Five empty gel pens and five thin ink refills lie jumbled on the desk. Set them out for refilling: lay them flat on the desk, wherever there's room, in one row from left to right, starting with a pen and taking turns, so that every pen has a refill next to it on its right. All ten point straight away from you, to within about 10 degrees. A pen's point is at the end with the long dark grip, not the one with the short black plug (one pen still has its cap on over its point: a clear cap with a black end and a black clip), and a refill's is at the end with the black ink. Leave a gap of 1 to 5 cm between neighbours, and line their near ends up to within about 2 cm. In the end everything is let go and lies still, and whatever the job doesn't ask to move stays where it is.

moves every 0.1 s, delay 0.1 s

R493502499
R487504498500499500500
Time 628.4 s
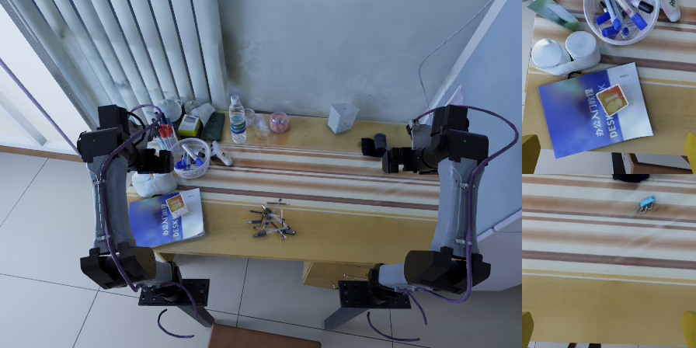C556 R600669368502589546600499497093 L421670369502590544600497501093

R474508496499494500500
R465508493499491499500
R472503492500493499500
R473501491500489498492
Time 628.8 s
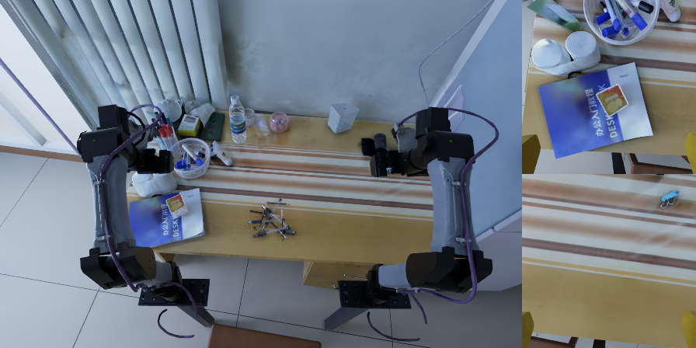C556 R590673368496591542600501507093 L421670369502590544600497501093

R473503491499486498492
R465507489497480497491
R462509488496477497495
R462509488495475497493
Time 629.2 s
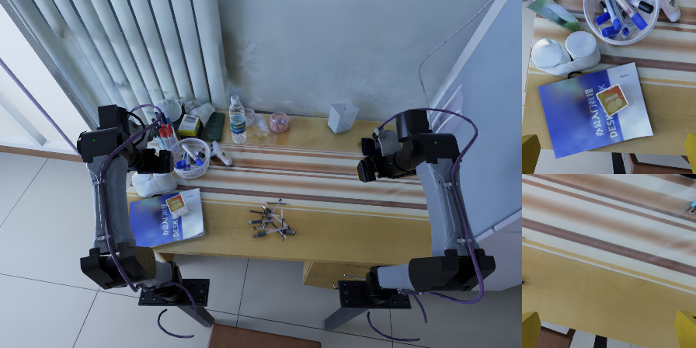C556 R580675367491592539598501522082 L421670369502590544600497501093

R462512487494474496495
R461515487492474496493
R461518487491473495495
R462519486491473495493
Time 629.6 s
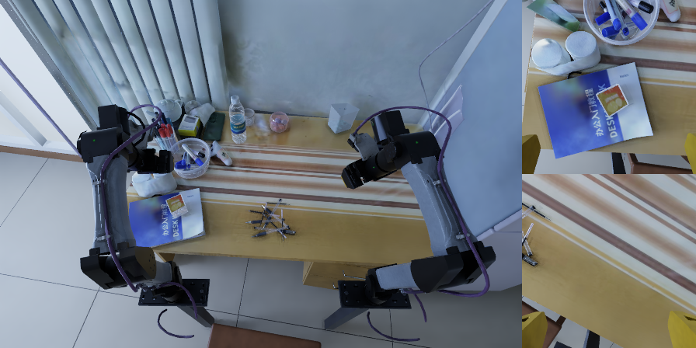C556 R567677366484593533589499546074 L421670369502590544600497501093

R462518485491473495495
R462518485492473495493
R462518485492473494495
R462517486493473494493
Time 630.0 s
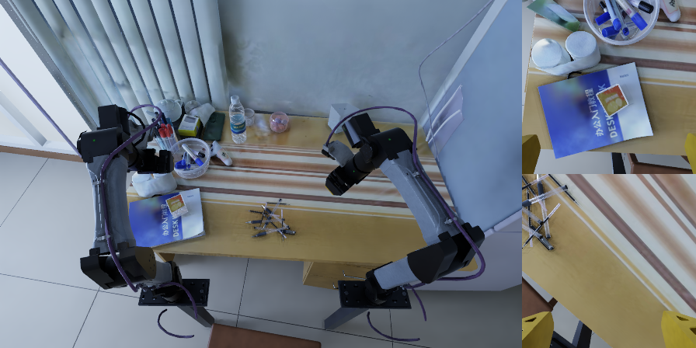C556 R554683363482596522573498568065 L421670369502590544600497501093

R462516487494473494495
R463515488495473494492
R464514490496473495495
R465514491497473495493
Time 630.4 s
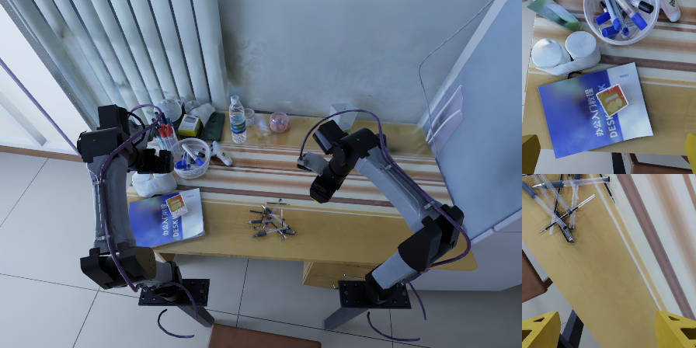C556 R541691360484598510553500585056 L421670369502590544600497501093

R465515492498473495495
R464517493498472494493
R464518494499472494495
R466520495500472494493
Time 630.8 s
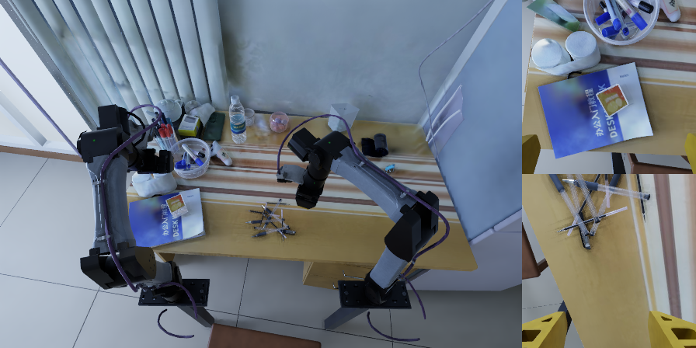C556 R530697358488599502528502596047 L421670369502590544600497501093

R468521495500472494495
R470522496501472493493
R470522498502472493495
R480515499502479494500
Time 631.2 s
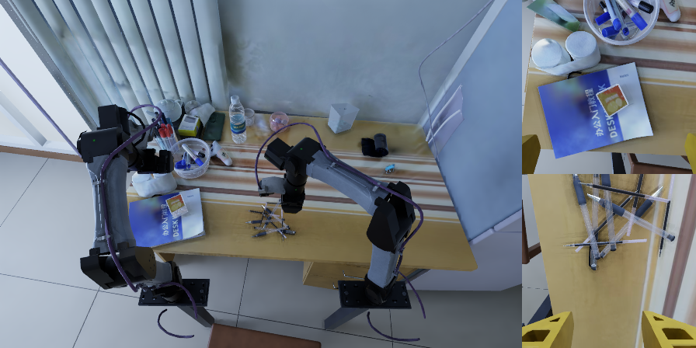C556 R518706356493600498502503600039 L421670369502590544600497501093

R484514499502483495500
R487512500503486496500
R486513500502486496500
R486513499502488496500
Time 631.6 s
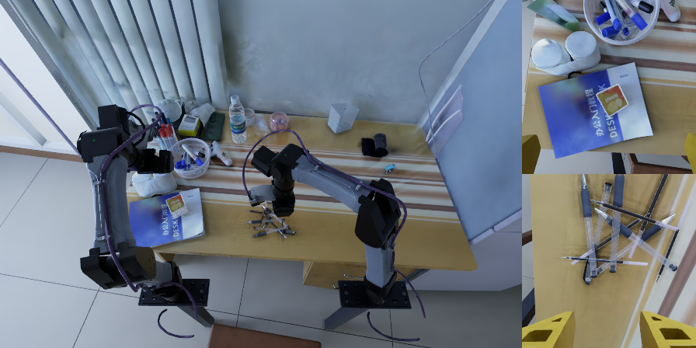C556 R513711355497600498487502599038 L421670369502590544600497501093

R490509500501491497500
R493506500501493497495
R494505500501494497495
R493506499501495497500
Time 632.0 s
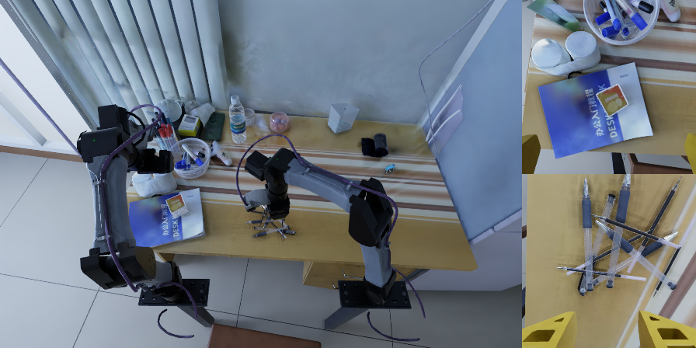C556 R509715355498600498480501598034 L421670369502590544600497501093

R493507498501495497500
R494507498501496497500
R494507499501496497500
R496505499500497497500
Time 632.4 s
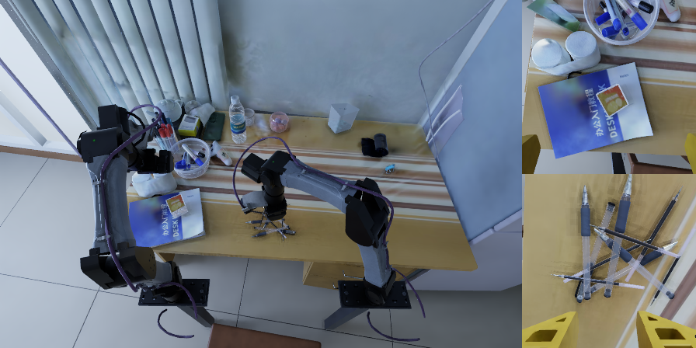C556 R507717355498600499478501598033 L421670369502590544600497501093

R498504499500497497500
R499501499500497498500
R499500499500497498500
R500500499500497498500
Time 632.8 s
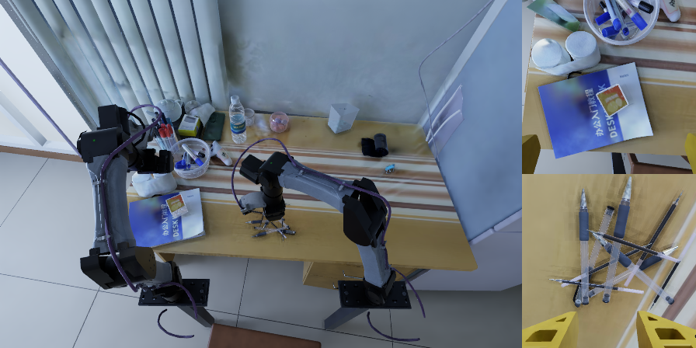C556 R506718355498600499477501597033 L421670369502590544600497501093

R500500498500497497500
R501500498500498497500
R502501497500498497500
R505501497499499497500
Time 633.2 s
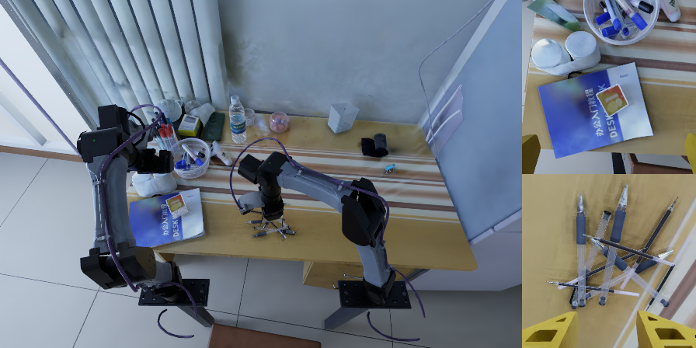C556 R505718355498600500476499597033 L421670369502590544600497501093

R505500498
R504500499
R503500499
hold
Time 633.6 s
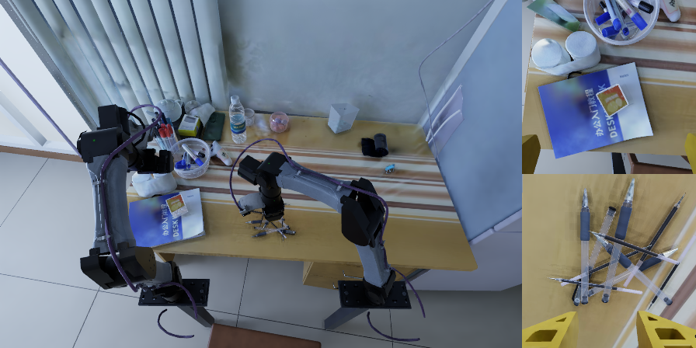C556 R506718355500600499475501597033 L421670369502590544600497501093

hold
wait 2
R501506498502501498500
R501513494504501496500
R501524489510503491500
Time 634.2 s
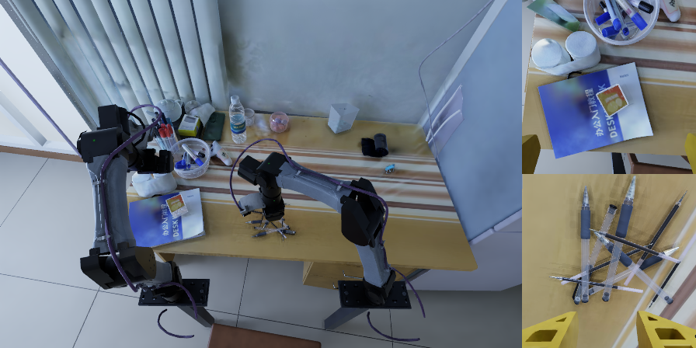C556 R506718355502600500474501597033 L421670369502590544600497501093

R501534485514505487500
R499537487518507486493
R499536493519509487493
R501531500517510489500
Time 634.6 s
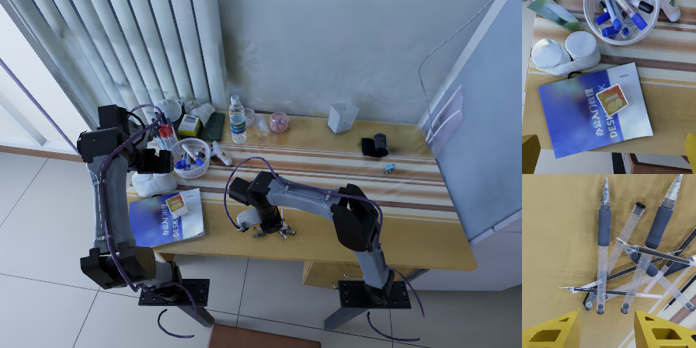C556 R507726348516598510473495596028 L421670369502590544600497501093

R504525505513509492500
R505521507510508494500
R506519506507506495500
R506518504505505495500
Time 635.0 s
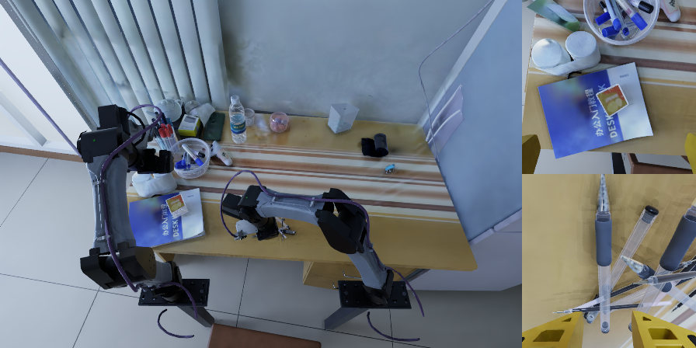C556 R507733348526595518477488597027 L421670369502590544600497501093

R505517502504503496500
R505515501503503496500
R505514501502502497500
R506515501501502497500
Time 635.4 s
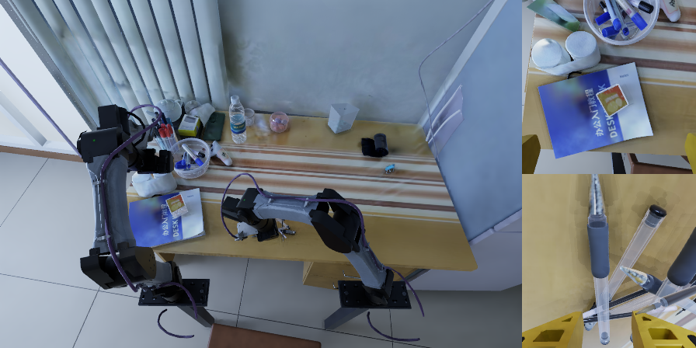C556 R508737349531593519478487597027 L421670369502590544600497501093

R506514501501502497500
R505512501501502497500
R505509501502502498500
R504507501
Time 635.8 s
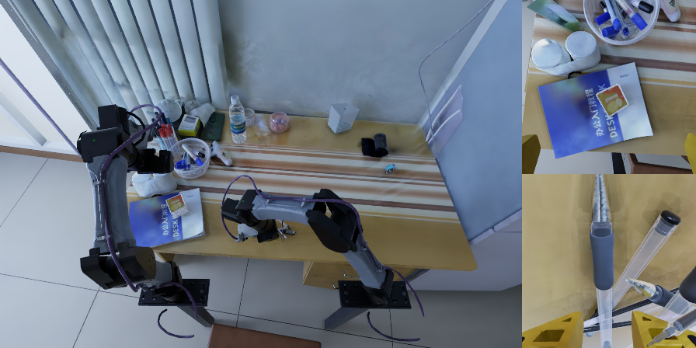C556 R509739349533593519478488597027 L421670369502590544600497501093

R504506502
R504506501
R503505501
R501503501
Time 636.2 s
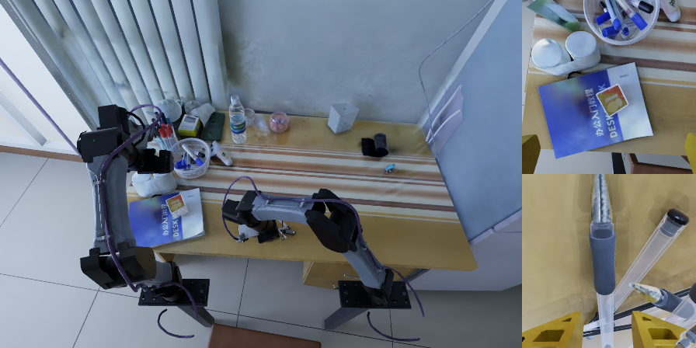C556 R510740349534592519479487597027 L421670369502590544600497501093

hold
hold
hold
hold
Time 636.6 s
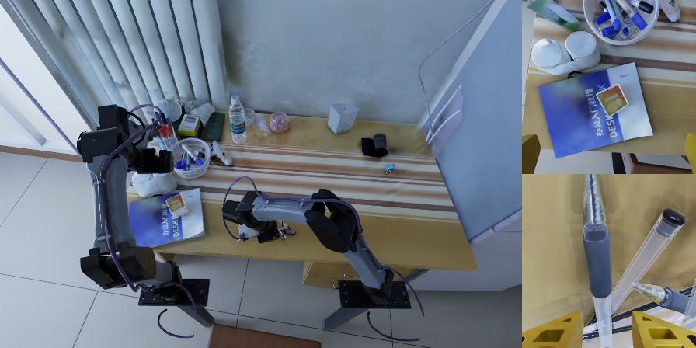C556 R510740349533592520480486597027 L421670369502590544600497501093

hold
hold
hold
hold
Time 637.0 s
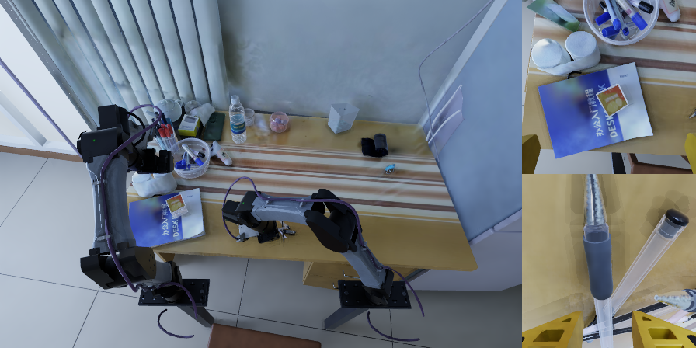C556 R510741349534592520480486597027 L421670369502590544600497501093

hold
hold
hold
hold
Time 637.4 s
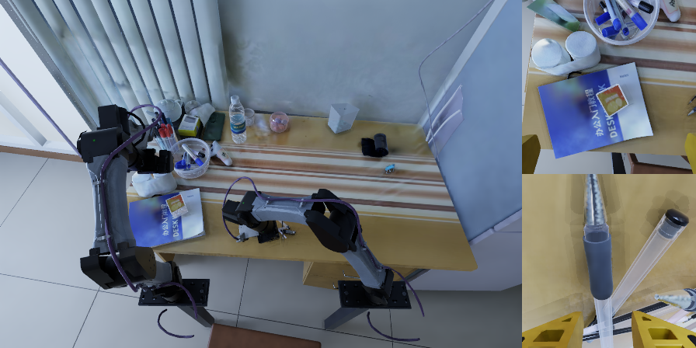C556 R510741349534592520480486597027 L421670369502590544600497501093

hold
R501500499499500500474
R501500500499500500474
R500500500499500500491
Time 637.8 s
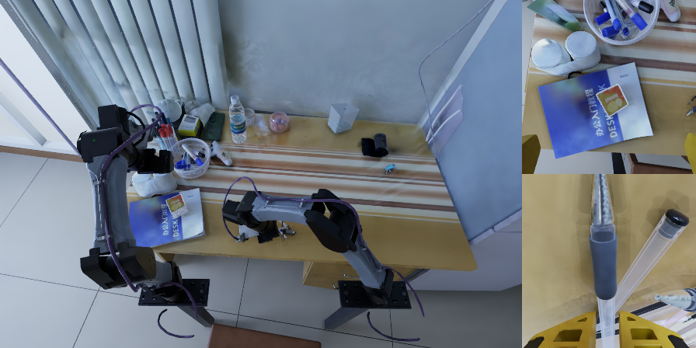C556 R510741349534592520480486597010 L421670369502590544600497501093

R500500500499500500491
R500500500499500500491
R500494500
R500488499
R500476499496499503491
R499465499493499506491
R499454502489498511491
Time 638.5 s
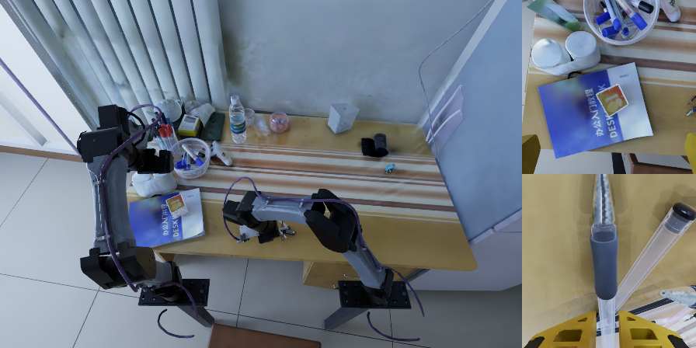C556 R511740349535592519479488597010 L421670369502590544600497501093

R500445506486499516491
R501449507488499516491
R500459506491499513491
R499472501493497510491
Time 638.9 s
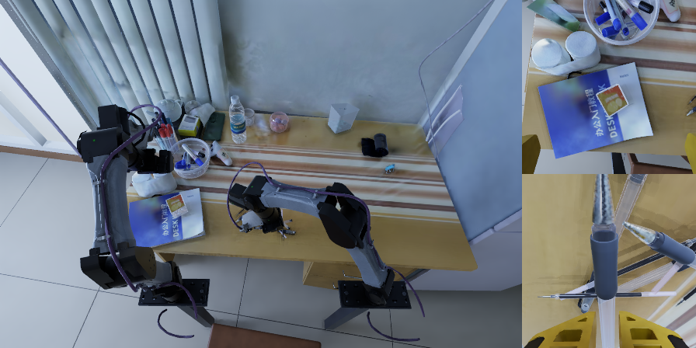C556 R512732352527596510481495598010 L421670369502590544600497501093

R499479500494497508491
R500479502495498509491
R500479503496499509491
R499479502497499508491
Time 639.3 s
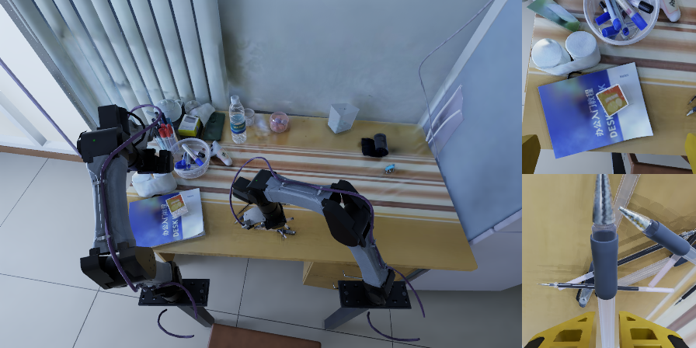C556 R513731353525597505480500598010 L421670369502590544600497501093

R497478499499499508491
R496478498499499507491
R496478498500499507491
R496479498500499507491
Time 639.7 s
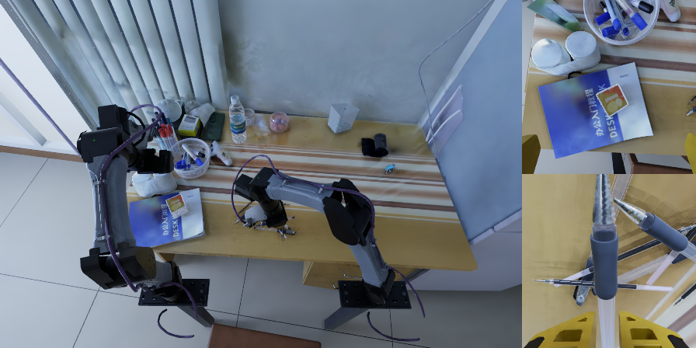C556 R514731353524597503480502598010 L421670369502590544600497501093

R497480499500500506491
R498486499500500504491
R500494500
hold
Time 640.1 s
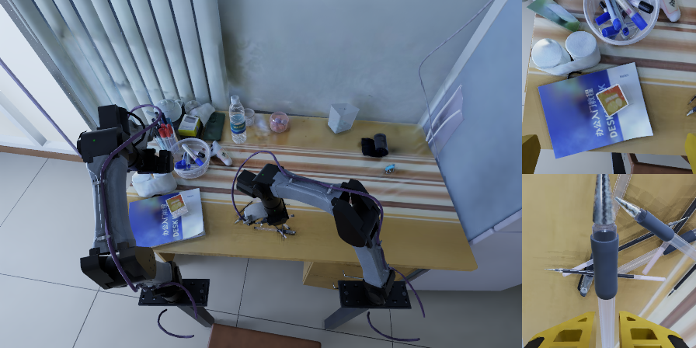C556 R513725353518598504479500598010 L421670369502590544600497501093

hold
R498500502
R498501501
R499501501
hold
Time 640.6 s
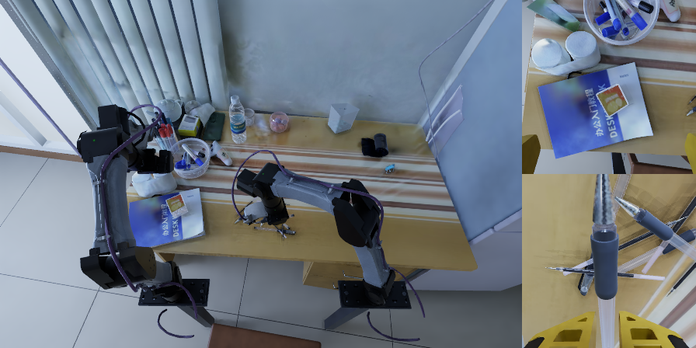C556 R513725353518598504479500598010 L421670369502590544600497501093

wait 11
R499502500503516501491
R499502500505533501491
R499502500508546502491
R499501500509554502491
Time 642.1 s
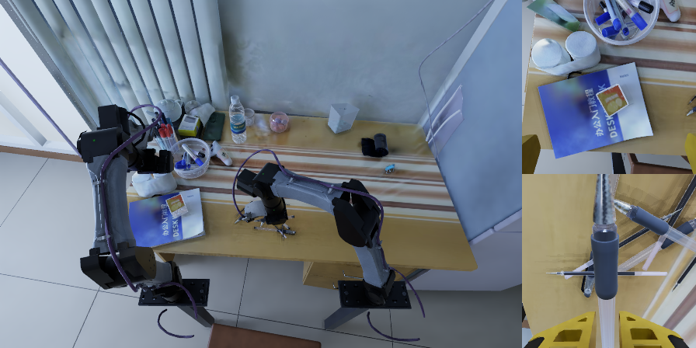C556 R513725353518598504494497600010 L421670369502590544600497501093

R503502506507542502491
R508503512504529501491
R514504521501524501491
R518506527499525501491
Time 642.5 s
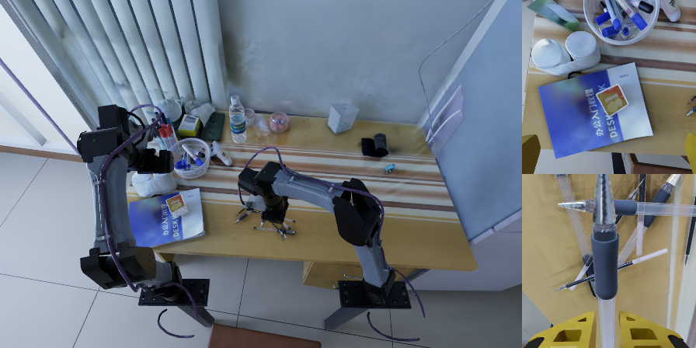C556 R514725355518598503531491595010 L421670369502590544600497501093

R519507528499527501491
R518508527498527500491
R516509525497527500491
R516510524496527500491
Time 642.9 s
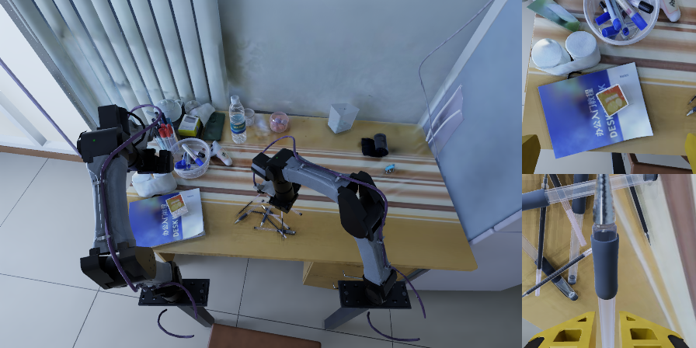C556 R522725365516599500555491583010 L421670369502590544600497501093

R519510522495527499491
R520509521494528499491
R519510521494528499491
R519510520494528499491
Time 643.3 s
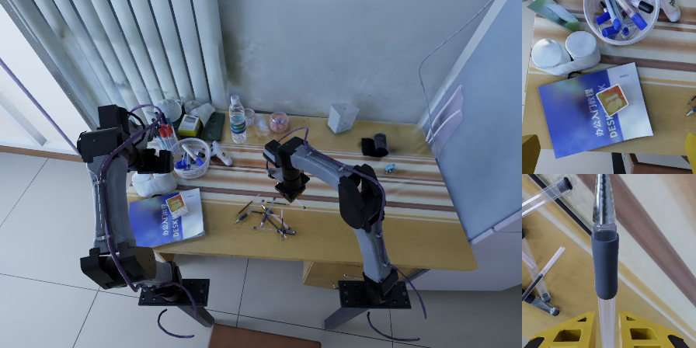C556 R528726375513599495576493565010 L421670369502590544600497501093

R519510520494527500491
R520510519494527500491
R519510520494528500491
R519510520494528500491
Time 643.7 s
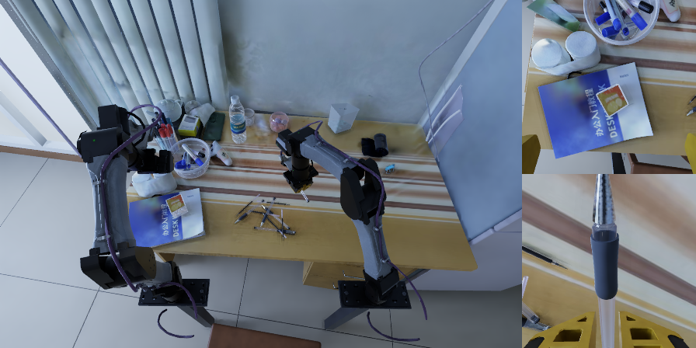C556 R535727384509599490591496542010 L421670369502590544600497501093

R518511520493528500491
R519512518493528501491
R519516519493525501491
R518520516493521500491
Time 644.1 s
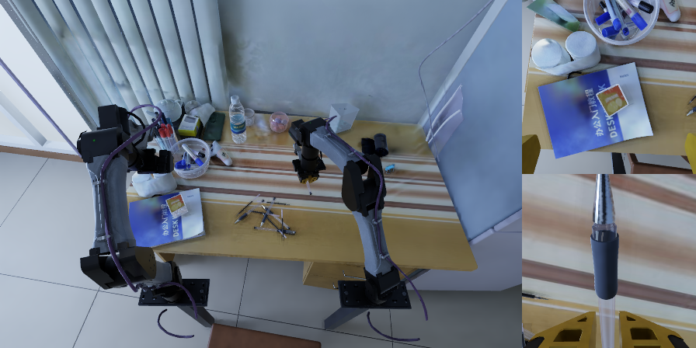C556 R541729393503599487599499516010 L421670369502590544600497501093

R514520513494516500491
R508523506494510499491
R503523500495506500491
R500523499496504500491
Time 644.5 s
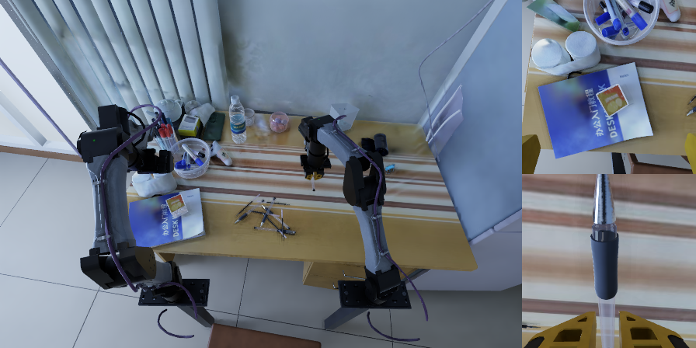C556 R547733398501599485600500501010 L421670369502590544600497501093

R500523500497503500491
R501525500496502500491
R502524498496502499491
R502525497496502499491
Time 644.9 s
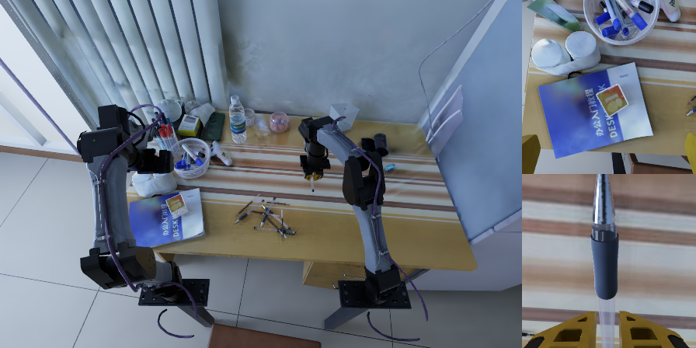C556 R546735399500599485600500500010 L421670369502590544600497501093

R502524497496502499491
R501524497496502499491
R501524497496502499491
R502522496496502499491
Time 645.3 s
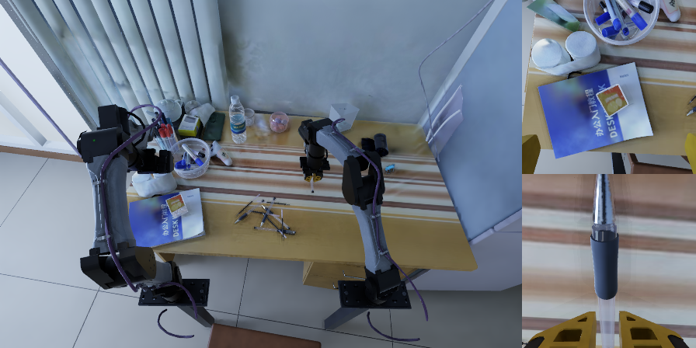C556 R546737399500599485600500500010 L421670369502590544600497501093

R502520496496502499491
R502518496496502499491
R501517496496502499491
R502517496496502499491
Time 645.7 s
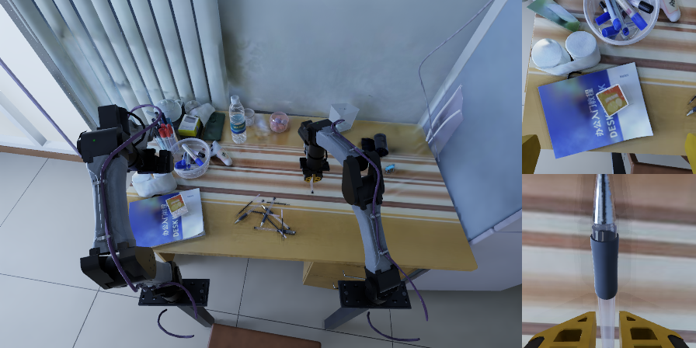C556 R546738399500599485600500500010 L421670369502590544600497501093

R502517496496502499491
R502515496497501499491
R501509497
R500502499
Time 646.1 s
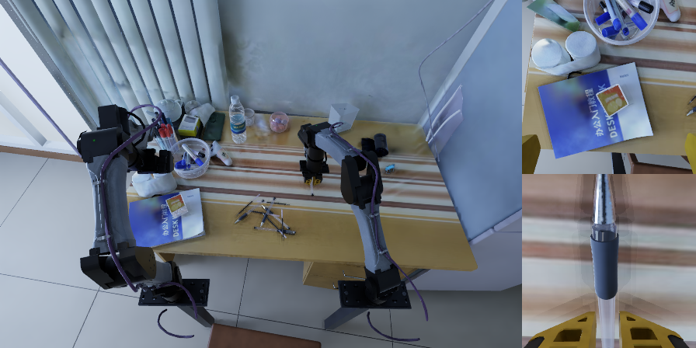C556 R547742398501598482600499499010 L421670369502590544600497501093

R499499501
hold
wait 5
R500499500500500500514
R500499500500500500512
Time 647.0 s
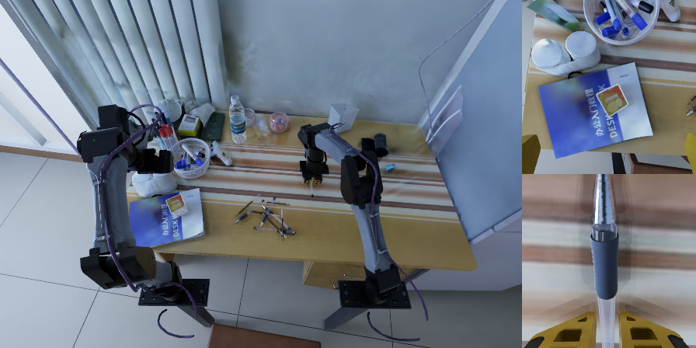C556 R547743398501598482600499498011 L421670369502590544600497501093

R500499500500500500510
hold
hold
hold
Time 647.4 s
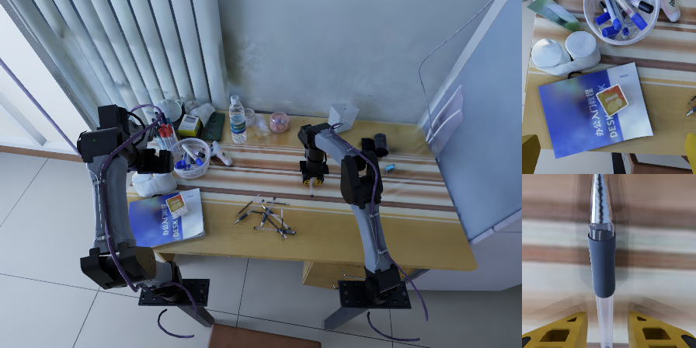C556 R547743398501598482600499498021 L421670369502590544600497501093

R500492500
R500485500
R495473496500496501500
R490461493501493501500
R483462488503485501500
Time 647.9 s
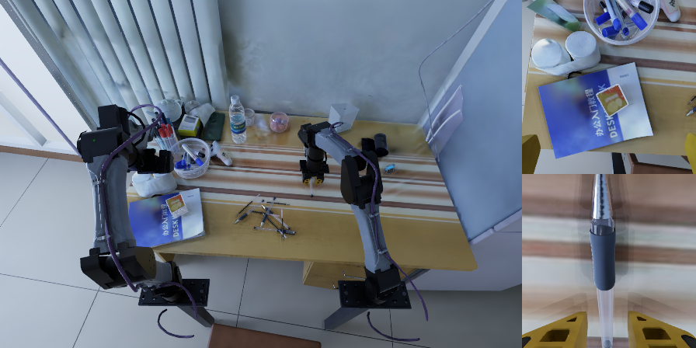C556 R547741398501598482600499498021 L421670369502590544600497501093

R478465483505479502500
R473467480507473502500
R473470480508471503500
R474475485509471504500
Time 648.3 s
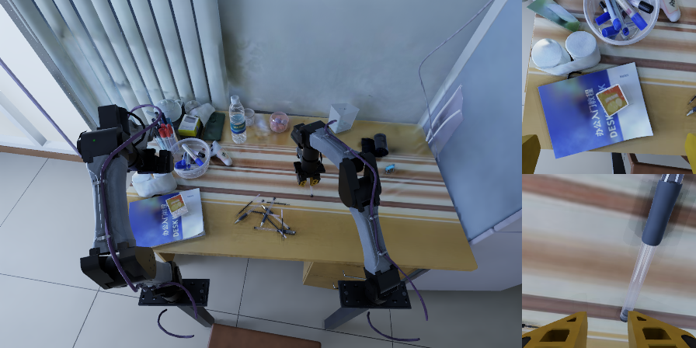C556 R540736393502598482599501515021 L421670369502590544600497501093

R476479489510471504500
R476482491511471504505
R475481491512470505505
R474480492512470505500
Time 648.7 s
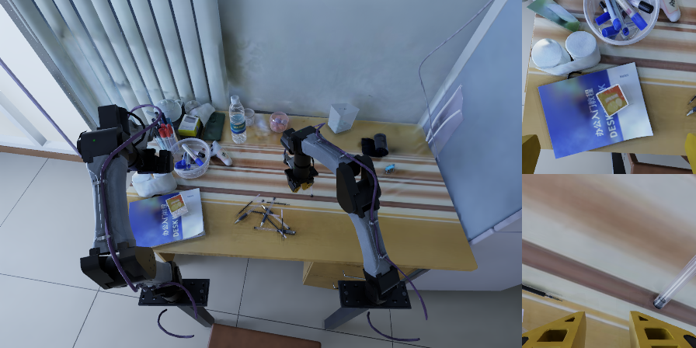C556 R533735386502599484592504539025 L421670369502590544600497501093

R474479493512470506500
R474480493512470506500
R474481492512470507500
R473481491511470507500
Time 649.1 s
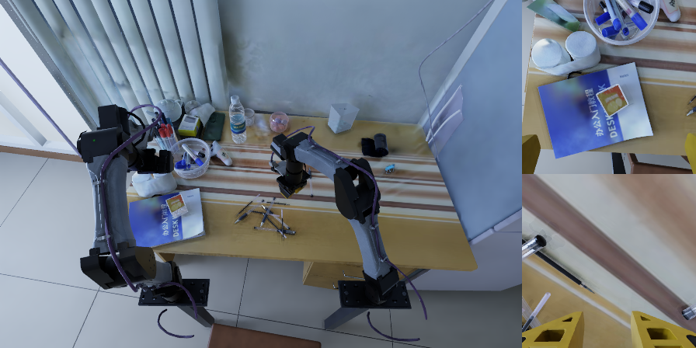C556 R525734381501599489578506562026 L421670369502590544600497501093

R472480492511470508500
R471479491510470509505
R471480490509471509505
R471480490508472509500
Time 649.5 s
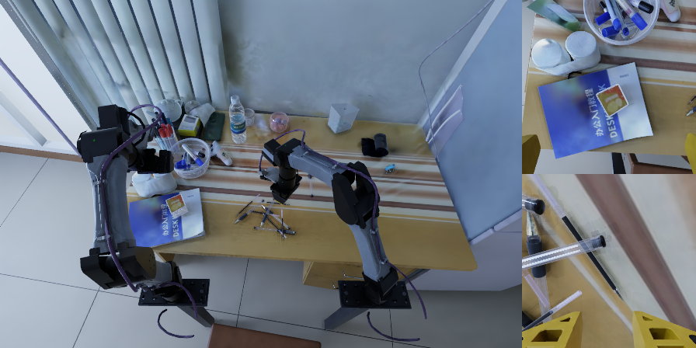C556 R518733377499600493559507581029 L421670369502590544600497501093

R473480490508475509500
R475480491507478509500
R481480494506484508500
R482480496505488508500
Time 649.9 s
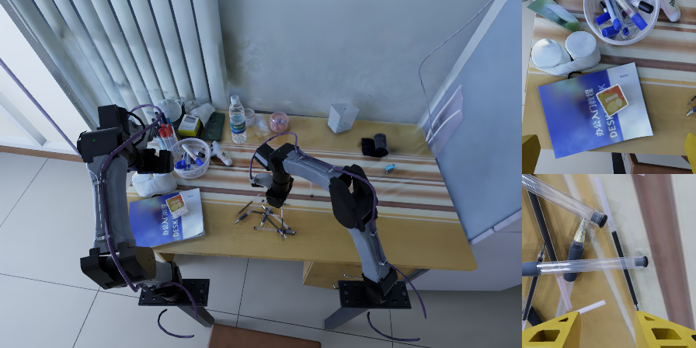C556 R513733373496600494541507591030 L421670369502590544600497501093

R483480496505490507500
R482480496505491507500
R481480495505492507500
R481480495505492507500
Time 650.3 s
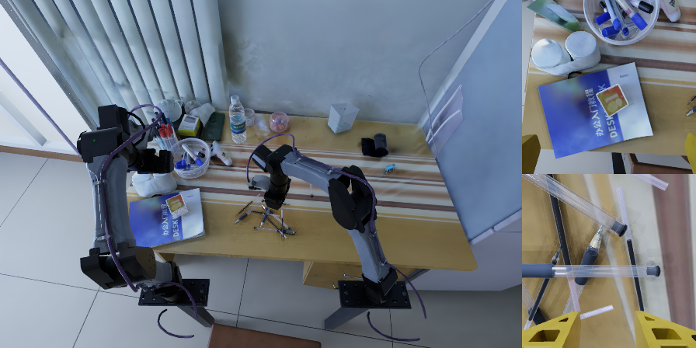C556 R511733372496600494535507593030 L421670369502590544600497501093

R481479496505493507500
R483479498505494507500
R485479500507474508500
R486479502509453508500
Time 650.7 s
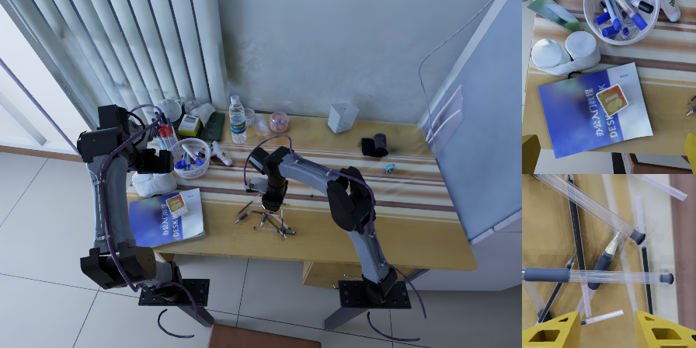C556 R509733370495600494530507595030 L421670369502590544600497501093

R487479503510437509500
R487479502511428509500
R487479502511424509500
R487479502511422509500
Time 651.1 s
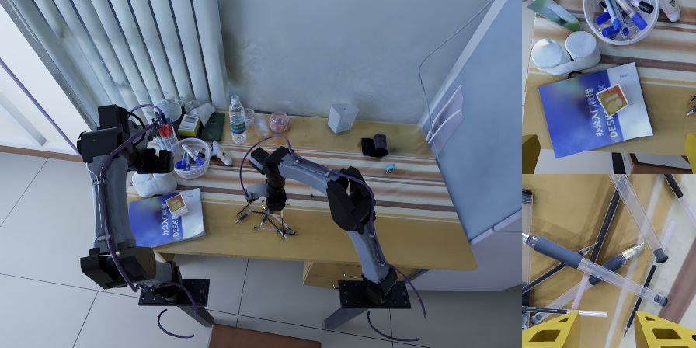C556 R509733370496600494479505598030 L421670369502590544600497501093

R487479502511421509500
R487479502512420509500
R487479502510440509500
R487479502508461508500
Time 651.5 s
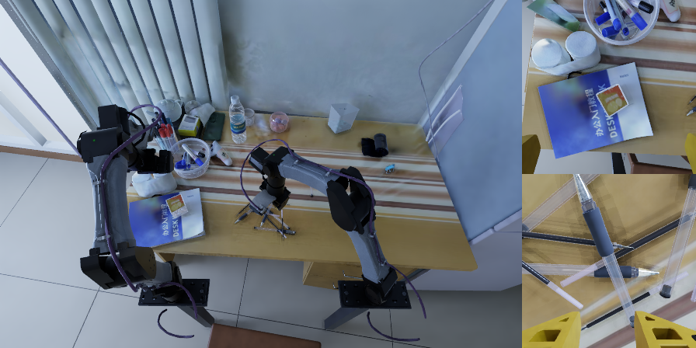C556 R509733370495600494421500561030 L421670369502590544600497501093

R488479501506478507500
R489479500505487507500
R488479500505492506500
R489479500505494506500
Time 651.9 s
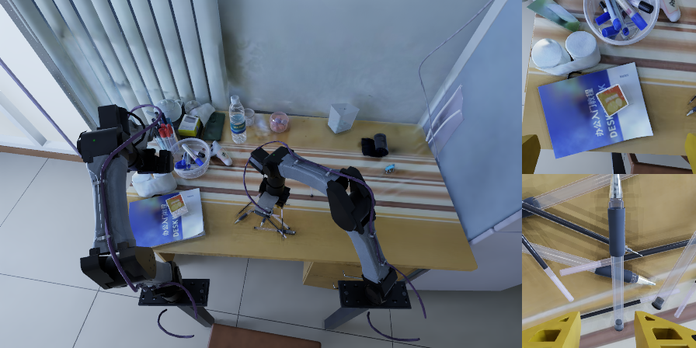C556 R509733370495600495409498542030 L421670369502590544600497501093

R490481500504496506500
R492485501503498505500
R496493502502499503500
R498499502
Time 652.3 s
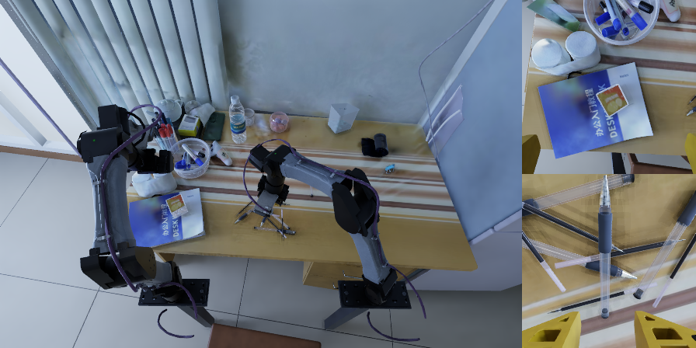C556 R506728370490599498408492537030 L421670369502590544600497501093

R499502501
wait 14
R500509499497501498500
R499517497496501497500
R499524496494501496500
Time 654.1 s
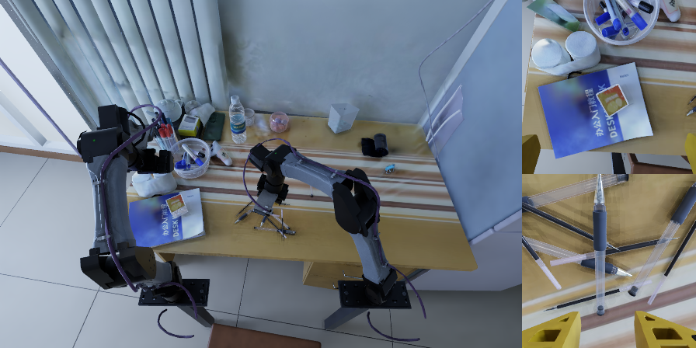C556 R505727371489599499408490537030 L421670369502590544600497501093

R500530494493501494500
R500530494493501494500
R500525495494501495500
R501521495494501496500
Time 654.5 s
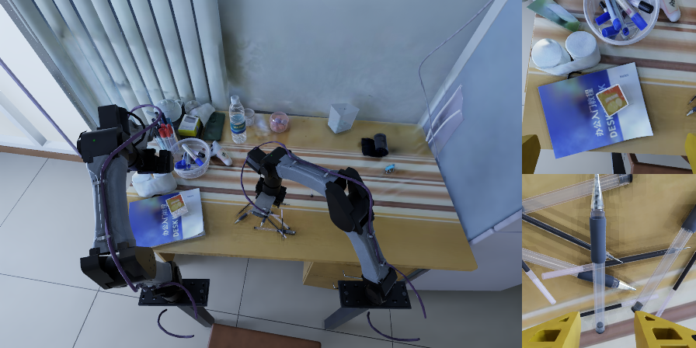C556 R505733370492600495407494537030 L421670369502590544600497501093

R502516496495501497500
R503516495495501497500
R504517495495501496500
R504520494495501496500
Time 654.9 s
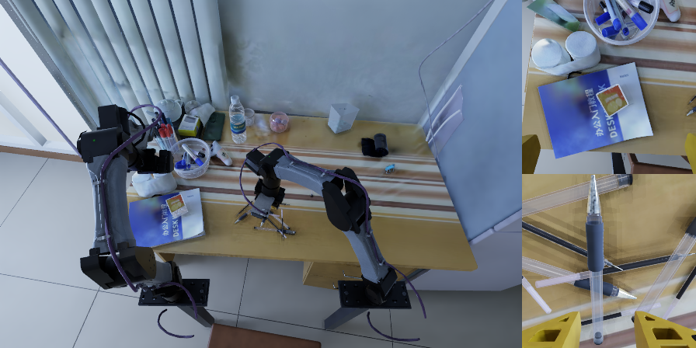C556 R504735370492600494407495537030 L421670369502590544600497501093

R504522494495501495500
R504519495495501496500
R503516495496501496500
R503513496496501497500
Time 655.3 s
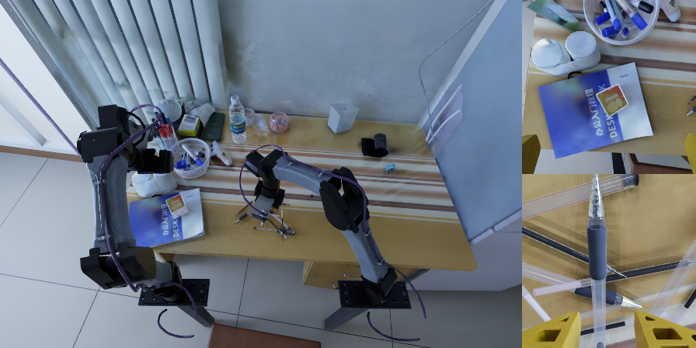C556 R505737370494600492407497537030 L421670369502590544600497501093

R503512496497501497500
R503511496497501497500
R503511496497501497500
R503510496497501497500
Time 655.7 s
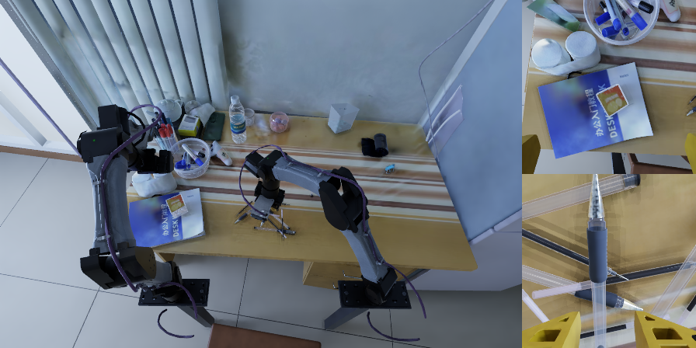C556 R505738369495599491407498538030 L421670369502590544600497501093

R502507497498500498500
R502502498
R501499498
R501499498
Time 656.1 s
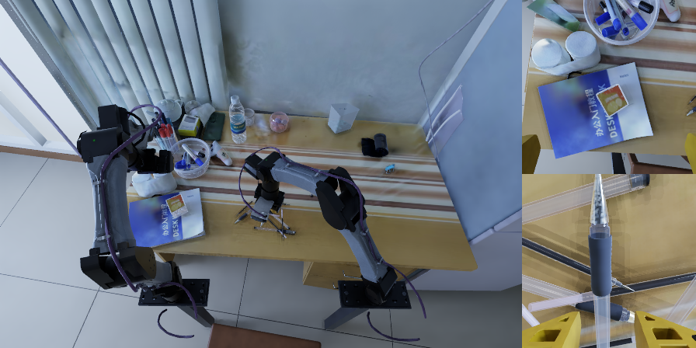C556 R505740369496599490408501538030 L421670369502590544600497501093

R501499499
R501499499
R501499499
R501499499
R501499499
R501499499
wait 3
R500499500500500500470
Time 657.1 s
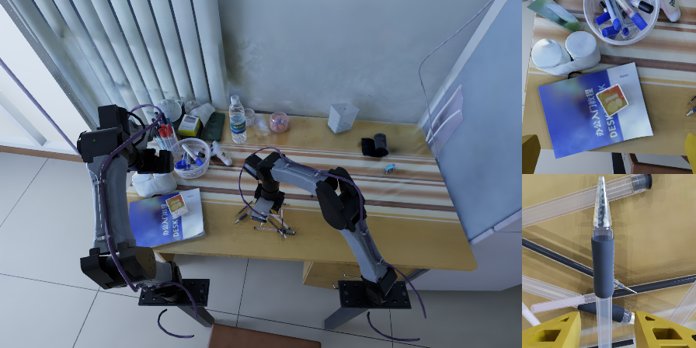C556 R505740368497599489408501538030 L421670369502590544600497501093

R500499500500500500470
R500499500500500500489
R500499501500500500492
R500499501500500500492
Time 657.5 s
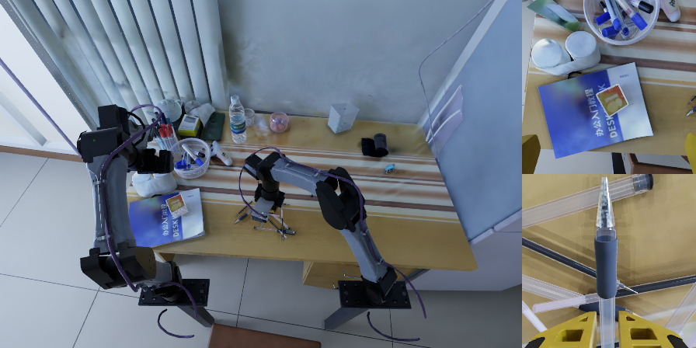C556 R505740368497599489408501538009 L421670369502590544600497501093

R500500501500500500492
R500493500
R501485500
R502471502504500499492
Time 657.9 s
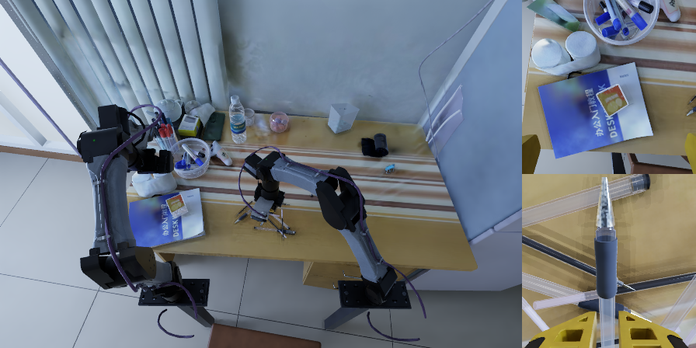C556 R505739369497599489408501538009 L421670369502590544600497501093

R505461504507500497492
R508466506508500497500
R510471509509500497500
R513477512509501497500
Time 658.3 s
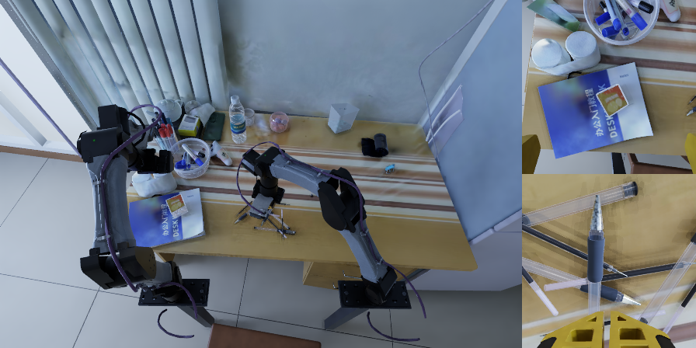C556 R504734369498599490407502537000 L421670369502590544600497501093

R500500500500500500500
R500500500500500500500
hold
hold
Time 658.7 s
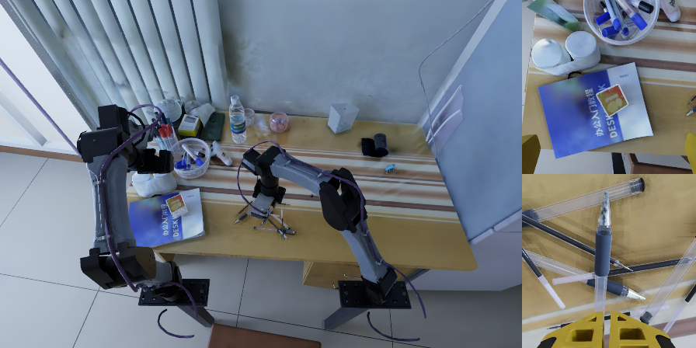C556 R505733369500600491407503537000 L421670369502590544600497501093

R500499501501500500532
R500499501501500500532
R500499501501500500520
hold
hold
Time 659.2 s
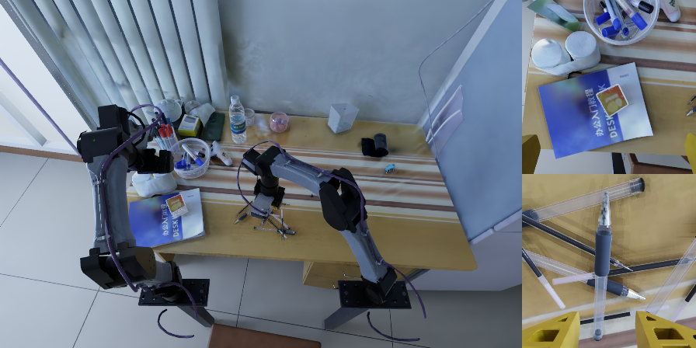C556 R505733369500600491407503537032 L421670369502590544600497501093

hold
R504503506501502502500
R507506511502504504500
R508511513501505504500
R508511514501505505500
R505508515502505505500
R503508512501504505500
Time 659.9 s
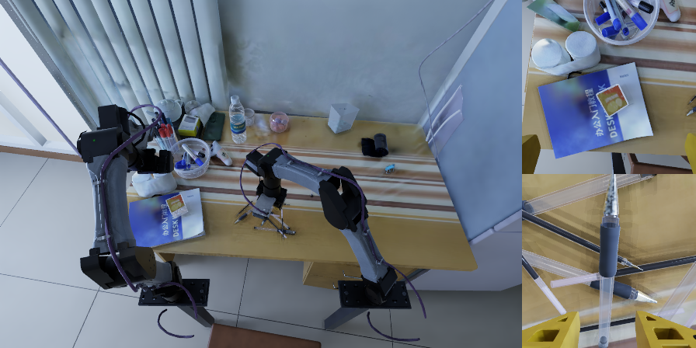C556 R508737370499600491408503540032 L421670369502590544600497501093

R502506509501503504500
R501507506500502503500
R502510504499502502500
R503512503
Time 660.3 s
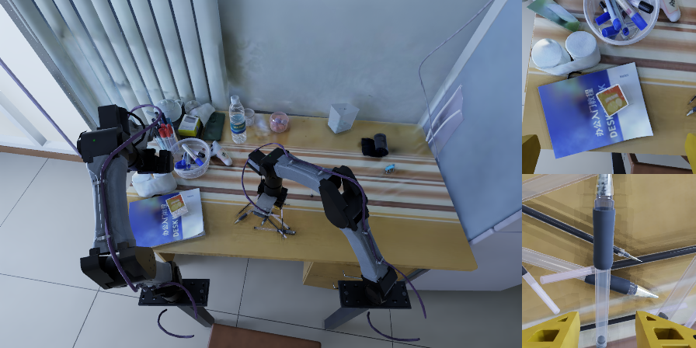C556 R508738372497600492409501541032 L421670369502590544600497501093

R504513502
R504512502
R503510503
R503509503
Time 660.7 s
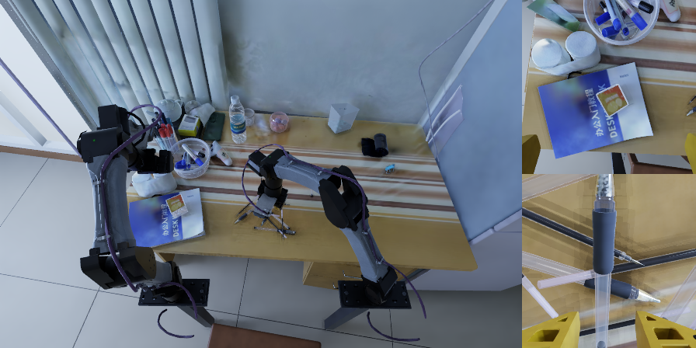C556 R508739372497600492409501541032 L421670369502590544600497501093

R503509503
R504509502
R503507502
R502505501
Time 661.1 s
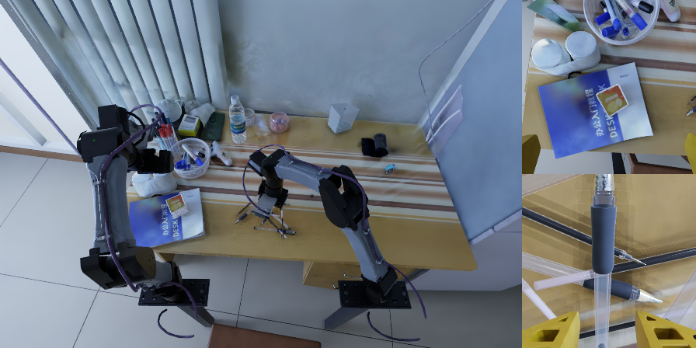C556 R508740372496600491409500542032 L421670369502590544600497501093

R500503501
R500503499
R501503499
R501502499
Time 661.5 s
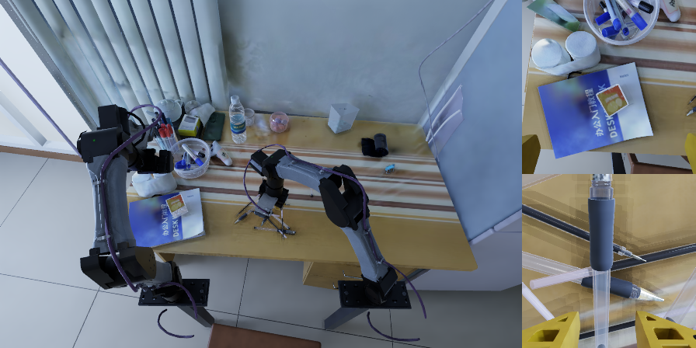C556 R508741372495599491409499542032 L421670369502590544600497501093

R501502499
R501502499
hold
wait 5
R500500500499500499469
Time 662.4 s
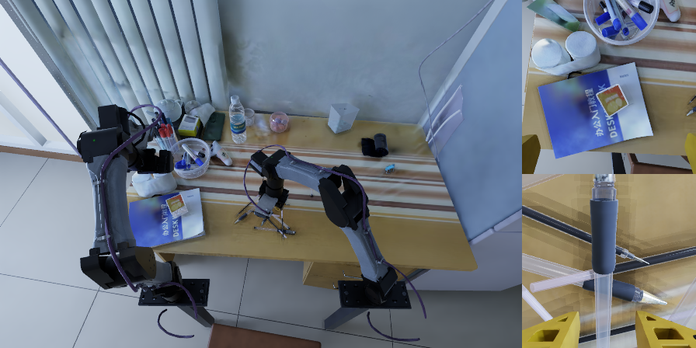C556 R508741372495599491409500542032 L421670369502590544600497501093

R500500500499500499469
R500499500500500499488
R500499500500500499492
R500499500500500499492
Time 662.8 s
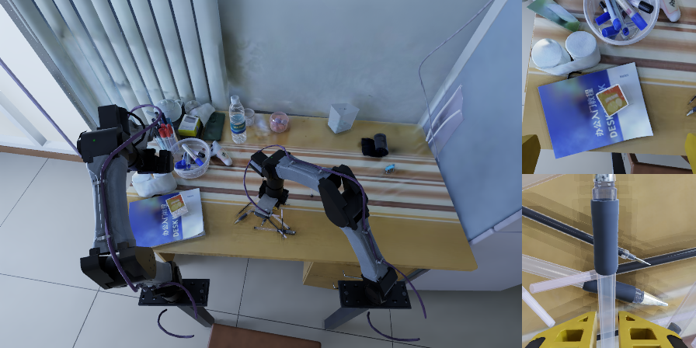C556 R509742372496599491409500542009 L421670369502590544600497501093

R500499500500500499492
R500491500
R500483500
R502468502504500498492
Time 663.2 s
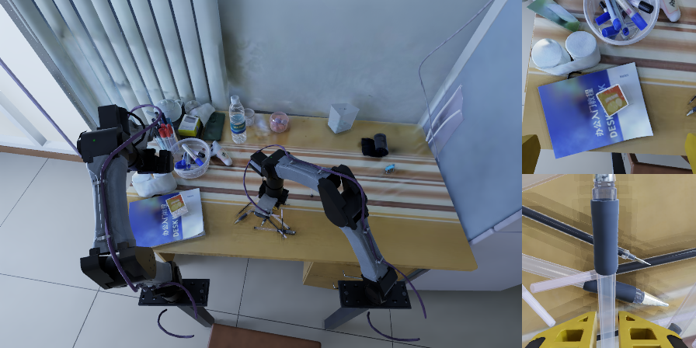C556 R509741372496599490409501542009 L421670369502590544600497501093

R503457504508500497492
R507462507509500497492
R509467509509500497492
R509471509509500498492
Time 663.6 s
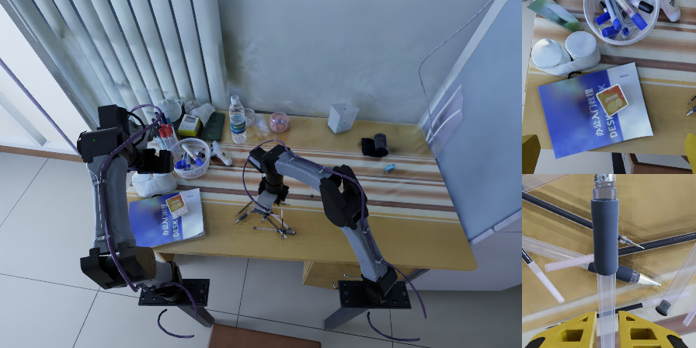C556 R509737373499600490410503543009 L421670369502590544600497501093

R508470511509500500492
R507470512509499501492
R506470514510499501492
R506470514510500502492
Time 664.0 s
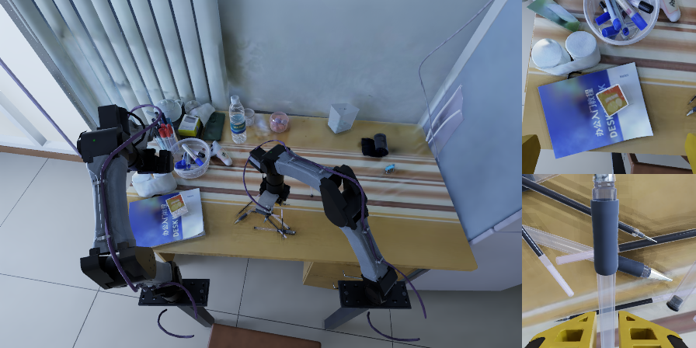C556 R511737373503600492410506543009 L421670369502590544600497501093

R504470512509499502492
R503470511509499503492
R502470510508499503492
R501470509508499503492
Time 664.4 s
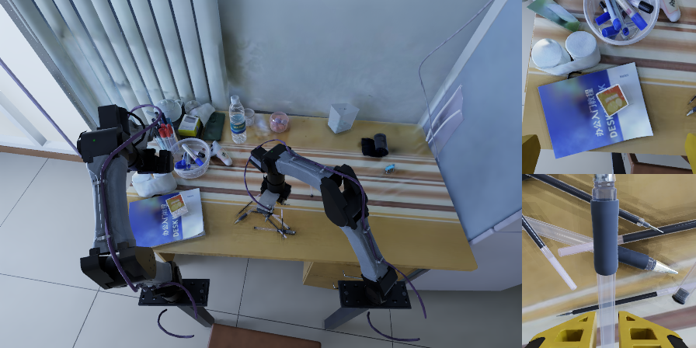C556 R512737374504600492410507543009 L421670369502590544600497501093

R501470509508499503492
R501472508508499503492
R500478506506499503492
R500489504503499502492
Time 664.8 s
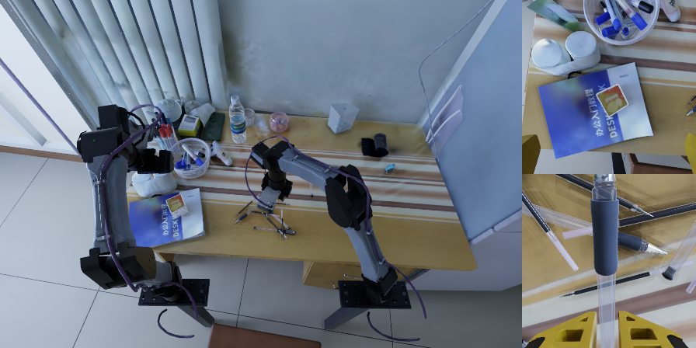C556 R512731376502600498410502544009 L421670369502590544600497501093

hold
R500505500
R500505499
R500505499
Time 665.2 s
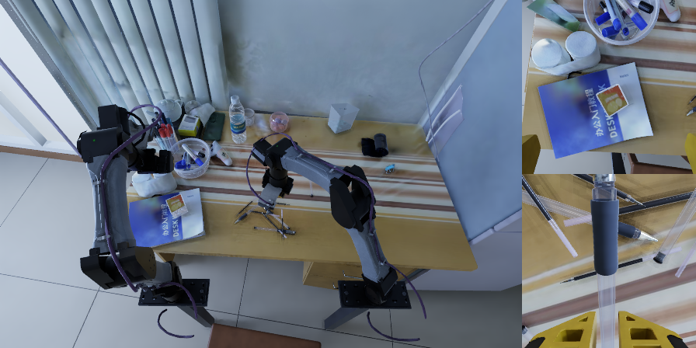C556 R513728377500600501410500543009 L421670369502590544600497501093

R500505499
R500505499
R500505499
R500504499
R500504499
R500504499
R500504499
R500504499
R500504499
R500504499
R500504499
R500504499
R500504499
R500504499499521499492
R500504499499543499492
R500503500500561500492
R500500500500571500492
R499499500500575501492
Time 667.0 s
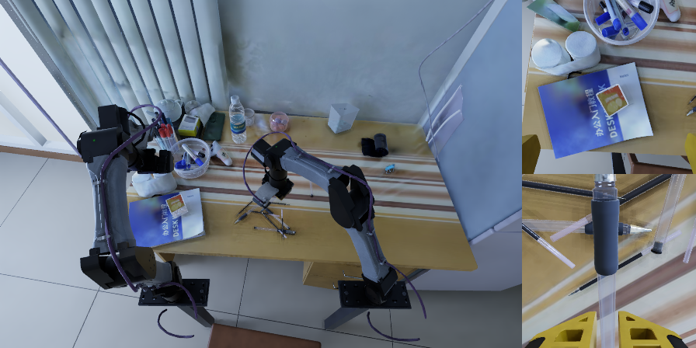C556 R513729377501600500430501572009 L421670369502590544600497501093

R499499500500578501492
R499499500500579501492
R499499500500580501492
R503499505500563500492
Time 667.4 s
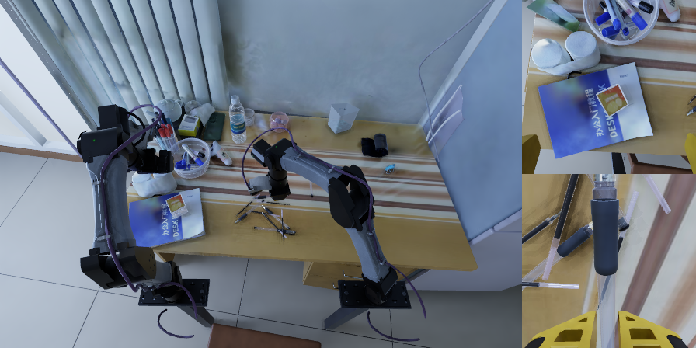C556 R512729377501600500495500600009 L421670369502590544600497501093

R507500509500547500492
R510500512500537500492
R510499514501534501492
R509498514501533501492
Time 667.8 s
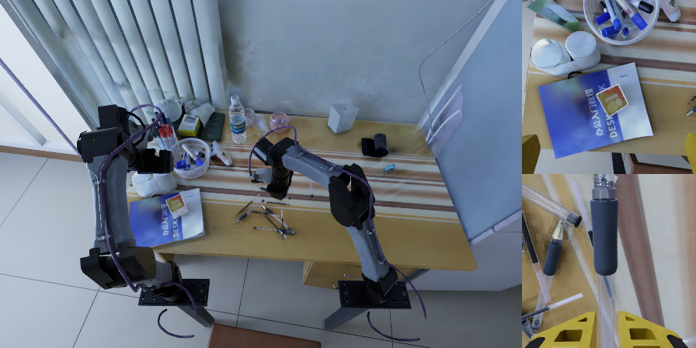C556 R515730379501600499541500591009 L421670369502590544600497501093

R508498513501532501492
R508498514501531501492
R507498514501531501492
R507497515501531502492
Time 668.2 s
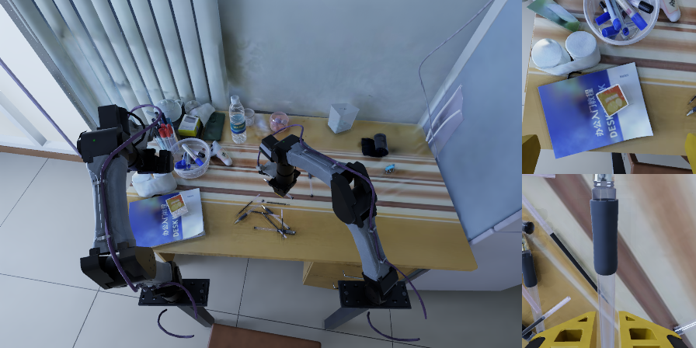C556 R519731382502600498565500576009 L421670369502590544600497501093

R506496516502531502492
R505495516502531502492
R504495517503531502492
R504495517503531502492
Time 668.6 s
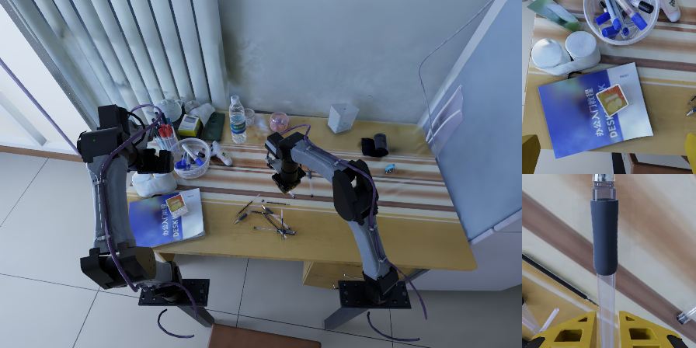C556 R523732386502600498584500555009 L421670369502590544600497501093

R505496517502532502492
R505497517503532502492
R505498517502532502492
R506500517502531502492
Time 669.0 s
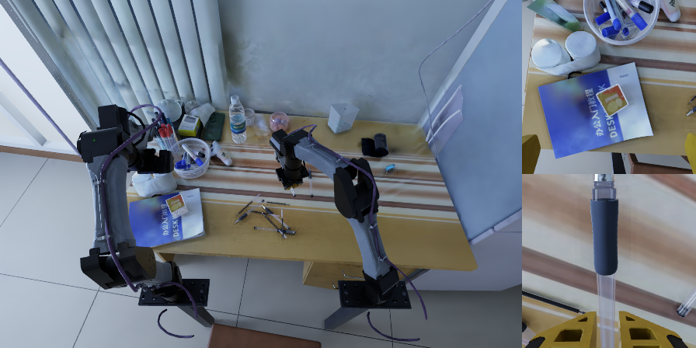C556 R526733389502600498596499529009 L421670369502590544600497501093

R506503519503531502492
R504508517503523502492
R500510515504515503492
R497512513504509503492
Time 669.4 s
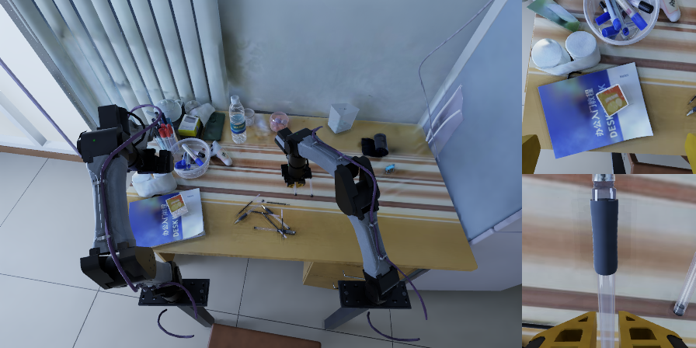C556 R530735392502600497600498504009 L421670369502590544600497501093

R497513510503505502492
R498512509502504502492
R499509508502503502492
R499508507502503502492
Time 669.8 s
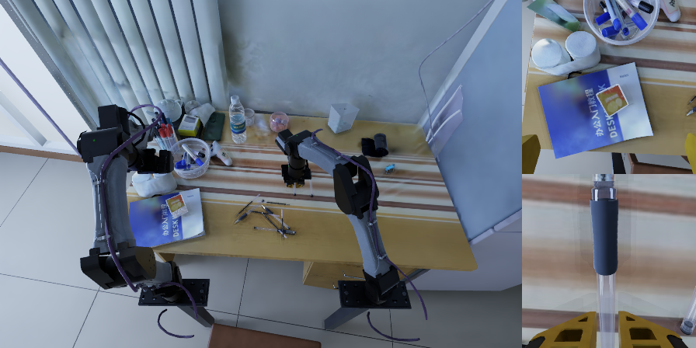C556 R530739394501600498600499501009 L421670369502590544600497501093

R498508506502503502492
R497509505502503502492
R497510505502503502492
R497508505502503502492
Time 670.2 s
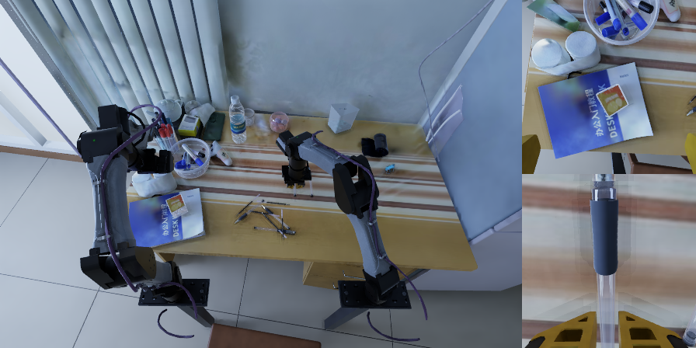C556 R530741394501600498600499500009 L421670369502590544600497501093

R496505505502502502492
R496502505502502502492
R497501505502502502492
R497501504501502501492
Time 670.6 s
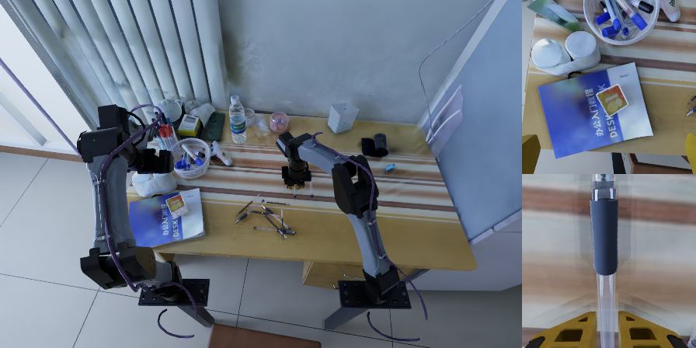C556 R530742394501600499600499500009 L421670369502590544600497501093

R497501504
R497501504
R497499504
R497497504
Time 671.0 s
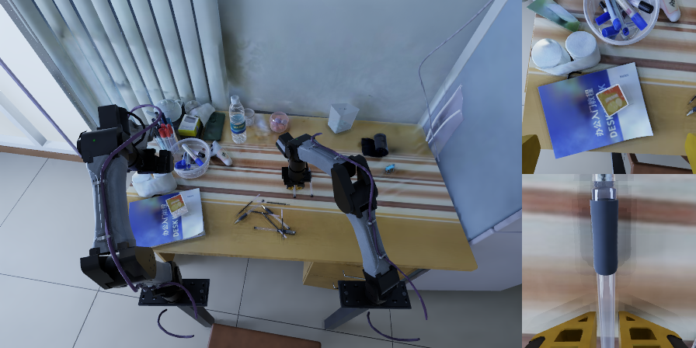C556 R530743394501600498600499499009 L421670369502590544600497501093

R497497504
R497496504
R497495504
R498496502
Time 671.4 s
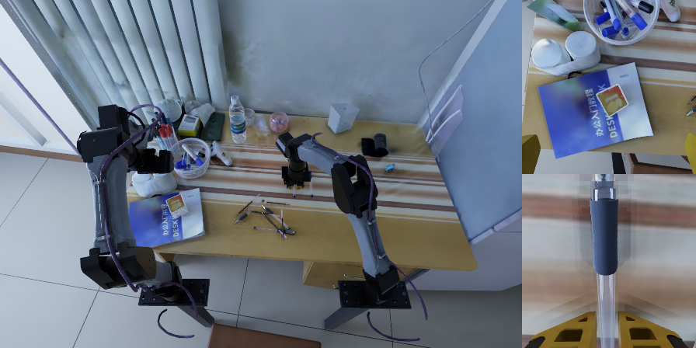C556 R530743395501600499600499498009 L421670369502590544600497501093

R500498500
hold
hold
R501499498500500500514
R501499498500500500513
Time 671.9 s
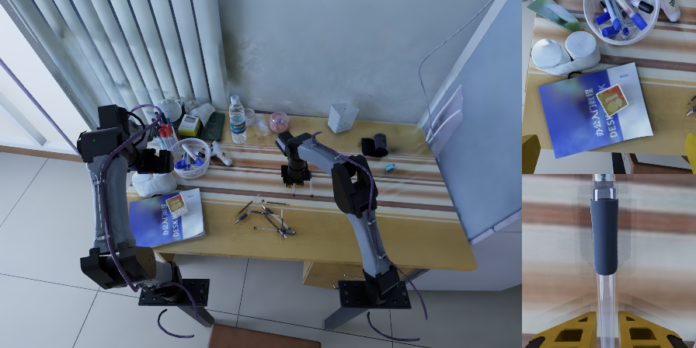C556 R529742396500600500600500498010 L421670369502590544600497501093

R501500498500500500511
R501499498
R501500498
R501500498
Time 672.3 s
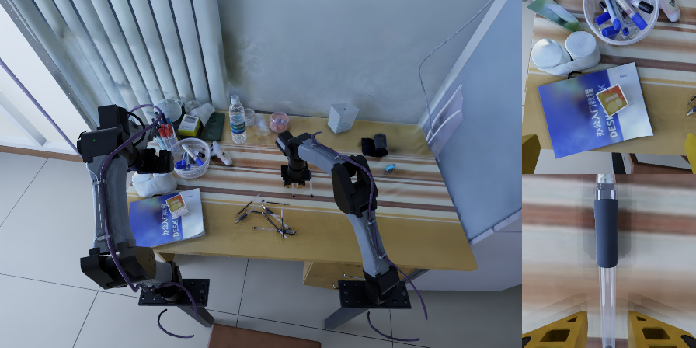C556 R529742396500600501600500498021 L421670369502590544600497501093

R501493498
R501485498
R495473495500496500500
R490461491501493500500
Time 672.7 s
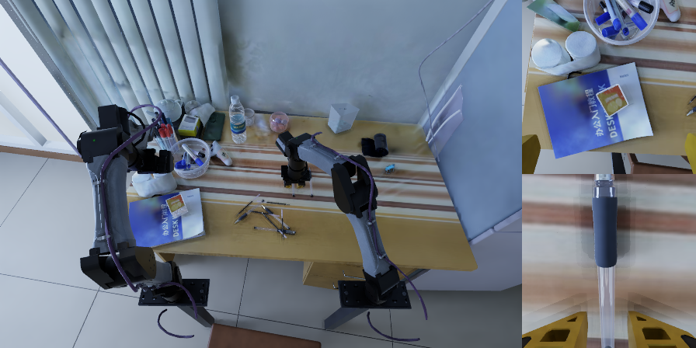C556 R530742395500600500600500498021 L421670369502590544600497501093

R483459488503485500500
R477463483504479500500
R473467479506473500500
R473470480507471500500
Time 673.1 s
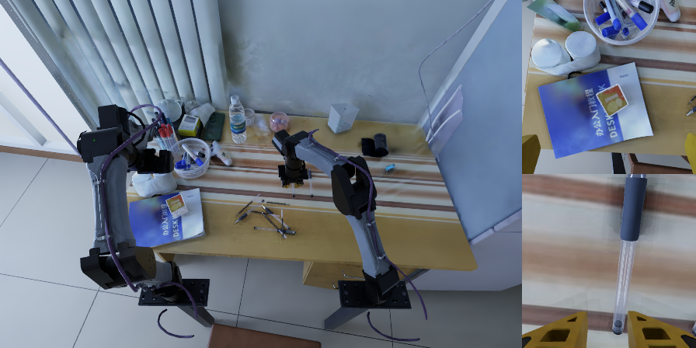C556 R525738393501600500600499508021 L421670369502590544600497501093

R476474482508471500500
R478479484508471500500
R478482486509471500505
R476482487510470501505
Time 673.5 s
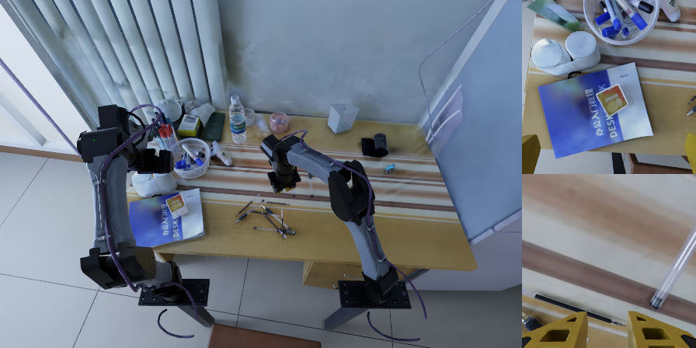C556 R517735386499600501594500533022 L421670369502590544600497501093

R475481488511470502500
R474480489512470503500
R473479490512470503500
R473480490512470504500
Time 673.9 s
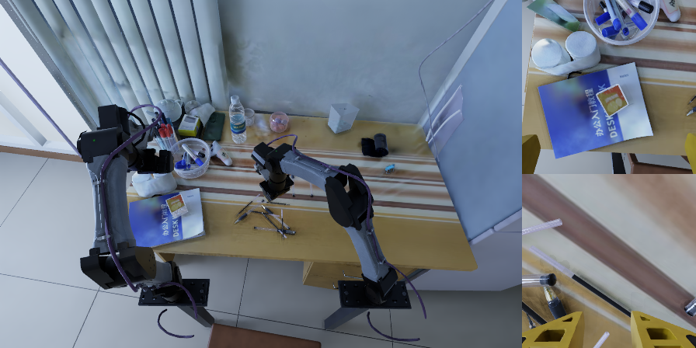C556 R510735380497600504582500557026 L421670369502590544600497501093

R472480490511470504500
R473480489511470504500
R471480489510470505505
R471480488510470506505
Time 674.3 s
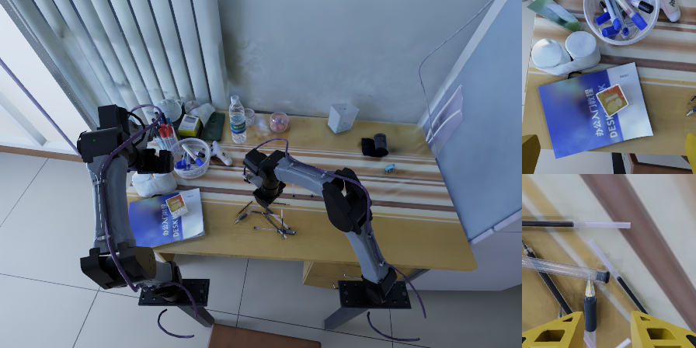C556 R503735375493600507564499576027 L421670369502590544600497501093

R471480488509471506500
R473479488508474507500
R475479490507477507500
R481479493506483506500
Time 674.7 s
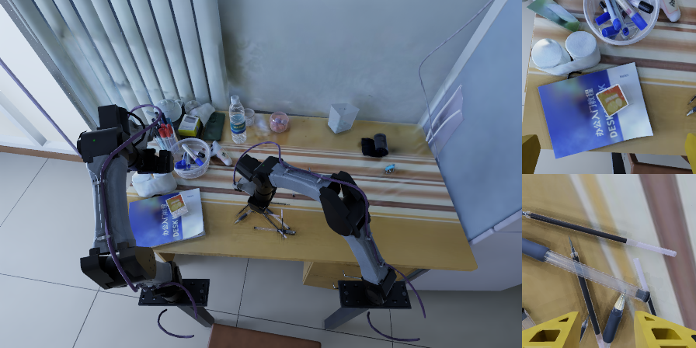C556 R497735371490599509544496590030 L421670369502590544600497501093

R483480493505487506500
R483480493505490506500
R482480492504491506500
R482480491504492506500
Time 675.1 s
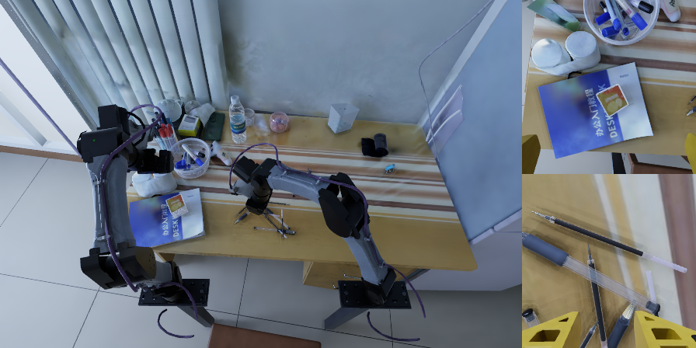C556 R494735370488599510536495593030 L421670369502590544600497501093

R482480492504492506500
R482480493504492506500
R483480495504493506500
R485480496507476504500
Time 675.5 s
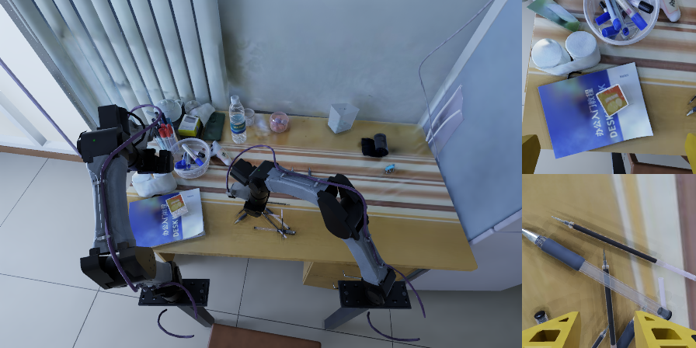C556 R492735368487599510533495594030 L421670369502590544600497501093

R486480498510459502500
R486480499512445500500
R487480498514437499500
R487480498514434499500
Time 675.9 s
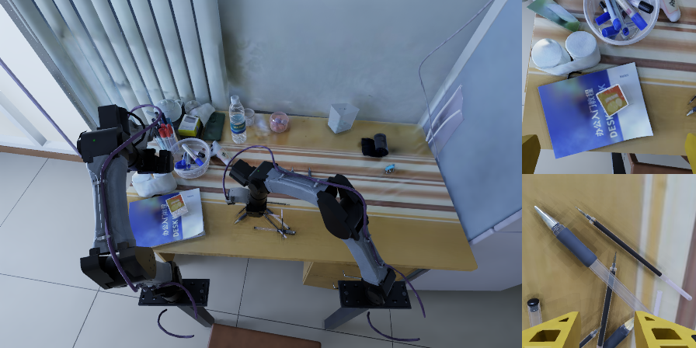C556 R492735367487599510500490600030 L421670369502590544600497501093

R487480498515432498500
R487480498512449500500
R487480498508466502500
R487480498506481504500
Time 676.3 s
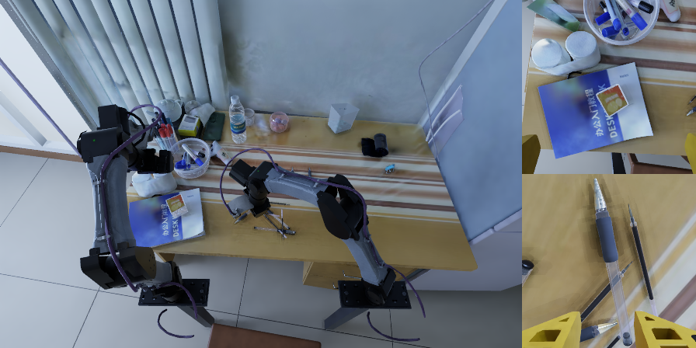C556 R492735367487599510449485585030 L421670369502590544600497501093

R487480498505488505500
R487480499504492505500
R488480498503494505500
R489480499503495505500
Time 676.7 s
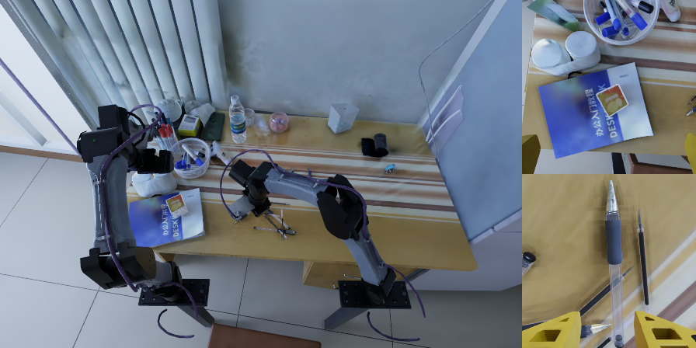C556 R491735367487599510440484579030 L421670369502590544600497501093

R491482500502497505500
R494487501502499504500
R498495501
hold
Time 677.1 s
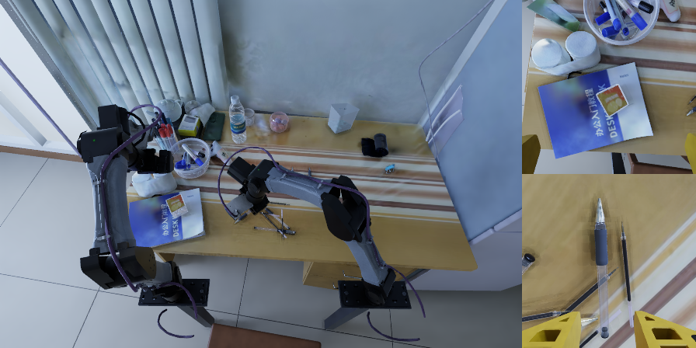C556 R489729367482598512438479576030 L421670369502590544600497501093

R501504499
R501504499
R501504499
R501504499
R502504499
R502504499
R502504499
R502504499
R502504499
R502504499
R502504499
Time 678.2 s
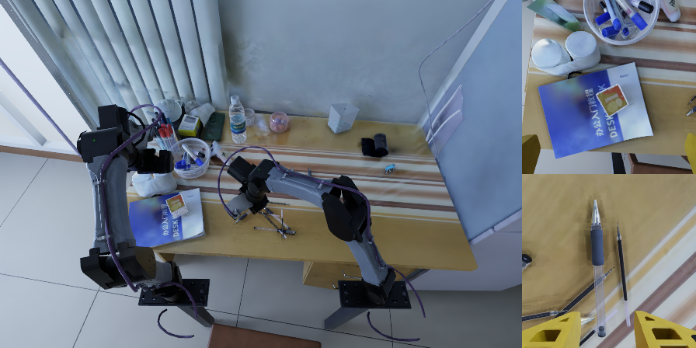C556 R488729367481597513438478576030 L421670369502590544600497501093

R501503499
R501502500
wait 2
R499506500499500499500
R499511500498501498500
R497520501498501497500
R496527501497501496500
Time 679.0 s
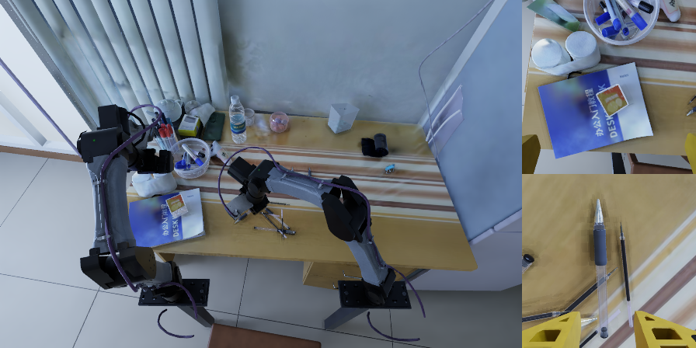C556 R489730367482598512439479576030 L421670369502590544600497501093

R495530501497500496500
R495528502497500496500
R493521504
R492516504
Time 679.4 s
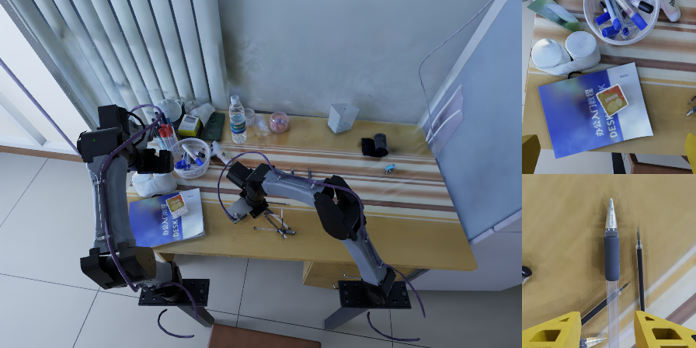C556 R489737366486599509438484577030 L421670369502590544600497501093

R493515504499500499500
R494513504
R494515503
R495516502498500498500
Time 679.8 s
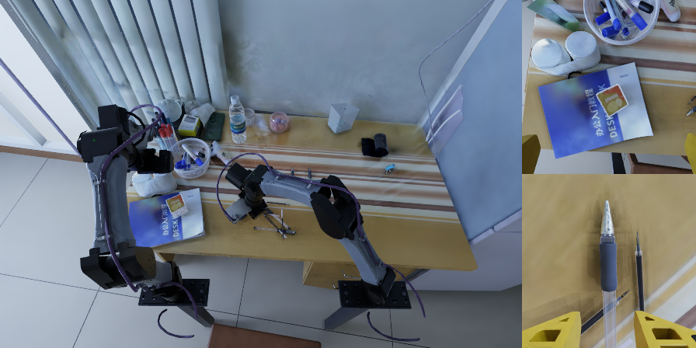C556 R488739367486599509438484577030 L421670369502590544600497501093

R495515502
R496513502
R497510502
R496508502
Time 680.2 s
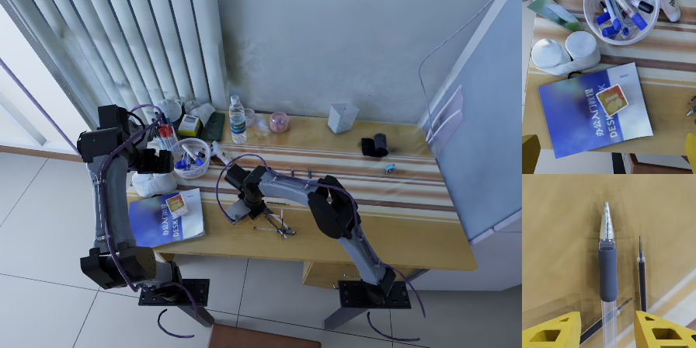C556 R488741367487599508438485577030 L421670369502590544600497501093

R496508502
R496508502
R498508501
R500505500
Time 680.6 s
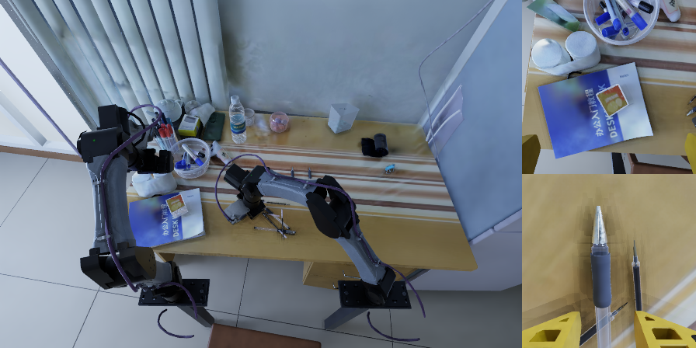C556 R487742368487599508438485577030 L421670369502590544600497501093

hold
hold
hold
hold
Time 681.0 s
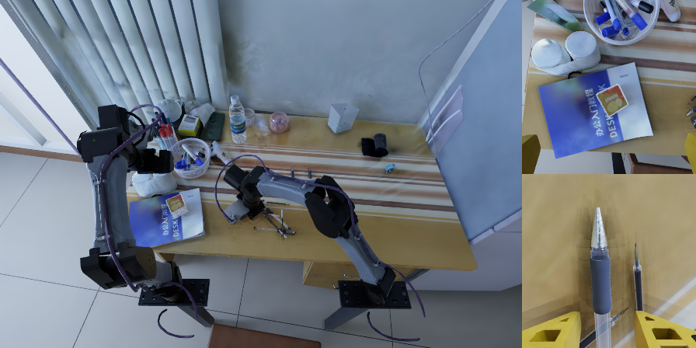C556 R487743368487599508438486577030 L421670369502590544600497501093

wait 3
R501500500500500499470
R501500500500500499470
R501500499500500499489
R502500499500500499491
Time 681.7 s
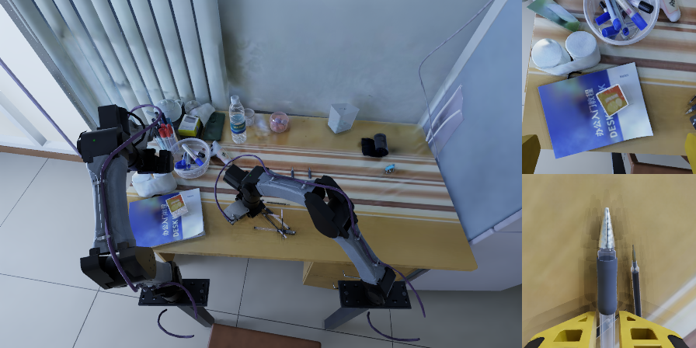C556 R486743368487599508438486577010 L421670369502590544600497501093

R502500499500500499491
R502501499500500499491
R502493499
R502485499
R503470500494500499491
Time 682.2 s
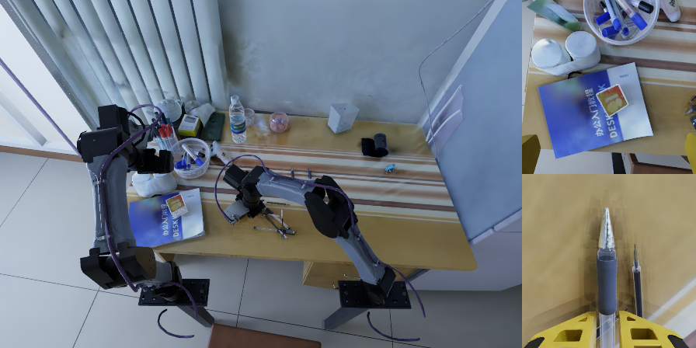C556 R487743368488599507438486577010 L421670369502590544600497501093

R503458503488499500491
R506466505487499500491
R516485503487499497491
R525503500487499494491
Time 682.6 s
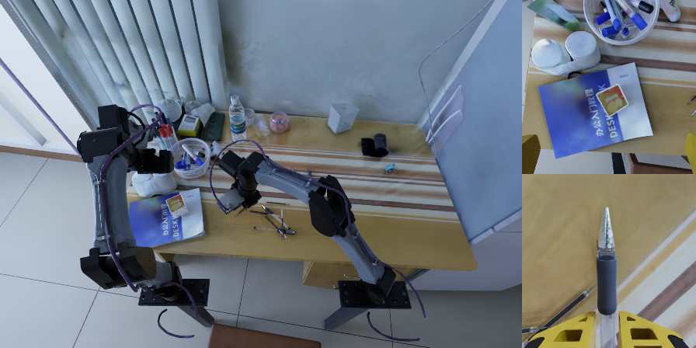C556 R483730370483598503439487578010 L421670369502590544600497501093

R521508499489498494491
R515503501491498497491
R511498504493498499491
R510496504494498500491
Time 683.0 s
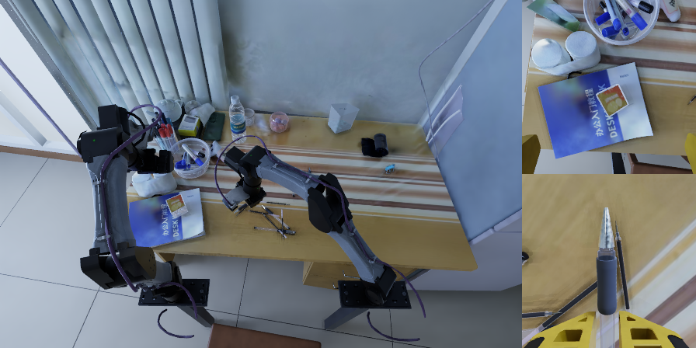C556 R487731371488599494438497579010 L421670369502590544600497501093

R509498503496498500491
R508501500496498499491
R506502500497498499491
R505501500497498500491
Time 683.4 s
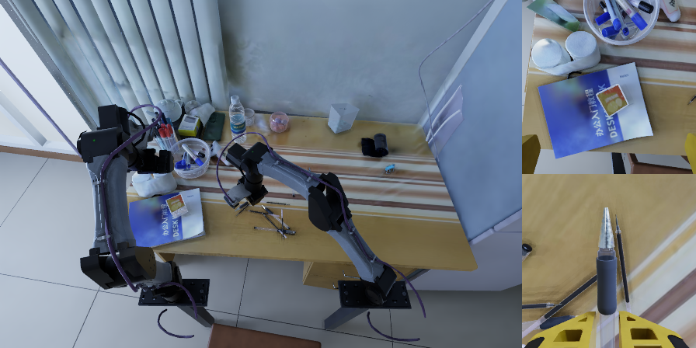C556 R489730372488599492438499579010 L421670369502590544600497501093

R505501501
R505500501
R504501501
R502501500
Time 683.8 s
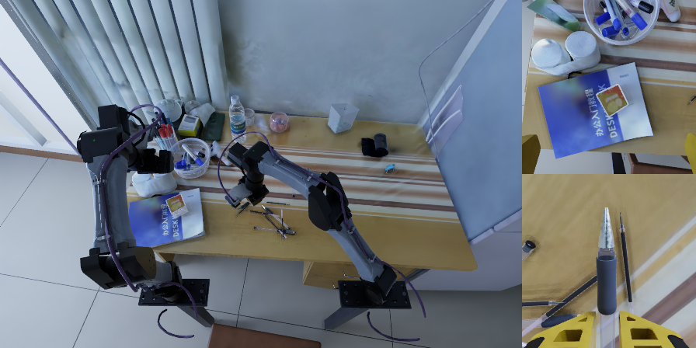C556 R489730372487599490437500578010 L421670369502590544600497501093

hold
hold
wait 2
R501501499497520497491
R501501499495540495491
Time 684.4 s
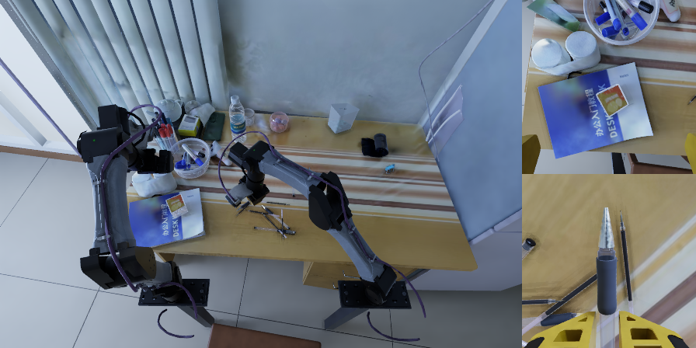C556 R490730372487599489438501578010 L421670369502590544600497501093

R501501499492557493491
R500501499491566492491
R500501500491570492491
R500501500491572491491
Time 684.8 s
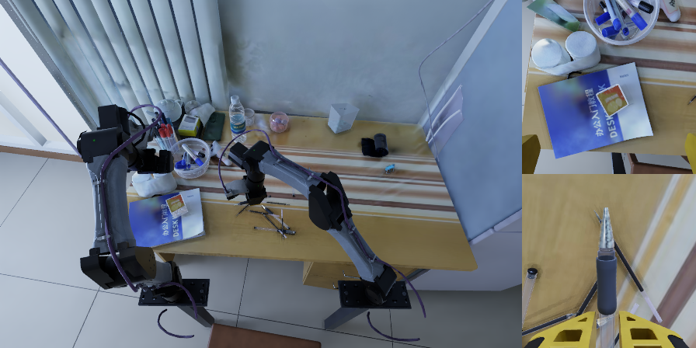C556 R490730372487599489481509598010 L421670369502590544600497501093

R503501506494556494491
R507501512497540496491
R510501518500532498491
R513501522502530499491
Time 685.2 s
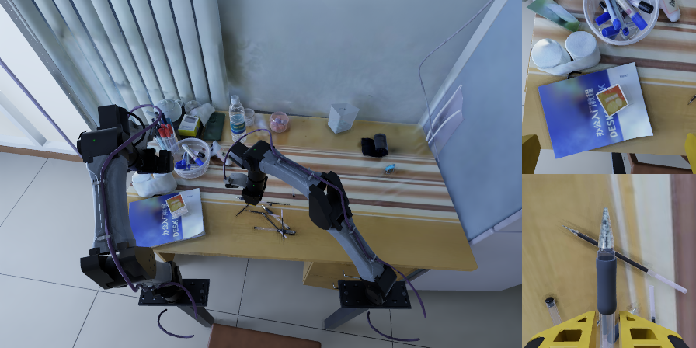C556 R491731372488599488531515594010 L421670369502590544600497501093

R512499525505530501491
R508492528508530502491
R505483531512530504491
R503474534515530505491
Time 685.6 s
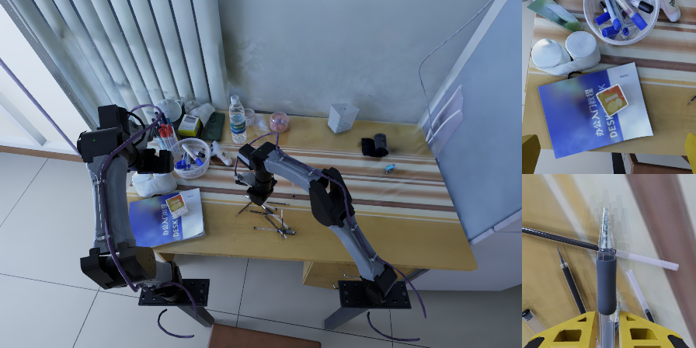C556 R497738375490599486556517581010 L421670369502590544600497501093

R504471535516530504491
R505471537516530503491
R506474537515530502491
R509476536515531501491
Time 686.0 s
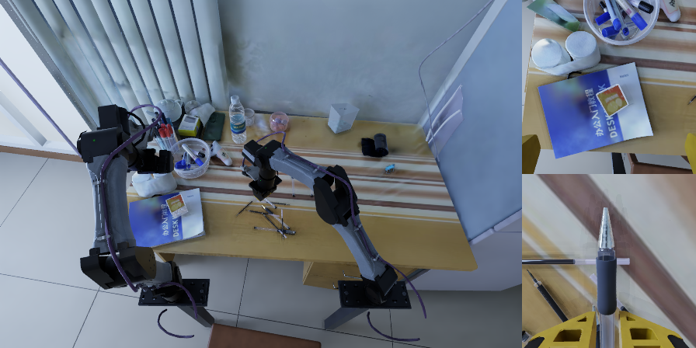C556 R500737381489599493575513565010 L421670369502590544600497501093

R510477535514531501491
R511476535515531500491
R511475536515531500491
R511475536515531500491
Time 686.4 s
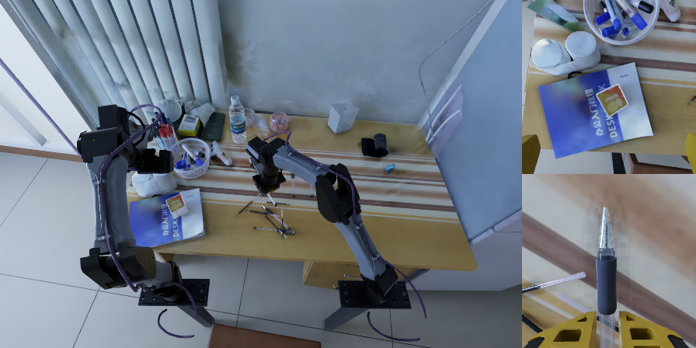C556 R504738387491600499590508544010 L421670369502590544600497501093

R511476537515531500491
R510477538515531499491
R511482541515529499491
R513489540513527498491
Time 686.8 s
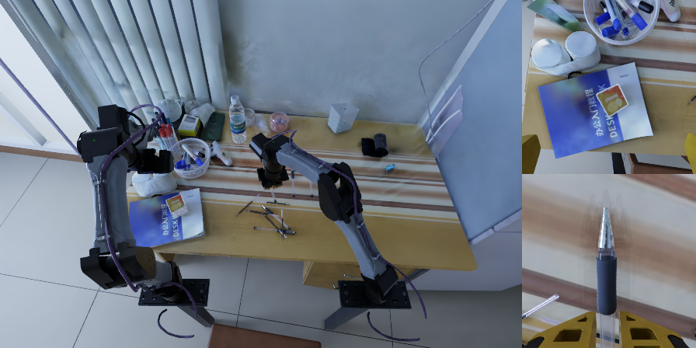C556 R507736393494600506598504519010 L421670369502590544600497501093

R514498531510521497491
R512509524508515496491
R509512518507509496491
R505513516507506497491
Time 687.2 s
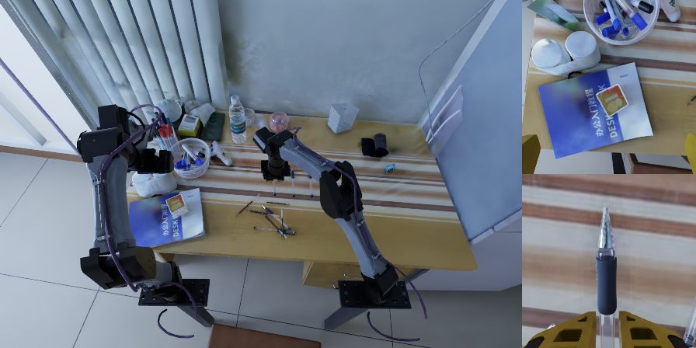C556 R510735398496599511600503503010 L421670369502590544600497501093

R505514516507505497491
R505514517507505497491
R505510517507504497491
R505509516508504498491
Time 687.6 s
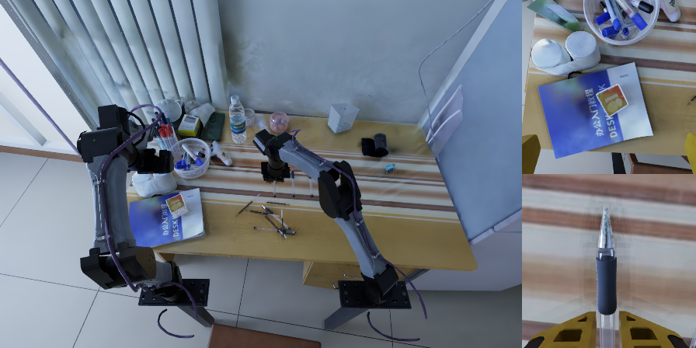C556 R510739399497599511600503502010 L421670369502590544600497501093

R505509515508504498491
R504510514508504498491
R502505517508504498491
R502501517509504498491
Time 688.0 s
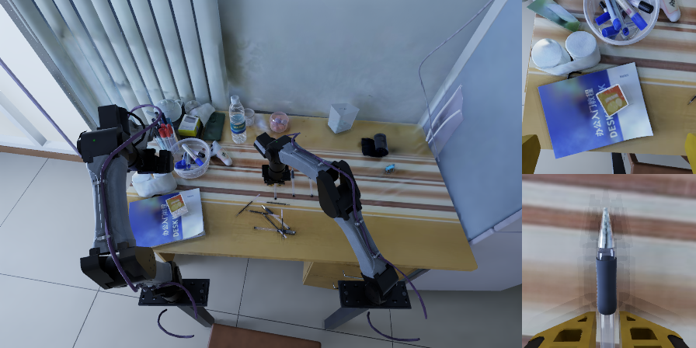C556 R511742398498600510600502501010 L421670369502590544600497501093

R502500517508504498491
R502500516508504498491
R503500516508504498491
R502500516508504498491
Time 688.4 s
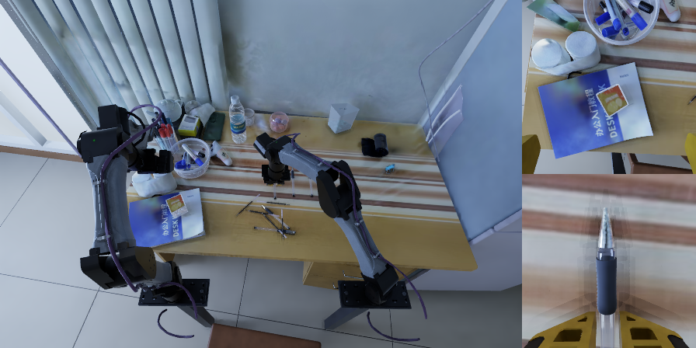C556 R511743399498599511600502501010 L421670369502590544600497501093

R503500514507503498491
R502500510505502499491
R502500506503501499491
R501500503
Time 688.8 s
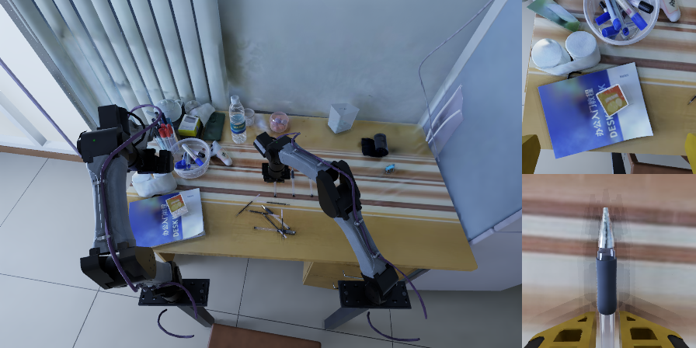C556 R512743402500599516600501499010 L421670369502590544600497501093

hold
hold
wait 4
R499499499500500501514 L506503501
R499499499500500501512 L512505502
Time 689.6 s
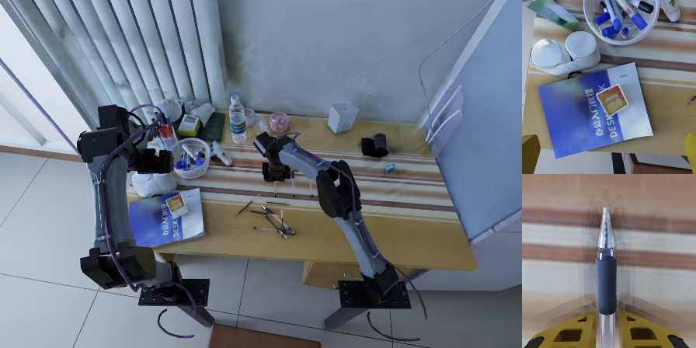C556 R512743403500598517600500498010 L421670369502590544600497501093

R499493499500500501510 L524511504499505500500
R500486498 L533515505499508501500
R499485499 L525510505501506502500
R502471497 L523509506502509502491
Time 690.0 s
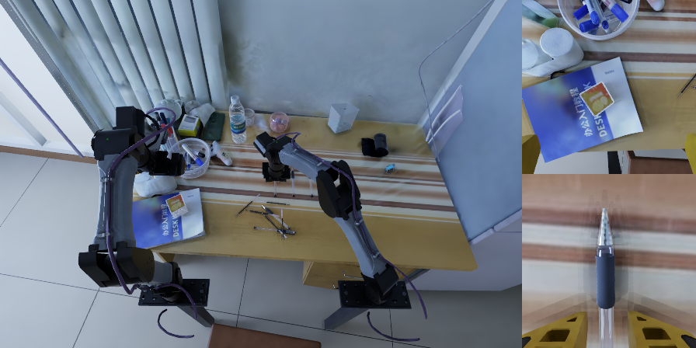C556 R512743403500598517600500498021 L430675369507592539600495492093

R505457495 L524508507502512503491
R506457494 L521508506502511503495
R515451489 L523508506502513503494
R523446485 L520510507501513503494
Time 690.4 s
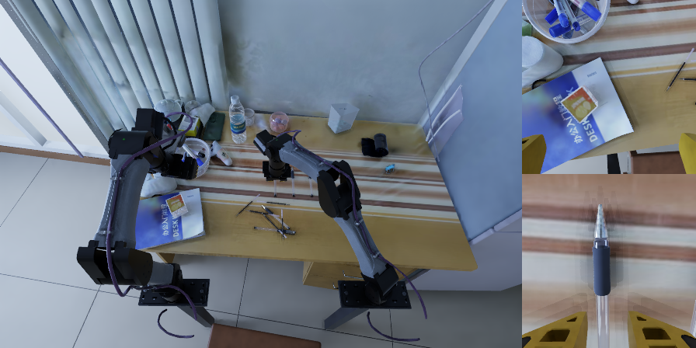C556 R513740402502599516600499498021 L438677370511592538598496480084

R531441479503500502500 L524512507501516503500
R523450485503499502500 L517510507500512503500
R524459483503498502500 L517513508500512503494
R528469480502497501500 L520514509499513503494
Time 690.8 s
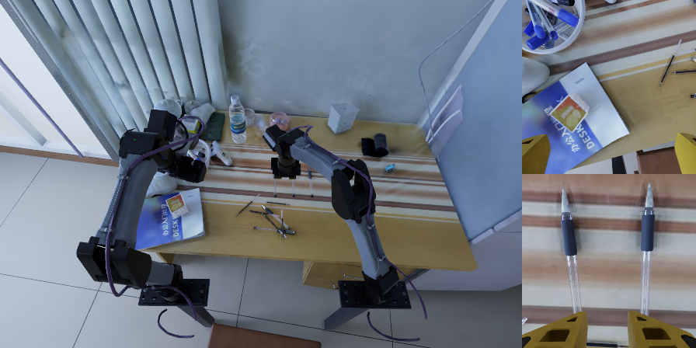C556 R521729398501599517600499496021 L445679371515592536595498467078

R537472473 L525516508499516503500
R525469485504498503500 L519513507499512503500
R522465488506497505500 L518514507500513503495
R523467486506497505500 L520515507500514503495
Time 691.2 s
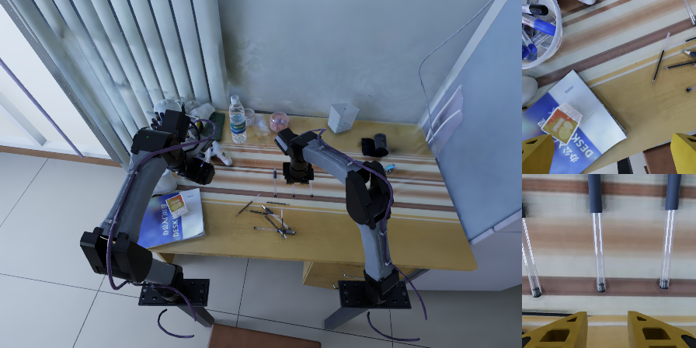C556 R531726390504599513600497495021 L451682372517593533590499455073

R531469479505497503500 L525517508499516503500
R523472485505497503500 L519515507499513502500
R522471486505497504500 L520515507499513502494
R525473482505496503500 L522515506500514502494
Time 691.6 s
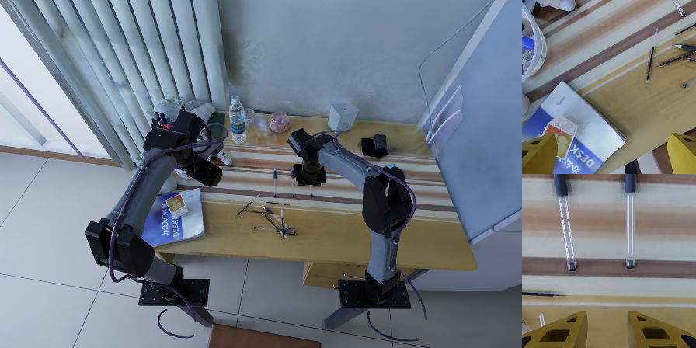C556 R540721385503599515600497495021 L458686373519594530583501444068

R532473476504496503500 L528518506499517502500
R524474482504497503500 L521516505499513501500
R523473483504497504500 L520517505499513501494
R525477479503496503500 L522518505500515501494
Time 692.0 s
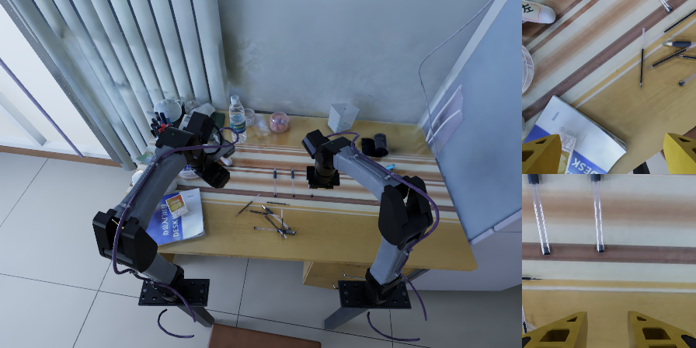C556 R549716380503598518600498494021 L464689374521594527575502434063

R533478472502496502500 L528521505499518502500
R524479478502496503500 L522518504499514501500
R523477476502496503500 L522519504499514501494
R526480473500495502500 L522518504499515501494
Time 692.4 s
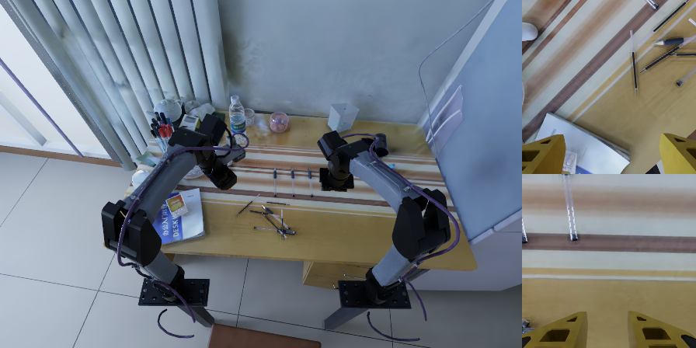C556 R558712376503598520600498494021 L470693375522595523565504424057

R533480466499495502500 L527522504499518501500
R524482472500495502500 L521519503498514501500
R522482471500495503500 L523520503499515501494
R524484470499495503500 L527522503500518501494
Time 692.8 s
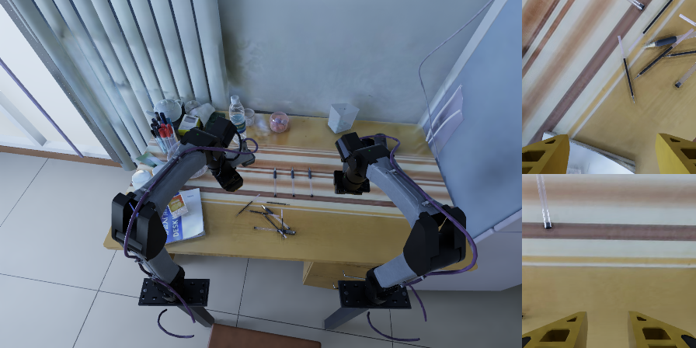C556 R567708370504598522600498493021 L476698376522595519554504416052

R524486470498496503500 L527522503500518501500
R523485470499495502500 L530527504499521501495
R519486471499494503500 L532530505500523501495
R512490475499494503500 L525523504500518501500
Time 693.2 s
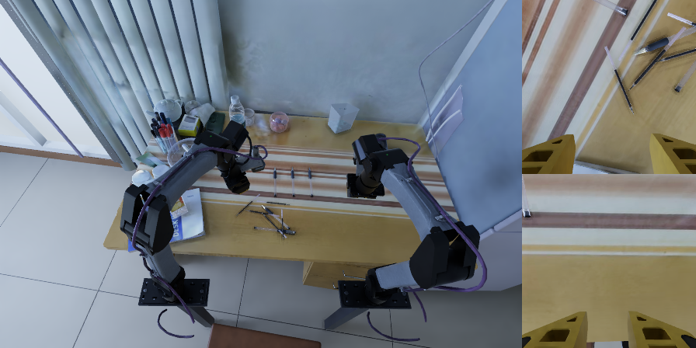C556 R576704365504598522600498493021 L483705376523596515539505408044

R504492481499494503500 L527524504500520501494
R497495485499494503500 L529525505501522501494
R495496487499495503500 L525520505501518500500
R495496488500496503500 L528523506501520500494
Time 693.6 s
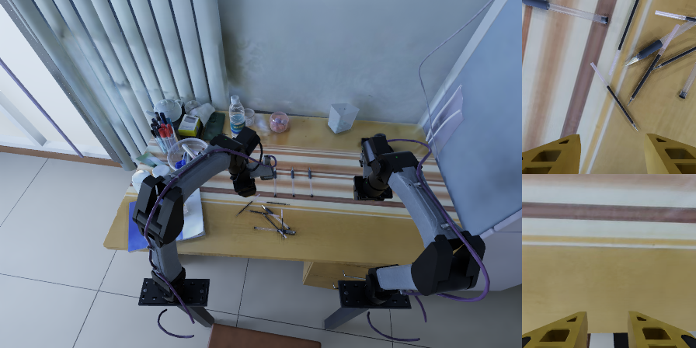C556 R579703362504598521600497494021 L490714377521597510521505402038

R495496489500496503500 L528522507502521499494
R496496490500497503500 L525518507502518499500
R497497493500498502500 L524520505502516499500
R498500496 L522518504501514498500
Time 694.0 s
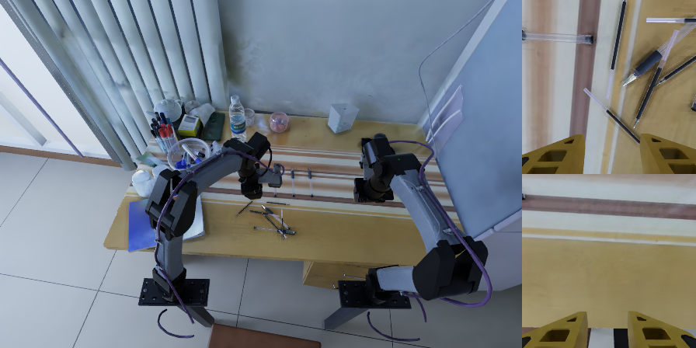C556 R579702360502598521600499497021 L495721378521598507504506400032

R499501499 L522517505501512498500
L520517504501511498500
L516512503501508498500
L514510502501506498495
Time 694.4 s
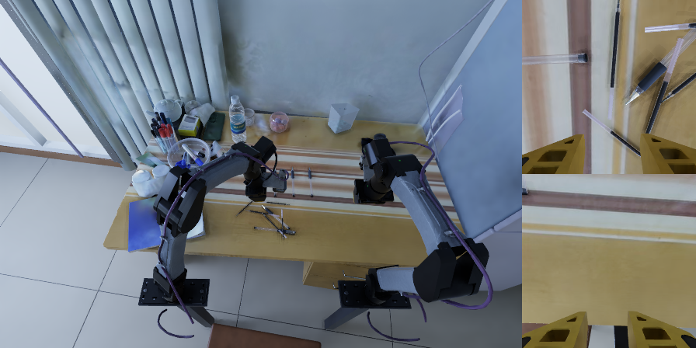C556 R578702359501598520600500498021 L500726378521598506494507400032

L513510502500505498495
L512512501499504499500
L511513500498504499500
L512512500499504499500
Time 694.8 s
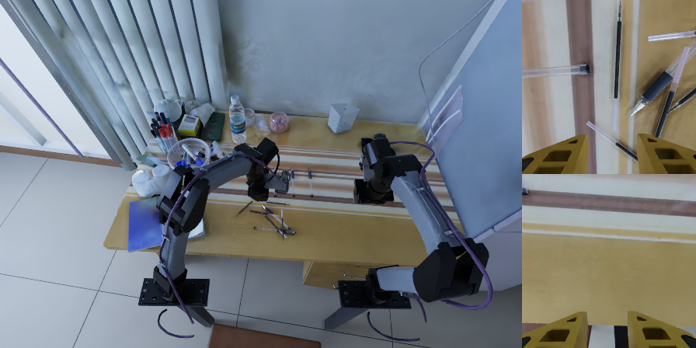C556 R578702359501598520600500498021 L502728379522597506492508401028

L512511501499503499500
L511509501499503499500
L509507500499503499500
L507504501
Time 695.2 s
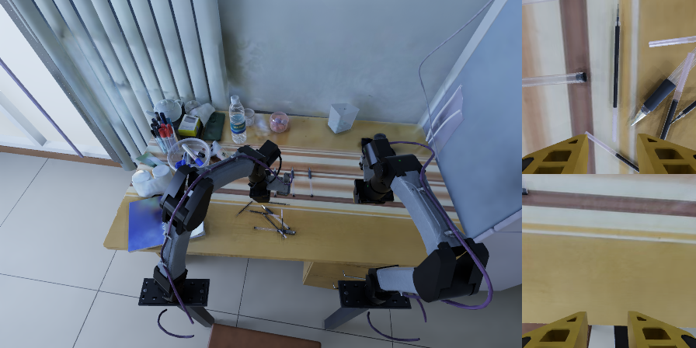C556 R578702359501598520600500498021 L503731379521598506490508401028

L507502501
L507502500
L507502500
L506503500
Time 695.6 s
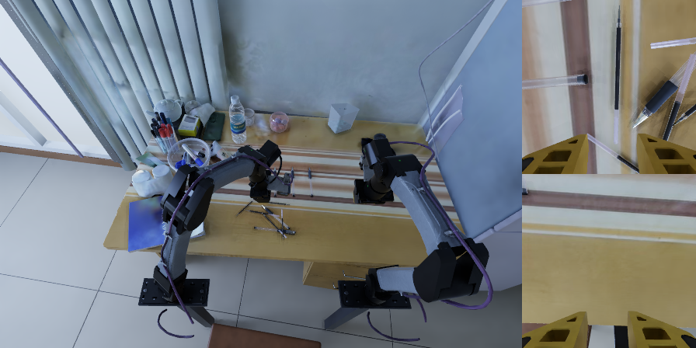C556 R578702359501598520600500498021 L504731379522597506489508401028

L504503499
L502502499
hold
hold
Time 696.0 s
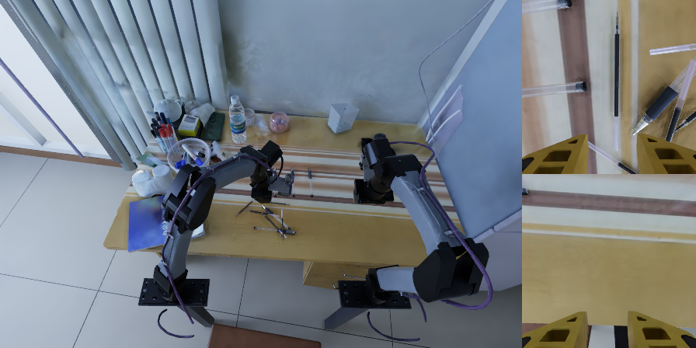C556 R578702359501598520600500498021 L505732379522597505488507401028

hold
hold
L502507500498500501500
L504514499497500502500
L504520498496500503500
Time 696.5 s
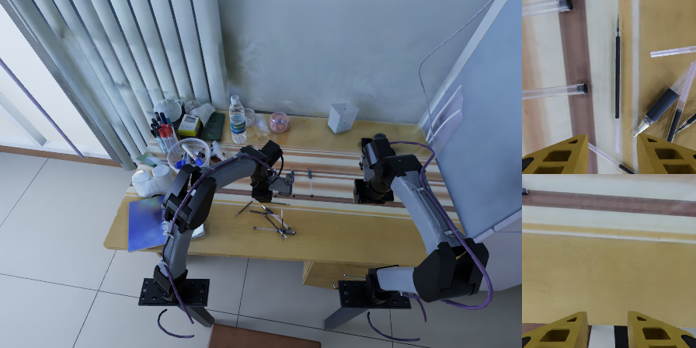C556 R578702359501598520600500498021 L505732379523597504488507401028

L503521497496500504500
L502517498497500503500
L502512500498499502500
L500510500498499502500
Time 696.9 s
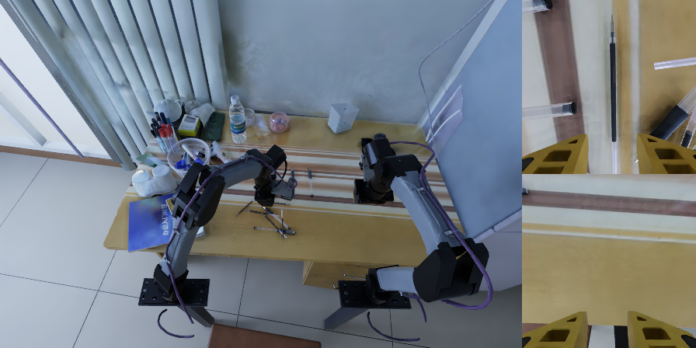C556 R578702359501598520600500498021 L507739379519598500486503401028

L500506500
L500507499
L499508498498499502500
L499510498498499502500
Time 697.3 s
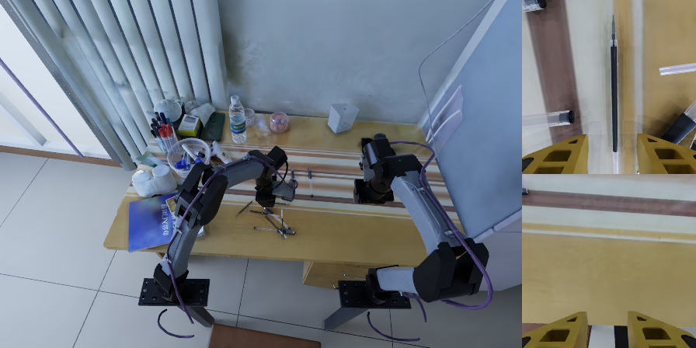C556 R578702359501598520600500498021 L508741379519598499486502401028

L498510498497499502500
L498507498498498502500
L498503499
L497503498
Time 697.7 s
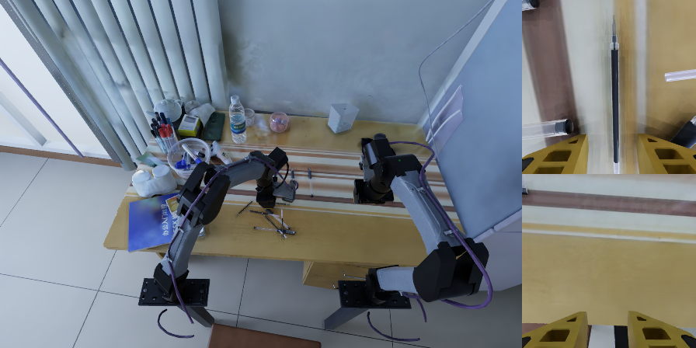C556 R578702359501598520600500498021 L508743379518598498486501401028

L497503498
L497503498
L497503498
L498503498
L498503498
L498503499
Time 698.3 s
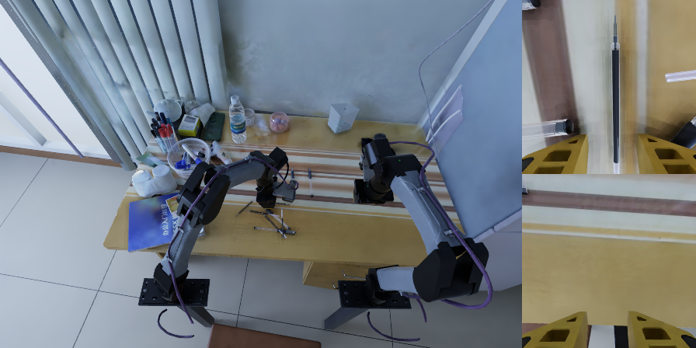C556 R578702359501598520600500498021 L508743379518598498487500401028

L498503499
L498503499
L498503499
L498503499
L498503499
L498502499
L499502499
L499502499
L499501499
hold
L498501499499500501473
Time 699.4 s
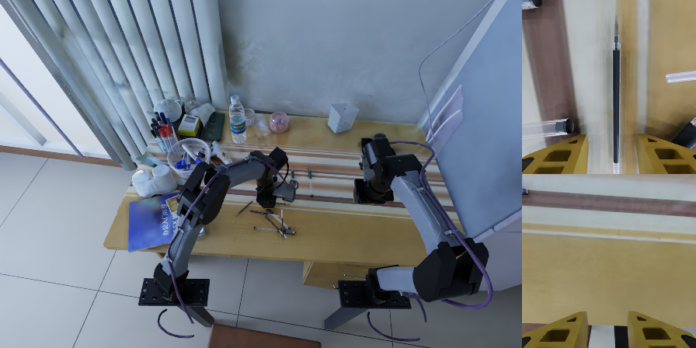C556 R578702359501598520600500498021 L508743379518598498487500401028

L498501499499500501473
L498501499499501501491
L498501499
L498501499
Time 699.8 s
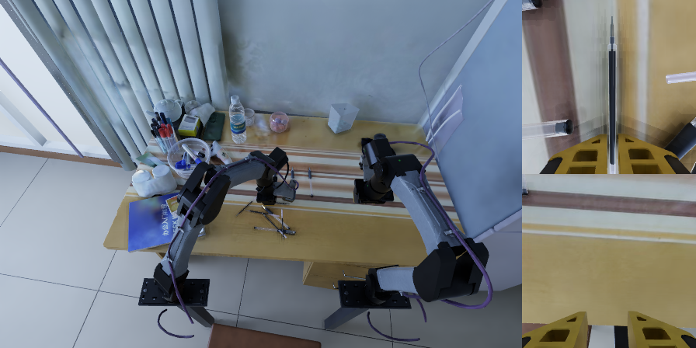C556 R578702359501598520600500498021 L508743379518598498487500401003

L498501499
L498493499
L498485499
L497471501
L497456504
L496459508
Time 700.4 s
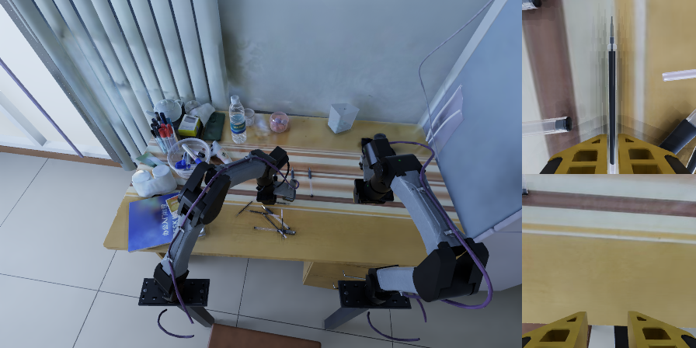C556 R578702359501598520600500498021 L508741379517599497487499401003

L494469508501500501499
L491480504
L489485505
L489487509
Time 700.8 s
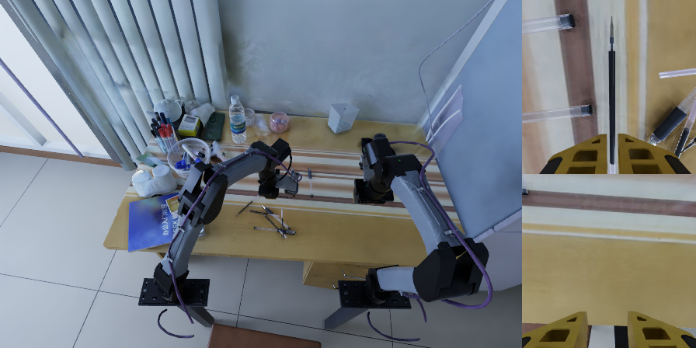C556 R578702359501598520600500498021 L509734381517598497487499401003

L489487511
L490487510
L492487506
L493488503
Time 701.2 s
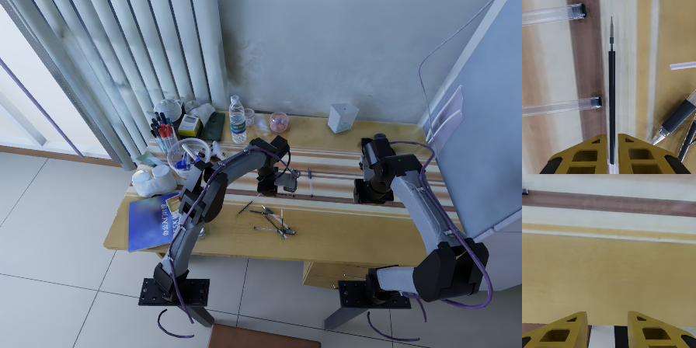C556 R578702359501598520600500498021 L508734383516599497488499401003

L494488503
L494488503
L494488503
L495489503
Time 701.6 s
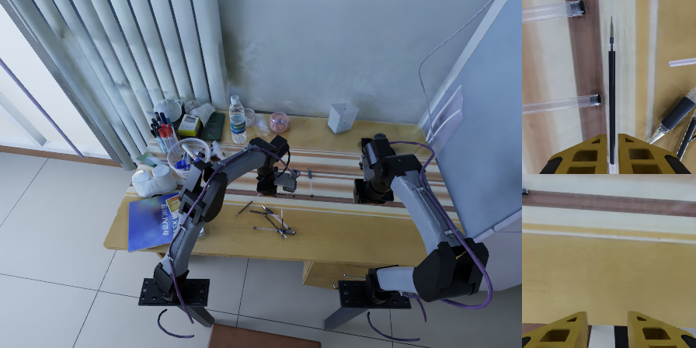C556 R578702359501598520600500498021 L508734383516599496487498401003

L497490503
L499491502
L501491501
L501492501
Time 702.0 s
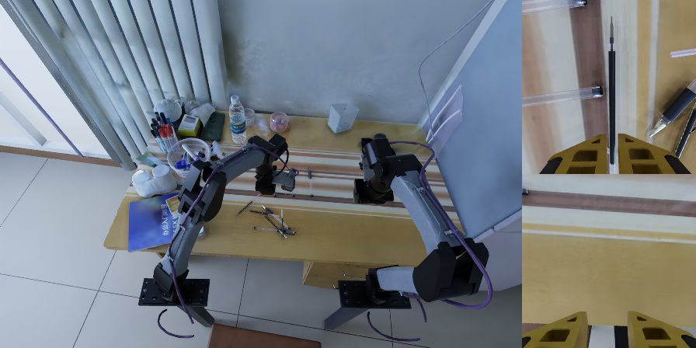C556 R578702359501598520600500498021 L506733384515599496487498401003

L501493501
L501493501
L501493501
L501494501
L501495501
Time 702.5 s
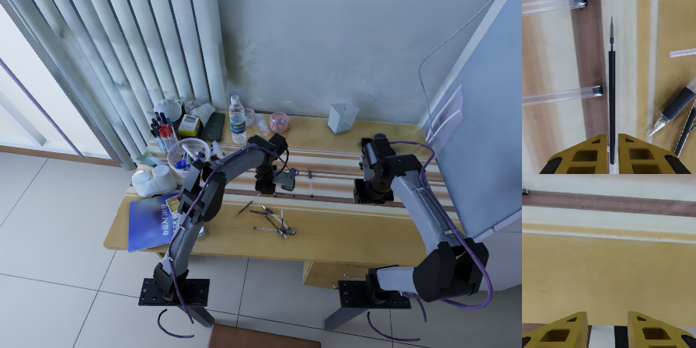C556 R578702359501598520600500498021 L506732384515599496487499401003

L501498500
hold
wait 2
L500501500497487500499
L500501500495474500499
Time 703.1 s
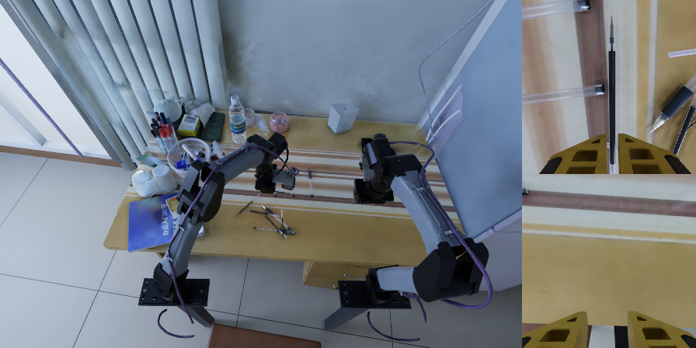C556 R578702359501598520600500498021 L507731384516599497487499401003

L500501500493462501499
L500501500492455501499
L500501504494459500499
L499501508497465500499
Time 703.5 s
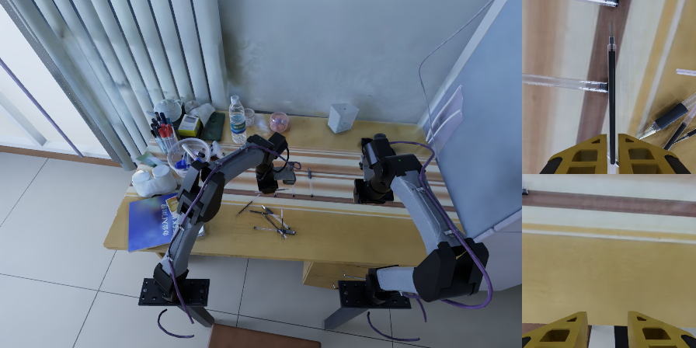C556 R578702359501598520600500498021 L507731384516599497518494402003

L498501510499468500499
L498501512501469500499
L498501514502469500499
L499501514503469500499
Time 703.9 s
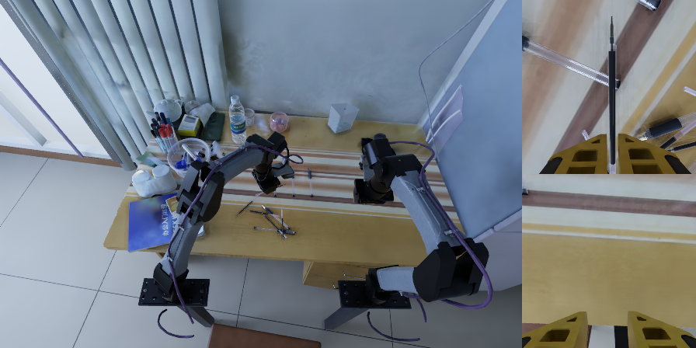C556 R578702359501598520600500498021 L506731385515599498546492412003

L499502515504469500499
L499502516504468500499
L499503516504468500499
L499503516505468500499
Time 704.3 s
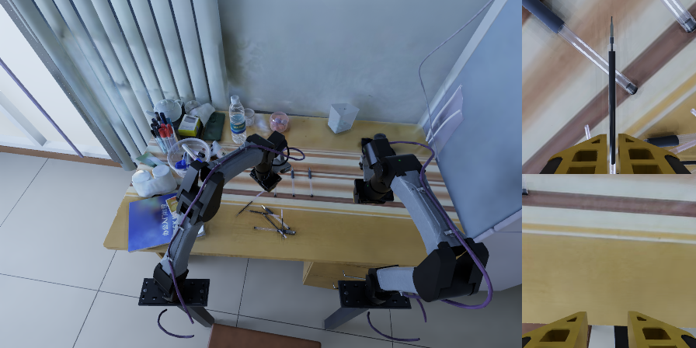C556 R578702359501598520600500498021 L505731387512599503569494427003

L500503516505469500499
L500504517505469500499
L501505516505469500499
L502505517505469500499
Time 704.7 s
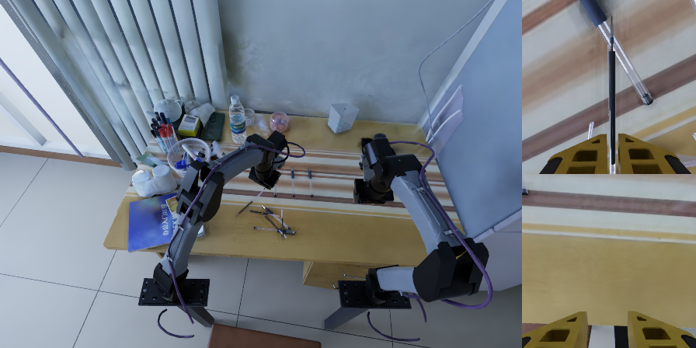C556 R578702359501598520600500498021 L503731389508599508586497449003

L503507518505469501499
L503510517504469501499
L501517515502469502499
L498526512500469504499
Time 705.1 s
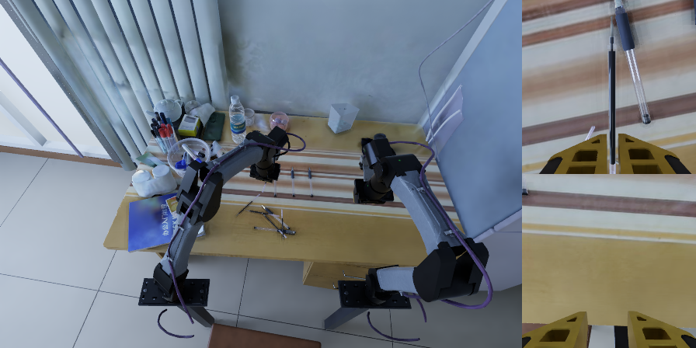C556 R578702359501598520600500498021 L504727394507599516597497475003

L497536509498477505499
L496541505497485505499
L496541503497491505499
L498538503498494504499
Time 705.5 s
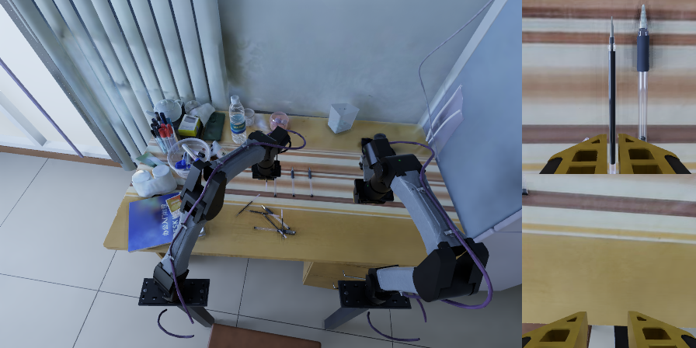C556 R578702359501598520600500498021 L504730396503598517600497494003

L498538503498496504499
L498536503499497504499
L498537502499498504499
L498539502499498504499
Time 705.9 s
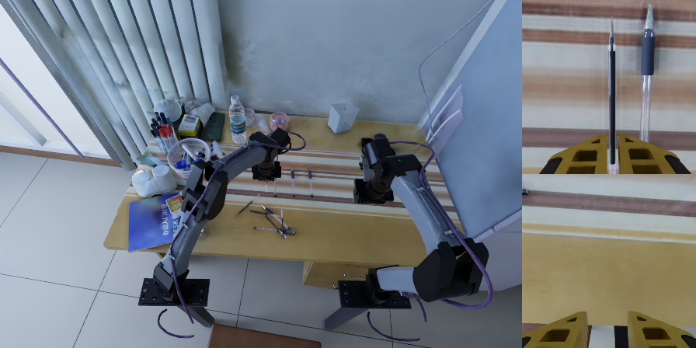C556 R578702359501598520600500498021 L504732397503599517600498496003

L498541501498498504499
L498541501498498504499
L497539500498498504499
L497536500498498504499
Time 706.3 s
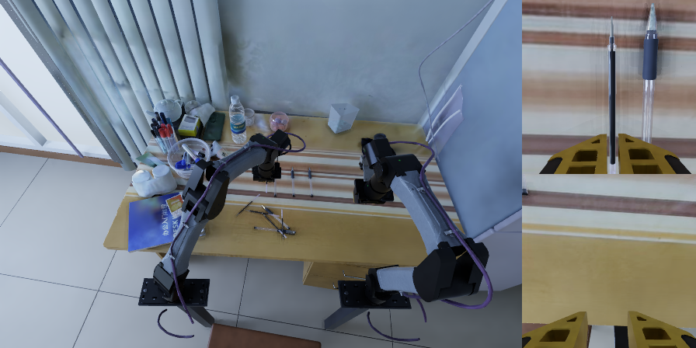C556 R578702359501598520600500498021 L504734397503599517600498496003

L497533500498498504499
L498532501498498503499
L498532500498498503499
L498532500498498504499
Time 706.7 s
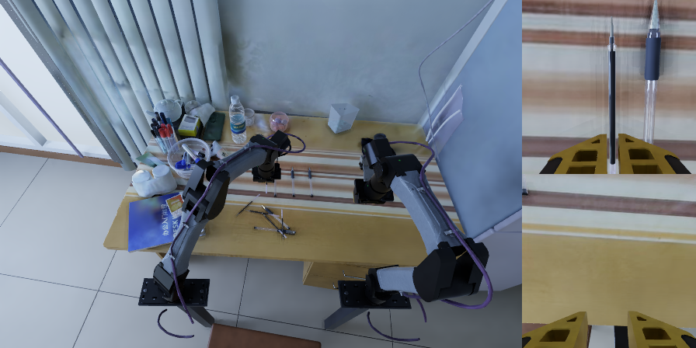C556 R578702359501598520600500498021 L504735397503599517600498497003

L497528499498498504499
L497518499499498503499
L500505500
hold
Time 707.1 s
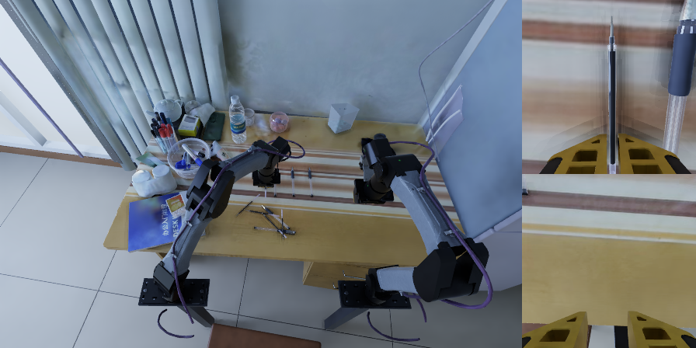C556 R578702359501598520600500498021 L503743397499599515600502498003

hold
hold
hold
L500499500500501500515
L500499500500501500515
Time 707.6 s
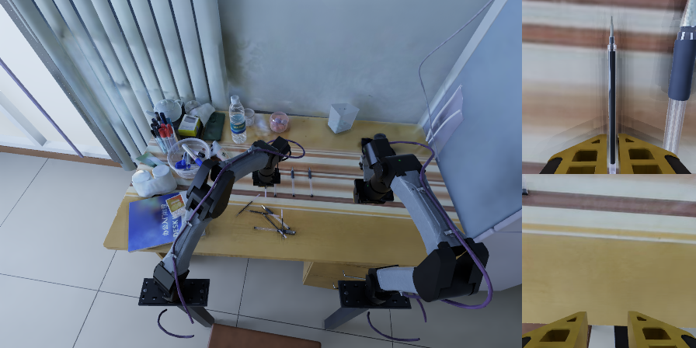C556 R578702359501598520600500498021 L503743397499599516600502499004

L500499500500501500510
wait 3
L500491500
L500483500
L503472493500505499500
L505460487500510499500
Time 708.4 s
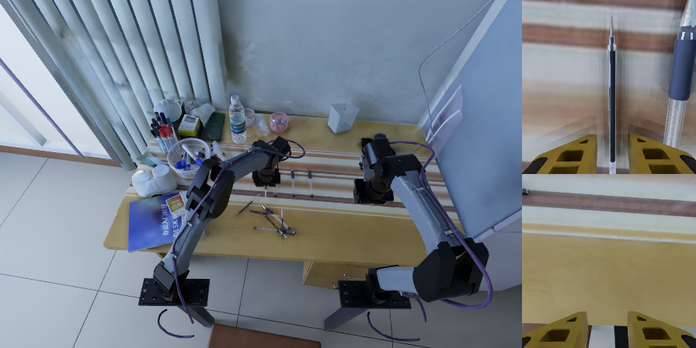C556 R578702359501598520600500498021 L503743397498599515600502499016

L508459480499518498500
L512457475500524497500
L515461470500528496500
L513471465498530496500
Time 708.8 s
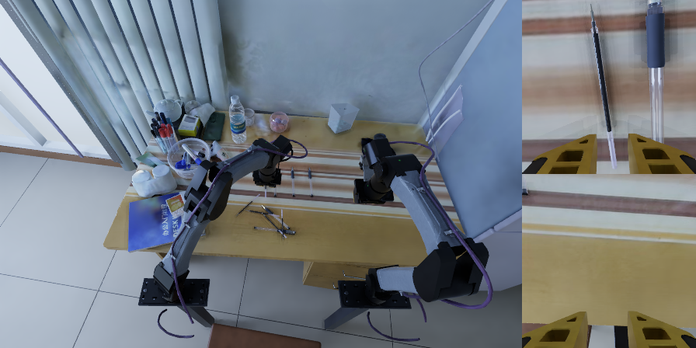C556 R578702359501598520600500498021 L504737394500599516599503485016

L513480464496531497500
L514483466496531496500
L516483468497531495500
L516481467498531494500
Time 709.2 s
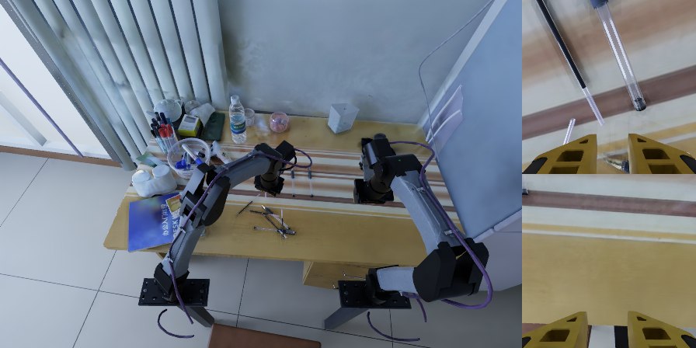C556 R578702359501598520600500498021 L506735384502599511591503458016

L517479468498531494500
L518478468498531494500
L519479469498531493500
L517481467498531494500
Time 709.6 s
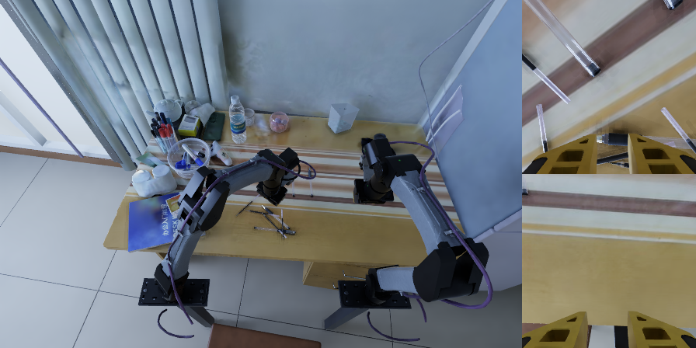C556 R578702359501598520600500498021 L509734375504600507575501434016

L516482467498531494500
L516481467498531494500
L515481468497530495500
L514481471497527495500
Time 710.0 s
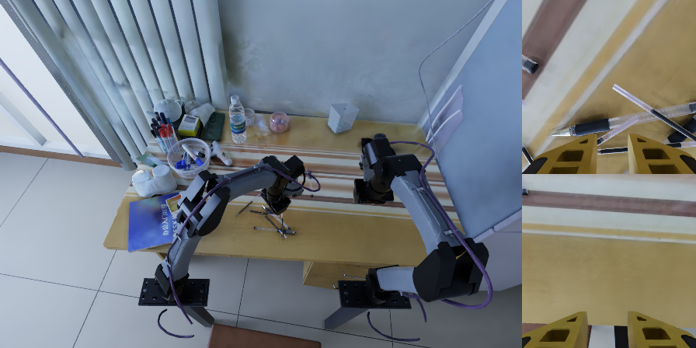C556 R578702359501598520600500498021 L513733366506600503553500415016

L510482473497523495500
L507482475497517496500
L504482477497512496500
L504482479496509496500
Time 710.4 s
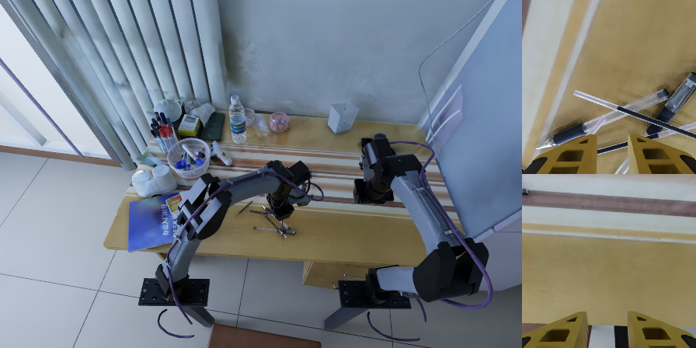C556 R578702359501598520600500498021 L516733361507600501535499406016

L503483479496508497500
L503483480496507497500
L503483479496506497500
L502483480496505497500
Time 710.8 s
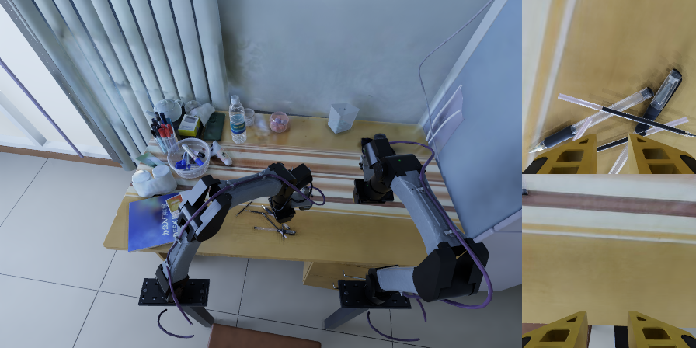C556 R578702359501598520600500498021 L517732358507600501529498404016

L501483483498523497500
L499483486500541497500
L499484487502555496500
L499484487503562496500
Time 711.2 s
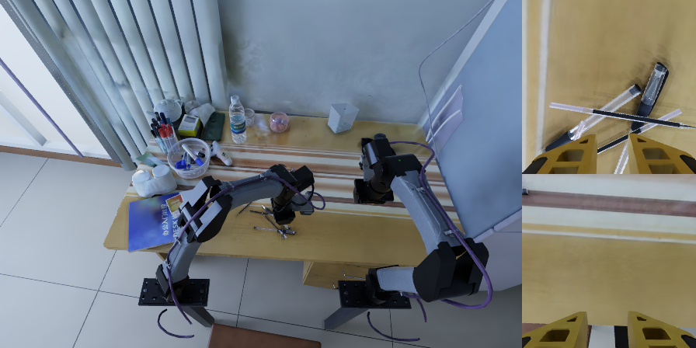C556 R578702359501598520600500498021 L518732357507600500508500400016

L499484488503566496500
L500483489504568496500
L501484489504570496500
L501484488504570496500
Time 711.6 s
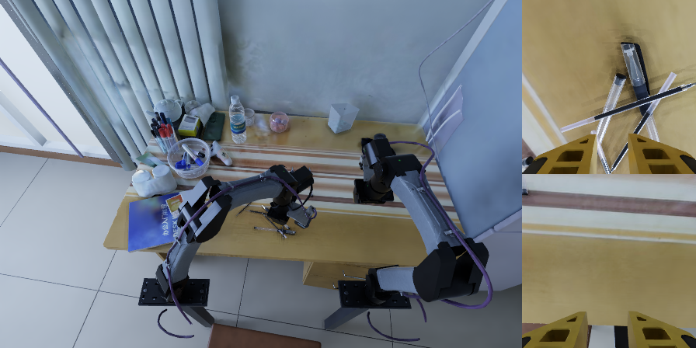C556 R578702359501598520600500498021 L517732357507600500450504414016

L501484488504570496500
L500484489504570496500
L500484489502552496500
L500484489500533496500
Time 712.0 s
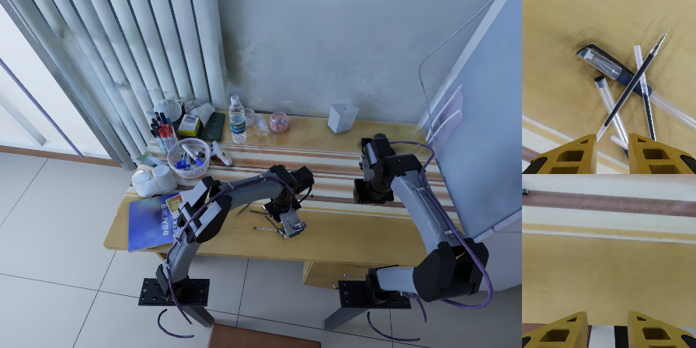C556 R578702359501598520600500498021 L518732357508600500408507461016

L500484489498518496500
L500484489498510496500
L500484489497506496500
L500485489497504497500
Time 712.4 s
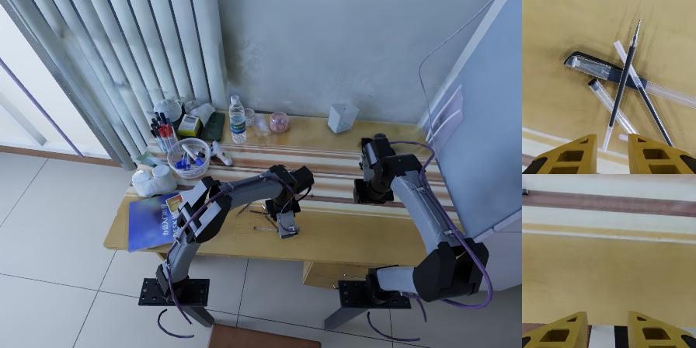C556 R578702359501598520600500498021 L518732357508600500402508480016

L500487490497502497500
L498492491497501499500
L498498493
L497502496
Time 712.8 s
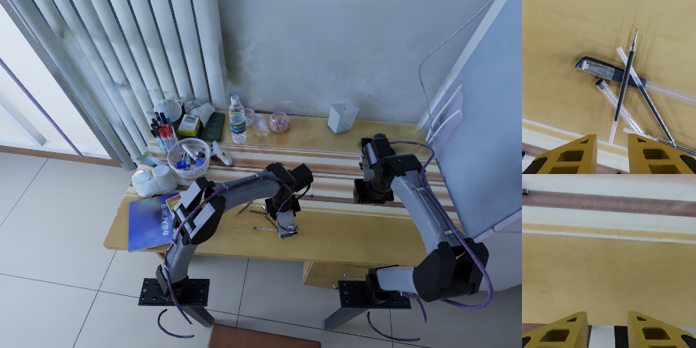C556 R578702359501598520600500498021 L518727355512599498402512483016

L498503498
L499503499
L499502500
L499502501
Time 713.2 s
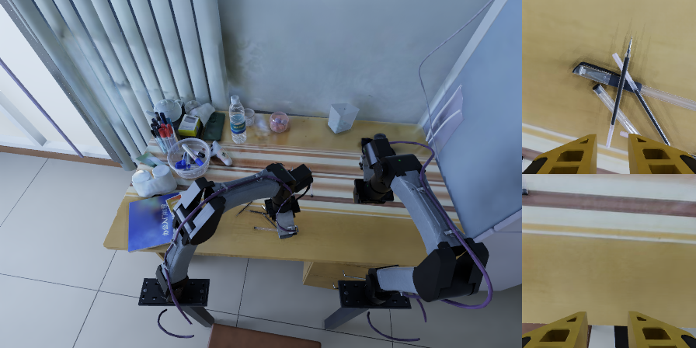C556 R578702359501598520600500498021 L518727354511599497402511483016

L500502501
L500502501
L500502501
L500502501
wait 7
L500509500498500502500
L500516500497500503500
L500523499496500505500
L501524499495500505500
L502520500496500504500
L504514500497500502500
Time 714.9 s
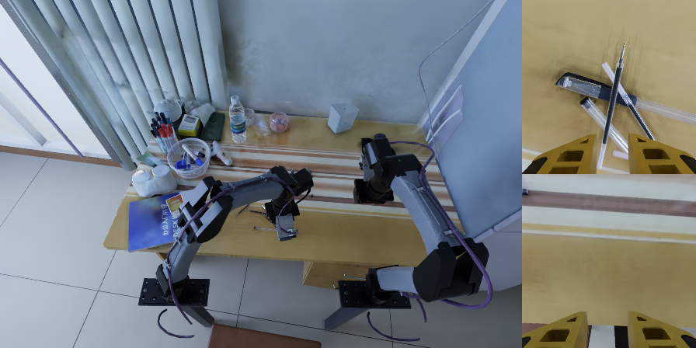C556 R578702359501598520600500498021 L517734353506600493402504482016

L505509501498500501500
L506507501498500501500
L506508501
L506508501498500501500
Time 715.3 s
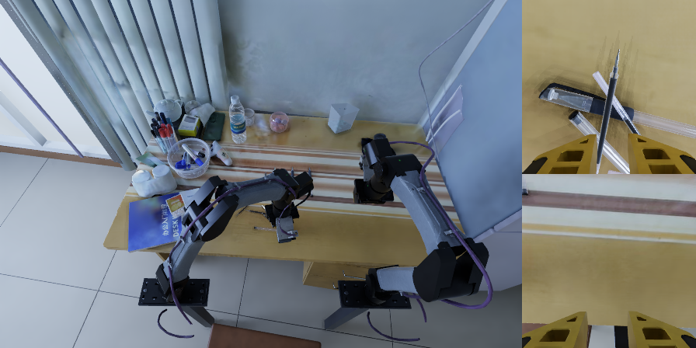C556 R578702359501598520600500498021 L516738353502600491402501482016

L505507500
L506504501
L506503501
L506502501
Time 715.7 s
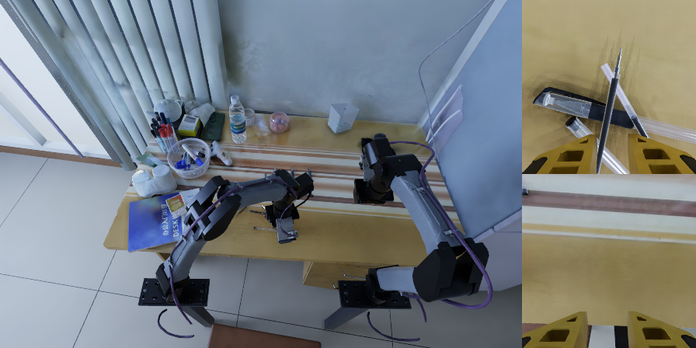C556 R578702359501598520600500498021 L516740353501599490402500482016

L506503500
L506501501
L506500501
L505500501
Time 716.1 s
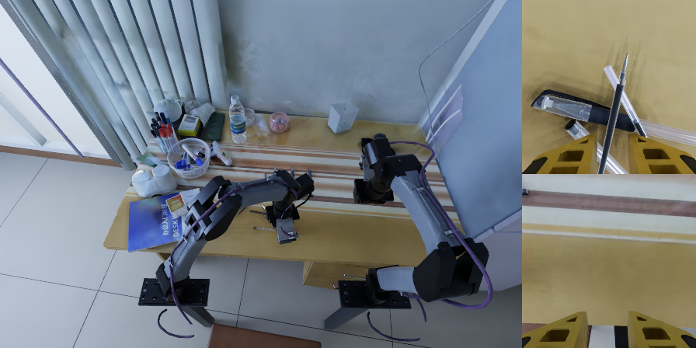C556 R578702359501598520600500498021 L516740353501599490402499483016

L503499500
hold
hold
hold
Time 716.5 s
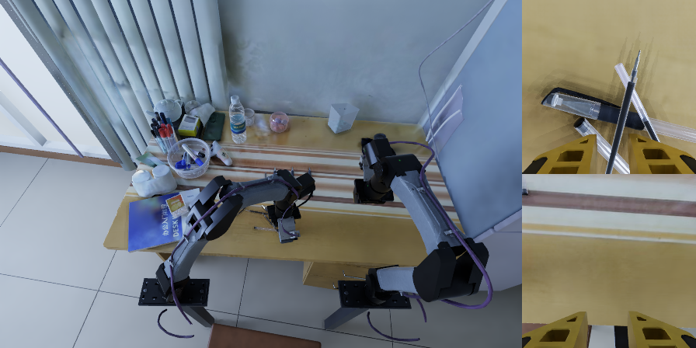C556 R578702359501598520600500498021 L518740353502599490402500482016

hold
hold
L499500499499500500484
L499500500500500500484
hold
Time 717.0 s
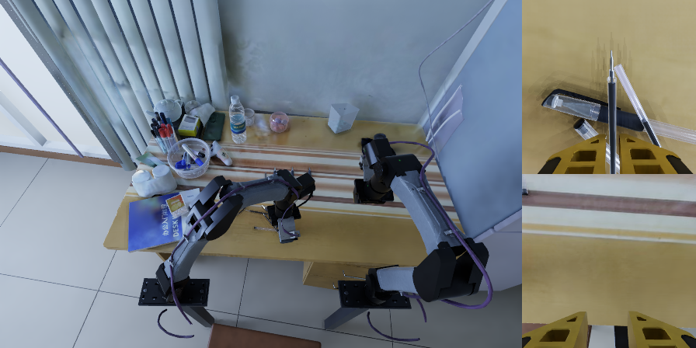C556 R578702359501598520600500498021 L518740353502599489402500482003

hold
hold
hold
L500493500
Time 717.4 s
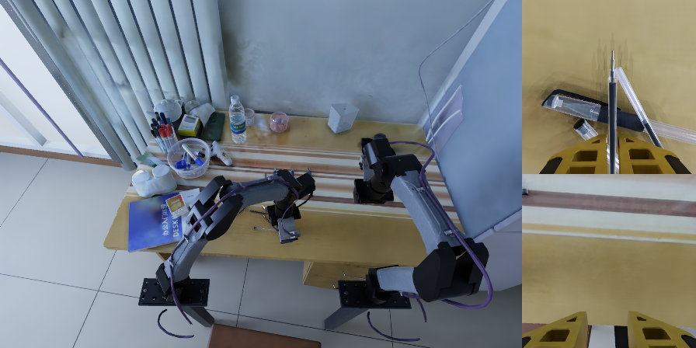C556 R578702359501598520600500498021 L518740353502599489402500482003

L500485500
L498470503504500501499
L497458505508500501499
L494463508509500502499
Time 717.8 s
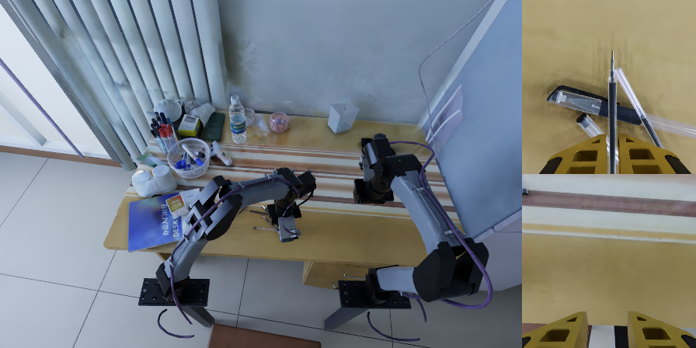C556 R578702359501598520600500498021 L518737353501599489402499482003

L492469510509500501499
L491474512508500500499
L491478514508500500499
L492479515508500499499
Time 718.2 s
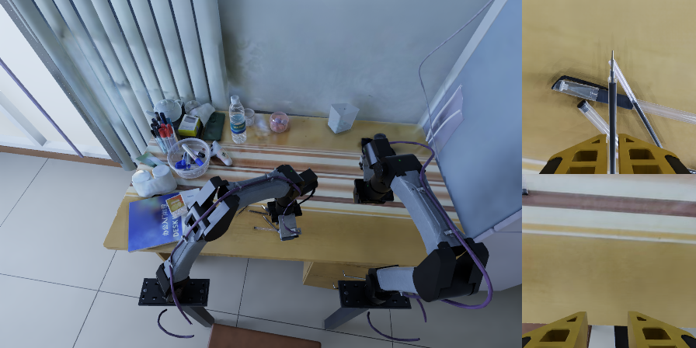C556 R578702359501598520600500498021 L517734353499600491402497483003

L492478516509500499499
L493478515508500498499
L494478514508500498499
L495479512507501498499
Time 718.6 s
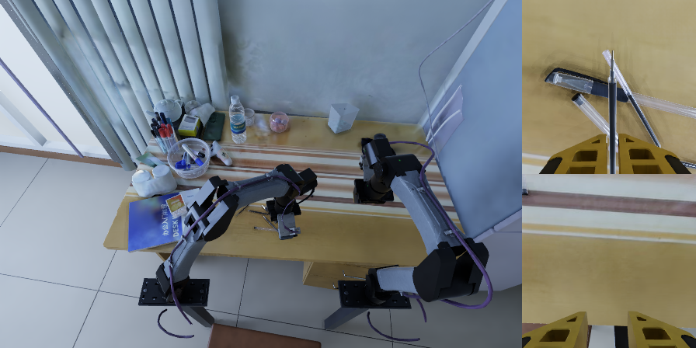C556 R578702359501598520600500498021 L516733355497600493402496482003

L496480511506501498499
L496481510506501498499
L497481510506501497498
L498483509506501497498
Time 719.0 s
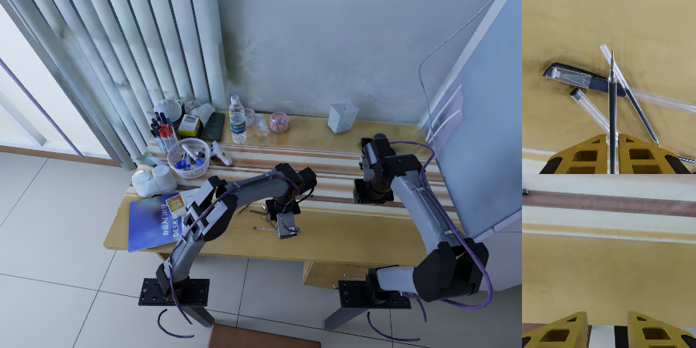C556 R578702359501598520600500498021 L515732356498600495402497482003

L498488506504501498499
L499497503
L499503501
L500505500
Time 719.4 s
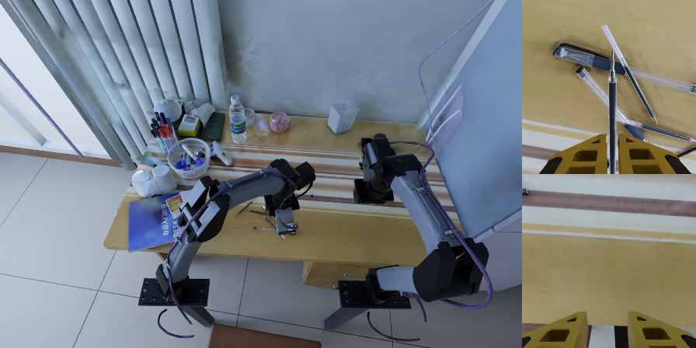C556 R578702359501598520600500498021 L515727358500600500401500483003

L500505500
L500504500
L500504500
L500504499
L500504499
L500504499
L500504499
L500504499
L500504499
L500504499
L500504500
L500504500
L500503500
L500503500
L500503500
L500503500
hold
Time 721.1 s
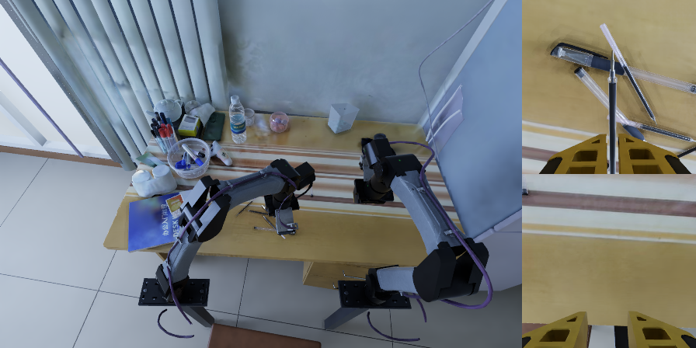C556 R578702359501598520600500498021 L515727358500600500401500483003

hold
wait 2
L501500500500480500499
L501500500500460500499
L501500500500443500499
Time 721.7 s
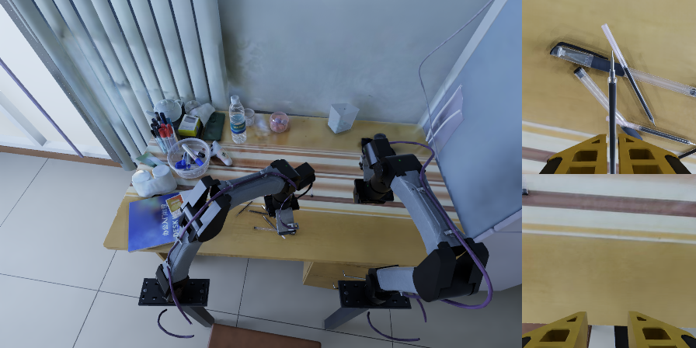C556 R578702359501598520600500498021 L514728358500600500403499476003

L501499500500435500499
L501498500500430500499
L501498501501428500499
L501497501501427500499
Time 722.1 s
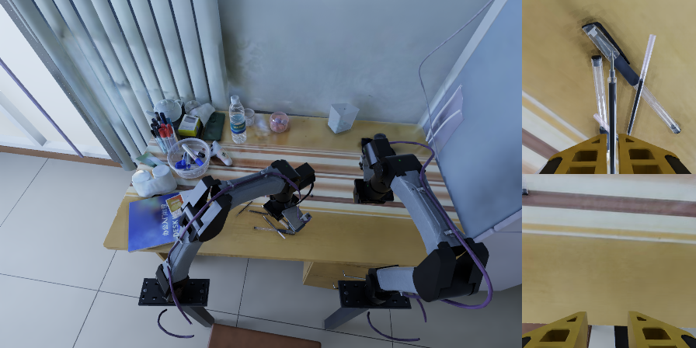C556 R578702359501598520600500498021 L514728357499600499433499426003

L501497501501427500499
L501497501501427499499
L502497501501427499499
L498497506500445499499
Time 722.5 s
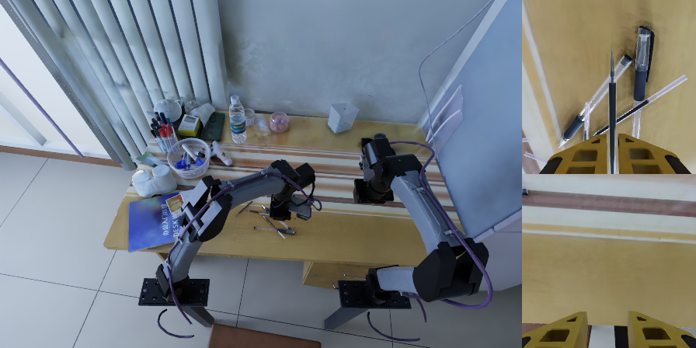C556 R578702359501598520600500498021 L514728357499600499495499400003

L494498512500463499499
L488498521500472499499
L485499527500473499499
L484499528501472499499
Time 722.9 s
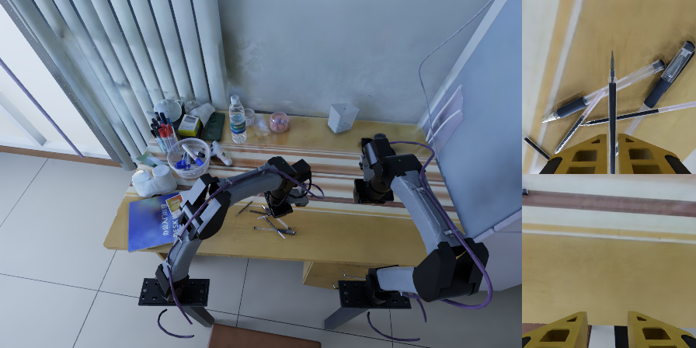C556 R578702359501598520600500498021 L511729361498600499535500406003

L486497528501472499499
L489495528502473498499
L490494530502473498499
L490493531502472498499
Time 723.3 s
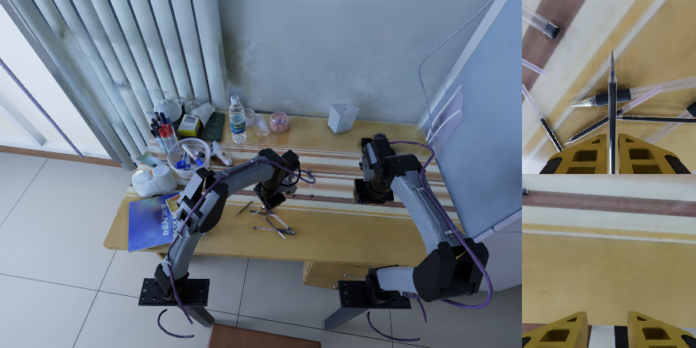C556 R578702359501598520600500498021 L504731369497600498559500419003

L489492531502472498499
L488492529502472498499
L487493527501472499499
L486493526501472499499
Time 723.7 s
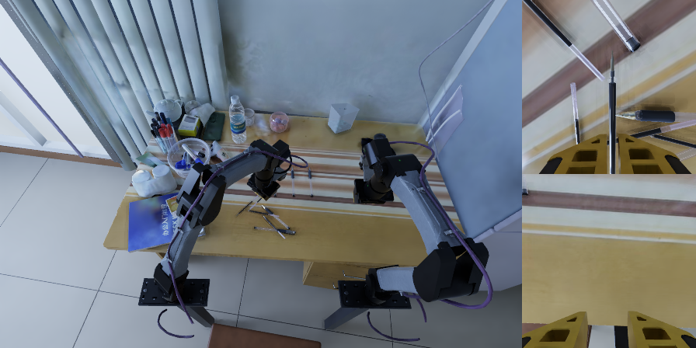C556 R578702359501598520600500498021 L500732379498600499578500438003

L486493526500472499499
L484493526500472499499
L485492526500472499499
L485493525500472499499
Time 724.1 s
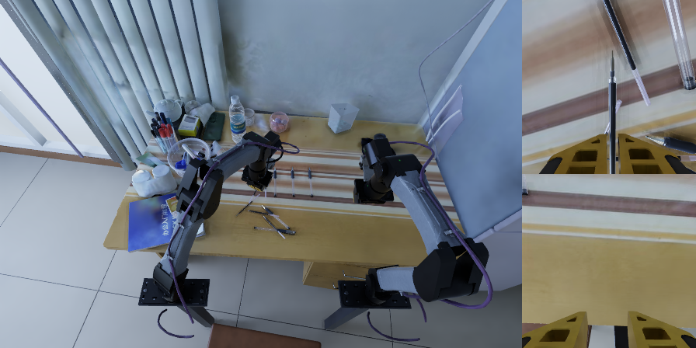C556 R578702359501598520600500498021 L494733388499600499592501461003

L485494524500472499499
L485499525499475499499
L485503524499478500499
L488503520499483500499
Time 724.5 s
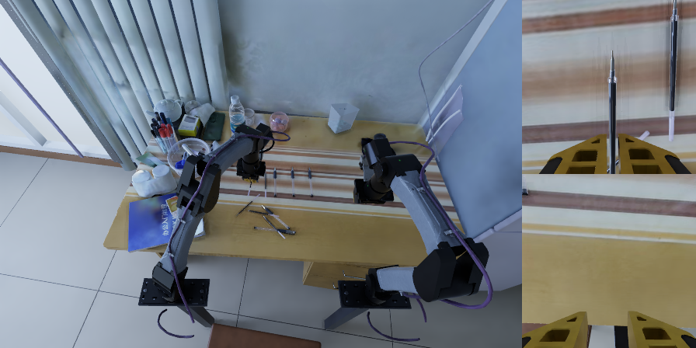C556 R578702359501598520600500498021 L489734397499600500599501486003

L493506511499489500499
L497505505500494499499
L500505503500497499499
L501507504
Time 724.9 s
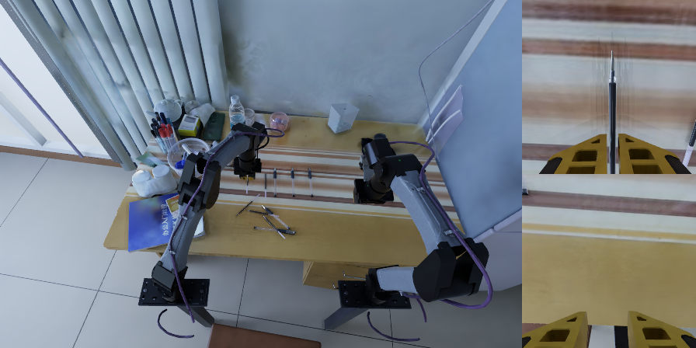C556 R578702359501598520600500498021 L486738401498600498600501496003

L501509505
L501508505
L501508504
L502507504502498498499
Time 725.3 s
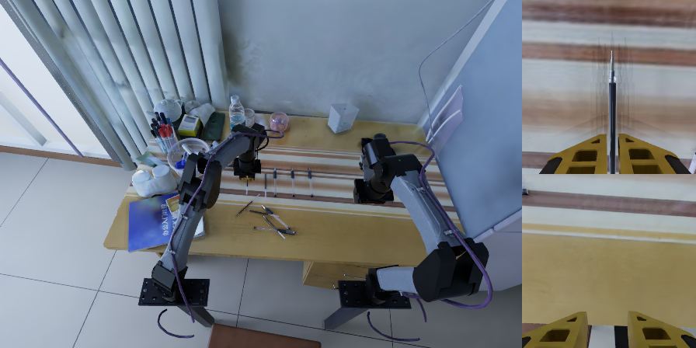C556 R578702359501598520600500498021 L486740401498600497600502497003

L502508503502498498499
L502507504502498498499
L503502505502498498499
L503500505502498498499
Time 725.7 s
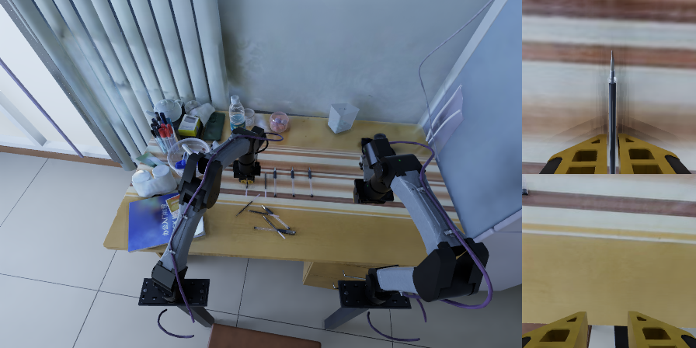C556 R578702359501598520600500498021 L485743401498600496600502497003

L503500505502498498499
L503500505502498498499
L503500505502498498499
L503500505
L502499504
L501499502
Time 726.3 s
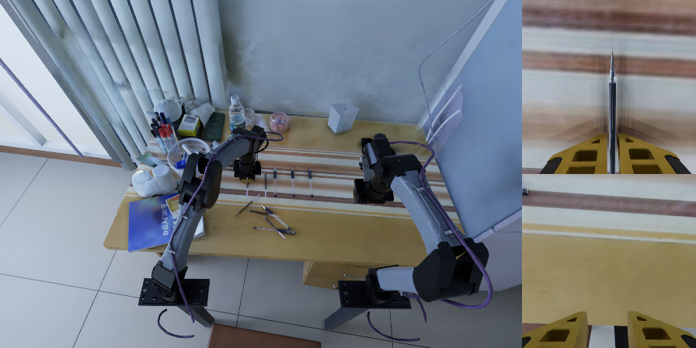C556 R578702359501598520600500498021 L486743402499600499600501498003

hold
hold
hold
hold
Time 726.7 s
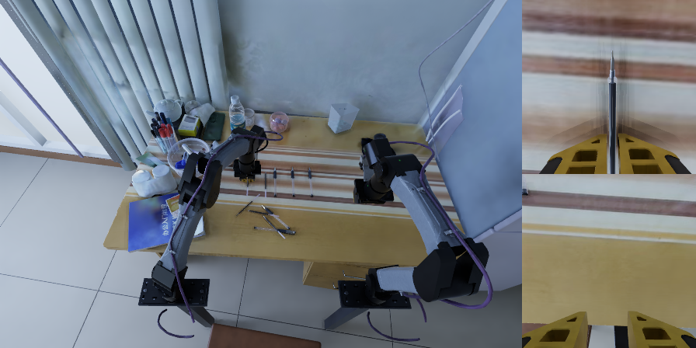C556 R578702359501598520600500498021 L486743402499600499600501499003

R493501500 L501499499500500500514
R486503501500499500500 L501499499500500500514
R473506502500494500500 L500493499500501500511
R463509504499489499500 L500486499
R472508505500492499500 L500486499
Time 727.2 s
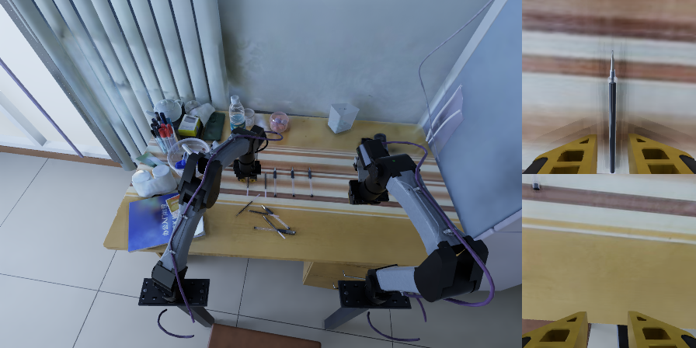C556 R573703358499598519600500503021 L486743402499600499600501499016

R472507508501489499500 L498472497
R469505509503486499500 L496457496
R472504509503487499500 L496457496
R471503510503486499500 L488453489503501500500
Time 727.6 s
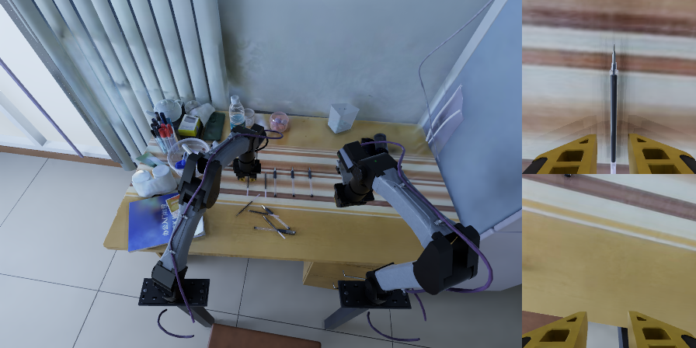C556 R563706358497599516599500516021 L485740402499600498600501499016

R472501512503486500500 L480450481504501500500
R468501512503484500500 L475444475505501500500
R466503510503482500500 L472446475507501499500
R466504509503481500500 L470454474508502499500
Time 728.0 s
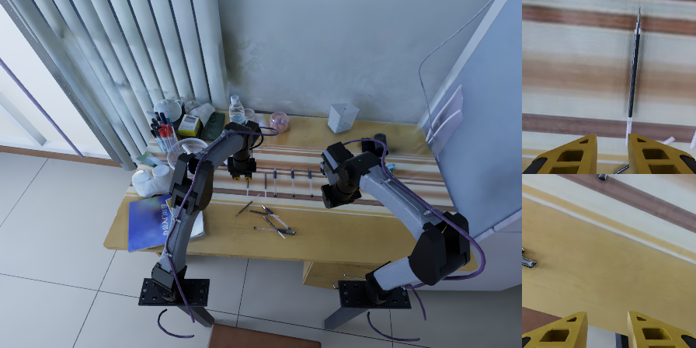C556 R554708360496599515596499530021 L480731397499600498600501501016

R465504509503481500500 L468464473508503500500
R464504510503481500500 L469467477509503500500
R464504510503481501500 L470468480511503500500
R464505509503481501500 L470467481512503500500
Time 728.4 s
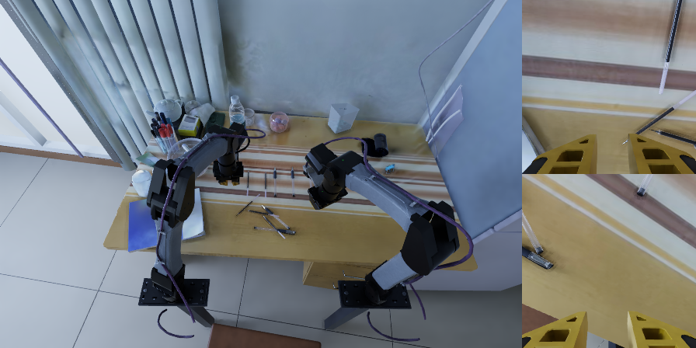C556 R545711361495599514589498546021 L470723386500600499600500502016

R464505509502481501500 L468467480512504501500
R463506508502480501500 L467467481512504501500
R463507508502480501500 L467469480512504502500
R463508506502480501500 L467471479511504502500
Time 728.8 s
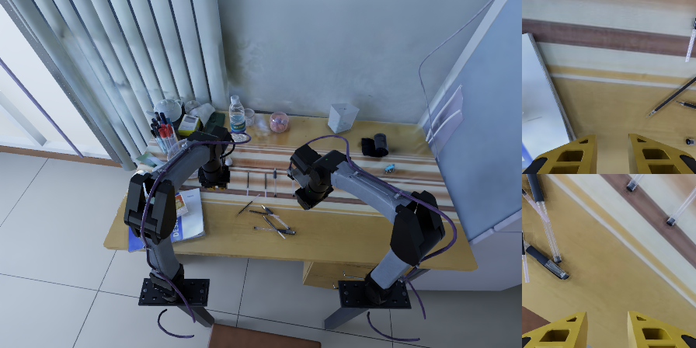C556 R535713363493599513579497561021 L460716377501600505600499502016

R463509506502480501500 L467472477511504502500
R463509506502480501500 L466472477510504502500
R461511507501478501505 L466473475510504503500
R458513507501477501505 L466474473509504503500
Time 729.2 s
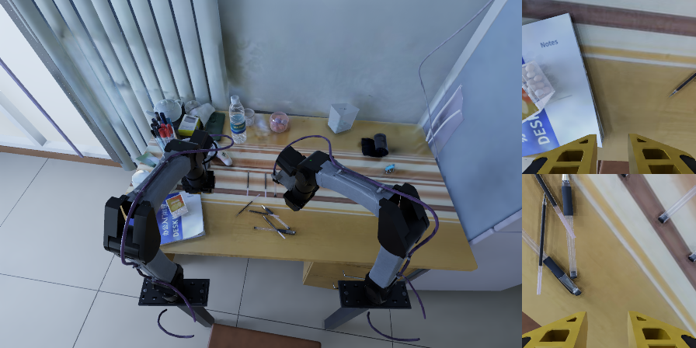C556 R526717364492599512567496574022 L450710370502599512600498503016

R464511505501480501500 L473479477506504504500
R463514504501479501500 L476482477504504504500
R462515504501478501500 L478485477502505504500
R466513504501481501500 L482488479501504504500
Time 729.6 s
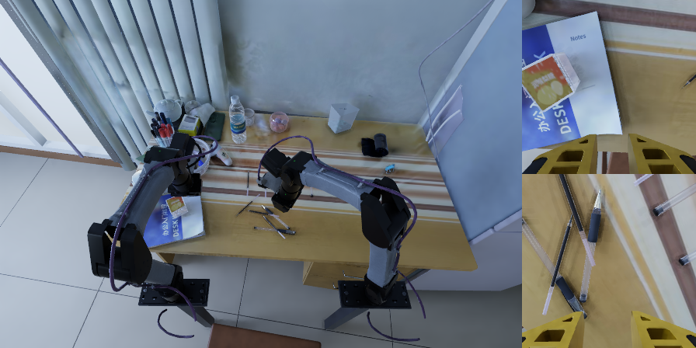C556 R516721365491599510552496585026 L442704365502598519600497503016

R469515503501482501500 L488490484501504503500
R473513502501484501500 L495492489500504503500
R473513503501486501500 L496494491500504502500
R475512502501487501500 L496494491501503502500
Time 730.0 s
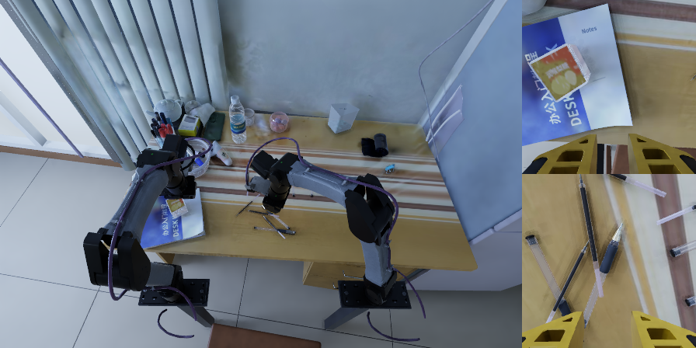C556 R508725366490599509538496592026 L439703363501598519600498501016

R481510501501490501500 L496494492501503502500
R484508500500493502500 L497494494501502502500
R485507501500495502500 L497496495
R484508501500495502500 L498499498
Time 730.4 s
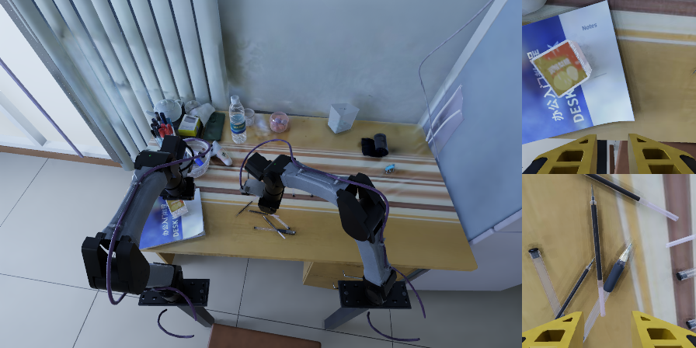C556 R504728367490599508532495595026 L439702361501598520600499499016

R483509501500495501500 L498499500
R483509500500495501500
R484509500500496501500
R487508499500496501500
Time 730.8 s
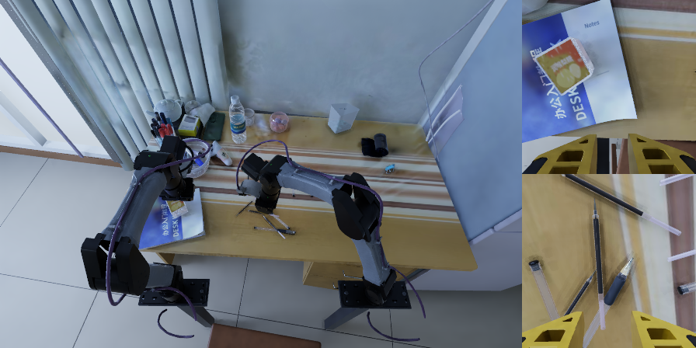C556 R501729367489599508530495595026 L438702361500598519600500499016

R490506500500497501500
R491504500500497501500
R491504500500497501500
R492504500500497501500
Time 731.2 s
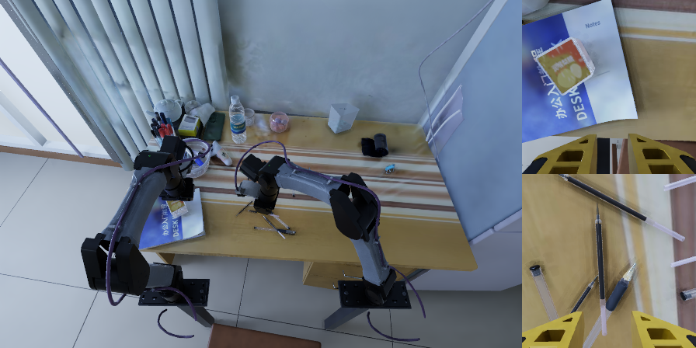C556 R501730367489599508529495595026 L438701361500598519600500499016

R493505499500497501500
R494504499
R495502499
R497500500
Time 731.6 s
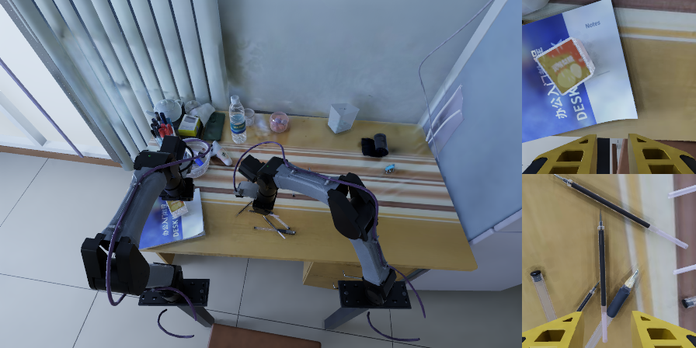C556 R499731367489599508527496596026 L438701361500598519600500499016

hold
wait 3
R499507500499500499500
R498515500498501497500
R498521500497501496500
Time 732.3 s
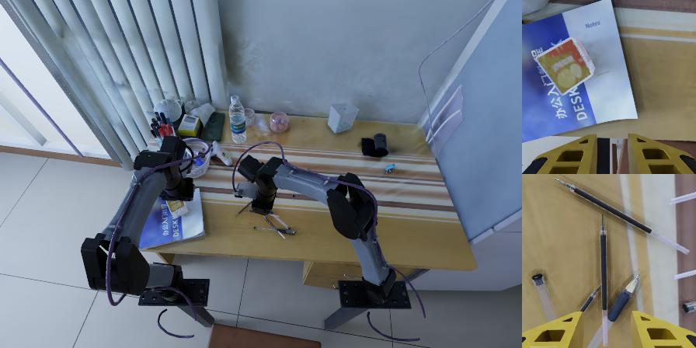C556 R498732367488599507527496596026 L438701361500598519600500499016

R500522499497501495500
R501518498497501496500
R500512499498501497500
R500509500498501498500
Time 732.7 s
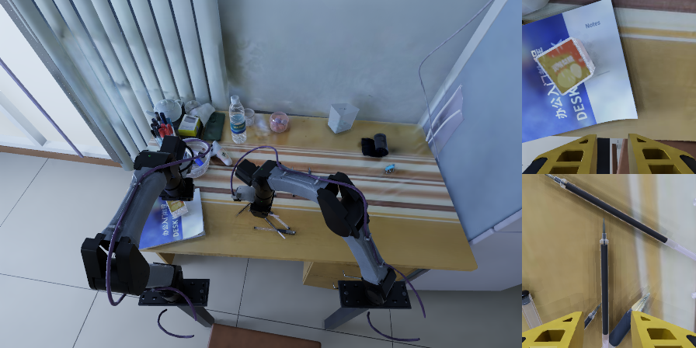C556 R498738367492600504526498596026 L438701361500598519600500499016

R500509499
R501510498498501497500
R502511498498501497500
R502511498498501497500
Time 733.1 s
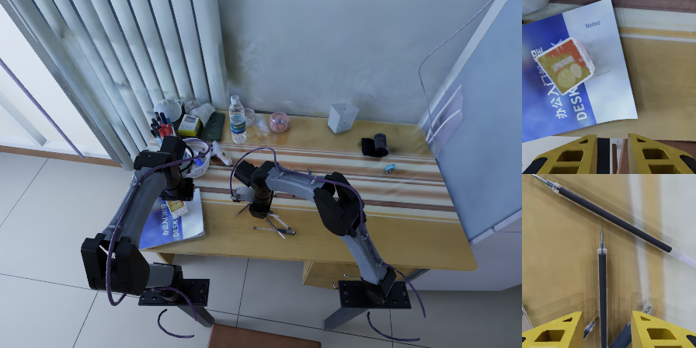C556 R497741368493600503526499597026 L438701361500598519600500499016

R504507497498501497500
R503503497
R503501498
R503501497
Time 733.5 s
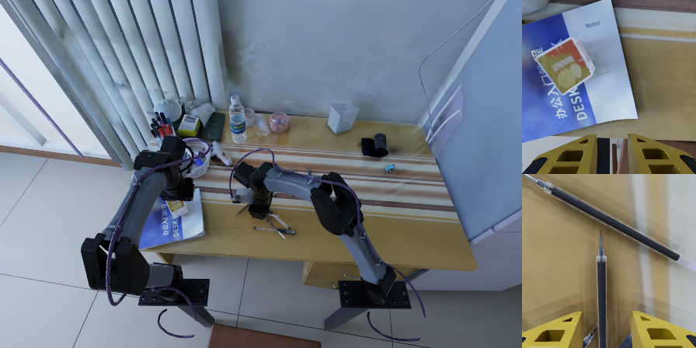C556 R497743368494600503526499597026 L438701361500598519600500499016

R504502497
R504501497
R504501497
R504502497
R504501497
R503501498
R502501499
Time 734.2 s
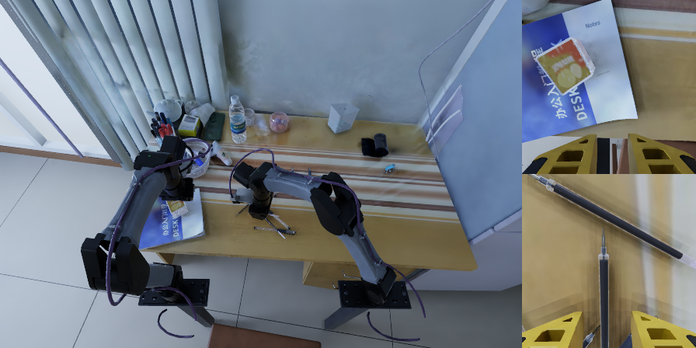C556 R497743368495600502526499597026 L438701361500598519600500499016

hold
hold
hold
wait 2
R500500501501500500474
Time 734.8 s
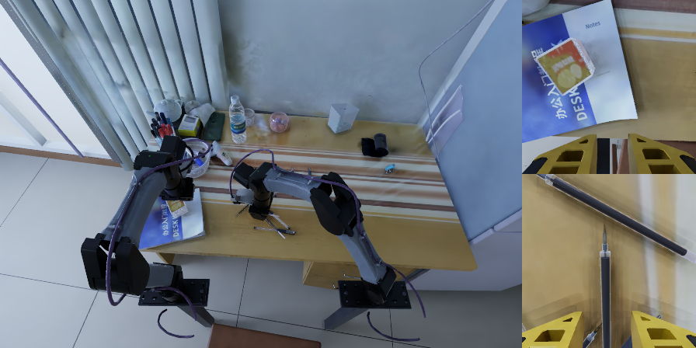C556 R497743367496600501527500596026 L438701361500598519600500499016

R501500501501500500474
R500500500501500500492
hold
hold
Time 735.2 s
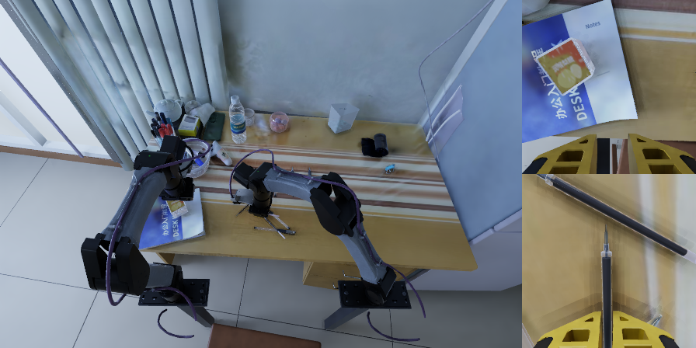C556 R497743367496600501527500596002 L438701361500598519600500499016

hold
R501492501
R501484501
R503470502501500505498
R504455504502500509499
R506455507503500510498
R508459507503500510498
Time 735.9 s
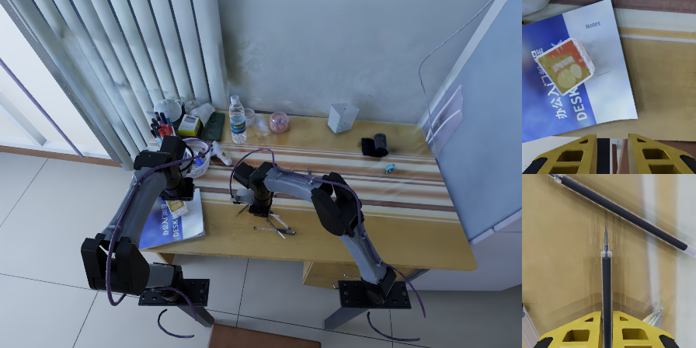C556 R498740367495600502527500596002 L438701361500598519600500499016

R510471508502499508498
R510481507501499506498
R508484507501498507498
R506481508502498508498
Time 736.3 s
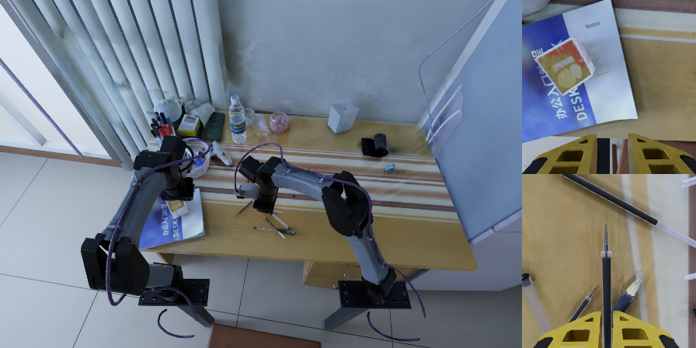C556 R501736368492600502528500596002 L438701361500598519600500499016

R503478509503498509498
R499477509504498509498
R497478508504498508498
R497480506503498507498
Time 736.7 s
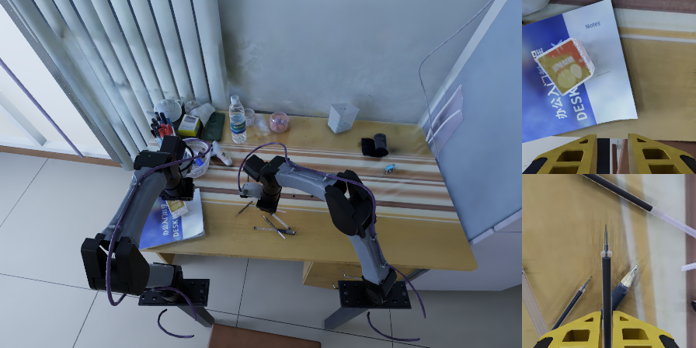C556 R503736368491600502528501596003 L438701361500598519600500499016

R497481506503498507498
R497481506503498507498
R498483505503499506498
R498488504502499504498
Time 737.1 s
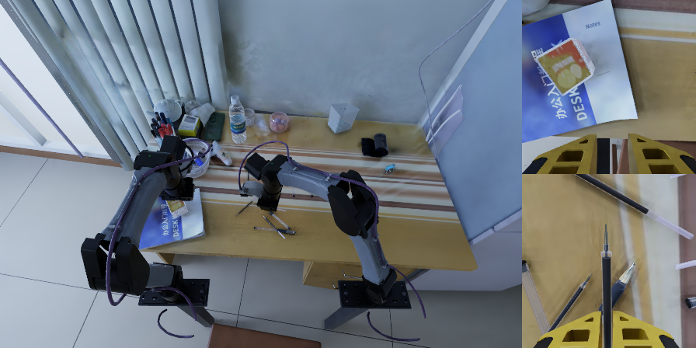C556 R503733369487599503527501596003 L438701361500598519600500499016

R499496502
R500503500
R500503500
R500504500
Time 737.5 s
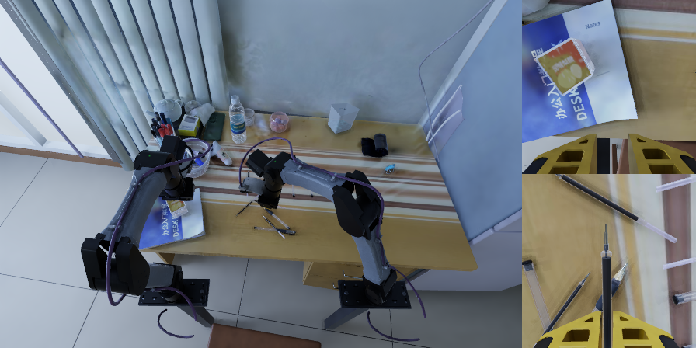C556 R502730370484599504526500597003 L438701361500598519600500499016

R500503500
R501503500
R500503500
R500503500
R500503500
R500503500
R500503500
R500503500
R500503500
R501503500
R500503500
R500503500
R500503500
R500502500
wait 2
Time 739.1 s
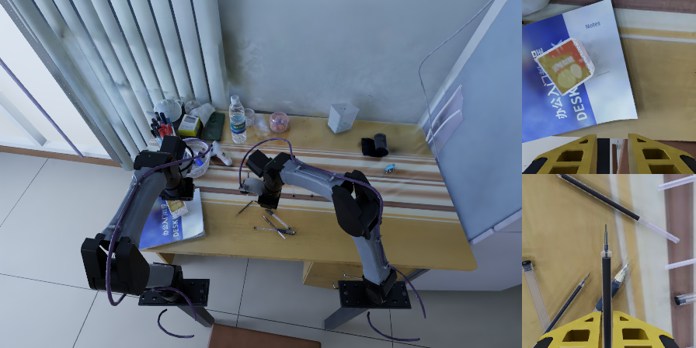C556 R502731370485599504526500597003 L438701361500598519600500499016

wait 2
R506500504501502500498
R511499508
R522500514500510500498
R530500517500516500498
R534499517500521500498
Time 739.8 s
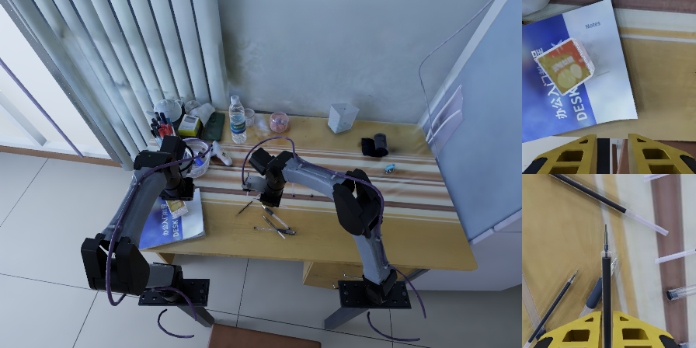C556 R506732372485599504531501595003 L438701361500598519600500499016

R532494517502524501498
R528487518504526502498
R527482519505527503498
R528480521506527502498
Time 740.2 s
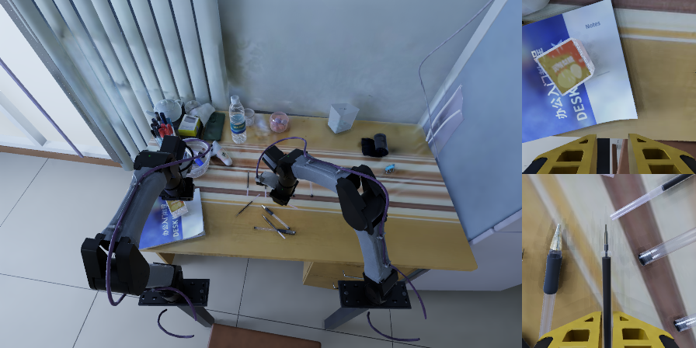C556 R516736377488599503552504585003 L438701361500598519600500499016

R531481522506527502498
R532483521506528501498
R533484520506528500498
R532484520506528500498
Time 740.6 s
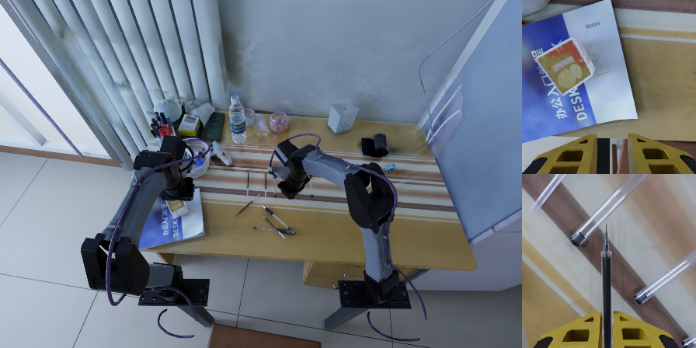C556 R525735383489599507573504569003 L438701361500598519600500499016

R532484520506528500498
R533483520506528500498
R534483519506528500498
R534483519506528499498
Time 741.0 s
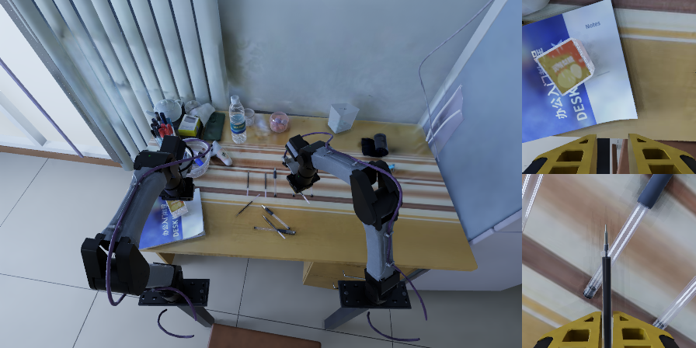C556 R534735389492599509588503547003 L438701361500598519600500499016

R534483519506528499498
R533484519506528499498
R533484520506528499498
R534489521506524498498
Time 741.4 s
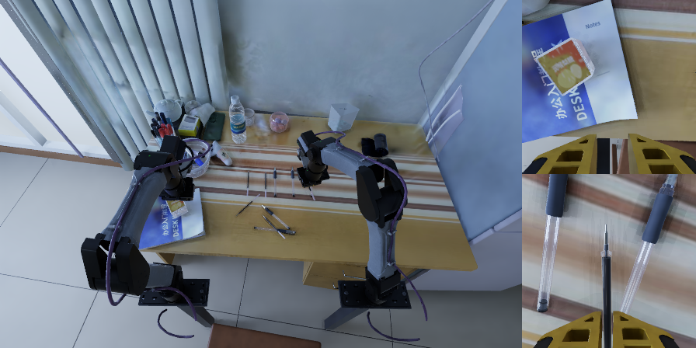C556 R543735394495599511598503521003 L438701361500598519600500499016

R532493522505520498498
R528496521505516498498
R519502517505510498498
R512509512504506498498
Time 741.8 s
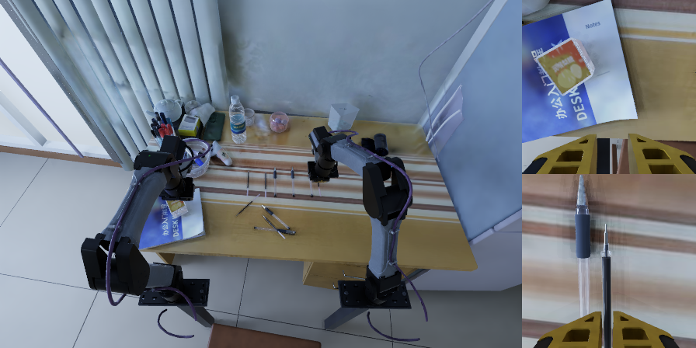C556 R552735398497599514600503502003 L438701361500598519600500499016

R507513508503503497498
R507514505502502497498
R509514502502502497498
R509512500501502496498
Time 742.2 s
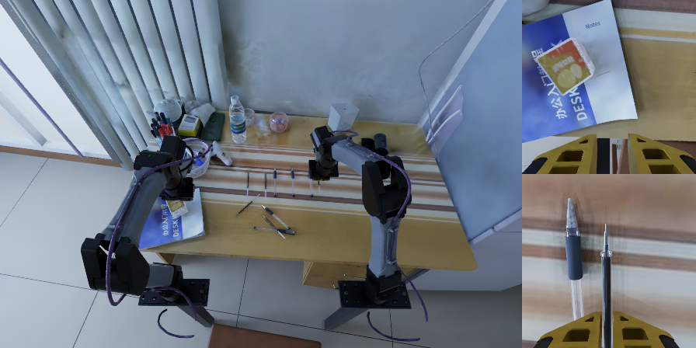C556 R553737401497599516600504500003 L438701361500598519600500499016

R509512499501501496498
R508512500501501496498
R508513499501501496498
R508513498500501496498
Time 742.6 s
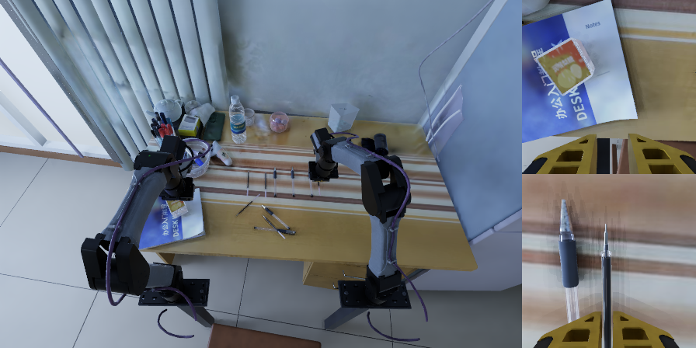C556 R553739401496599517600504499003 L438701361500598519600500499016

R508510498500501496498
R508507499500501496498
R508505498501501496498
R508505498501501496498
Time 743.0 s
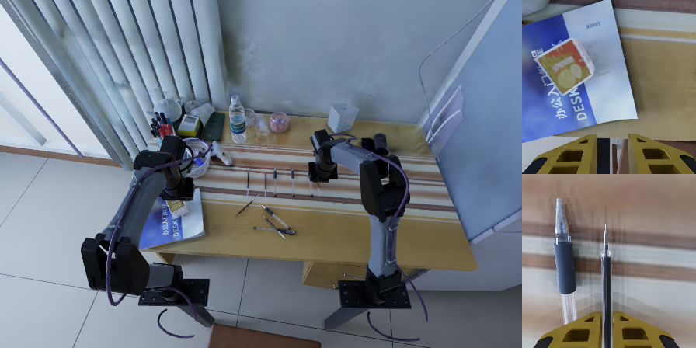C556 R553741401497599517600504499003 L438701361500598519600500499016

R508505498500501496498
R507503498500501497498
R505501500
R504501500
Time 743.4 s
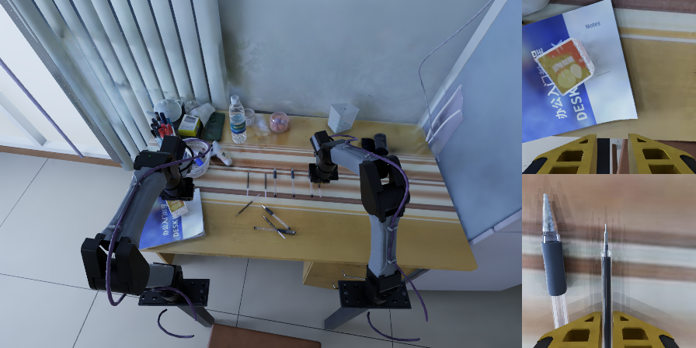C556 R554742401499599517600501499003 L438701361500598519600500499016

R502500500
hold
hold
hold
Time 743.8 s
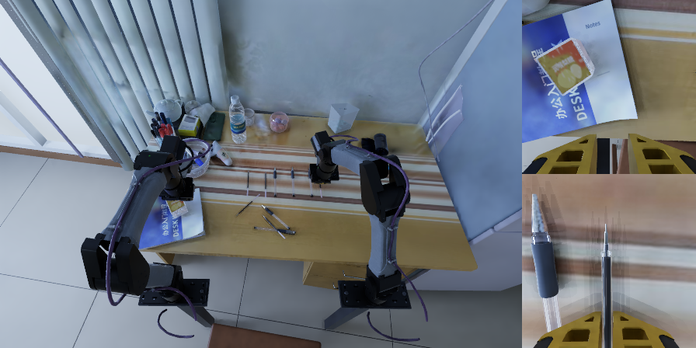C556 R555742401500599517600500498003 L438701361500598519600500499016

R499500499500500500514
R500500499500500500514
R499500500500500500511
R499499500
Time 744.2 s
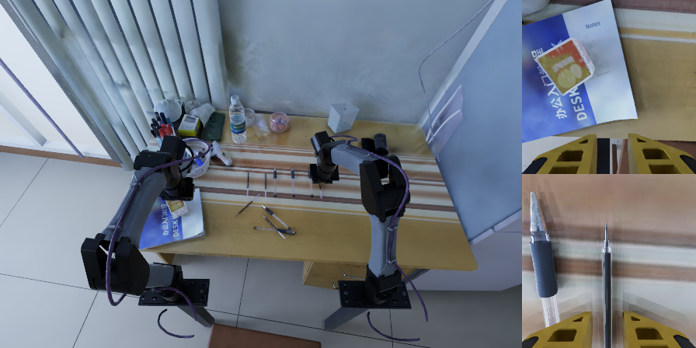C556 R555743401500599517600500498015 L438701361500598519600500499016

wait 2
R499491500
R499484500
R491471494500498500500
R484458488500496501500
R474458481499492501500
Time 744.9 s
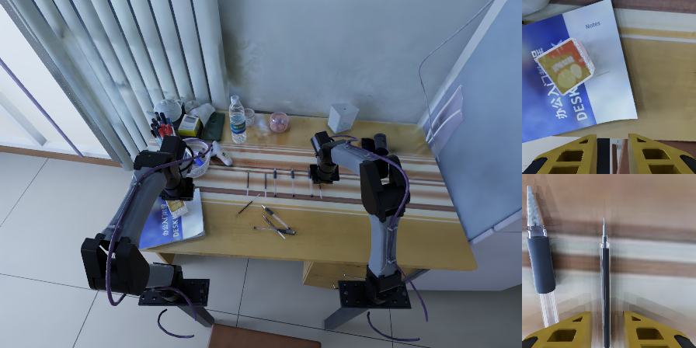C556 R555742400501599515600500499015 L438701361500598520600500499016

R464461474499487501500
R460467470498485502500
R470474476498488502500
R472477476497488502506
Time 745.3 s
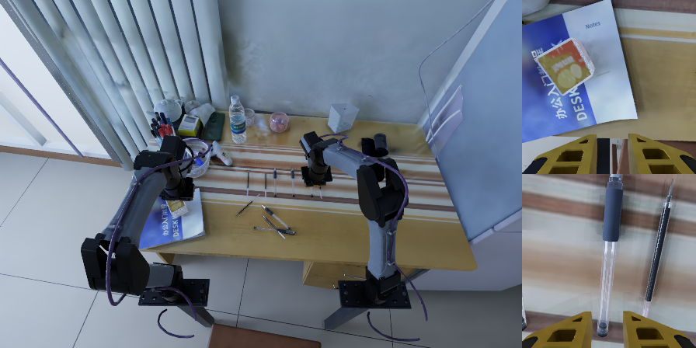C556 R546737393500599512600499509015 L438701361500598520600500499016

R469478474497486503506
R462477469497484503500
R466477474498485504500
R466477474497485504500
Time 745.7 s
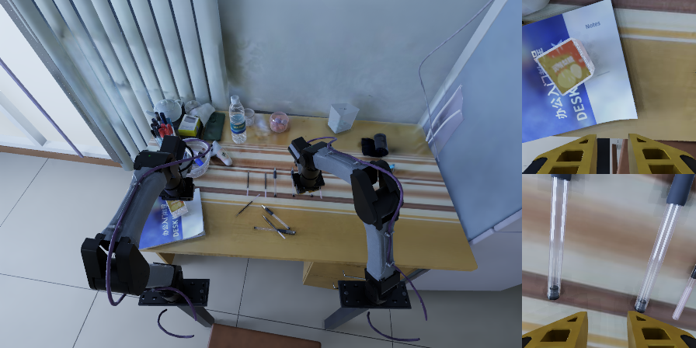C556 R538737386501600508598497520021 L438701361500598520600500499016

R467477473496485504500
R462477470496484504500
R467479474496486504500
R467482471495485503500
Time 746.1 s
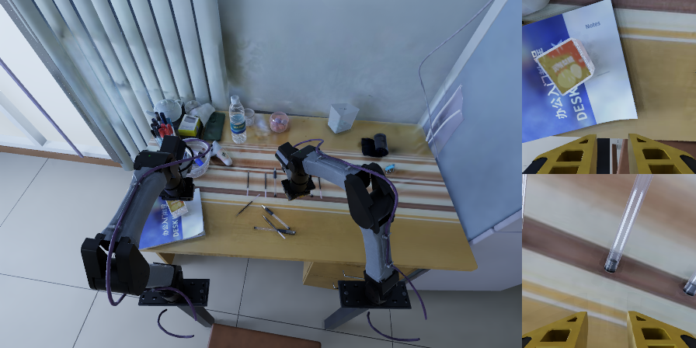C556 R528735379501600506594497533021 L438701361500598520600500499016

R468484470494485502500
R465487466493484501500
R471491470493486501500
R475496470492487500506
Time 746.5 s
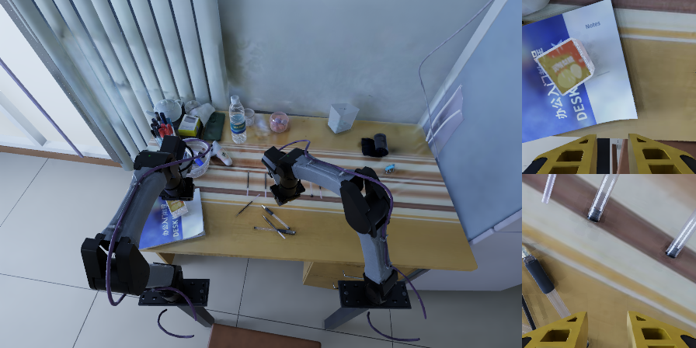C556 R518732373499600505589499545021 L438701361500598520600500499016

R480499473491489499506
R480498474491489498500
R480497474492489499500
R484497477493491499500
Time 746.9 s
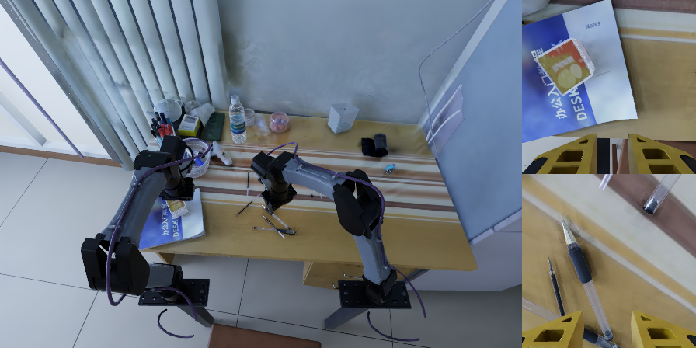C556 R512732368500600502585499553026 L438701361500598520600500499016

R488497479493493500500
R490497482494495500500
R490498482494496500500
R489497482494496500500
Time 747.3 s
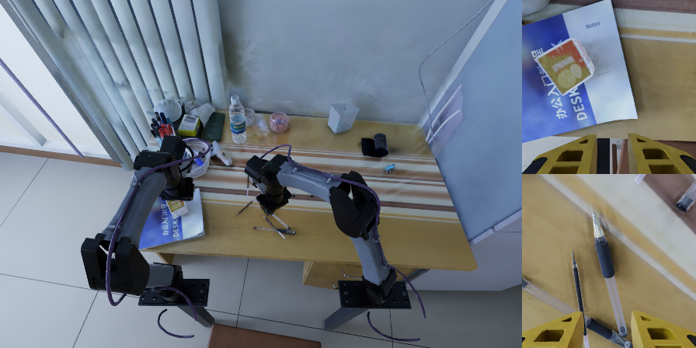C556 R509732365501600501582499557026 L438701361500598520600500499016

R488498483494496500500
R489497483494497500500
R491498484494497500500
R493497485494498500500
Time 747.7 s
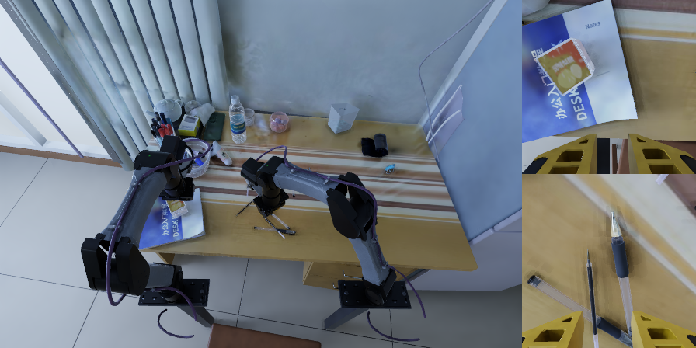C556 R506732363501600500581499559026 L438701361500598520600500499016

R495497487494499500500
R496498488494499500500
R496498488495499500500
R496498488495499500500
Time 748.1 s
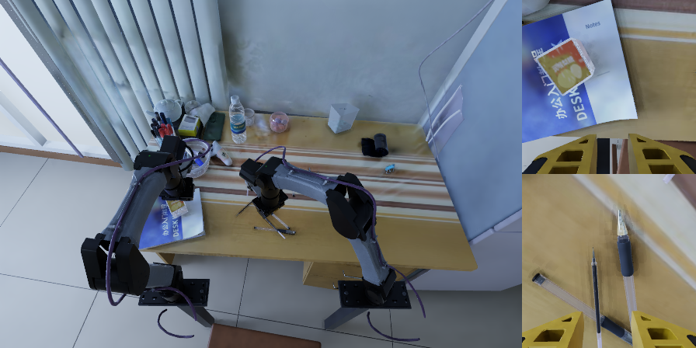C556 R506732362501600500580499559026 L438701361500598520600500499016

R496498490495499500500
R498498493496500500500
R500500496
R502500498
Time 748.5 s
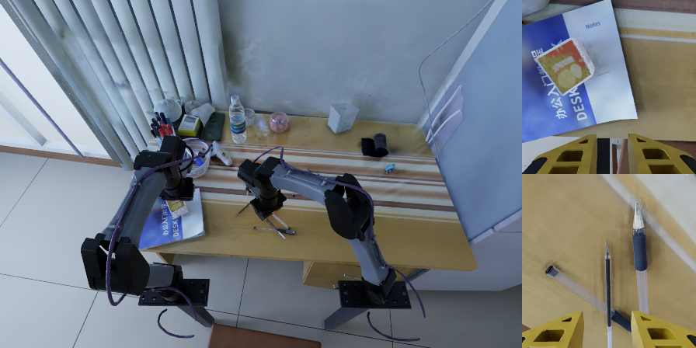C556 R504731360501600496580502560026 L438701361500598520600500499016

hold
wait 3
R501508500499499498500
R501515498498499497500
R502520498497499495500
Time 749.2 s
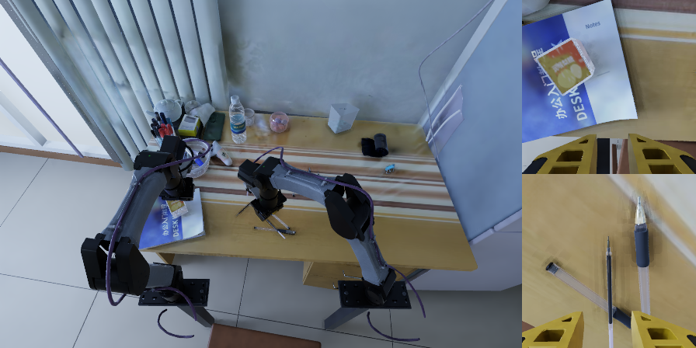C556 R505732359502600494580502560026 L438701361500598520600500499016

R502521497497499495500
R501517498497499496500
R500512499498499497500
R499509499
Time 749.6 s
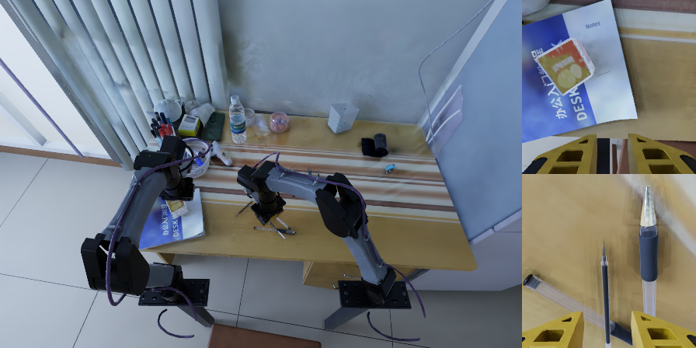C556 R506739358507599490580501560026 L438701361500598520600500499016

R499507498499499498500
R500508498
R500509498499499498500
R500509498
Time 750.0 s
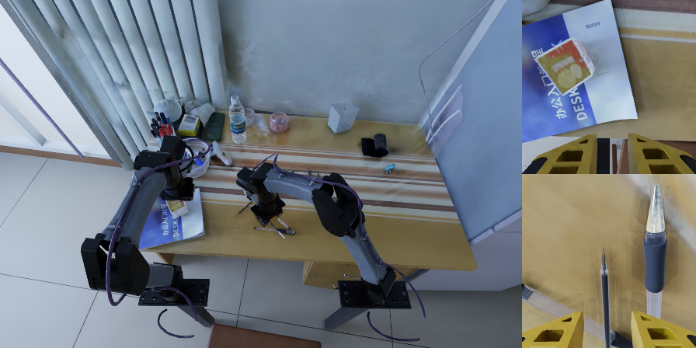C556 R506741358509599488580500560026 L438701361500598520600500499016

R500507499
R499504499
R499503499
R499503499
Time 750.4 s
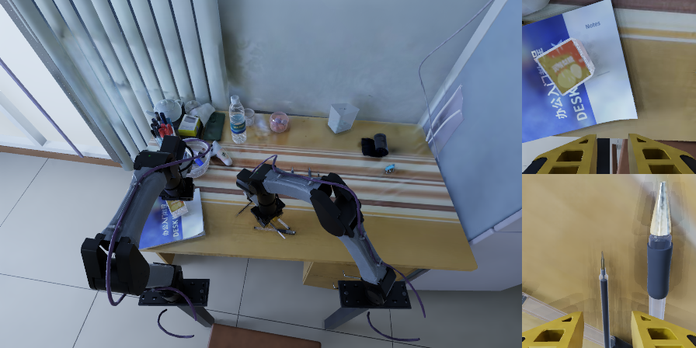C556 R506742357510599487580500560026 L438701361500598520600500499016

R499503500
R499503500
R499503500
R499503500
R500502501
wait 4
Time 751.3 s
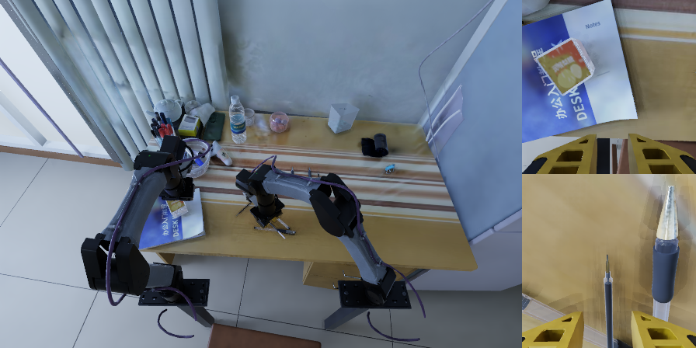C556 R506743357510599488580500560026 L438701361500598520600500499016

hold
R501501499499500499474
R501501499499500499474
R501500499499500499491
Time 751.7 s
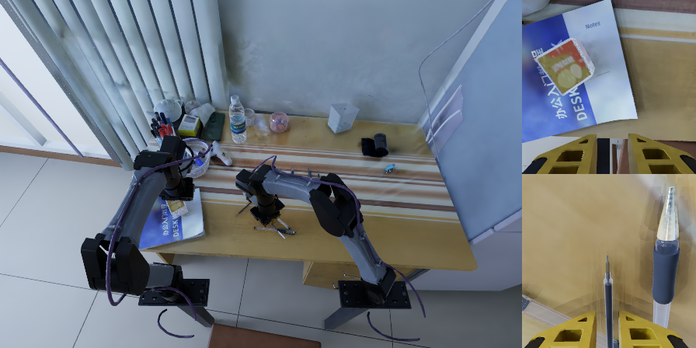C556 R506743357510599488580500560006 L438701361500598520600500499016

hold
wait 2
R501492500
R501484499
R502470502504500503499
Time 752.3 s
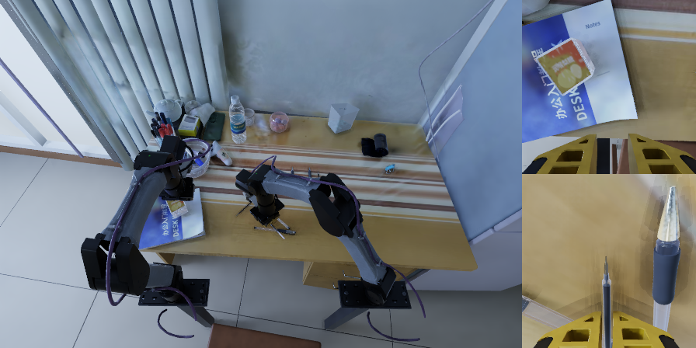C556 R506743357510599487580499560002 L438701361500598520600500499016

R502456505509500507499
R504458508510500509499
R504459511511500509499
R503468516511500509499
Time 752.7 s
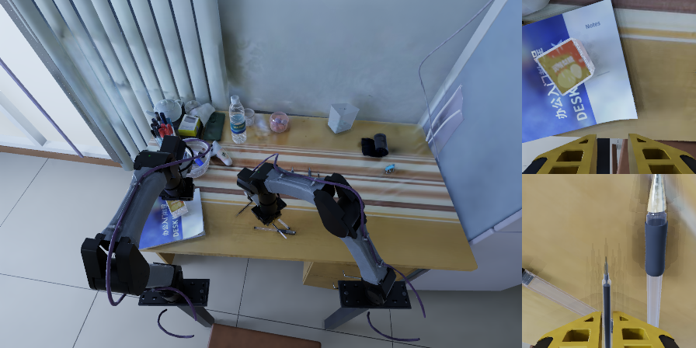C556 R507738356509599488580500560002 L438701361500598520600500499016

R502477517510500507499
R504481519510500506499
R504479521511500507499
R503478520511499507498
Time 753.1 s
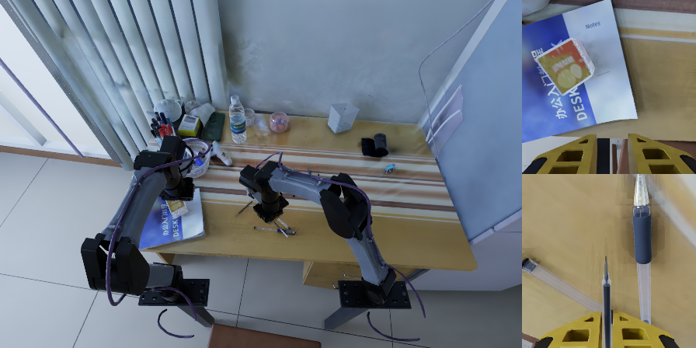C556 R508736357507599491580500560002 L438701361500598520600500499016

R501476517510499507499
R499476516510499507498
R499477514509499506499
R500478513509499505498
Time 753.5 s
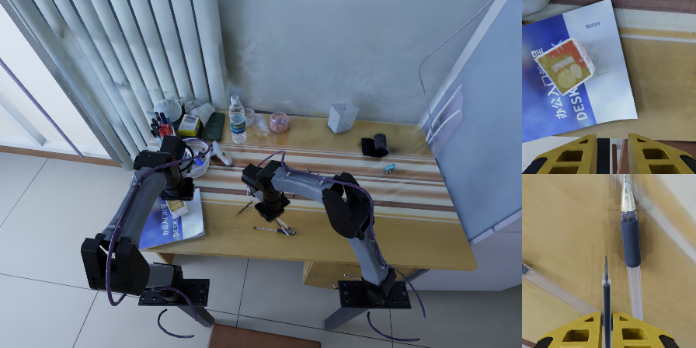C556 R509736358505600492580500560002 L438701361500598520600500499016

R500478513508499505499
R499479512507500505499
R499485509505500504499
R499492505503500502499
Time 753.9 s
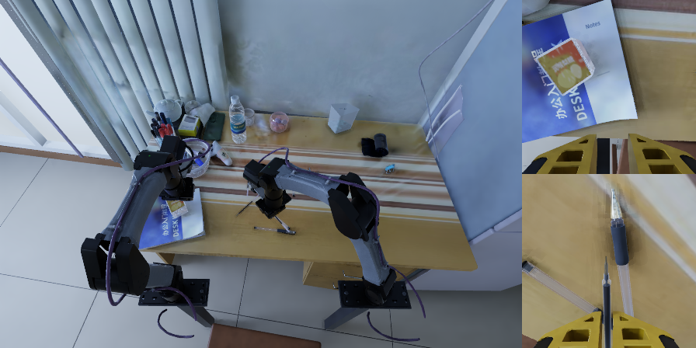C556 R509732361502600498580500560002 L438701361500598520600500499016

hold
R500502499
R500502499
R500502498
hold
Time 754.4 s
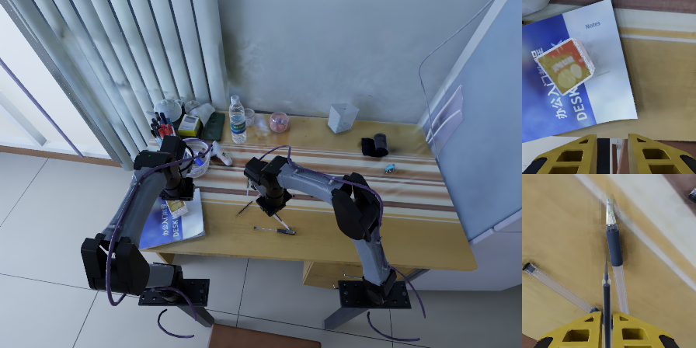C556 R509730362501600500580499560002 L438701361500598520600500499016

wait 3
R503500506
R507500512500502500499
R515500524500508500499
R521501534500514500499
R518500531500513500499
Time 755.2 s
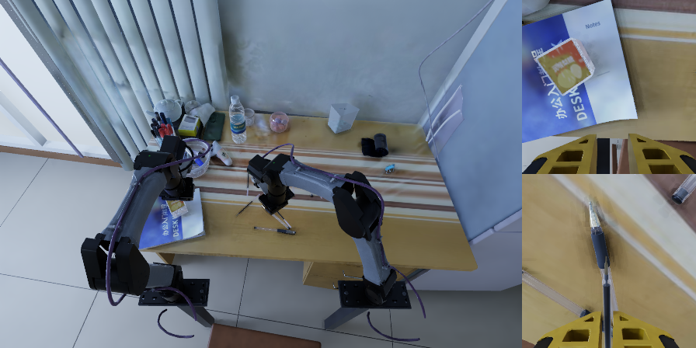C556 R512731366501600500582499557002 L438701361500598520600500499016

R517501533500515501498
R516503534499517500499
R516505532498518499499
R520509534497520499499
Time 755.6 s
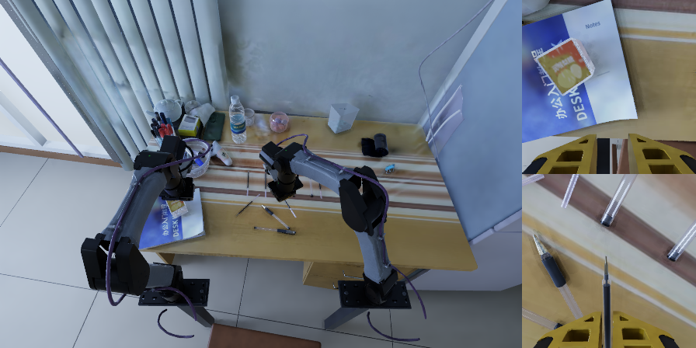C556 R518728377498600503589500545002 L438701361500598520600500499016

R524512532495521498499
R522513527495519497499
R522512529495520498499
R522511529495521498499
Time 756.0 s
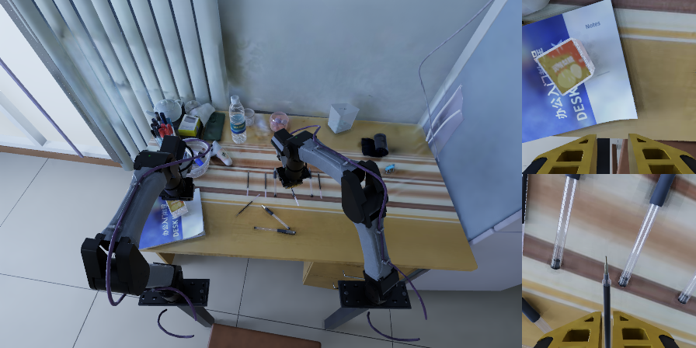C556 R526728388498600505596501527002 L438701361500598520600500499016

R521511526494519498499
R523516527494519498499
R522521523493517498499
R520523521493515498499
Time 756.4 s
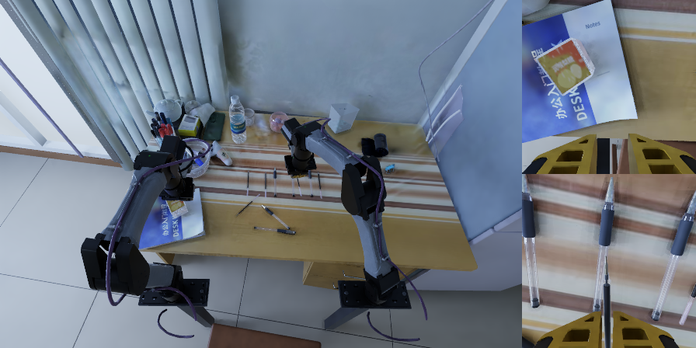C556 R532728399498600506600502510002 L438701361500598520600500499016

R514521512494511498499
R508523505494507498498
R504525501494504498499
R503529501495503499499
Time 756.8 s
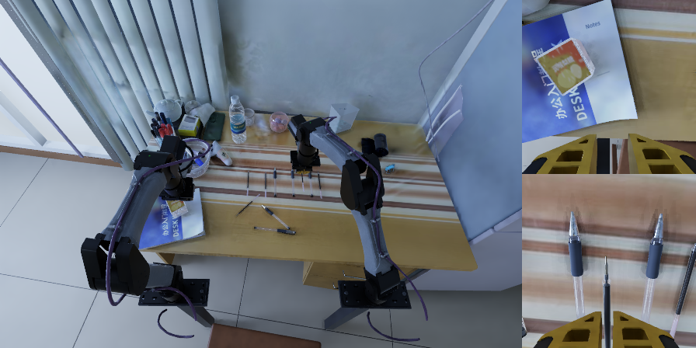C556 R537731404498600505600501501002 L438701361500598520600500499016

R503530502495503499499
R503527504496503499499
R503526502496503499499
R503528501496502499499
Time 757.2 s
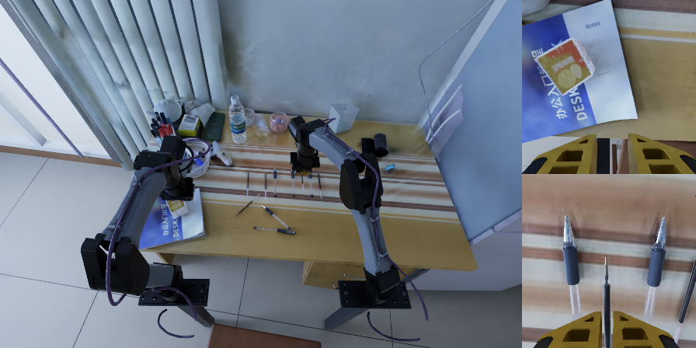C556 R537734405499600504600501500002 L438701361500598520600500499016

R502527500496502499499
R503529499496502499499
R503529499495502499499
R503528499495502499499
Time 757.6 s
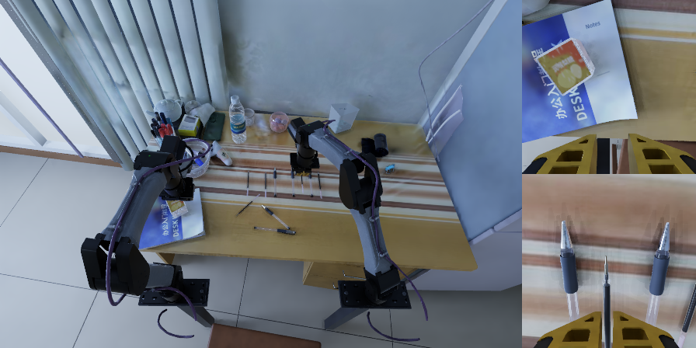C556 R537736405499600504600501500002 L438701361500598520600500499016

R503525499495503499499
R503522498496502499499
R503521498496502499499
R503521498495502499499
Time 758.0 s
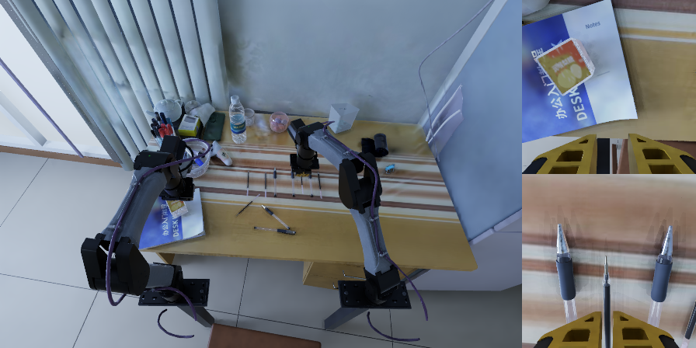C556 R537737405499600504600501500002 L438701361500598520600500499016

R502519498496502499499
R502517499496502499499
R500509500
R499502501
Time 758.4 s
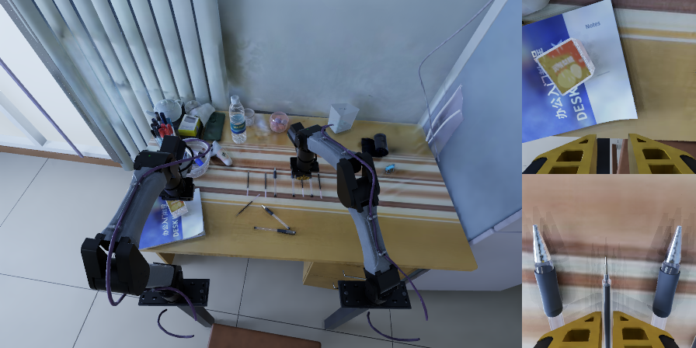C556 R538742405501600500600499499002 L438701361500598520600500499016

R498497501
R498496502
R498496502
R498496501
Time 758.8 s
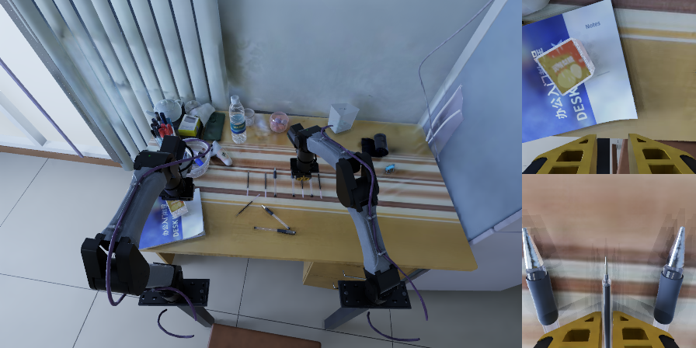C556 R538743405501600500600499498002 L438701361500598520600500499016

R499498499
R500500498
R500500498
R501500498
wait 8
R500500499500500500514 L507502500
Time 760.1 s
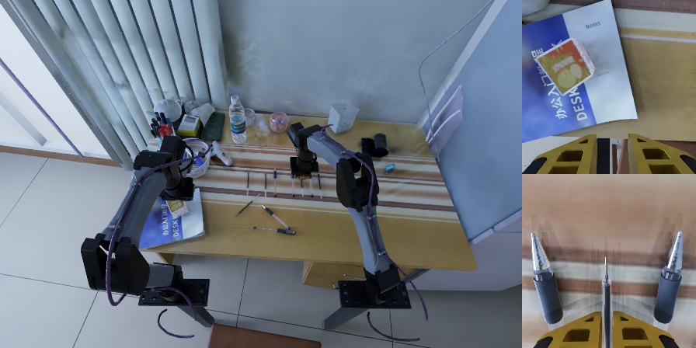C556 R538742405500600501600500498002 L438701361500598520600500499016

R500500499500500500514 L513504500
R500494499500500500511 L526507501499495499500
R500488499 L536510502497491499500
R500487499 L529511503497489500500
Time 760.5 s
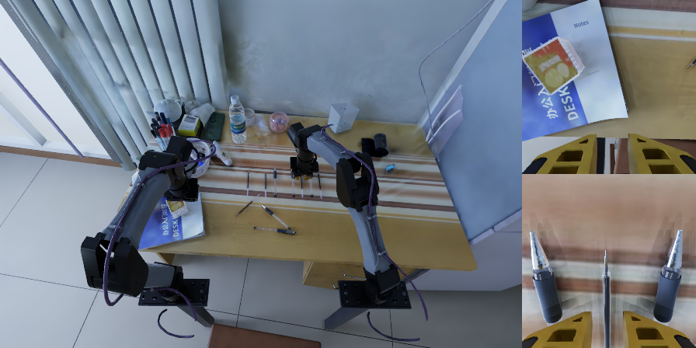C556 R538742405500600500600500498015 L444702360501598519600499498016

R500477500 L528511506497485500500
R500467501 L531508508499482499500
R501459501503500501500 L538508510499480499500
R507453494505500502500 L542509511500479498507
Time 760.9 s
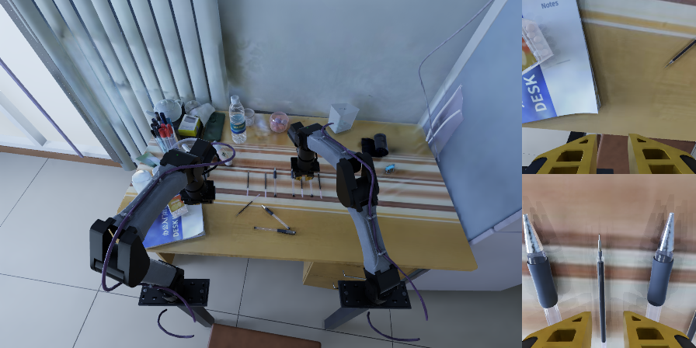C556 R539740403502600497600498498016 L455706358500599512600499507016

R514449487507500502500 L542510512500477498507
R519445481508500502500 L542510513500477497500
R522450479509499502500 L543511513500477497500
R523460478509499502500 L544512512500478496500
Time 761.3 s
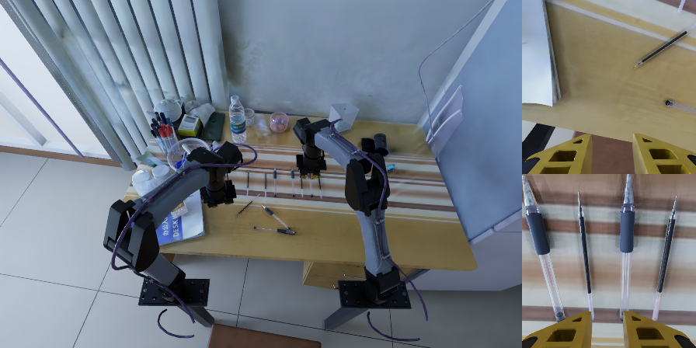C556 R543729398501600498600499497016 L469709359500600508597498524023

R525469477509498501500 L545513510500478496500
R524472480511498501500 L546515509500479495506
R524471483513497501500 L547516509499479495506
R524470484514497501500 L547518508499479494500
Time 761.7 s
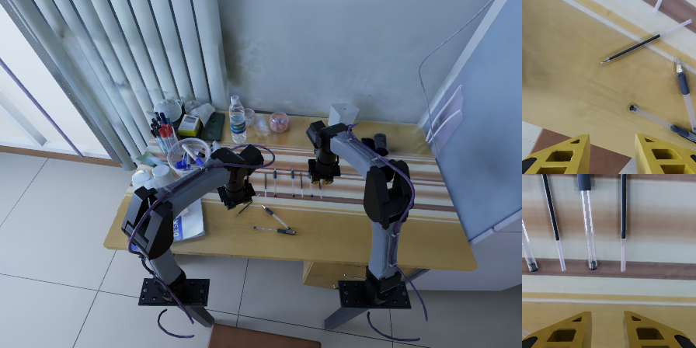C556 R552722386501600499600499495016 L482713360500600507592497540027

R526470484514497501500 L547520508498479494500
R527472483513497500500 L547521507498479493500
R528473483513497499500 L546522506498480493500
R528474483513497499500 L543522505499482494500
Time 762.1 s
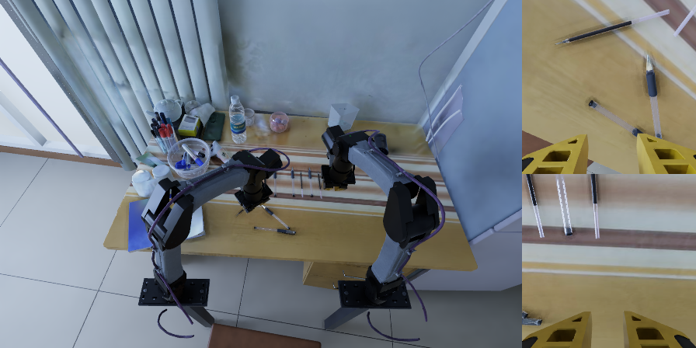C556 R560715376499600505600502495016 L495719362503600505583494556028

R529475482513497498500 L539523505499484494500
R529475482512497498500 L536522505499486494500
R527477483511497497500 L530520505500489495500
R524481484509497497500 L526517505500492497500
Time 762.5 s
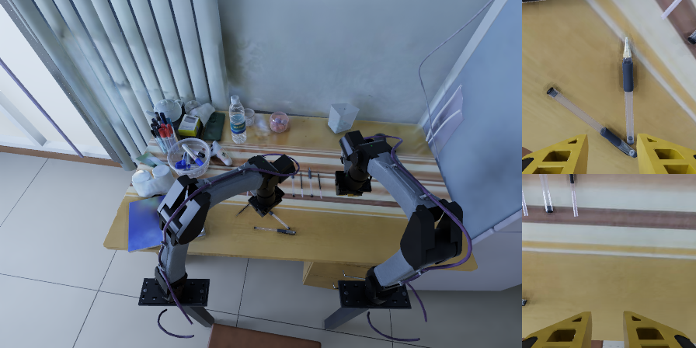C556 R568709368497599513600503495016 L505726362507600504574492567028

R521485484507497496500 L522514504500495497500
R518488487506497496500 L519512504500496498500
R514490491505497496500 L513511502500497498500
R513491493505497496500 L510509502
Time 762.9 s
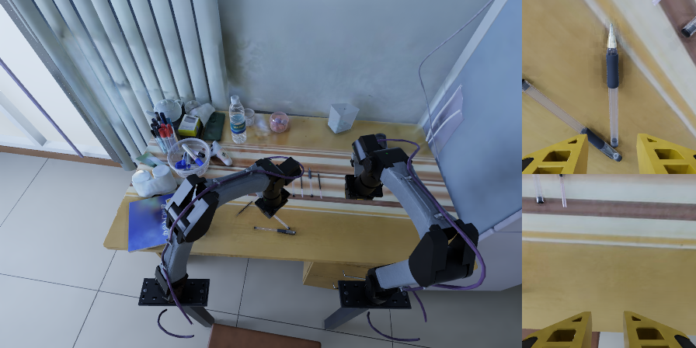C556 R573705363497599517600504495016 L510728363508600505571490570028

R512492494504497496500 L508507501
R512492493504498496500 L506507500
R512491494504498496500 L506508500
R511491494505498497500 L506508500
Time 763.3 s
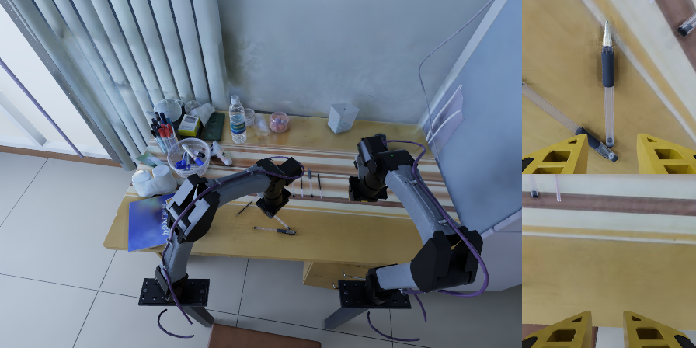C556 R575704361497599517600503496016 L511729363509599506570490571028

R511492494505498497500 L505507500
R510493495504498497500 L504504500
R507494497504498497500 L503500501
R505495499504498497500 L502498501
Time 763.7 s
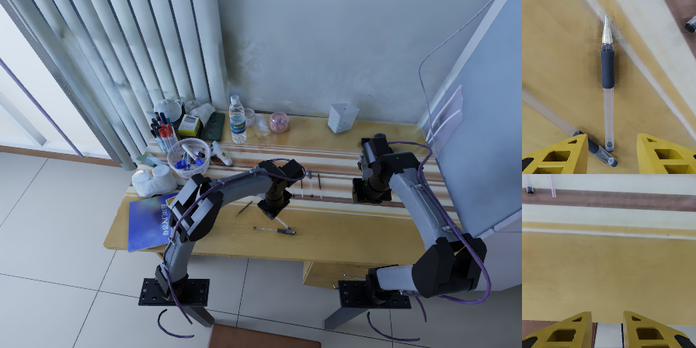C556 R577703359498598517600503496016 L512731363509599505569490571028

R505495500504498497500
R504495500504498497500
R504495500504498497500
R504496501504498497500
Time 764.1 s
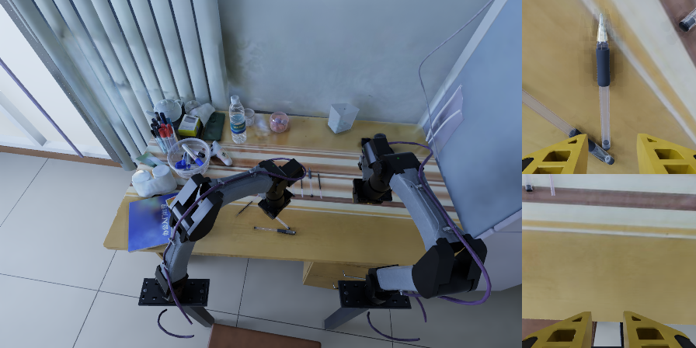C556 R577702359498598518600503496016 L513730363510599505569490571028

R503497501503498498500
R502499502
R501500502
R500500502
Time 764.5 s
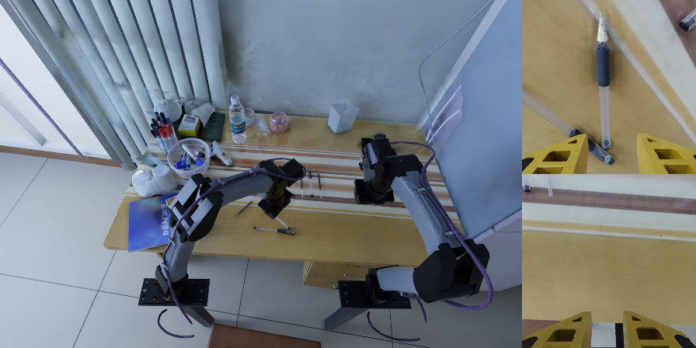C556 R578702358500598520600501498016 L513730363510599505569490571028

R500500502
R500499502
R499499502
R499499502
R500499502
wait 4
L500508500498500502500
L501515499497500503500
L501521499496500504500
L499522498495500505500
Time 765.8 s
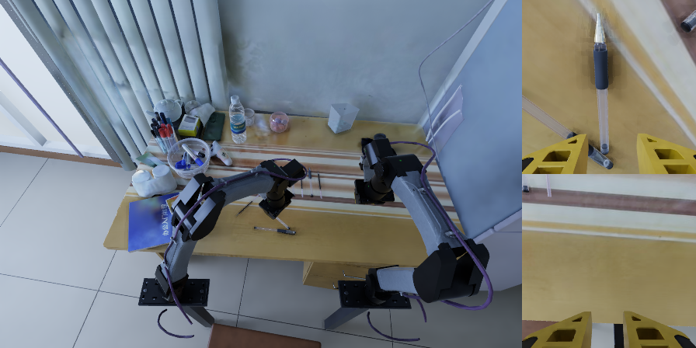C556 R578702358500598520600500498016 L513733363508600504569492571028

L500518499496500504500
L500513499497500503500
L499510499498500502500
L499506498
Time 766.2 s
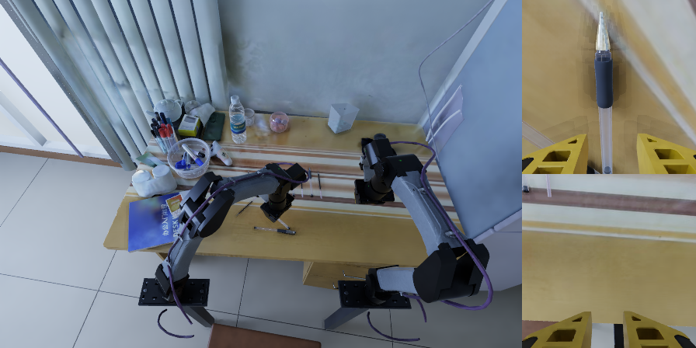C556 R578702358500598520600500498016 L513739363504600500570497572028

L499507498498500502500
L499508498
L498511498498500503500
L498511498498500503500
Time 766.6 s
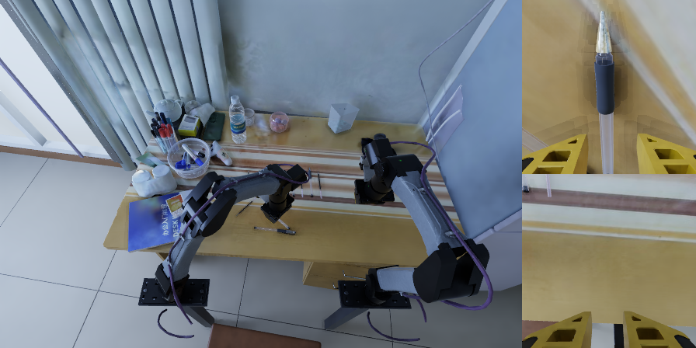C556 R578702358500598520600500498016 L513741363503600499570498572028

L498508498
L499504499
hold
hold
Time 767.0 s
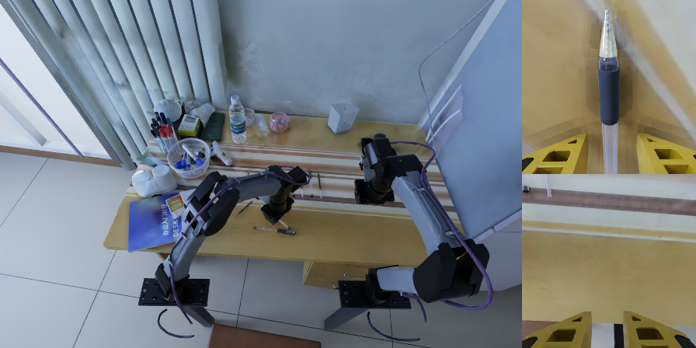C556 R578702359500598520600500498016 L513743363502600498570500571028

L498501499
L498502499
L498502499
L498501499
L498501499
L498501499
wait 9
L499500499499500500472
L499500499499500500472
L499501499499500500491
L499500499499500500492
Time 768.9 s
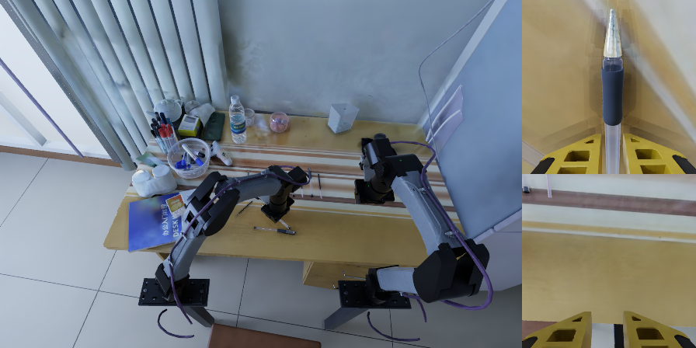C556 R578701359500598520600500498016 L513743363501600498570500572010

L499500499499500500492
L499500499499500500492
L499493499
L499485500
L498470502500500501492
L499457505
L496462507502501500492
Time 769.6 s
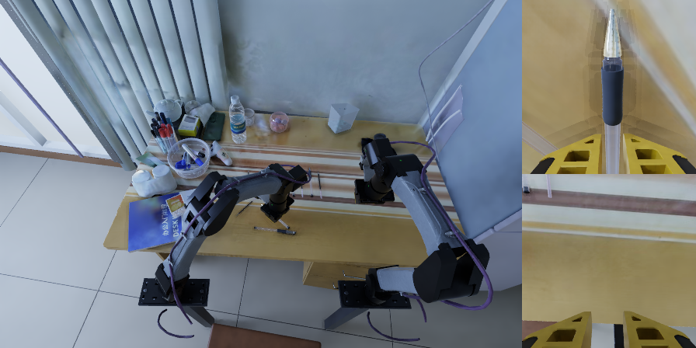C556 R578701359500598520600500498016 L513740362500600497570503572010

L492472507
L489480507
L489481510503501499492
L491480513504501498492
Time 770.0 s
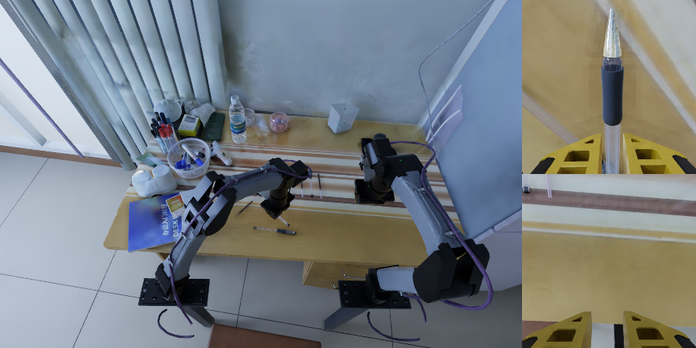C556 R578701359500598520600500498016 L512736362497600495570506572010

L493480514505501498492
L495480512505501498492
L497480511505502497492
L498480510505502497492
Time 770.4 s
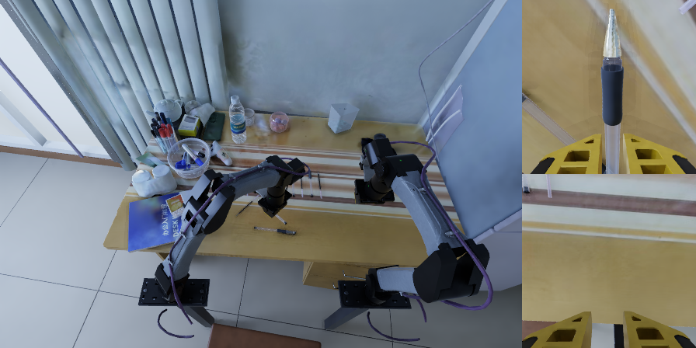C556 R578701359500598520600500498016 L510735364497600494569507572010

L499481510505501497492
L499481509506501497492
L500481509506501497492
L500482508505501497492
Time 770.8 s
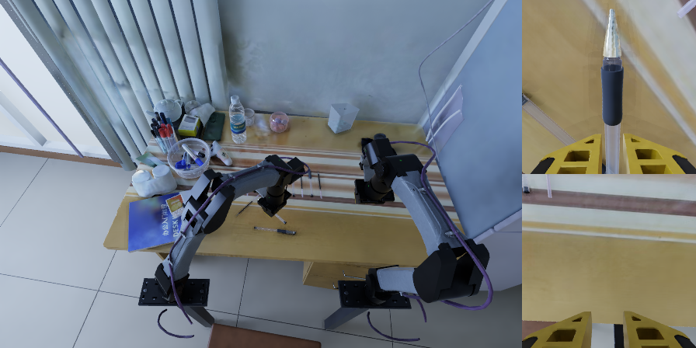C556 R578701359500598520600500498016 L509735364497600494570506571010

L500485507504501498492
L500492505
L500499501
L499502499
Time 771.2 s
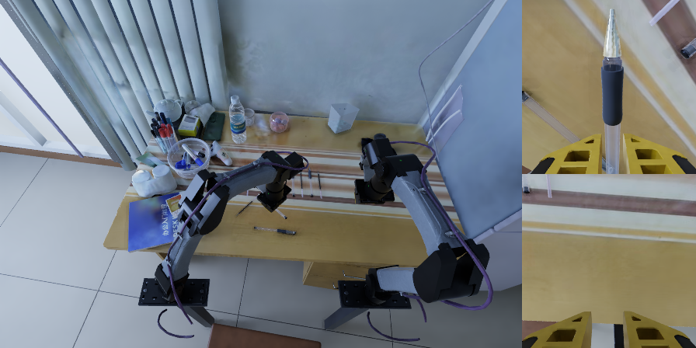C556 R578701359500598520600500498016 L509730367500600499570501571010

L499502499
L500502499
L500502499
L500502499
L500502499
L500502499
L500502499
L500502499
L500502499
L500502499
L500502499
L500502499
L500502499
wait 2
L495502505500501500492
L490502510500502500492
L481502519500510500492
L473503526500516500492
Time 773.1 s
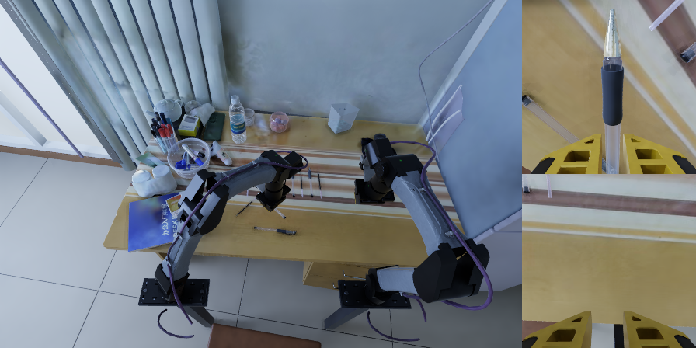C556 R578701359500598520600500498016 L508730368499600499572502570010

L470503530500523500492
L470503530500527500492
L472503530500530500492
L473503530500531500492
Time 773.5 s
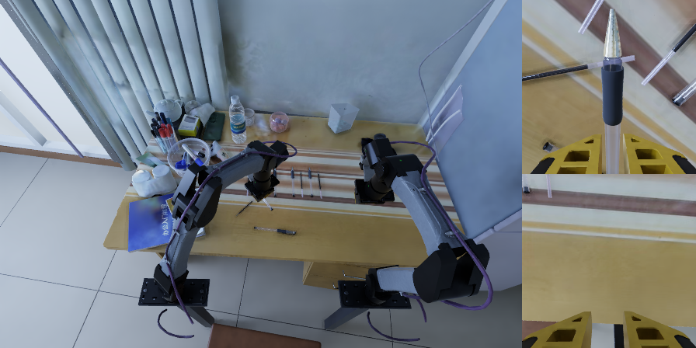C556 R578701359500598520600500498016 L498730377499600499583501556010

L473503532500531499492
L473505532500531500492
L472508531499532500492
L473509530498532501492
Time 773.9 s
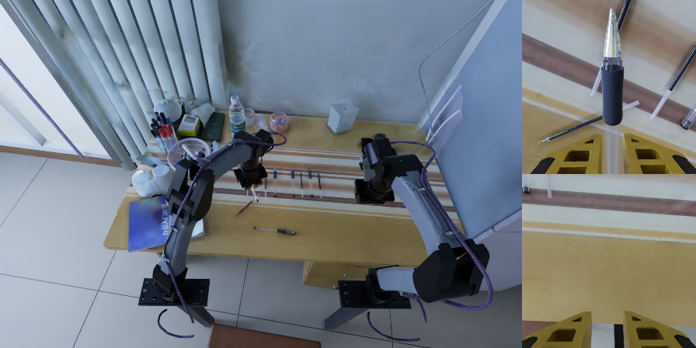C556 R578701359500598520600500498016 L489729387500600500595500533010

L475513529498529500492
L477516527498525500492
L481518521498520500492
L489521514498514500492
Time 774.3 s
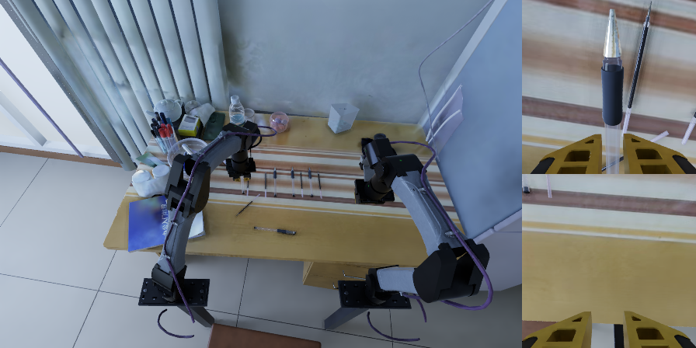C556 R578701359500598520600500498016 L480731396500600500600500509010

L495522509499509500492
L499521508500506499492
L500522509501504499492
L500524509
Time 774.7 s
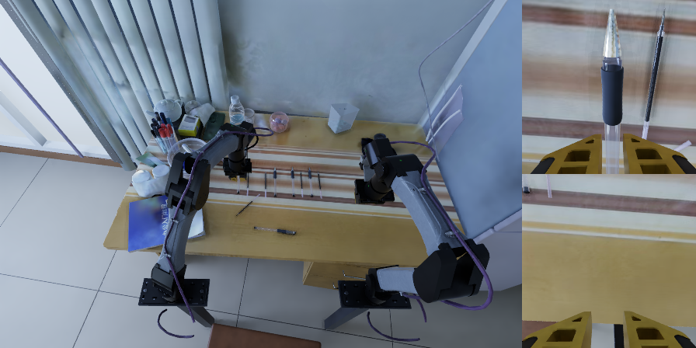C556 R578701359500598520600500498016 L478734398499600498600501500009

L499523507
L499524506
L499523506
L500524506
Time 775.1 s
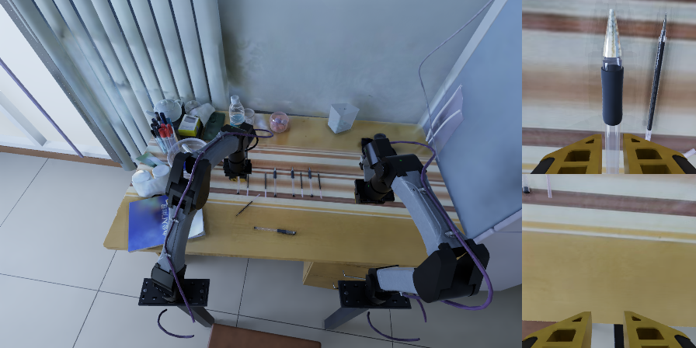C556 R578701359500598520600500498016 L477736399499600499600501498009

L500524506
L500522506
L500519505
L499517505
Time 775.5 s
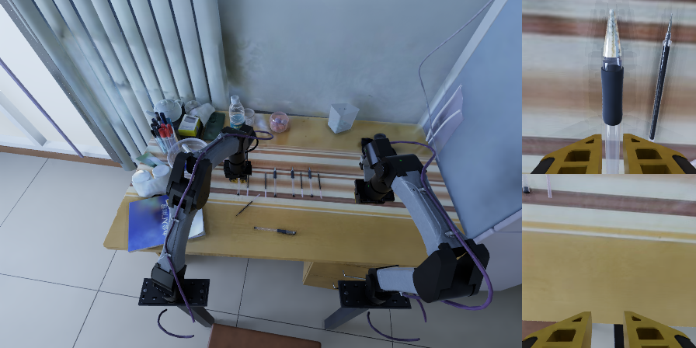C556 R578701359500598520600500498016 L478739399499600499600501498009

L499516505
L499515505
L499515505
L499513504
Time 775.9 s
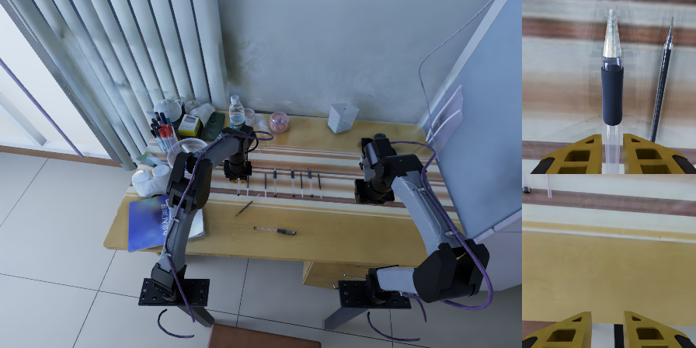C556 R578701359500598520600500498016 L477740399500600499600500498010

L500509502
L501503501
hold
hold
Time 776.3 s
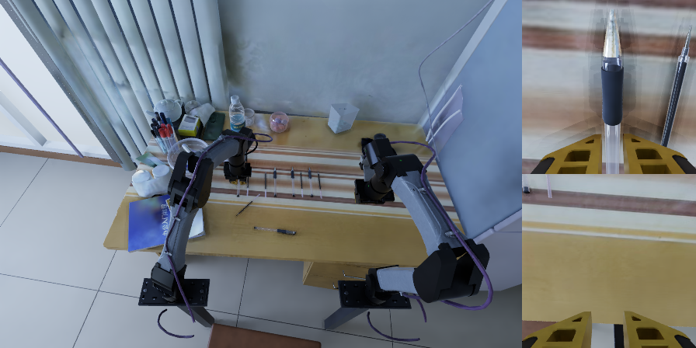C556 R578701359500598520600500498016 L477743400499600499600501498009

hold
L501499499499500499514
L501499499499499499513
L501499500500499499511
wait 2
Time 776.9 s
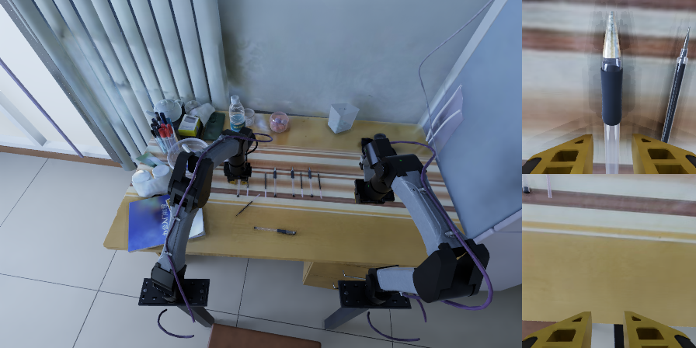C556 R578701359500598520600500498016 L477743400500600499600500498021

hold
L500491500
L500484500
L504472494500504500500
L508461488500508500500
L513459482502516500500
L516459478503522500500
L520464474504527500500
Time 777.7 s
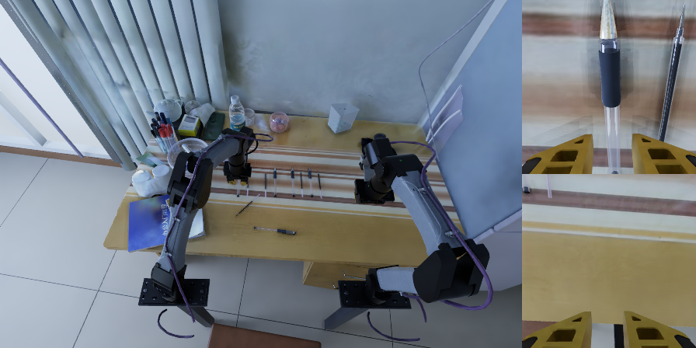C556 R578701359500598520600500498016 L478740398499600498600501492021

L518472470503529501500
L515481469502530502500
L514484473504530501500
L515483478506530500500
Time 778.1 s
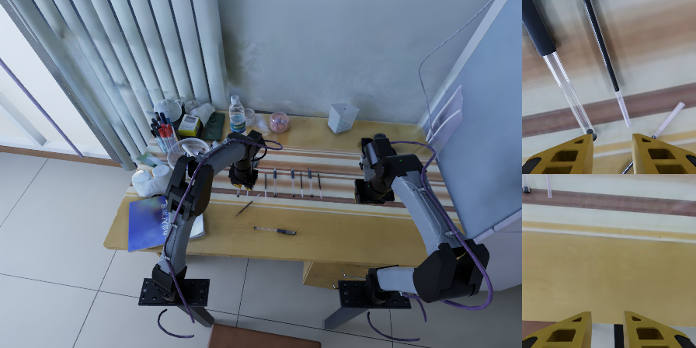C556 R578701359500598520600500498016 L483736388498600497594501466021

L517482481508530499500
L519481484509530499505
L519482484509530498505
L518483484509530498500
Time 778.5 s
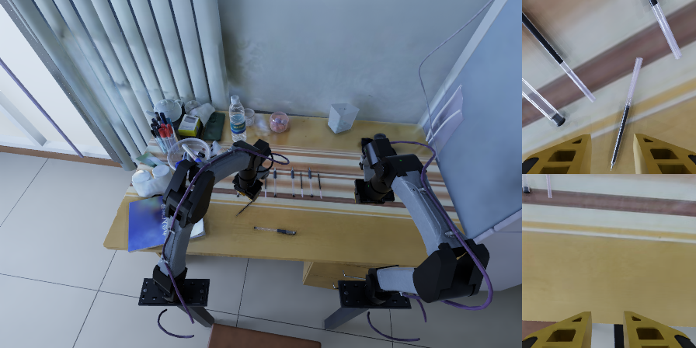C556 R578701359500598520600500498016 L487735380498600498581500441025

L517483484508530498500
L518483484508530498500
L519483484509531498500
L519484483508531497500
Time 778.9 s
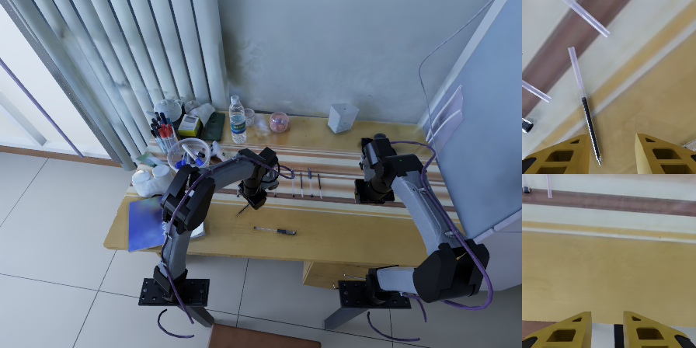C556 R578701359500598520600500498016 L492735372500600501561501421026

L519484482508530497500
L519484483508530496505
L519484482508530496505
L520484482508530495500
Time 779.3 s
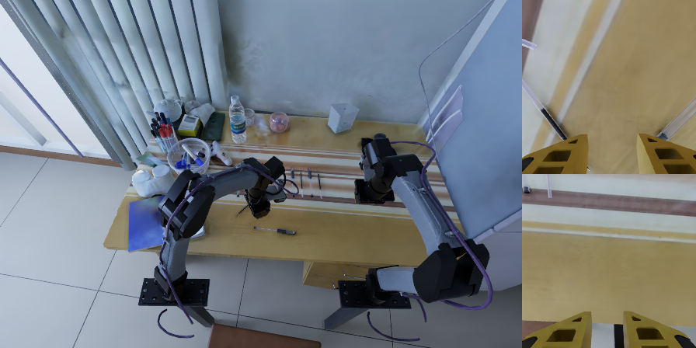C556 R578701359500598520600500498016 L496735365501600502536502407029

L520484482507530495500
L520485482506529495500
L519485483506526495500
L517486485505522495500
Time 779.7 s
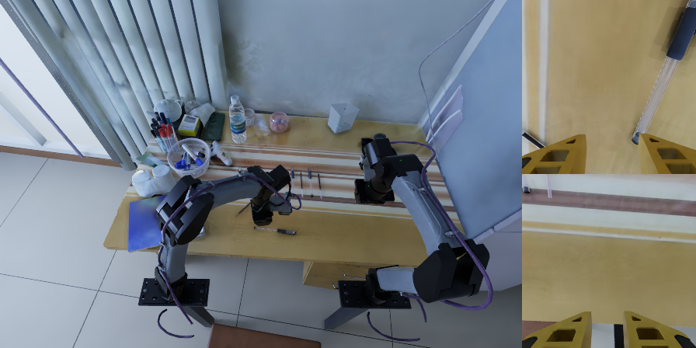C556 R578701359500598520600500498016 L500734359504600504510504401030

L515485487505517495500
L514485490504512495500
L513485491504509495500
L512486491503507495500
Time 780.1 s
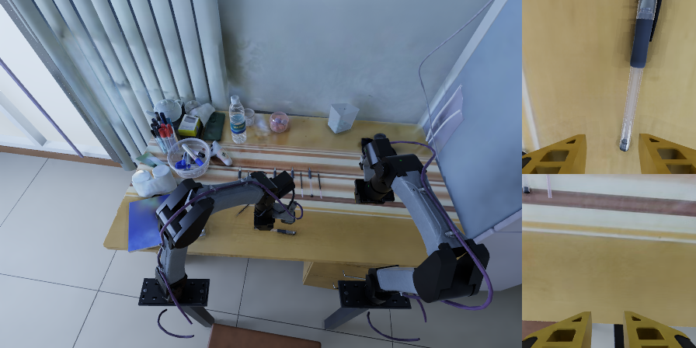C556 R578701359500598520600500498016 L503734355505600505495505400030

L512486491503506495500
L512486490503506495500
L511485492503505495500
L509485494503504495500
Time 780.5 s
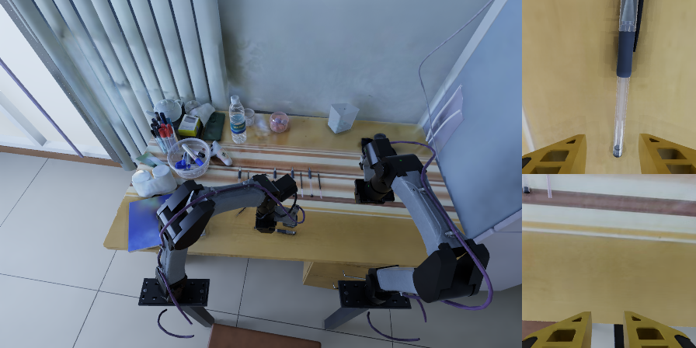C556 R578701359500598520600500498016 L504734352506600505491505401030

L507485497503503495500
L507485497503503496500
L507486498502503496500
L507486498502503496500
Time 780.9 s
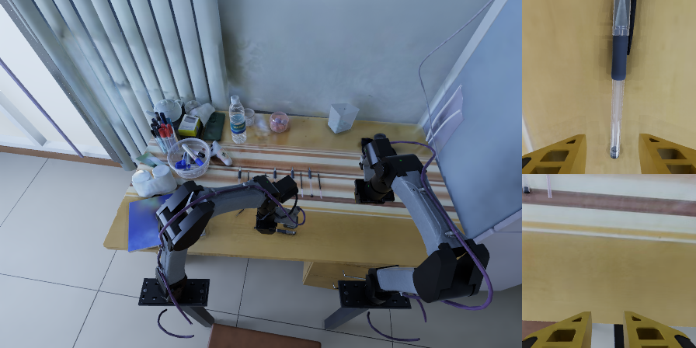C556 R578701359500598520600500498016 L505734352506600505490506401030

L506487498502502496500
L505490499501501497500
L503495499
hold
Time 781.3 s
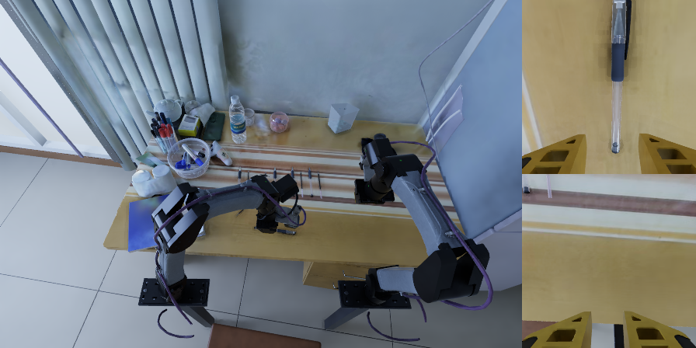C556 R578701359500598520600500498016 L506731351510599507488508401030

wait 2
L501508500499500502500
L502515501498500504500
L503522501497501506500
L502527501496501507500
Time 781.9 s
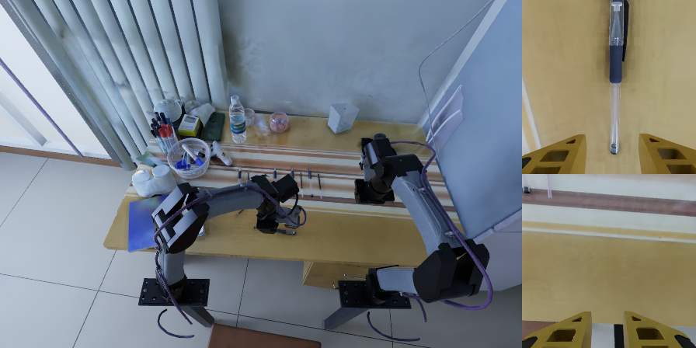C556 R578701359500598520600500498016 L507731351509599506488508401030

L501527501496500507500
L501523501496500506500
L502518502497500504500
L502514502498500503500
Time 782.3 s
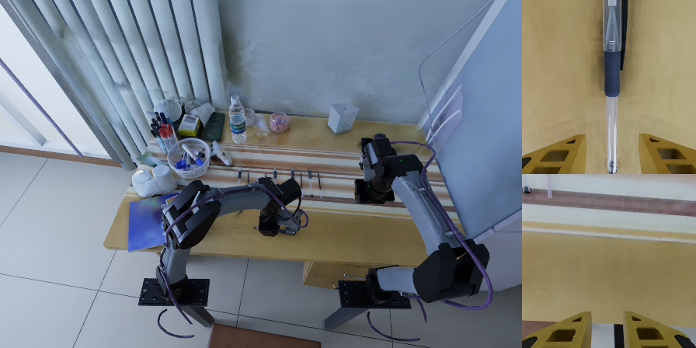C556 R578701359500598520600500498016 L507737351504600503487504401030

L500514501498500504500
L500516501498500504500
L499518500497500504500
L498518500497500505500
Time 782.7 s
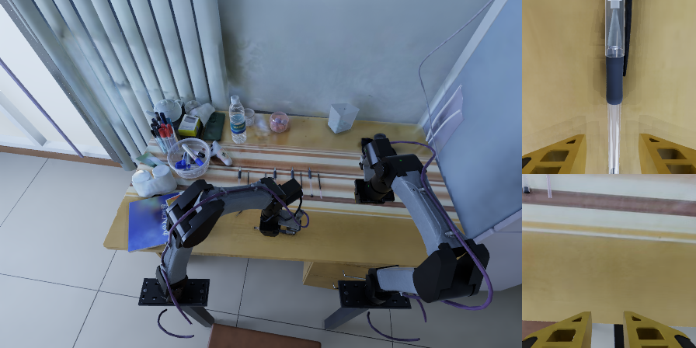C556 R578701359500598520600500498016 L507739351503600502487502401030

L499515500498500504500
L500512501498500503500
L500510501
L500510501
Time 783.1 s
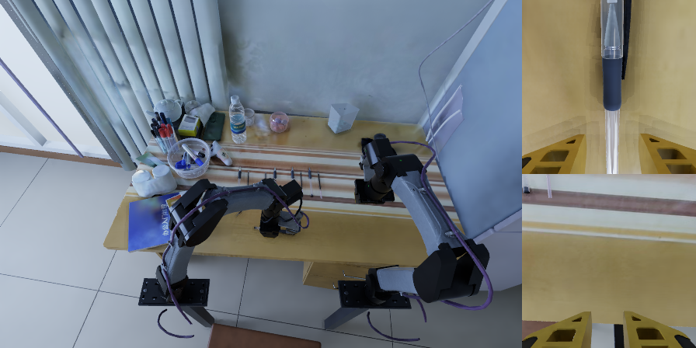C556 R578701359500598520600500498016 L507741351502600501487501401030

L499510500
L499510500499500503500
L499509500
L499505501
hold
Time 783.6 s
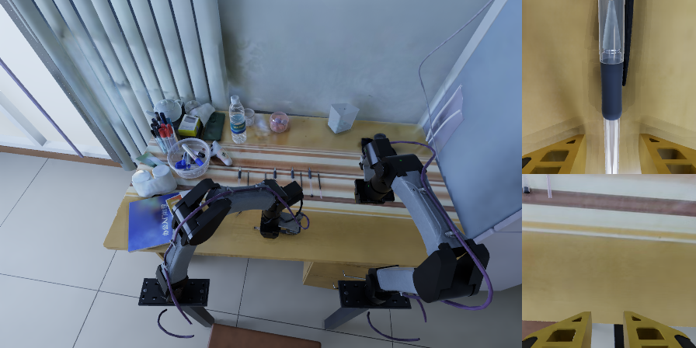C556 R578701359500598520600500498016 L507743351500600500487500401030

hold
hold
hold
L500500501500500500470
L500500500500500500470
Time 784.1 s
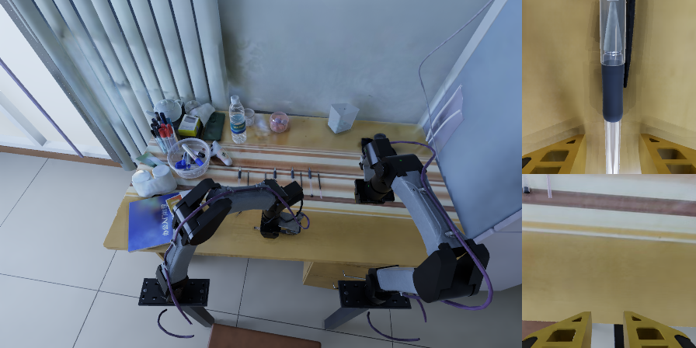C556 R578701359500598520600500498016 L507743351500600500487500401021

L500500500500500500490
L499500500500500500492
L499500500500500500492
L499500500500500500492
L499492500
L499484500
L499470503
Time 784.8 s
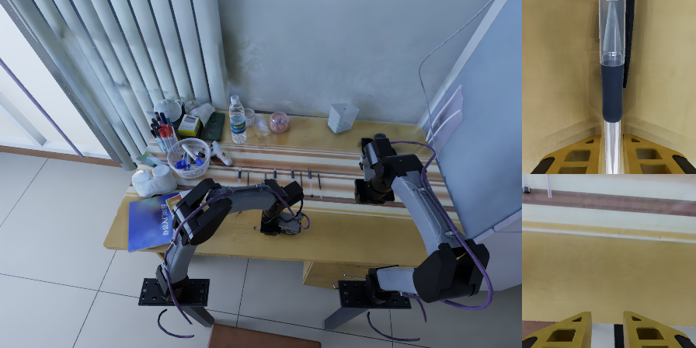C556 R578701359500598520600500498016 L507743351500600500487500401009

L496457503
L492462505
L488472503
L485480503499499503492
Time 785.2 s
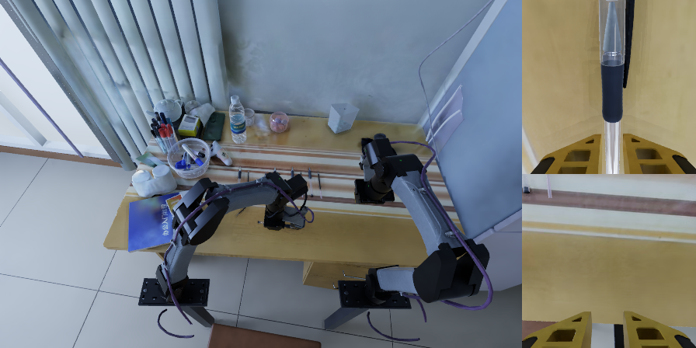C556 R578701359500598520600500498016 L510736353501600501486501401009

L485483505
L488483507
L489485508
L489487506
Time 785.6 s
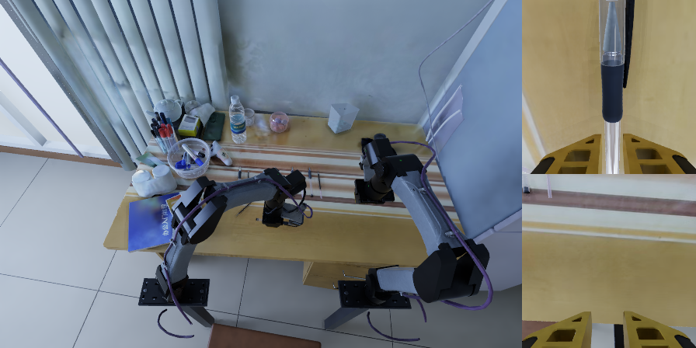C556 R578701359500598520600500498016 L509734355500600500486500401009

L490488503
L491490500
L491491499
L491491499
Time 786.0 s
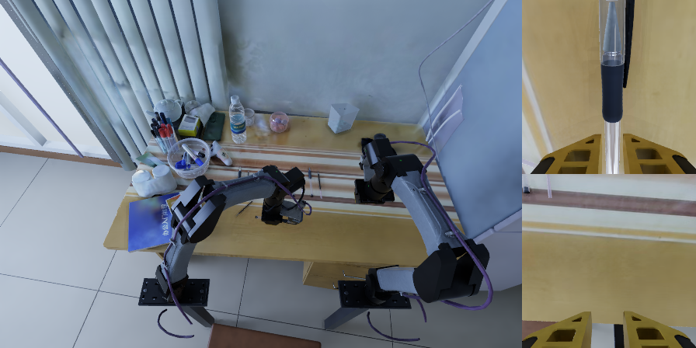C556 R578701359500598520600500498016 L508733356500600500486500401009

L491491499
L493491499
L495492500
L498492500
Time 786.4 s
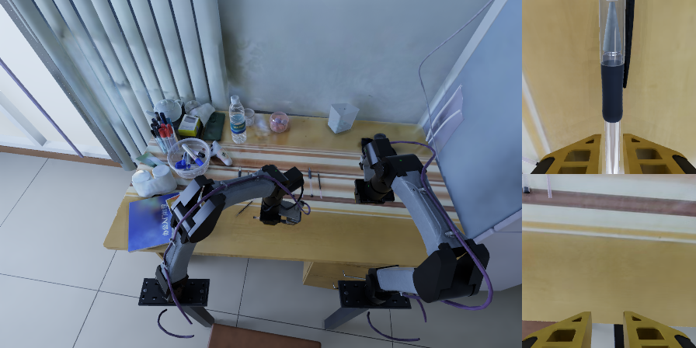C556 R578701359500598520600500498016 L506733356498600499487498401009

L500493501
L500496501
hold
hold
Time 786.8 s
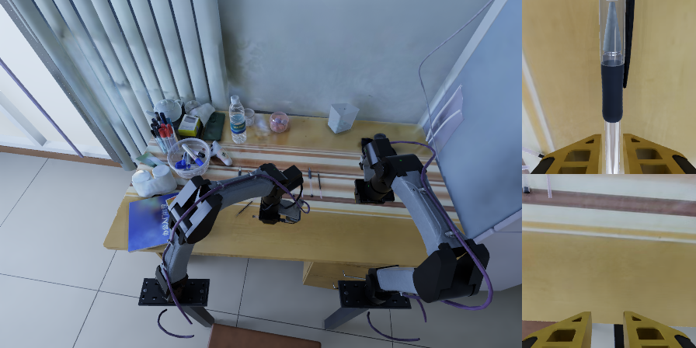C556 R578701359500598520600500498016 L506731356499600499487499401009

hold
L501501501500487500492
L501501501500473500492
L501501501500462500492
L500501500500455500492
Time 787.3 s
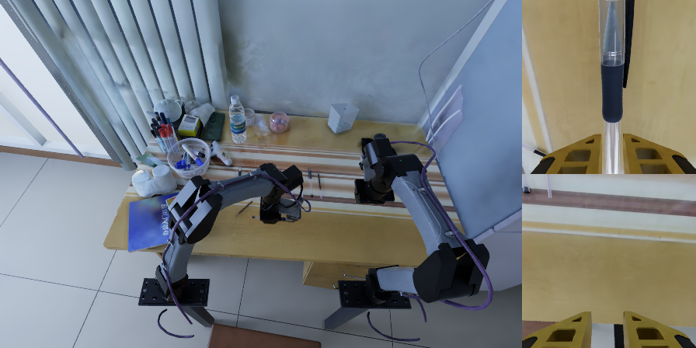C556 R578701359500598520600500498016 L506730356499600500498500400009

L498502507500463500492
L496502513500473500492
L493502521500476500492
L492504525499475500492
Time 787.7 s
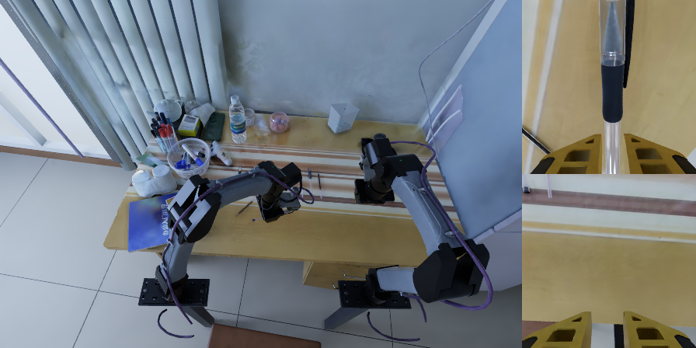C556 R578701359500598520600500498016 L505729359500600500530500405010

L492508525498473501492
L492513524497472502492
L492517521495472503492
L491519520495472504492
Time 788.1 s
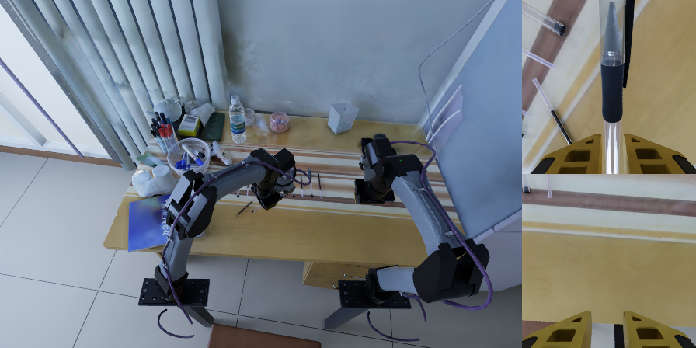C556 R578701359500598520600500498016 L503726368503600503553501415009

L491518521495472503492
L491517521495471503492
L490518521495471502492
L491518521495471502492
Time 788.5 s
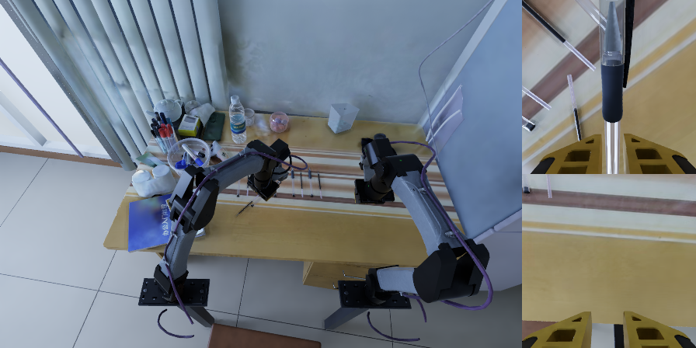C556 R578701359500598520600500498016 L500726377502600503573500432009

L491519520495471502492
L492519521495471502492
L492519520495471502492
L492520520494471502492
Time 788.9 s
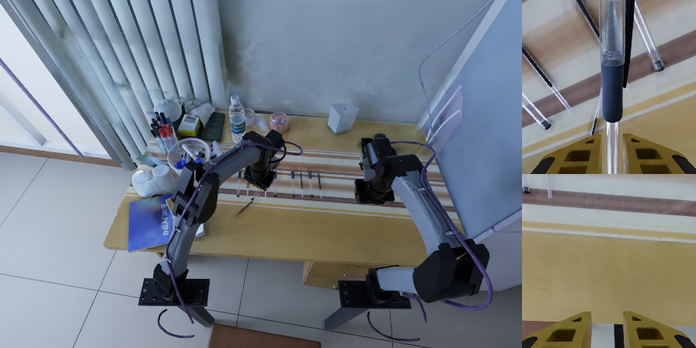C556 R578701359500598520600500498016 L498726386502600503589500454009

L492521520494471502492
L492522520494471502492
L491527521494473502492
L491531520494476502492
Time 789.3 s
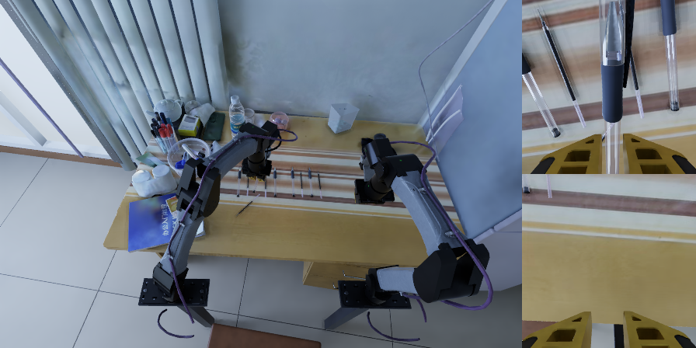C556 R578701359500598520600500498016 L495726395502600504598499479009

L492532515494482502492
L495535507494488502492
L498536501494493502492
L501536500495496502492
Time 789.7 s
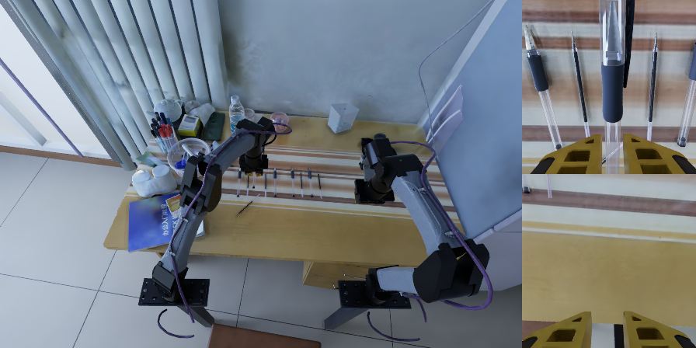C556 R578701359500598520600500498016 L493730400501600503600499495010

L501536500495497501492
L501537501496497501492
L502534502497497501492
L502535501497497501492
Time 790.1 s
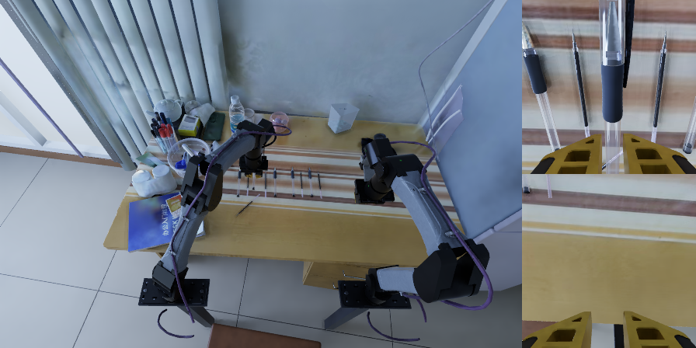C556 R578701359500598520600500498016 L492732400500600501600500496009

L502538500496497501492
L501540499496497501492
L501540498496498501492
L501537498496498501492
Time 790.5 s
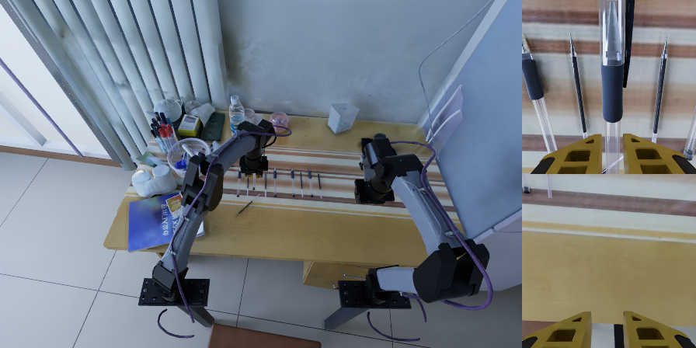C556 R578701359500598520600500498016 L492734401501600502600499496009

L501534499496498501492
L502531499497498501492
L501531499496498501492
L501531499496498501492
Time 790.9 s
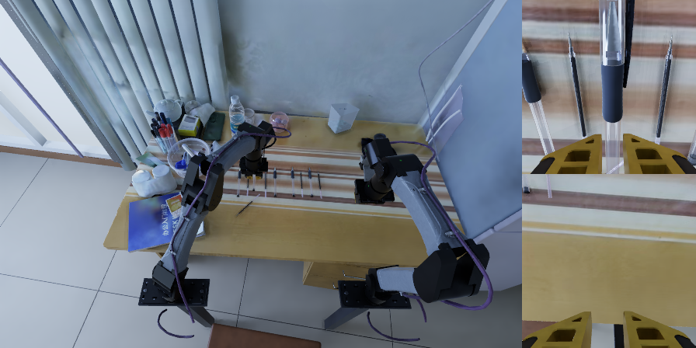C556 R578701359500598520600500498016 L492735401501600501600500496009

L501531498496498501492
L501527498497498501492
L501516498
L502504500
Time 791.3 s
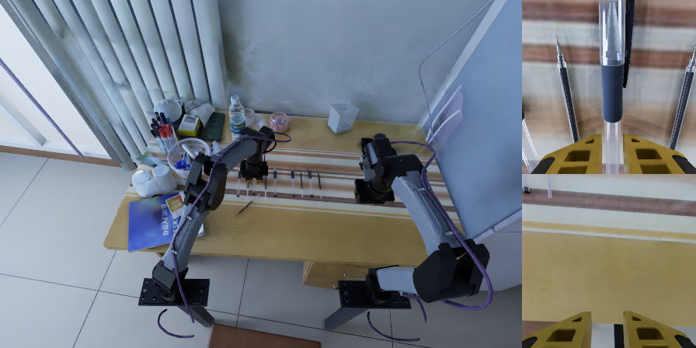C556 R578701359500598520600500498016 L492742400499600498600501497009

L502499501
hold
hold
L500499498
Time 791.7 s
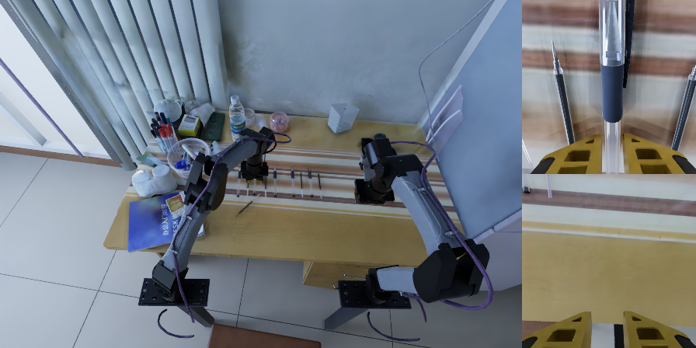C556 R578701359500598520600500498016 L492743401499600499600501498009

hold
hold
L500498499
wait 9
R493502501 L500499499500500500514
R486503502 L500499499500500500513
R473506505500495501500 L500492499500500500510
R462508508501491501500 L500485500
R470507510502493501500 L500484500
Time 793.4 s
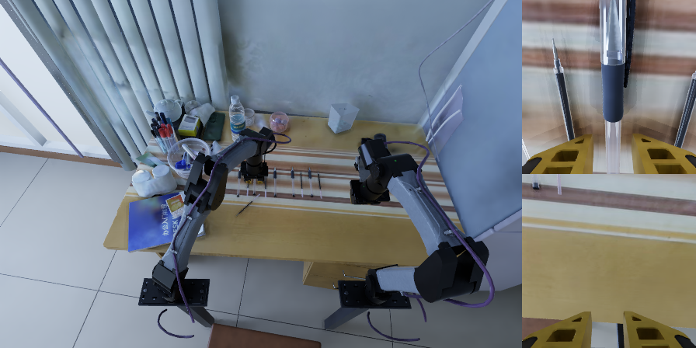C556 R573702358499598519600501503016 L492743401499600499600501498021

R468506512503490502500 L498470498
R465506513503487503500 L496456498
R467505511502487503500 L496455499
R466504512503486503500 L488451494505500498500
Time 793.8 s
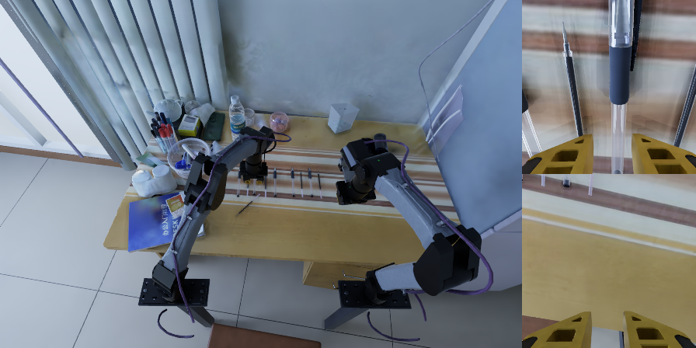C556 R564705360496598519599501514016 L491740399497600496600503498021

R467501513504485504500 L480450488506500498500
R462501513504482504500 L472451482506500499500
R470500511503486504500 L479464491506500498500
R470501511503486504505 L478473491507501499500
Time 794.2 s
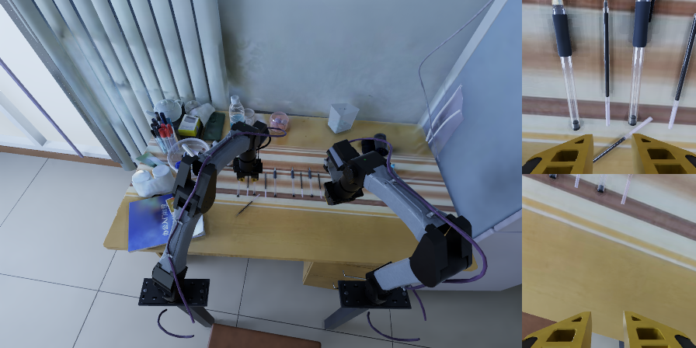C556 R555707362491598518596503527016 L486728393499600498600501499021

R469501511503485504505 L474480488507501499500
R462502511503482505500 L468480483508501500500
R469501510502485504500 L477478495510501499500
R469501509502485504500 L478475499512501498500
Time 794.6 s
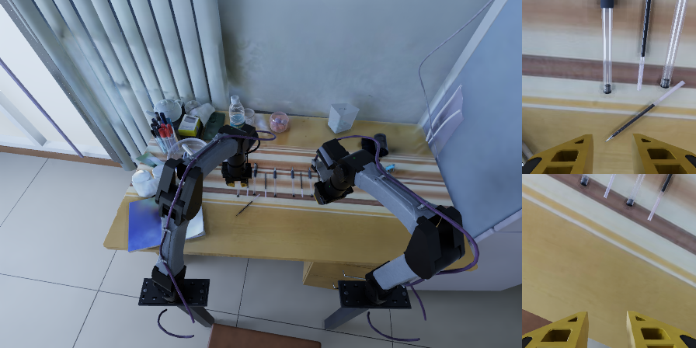C556 R548709364487598517592505539020 L477723385498600497600502500021

R467501510502484504500 L476477496511502499500
R461503510502482505500 L468478489510502500500
R468503508502485504500 L475480495510501500500
R469503507502485504500 L475478496511501500500
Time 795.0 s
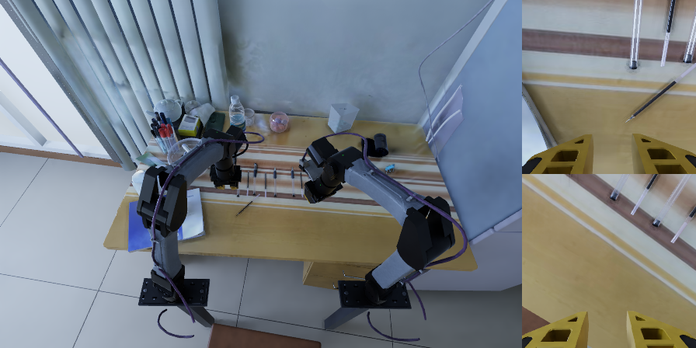C556 R540710366483597514586508551020 L469718379500600501600500500021

R467503508502484505500 L473480494511502501500
R461504509502482505500 L467480488510502501500
R468504507501485505500 L474481494509502501500
R468505506501484505500 L474480494510502501500
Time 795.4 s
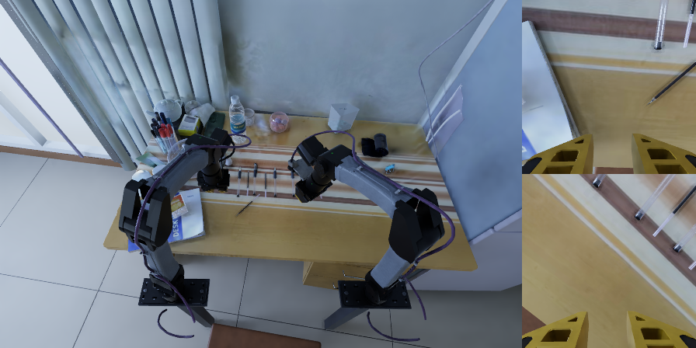C556 R532712368479597512578509562020 L460714374501600507600499500021

R466505506501483505500 L472482490509502502500
R461506507501481505500 L465482483508501502500
R467505505501485504500 L474482490508501502500
R466507505500483504505 L474482489508502502500
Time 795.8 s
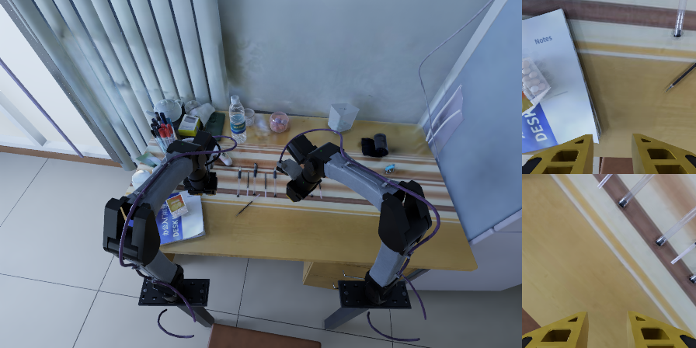C556 R525714370475597508569512572020 L452709369502599512600498501021

R462509506500481505505 L471484484506503503500
R462510505499481505500 L470486482504502503500
R459514502498479504500 L472484483504502503500
R456515502498477505500 L475486484503503503500
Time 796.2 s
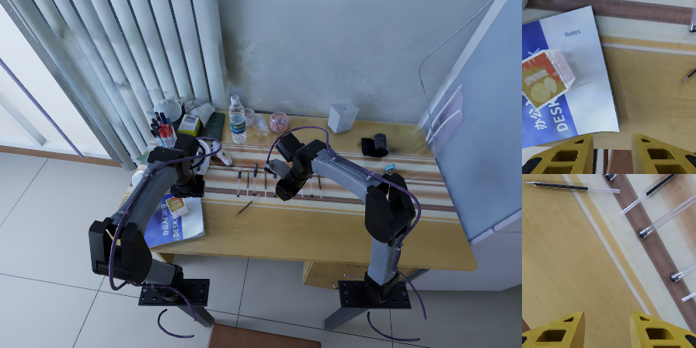C556 R516717373472596504557514581025 L444704365502598518600498501021

R463512501498480504500 L481491486501503502500
R464516498497479503500 L488494491500503502500
R464517497496477503500 L495496496500503502500
R469516497496480502500 L498498498
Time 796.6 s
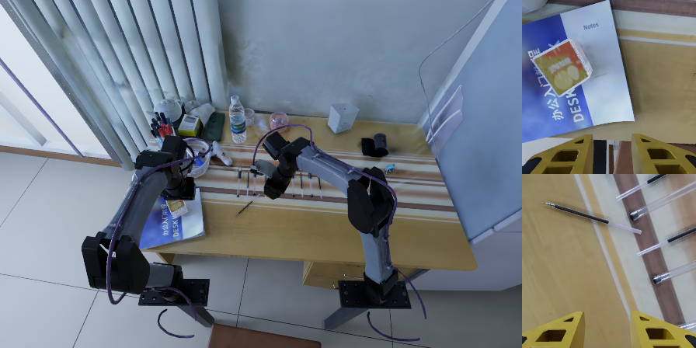C556 R504720376468595499541515590025 L439702361501598519600499500021

R472518493495482501500 L498497499
R477518490495484500500 L498497500
R477516492495486501500 L498497500
R480516491495487501500 L498497500
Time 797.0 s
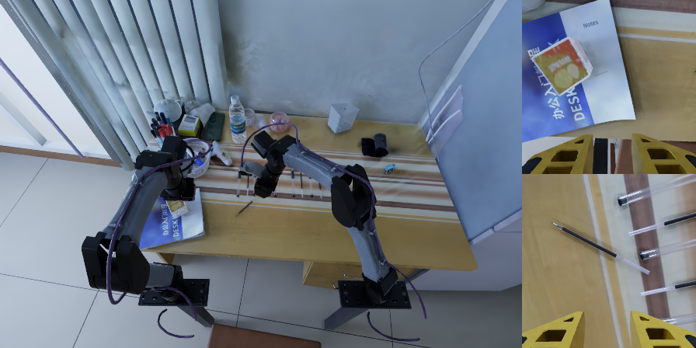C556 R496724379467594493527516595025 L439702361500598519600500499021

R486514490495490500500 L498497500
R489513489495492500500 L498497500
R489511489496494499500 L498498501
R488512490496495500500 L498499501
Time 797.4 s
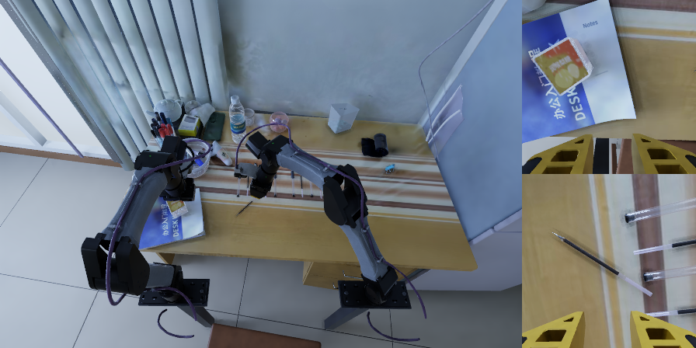C556 R492727379467594490520517596025 L439702361500598519600500498021

R488513491496495499500 L499499501
R489514491495496499500
R489513492496496499500
R491512490496496499500
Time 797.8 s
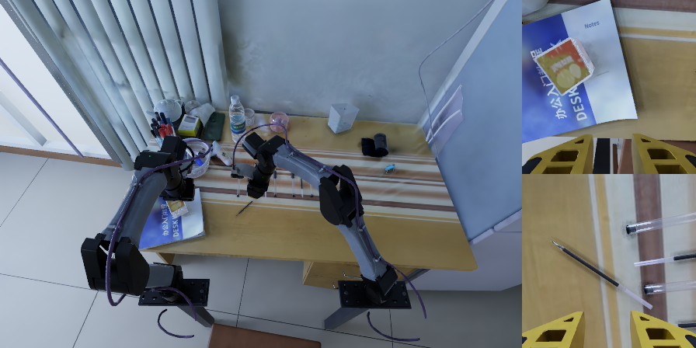C556 R490728380467594490519517597025 L438702361500598519600501498021

R493510489501481501500
R495509489507466504500
R496508489511455505500
R496509489513449506500
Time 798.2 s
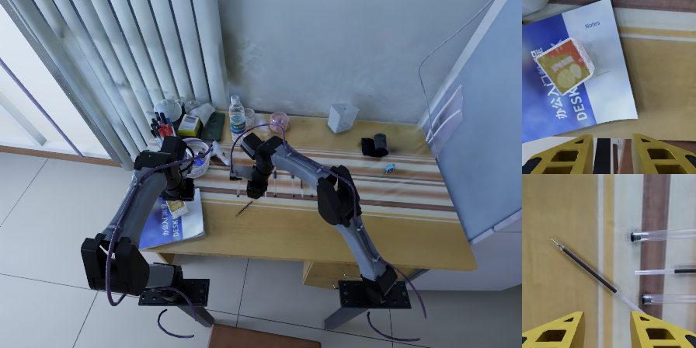C556 R489729380467594490503512599025 L438702361500598519600501498021

R496509489514446507500
R496509489515444507500
R496509489510458505500
R496509489505472503500
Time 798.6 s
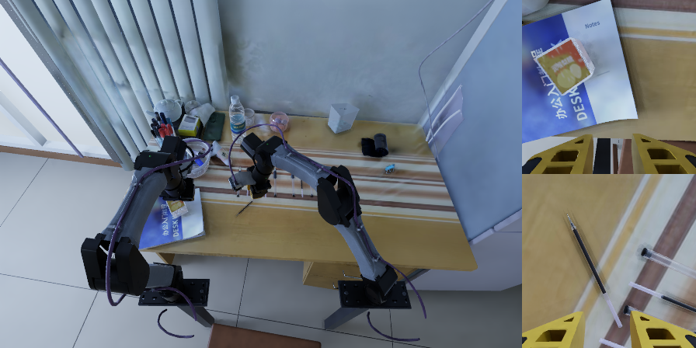C556 R489729380467594490457495590025 L438702361500598519600501498021

R496509489500484501500
R496509489498490500500
R496509489497494500500
R496508489496495500500
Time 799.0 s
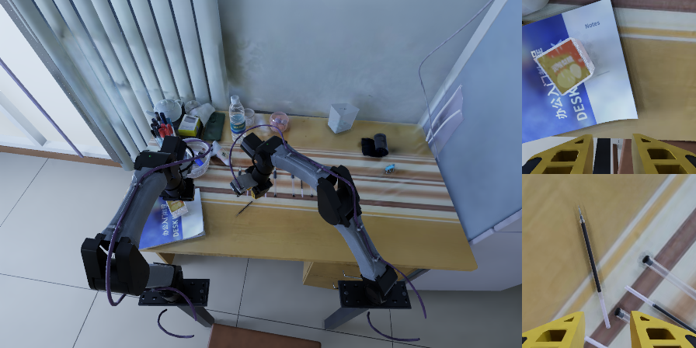C556 R489729379467594489444489582025 L438702361500598519600501498021

R497508490496497499500
R499506492497498499500
R500502496
hold
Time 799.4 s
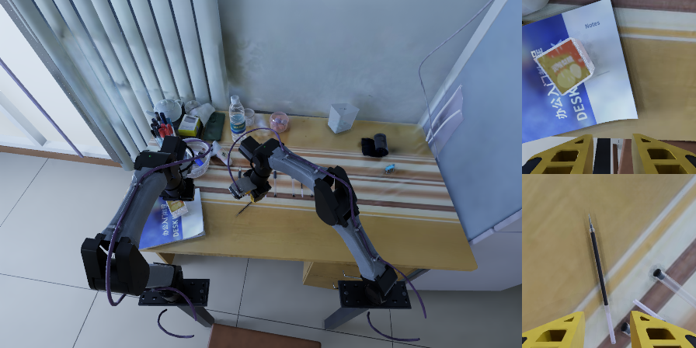C556 R488731377468594485440492580025 L438702361500598519600501498021

hold
hold
R500498501
hold
R500499501
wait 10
R499504500500500500500
R498508499499500499500
R496517497498500498500
R494523496497500497500
R493527496497500497500
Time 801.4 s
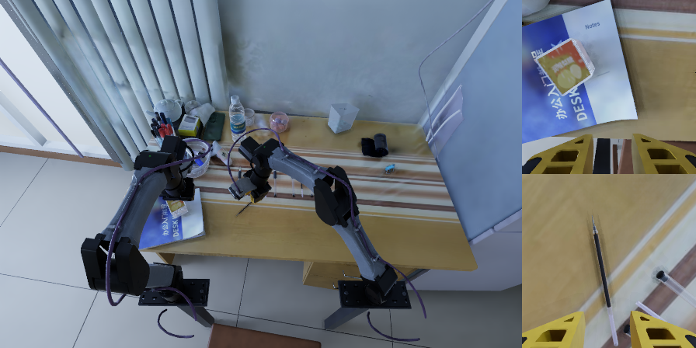C556 R488732376468594484440493580025 L438701361500598520600501498021

R493526496497501497500
R494521497498501498500
R493517498
R493516499499501498500
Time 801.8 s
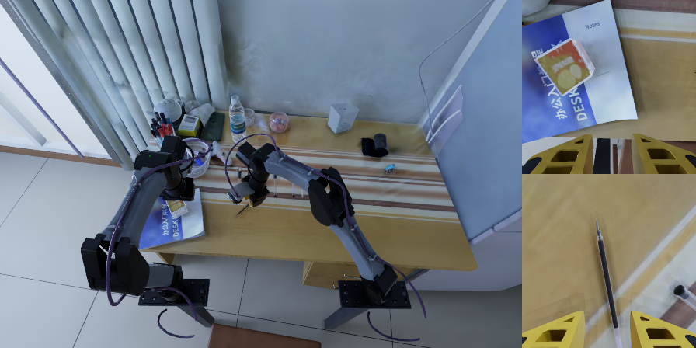C556 R487738375471594482440497580025 L438701361500598520600501498021

R494516499
R496518498
R498518496498500497500
R498516497498500497500
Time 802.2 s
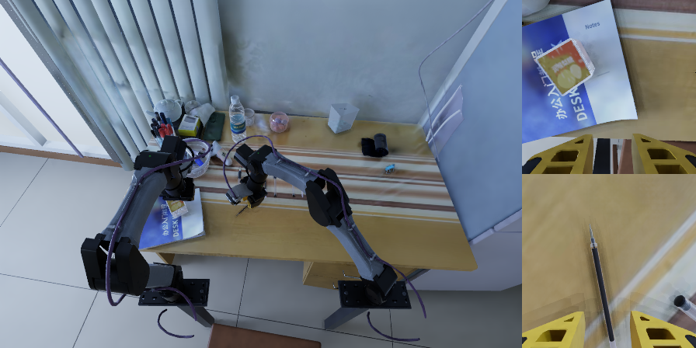C556 R485740375471594481440498580025 L438701361500598520600501498021

R499516497
R499513498
R500510498
R500509498
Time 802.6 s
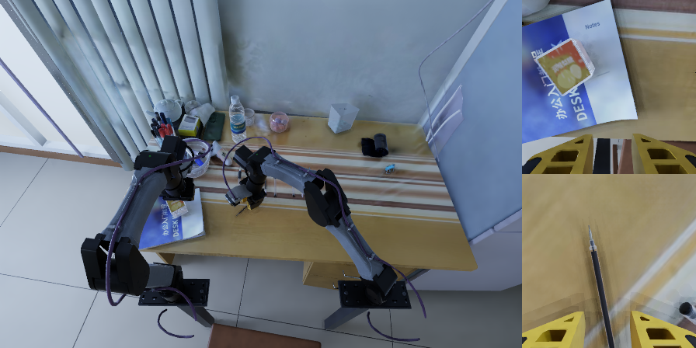C556 R485741375472594481440499580025 L438701361500598520600501498021

R500509498
R500508498
R501506498
R501502499
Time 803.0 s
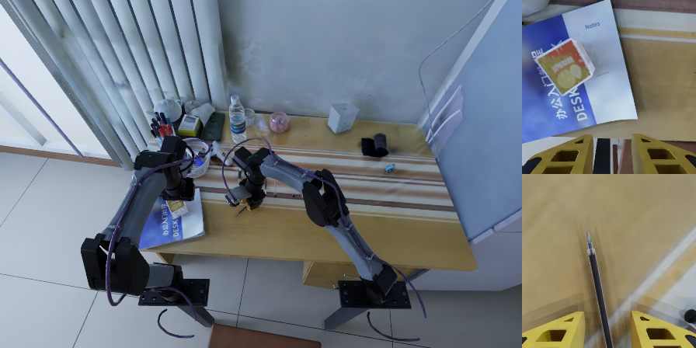C556 R484743374473594480440500580025 L438701361500598520600501498021

R502502499
R502502499
R502502499
R502502499
R502502499
R502502499
R502502499
R502502499
R502502499
R502502499
R502502499
R502502499
R502502499
R502501499
R502502499
R502501499
R502502499
R502501499
R502500499
R502500499500500500475
R502500499500500500475
R500500501501500500492
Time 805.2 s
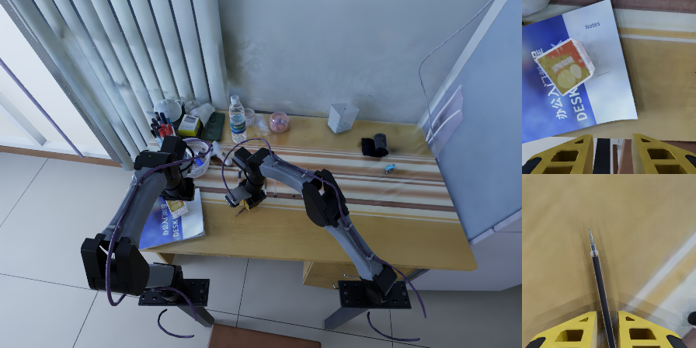C556 R484743374473594479440500580006 L438701361500598520600501498021

R500497501
R500497501
R500497501
R500489501
R500481501
R502467502
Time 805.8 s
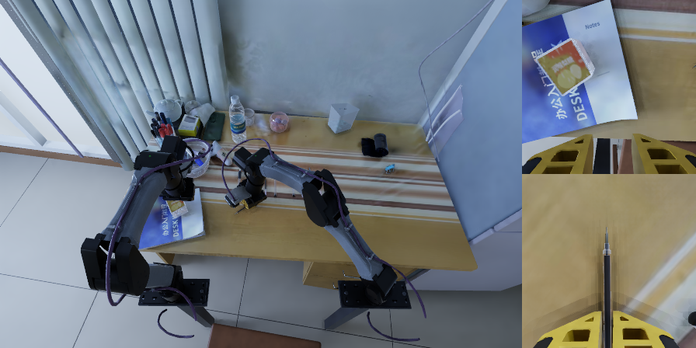C556 R485743374473594479440501580003 L438701361500598520600501498021

R503452504
R502455509
R504466510501500503498
R508479509
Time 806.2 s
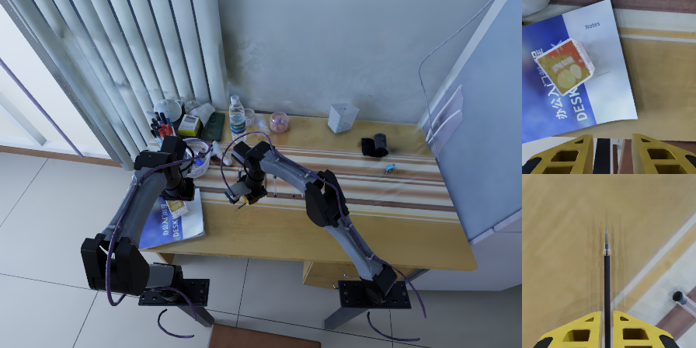C556 R486735374476595479440502580003 L438701361500598520600501498021

R507482511
R507483515502500504498
R506484517502500504498
R504485516503499504498
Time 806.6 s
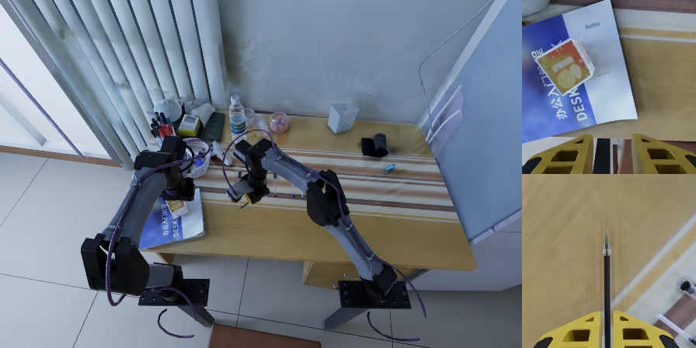C556 R488734373478595477441505580003 L438701361500598520600501498021

R501485514503499505498
R500487511503499505498
R499488510502499505498
R499488510502499505498
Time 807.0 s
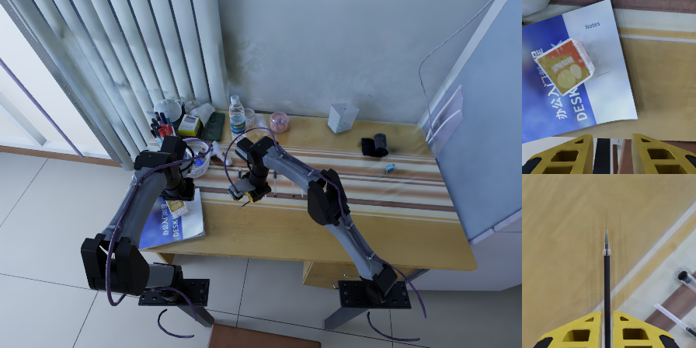C556 R489733374478595478441505580003 L438701361500598520600501498021

R499488510502499505498
R498489509502500505498
R497490506502500504498
R496493502501500503498
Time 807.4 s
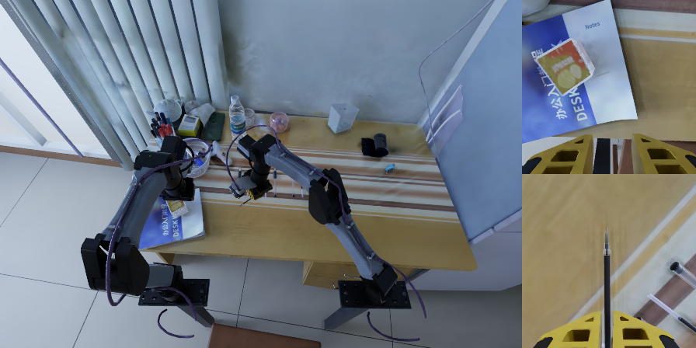C556 R490732377477595479441503580003 L438701361500598520600501498021

R495493500501499503498
R495493500
R496494499
R496495499
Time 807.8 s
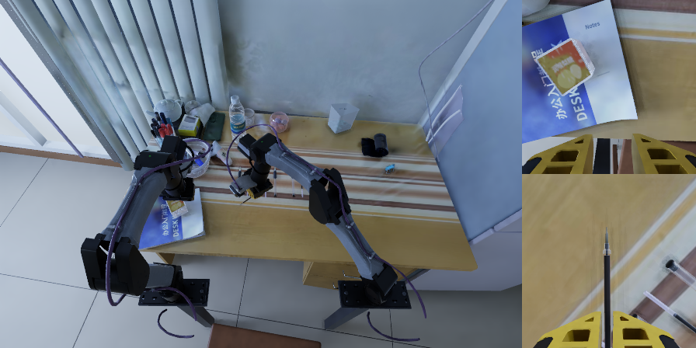C556 R490731377476595480440502580003 L438701361500598520600501498021

R497497499
R498497499
R499498499
R499498500
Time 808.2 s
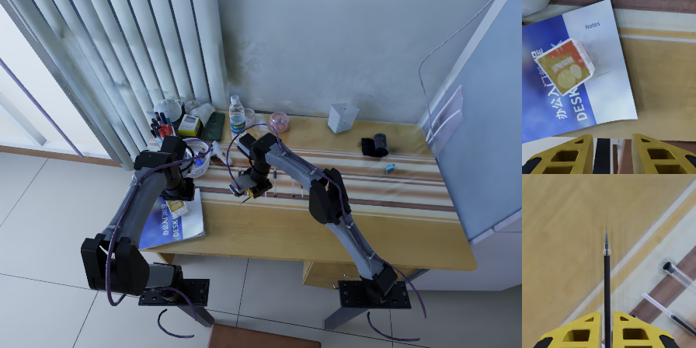C556 R489731377475594479440502580003 L438701361500598520600501498021

R499498500
R500498500
R500498501
R500498501
hold
R499498500
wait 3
R505498505500505500498
R510498509500509500498
R512498510500517500498
R514498513500524500498
R512498516501528501498
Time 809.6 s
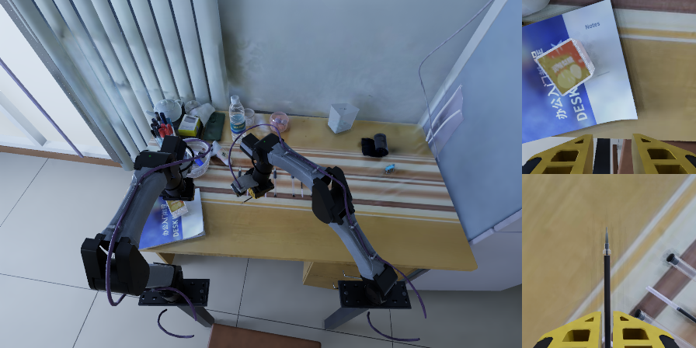C556 R492731377474594480446503584003 L438701361500598520600501498021

R509498517502530501498
R507499518502531501498
R508501519502531500498
R509502520503532499498
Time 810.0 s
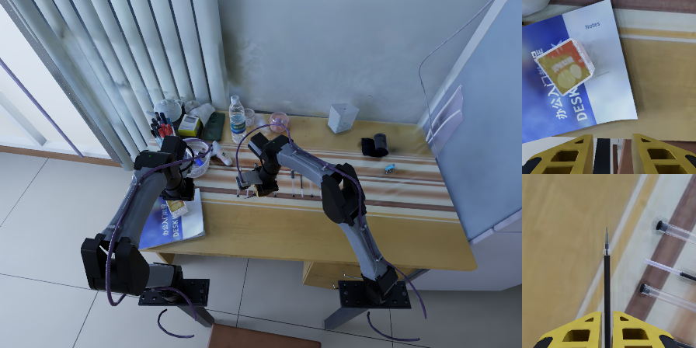C556 R495730379468594487470503595003 L438701361500598520600501498021

R512502521503532499498
R513501522503533498498
R513500523504533498498
R513500523504533498498
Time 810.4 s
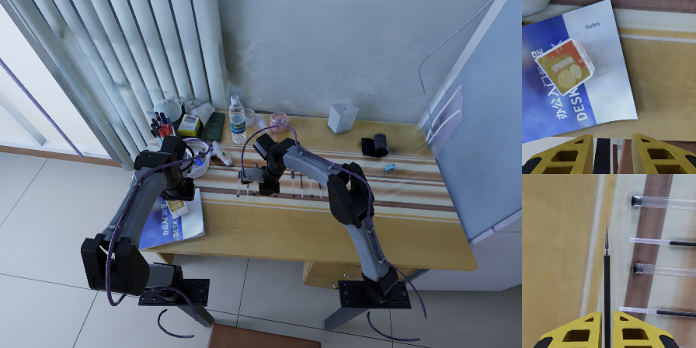C556 R498730381466594495497505600003 L438701361500598520600501498021

R514501522504533498498
R514501522504533498498
R515501523504534498498
R515501523504534498498
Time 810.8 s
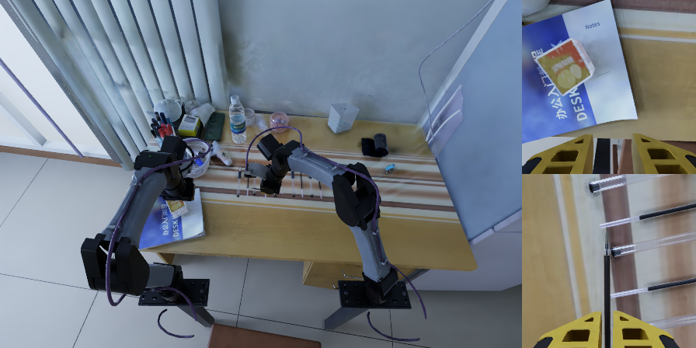C556 R501730384467594504525505597003 L438701361500598520600501498021

R516500523504534498498
R516500523504534498498
R517500523505534498498
R517500523505534498498
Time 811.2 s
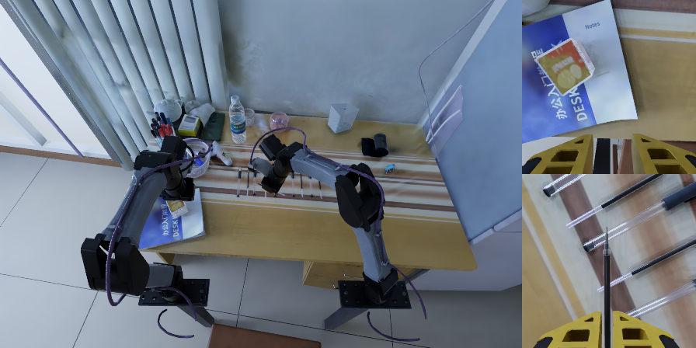C556 R504730387470595512551505586003 L438701361500598520600501498021

R518500522505534498498
R518499523505534498498
R519499522505535498498
R520499522505535498498
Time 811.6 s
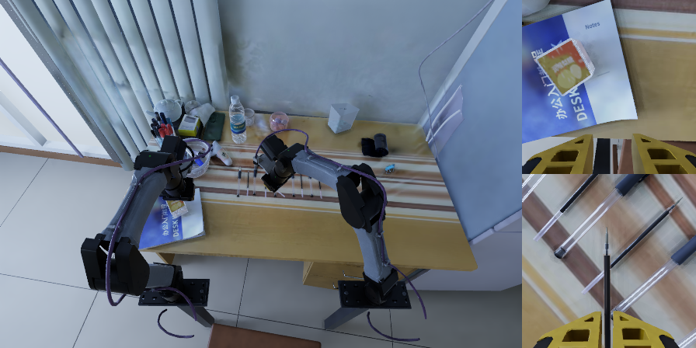C556 R507730390475595519573505568003 L438701361500598520600501498021

R520499522505535498498
R521499522505535497498
R522500522505535497498
R522501522505535497498
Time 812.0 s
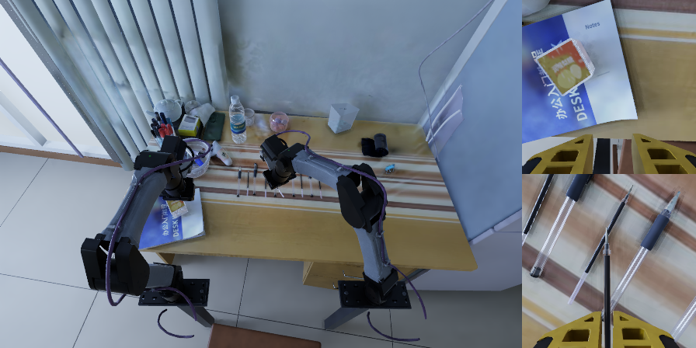C556 R510730393482595525589505545003 L438701361500598520600501498021

R522501521504535496498
R523505523504534496498
R525509524504534495498
R525521521502526494498
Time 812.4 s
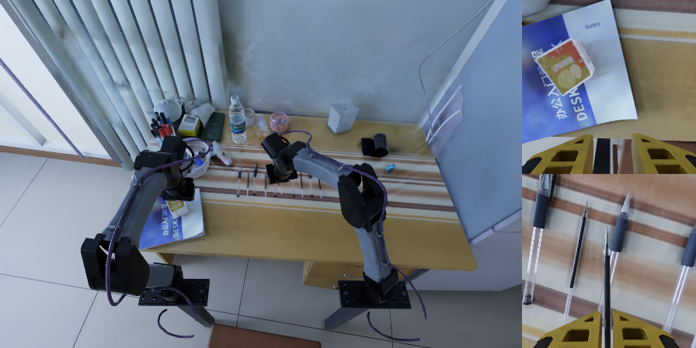C556 R513728397488594531598506518003 L438701361500598520600501498021

R523530517501518493498
R520535514501511492498
R517535511501508492498
R516534510501506492498
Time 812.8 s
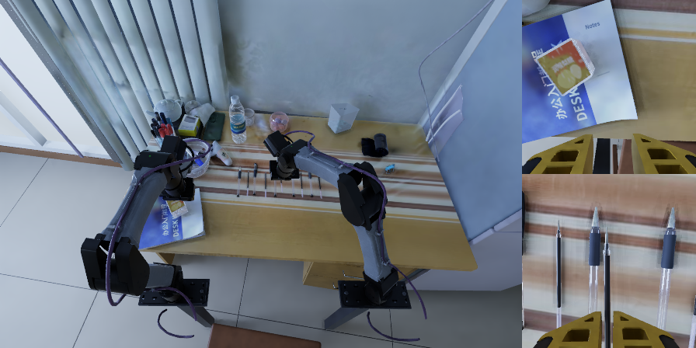C556 R517730400492594533600507504003 L438701361500598520600501498021

R515532510501506493498
R514533509501506493498
R513533509501505492498
R513535508501505492498
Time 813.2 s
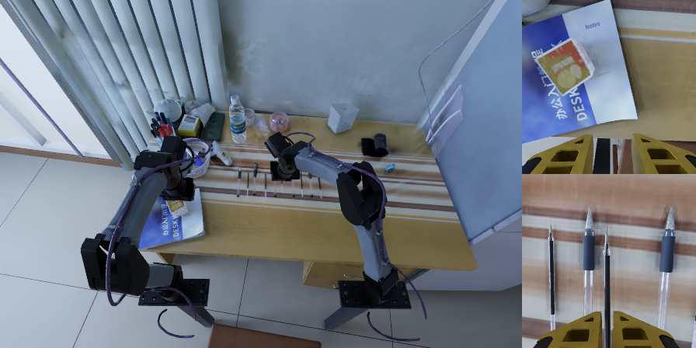C556 R517732400493594533600507502003 L438701361500598520600501498021

R513535507501505492498
R513532507501505492498
R513528507501505493498
R512526507501504493498
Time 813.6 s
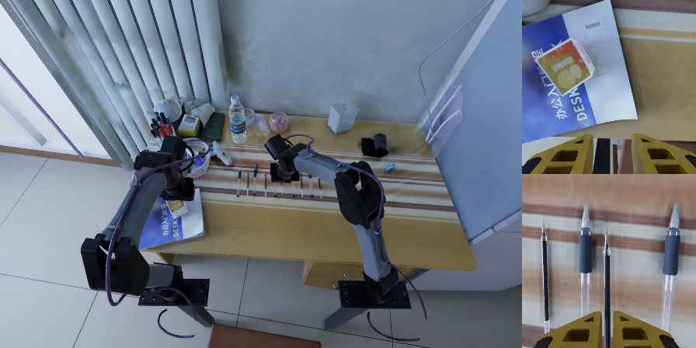C556 R517734400493594533600507502003 L438701361500598520600501498021

R513526507501504492498
R513526507501504492498
R513526506501504492498
R512522505501504493498
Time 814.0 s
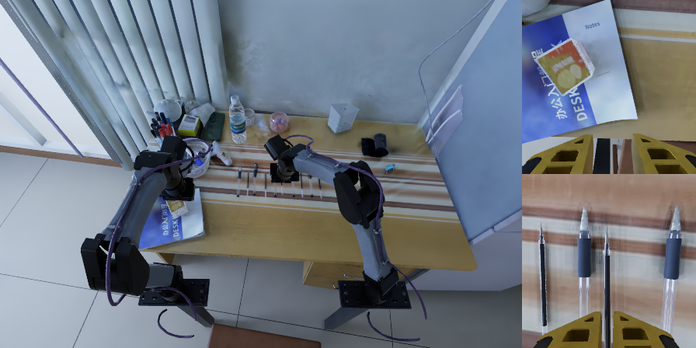C556 R518736401494594533600506502003 L438701361500598520600501498021

R510514504501503495498
R505503504501502498498
R502498503
R500498501
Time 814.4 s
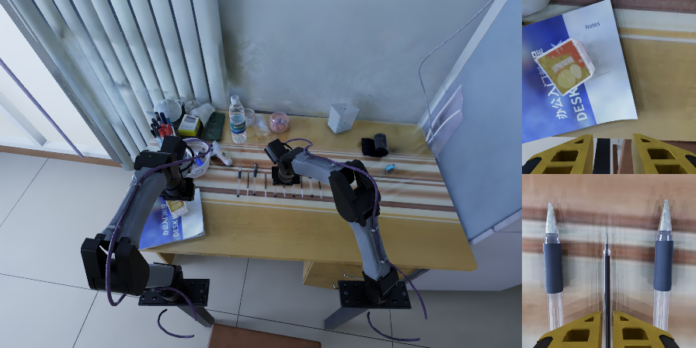C556 R521741402500594533600500499003 L438701361500598520600501498021

hold
R498499500
R498499500
R499499500
R498499500
hold
R498499500
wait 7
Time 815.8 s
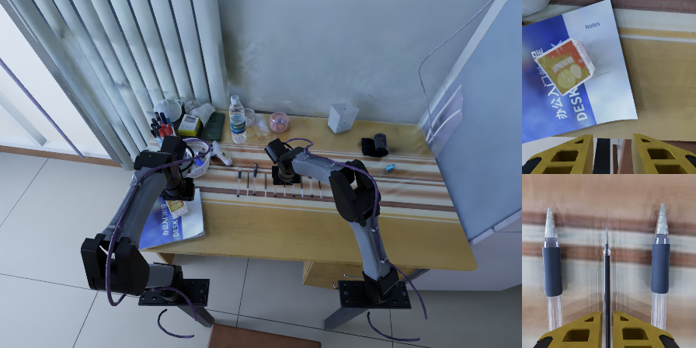C556 R521741402500594534600500498003 L438701361500598520600501498021

hold
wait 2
R500501498500500500514
R500501499500500500514
R500501499500500500511
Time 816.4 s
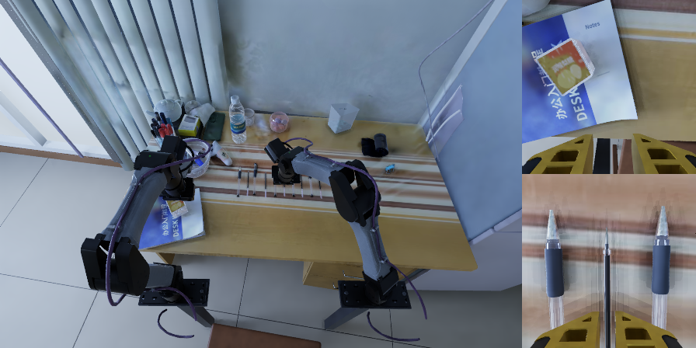C556 R521741402500594534600501498010 L438701361500598520600501498021

hold
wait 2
R500493499
R500485499
R505468496
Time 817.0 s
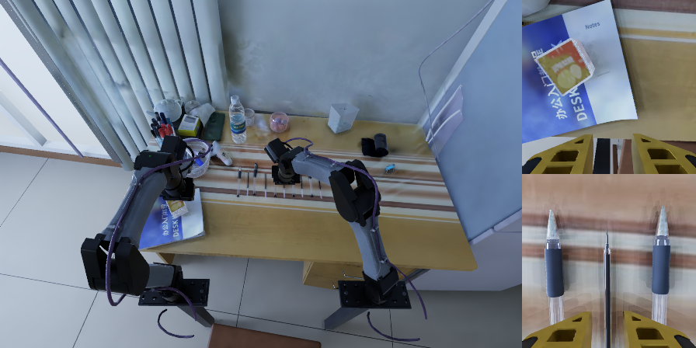C556 R521741402500594534600500498015 L438701361500598520600501498021

R508451494
R523441483499500500515
R536430474499500502515
R532440479501500502521
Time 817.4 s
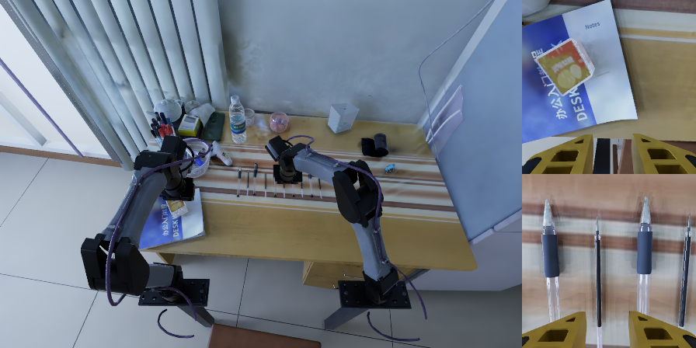C556 R523734399502595531600499498026 L438701361500598520600501498021

R536457476499499501514
R535476473497498499507
R539484467495497498500
R532481474497497499500
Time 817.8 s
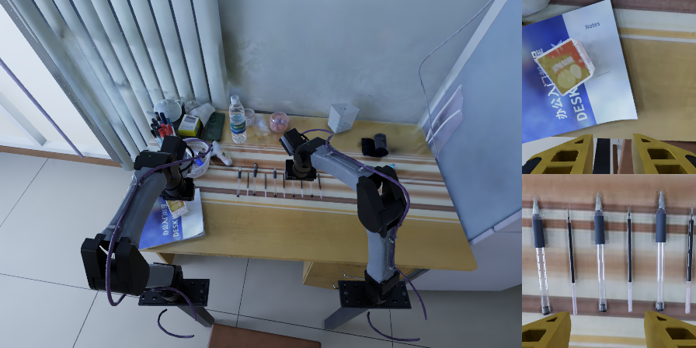C556 R533723393501595530600500496043 L438701361500598520600501498021

R530474477499497501513
R531472476500497501513
R537474470498497500507
R531477475499497500500
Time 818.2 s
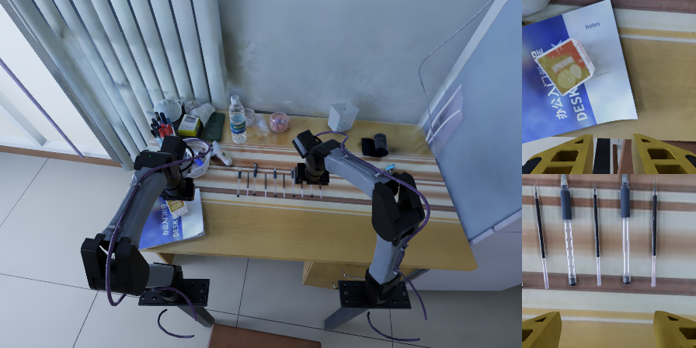C556 R542719387501596528600500495056 L438701361500598520600501498021

R530478474498497500513
R532480471498496500513
R538480467497496500507
R531481472498497500500
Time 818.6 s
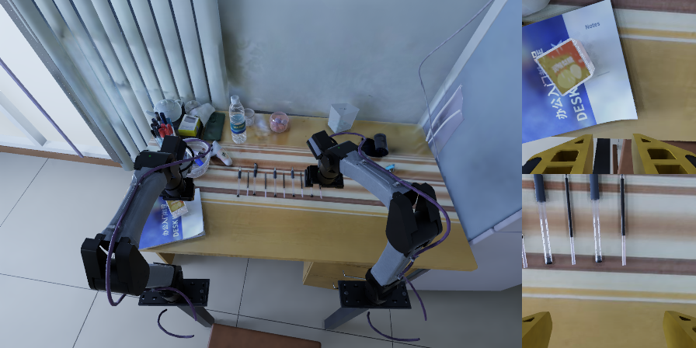C556 R551714380501596526600500495068 L438701361500598520600501498021

R530480472498496500514
R530482470497496500513
R537482465496496500507
R530484470497496500500
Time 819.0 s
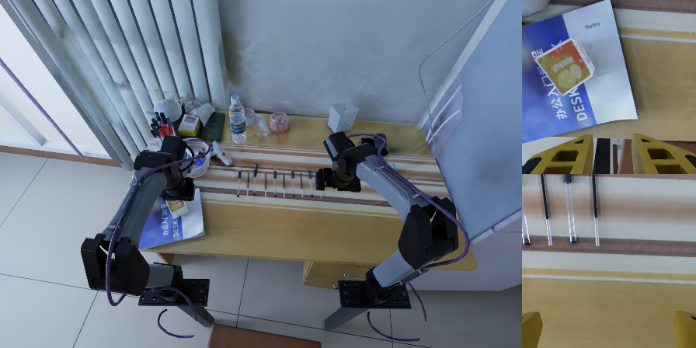C556 R561709374501597525600500495081 L438701361500598520600501498021

R527484470497496500510
R524487471497495500510
R524489471497496500505
R522489473497496500500
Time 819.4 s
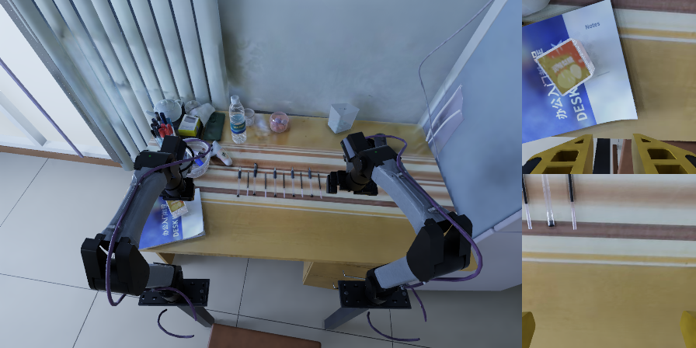C556 R569705369501597523600500494091 L438701361500598520600501498021

R515491477498496500500
R512493480498496500500
R511494481499496500500
R511494482499496500500
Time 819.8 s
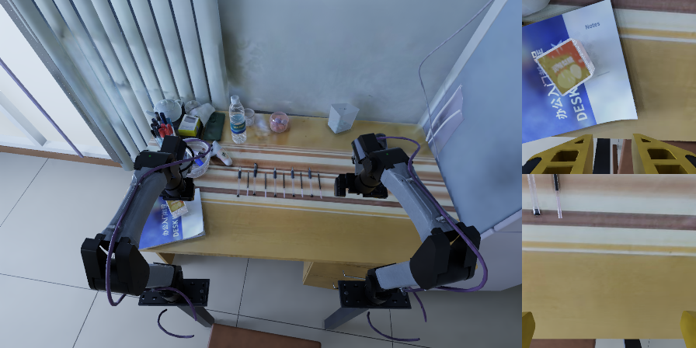C556 R574703365502598522600499495091 L438701361500598520600501498021

R510493482499496500500
R509493483499496501500
R509494483500497501500
R509493483
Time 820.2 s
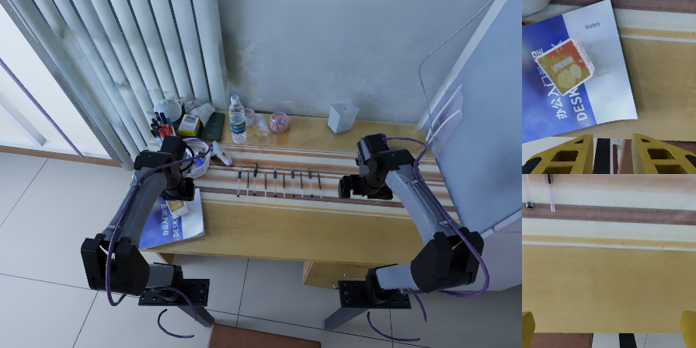C556 R576702363502598521600499495091 L438701361500598520600501498021

R506495485500497501500
R503496487500497501500
R502497488499497501500
R501498489
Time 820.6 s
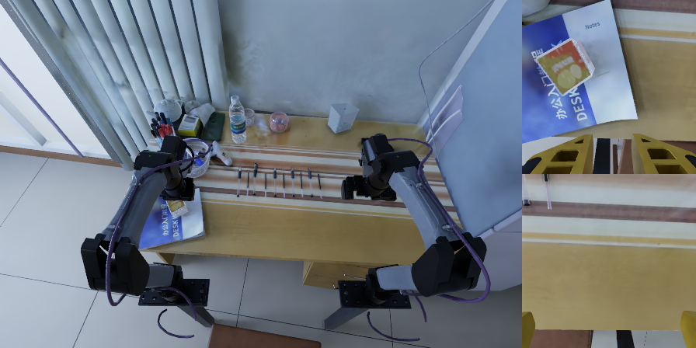C556 R578701362501598521600499495091 L438701361500598520600501498021

R501497489
R501497490
R502497491
R501498493
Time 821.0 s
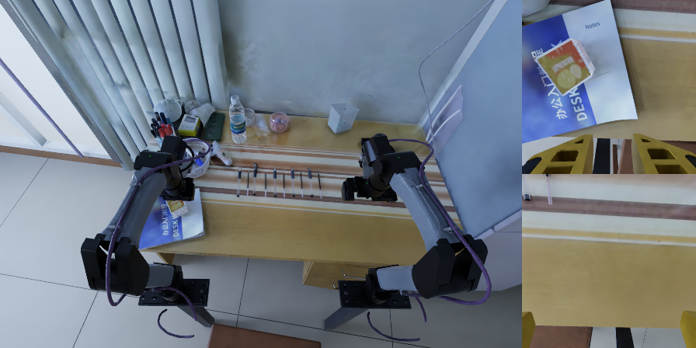C556 R578701360501598521600500497091 L438701361500598520600501498021

R501500496
hold
hold
hold
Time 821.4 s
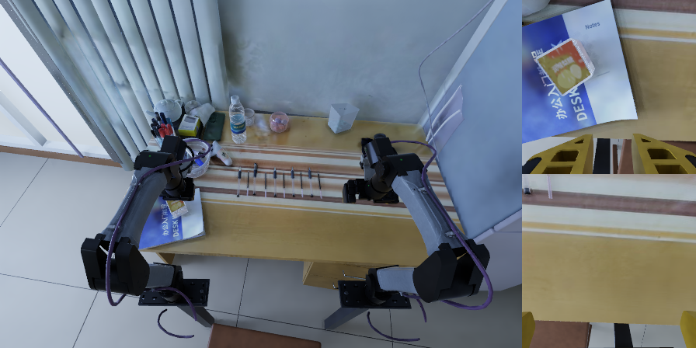C556 R578701359500598520600500498091 L438701361500598520600501498021

hold
hold
hold
hold
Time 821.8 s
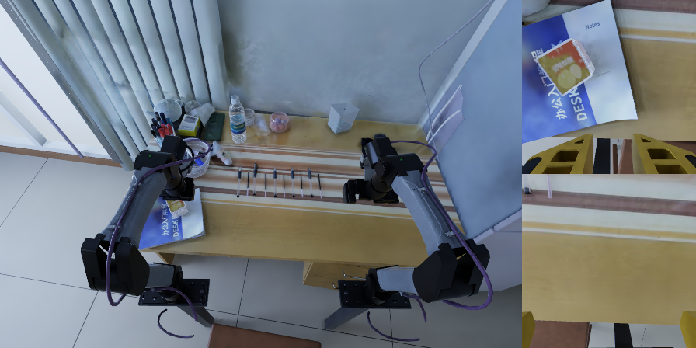C556 R578701359500598520600500498091 L438701361500598520600501498021

hold
hold
hold
hold
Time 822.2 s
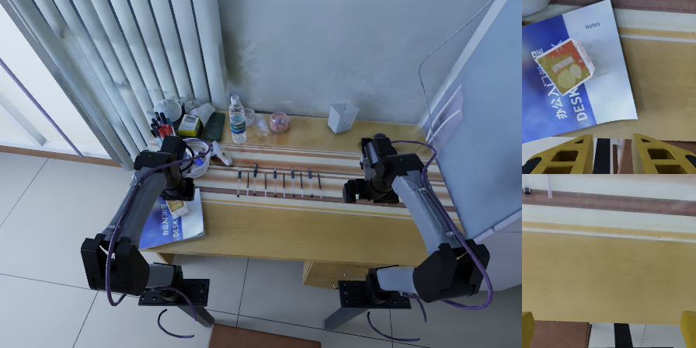C556 R578701359500598520600500498091 L438701361500598520600501498021

hold
hold
hold
hold
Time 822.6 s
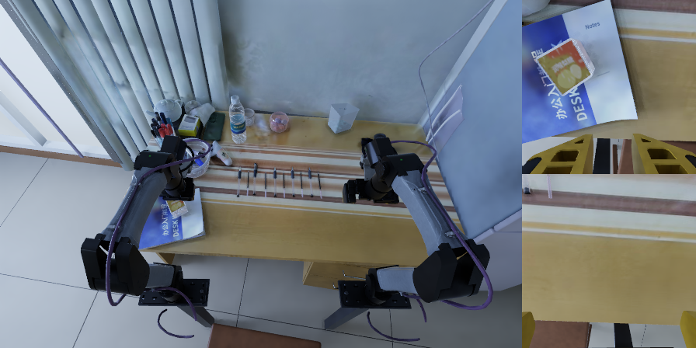C556 R578701359500598520600500498091 L438701361500598520600501498021

done
